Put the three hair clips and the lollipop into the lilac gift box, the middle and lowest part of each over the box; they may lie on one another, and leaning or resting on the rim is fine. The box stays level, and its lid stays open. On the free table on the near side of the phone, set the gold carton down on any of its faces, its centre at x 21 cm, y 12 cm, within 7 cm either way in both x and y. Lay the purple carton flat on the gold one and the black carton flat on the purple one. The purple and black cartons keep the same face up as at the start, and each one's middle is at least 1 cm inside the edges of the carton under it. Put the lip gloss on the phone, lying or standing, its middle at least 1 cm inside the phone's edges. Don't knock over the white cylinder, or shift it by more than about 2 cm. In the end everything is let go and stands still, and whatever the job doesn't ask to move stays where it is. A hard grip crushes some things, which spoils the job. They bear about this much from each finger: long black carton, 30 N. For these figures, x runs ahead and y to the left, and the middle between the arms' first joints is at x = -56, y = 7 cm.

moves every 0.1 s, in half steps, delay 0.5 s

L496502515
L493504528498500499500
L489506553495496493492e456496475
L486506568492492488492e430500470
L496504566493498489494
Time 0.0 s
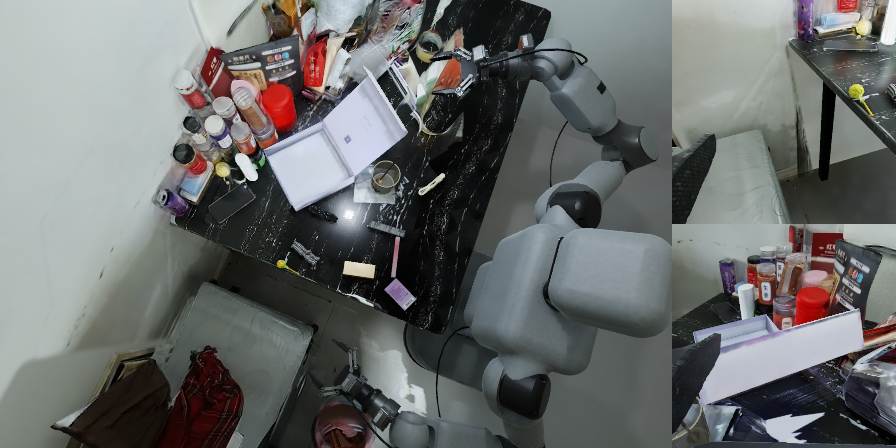C577 R561737404403524500500501600101e702757357 L486779225424528559561498579100e626788157

L493500566493496489494
L486506568491490485495e353424406
L493510576488492483500e328420424
L496512579487492482495e319446474
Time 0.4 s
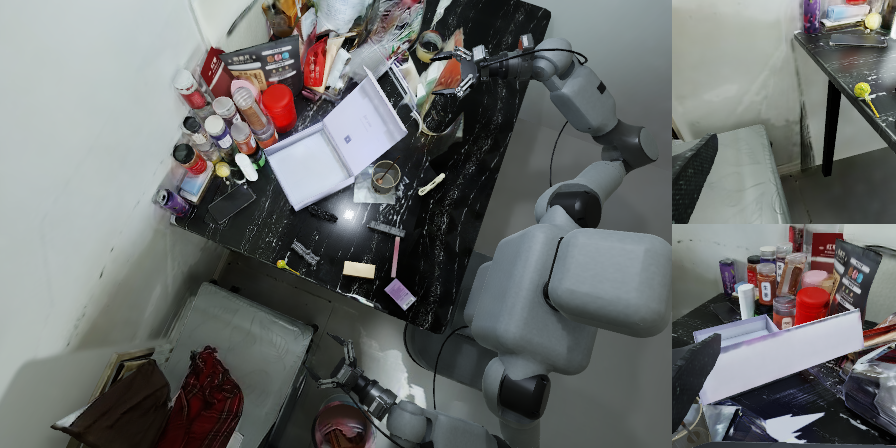C577 R561737404403524500500501600101e702757357 L483782232423535553556498583094e618787153

L497508582485492483500
L497504577488494486500
L507502577491494485495e362506571
L518506573491490483495e377522597
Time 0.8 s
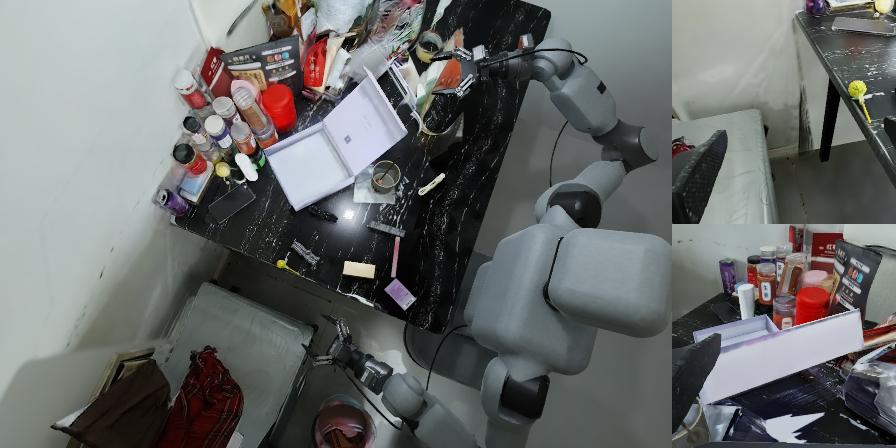C577 R561737404403524500500501600101e702757357 L480783244424546546549496587088e594781145

L522504571492492484500
L536502564492492484494
L549506554492490481495e322266509
L545508530485488483500e333214523
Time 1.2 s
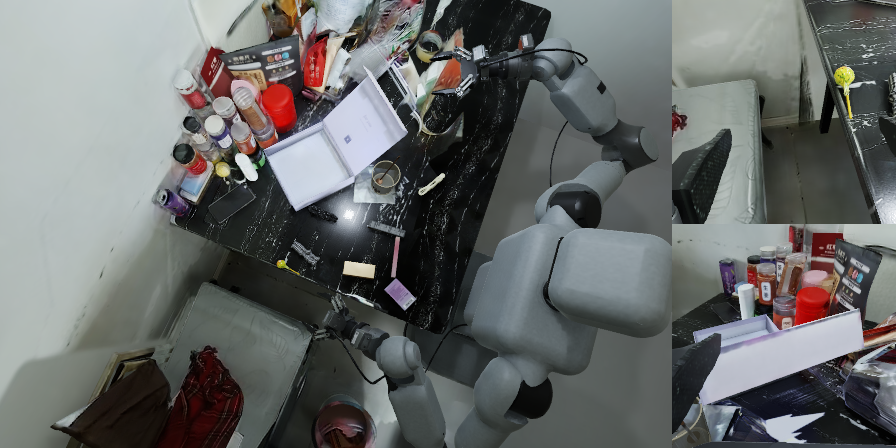C577 R561737404403524500500501600101e702757357 L481786257428560535541497591084e562777151

L552512515484484482495e370226558
L557512505482480481500e404250582
L557506502482480484500e435294594
L552504505484484485495e463350591
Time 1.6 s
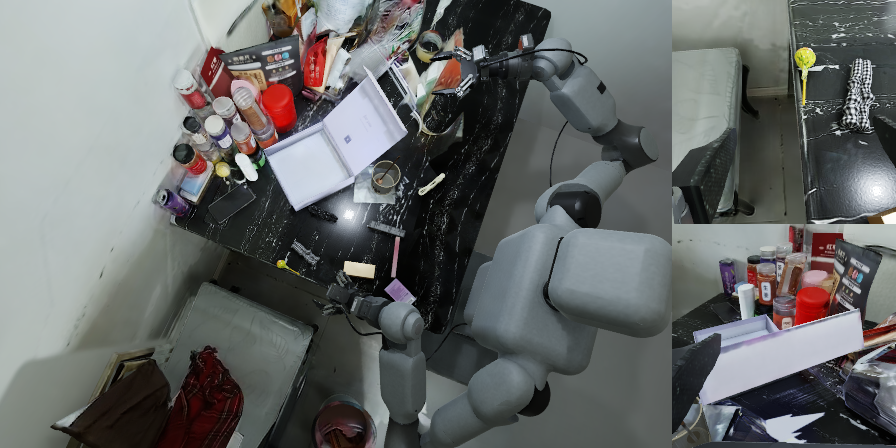C577 R561737404403524500500501600101e702757357 L489788272435570530536494593077e538766165

L551506513490488484495
L550510517494490485500
L530506511496494492500e495452542
L521512509497496495500e498462534
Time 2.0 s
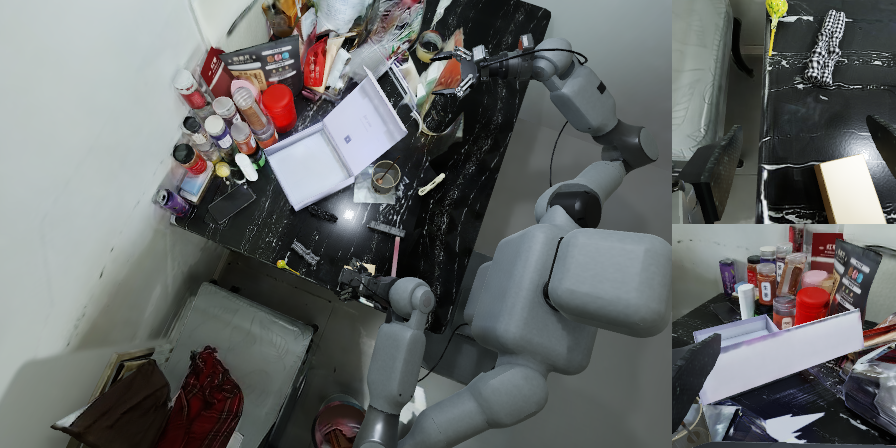C577 R561737404403524500500501600101e702757357 L503791277446582517525496597072e518729176

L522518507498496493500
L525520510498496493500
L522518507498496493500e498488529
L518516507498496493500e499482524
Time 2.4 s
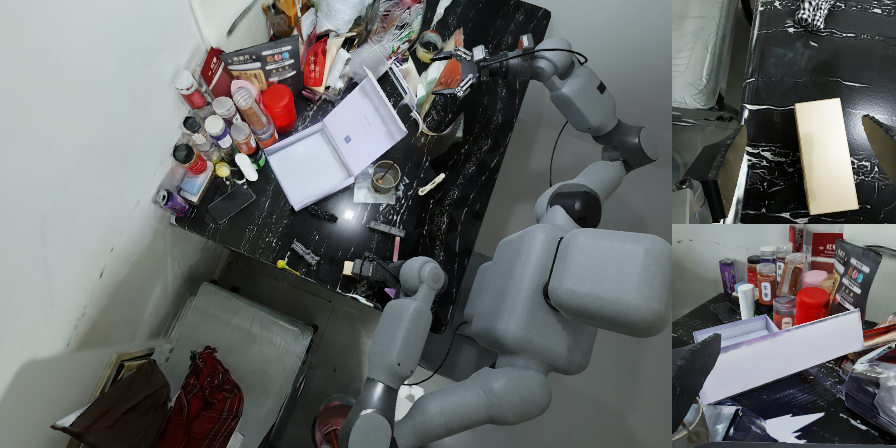C577 R561737404403524500500501600101e702757357 L513794279454588509519499598068e513712190

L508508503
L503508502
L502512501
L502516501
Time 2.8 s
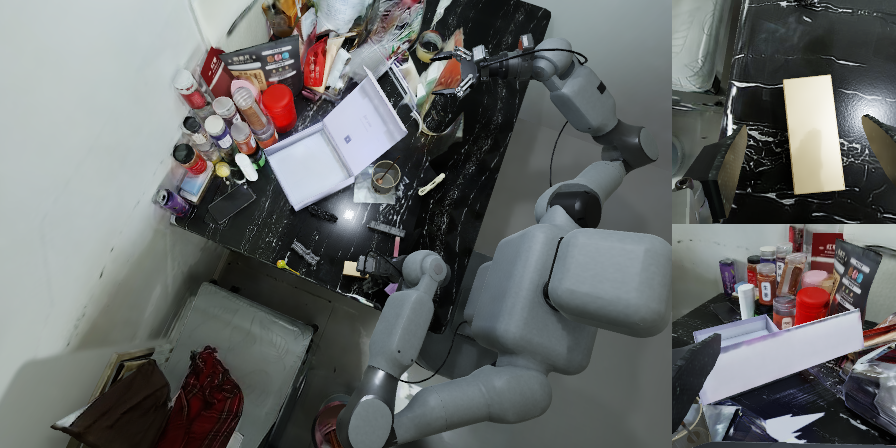C577 R561737404403524500500501600101e702757357 L518797281458591507516500599068e513709195

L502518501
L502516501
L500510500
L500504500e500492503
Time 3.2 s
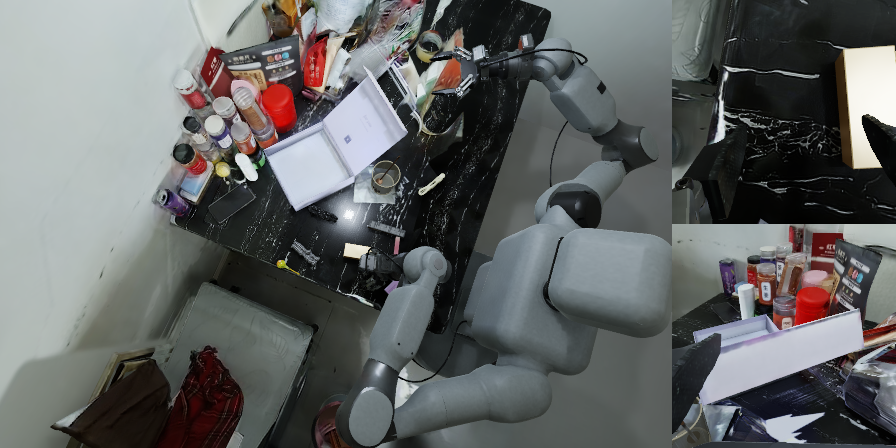C577 R561737404403524500500501600101e702757357 L519799282459591506515500599068e512708198

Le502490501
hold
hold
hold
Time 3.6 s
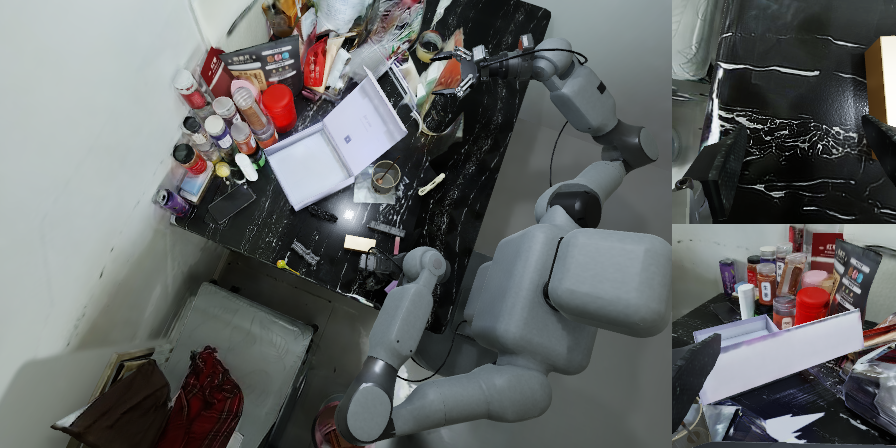C577 R561737404403524500500501600101e702757357 L519801282459591506515500599068e512708199

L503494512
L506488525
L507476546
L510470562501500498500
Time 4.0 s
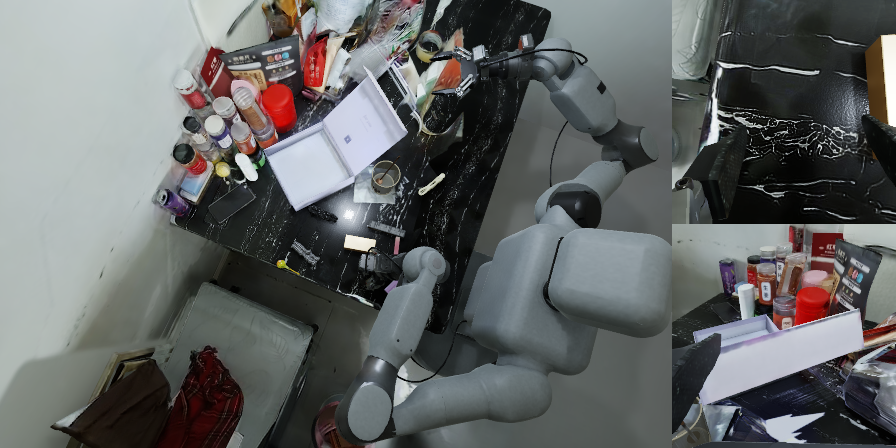C577 R561737404403524500500501600101e702757357 L519802282459591506515500599068e512707201

L506474551
L503490548500500497500
L503502554498502493500
L494528549499502492500e492544532
L487544536499502492500e491558518
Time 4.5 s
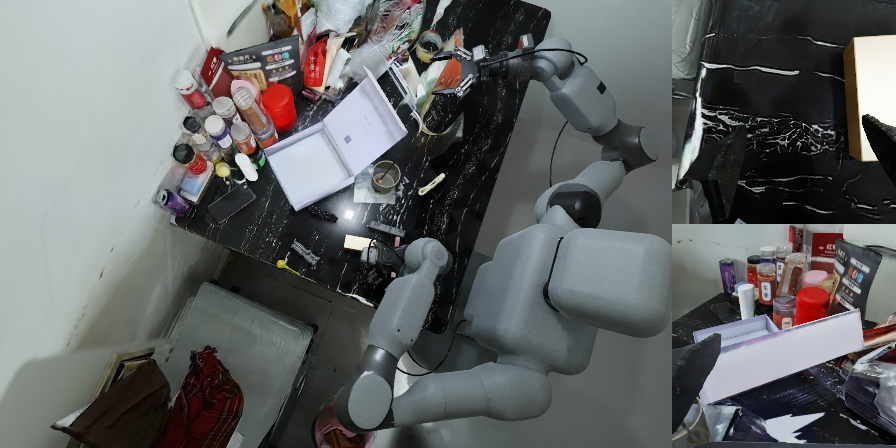C577 R561737404403524500500501600101e702757357 L521798290460592505515500599068e512707208

L495542516498500493500
L494532511
L492532507
L493532502
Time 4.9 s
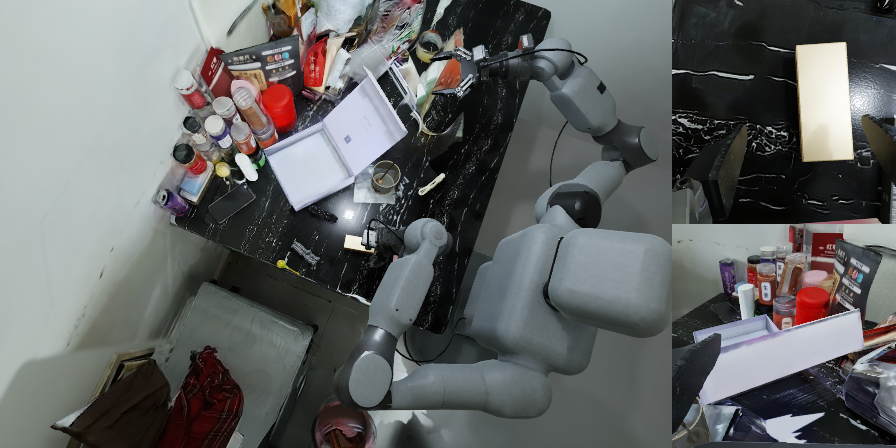C577 R561737404403524500500501600101e702757357 L521798300463593506516500599068e511709216

L496522502e497524500
L496518502e498524499
L499516502
L497514500
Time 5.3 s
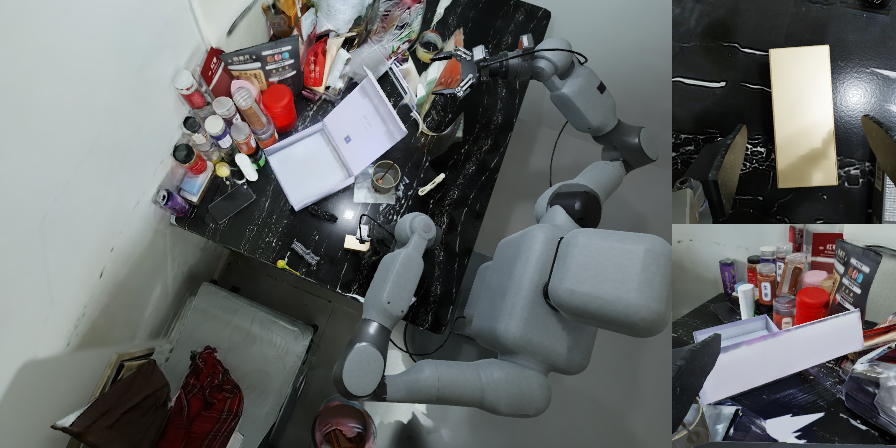C577 R561737404403524500500501600101e702757357 L519806303466594505516500599068e510716218

L497516500
L497516500498500499489
L497516500498500499489
L497510500500502500493
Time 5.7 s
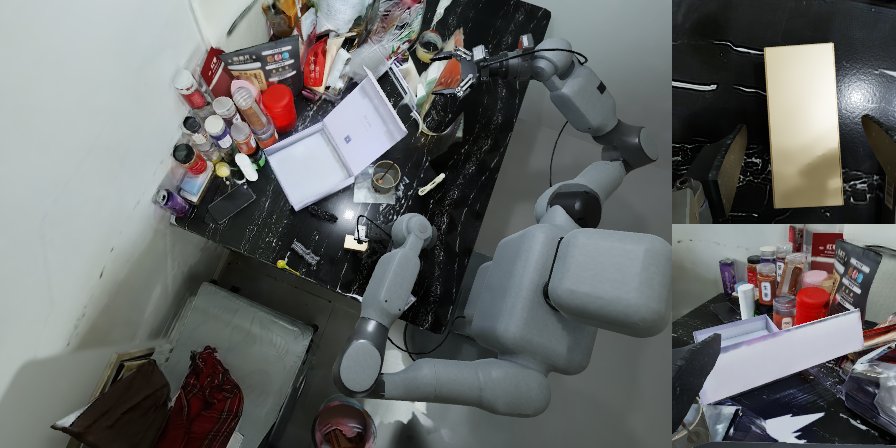C577 R561737404403524500500501600101e702757357 L519810304466594505516500599068e510719218

L498506499
hold
hold
hold
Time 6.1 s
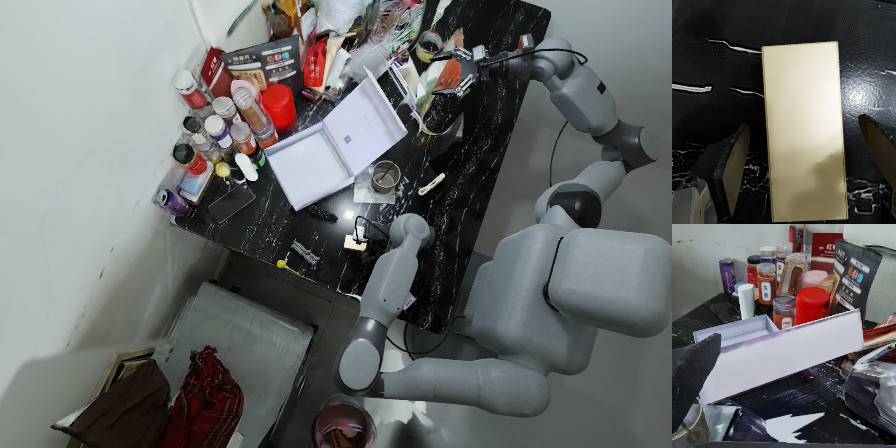C577 R561737404403524500500501600101e702757357 L518813304466594505516501599059e510721219

L500500500500500500471
L500500500500500500471
L500500500500500500481
L500500500500500500489
L500500500500500500489
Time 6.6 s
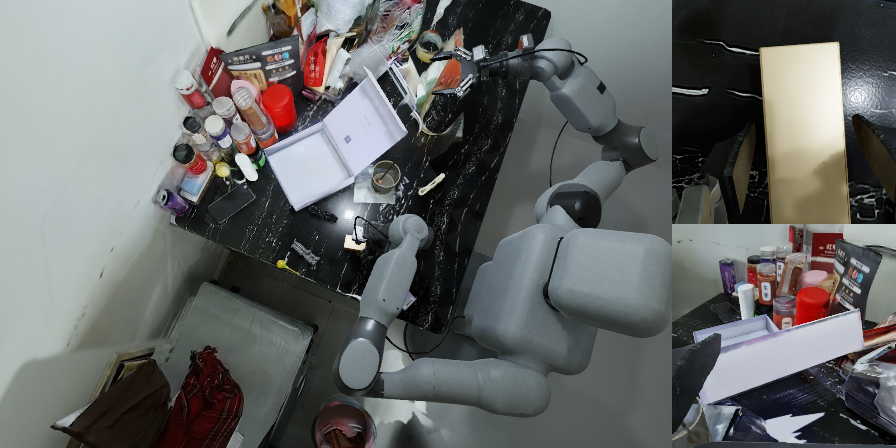C577 R561737404403524500500501600101e702757357 L518814304466594505517501599058e510721219

L500500500500500500489
L499484502
L497470500
L479442507
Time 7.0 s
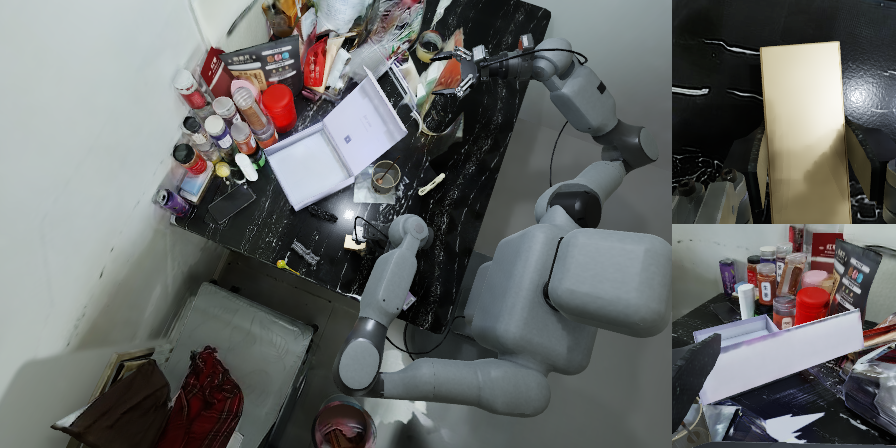C577 R561737404403524500500501600101e702757357 L518814304466594505517501599041e510721218

L465424508
L459434513
L463454511e502492488
L479478504e501502493
L492490504
hold
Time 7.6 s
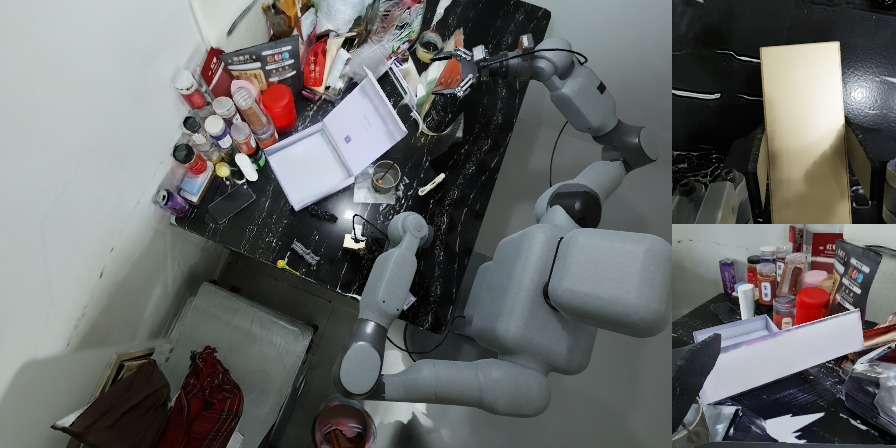C577 R561737404403524500500501600101e702757357 L515805304467594505517501598041e510718217

hold
L486498502500502500490
L470500502500504500490
L455500502501514498490
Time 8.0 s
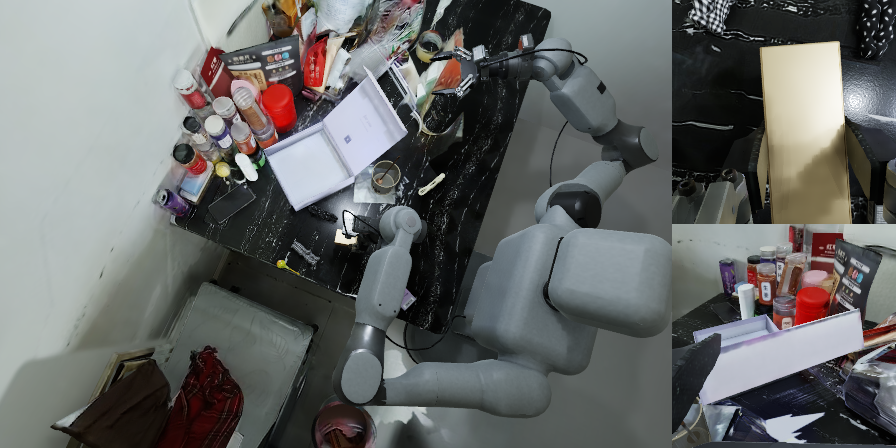C577 R561737404403524500500501600101e702757357 L510799305466594505517501599041e510716215

L449502503500524500490
L443502501500530500490
L445504502500534500490
L442502500502532501490
L443502501500534500490
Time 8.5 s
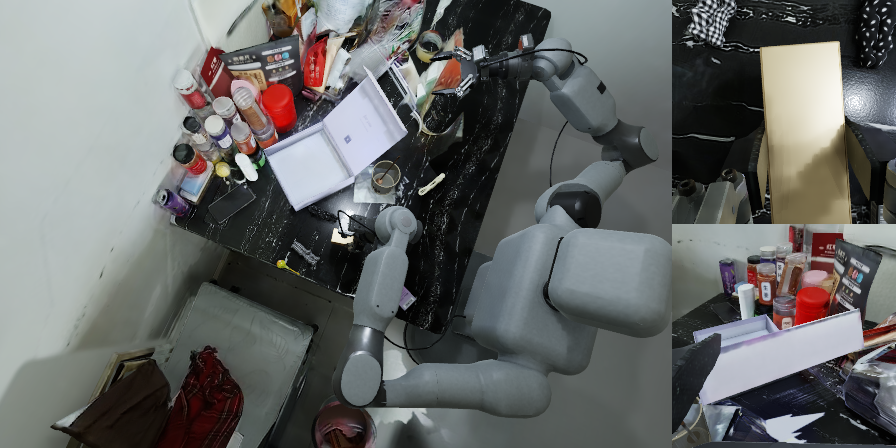C577 R561737404403524500500501600101e702757357 L506799306467594507523500597041e510716212

L443502501500534500490
L442502500500532500490
L443504498500532500490
L442504500500532500490
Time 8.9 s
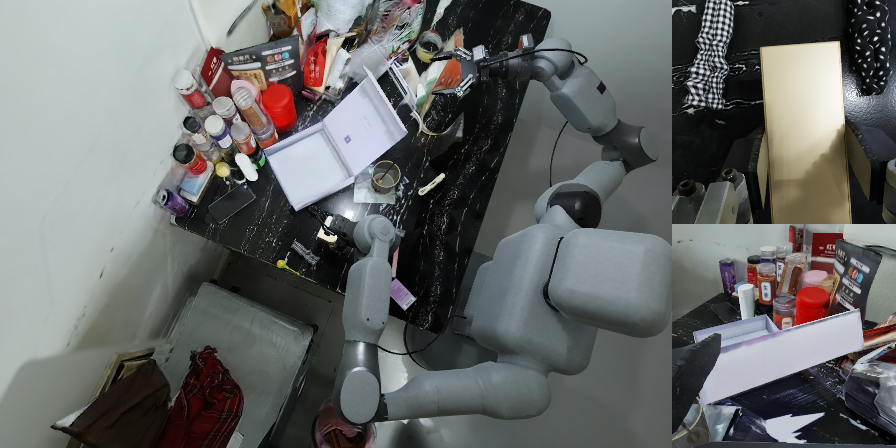C577 R561737404403524500500501600101e702757357 L495799307470594516547500588041e510716205

L443502501500534500490
L425494489496534505490e542330566
L418496481495534506490e537384565
L417498482495534506490e522442553
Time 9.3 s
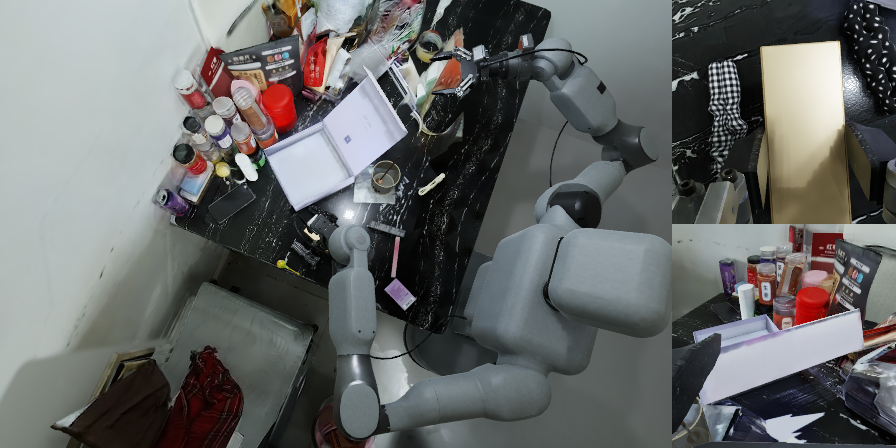C577 R561737404403524500500501600101e702757357 L484800308475594523570501572041e512712201

L425500489496532505490
L433502498500532503490
L440506501500530500490
L443508501500528500490e500508554
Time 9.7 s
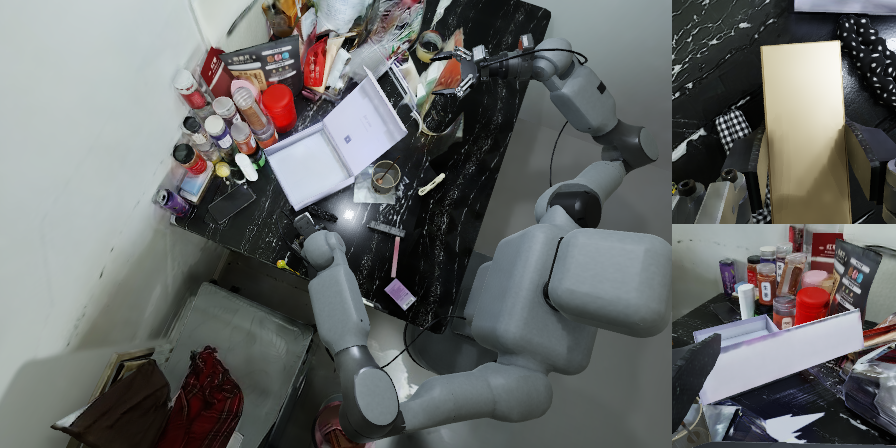C577 R561737404403524500500501600101e702757357 L476801310484594531587498550041e515694207

L446506503502528501490e501510557
L443508495499526504490
L440512498500522503490
L439518503500520503490
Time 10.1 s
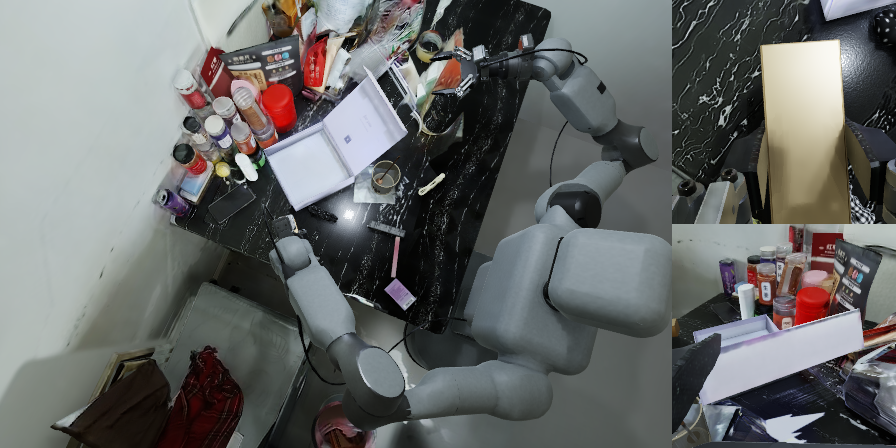C577 R561737404403524500500501600101e702757357 L464802309491594532597500526041e517692216

L439524503500512503490
L445528502
L460528502
L473526502e493548509
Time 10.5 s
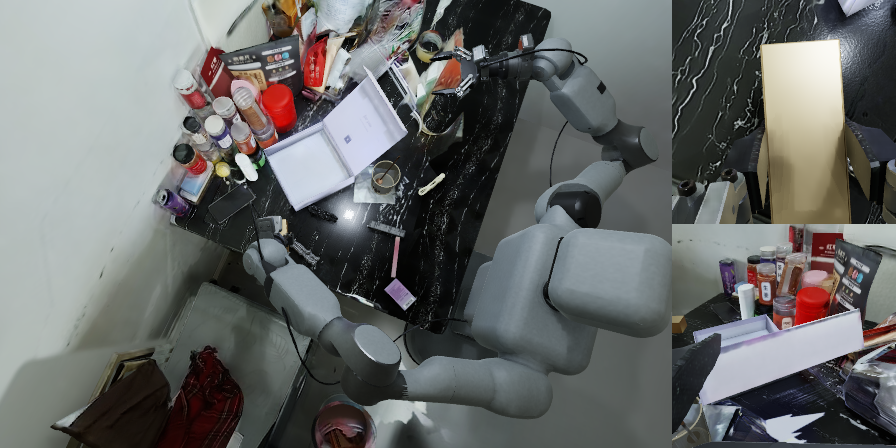C577 R561737404403524500500501600101e702757357 L455804309499594534600499506041e516697225

L486522502e494536501
L497514508
L498506503500500500517
L498500503500500500517
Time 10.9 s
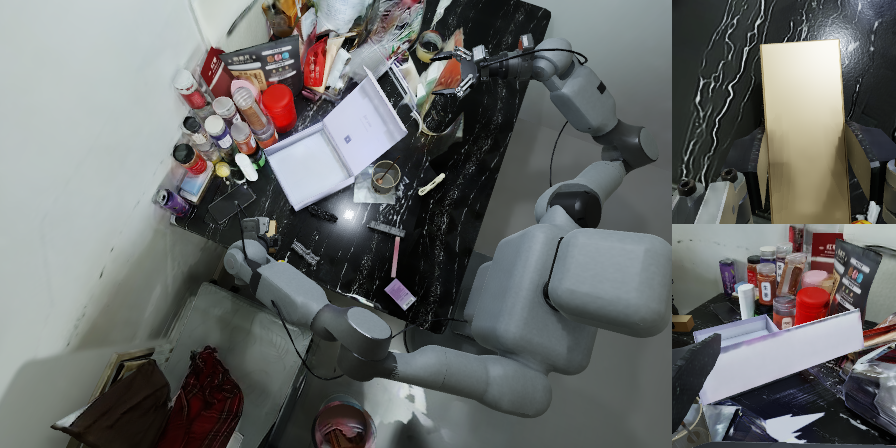C577 R561737404403524500500501600101e702757357 L445810310500594534600500500041e514708232

L500500503500500500513
hold
hold
hold
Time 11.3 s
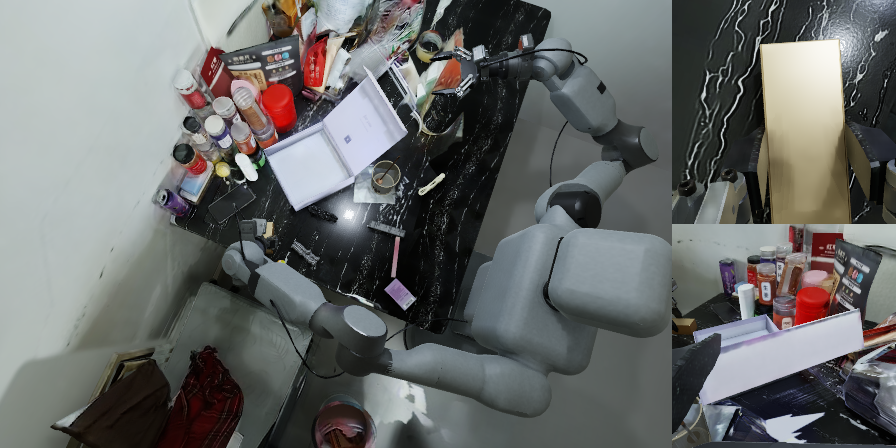C577 R561737404403524500500501600101e702757357 L443813310499594534600501500043e513713233

hold
L500482497
L499466494
L497436488
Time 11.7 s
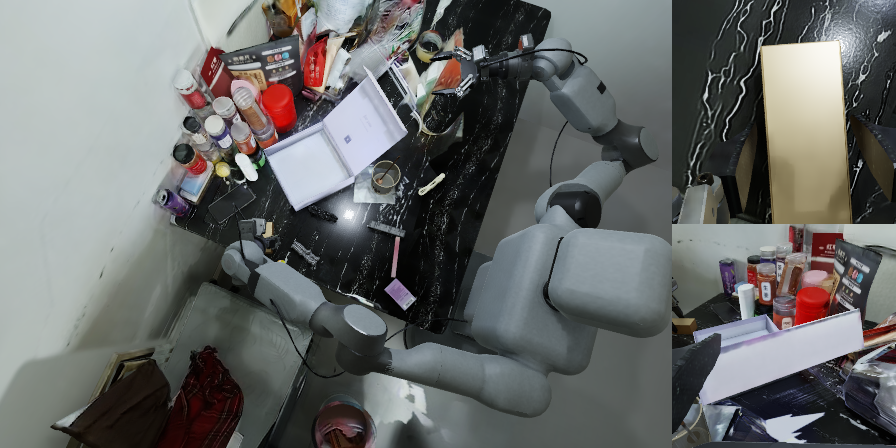C577 R561737404403524500500501600101e702757357 L443813310499594534600500500056e513713233

L499416482
L497426485e501462467
L499446489e500478472
L506474502
L502488504
hold
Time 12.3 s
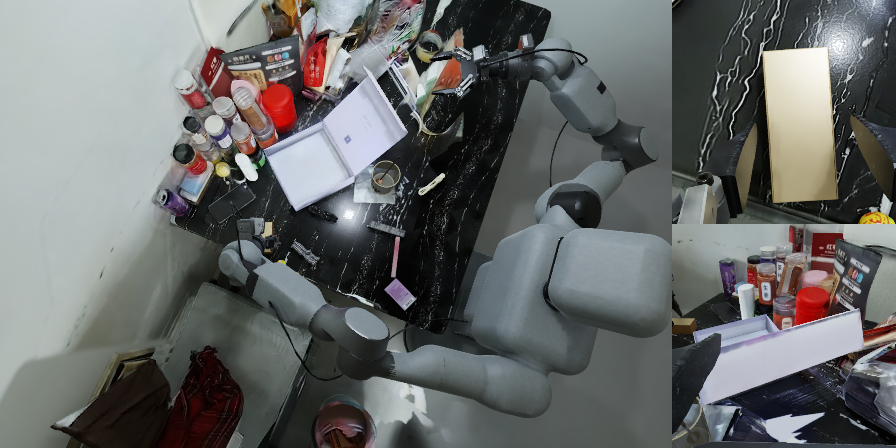C577 R561737404403524500500501600101e702757357 L444803308500594534600500500056e514708230

hold
hold
hold
L515502497
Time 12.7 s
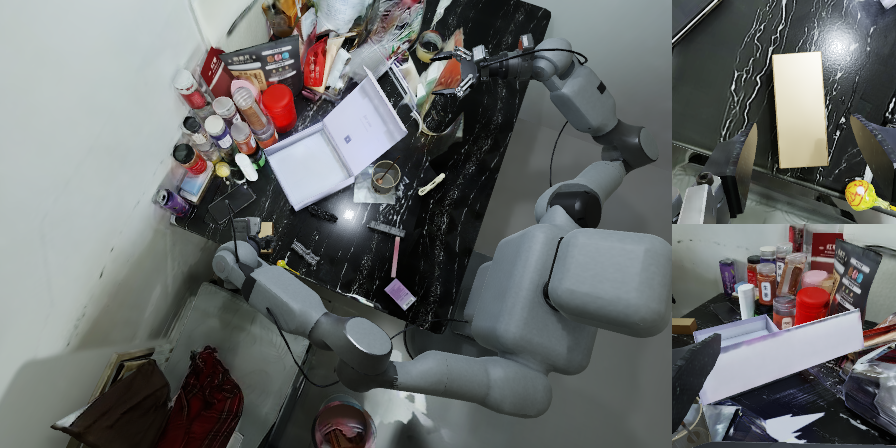C577 R561737404403524500500501600101e702757357 L443796306499594534600501500056e514703227

L531502494503500500500
L556500488508502499500
L571500485514504498500
L567500489512506497500
L570500489514506498496
L573498489518506499500
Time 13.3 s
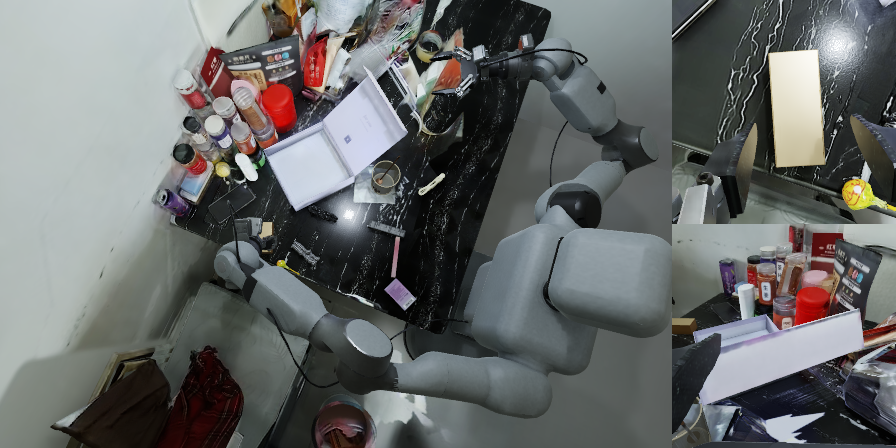C577 R561737404403524500500501600101e702757357 L446796306499594534600501501056e514701222

L581502482518506497500
L557502492510504497500
L556500494511504499500
L563496491516504500500
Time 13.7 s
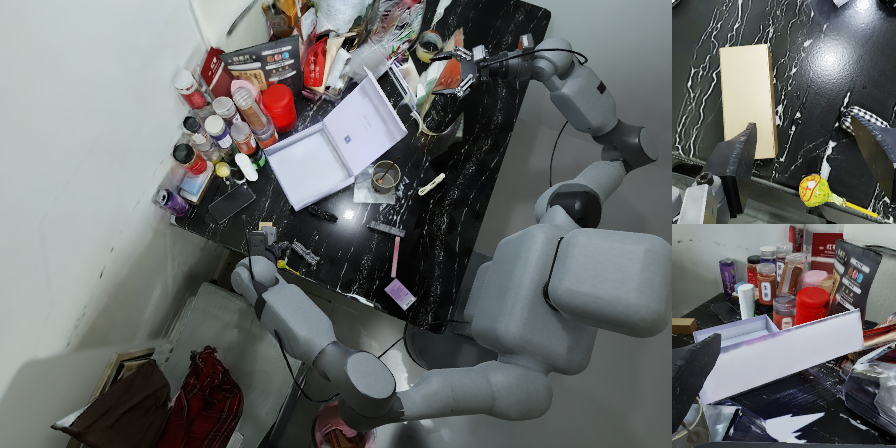C577 R561737404403524500500501600101e702757357 L457796303499590543600502499056e515696207

L576500481518504497500
L553500491512504497500
L552502490511504499495e512522446
L561500487516504500500e516530431
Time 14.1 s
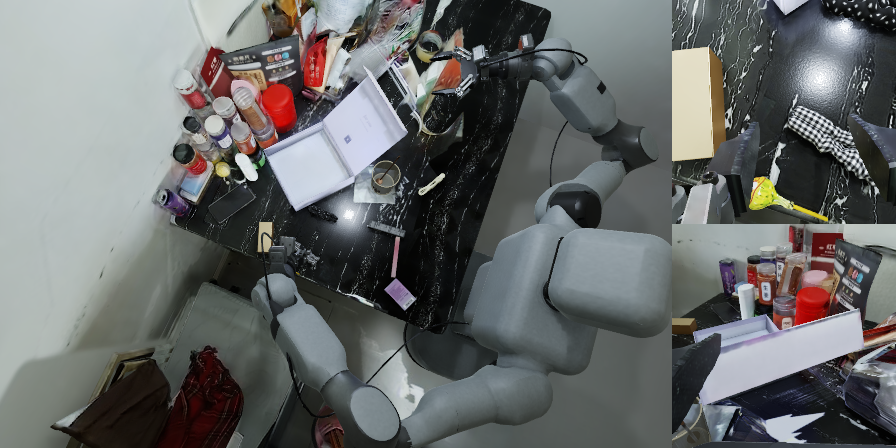C577 R561737404403524500500501600101e702757357 L469796300501585552600501496053e517695193

L579502484518506497500
L555502492512504497500
L550502491511504499500
L562502486516504500500
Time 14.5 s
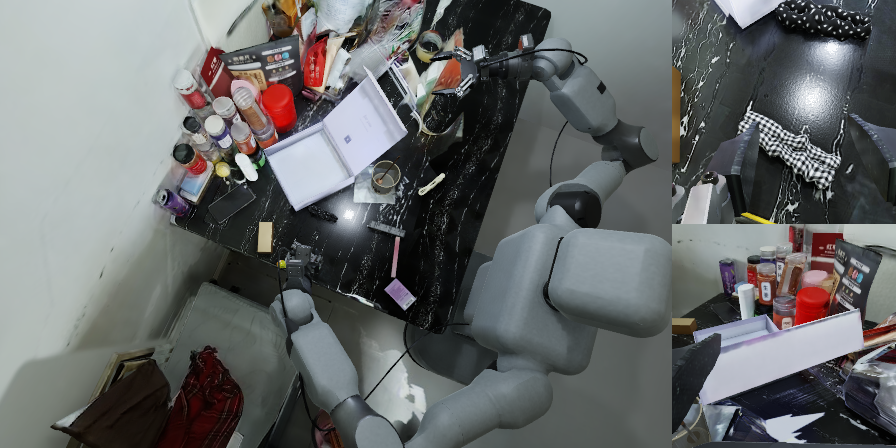C577 R561737404403524500500501600101e702757357 L480796298503580560600501494052e520697181

L576504481518504497500e531540432
L553504488511502496500e519532457
L550500491510502497500
L562498490511504499500
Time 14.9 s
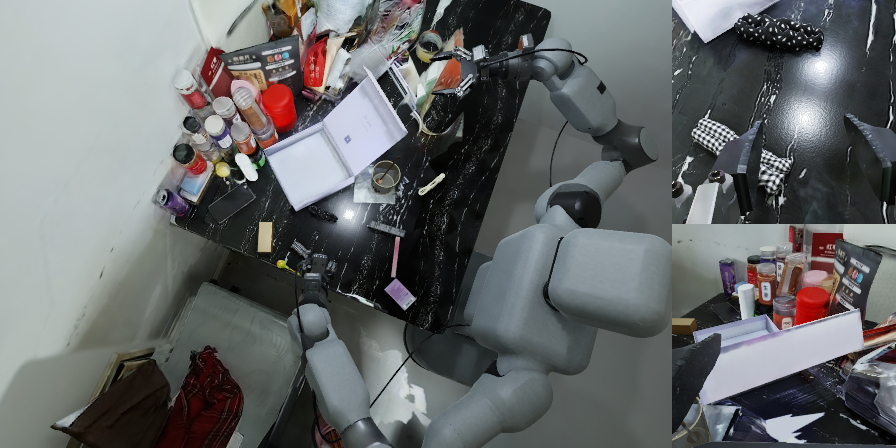C577 R561737404403524500500501600101e702757357 L491796295505573568600501491049e524702170

L576504484512504497500
L552504490508502496500e522526466
L552506490502500497495e522524469
L562502490502500501495
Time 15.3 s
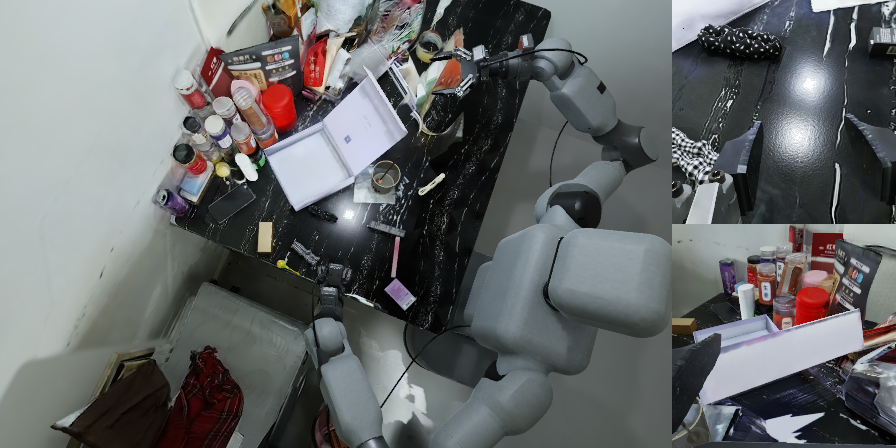C577 R561737404403524500500501600101e702757357 L502797292507566575599502489049e528708160

L580502487
L553502491
L551504494
L559508490
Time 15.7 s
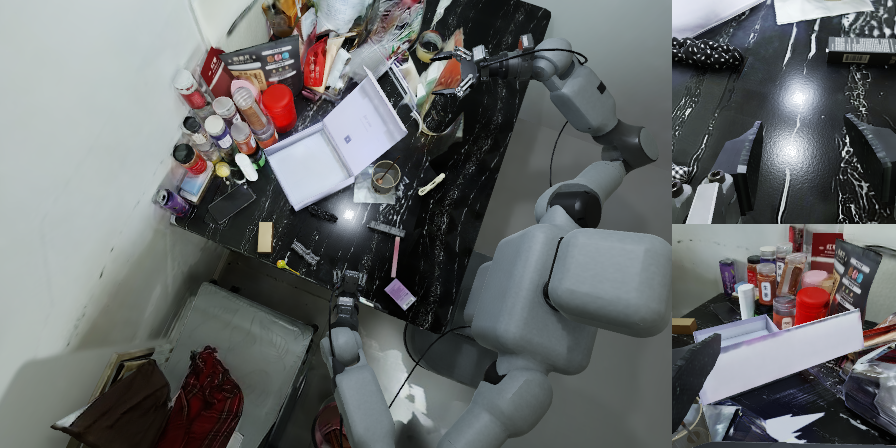C577 R561737404403524500500501600101e702757357 L513798289509562578599501488047e533712153

L576508489e528526471
L555506492e520524478
L544504499
L538508500
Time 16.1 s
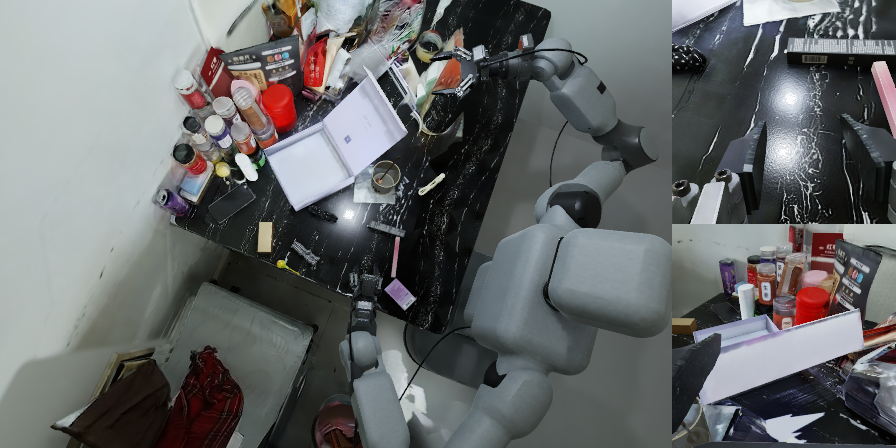C577 R561737404403524500500501600101e702757357 L525799288508562578599502488044e538715148

L541512500
L534510499
L527508498
L521504499
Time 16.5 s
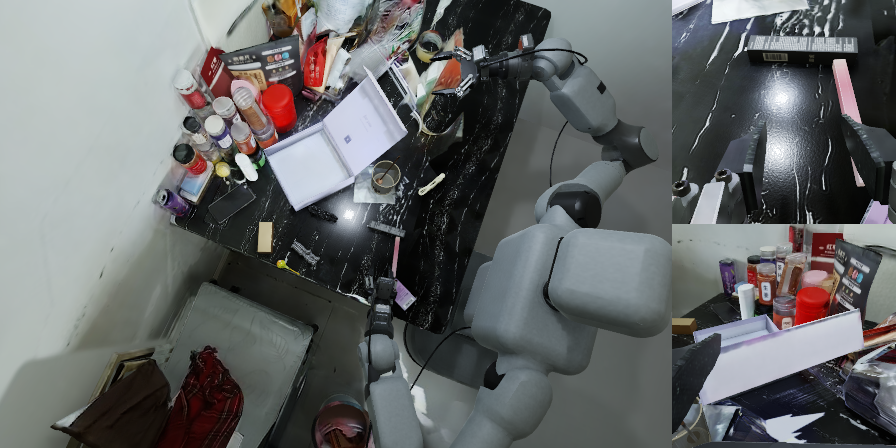C577 R561737404403524500500501600101e702757357 L536800286509562578599502488044e541718144

L516506502
L512508504
L512510504
L511510506
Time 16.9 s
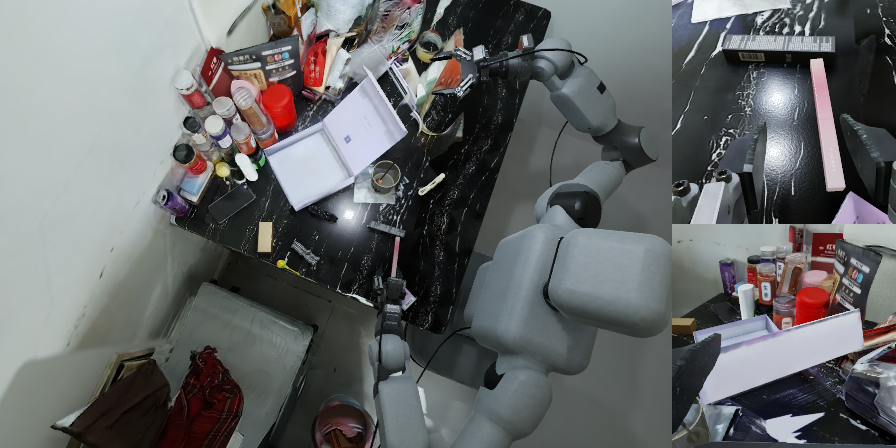C577 R561737404403524500500501600101e702757357 L542802286509562578599501487044e541719144

L511510506
L508506503
L504502501
hold
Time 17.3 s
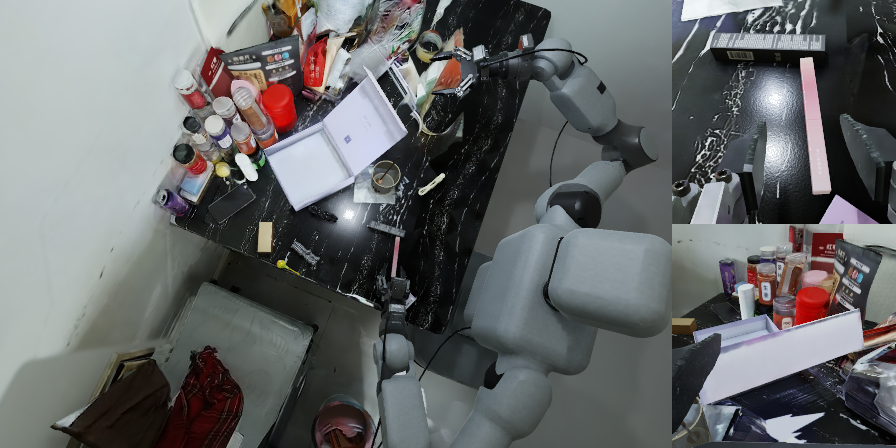C577 R561737404403524500500501600101e702757357 L544804286509562578599501488044e541719145

hold
hold
hold
L505510507
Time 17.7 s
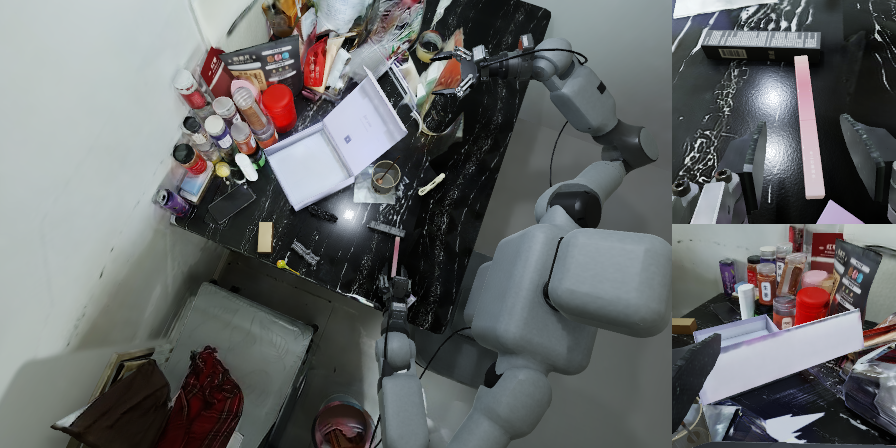C577 R561737404403524500500501600101e702757357 L546805287509562578599501488044e539719146

L510520513500502500500
L511530519
L506536525498502499500
L504532521
L501526518
L499520514500500500484
L500514510500500500484e491516511
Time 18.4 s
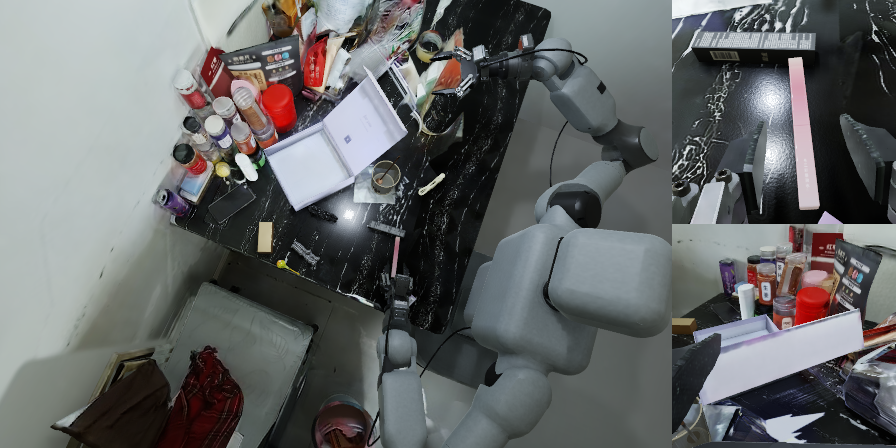C577 R561737404403524500500501600101e702757357 L548808290510562578599501487044e535720150

L496506505500500500466e499512502
L496502502500500500474
L496502499500500500485
L498502499500498500494
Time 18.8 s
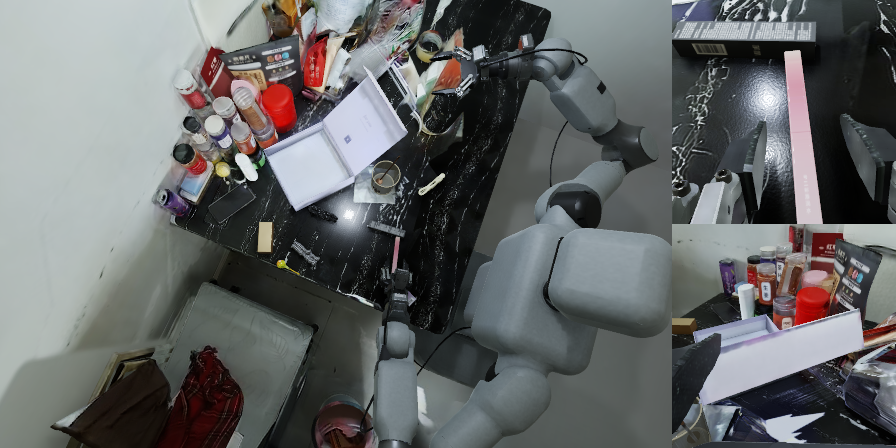C577 R561737404403524500500501600101e702757357 L549814294511562578599500486040e529722156

L498502499500498500494
L498500499500500500494
L497486500
L494470501
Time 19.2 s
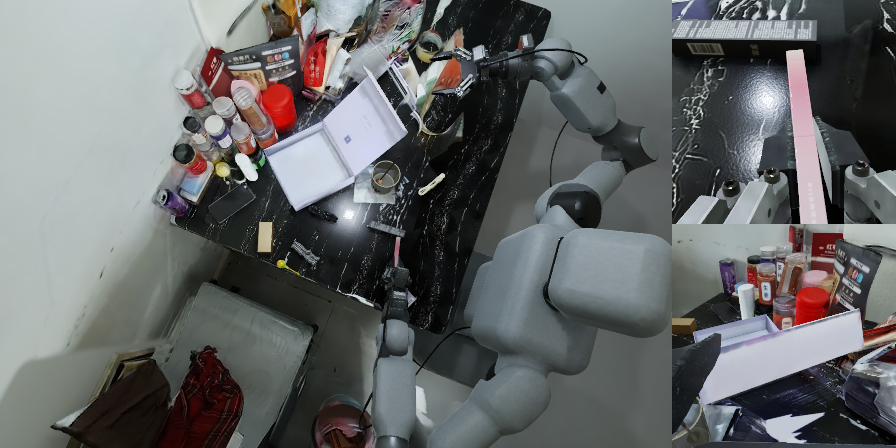C577 R561737404403524500500501600101e702757357 L549815295511562578599501485012e528723157

L481442508
L469422514
L464432517
L468452515e506496492
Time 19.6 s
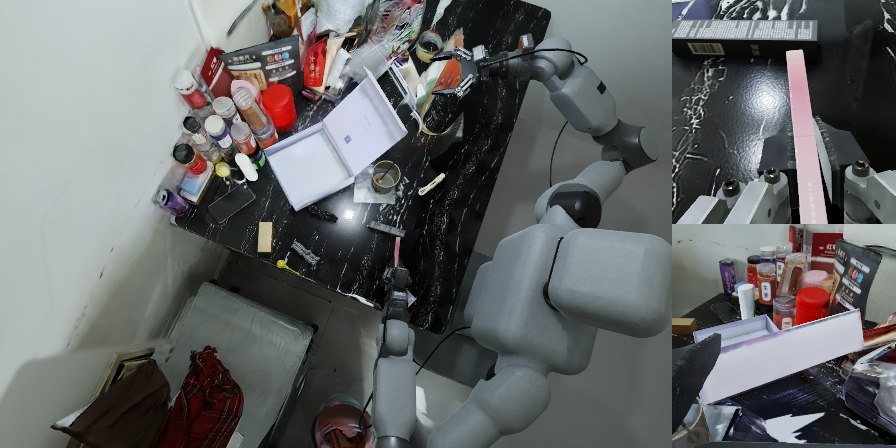C577 R561737404403524500500501600101e702757357 L548814294511562578599500486012e529722156

L479478507e505504494
L489490504
hold
hold
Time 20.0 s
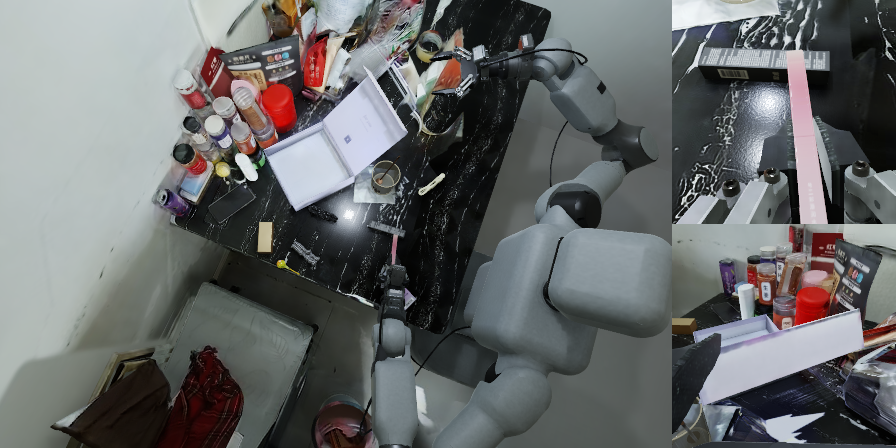C577 R561737404403524500500501600101e702757357 L544803296511562578599500486012e531719154

L492488504
L482478506
L456474516
L437476521
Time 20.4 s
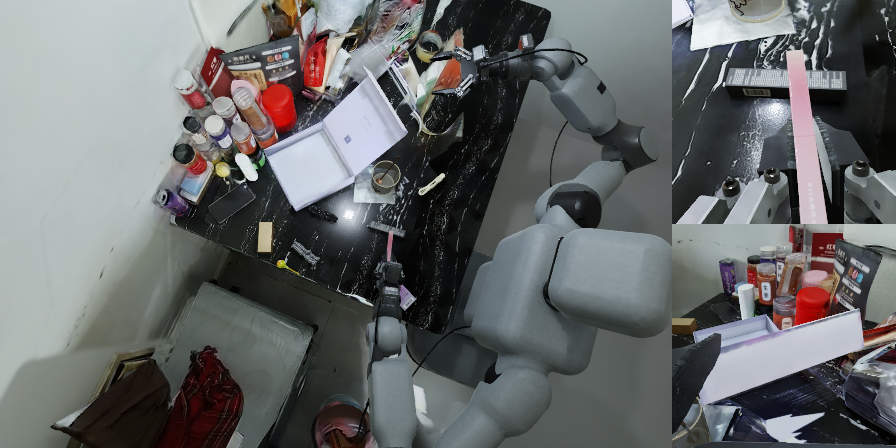C577 R561737404403524500500501600101e702757357 L541800297511562578599501486012e532719153

L442484518
L441488520
L436490523e483508522
L423486526e481512523
L449492516
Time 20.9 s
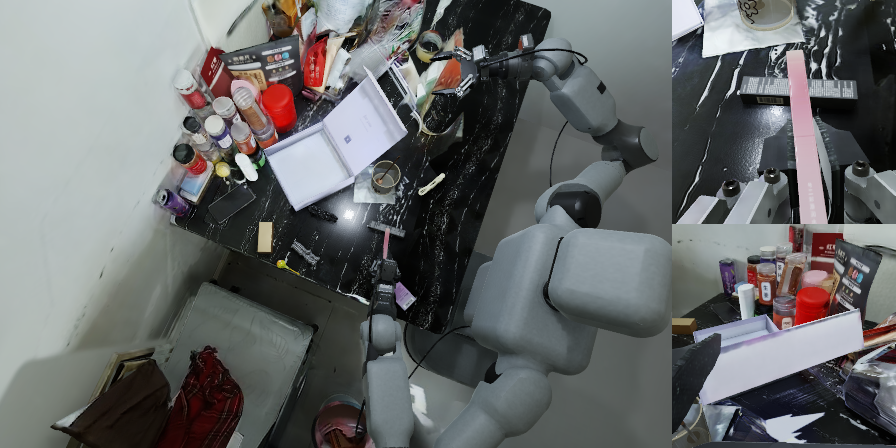C577 R561737404403524500500501600101e702757357 L535796299512562578599500485012e531718155

L452494515
L443496521
L426492526
L452496515
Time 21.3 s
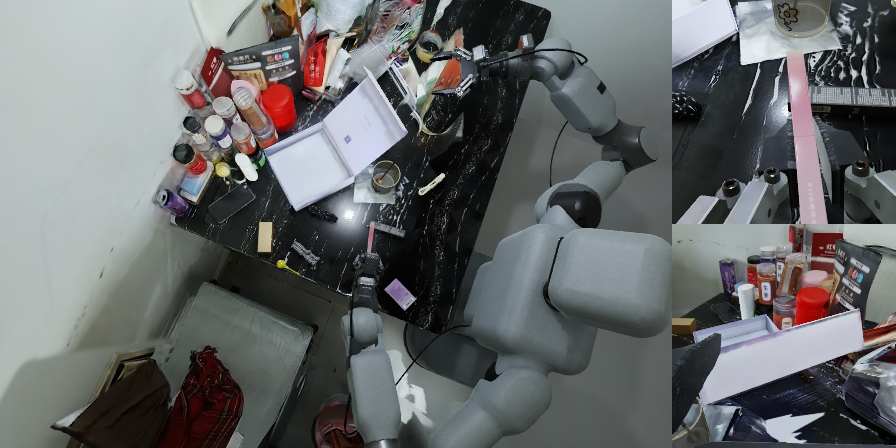C577 R561737404403524500500501600101e702757357 L522794303511562578599500485012e527717159

L452496515500494500490e489514514
L443496521500490500490e488518518
L428494527502488501490
L455498515500492500490
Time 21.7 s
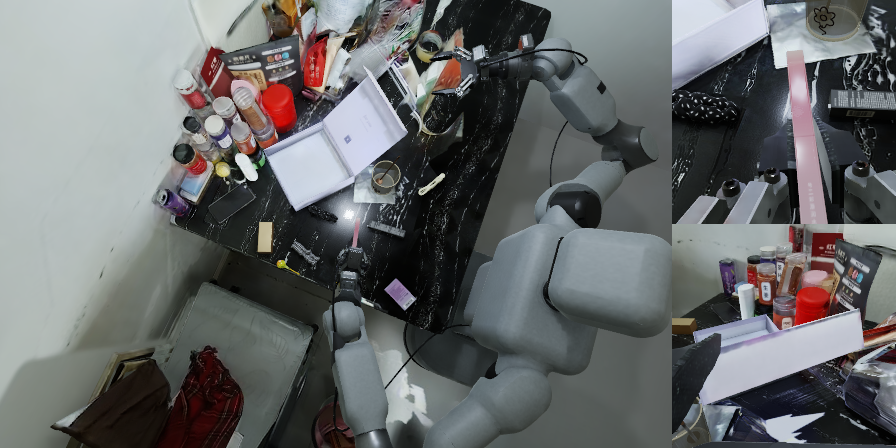C577 R561737404403524500500501600101e702757357 L511793307511562578599500485012e524718163

L453498514500488500490
L440498521500482500490
L429498525500480503490
L456498516500488503490e493518512
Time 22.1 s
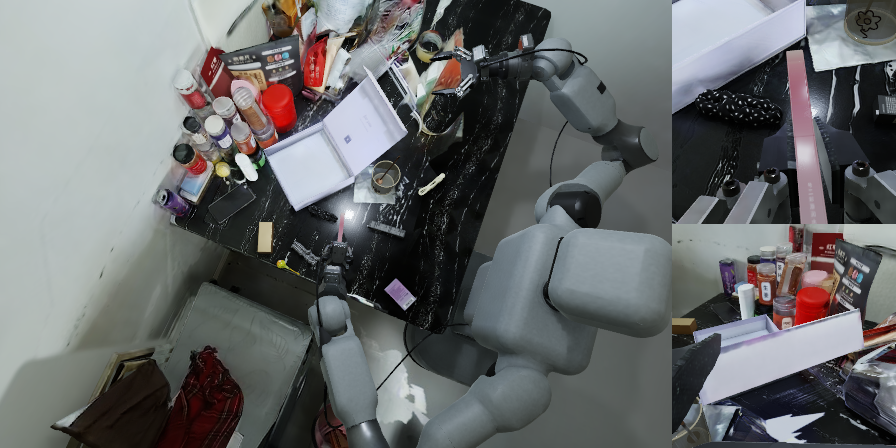C577 R561737404403524500500501600101e702757357 L500792310507562578600500491012e522719167

L458498515500488500490e493520512
L441498522501482498490
L429498525500480500490
L458498515500488500490
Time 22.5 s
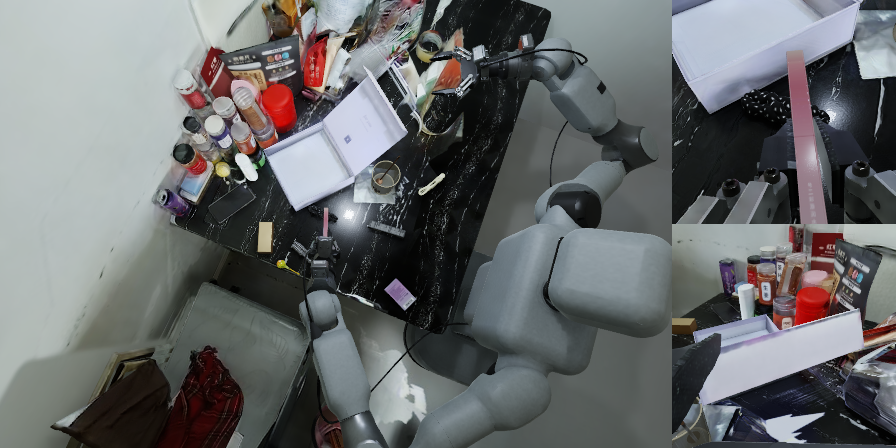C577 R561737404403524500500501600101e702757357 L489792314498562579600501503012e519720171

L455498515502488501490
L439500518500482500490
L430500524500480500490
L456498516500488503490
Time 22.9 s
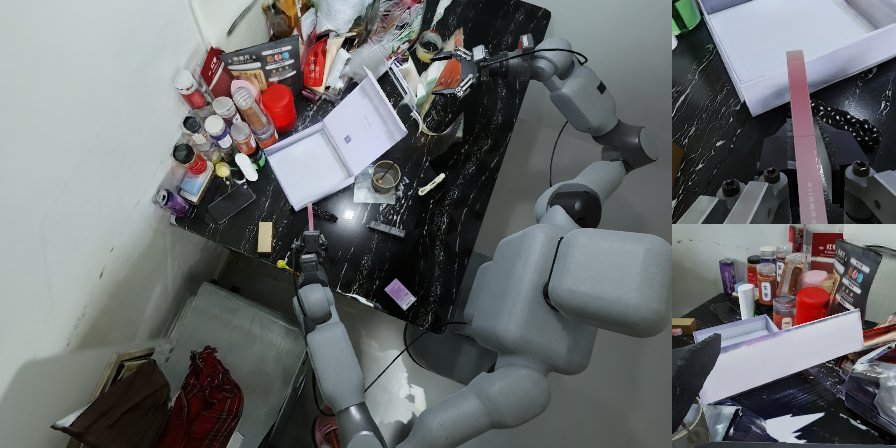C577 R561737404403524500500501600101e702757357 L478792318489562578599500514012e517723175

L455502515499488502490
L441504520500482500490
L429500525502480501490e489520540
L456502514500488500490
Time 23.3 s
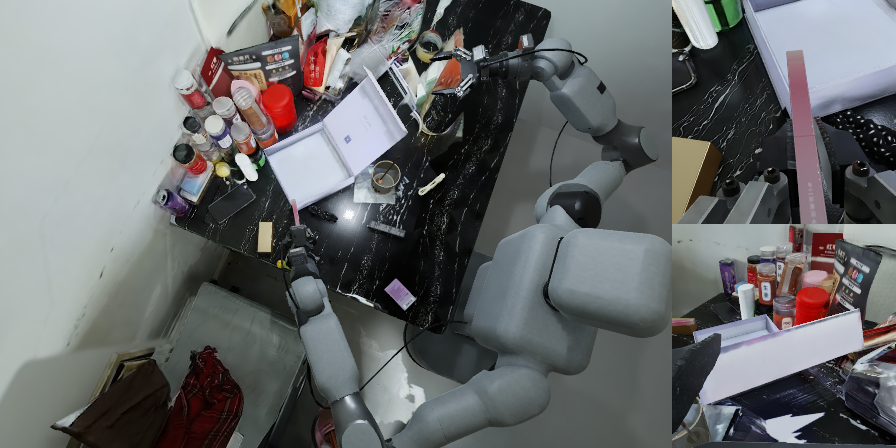C577 R561737404403524500500501600101e702757357 L467792321480562576597500525012e515724181

L456502514500486500490
L441504520500482500490
L433506526500480500490
L453504514500488500490
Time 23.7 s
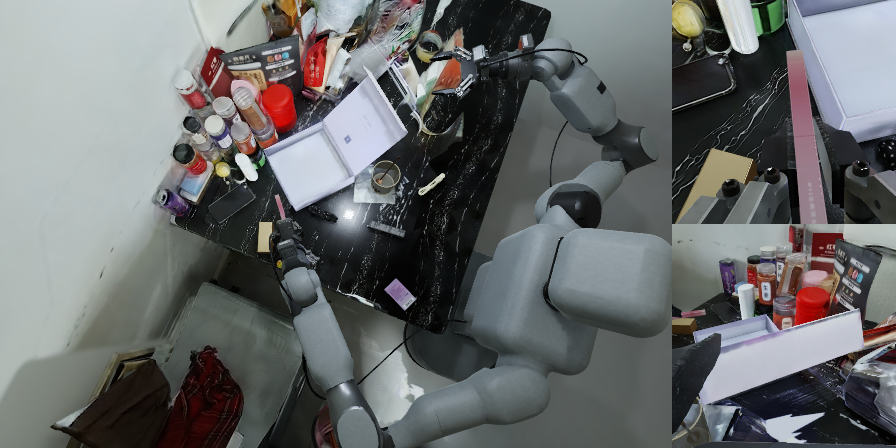C577 R561737404403524500500501600101e702757357 L456792325472562573593501536012e513726187

L454506512500488500490
L438510517500482500490
L432514525502478501490
L456508514502486501490
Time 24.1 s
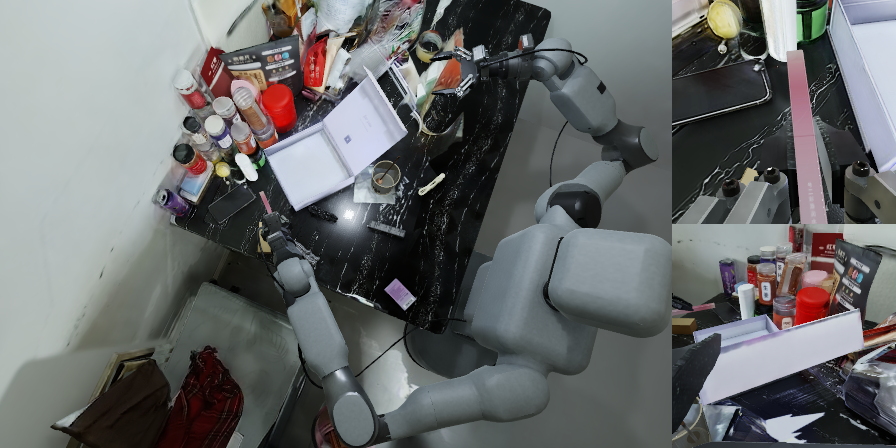C577 R561737404403524500500501600101e702757357 L445793329463562569589500546012e511728194

L457512512500488500490
L442518518500482500490
L443520521500482500490
L444528516500486500490
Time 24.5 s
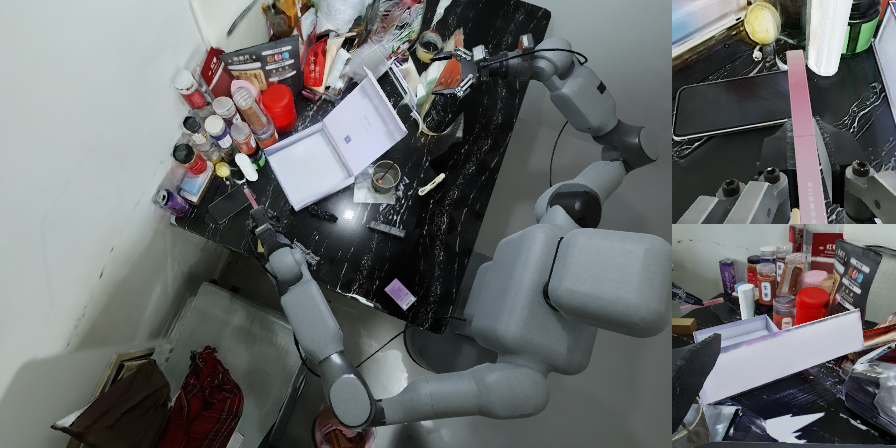C577 R561737404403524500500501600101e702757357 L434795332456562565583500556012e510731203

L438534514499488502490
L458524508499494502490
L469528504
L468534505
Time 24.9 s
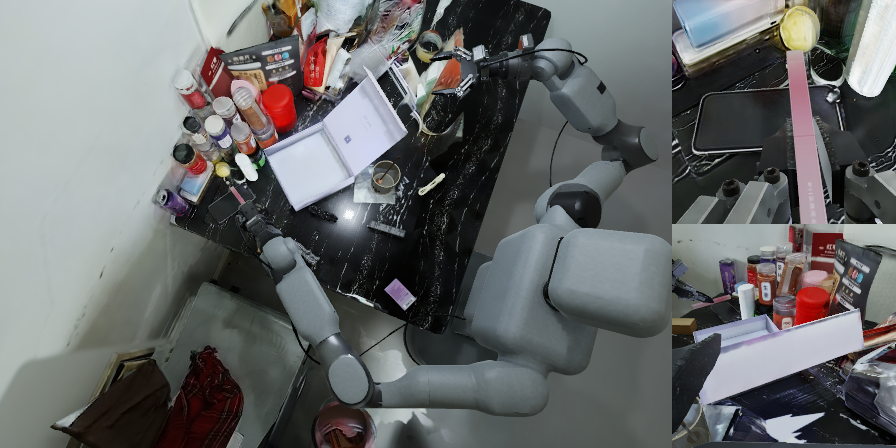C577 R561737404403524500500501600101e702757357 L425799336450562560577500564012e510734213

L479542504
L486536499
L490526497
L494518501
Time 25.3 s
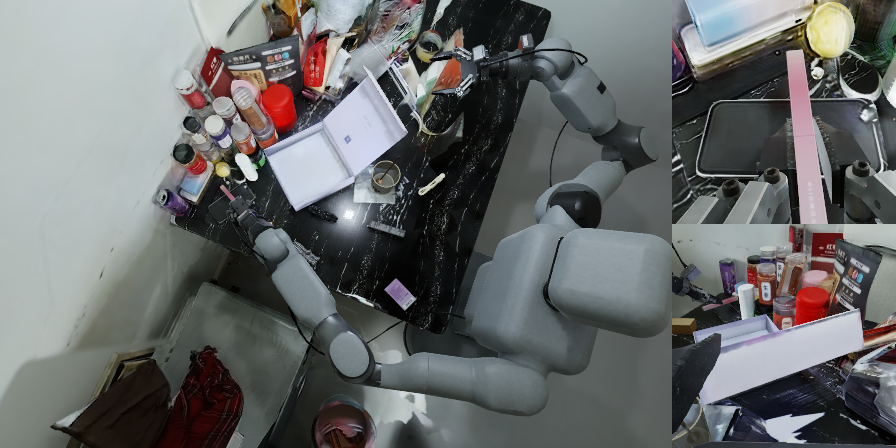C577 R561737404403524500500501600101e702757357 L416804338447562558574500568012e511738224

L499508502500500500517
L499502502500500500517
L499500502502500501514
hold
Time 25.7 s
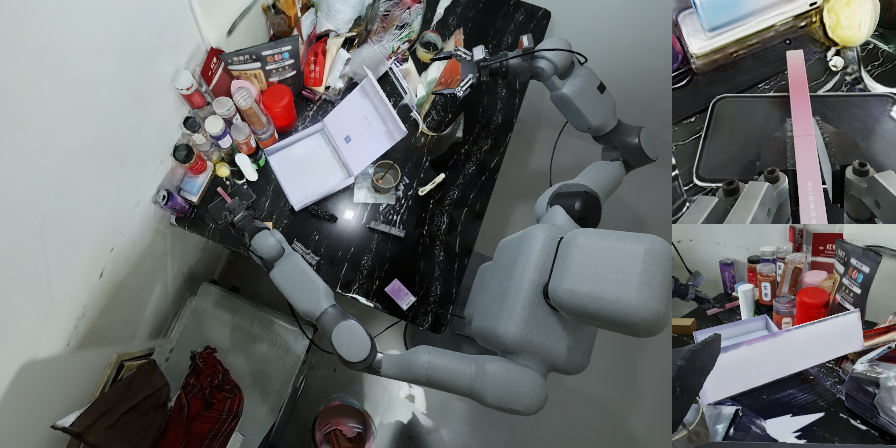C577 R561737404403524500500501600101e702757357 L413811339447562557573500568012e513741229

hold
hold
hold
L505488497
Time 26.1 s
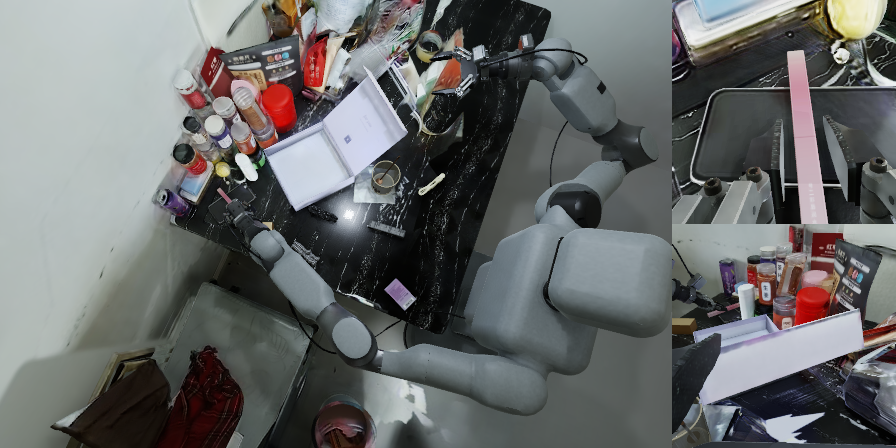C577 R561737404403524500500501600101e702757357 L412812339446562558573500568027e513742230

L509478492
L517458485
L525444481
L528434481
L531432484
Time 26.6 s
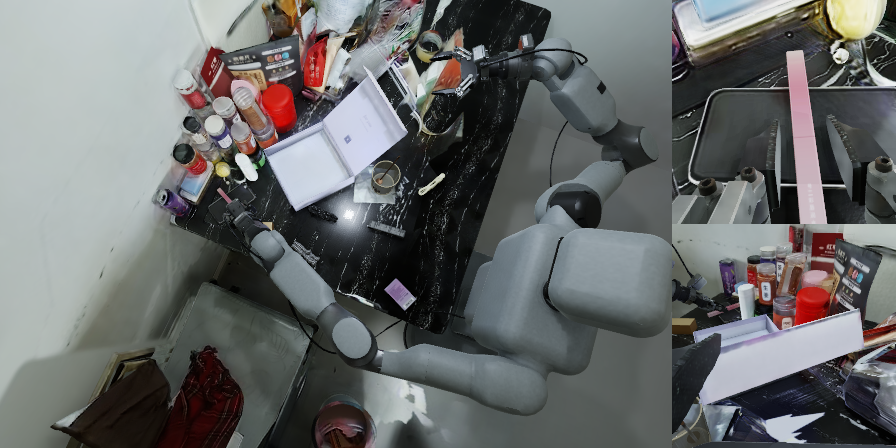C577 R561737404403524500500501600101e702757357 L413812338446562557573501568028e513741228

L524448489
L518464494
L511484499
L506494499
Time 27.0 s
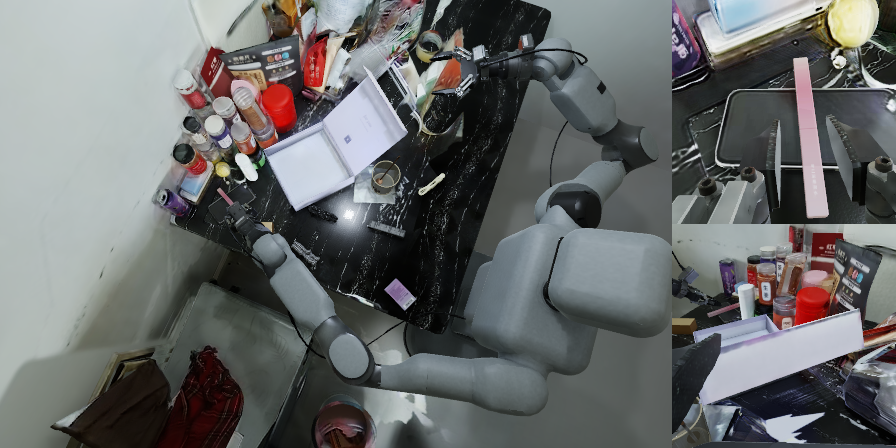C577 R561737404403524500500501600101e702757357 L416802333446562557573501569028e511737219

hold
hold
hold
hold
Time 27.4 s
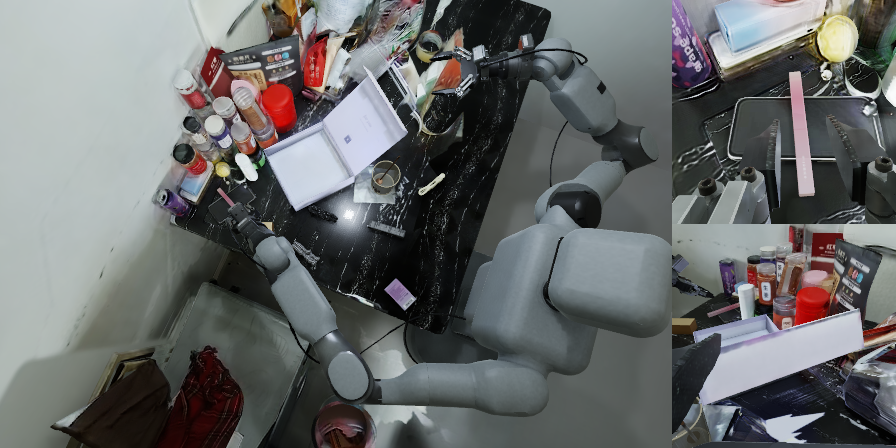C577 R561737404403524500500501600101e702757357 L419795331446561558573500568028e510733212

L512500492498498499505
L525500484497498498505
L546498475493498492509
L560498466490494490506
L556494475491496493500
L560496479492498491506e501472476
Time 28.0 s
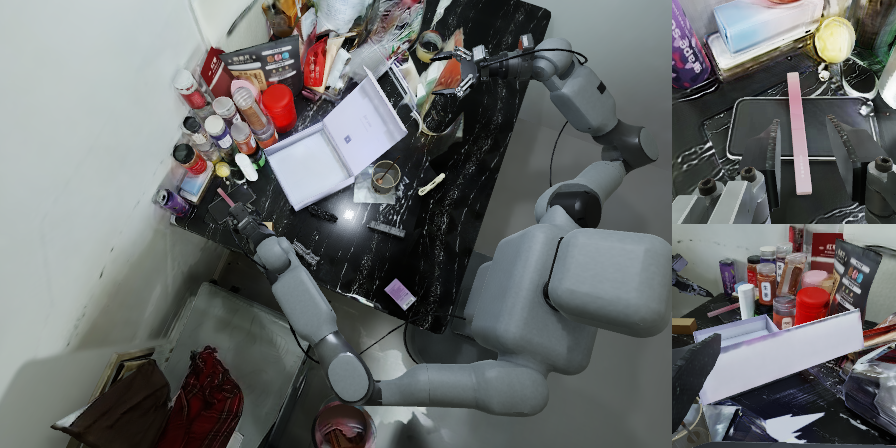C577 R561737404403524500500501600101e702757357 L420795330446562557573501569029e510732210

L560498469490494490506e501466476
L561498462486494489500
L545500479492498491500
L542496480495498493505
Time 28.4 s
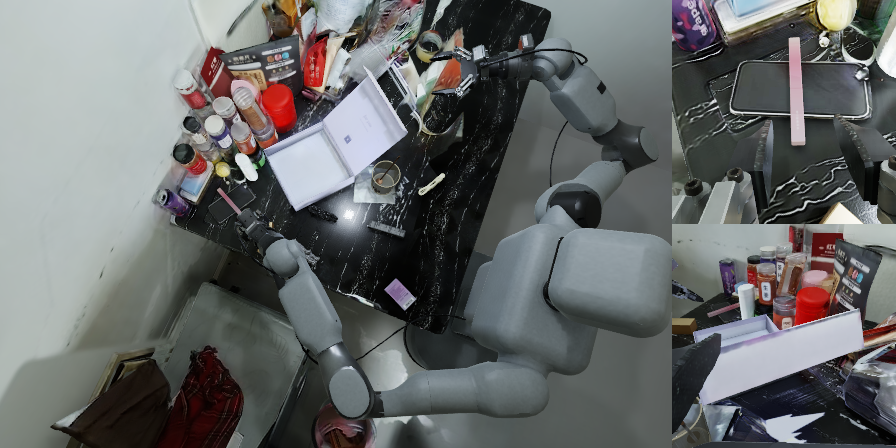C577 R561737404403524500500501600101e702757357 L430795323448569550570501572037e510730204

L553500465490494490505e504464482
L563498466489494488500e504454485
L537494479494496495500
L539498477498500499506
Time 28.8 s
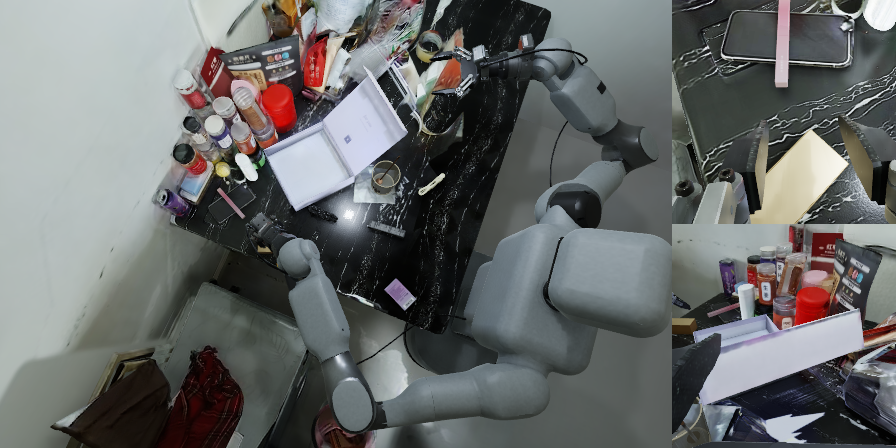C577 R561737404403524500500501600101e702757357 L441795318451576544567500574042e510725199

L553504465498500499506
L565504463e512476459
L545502479e509470476
L543504475499502502506
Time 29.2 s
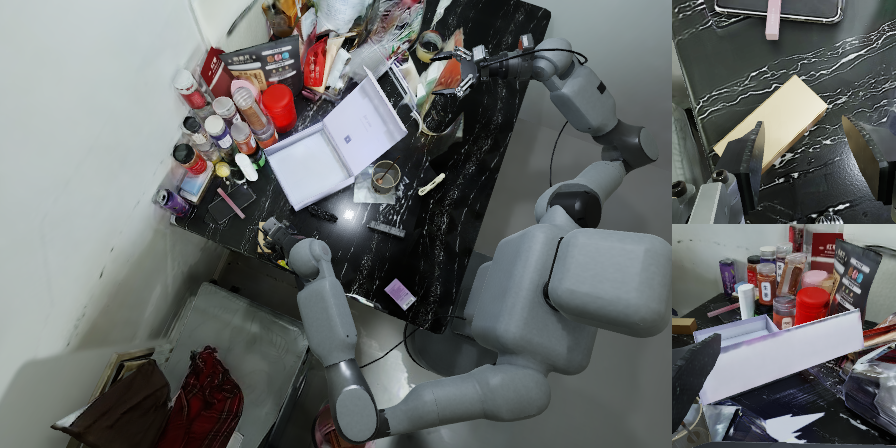C577 R561737404403524500500501600101e702757357 L451795311455581537563500577047e511720195

L553508465499500502505
L563512463
L547508479
L536510483
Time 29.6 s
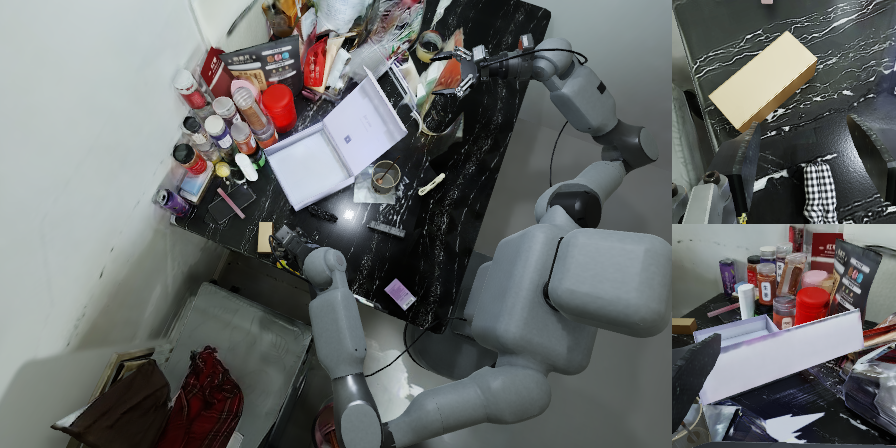C577 R561737404403524500500501600101e702757357 L460796305456582536563500577052e513717188

L532512482
L529514482
L526514487
L522512489
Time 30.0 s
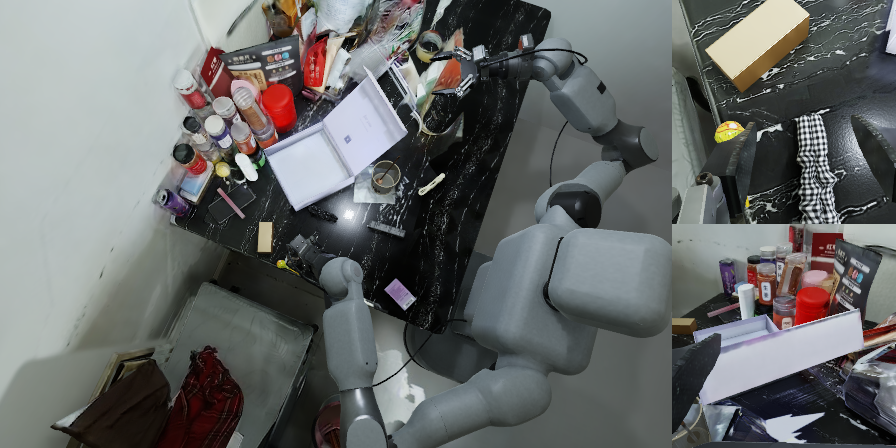C577 R561737404403524500500501600101e702757357 L470797298455582536563501578057e515716182

L515510491
L508512496e501492498
L504516498e500492503
L503516500
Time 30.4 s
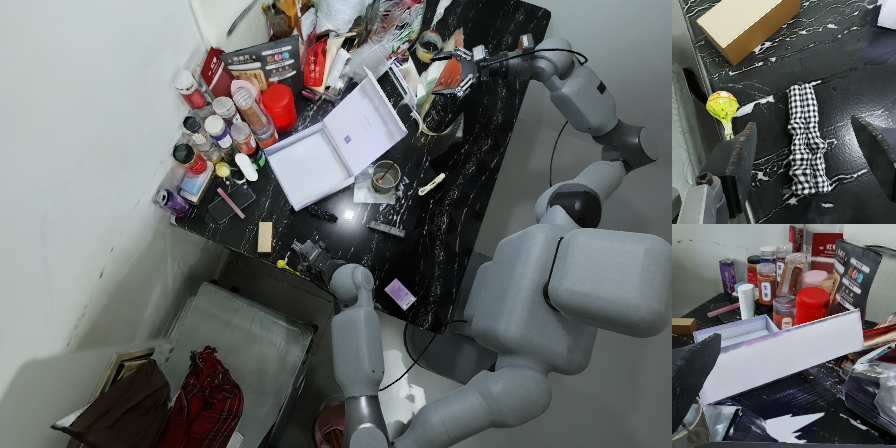C577 R561737404403524500500501600101e702757357 L475799295455582536563501578057e516717179

L503516500
L504514501
L504510501
L503504502
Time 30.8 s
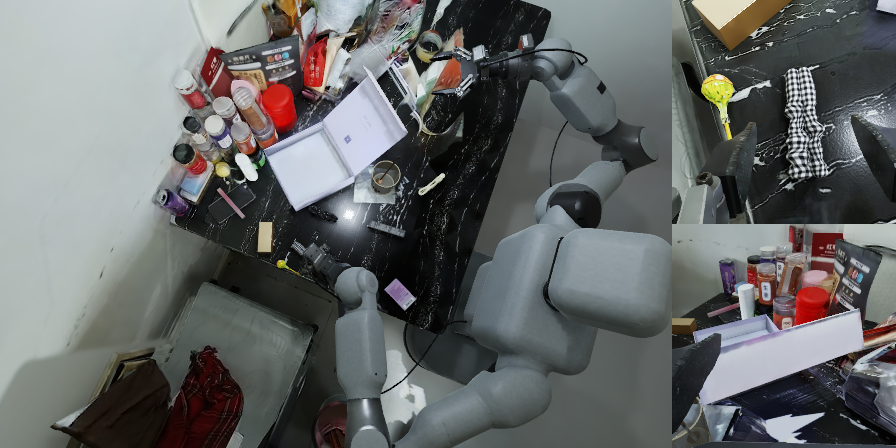C577 R561737404403524500500501600101e702757357 L477801294455582536563501578057e517717178

hold
hold
hold
hold
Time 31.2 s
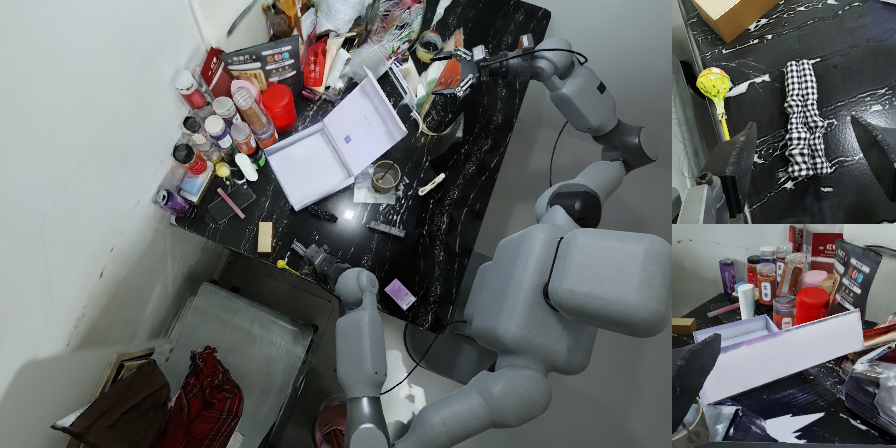C577 R561737404403524500500501600101e702757357 L478803294455582536563501578057e516717178

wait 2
L498512503
L495524506500502500500
L488538508
L484542510500502500500
L487538507
L488530503
L489520504498498499485
L492516504498498499485
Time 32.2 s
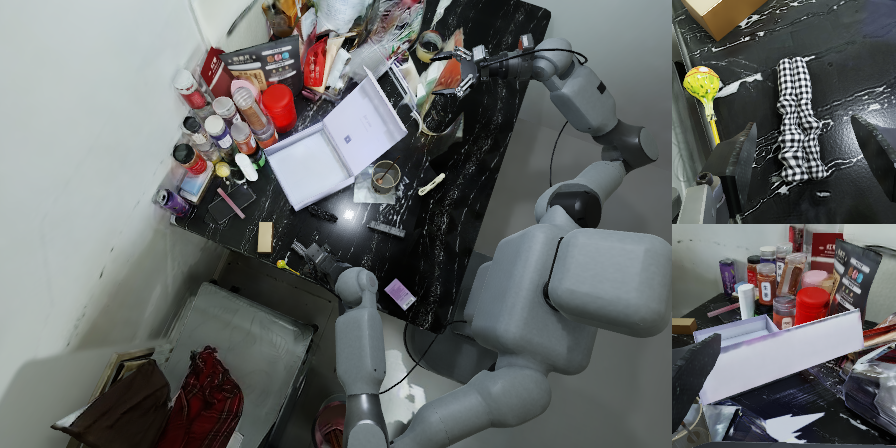C577 R561737404403524500500501600101e702757357 L477807296455582537564501577057e516719180

L494508501500500500461e500514500
L497504498500500500469e502512494
L497500498501498498480
L497498498500498500489
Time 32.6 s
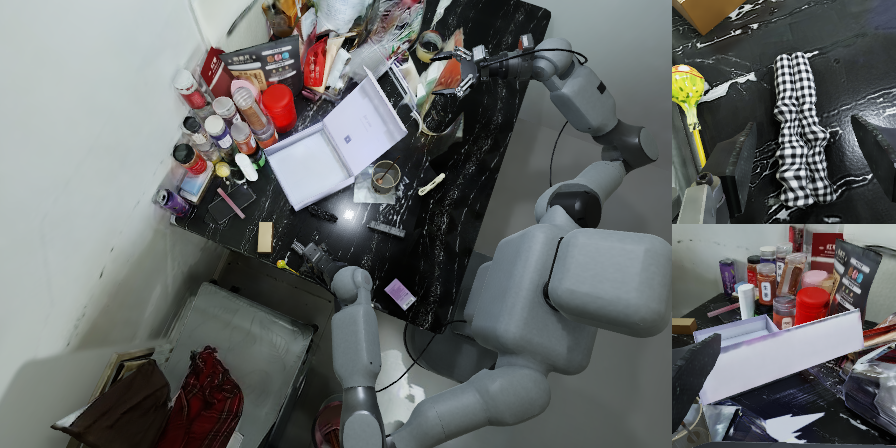C577 R561737404403524500500501600101e702757357 L475814297456582537565501576053e515722182

L497498498500500500489
L498498499500500500489
L497484500
L498468503
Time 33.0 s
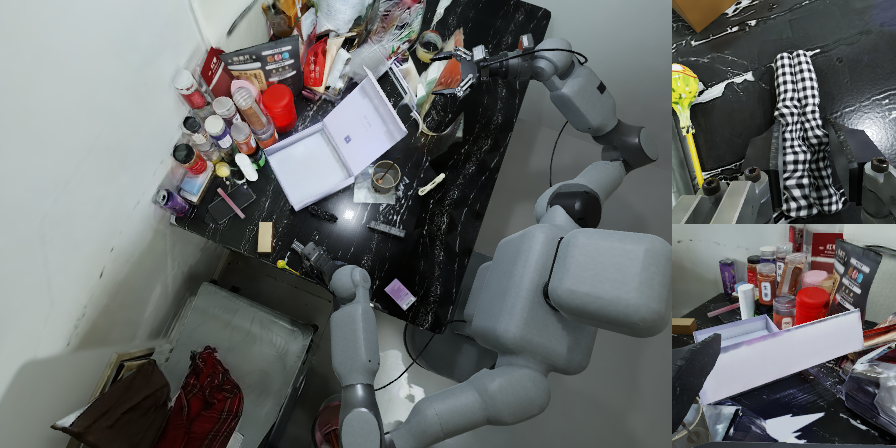C577 R561737404403524500500501600101e702757357 L475815298456582537565500576025e514723183

L497440520
L500424536
L499432543
L497454536
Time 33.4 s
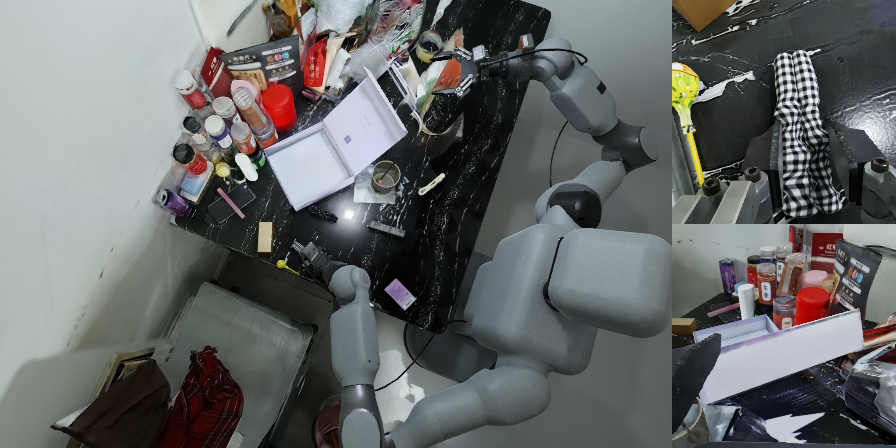C577 R561737404403524500500501600101e702757357 L475815297456582536565500576025e514722183

L496480518
L498490506
hold
hold
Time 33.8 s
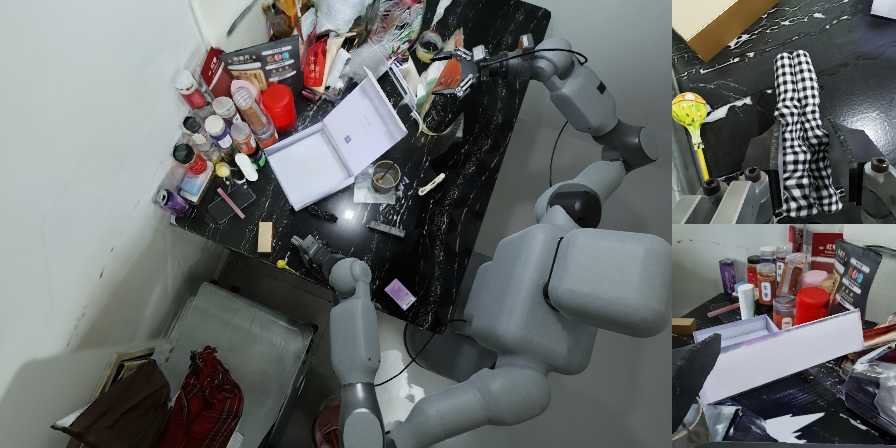C577 R561737404403524500500501600101e702757357 L475802303456582537565500576025e514719185

hold
L502496514
L504492527
L511484550503506500490
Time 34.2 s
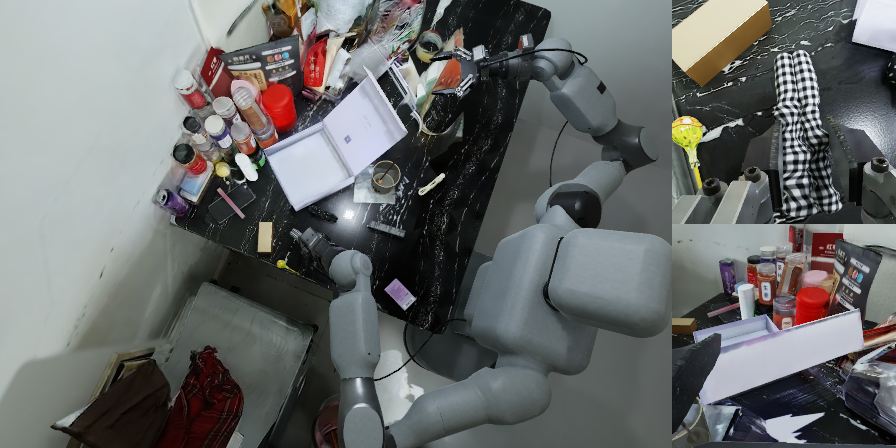C577 R561737404403524500500501600101e702757357 L475800305456582537565500576025e513717189

L513478564504510498490
L510482552502508497490
L509482550504508498490
L513482561504512498490
L515478571504514498490
L512476571505512497490
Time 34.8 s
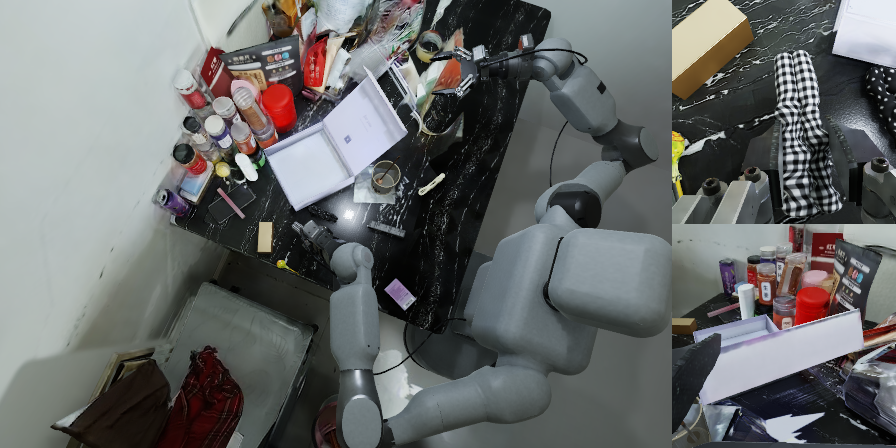C577 R561737404403524500500501600101e702757357 L477798314458582539567499574025e512716194

L512478568505512497490
L512478568504512495490e501478550
L512480568502514497490e503474554
L508482567503512500490
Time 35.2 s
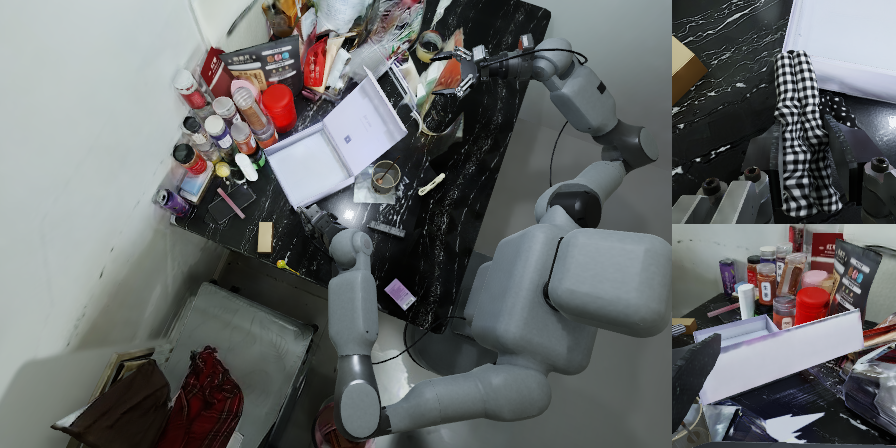C577 R561737404403524500500501600101e702757357 L480794326464582544573496568025e511715202

L509488566502512497490
L514498570504512495490
L512504571505512497490e507494559
L513512567504512495490e510492559
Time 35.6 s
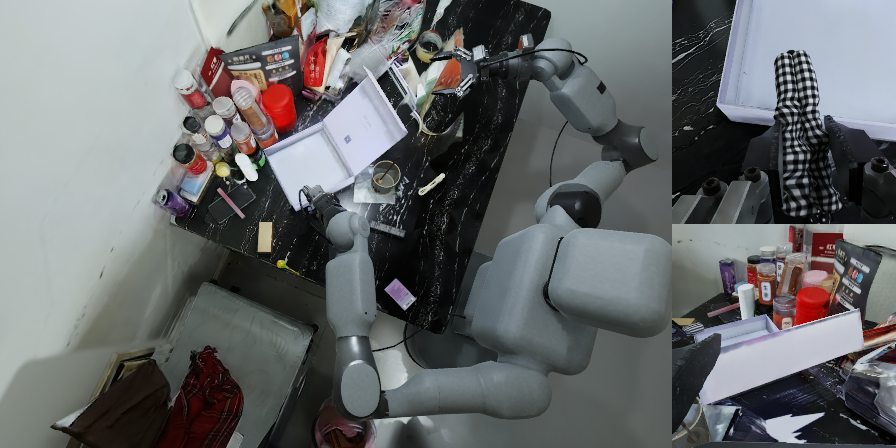C577 R561737404403524500500501600101e702757357 L484790340471582550580491560025e511713211

L505526558501512498490
L503540554502512497490
L507542539501508496490
L502552527500506497490
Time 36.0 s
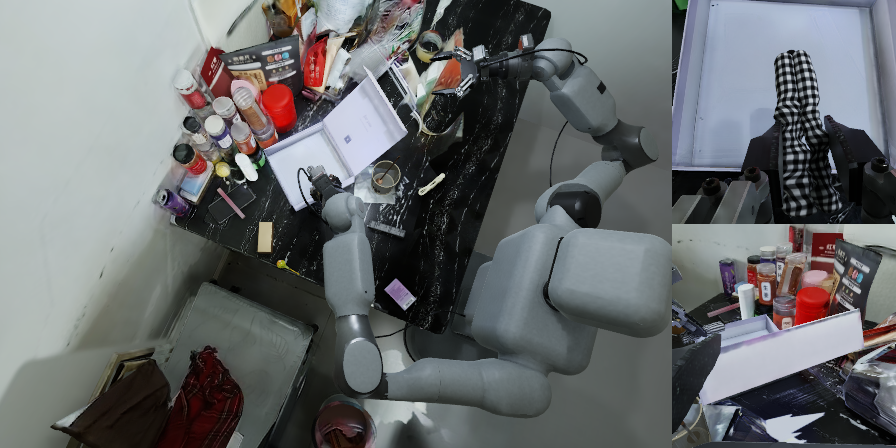C577 R561737404403524500500501600101e702757357 L488789355479581555585487552025e511713222

L503560525501506498490e507522533
L503568515e506522528
L499560507
L499546504
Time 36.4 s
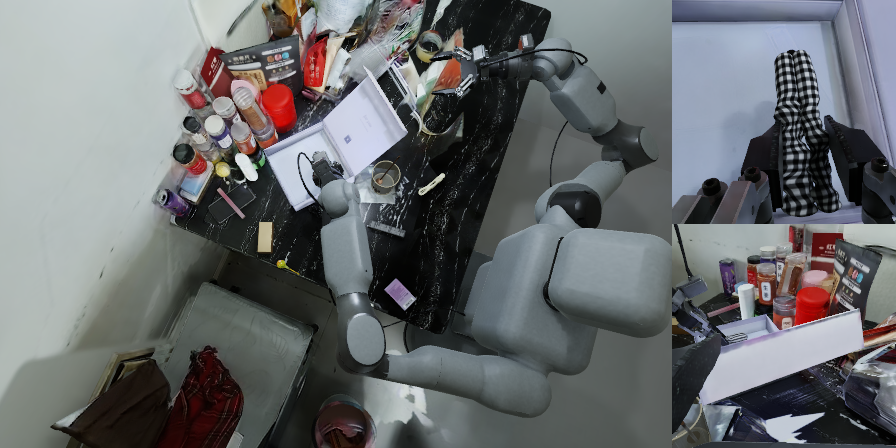C577 R561737404403524500500501600101e702757357 L490795365485580558588485544025e513715232

L500536503
L500526500
L500520500
L502512501500502500514
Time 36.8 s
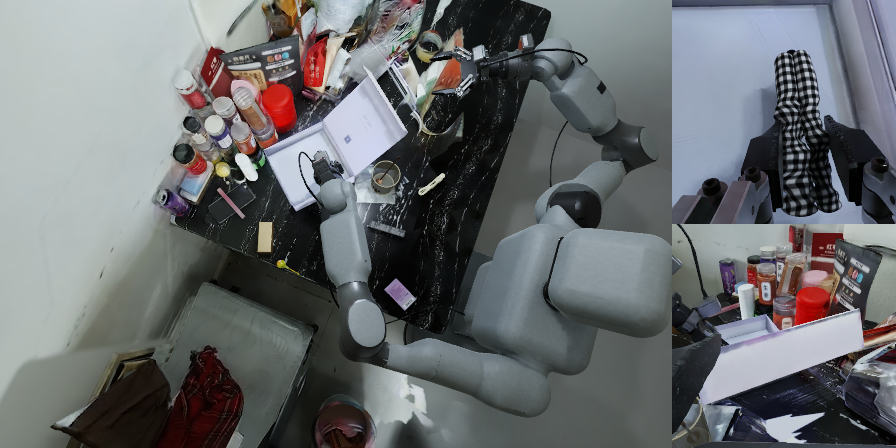C577 R561737404403524500500501600101e702757357 L491806369487580558589484542025e514719237

L502506501500502500513
L500502500500500500509
hold
hold
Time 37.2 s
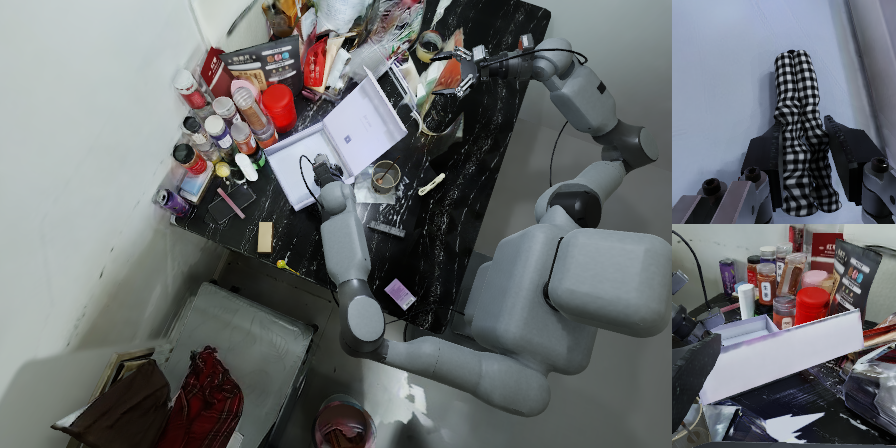C577 R561737404403524500500501600101e702757357 L491812370487580558589484542025e514722239

hold
hold
L501484498
L502468494
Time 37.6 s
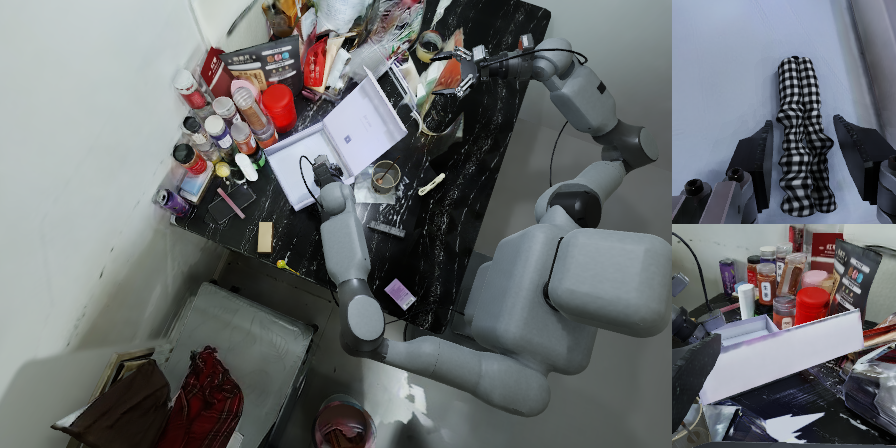C577 R561737404403524500500501600101e702757357 L491812370488580558590484541036e514722239

L502436488
L501414486
L500422490
L501442493
L502472494
L501488498
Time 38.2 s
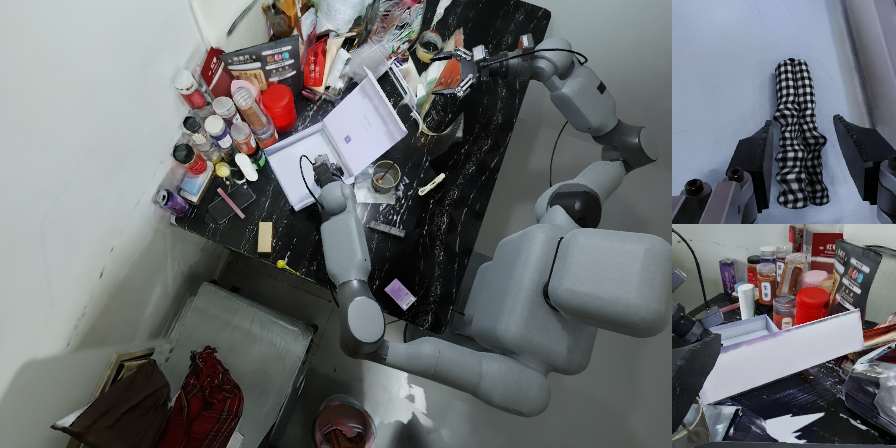C577 R561737404403524500500501600101e702757357 L491807368488581558589484542036e514719237

hold
hold
hold
hold
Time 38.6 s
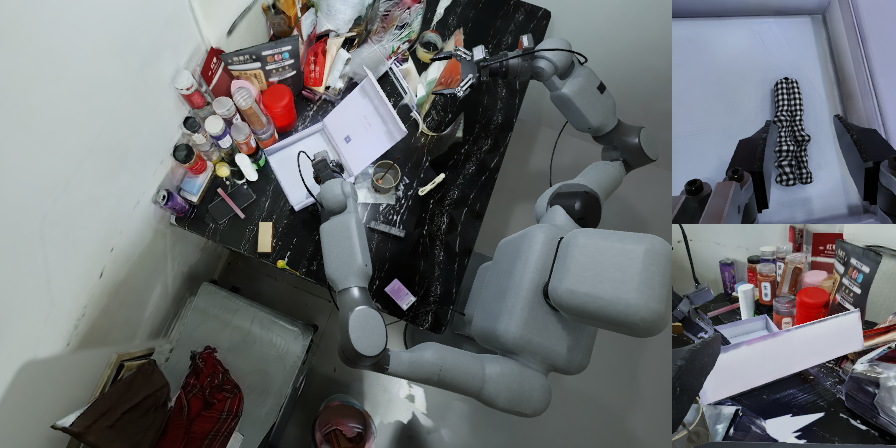C577 R561737404403524500500501600101e702757357 L491795367488580558590484541036e513714234

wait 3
L501488496500498500500
L500476490
L503472474499488502507
L505478458496480505507e501466470
L516488444497476508508e499468466
L518498432495472506505
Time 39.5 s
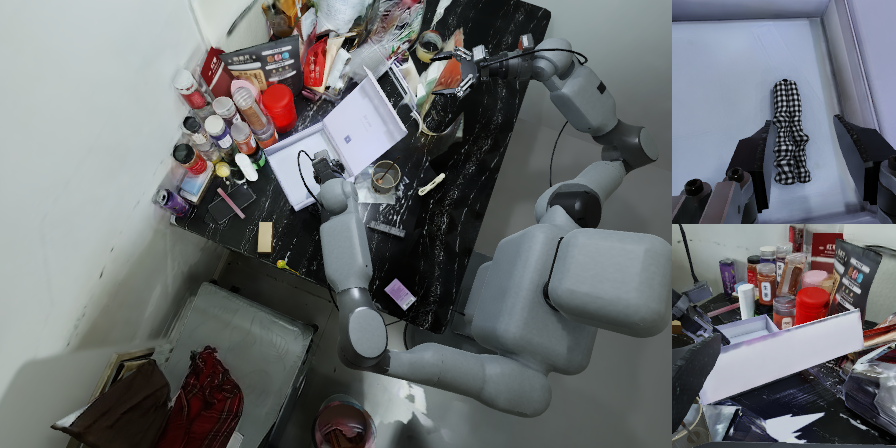C577 R561737404403524500500501600101e702757357 L492795366487580558589484542036e513712232

L518506455496484502500
L517508460496486505500
L510510439495474506500
L515510456496484502500e494516482
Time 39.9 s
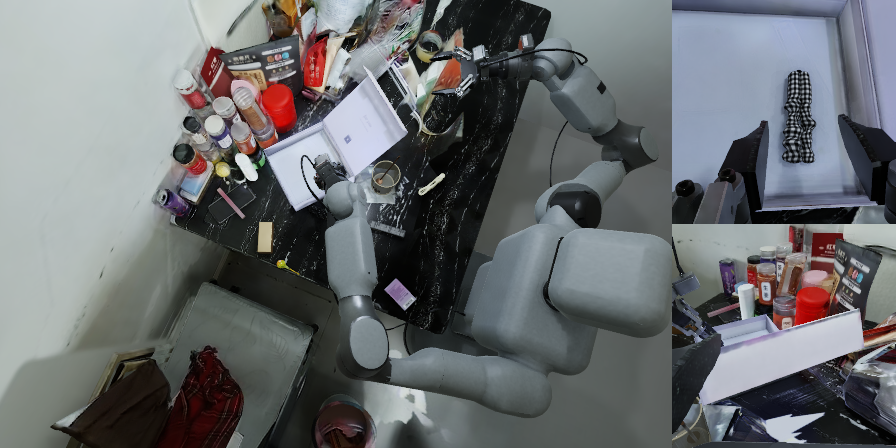C577 R561737404403524500500501600101e702757357 L491790358476581554583487555044e513708228

L515512458496484502506e493526487
L510516442496472505506
L517514462496482502505
L515518466496486502505
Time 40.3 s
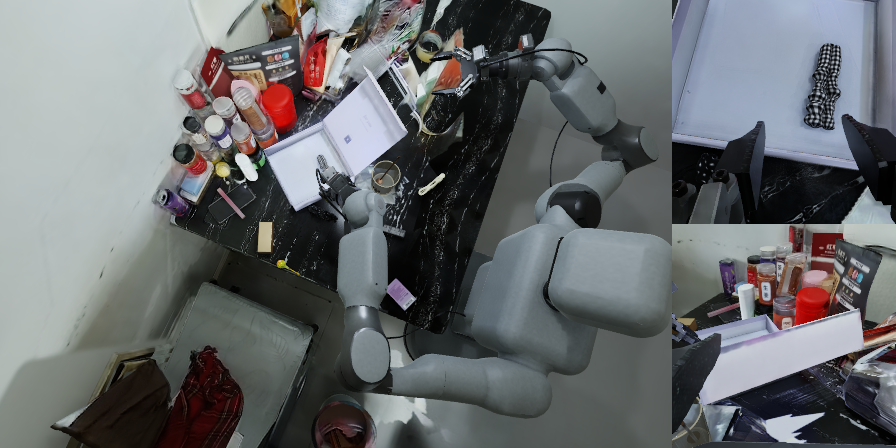C577 R561737404403524500500501600101e702757357 L493791346465581546572492569046e512706223

L504520457496478502500e494534495
L511524457494482501500e494538495
L508522473497486500500
L501520480499490502500
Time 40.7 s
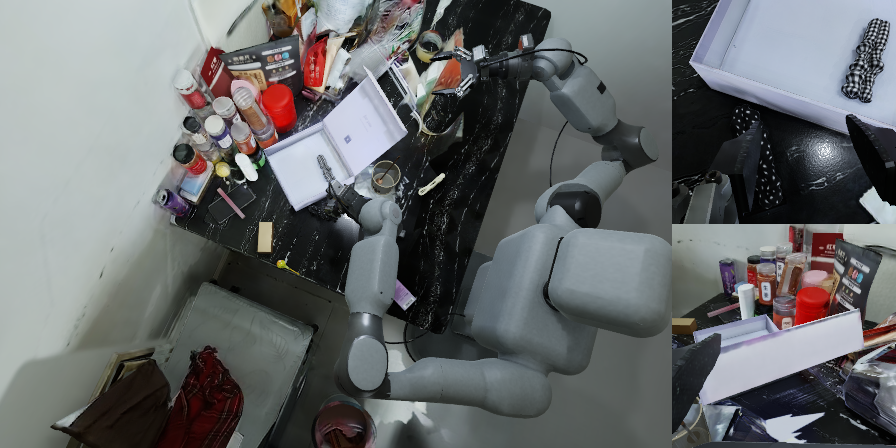C577 R561737404403524500500501600101e702757357 L495794337457582538562495578052e512709220

L500522484499492502500
L500520484497492500500
L500514490497494500500
L498512496
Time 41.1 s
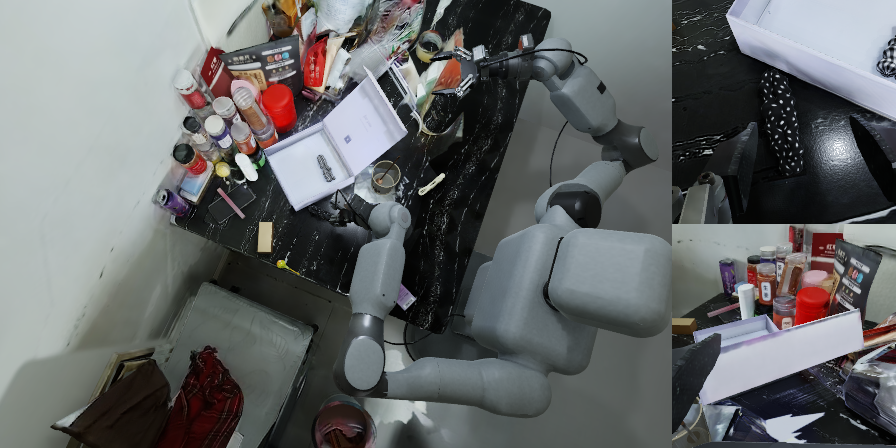C577 R561737404403524500500501600101e702757357 L495797329451582530550499587055e511713220

L496514499
L496516499
L496518499500498500500
L496512499
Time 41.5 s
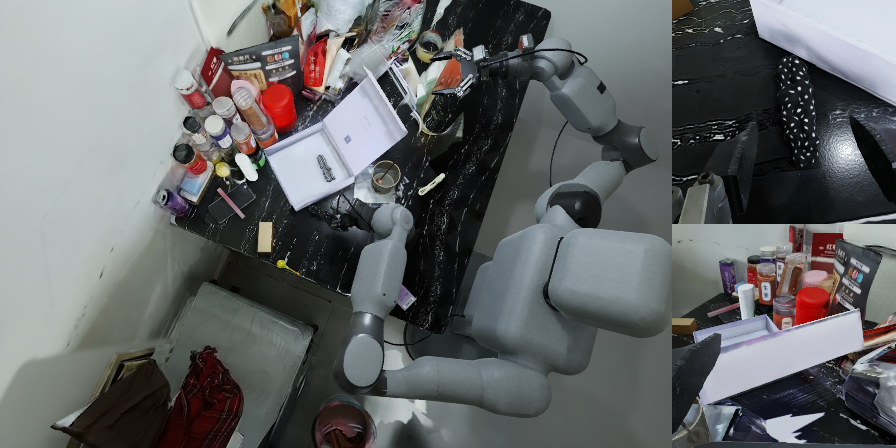C577 R561737404403524500500501600101e702757357 L495800326449582526546500589055e511715221

L497506500
hold
hold
hold
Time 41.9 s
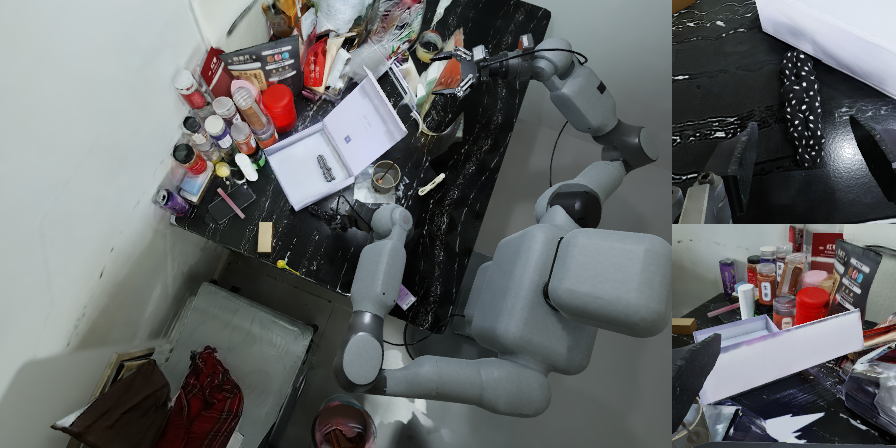C577 R561737404403524500500501600101e702757357 L494803325449582525545501589055e511716221

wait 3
L494512508500496500500
L489522514500490500500
L482534513500490500500
L478542511500490500500
L479540507500494500500
L485532506
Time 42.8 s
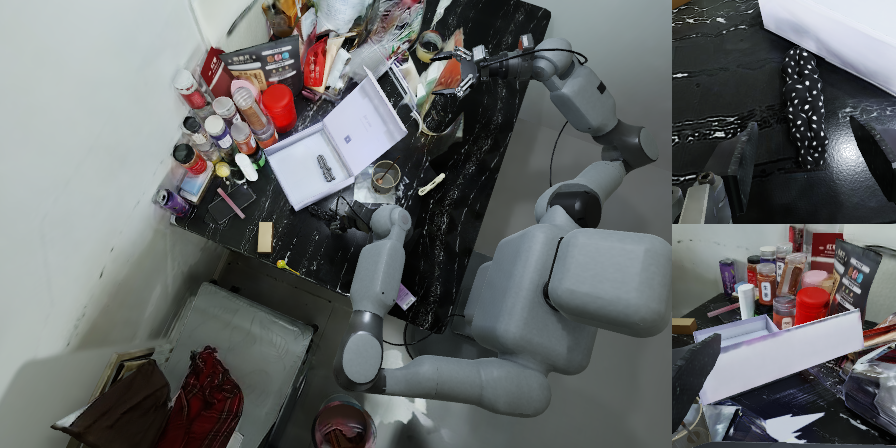C577 R561737404403524500500501600101e702757357 L493804326448582525544500590055e511717223

L489522501500498500486
L493516502498500499486
L498508503500500500462
L498502499500500500469
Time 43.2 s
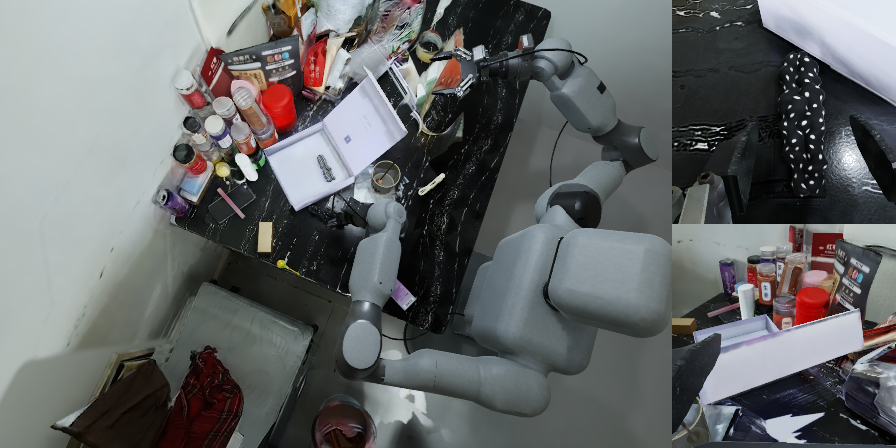C577 R561737404403524500500501600101e702757357 L490811329447582522538500592055e511721227

L501502498500500500480
L501502498500500500490
L501502498500500500490
L501500498498500499490
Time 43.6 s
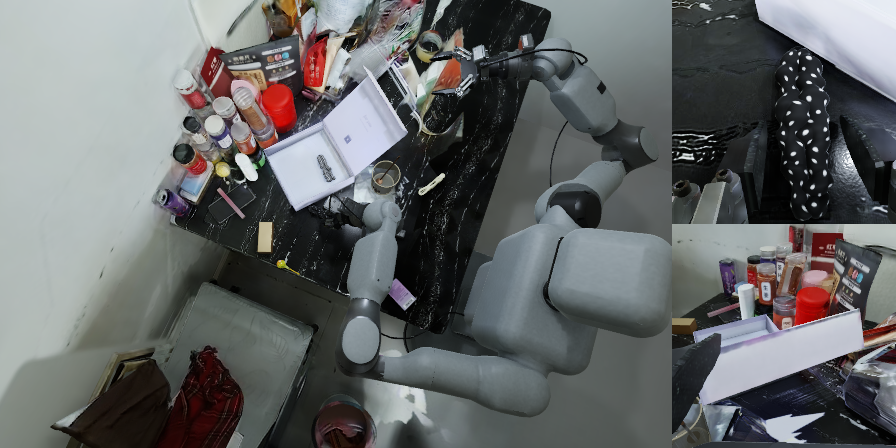C577 R561737404403524500500501600101e702757357 L488815330447582522538500593033e511723229

L501486498
L500472500
L498446503e499484489
L499426502e498478486
L499434504
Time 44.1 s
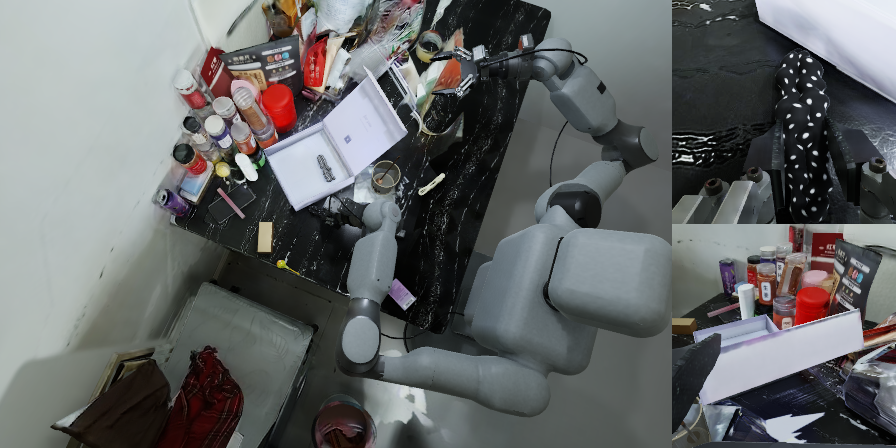C577 R561737404403524500500501600101e702757357 L488815329447582522538500593024e511723228

L499448504
L500474500
L499488502
hold
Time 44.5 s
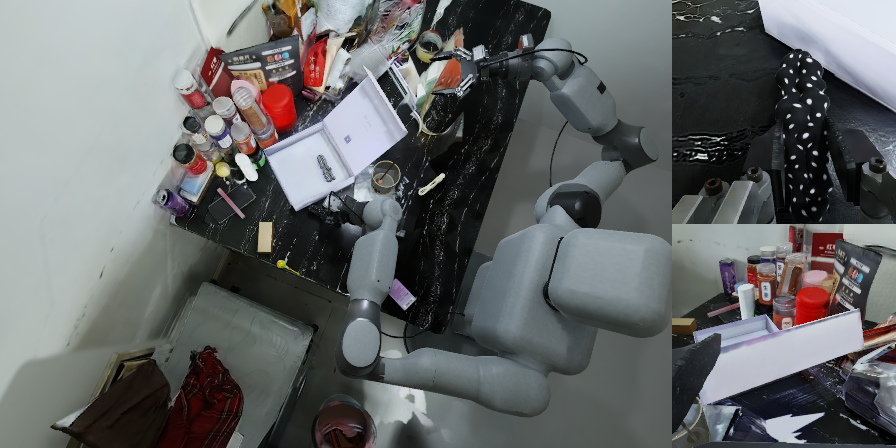C577 R561737404403524500500501600101e702757357 L488806329447583520537501593024e511721227

hold
L498486503
L494472508
L476464530
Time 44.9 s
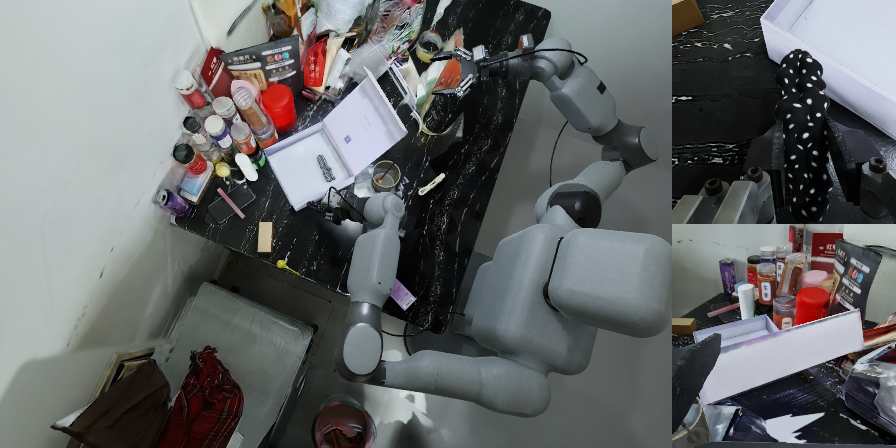C577 R561737404403524500500501600101e702757357 L488800329447582521538500593024e511717226

L464464548
L469472539
L465482541502504501490
L459492554502512501490
L464494543502510501490e502520520
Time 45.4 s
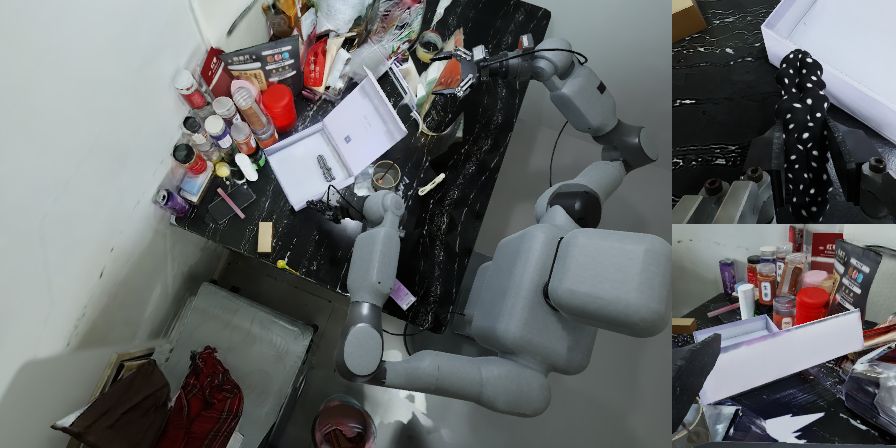C577 R561737404403524500500501600101e702757357 L487796331447583521538501592024e512716228

L463502540500516500490e501528511
L463512553501526498490
L469508536501516498490
L472522526500516500490
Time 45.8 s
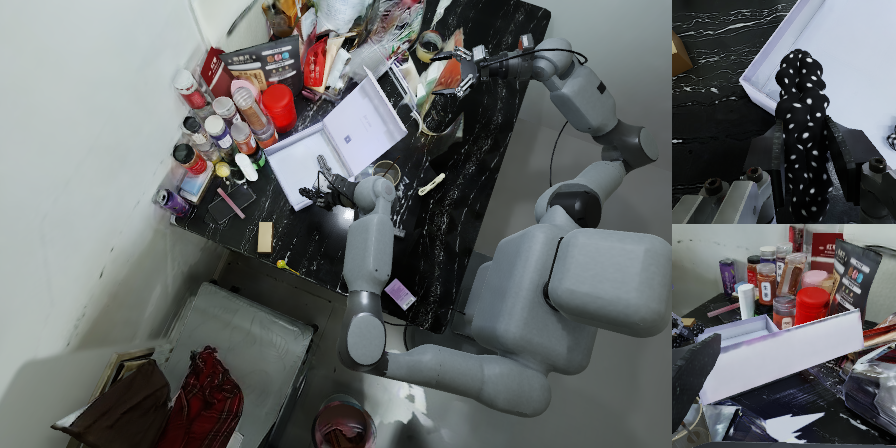C577 R561737404403524500500501600101e702757357 L480792342448582524543500590024e513716232

L472536539500526500490
L472552526498524499490
L475554519499518502490
L486556512499510502490
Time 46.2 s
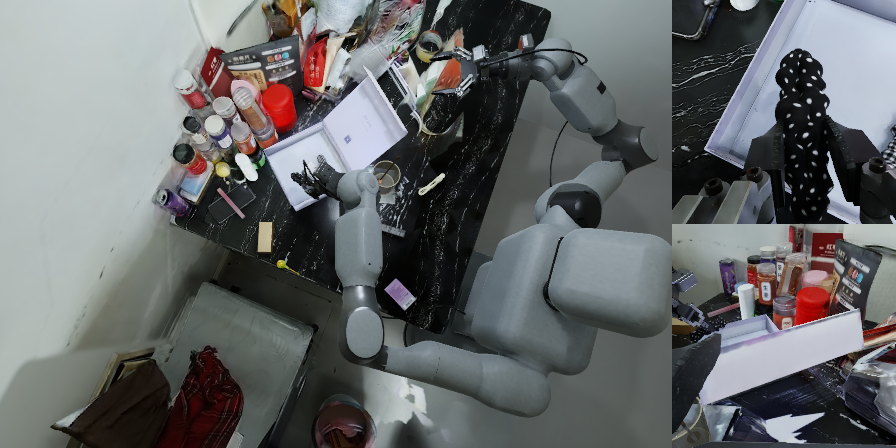C577 R561737404403524500500501600101e702757357 L473793350452582531554500584024e513719235

L492558507
L495546503
L496538502
L498526503
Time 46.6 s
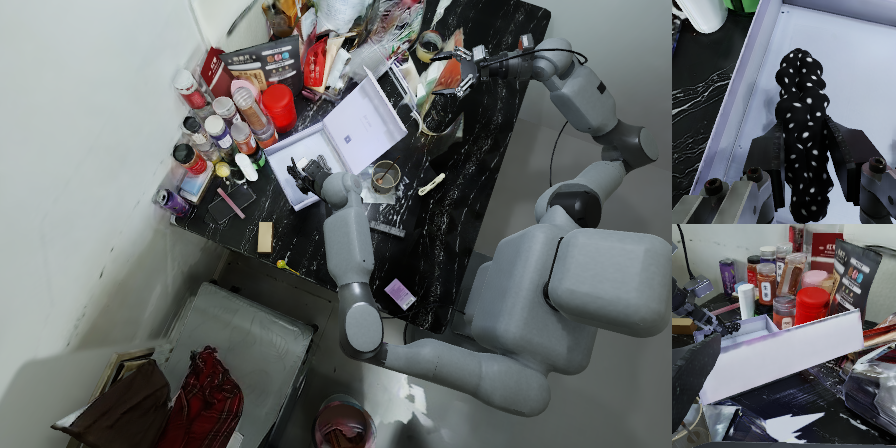C577 R561737404403524500500501600101e702757357 L469801357458582539569500573024e514723237

L499520502
L499510502500500500514
L500504500500500500513
L502500501500500500509
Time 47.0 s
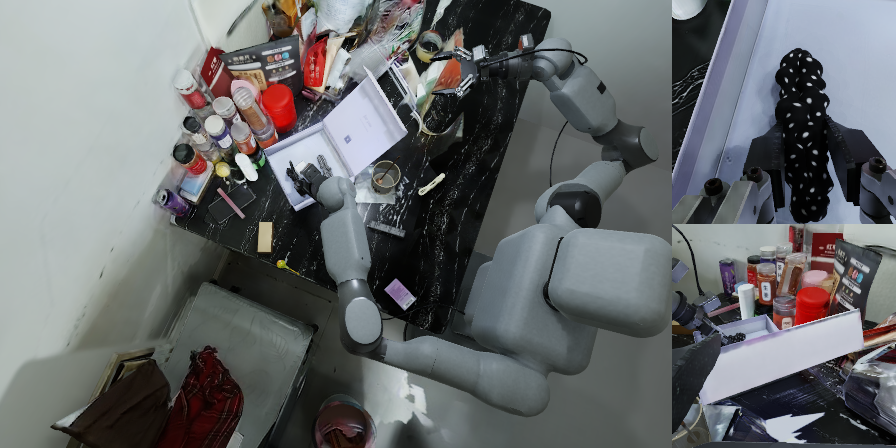C577 R561737404403524500500501600101e702757357 L468810358458582540570501572024e514727239

L500500500
hold
L502502501
L502500501
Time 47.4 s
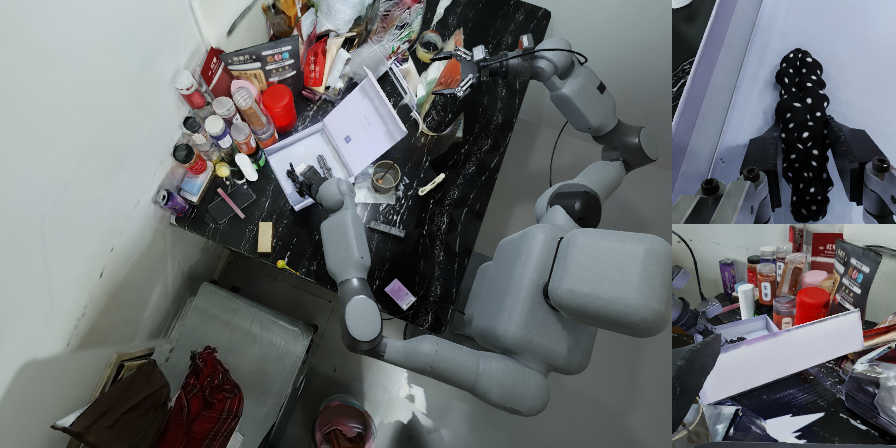C577 R561737404403524500500501600101e702757357 L468813358458582539570501572034e514728240

L501484498
L504468495
L505436494
L509414492
L508422496
L507442498
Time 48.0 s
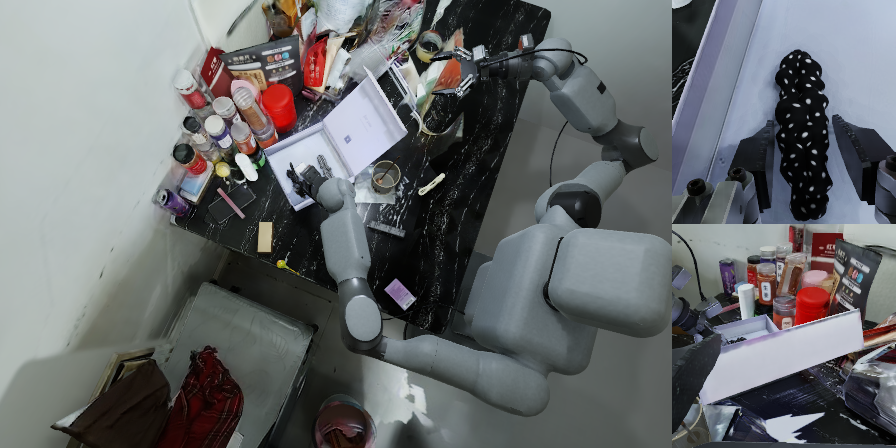C577 R561737404403524500500501600101e702757357 L468812358459582539570501572035e514727239

L505474497
L500490500
hold
hold
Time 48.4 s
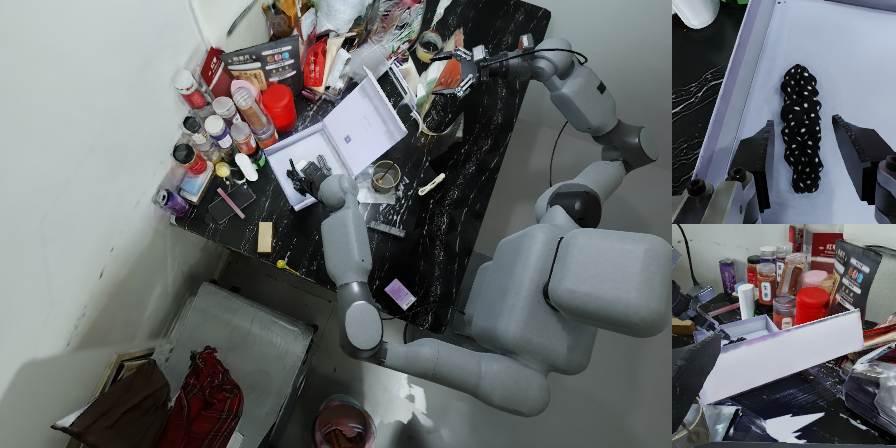C577 R561737404403524500500501600101e702757357 L469799356458582539569501572035e513722237

L504484498
L508470496
L533446493
L558436488
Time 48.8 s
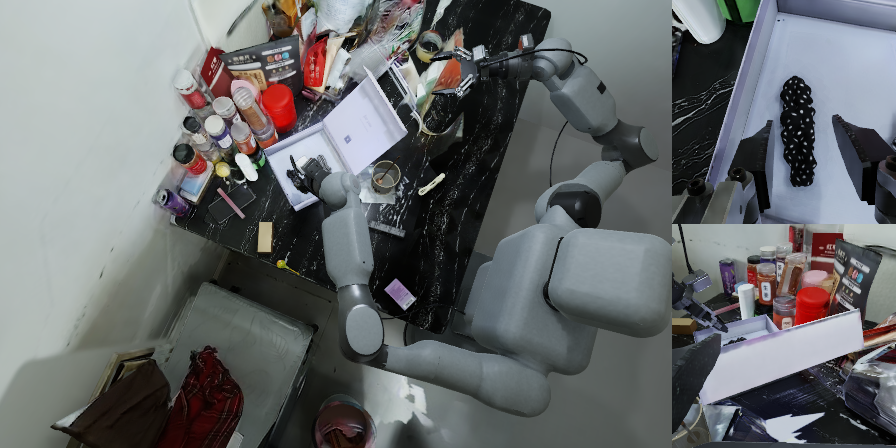C577 R561737404403524500500501600101e702757357 L470795356458582539570501572035e513718235

L571444490
L570458489
L568466488
L546476493
L548480495
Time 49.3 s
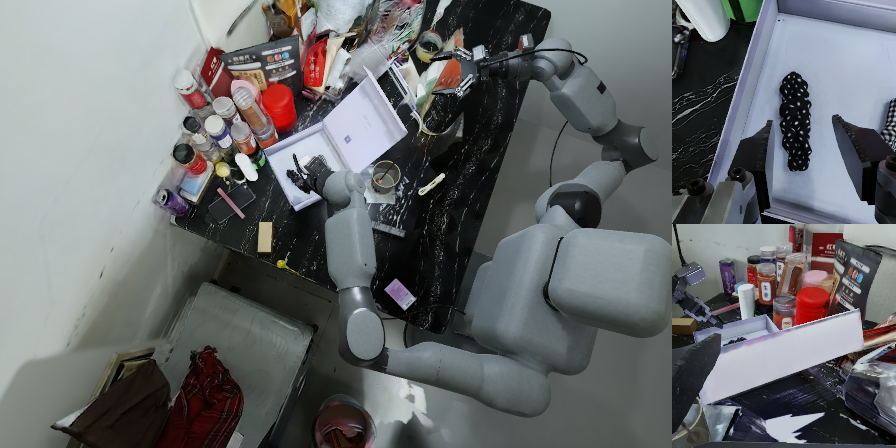C577 R561737404403524500500501600101e702757357 L476787354458582538569501572035e513715233

L557478486
L571472488503504500500
L549480493
L549484490500514500505
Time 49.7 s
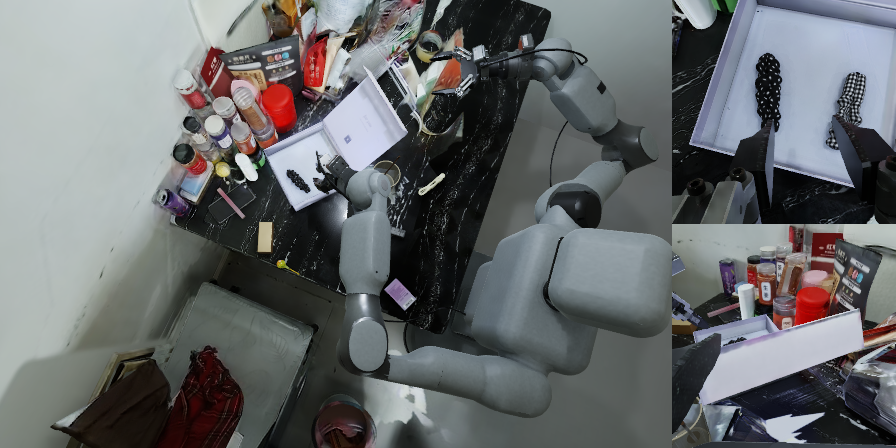C577 R561737404403524500500501600101e702757357 L489780352459582539570501572035e513710230

L560482486502526501505
L547484492502520501500e494506472
L546488490502524501500e494506472
L559488490502536501500
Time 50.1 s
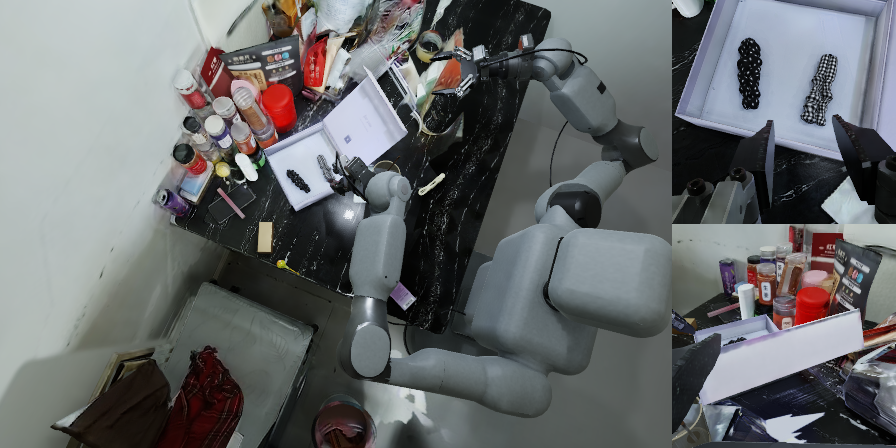C577 R561737404403524500500501600101e702757357 L500777349459582540570500571035e513708228

L564488484502538501500
L567486487502538501500
L567488487502540501500e504472463
L566490488503538500500e507466465
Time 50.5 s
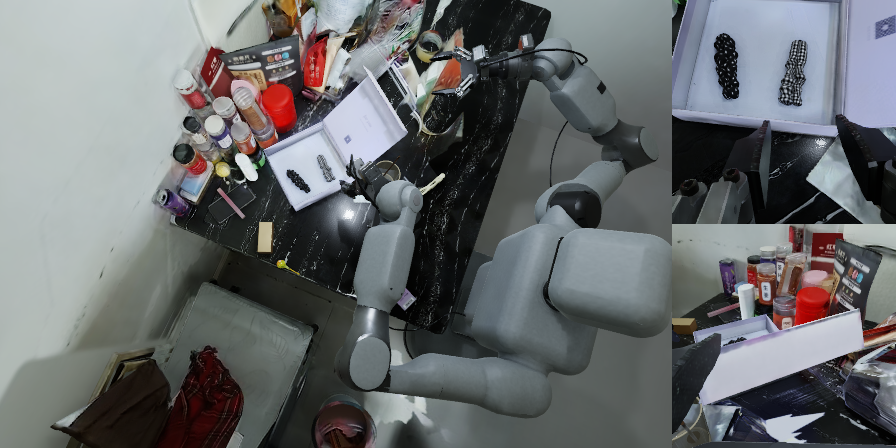C577 R561737404403524500500501600101e702757357 L510774347466581547581500558039e512708222

L560498486502538501500
L563502489502538501500
L566506491500538500500e507474485
L566508494501538498500e511462493
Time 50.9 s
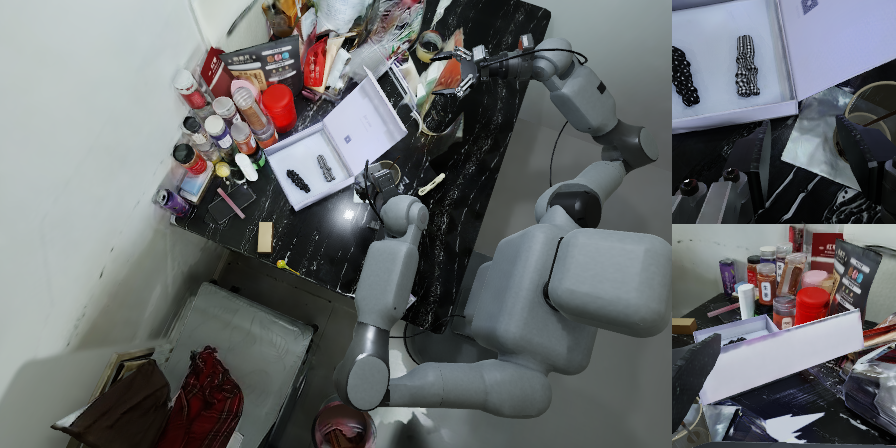C577 R561737404403524500500501600101e702757357 L524772345481580556595500532039e512707214

L556514494502536501505
L558520495502536501505
L561526497500538500500e504488514
L561530500501538498500e507476523
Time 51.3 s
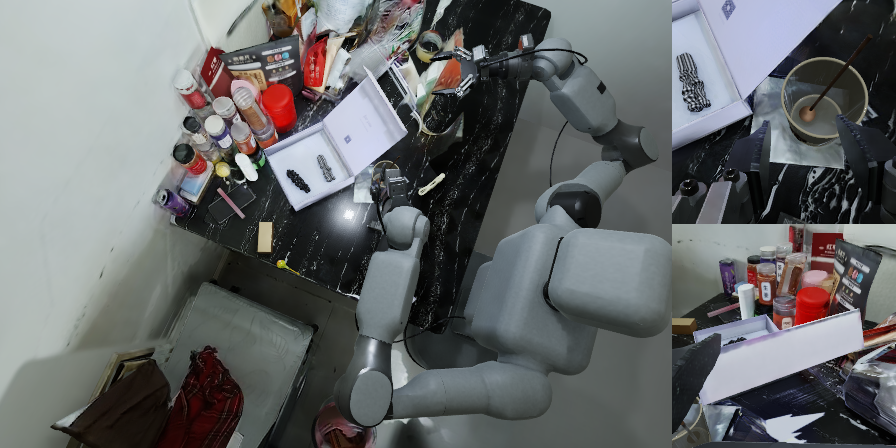C577 R561737404403524500500501600101e702757357 L538772343498580561600500504039e512704209

L550534504500536500500
L546540506500536500500
L544544512501538498500
L543546511500538497500e508490557
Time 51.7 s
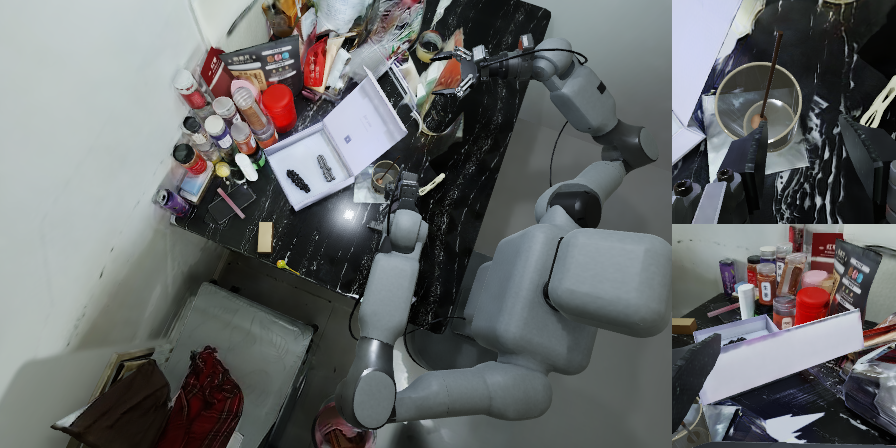C577 R561737404403524500500501600101e702757357 L551775342515578560597500475044e513701210

L537550514501536498500e509494563
L524550514500534503500
L515534510498520499500
L511528512500512500500
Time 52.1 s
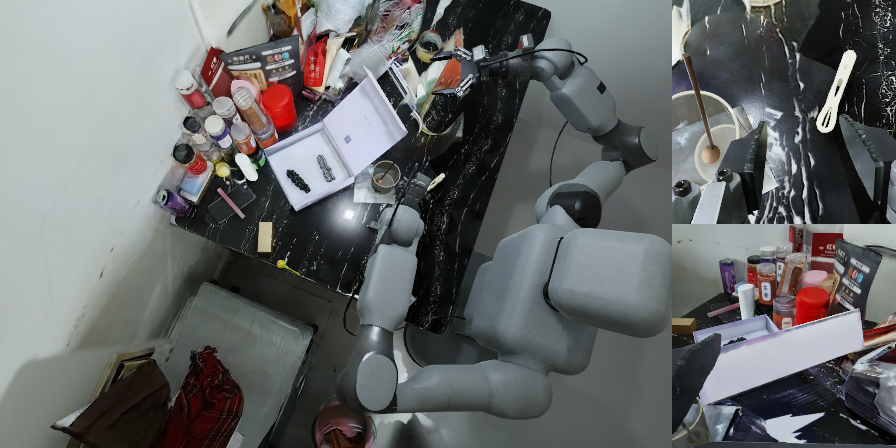C577 R561737404403524500500501600101e702757357 L563782343532578554586501449044e514700218

L511528512500514500500
L517530508498514499500e494544523
L510524510501510498500e492548514
L511514509502506497500
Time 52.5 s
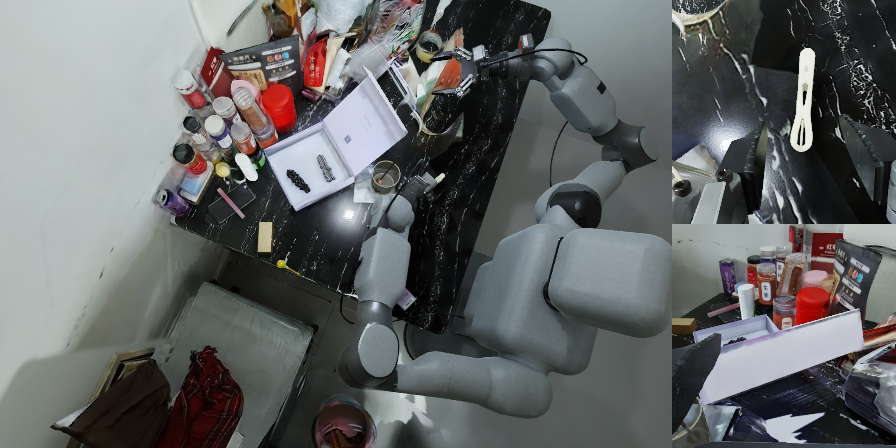C577 R561737404403524500500501600101e702757357 L570791346544577546572500430044e515702228

L507510508
L508510506
L506514505500502500500e496530505
L506514505e495536503
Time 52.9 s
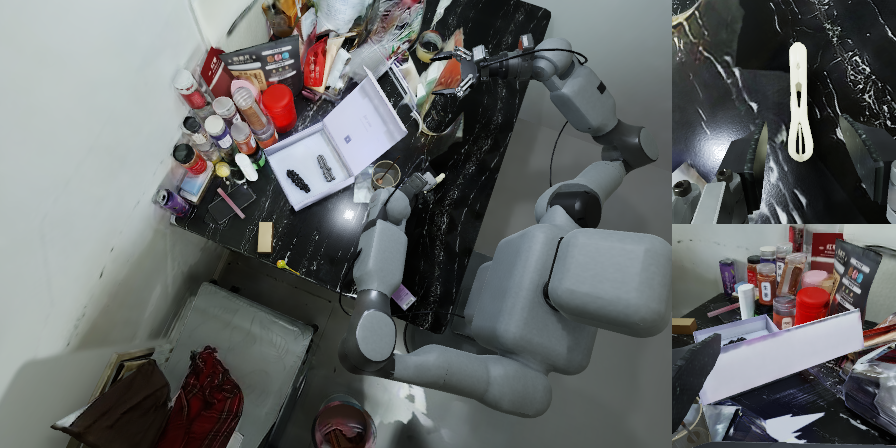C577 R561737404403524500500501600101e702757357 L572796347548577542565500424044e515706233

L508510506
L503506505
L502504504
hold
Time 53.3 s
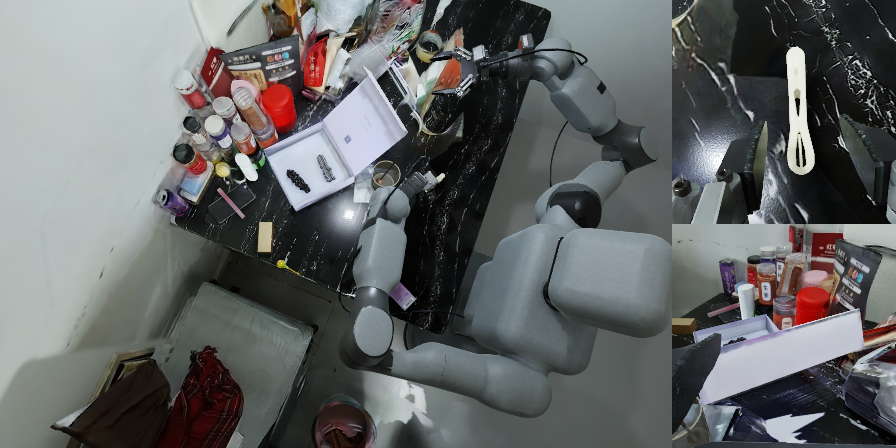C577 R561737404403524500500501600101e702757357 L574799348549577541563501423044e514710234

hold
hold
L504512508500502500500
L510524513
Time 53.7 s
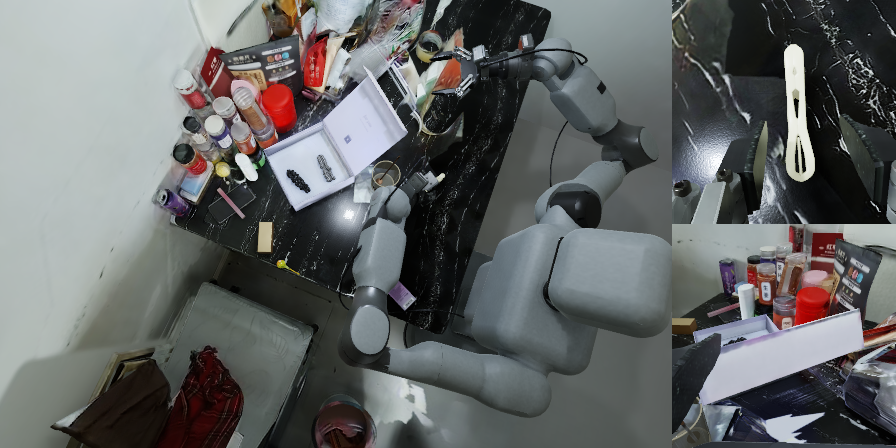C577 R561737404403524500500501600101e702757357 L575800349549577541563500423044e514714235

L517538514500504500500
L519544515e503554522
L517540514e502556514
L518528512
L513520510498500499491
L508516506500500500491
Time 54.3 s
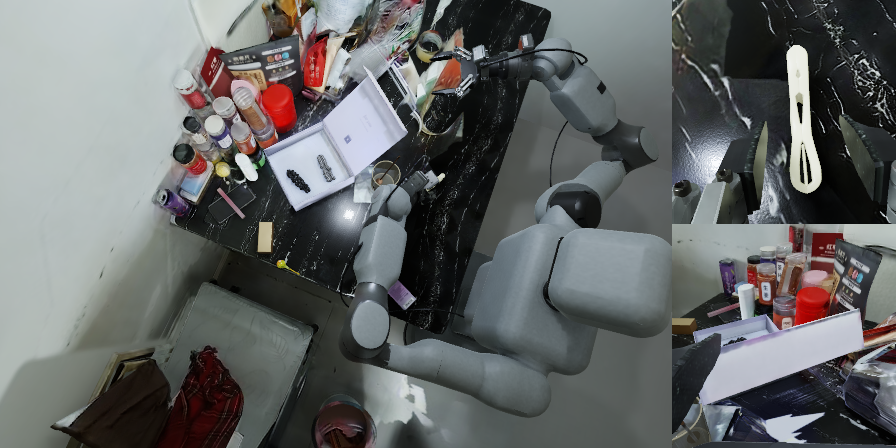C577 R561737404403524500500501600101e702757357 L577805351550577540562501421044e514718238

L503510502500500500467e500522500
L501504498500500500471e498518496
L502496501500500497482
L499498502500500500489
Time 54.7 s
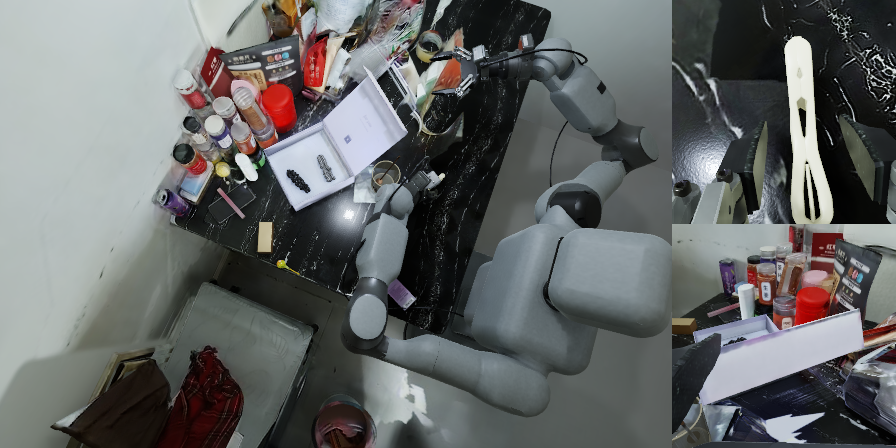C577 R561737404403524500500501600101e702757357 L580811353550577540561501421042e515725241

L499500502500500500489
L500498500500500500489
L500484500
L500470500
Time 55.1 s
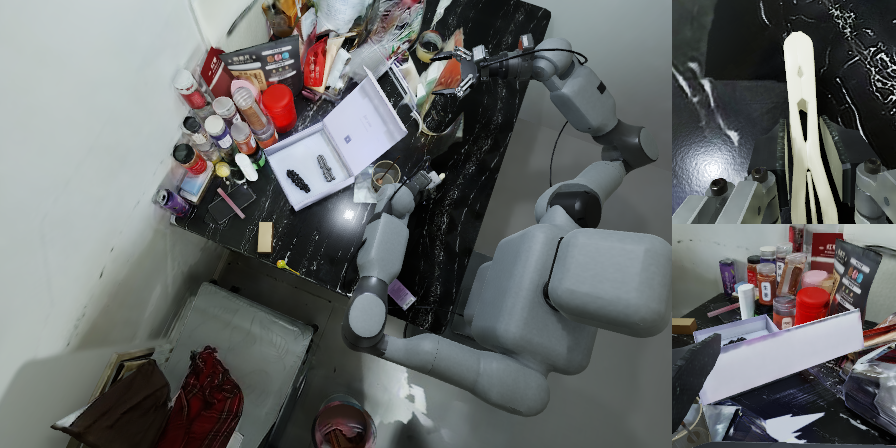C577 R561737404403524500500501600101e702757357 L580813354550577540561500421020e515727241

L492446501
L483430502
L478436505e496478486
L481454505e496488489
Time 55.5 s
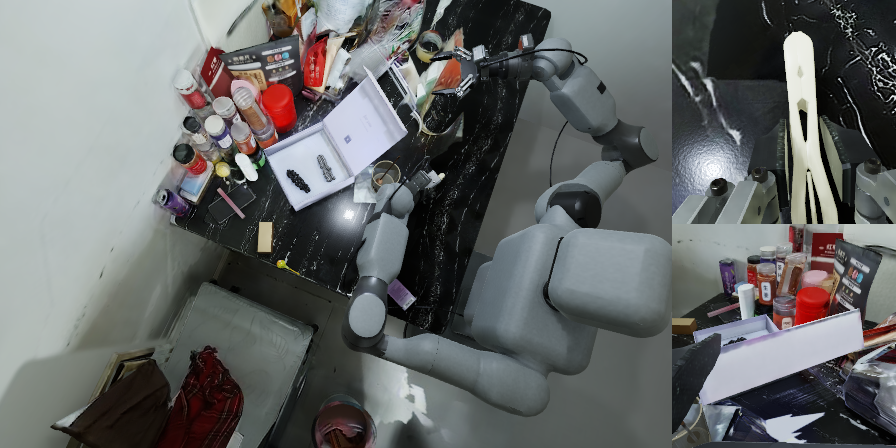C577 R561737404403524500500501600101e702757357 L580812354550577539561500421020e515726241

L489478504
L493492502
hold
hold
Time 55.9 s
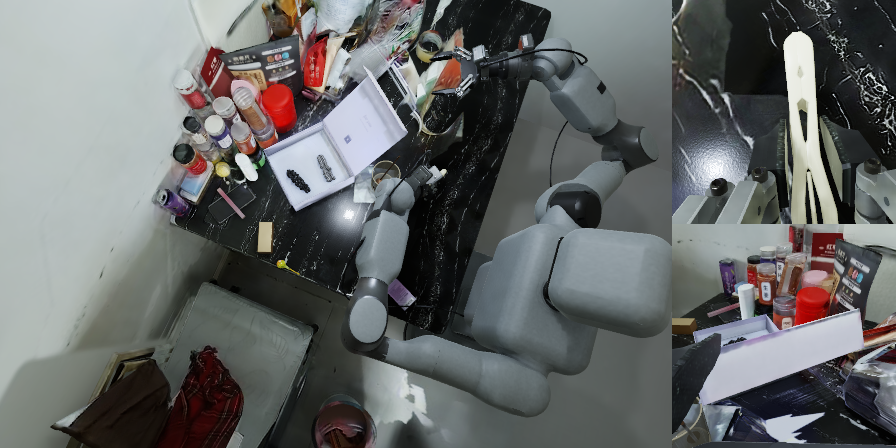C577 R561737404403524500500501600101e702757357 L578800354550577539561500421020e514722240

hold
hold
L498484499
L498470499
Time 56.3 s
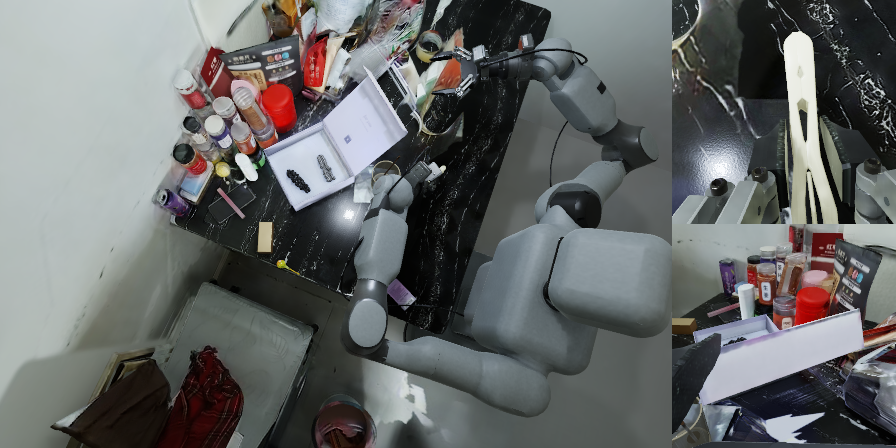C577 R561737404403524500500501600101e702757357 L577797354550577540561501421020e514720238

L492440497500494500490
L488418493500490500490
L467406487504484501490
L452406477503476502490
L445432469502476501490e498438432
L450454470502482501490e504438440
L439474467500482503490
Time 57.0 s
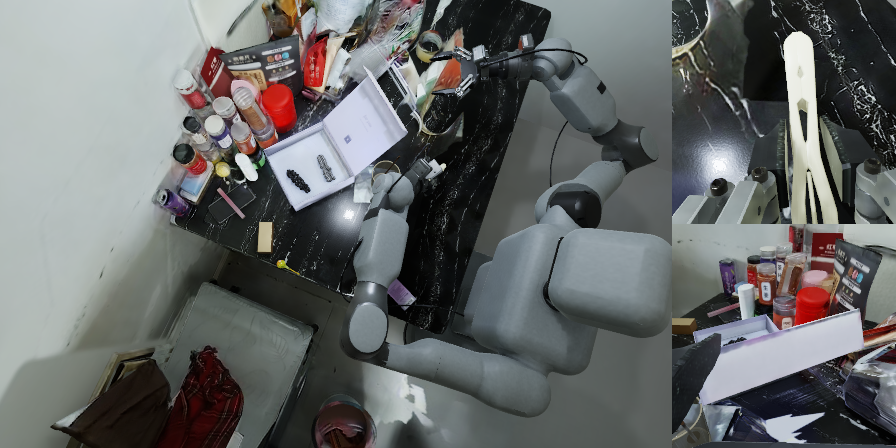C577 R561737404403524500500501600101e702757357 L575787353549577541565499424020e514715234

L463484479499490502490
L463490479500490500490e509464466
L451492471500484500490e510456455
L429494464499480504490
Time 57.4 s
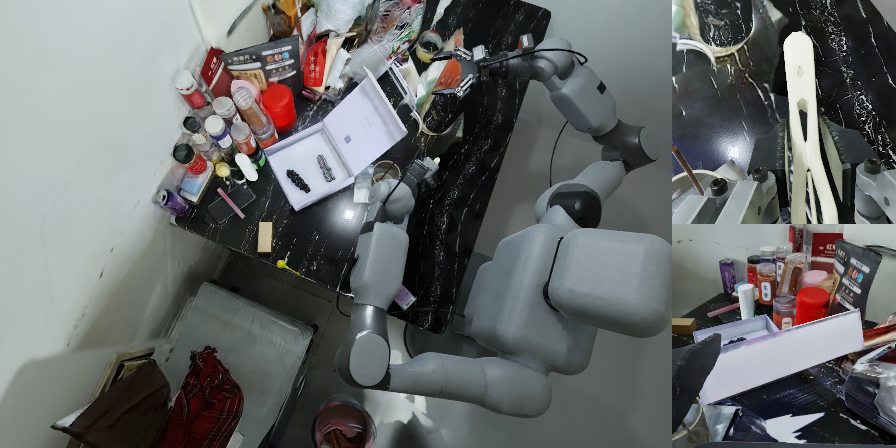C577 R561737404403524500500501600101e702757357 L564772348541576549577500436020e513706223

L460498476499490502490
L461500482500490500490
L445500476500484500490e513466467
L429498474500480500490e520456462
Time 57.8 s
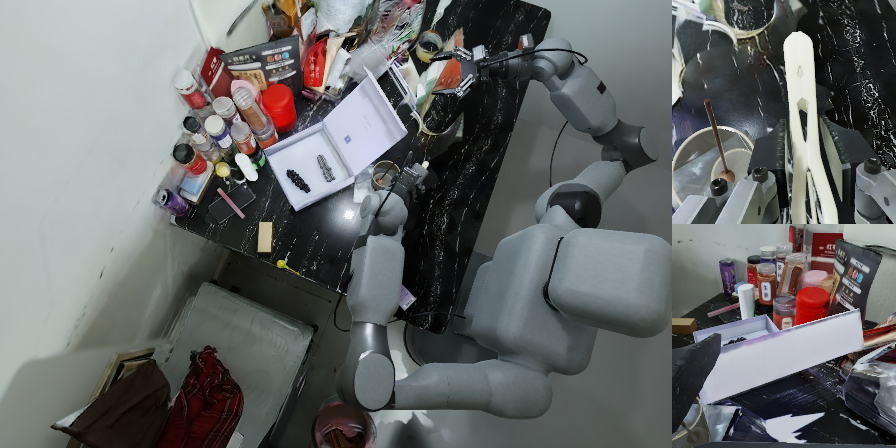C577 R561737404403524500500501600101e702757357 L554769343536576554583500444020e513700214

L454502481499488502490
L452502490499488502490
L438498494500484500490e512474492
L421496496502480501490e515470491
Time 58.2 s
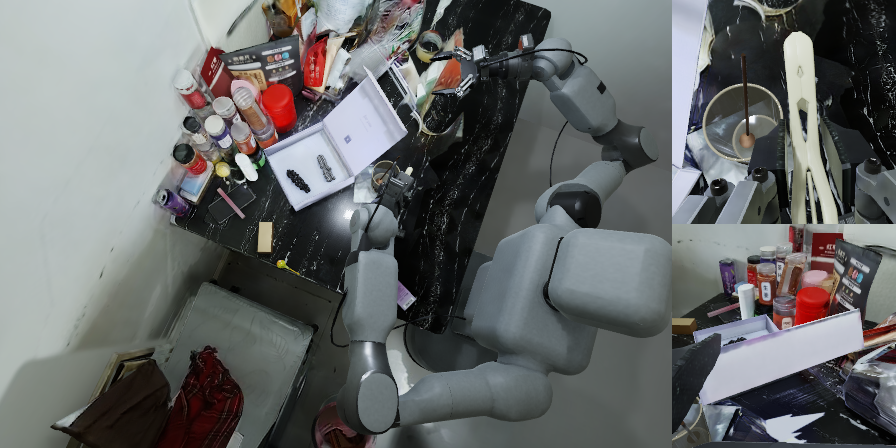C577 R561737404403524500500501600101e702757357 L544768339531576557588500453020e515697206

L445500495499486504490
L452500505499488502490
L440498514500484500490
L424498519500480500490e507480521
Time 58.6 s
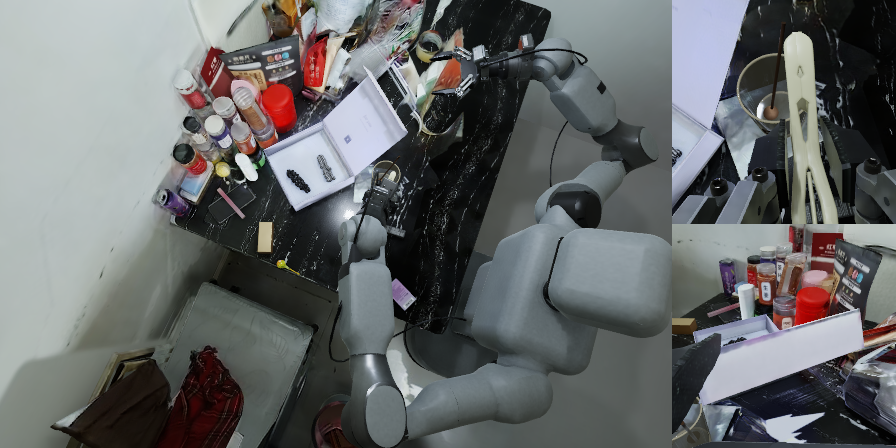C577 R561737404403524500500501600101e702757357 L533767336525576560593499462020e517692202

L453502511500488500490e514470521
L451500517498488503490
L442500528499484502490
L433496536502480501490
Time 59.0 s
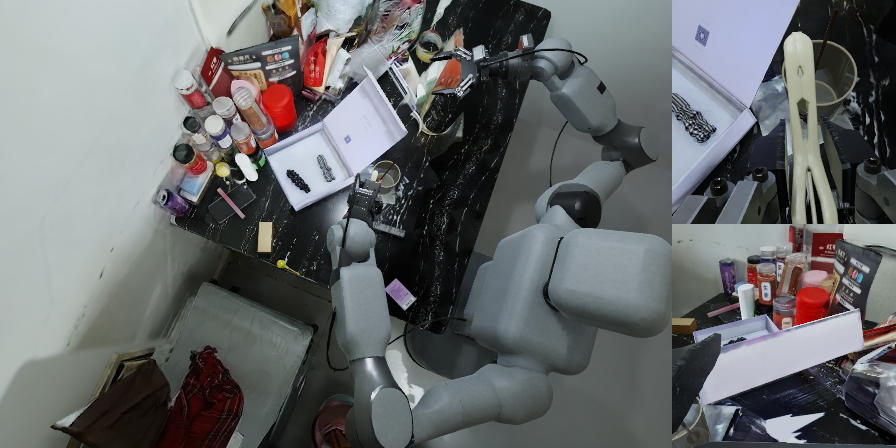C577 R561737404403524500500501600101e702757357 L521766337517577562596501473020e519688202

L459500523500488500490e506486531
L464502530500488500490e509482540
L447506537499484502490
L437506544499482502490
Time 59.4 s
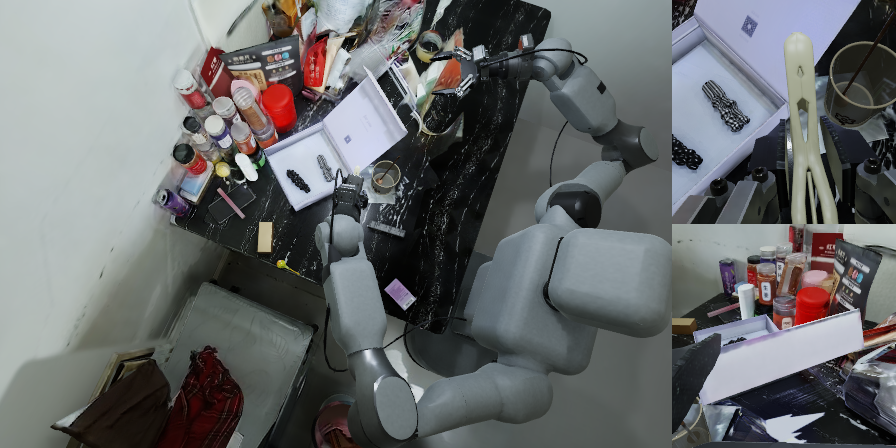C577 R561737404403524500500501600101e702757357 L510766341511577563599501483020e520685206

L459506529499488502490
L465518528502488501490
L459530536500482500490
L453540540498482499490e496522553
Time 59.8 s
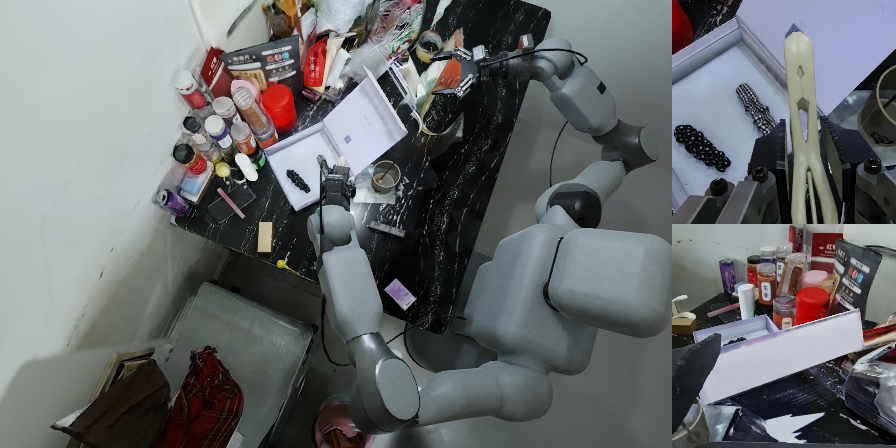C577 R561737404403524500500501600101e702757357 L501765348504576564600500494020e520684213

L472524526500490500490e501508537
L471536518500488503490
L468554521499482502490
L473570524498482499490
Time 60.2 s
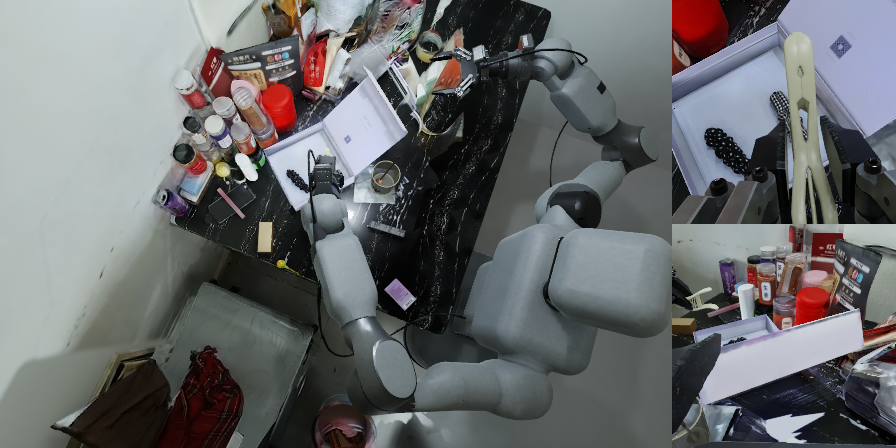C577 R561737404403524500500501600101e702757357 L491769355496577564600500505020e519686221

L485546516500490500490
L487548510500490500490
L486560512500486500490
L491570511498486499490
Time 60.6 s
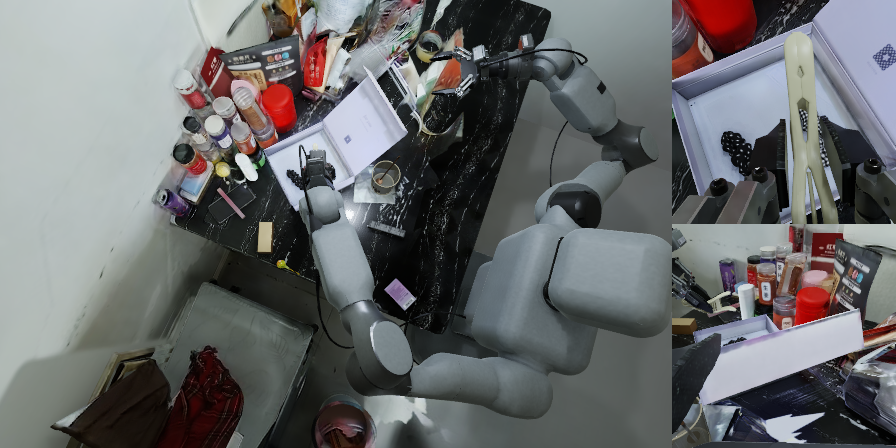C577 R561737404403524500500501600101e702757357 L485776360489577563599501516020e519690228

L495572509498490499490e484562510
L494572508500494500490e482570506
L501552506
L498544503
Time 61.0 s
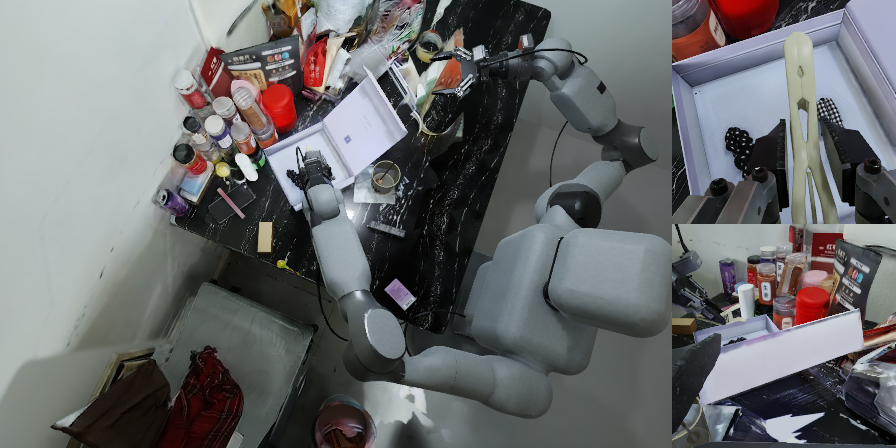C577 R561737404403524500500501600101e702757357 L481786363483576562597501526020e517698232

L496546505
L502552501
L503544500e494542501
L500530500e494538495
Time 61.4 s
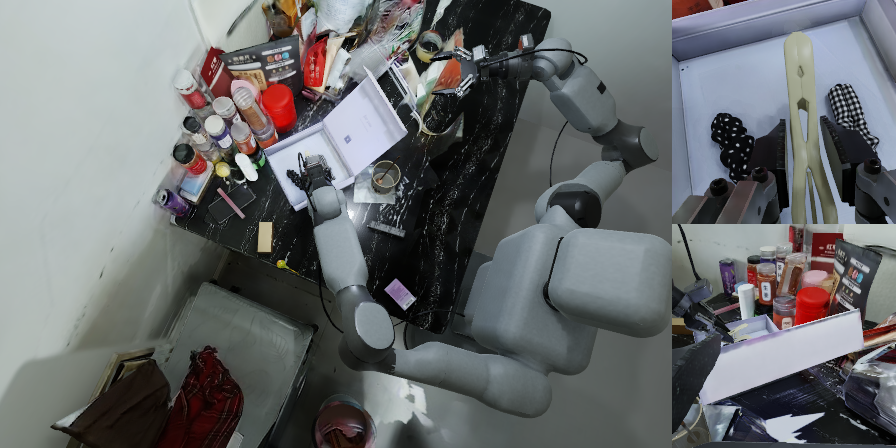C577 R561737404403524500500501600101e702757357 L480800364480577560595500530020e515708235

L502524501
L499512502500498500514
L499504502500500500513
L503500502500500500510
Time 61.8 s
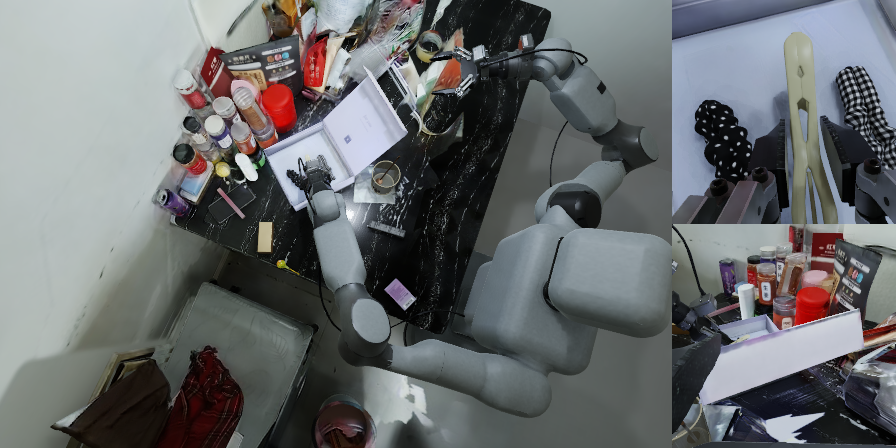C577 R561737404403524500500501600101e702757357 L479807365480577561595501530020e514713236

hold
L503500502
L503502502
hold
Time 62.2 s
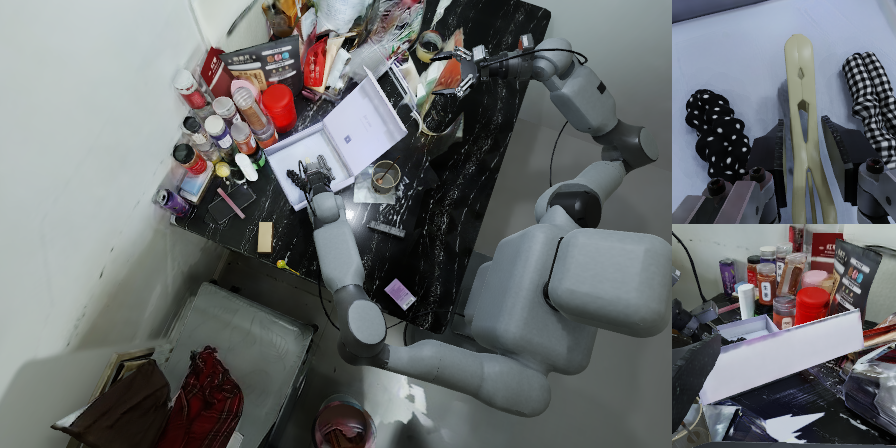C577 R561737404403524500500501600101e702757357 L479810365480577561595500531030e514717236

L502484497
L503468492
L502436488
L502416484
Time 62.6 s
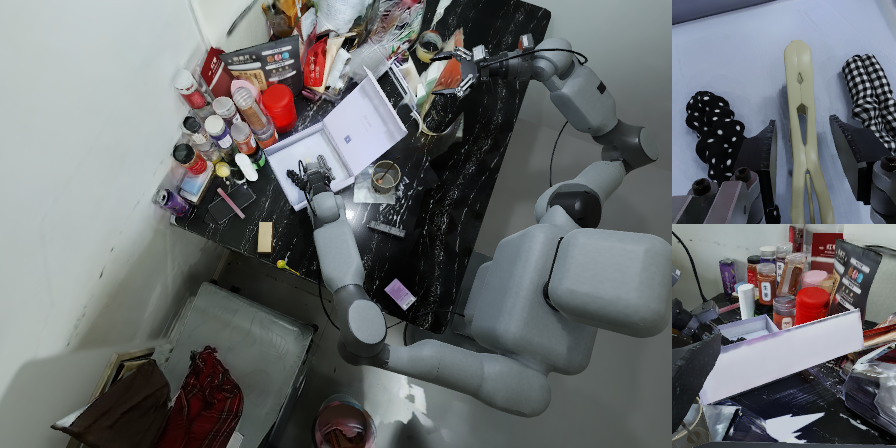C577 R561737404403524500500501600101e702757357 L479810365480577561595501531032e514717236

L503424490e498468468
L503444492e499478476
L504474495
L498488499
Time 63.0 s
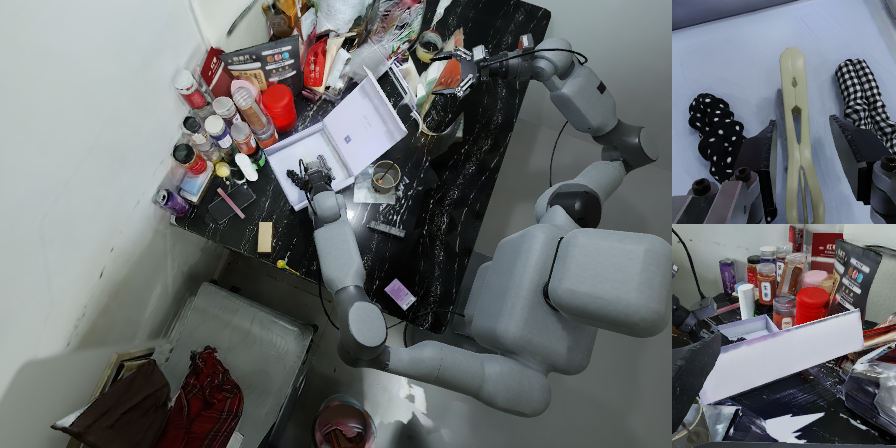C577 R561737404403524500500501600101e702757357 L480805363480577560595500531032e513714234

hold
hold
hold
L497502485500498500500
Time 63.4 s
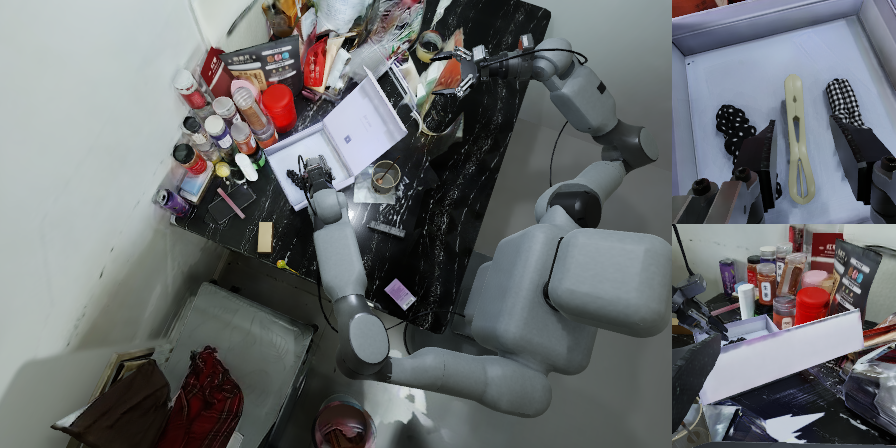C577 R561737404403524500500501600101e702757357 L480793362480577561595501531032e513709229

L494502472500494500500
L490502461500484500505
L492500455498476499505
L494500449498470499505
L493498448498466499500
L495500445497466498500e499490479
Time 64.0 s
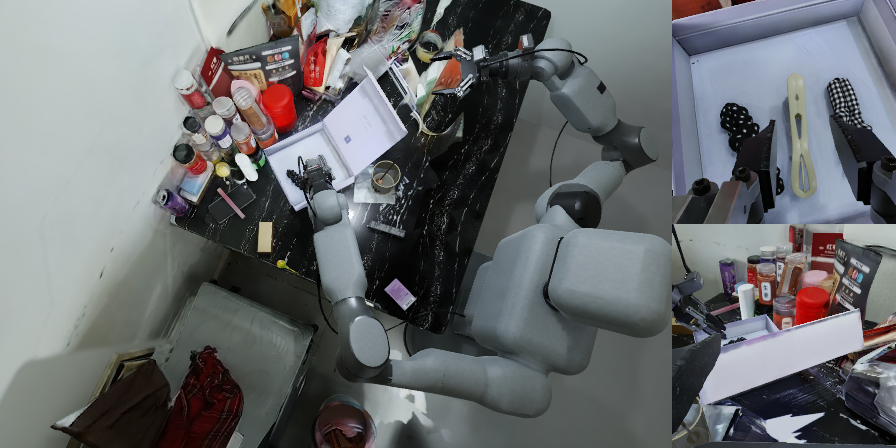C577 R561737404403524500500501600101e702757357 L479793358478577560594501533032e513708227

L494498447497468498500
L491500444498468499505
L491502444498466499505
L492502445497466498506
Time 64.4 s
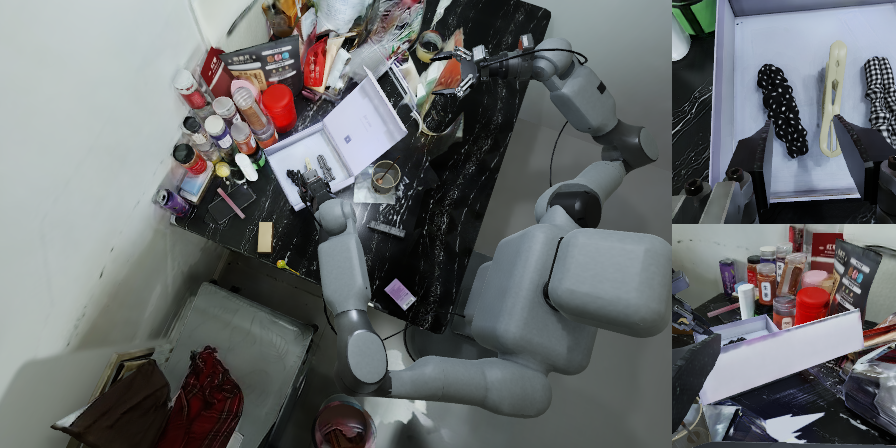C577 R561737404403524500500501600101e702757357 L476794347466578552584501554037e512707221

L491498447500466497500e494520485
L488498444500466497500e494526482
L494504447499466494500
L491504447500472497505
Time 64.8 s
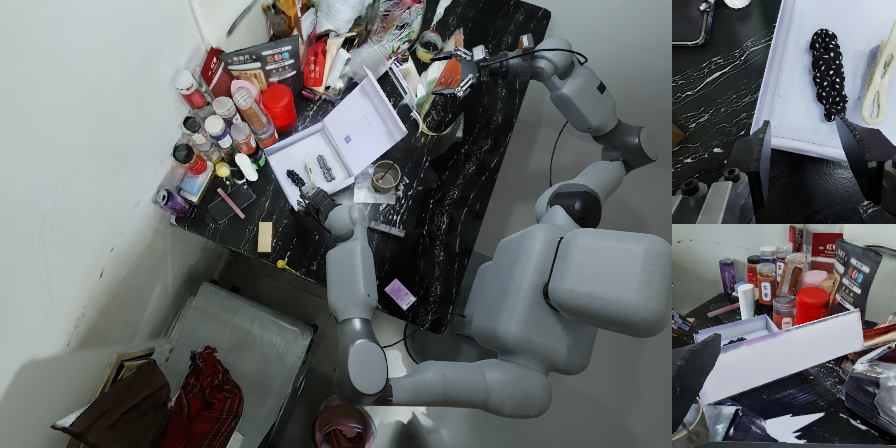C577 R561737404403524500500501600101e702757357 L473794335455580540567501574041e512707217

L488502444500478500505
L485506435498488499506e497528446
L487508433e498532429
L488510432
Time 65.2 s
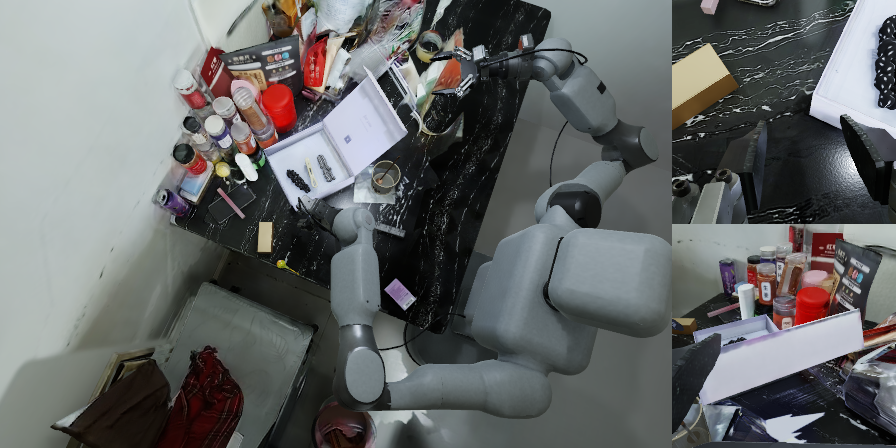C577 R561737404403524500500501600101e702757357 L471794323449582526546501589044e511709213

L488510434
L484512434
L483512435
L490508458e508518455
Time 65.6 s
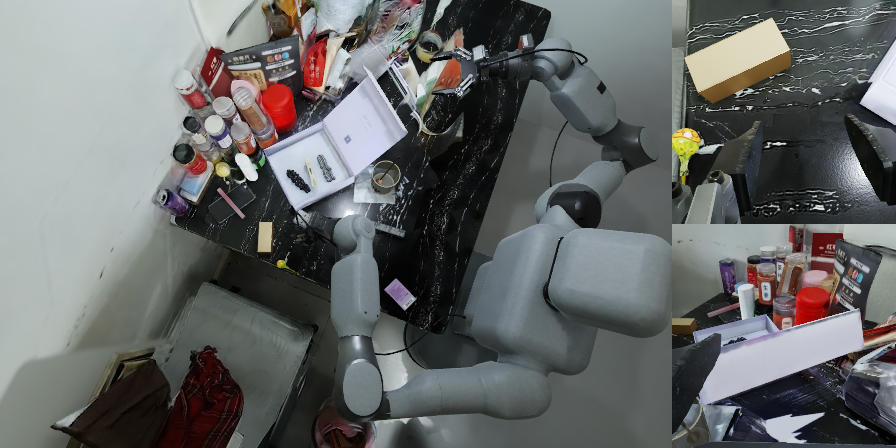C577 R561737404403524500500501600101e702757357 L467795309446582520537501593051e511712205

L491510470e507522465
L491514473
L488516470
L491514475
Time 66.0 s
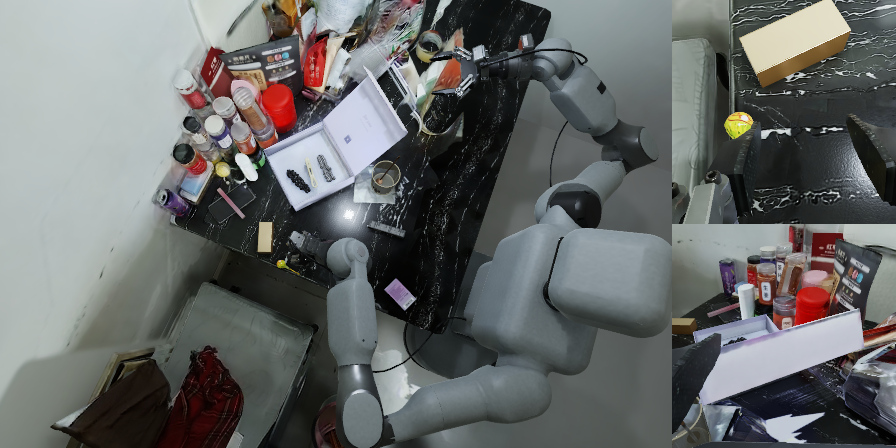C577 R561737404403524500500501600101e702757357 L464797296447582521537501593051e512714193

L493512479
L496510486
L496512492
L494514495
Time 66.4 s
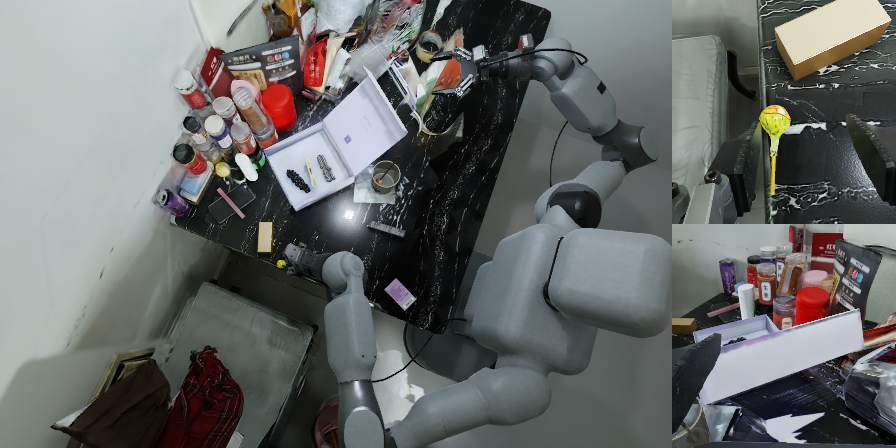C577 R561737404403524500500501600101e702757357 L461799290447582521537501593051e514717186

L492514494
L492514494
L494512495
L495508496
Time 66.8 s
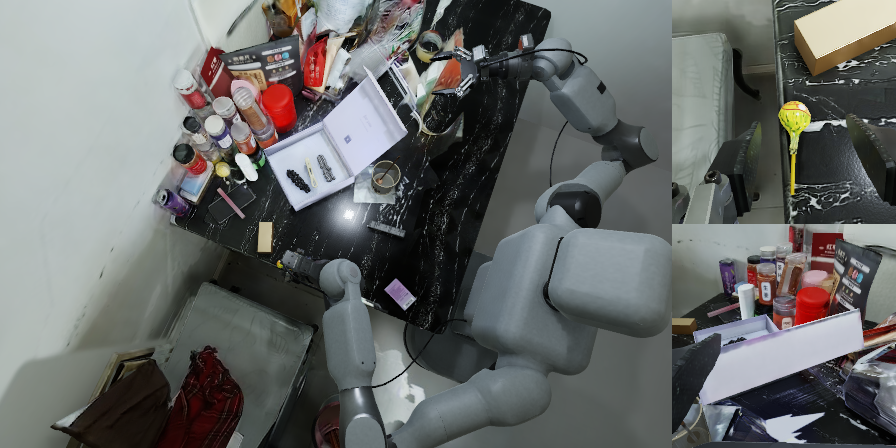C577 R561737404403524500500501600101e702757357 L460801287447582521537501593051e515718183

L497504498
hold
hold
hold
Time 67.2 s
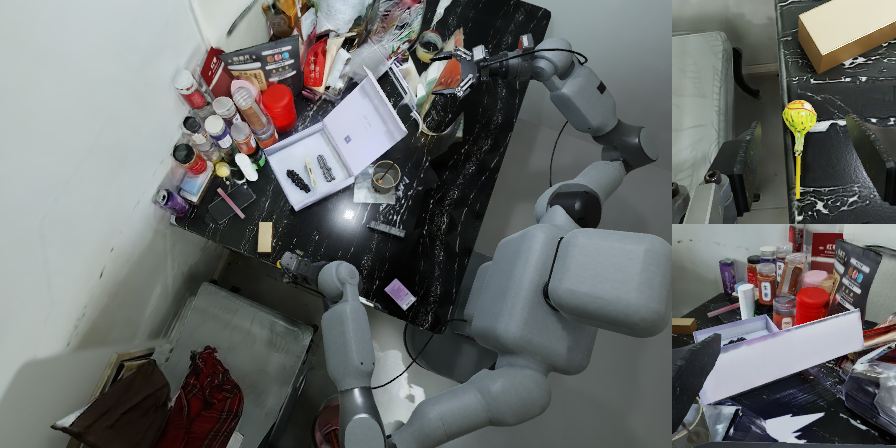C577 R561737404403524500500501600101e702757357 L459803286447582521538501593051e515718183

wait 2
L496512502502496501500
L492524507502492501500
L491538508498492499500
L485542509498492499500
L486536504500494500500
L489530504
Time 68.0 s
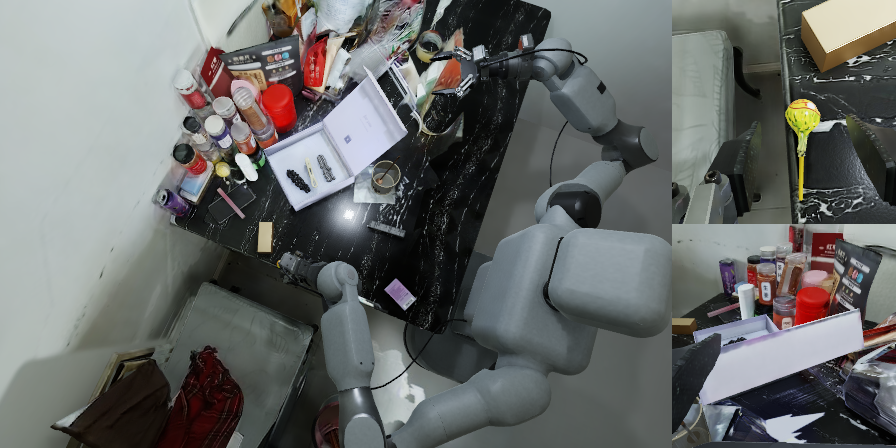C577 R561737404403524500500501600101e702757357 L458804286446582521536500593051e514719184

L492522504500500500489
L493516502500500500489e499518504
L496508502500500500464e500514500
L500502503501500498470
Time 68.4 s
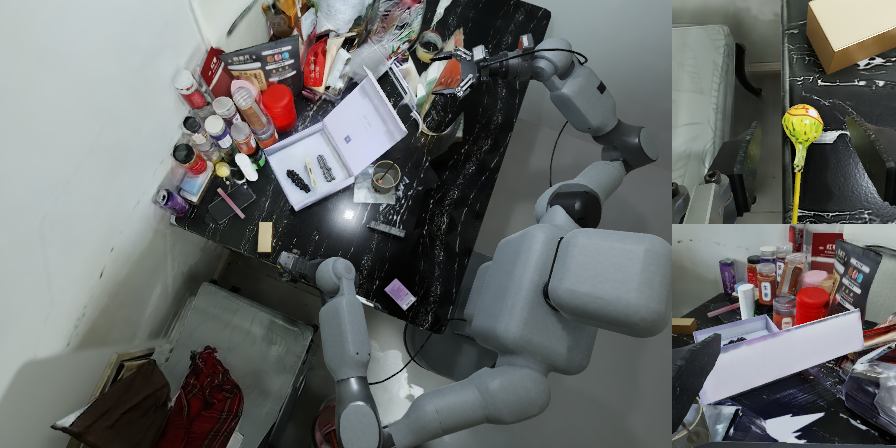C577 R561737404403524500500501600101e702757357 L456811287445582518531500595051e513723187

L500498500500500500480
L500498500500500500487
L500498500500500500487
L500498500500500500487
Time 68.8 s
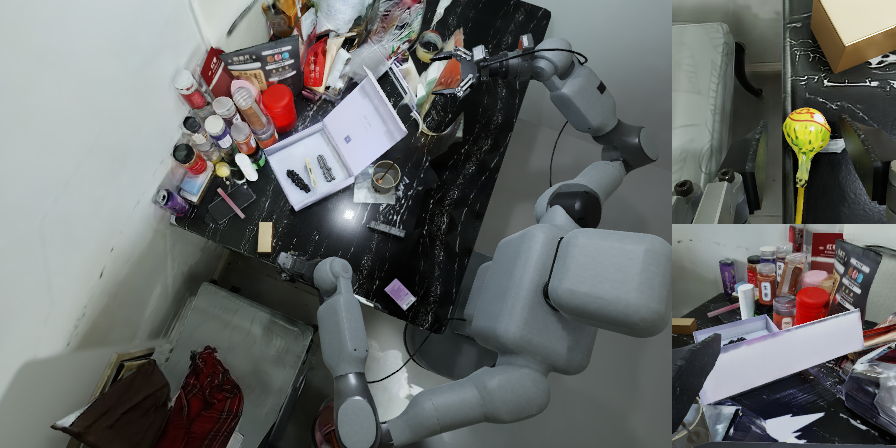C577 R561737404403524500500501600101e702757357 L455815288445582518531500595032e513725189

L500482503
L502468504
L504440521
L508426535
L506434543
L507454536e494498523
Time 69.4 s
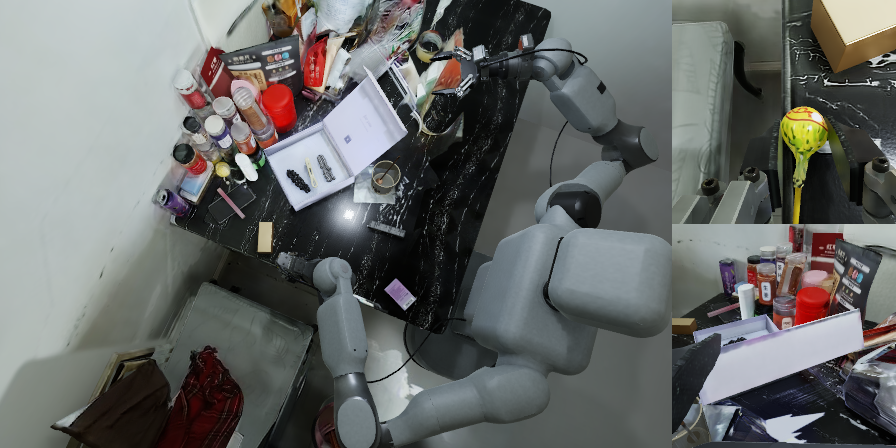C577 R561737404403524500500501600101e702757357 L455814288446582517531501595026e513725189

L503478518e497508513
L503494510
hold
hold
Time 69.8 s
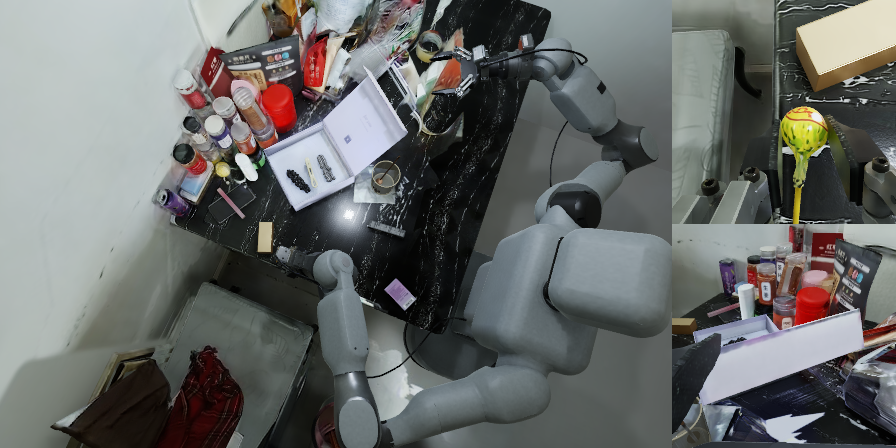C577 R561737404403524500500501600101e702757357 L456802293445582518531500595026e512722190

hold
hold
L502496514500502500490
L505494529500506500490
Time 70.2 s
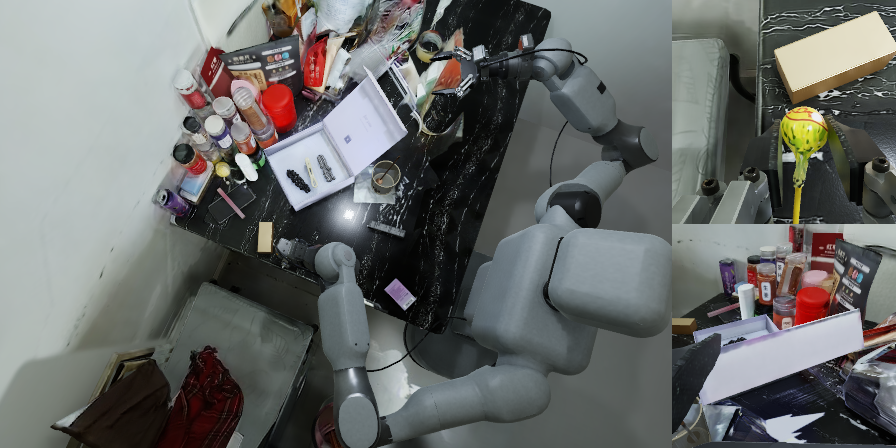C577 R561737404403524500500501600101e702757357 L457800295445582518531500595026e512721193

L507488552500516500490
L509484566500526500490
L506480569500530500490
L506480569500530500490e496500525
L503484551502522501490e498500519
L506488553503522500490
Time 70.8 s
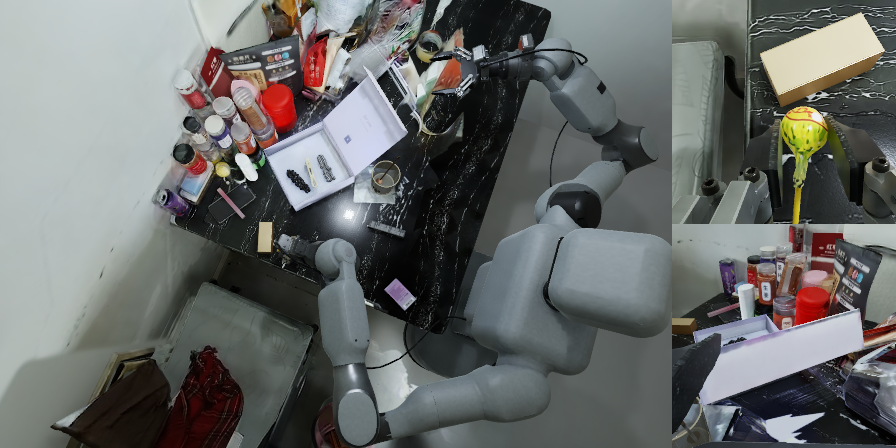C577 R561737404403524500500501600101e702757357 L458799301447582521537501593026e511721196

L507488562500528500490
L506486551500522500490
L504486549500520500490
L504484562500528500490e500462541
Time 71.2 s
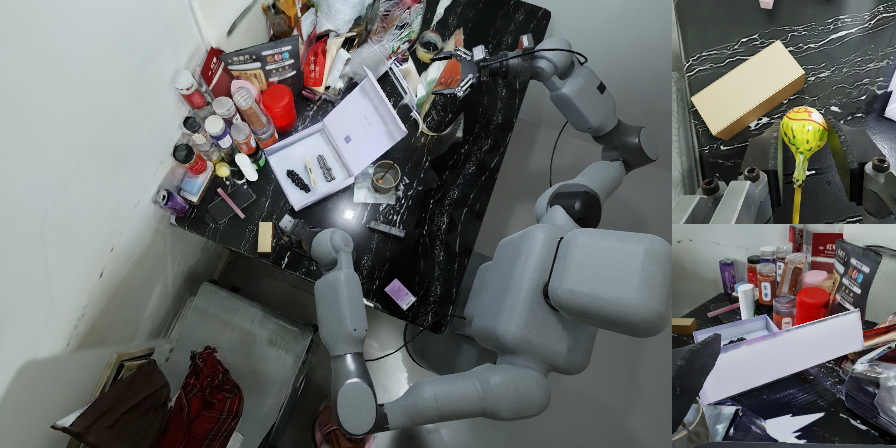C577 R561737404403524500500501600101e702757357 L460796315452582532555500583026e510720201

L504486547500520500490e504452537
L495488539498508503490
L502494555499506502490
L511494567500506500490
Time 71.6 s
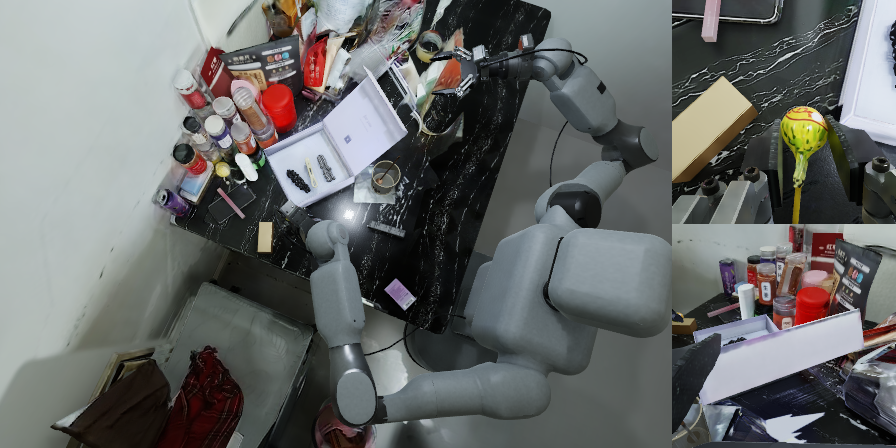C577 R561737404403524500500501600101e702757357 L462794326459582540570500572026e510718206

L507500565e509482566
L508506567e512484571
L503506561
L501520557
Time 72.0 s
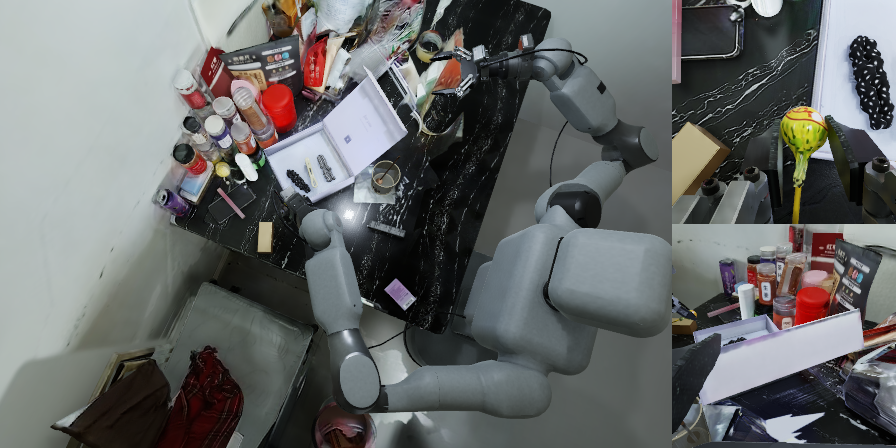C577 R561737404403524500500501600101e702757357 L463792337463582544577501563026e511713216

L505536555
L504530534
L499532520
L495540516e507514526
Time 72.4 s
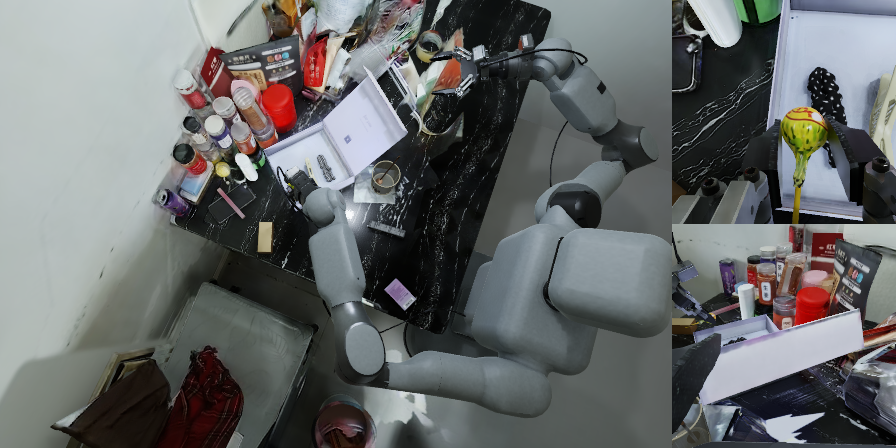C577 R561737404403524500500501600101e702757357 L466792351464582544578501562026e513712229

L504546514e505514522
L501540506
L497528500
L500522500
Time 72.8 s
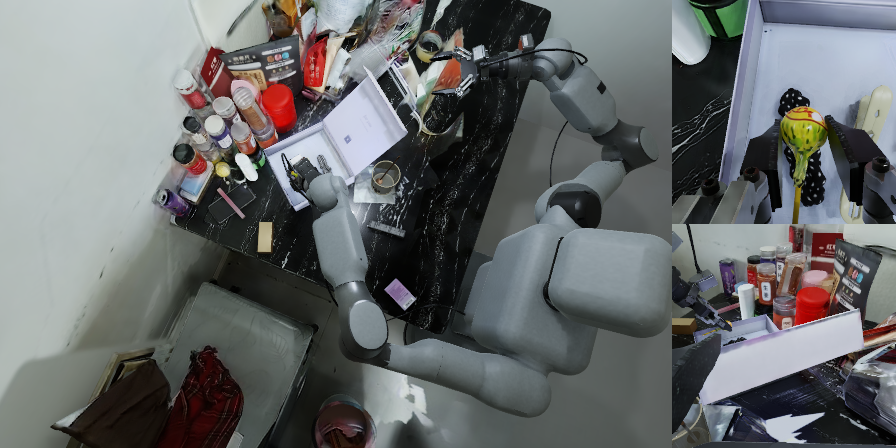C577 R561737404403524500500501600101e702757357 L466798359463582544578501563026e514716238

L502510501500500500514
L500504500500500500513
L499500502500500500510
hold
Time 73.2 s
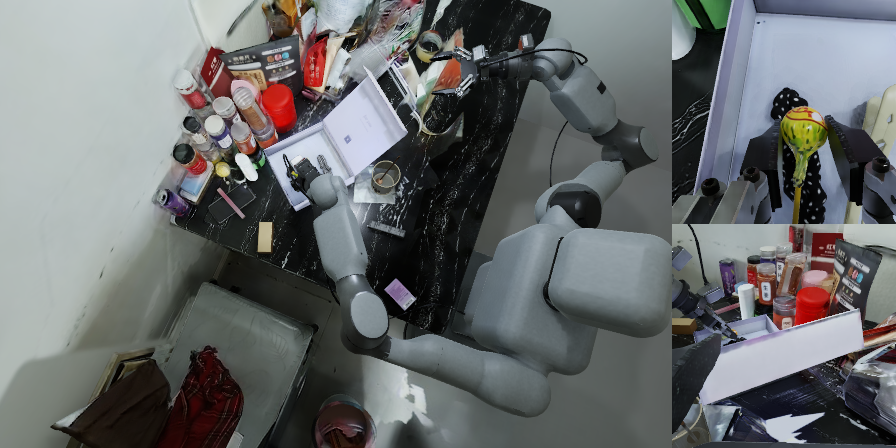C577 R561737404403524500500501600101e702757357 L466806361464582544578501563026e515718241

hold
hold
hold
L502484497
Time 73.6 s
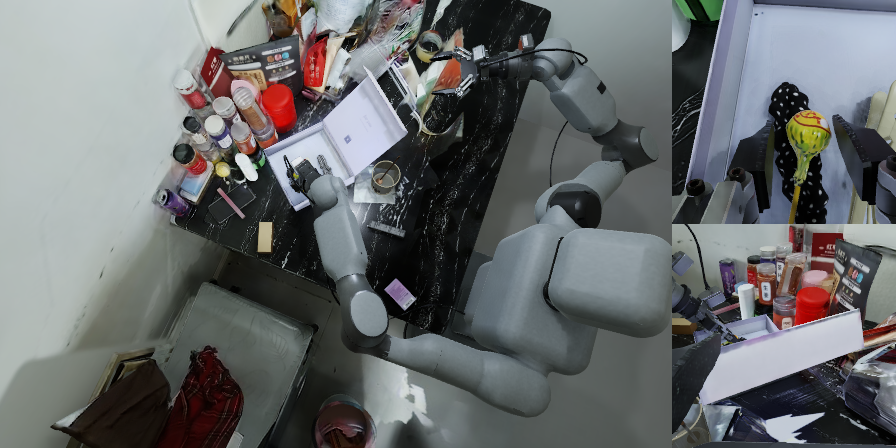C577 R561737404403524500500501600101e702757357 L466807361464582544578501563037e515719242

L504468495
L505436491
L509414489
L508422493
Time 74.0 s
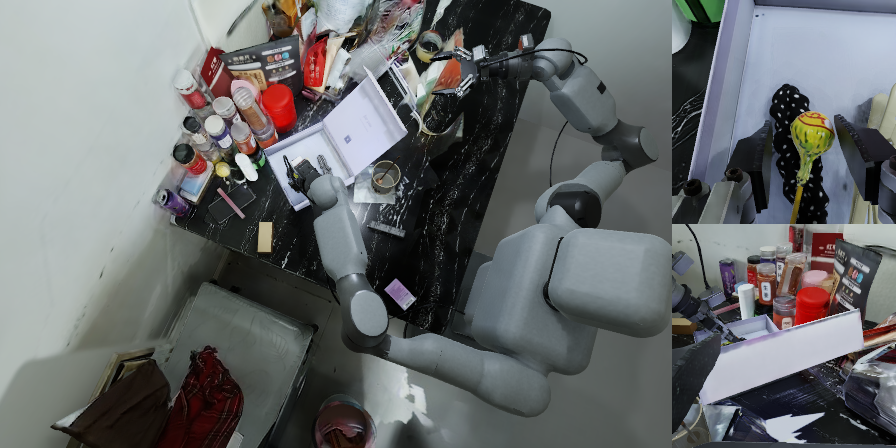C577 R561737404403524500500501600101e702757357 L466807361464582544578501563037e515719241

L505442497
L504474498
L500488500
hold
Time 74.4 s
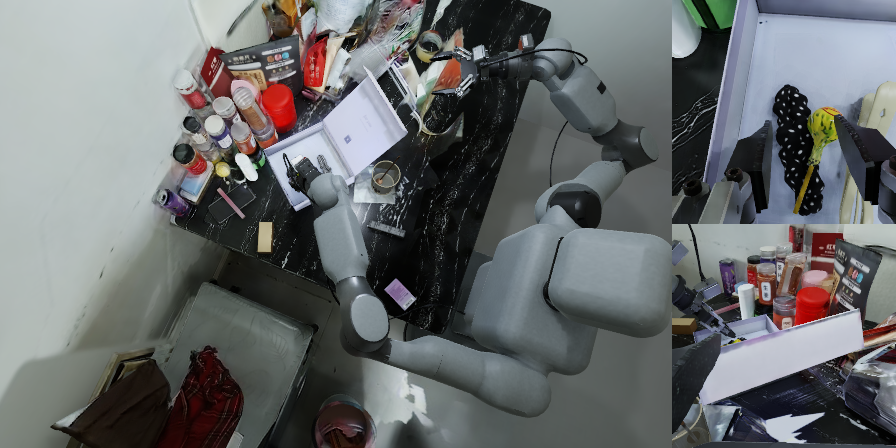C577 R561737404403524500500501600101e702757357 L468797359464583543578501563037e515714239

hold
hold
L510500487500502500500
L520500475
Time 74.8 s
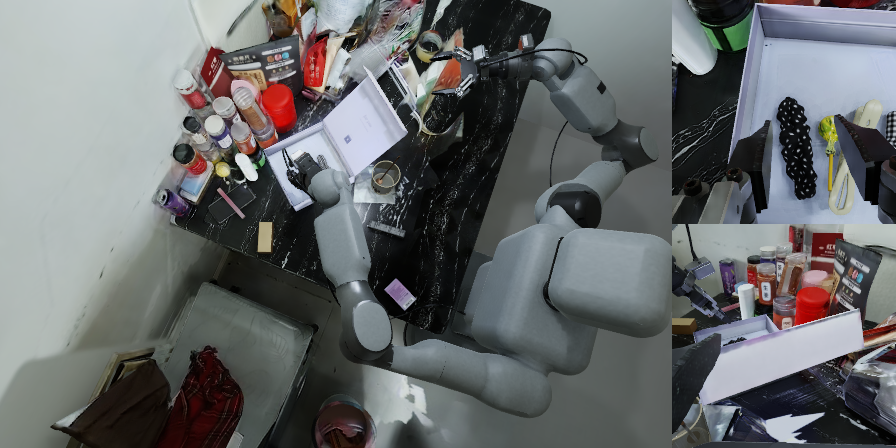C577 R561737404403524500500501600101e702757357 L468789359464582544578501563037e515710236

L535500462500516500500
L550502453498528499500
L530504465498516499500e499468463
L527504473497520498506e506462474
L532502466496534499506
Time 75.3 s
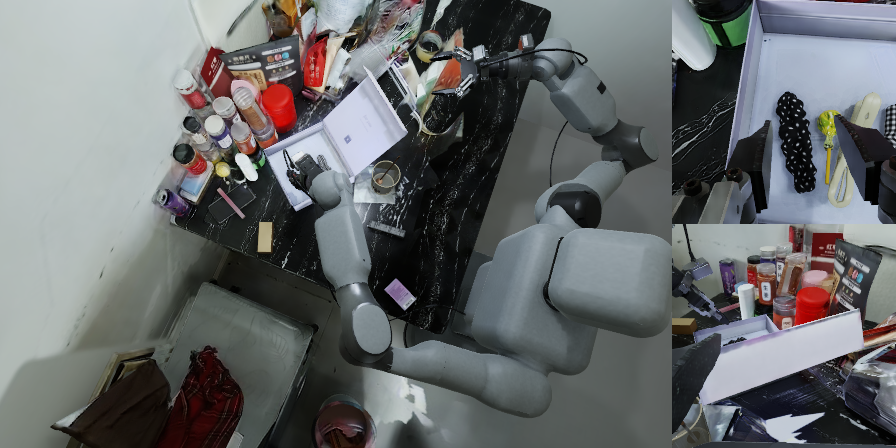C577 R561737404403524500500501600101e702757357 L470790356464582544578501562037e514708233

L528502456496536499506
L531504458496536499500
L534504463496536499500e513454480
L531504461496536499500e517446488
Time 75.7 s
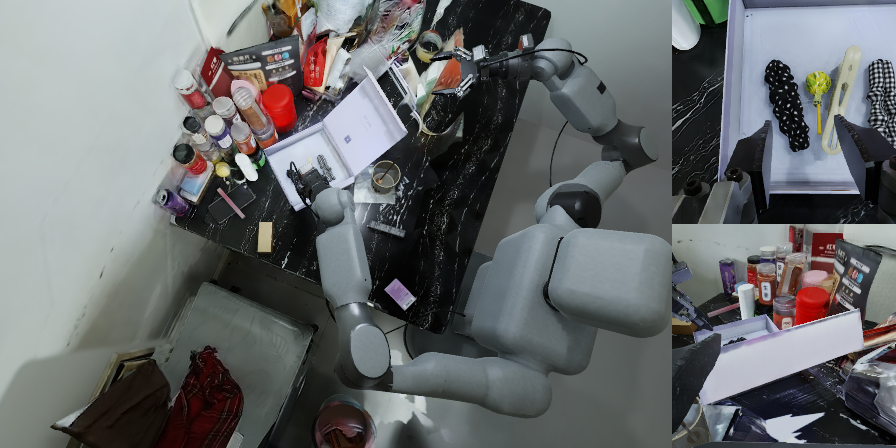C577 R561737404403524500500501600101e702757357 L478790350473583549588500548039e513705223

L525504456493536502500
L526504457494536501500
L528502461496536499505
L528502461494536501505e514468501
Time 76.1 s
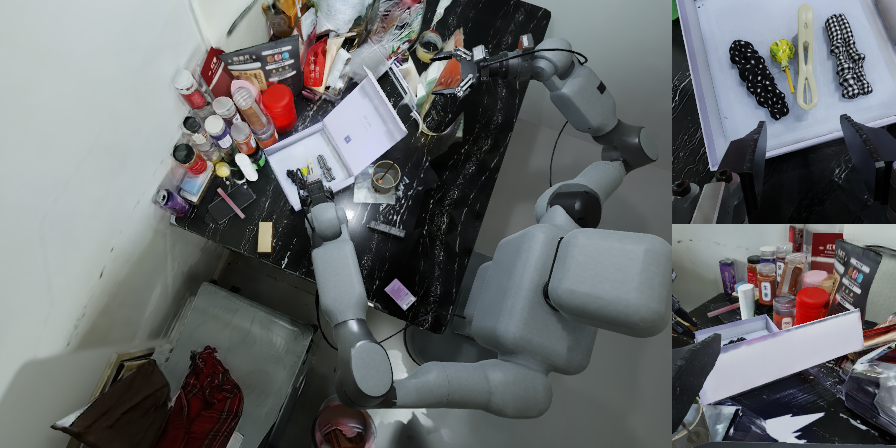C577 R561737404403524500500501600101e702757357 L486790342489584553597499522044e514699217

L527502463496536502506e515468504
L524504460495536503500
L527504460496536502500
L527502463496536502500
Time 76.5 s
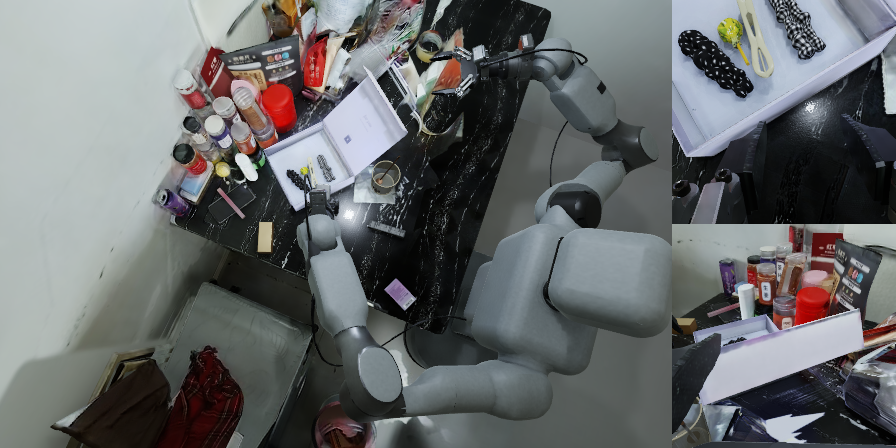C577 R561737404403524500500501600101e702757357 L493791333503586550600500494046e516692214

L527502463496536502500
L527502463496536502500
L529502464496536502505e496510489
L529502464498536503505e494512488
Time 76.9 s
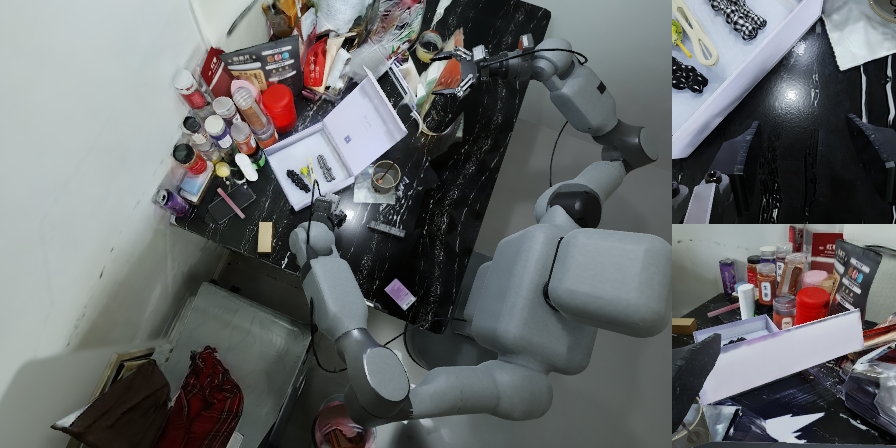C577 R561737404403524500500501600101e702757357 L499791326516588545594500467051e518688214

L533500468499536502506
L534502463498538503500
L533502462498538503500
L533504462496538502500e497508495
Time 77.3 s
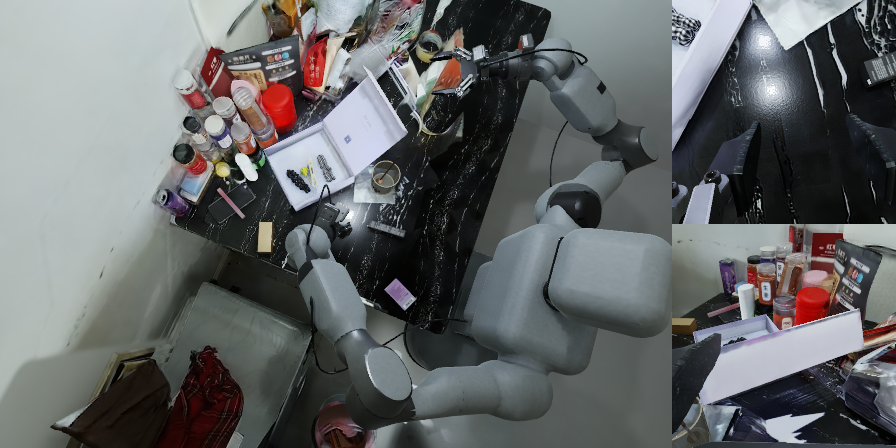C577 R561737404403524500500501600101e702757357 L505792317525590536582500442053e518687214

L533504462498538503500e495510493
L536502467499536502500
L536502465498538503505
L533502465499538504505
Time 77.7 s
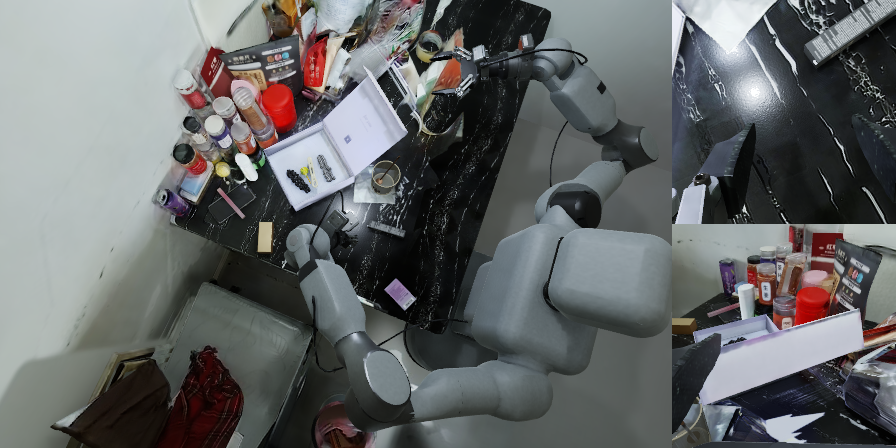C577 R561737404403524500500501600101e702757357 L512792310532590528563501422058e518688212

L534502463499538504506
L535502462498538503500
L535502462498538503500
L534504463499538504500
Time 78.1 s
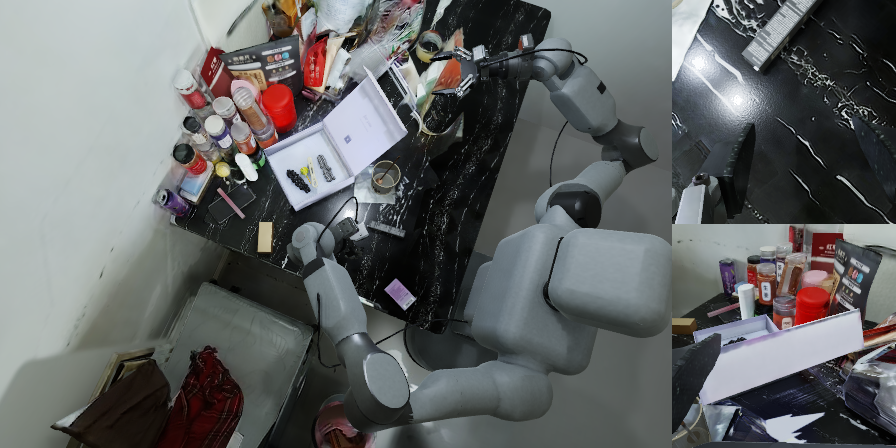C577 R561737404403524500500501600101e702757357 L518793301536592516539501408059e518688212

L534504463499538504500
L535504462500538503500
L535504462500538503506
L535504462500538503506
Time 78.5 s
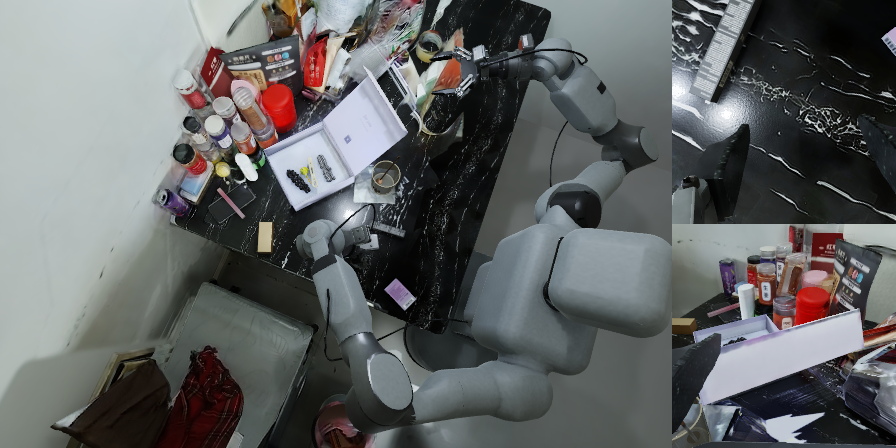C577 R561737404403524500500501600101e702757357 L525794294536593505513501401065e519686212

L535504462500540503505
L535506462502540504500
L534506463502538504500
L537506463500538503500
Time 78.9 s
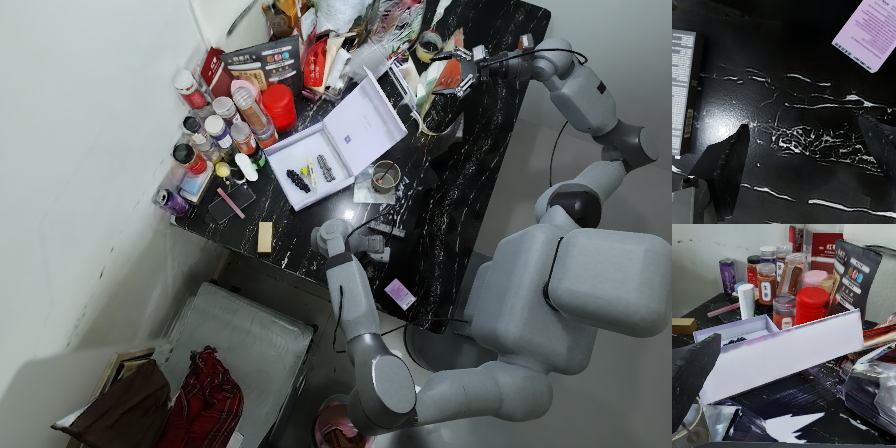C577 R561737404403524500500501600101e702757357 L531795286533594496485501401067e520685211

L537508463500538503505
L538510461503538502505e493514479
L535512462502530501500e491518475
L533514468500520500500
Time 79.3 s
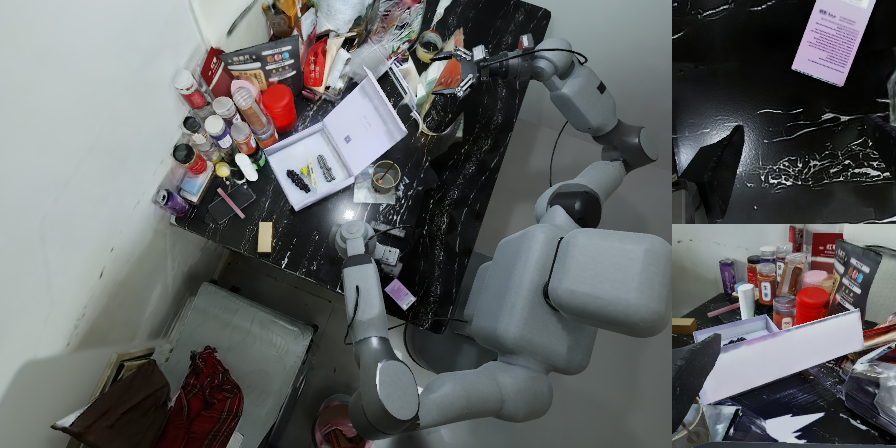C577 R561737404403524500500501600101e702757357 L538796278528595488458501409071e520684209

L526514474500514500500
L521510481501510498500
L515508484501508498500
L512510489500506500500
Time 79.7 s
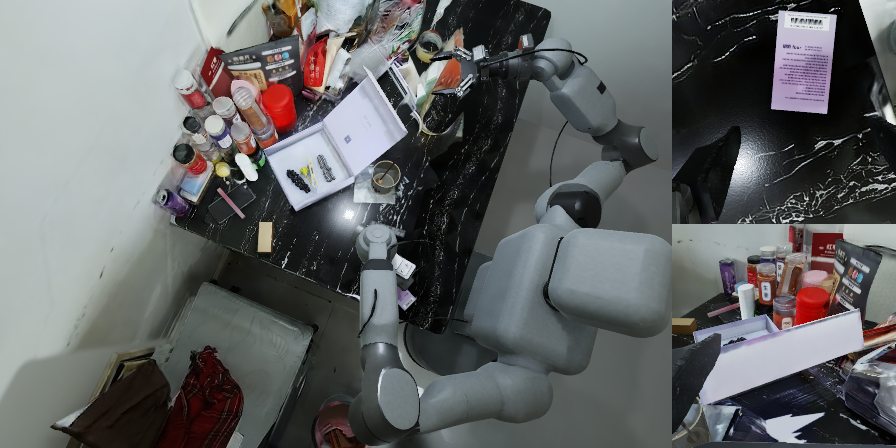C577 R561737404403524500500501600101e702757357 L544798271522596482437500423075e520684207

L510510490
L509512492
L508512493500502500500
L507512491
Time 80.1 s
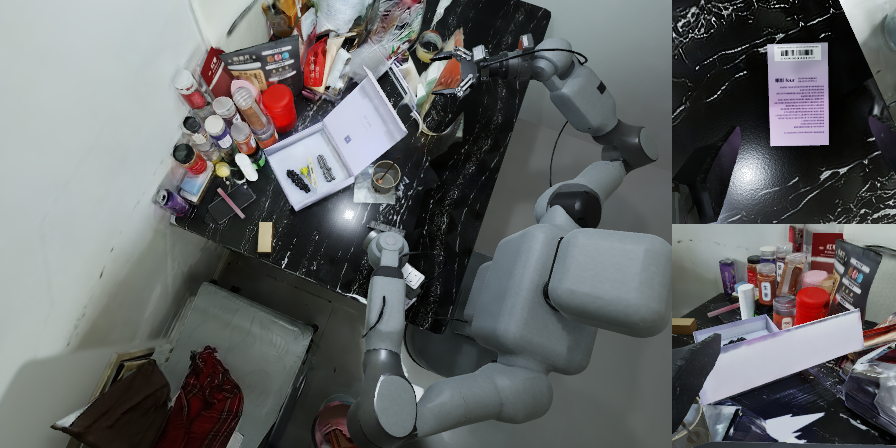C577 R561737404403524500500501600101e702757357 L548800266520596481431500428075e519686204

L505508494
L502504497
hold
hold
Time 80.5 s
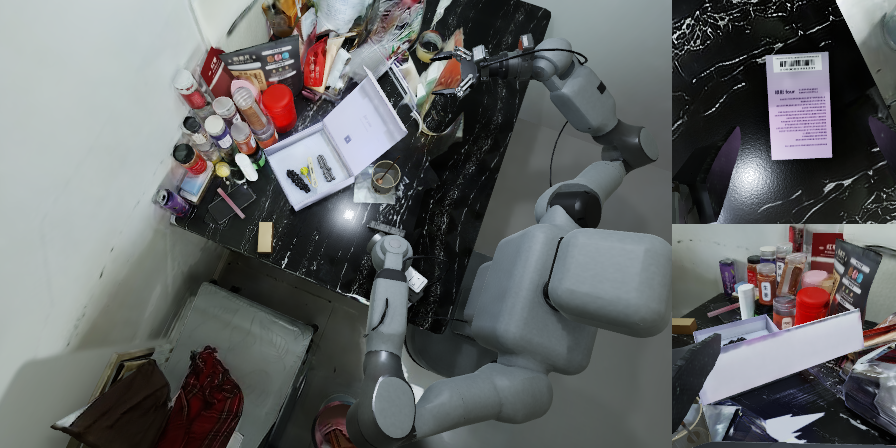C577 R561737404403524500500501600101e702757357 L549802265519596481429500429075e519687204

L498514499500502500500
L497528500
L501540498500502500500
L504546498500504500500
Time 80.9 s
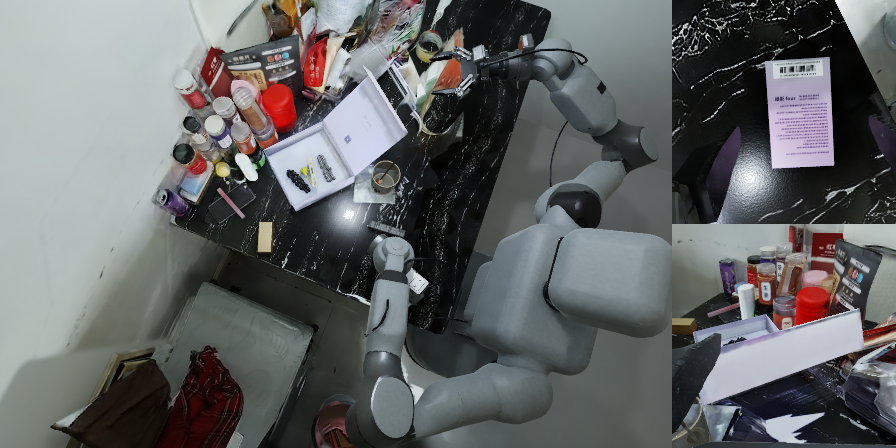C577 R561737404403524500500501600101e702757357 L550803264519596481429500429075e518689204

L508538493
L508530493
L505522497498500499492
L505518497498500499492e491524498
L501510498500500500466e494518495
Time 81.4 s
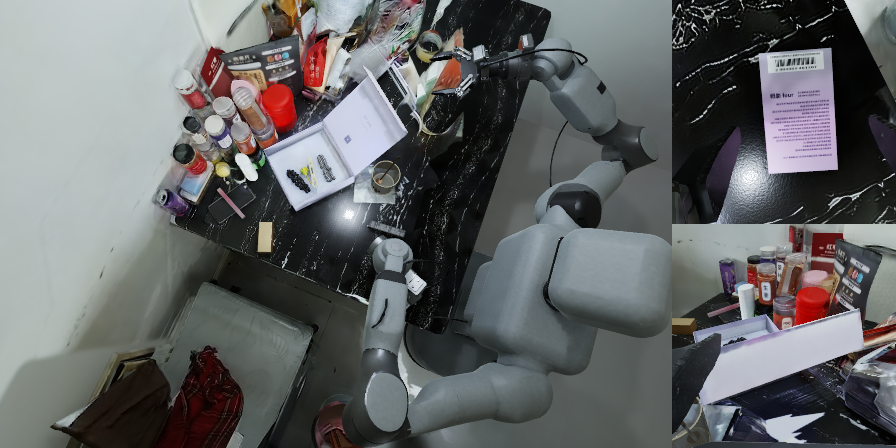C577 R561737404403524500500501600101e702757357 L549811264518597481428500431075e516692205

L500502500501498498470
L499500502500500500480
L500500503500500500489
L500500503500500500489
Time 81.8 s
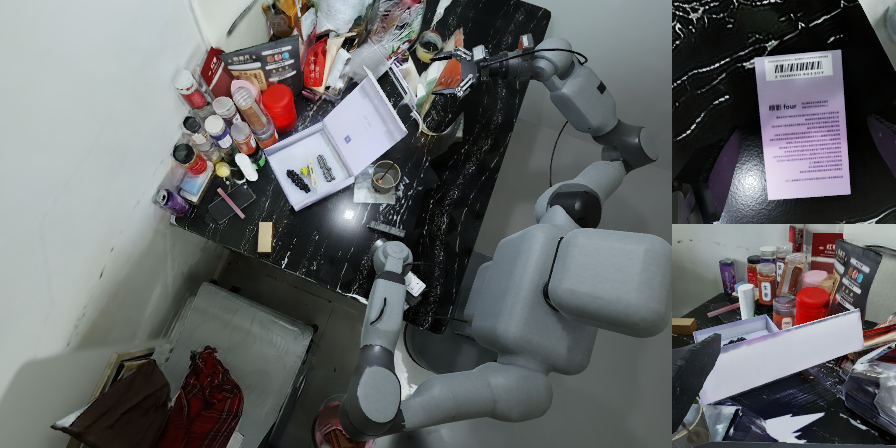C577 R561737404403524500500501600101e702757357 L551816263519596480427500431070e515696206

L499500502500500500489
L499484502
L496468502
L478444508
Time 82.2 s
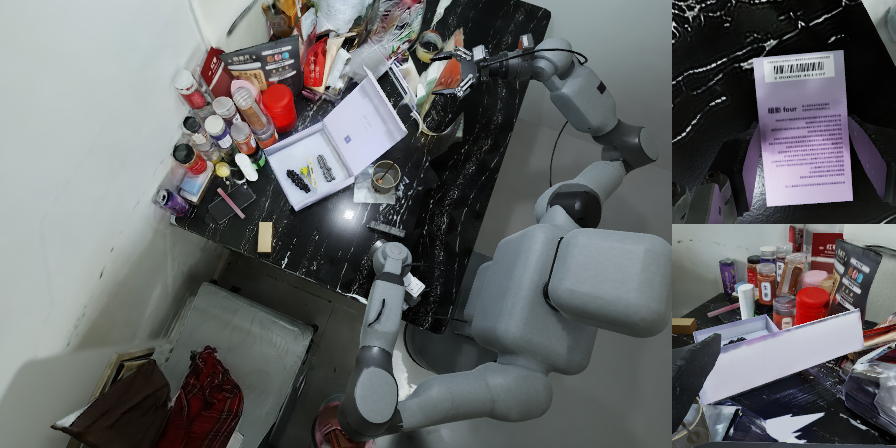C577 R561737404403524500500501600101e702757357 L551816263519596480428500431051e515697205

L466428514
L459440519
L464460517
L478480508
L489492504
hold
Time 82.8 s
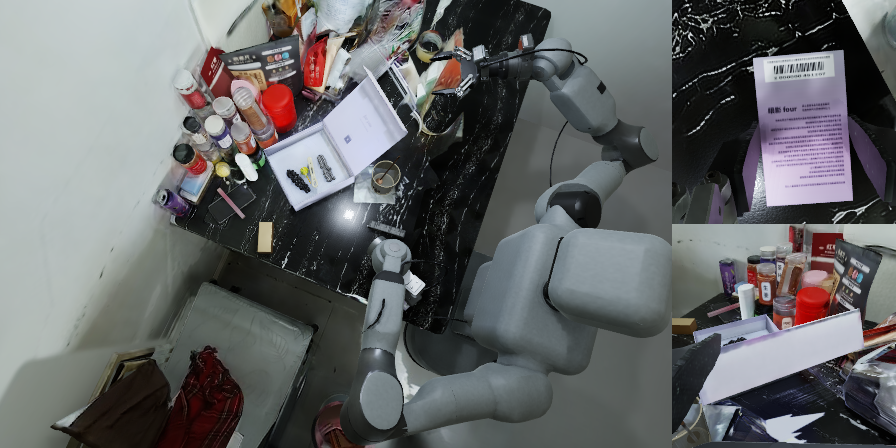C577 R561737404403524500500501600101e702757357 L549806264520596480427501431051e516693204

hold
hold
L496486502
L493472502500498500490
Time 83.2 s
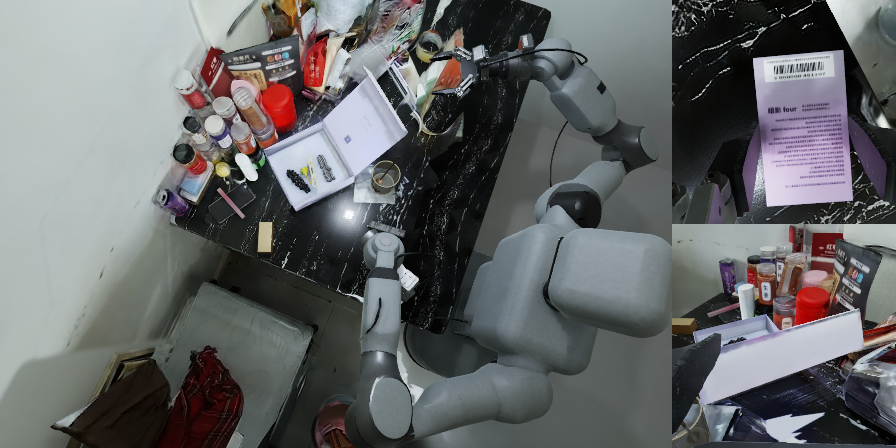C577 R561737404403524500500501600101e702757357 L544801266519596481428500431051e518688203

L473460512502486501490
L457454519502476501490
L444462522500468503490
L441474522500464503490
L443482521499462502490
L443484521500460500490
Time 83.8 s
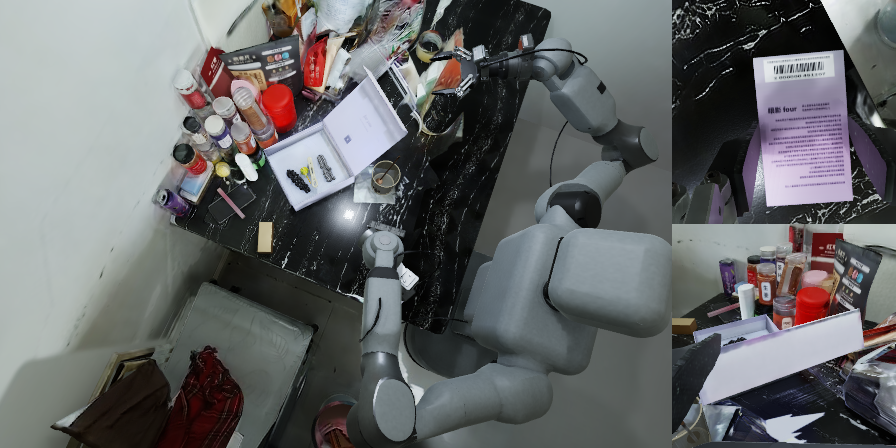C577 R561737404403524500500501600101e702757357 L543796267521596481430501428051e520686203

L443488521502460501490
L443490521500462503490
L443492521499462502490e504490511
L443492521500462500490e504490514
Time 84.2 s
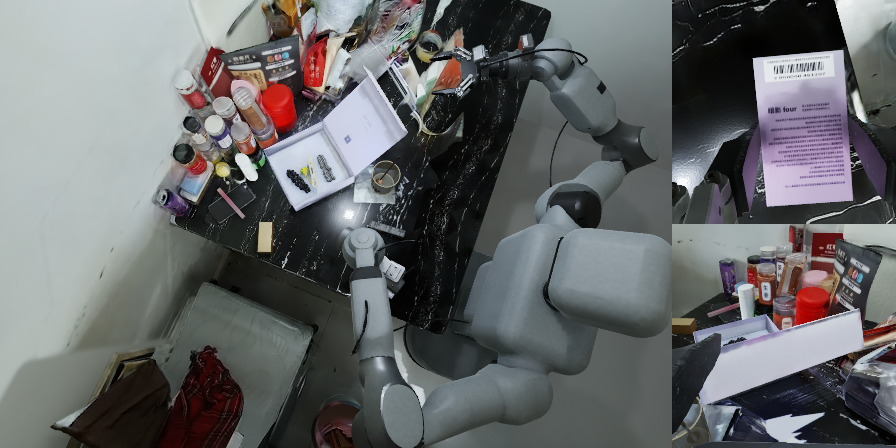C577 R561737404403524500500501600101e702757357 L532790272524596486450501414051e521683201

L440494521500462500490
L440496521499460502490
L443498521499462502490
L444500519500462500490
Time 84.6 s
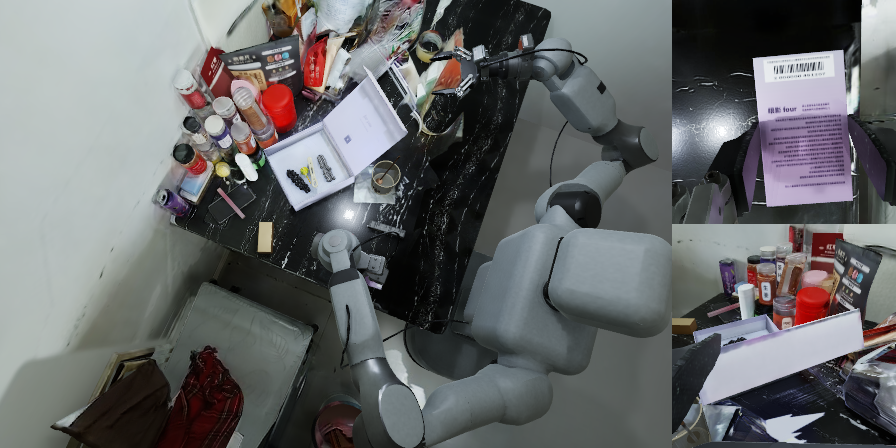C577 R561737404403524500500501600101e702757357 L522787276527596494476501403051e522682201

L444500519500462500490
L443500521499462502490e501494521
L444502522500462500490e501494524
L439502518499462502490
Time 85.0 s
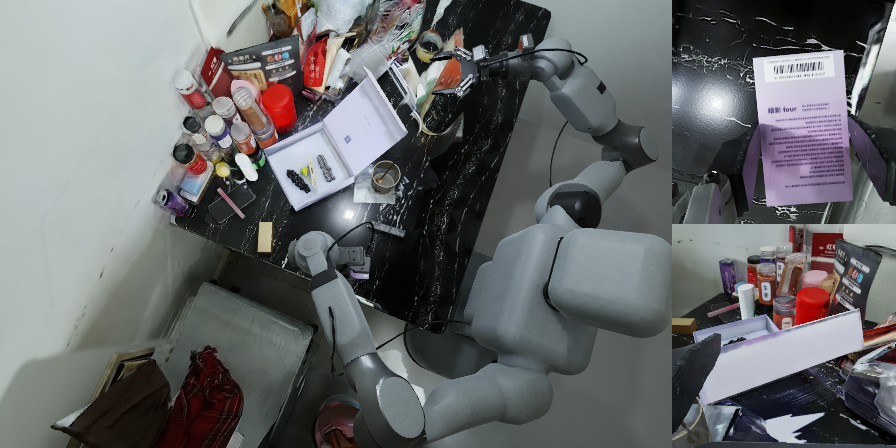C577 R561737404403524500500501600101e702757357 L511786281527596501503501400051e522681204

L438502517499462502490
L443502521500462500490
L443502521500462500490
L443504521499462502490
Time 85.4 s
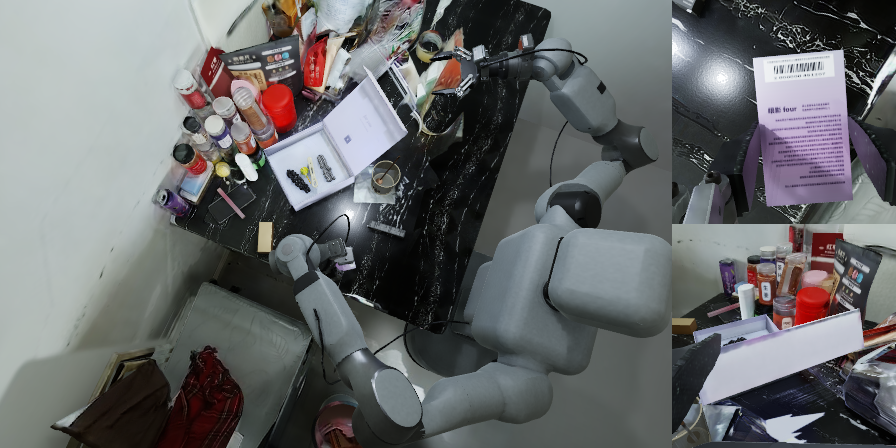C577 R561737404403524500500501600101e702757357 L500785286527596509530501405051e521682207

L444506522499462502490
L445506520502462501490
L444508519502462501490
L442508518500462500490
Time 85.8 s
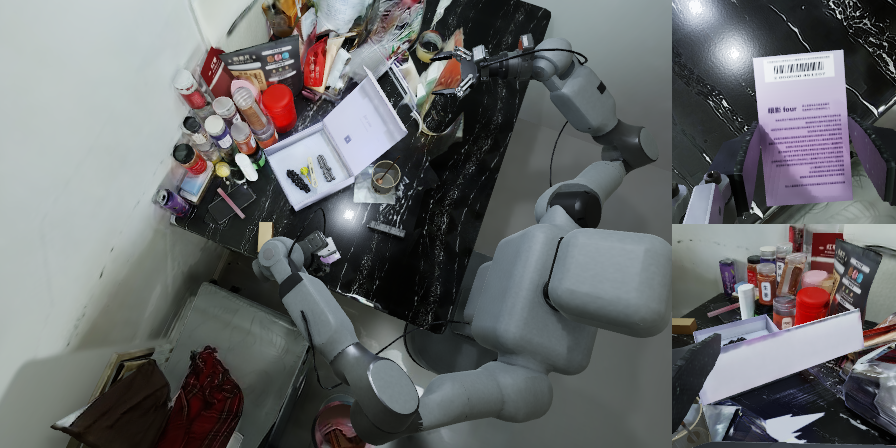C577 R561737404403524500500501600101e702757357 L489785290523596516556500417051e520684210

L444510519500462500490
L444510519499462502490
L445512520497464500490
L445514520500464500490e484536513
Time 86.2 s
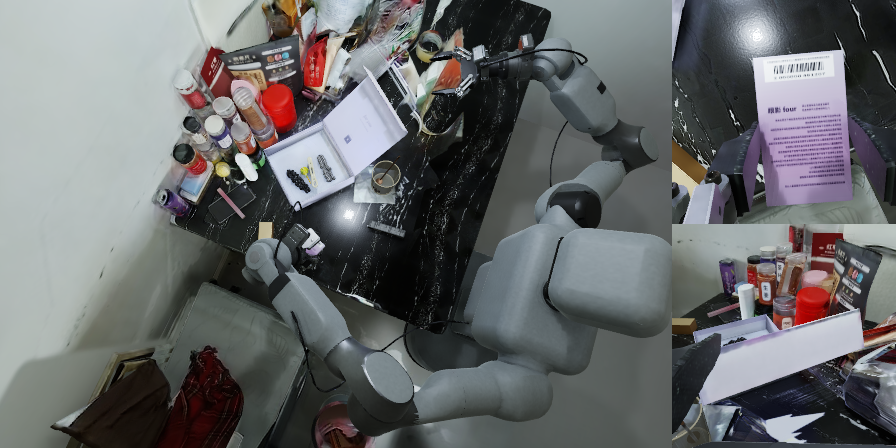C577 R561737404403524500500501600101e702757357 L478786295517596522577501436051e519686213

L444516519500462500490e485540509
L450516521501464498490
L451518523502466501490
L451522520502468501490
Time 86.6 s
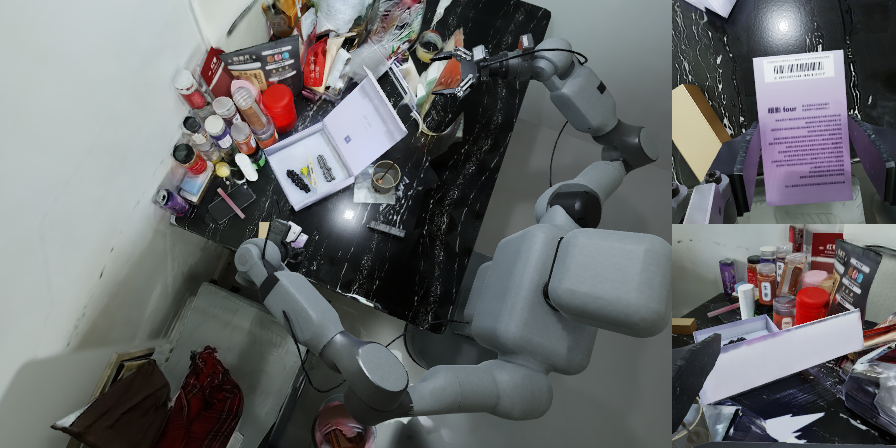C577 R561737404403524500500501600101e702757357 L467787300511596525591500459051e517690217

L449534519500474500490
L445542520500478500490
L464530513500488500490
L475530506
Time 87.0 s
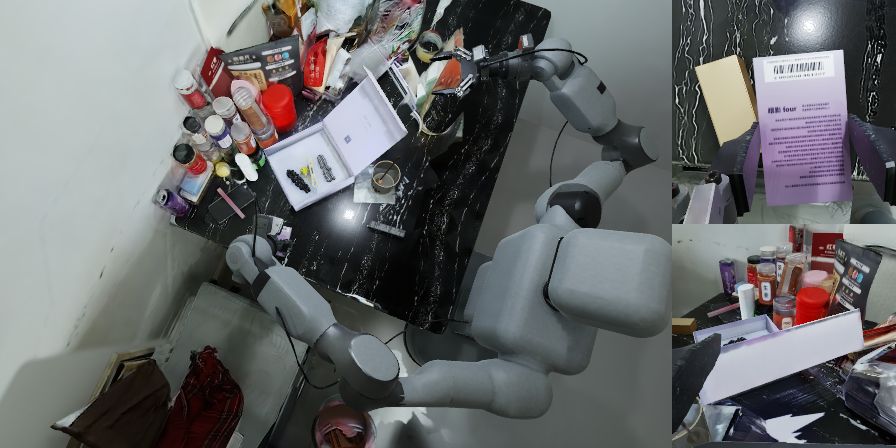C577 R561737404403524500500501600101e702757357 L456791304504596527599501485051e515698221

L474538507
L482546503
L487540500
L491526498
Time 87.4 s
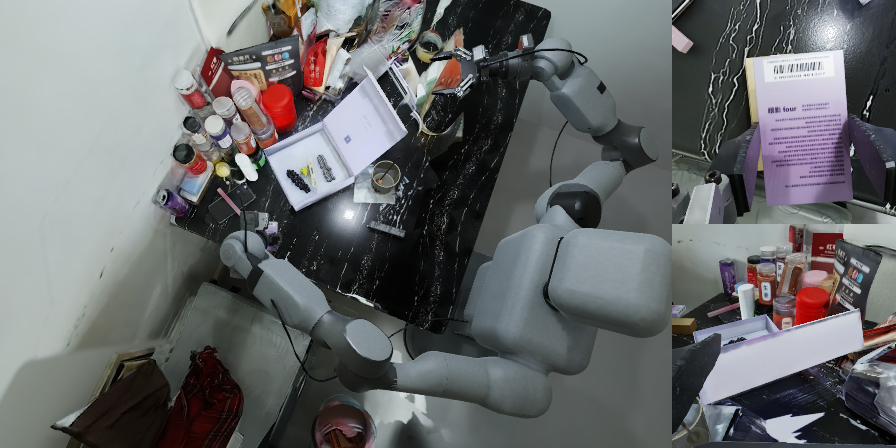C577 R561737404403524500500501600101e702757357 L447797308500596528600500499051e514705228

L497522498
L498512499499498502517
L498506499499498502517
L501502498498500499513
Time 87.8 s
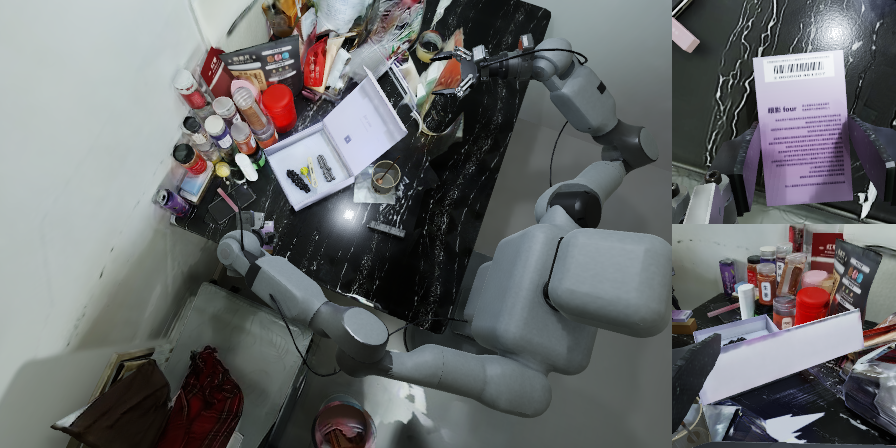C577 R561737404403524500500501600101e702757357 L444804309500596528600500499051e513712232

hold
hold
hold
hold
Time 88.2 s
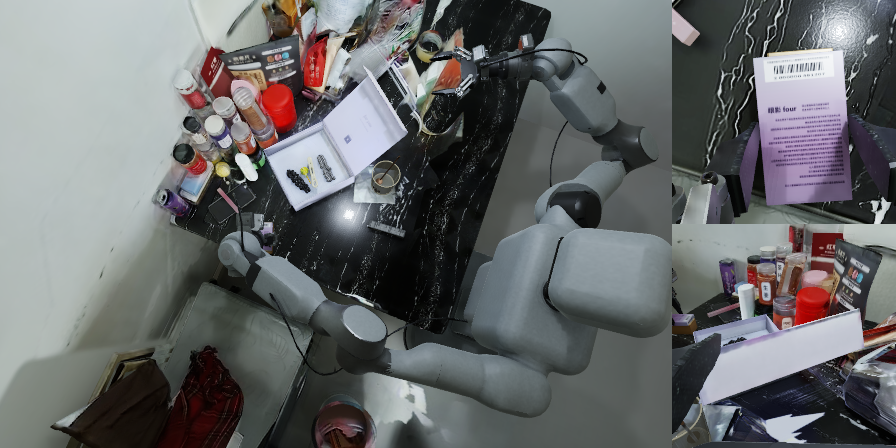C577 R561737404403524500500501600101e702757357 L443807309499596528600501500063e513714233

L501486496
L501468496
L497436490
L498414486
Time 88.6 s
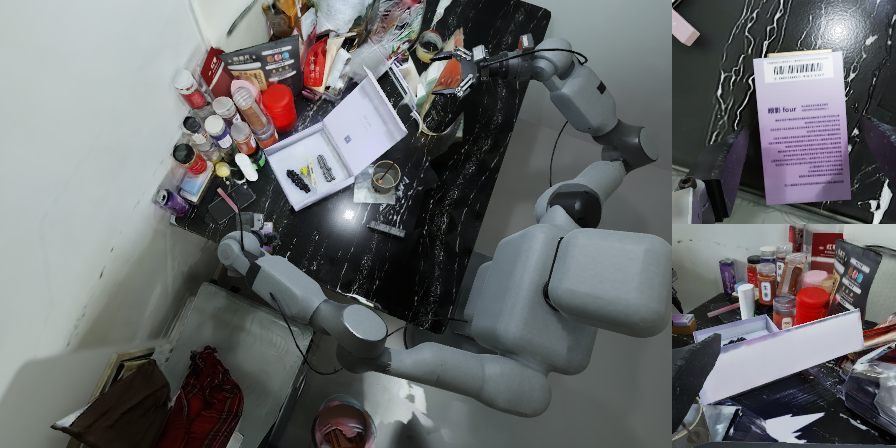C577 R561737404403524500500501600101e702757357 L443806309500596527600501500066e513714234

L497424488
L496444492
L501476496
L498490499
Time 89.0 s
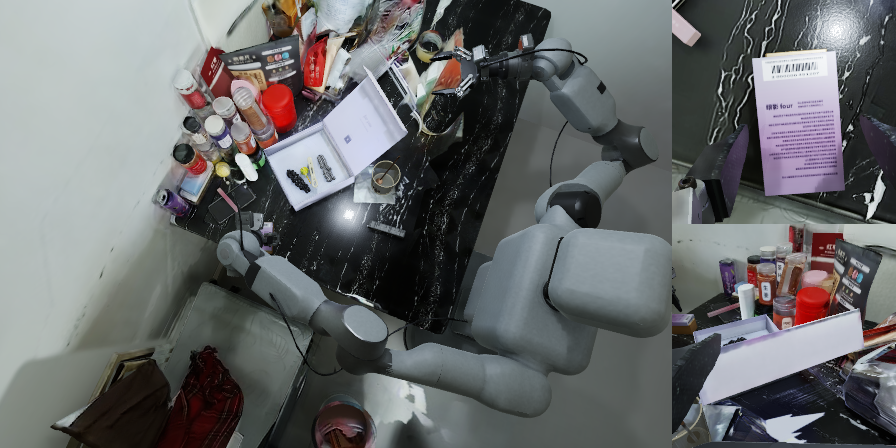C577 R561737404403524500500501600101e702757357 L444801308500596527600500499066e514710232

hold
Le496504492
Le496504492
L502498504
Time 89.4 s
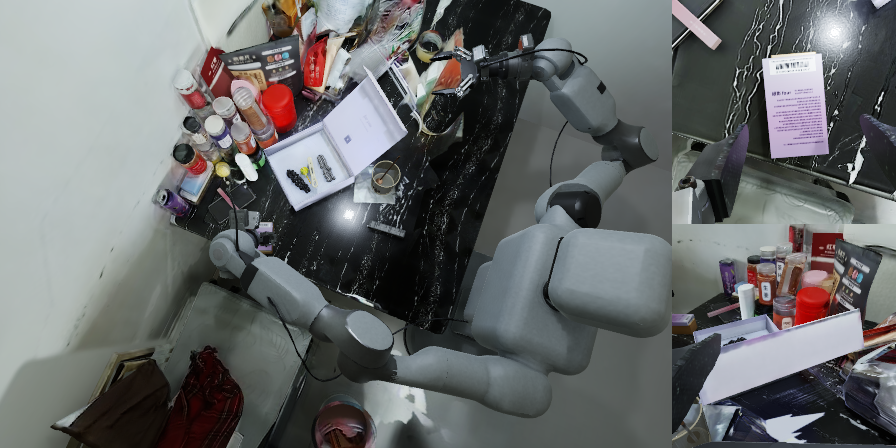C577 R561737404403524500500501600101e702757357 L443789306500596527600500500066e514705230

hold
hold
hold
hold
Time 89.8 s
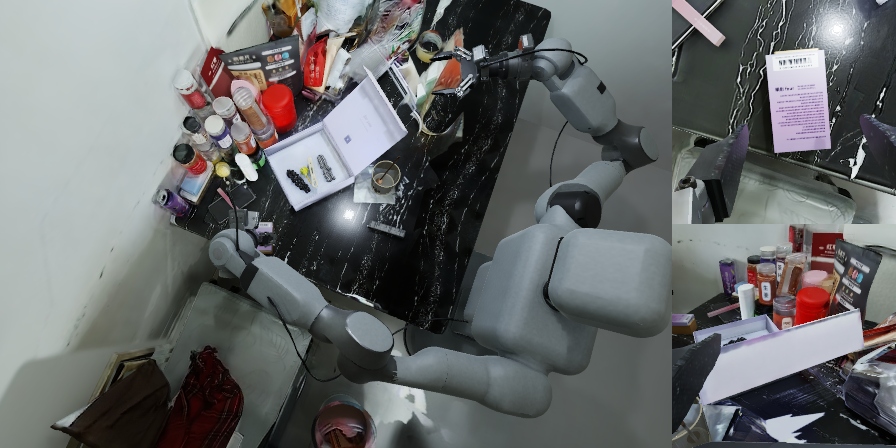C577 R561737404403524500500501600101e702757357 L443789306500596527600501500066e514704230

hold
hold
L514500501
L529502502500502500500
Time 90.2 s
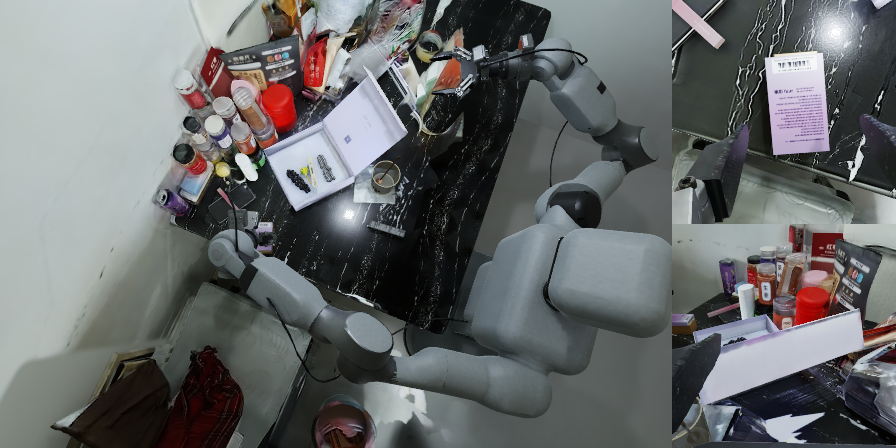C577 R561737404403524500500501600101e702757357 L443789306500596527600500500066e514705230

L555500508500516500500
L573502512500526500500
L549500509500518500500
L546500506501522498500
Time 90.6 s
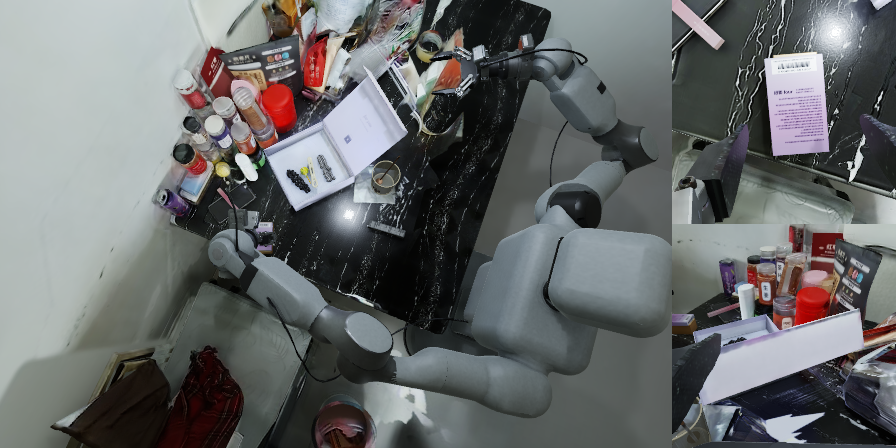C577 R561737404403524500500501600101e702757357 L444790306499596527600501500066e514704228

L553500507502532501500
L565502508500536500500
L568502511500538500500
L565502508500538500495
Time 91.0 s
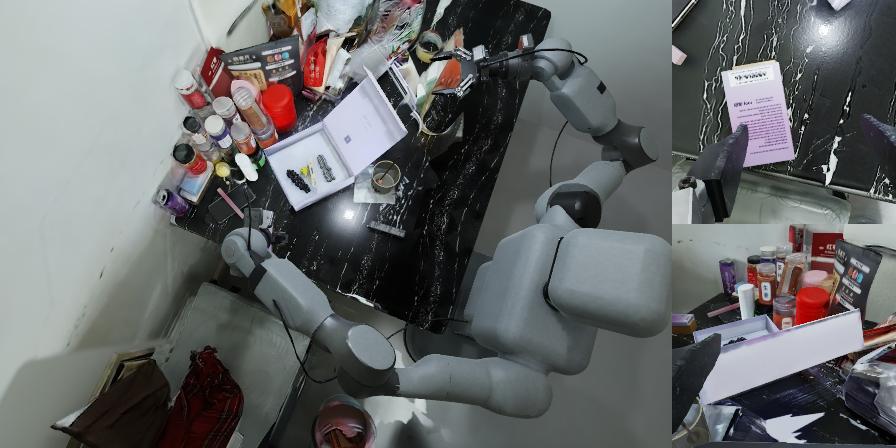C577 R561737404403524500500501600101e702757357 L455790307503596527599500489066e515699223

L566502507500538500495
L565502508500536500495
L567502509500536500500e498502496
L567502509500538500500e497504498
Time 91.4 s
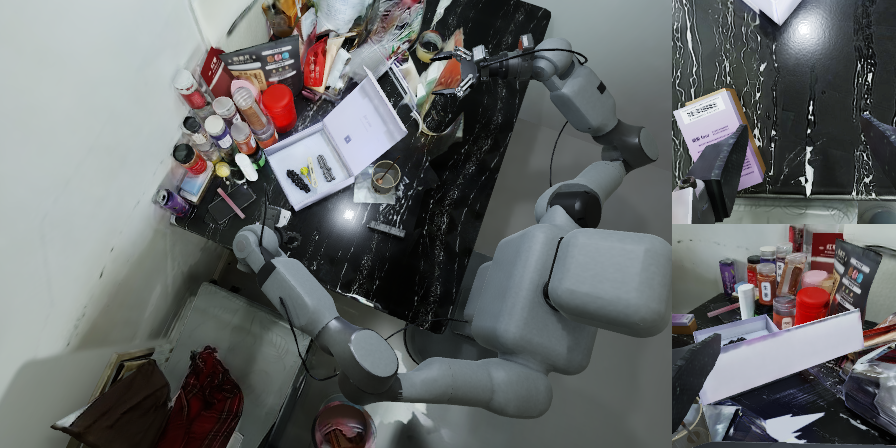C577 R561737404403524500500501600101e702757357 L466791309509596526594501465066e515696222

L571502513501538498500
L568504508500538497500
L569502509498538499500
L564502510500538500500
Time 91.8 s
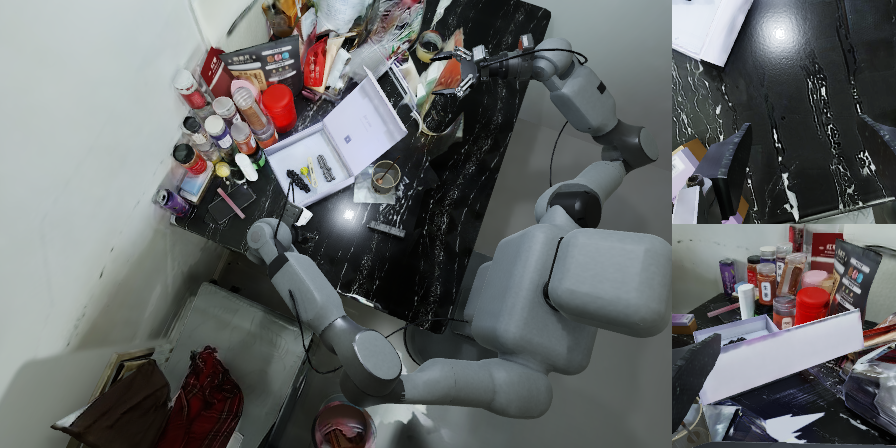C577 R561737404403524500500501600101e702757357 L478791310514597522581501441061e516695221

L567502509500538500500
L565502508500536500495
L568502508500538500495e500506510
L568504508500538500495e498508512
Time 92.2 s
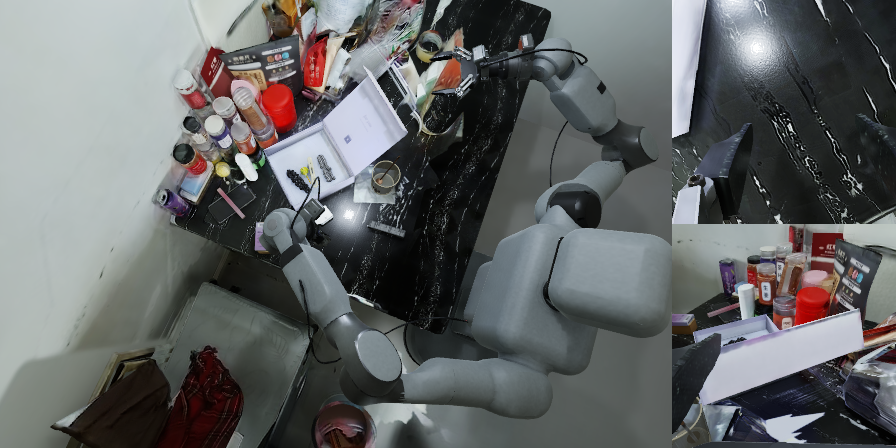C577 R561737404403524500500501600101e702757357 L492792311521596517562500422061e516694222

L570506512501538498500
L569508509501538498500
L568508508500538500500
L566510507500538500500
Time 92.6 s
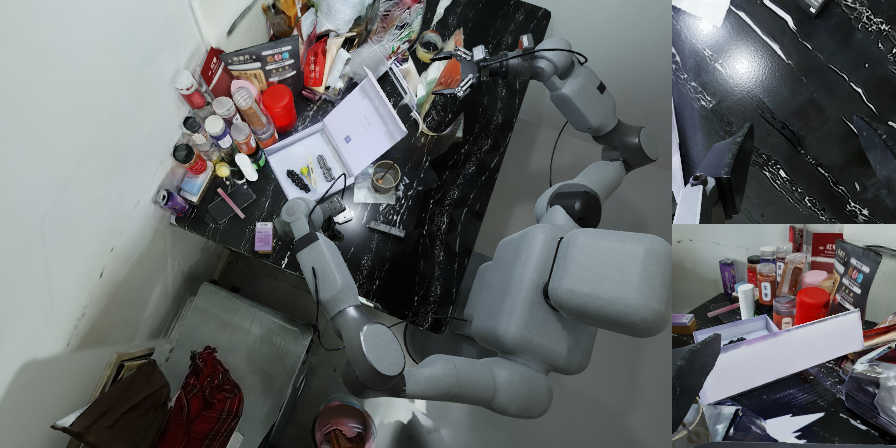C577 R561737404403524500500501600101e702757357 L504793312524597510539500408057e517693225

L568510508500538500500
L565512505498538499500
L563512504498536499500
L540508504500522500500
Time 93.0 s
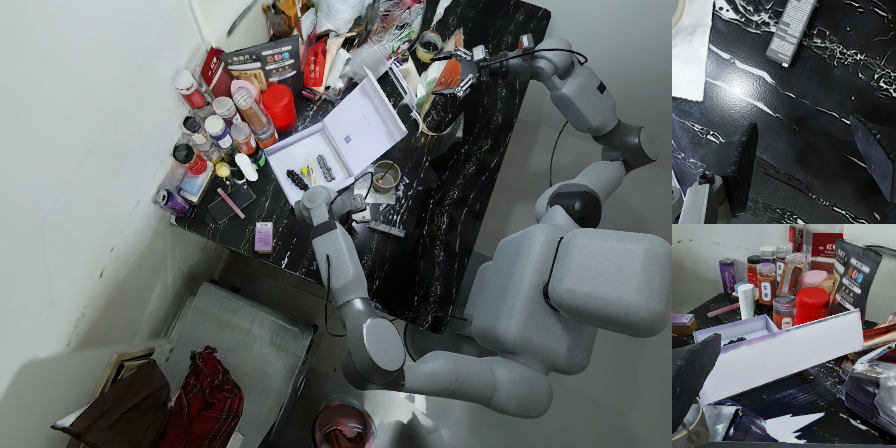C577 R561737404403524500500501600101e702757357 L518794314527596504513501401055e517694229

L533510503500514500500
L532514502500514500500
L536514503501514498500
L529512502501510498500e498512506
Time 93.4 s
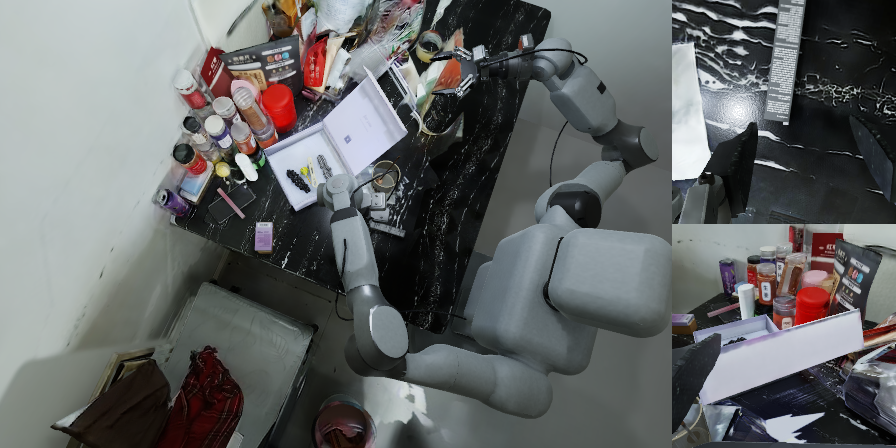C577 R561737404403524500500501600101e702757357 L530797315527596496486500401055e519694235

L522510502500508500500
L514506501
L510506500
L510510500
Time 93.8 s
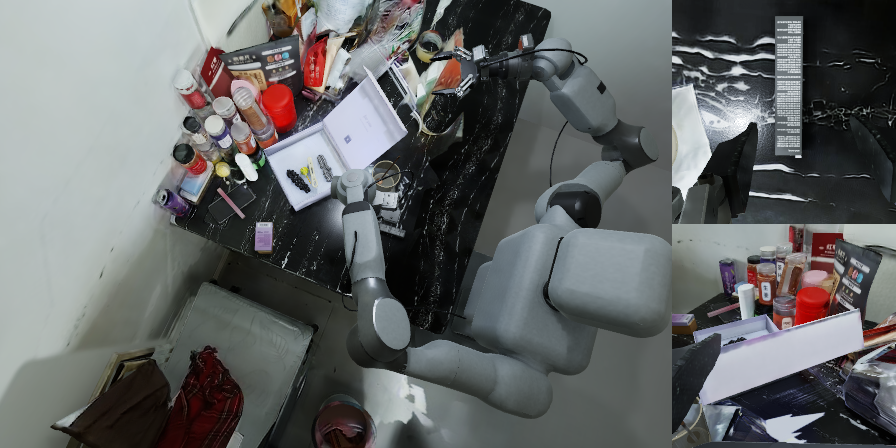C577 R561737404403524500500501600101e702757357 L536799316526596494477500403055e520695238

L513512500
L511514499500504500500
L508512499
L508508499
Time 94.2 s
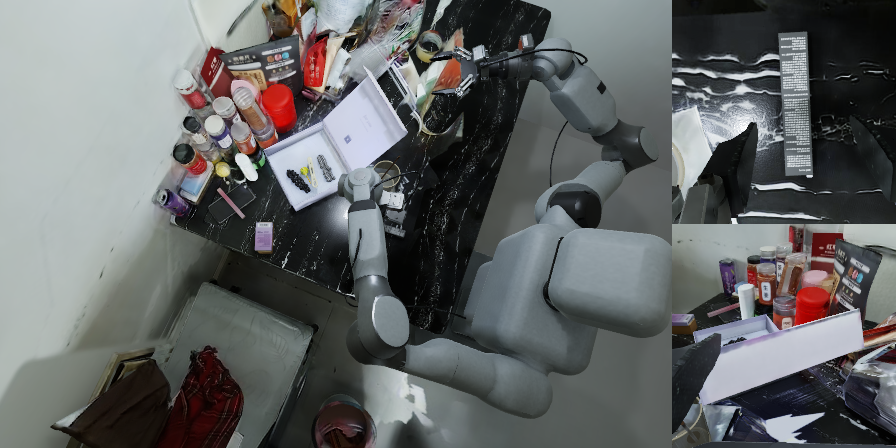C577 R561737404403524500500501600101e702757357 L539800316526596493473500404055e519696239

L504504498
hold
hold
hold
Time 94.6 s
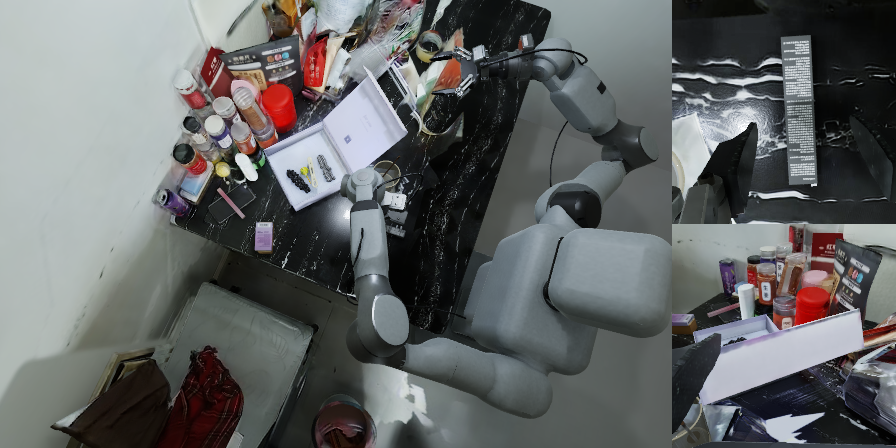C577 R561737404403524500500501600101e702757357 L541802316526596493472500404055e519697239

L499514502
L493526502
L497538500498502499500
L501544498498504499500
L506540499e487542500
L504532498e487540494
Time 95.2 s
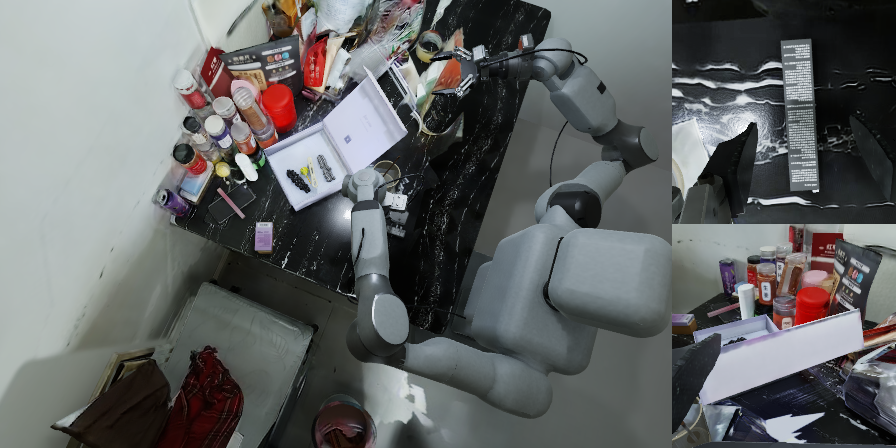C577 R561737404403524500500501600101e702757357 L541804316526596493472501404055e519698240

L509522502502498497494
L504514501501498498494
L503506500500500500487
L500502500500500500487
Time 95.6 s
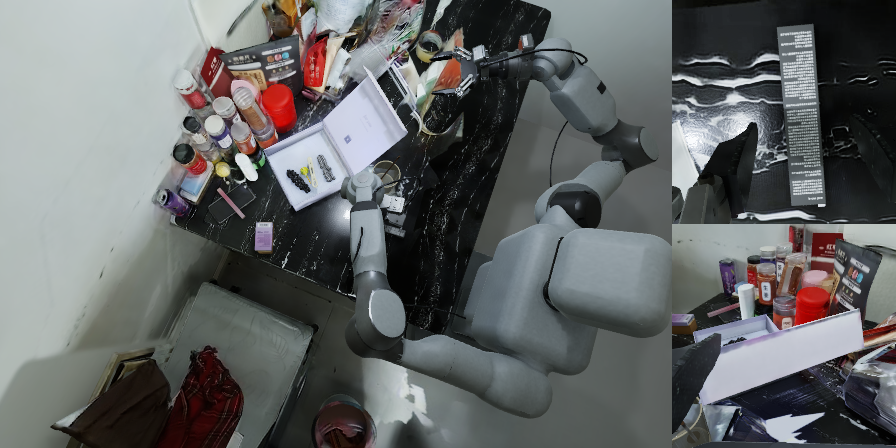C577 R561737404403524500500501600101e702757357 L540812316525596491470499405055e518702241

L500502500500500500487
L500502500500500500487
L500500500500500500487
L500500500500500500487
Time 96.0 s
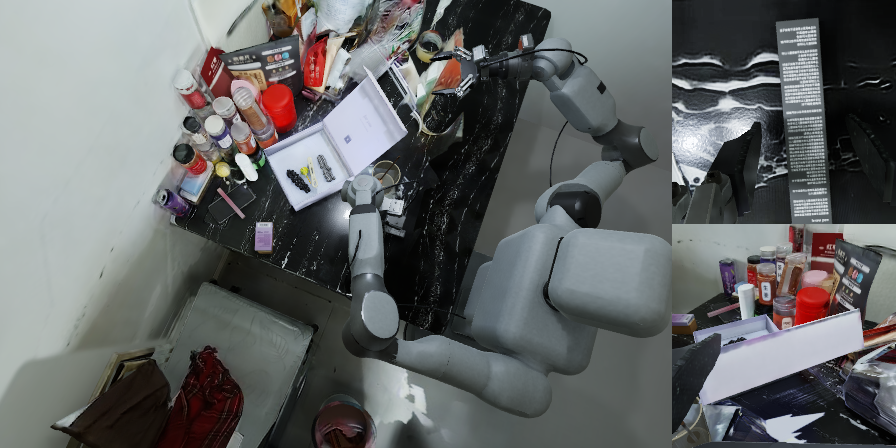C577 R561737404403524500500501600101e702757357 L541815316526596492471500404047e517706241

L500500500500500500487
L500500500500500500487
L500500500500500500488
L500500500500500500494
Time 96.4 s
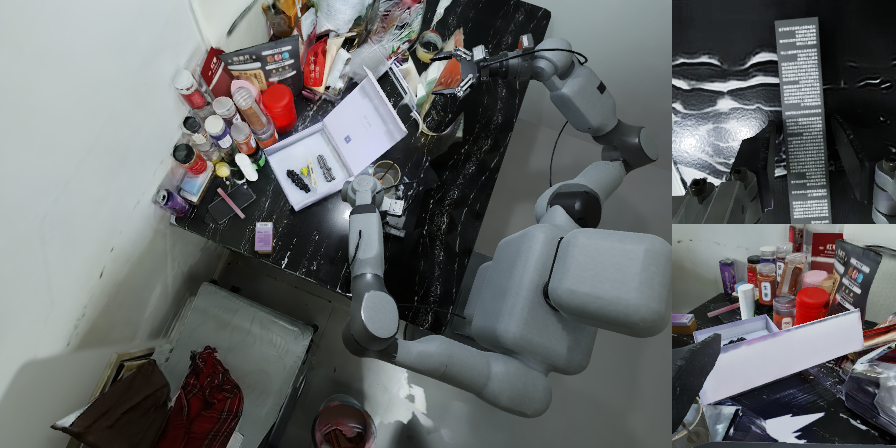C577 R561737404403524500500501600101e702757357 L541815316526596492471500404029e517707241

L500500500500500500494
L500484500500500500494
L497470500500500500504
L480444499e498484480
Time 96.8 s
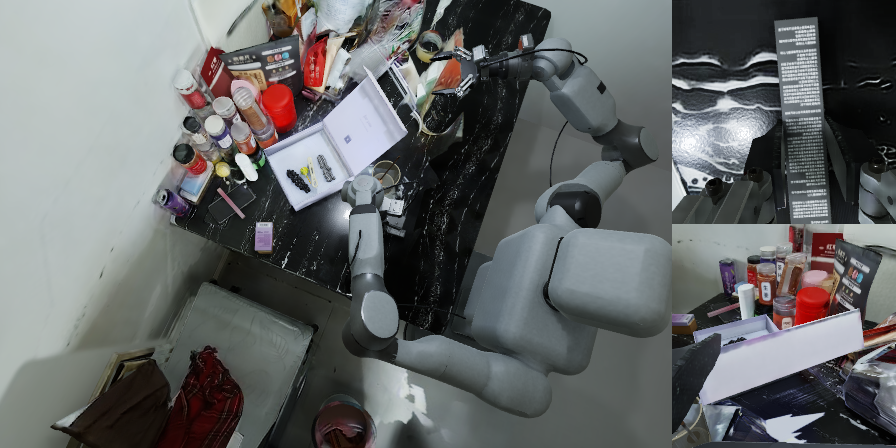C577 R561737404403524500500501600101e702757357 L541815316526596492471500404023e517707241

L466426498e499476476
L462436503
L465456503
L480480499
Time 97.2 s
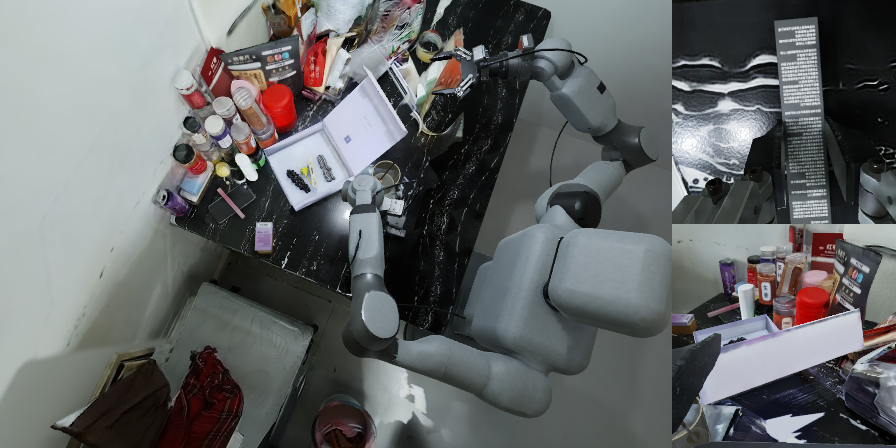C577 R561737404403524500500501600101e702757357 L541813316526596492471500404023e517705240

L493492502
hold
hold
hold
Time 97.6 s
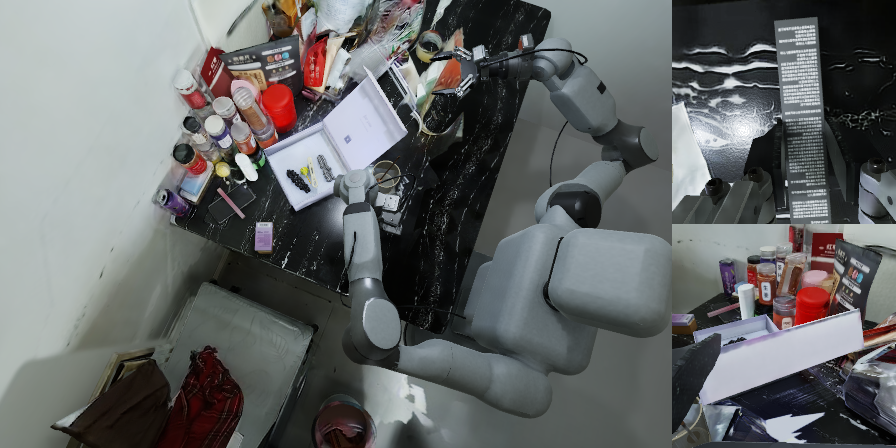C577 R561737404403524500500501600101e702757357 L535801315526596492470500405023e517702237

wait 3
L483496499
L468496498500496500500
L451496497500482500500
L441496494500472500500
L435498492500464500500e497488478
L441498494500462500500e499486479
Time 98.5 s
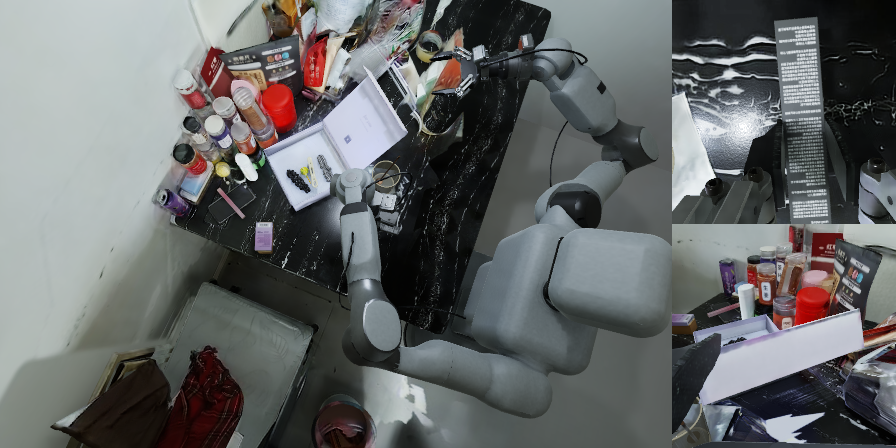C577 R561737404403524500500501600101e702757357 L533800315526596492470500405023e517701236

L438496491499462502500
L441496494499460502500
L441496494499460502500
L443496495502462501500
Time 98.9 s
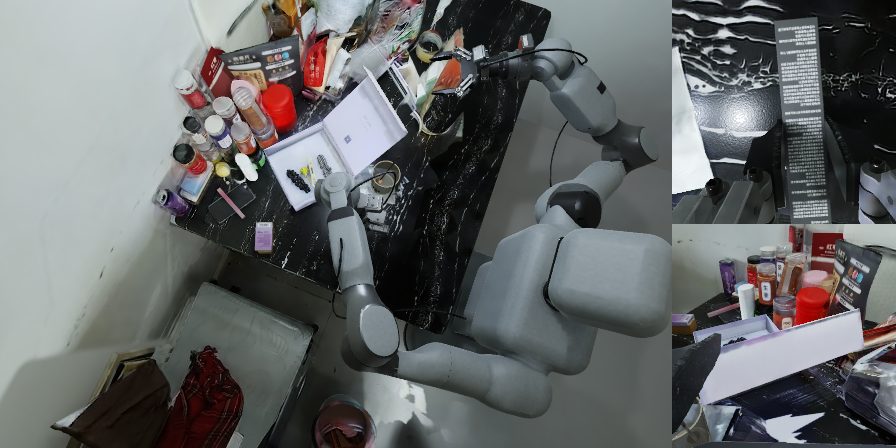C577 R561737404403524500500501600101e702757357 L523799315528596497487501401023e516701233

L440496496502462501500
L441496494500462500500
L443496495500462500500
L442498492500460500500
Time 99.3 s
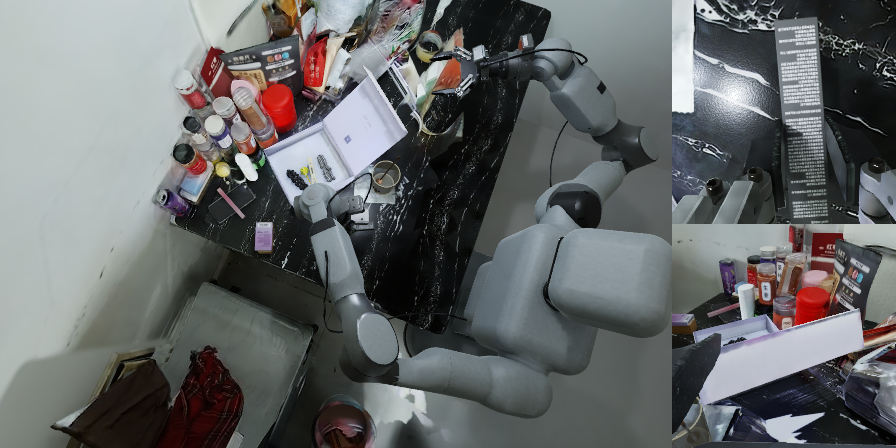C577 R561737404403524500500501600101e702757357 L512798314527596504515500401023e515700229

L442498492500462500500
L442498492500462500500
L443498495499460502500
L442500492499462502500
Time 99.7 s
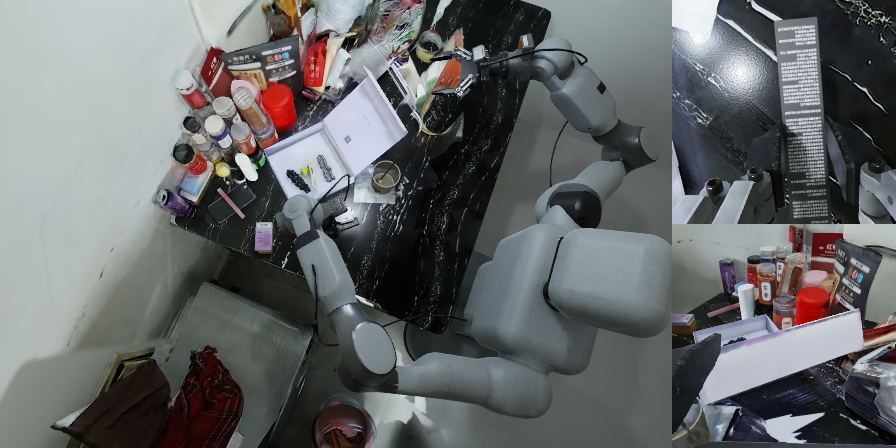C577 R561737404403524500500501600101e702757357 L500796313525596512542501409023e514700225

L444498494500462500500
L442498492500460500500
L442500492500462500500
L442502492500462500500
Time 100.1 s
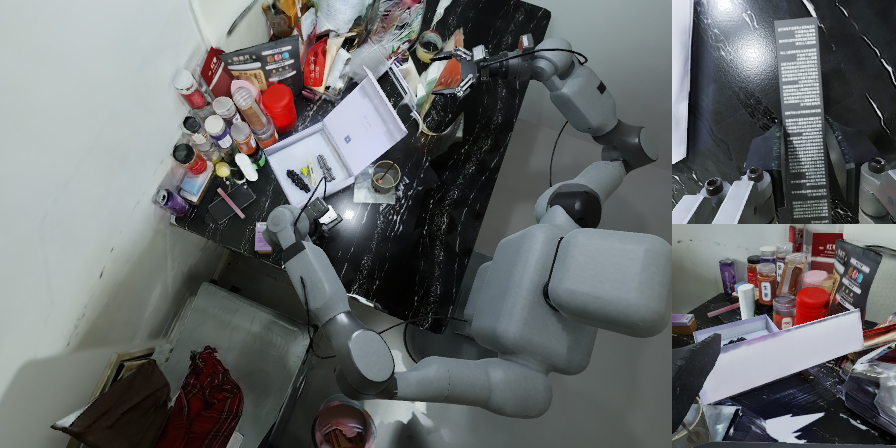C577 R561737404403524500500501600101e702757357 L489795312520596518566501425023e514701221

L441502491500462500500
L442502492500462500500
L444502494500462500500
L447502493500464500500
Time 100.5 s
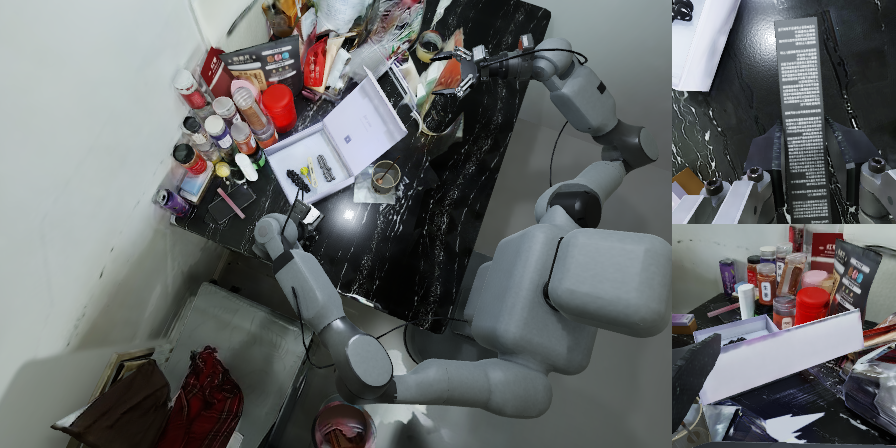C577 R561737404403524500500501600101e702757357 L478794312515596523584501446023e513702220

L449504493500468500500
L451506494500468500500
L445510495500472500500
L440512496500476500500
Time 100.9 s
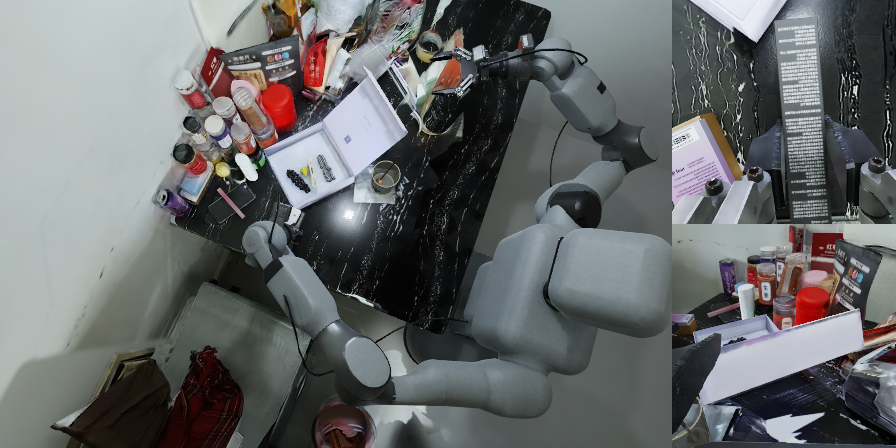C577 R561737404403524500500501600101e702757357 L466794311508596527596500471023e513704219

L438518494499484502500
L444522494499494502500
L458528492
L469530491
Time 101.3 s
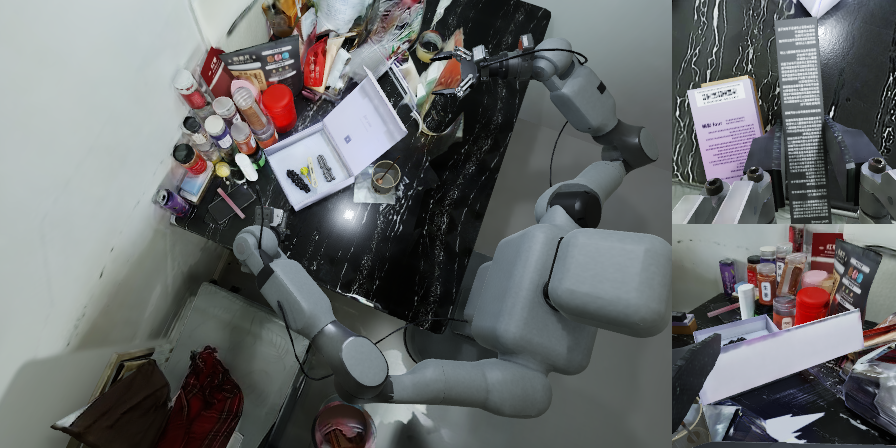C577 R561737404403524500500501600101e702757357 L455795310502596528600500493023e512707221

L482526493
L492522497
L497514498498500499517
L500508497498500499517
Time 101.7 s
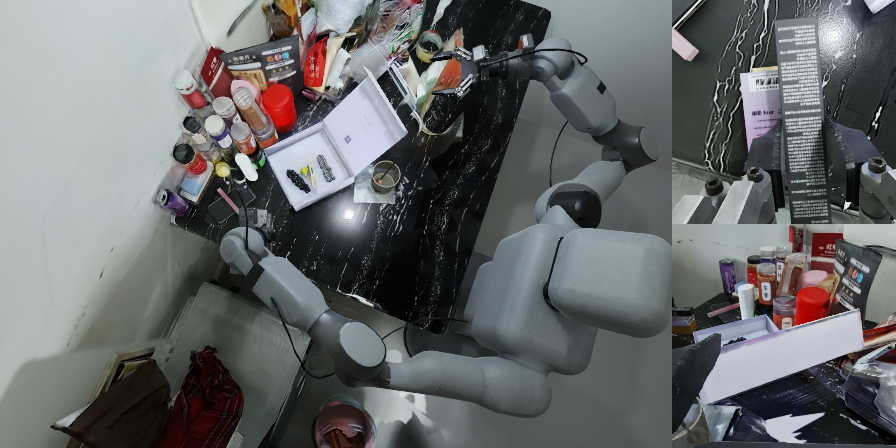C577 R561737404403524500500501600101e702757357 L445798309499596528600501499023e512712227

L498504499500500500512
L498502496
L498502496
hold
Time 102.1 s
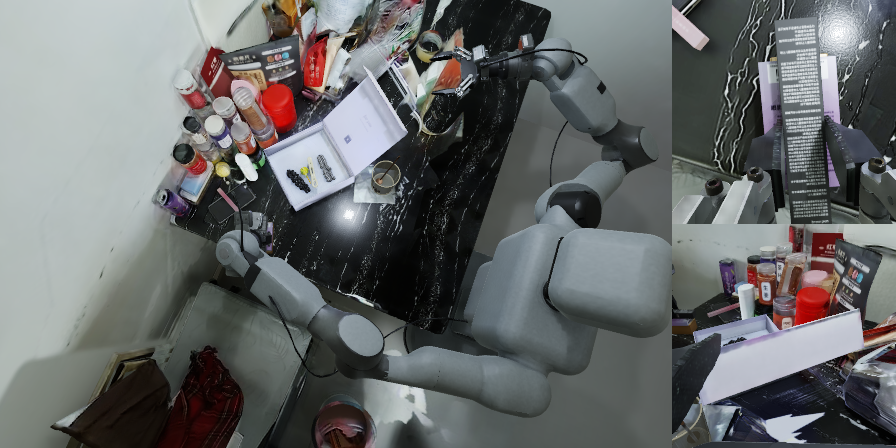C577 R561737404403524500500501600101e702757357 L443802309500596528600500500027e512715230

hold
L500488497
L501474496
L497444490
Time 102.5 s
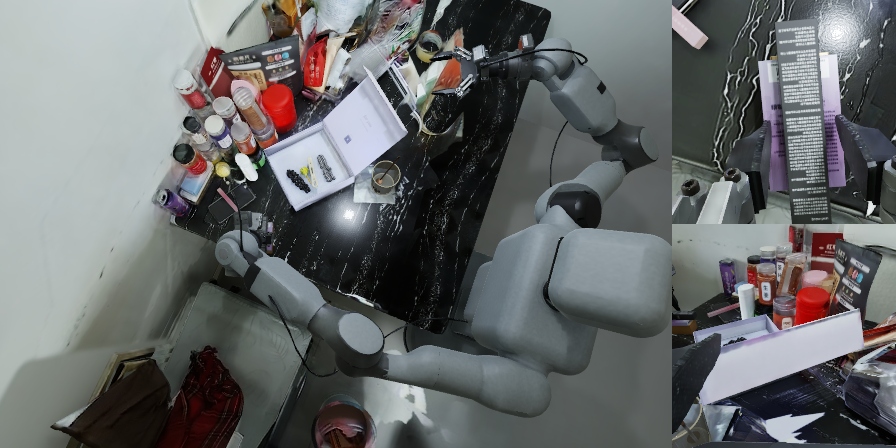C577 R561737404403524500500501600101e702757357 L443802309500596528600500500039e512716231

L498422486
L495402483499498502518e509440489
L498396483499500502518e513438493
L495400483500500503528
L496406486502500501519
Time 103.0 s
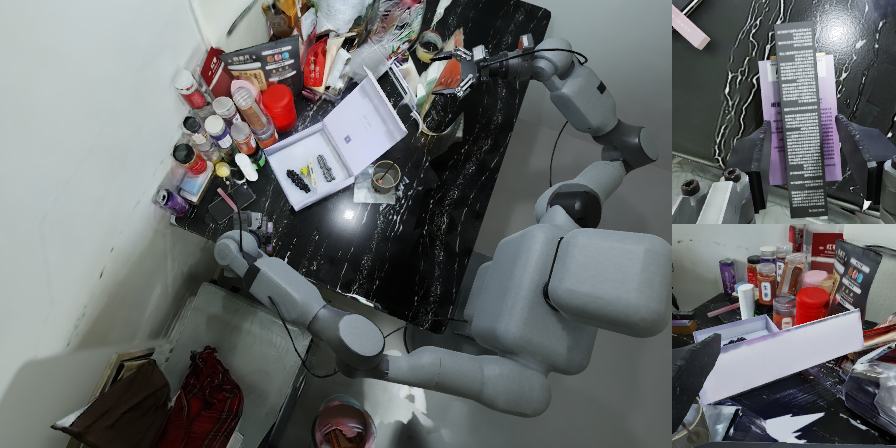C577 R561737404403524500500501600101e702757357 L443798308500596528600500499039e513712230

L496430486500498500528
L493452492499498502520
L498478496499500502513
L498492499
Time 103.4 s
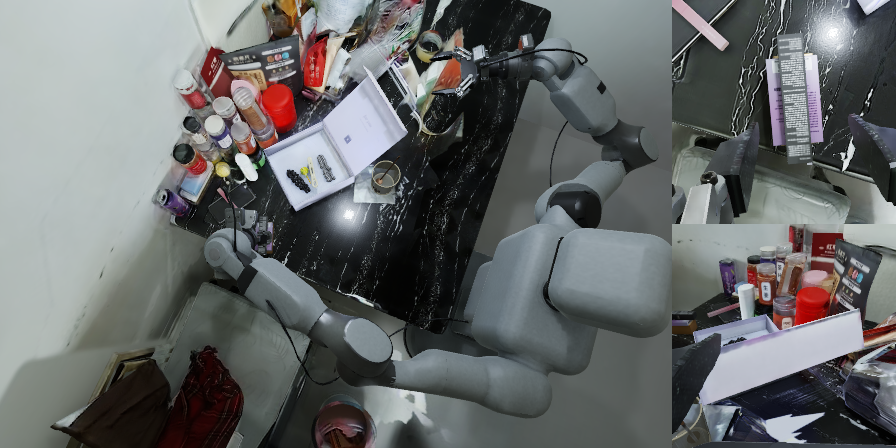C577 R561737404403524500500501600101e702757357 L443778305500596528600500499061e514703228

hold
hold
hold
hold
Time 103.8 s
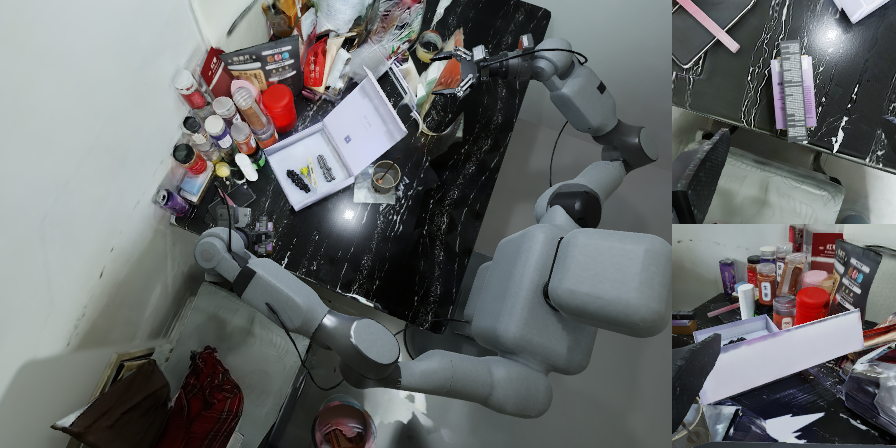C577 R561737404403524500500501600101e702757357 L443768303500596527600500500089e516698228

hold
hold
hold
hold
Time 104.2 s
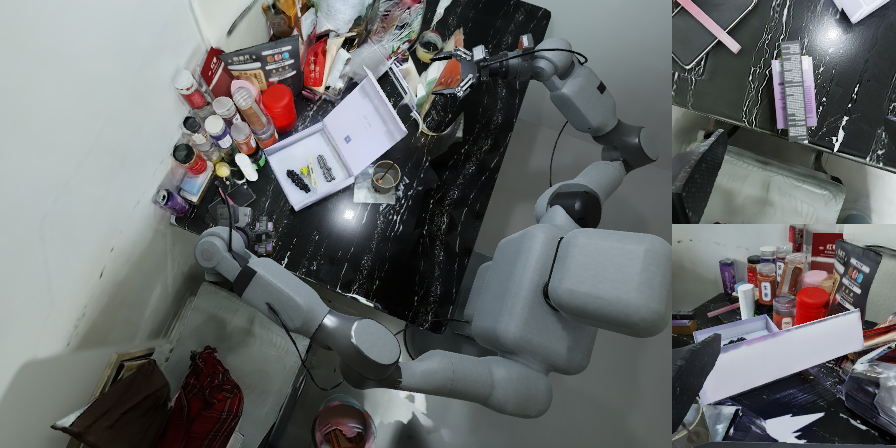C577 R561737404403524500500501600101e702757357 L443768303500596527600501500089e516698228

hold
hold
hold
hold
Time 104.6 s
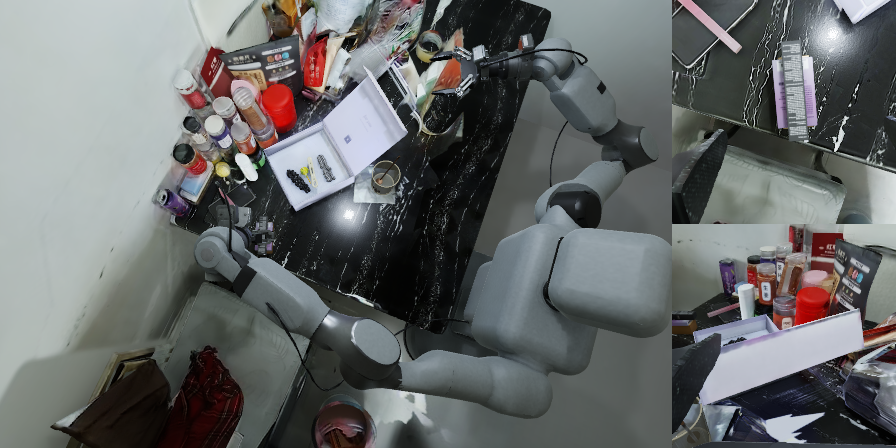C577 R561737404403524500500501600101e702757357 L443768303499596527600501500089e516698228

hold
hold
hold
hold
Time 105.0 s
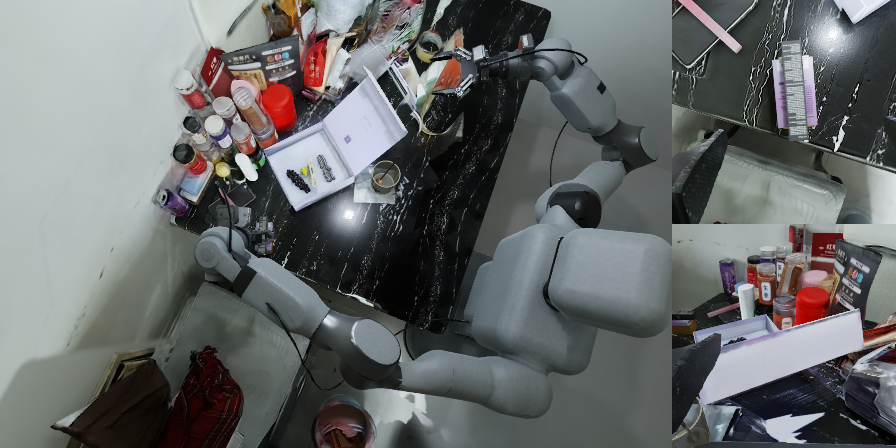C577 R561737404403524500500501600101e702757357 L443768303499596527600501500089e516698228

done
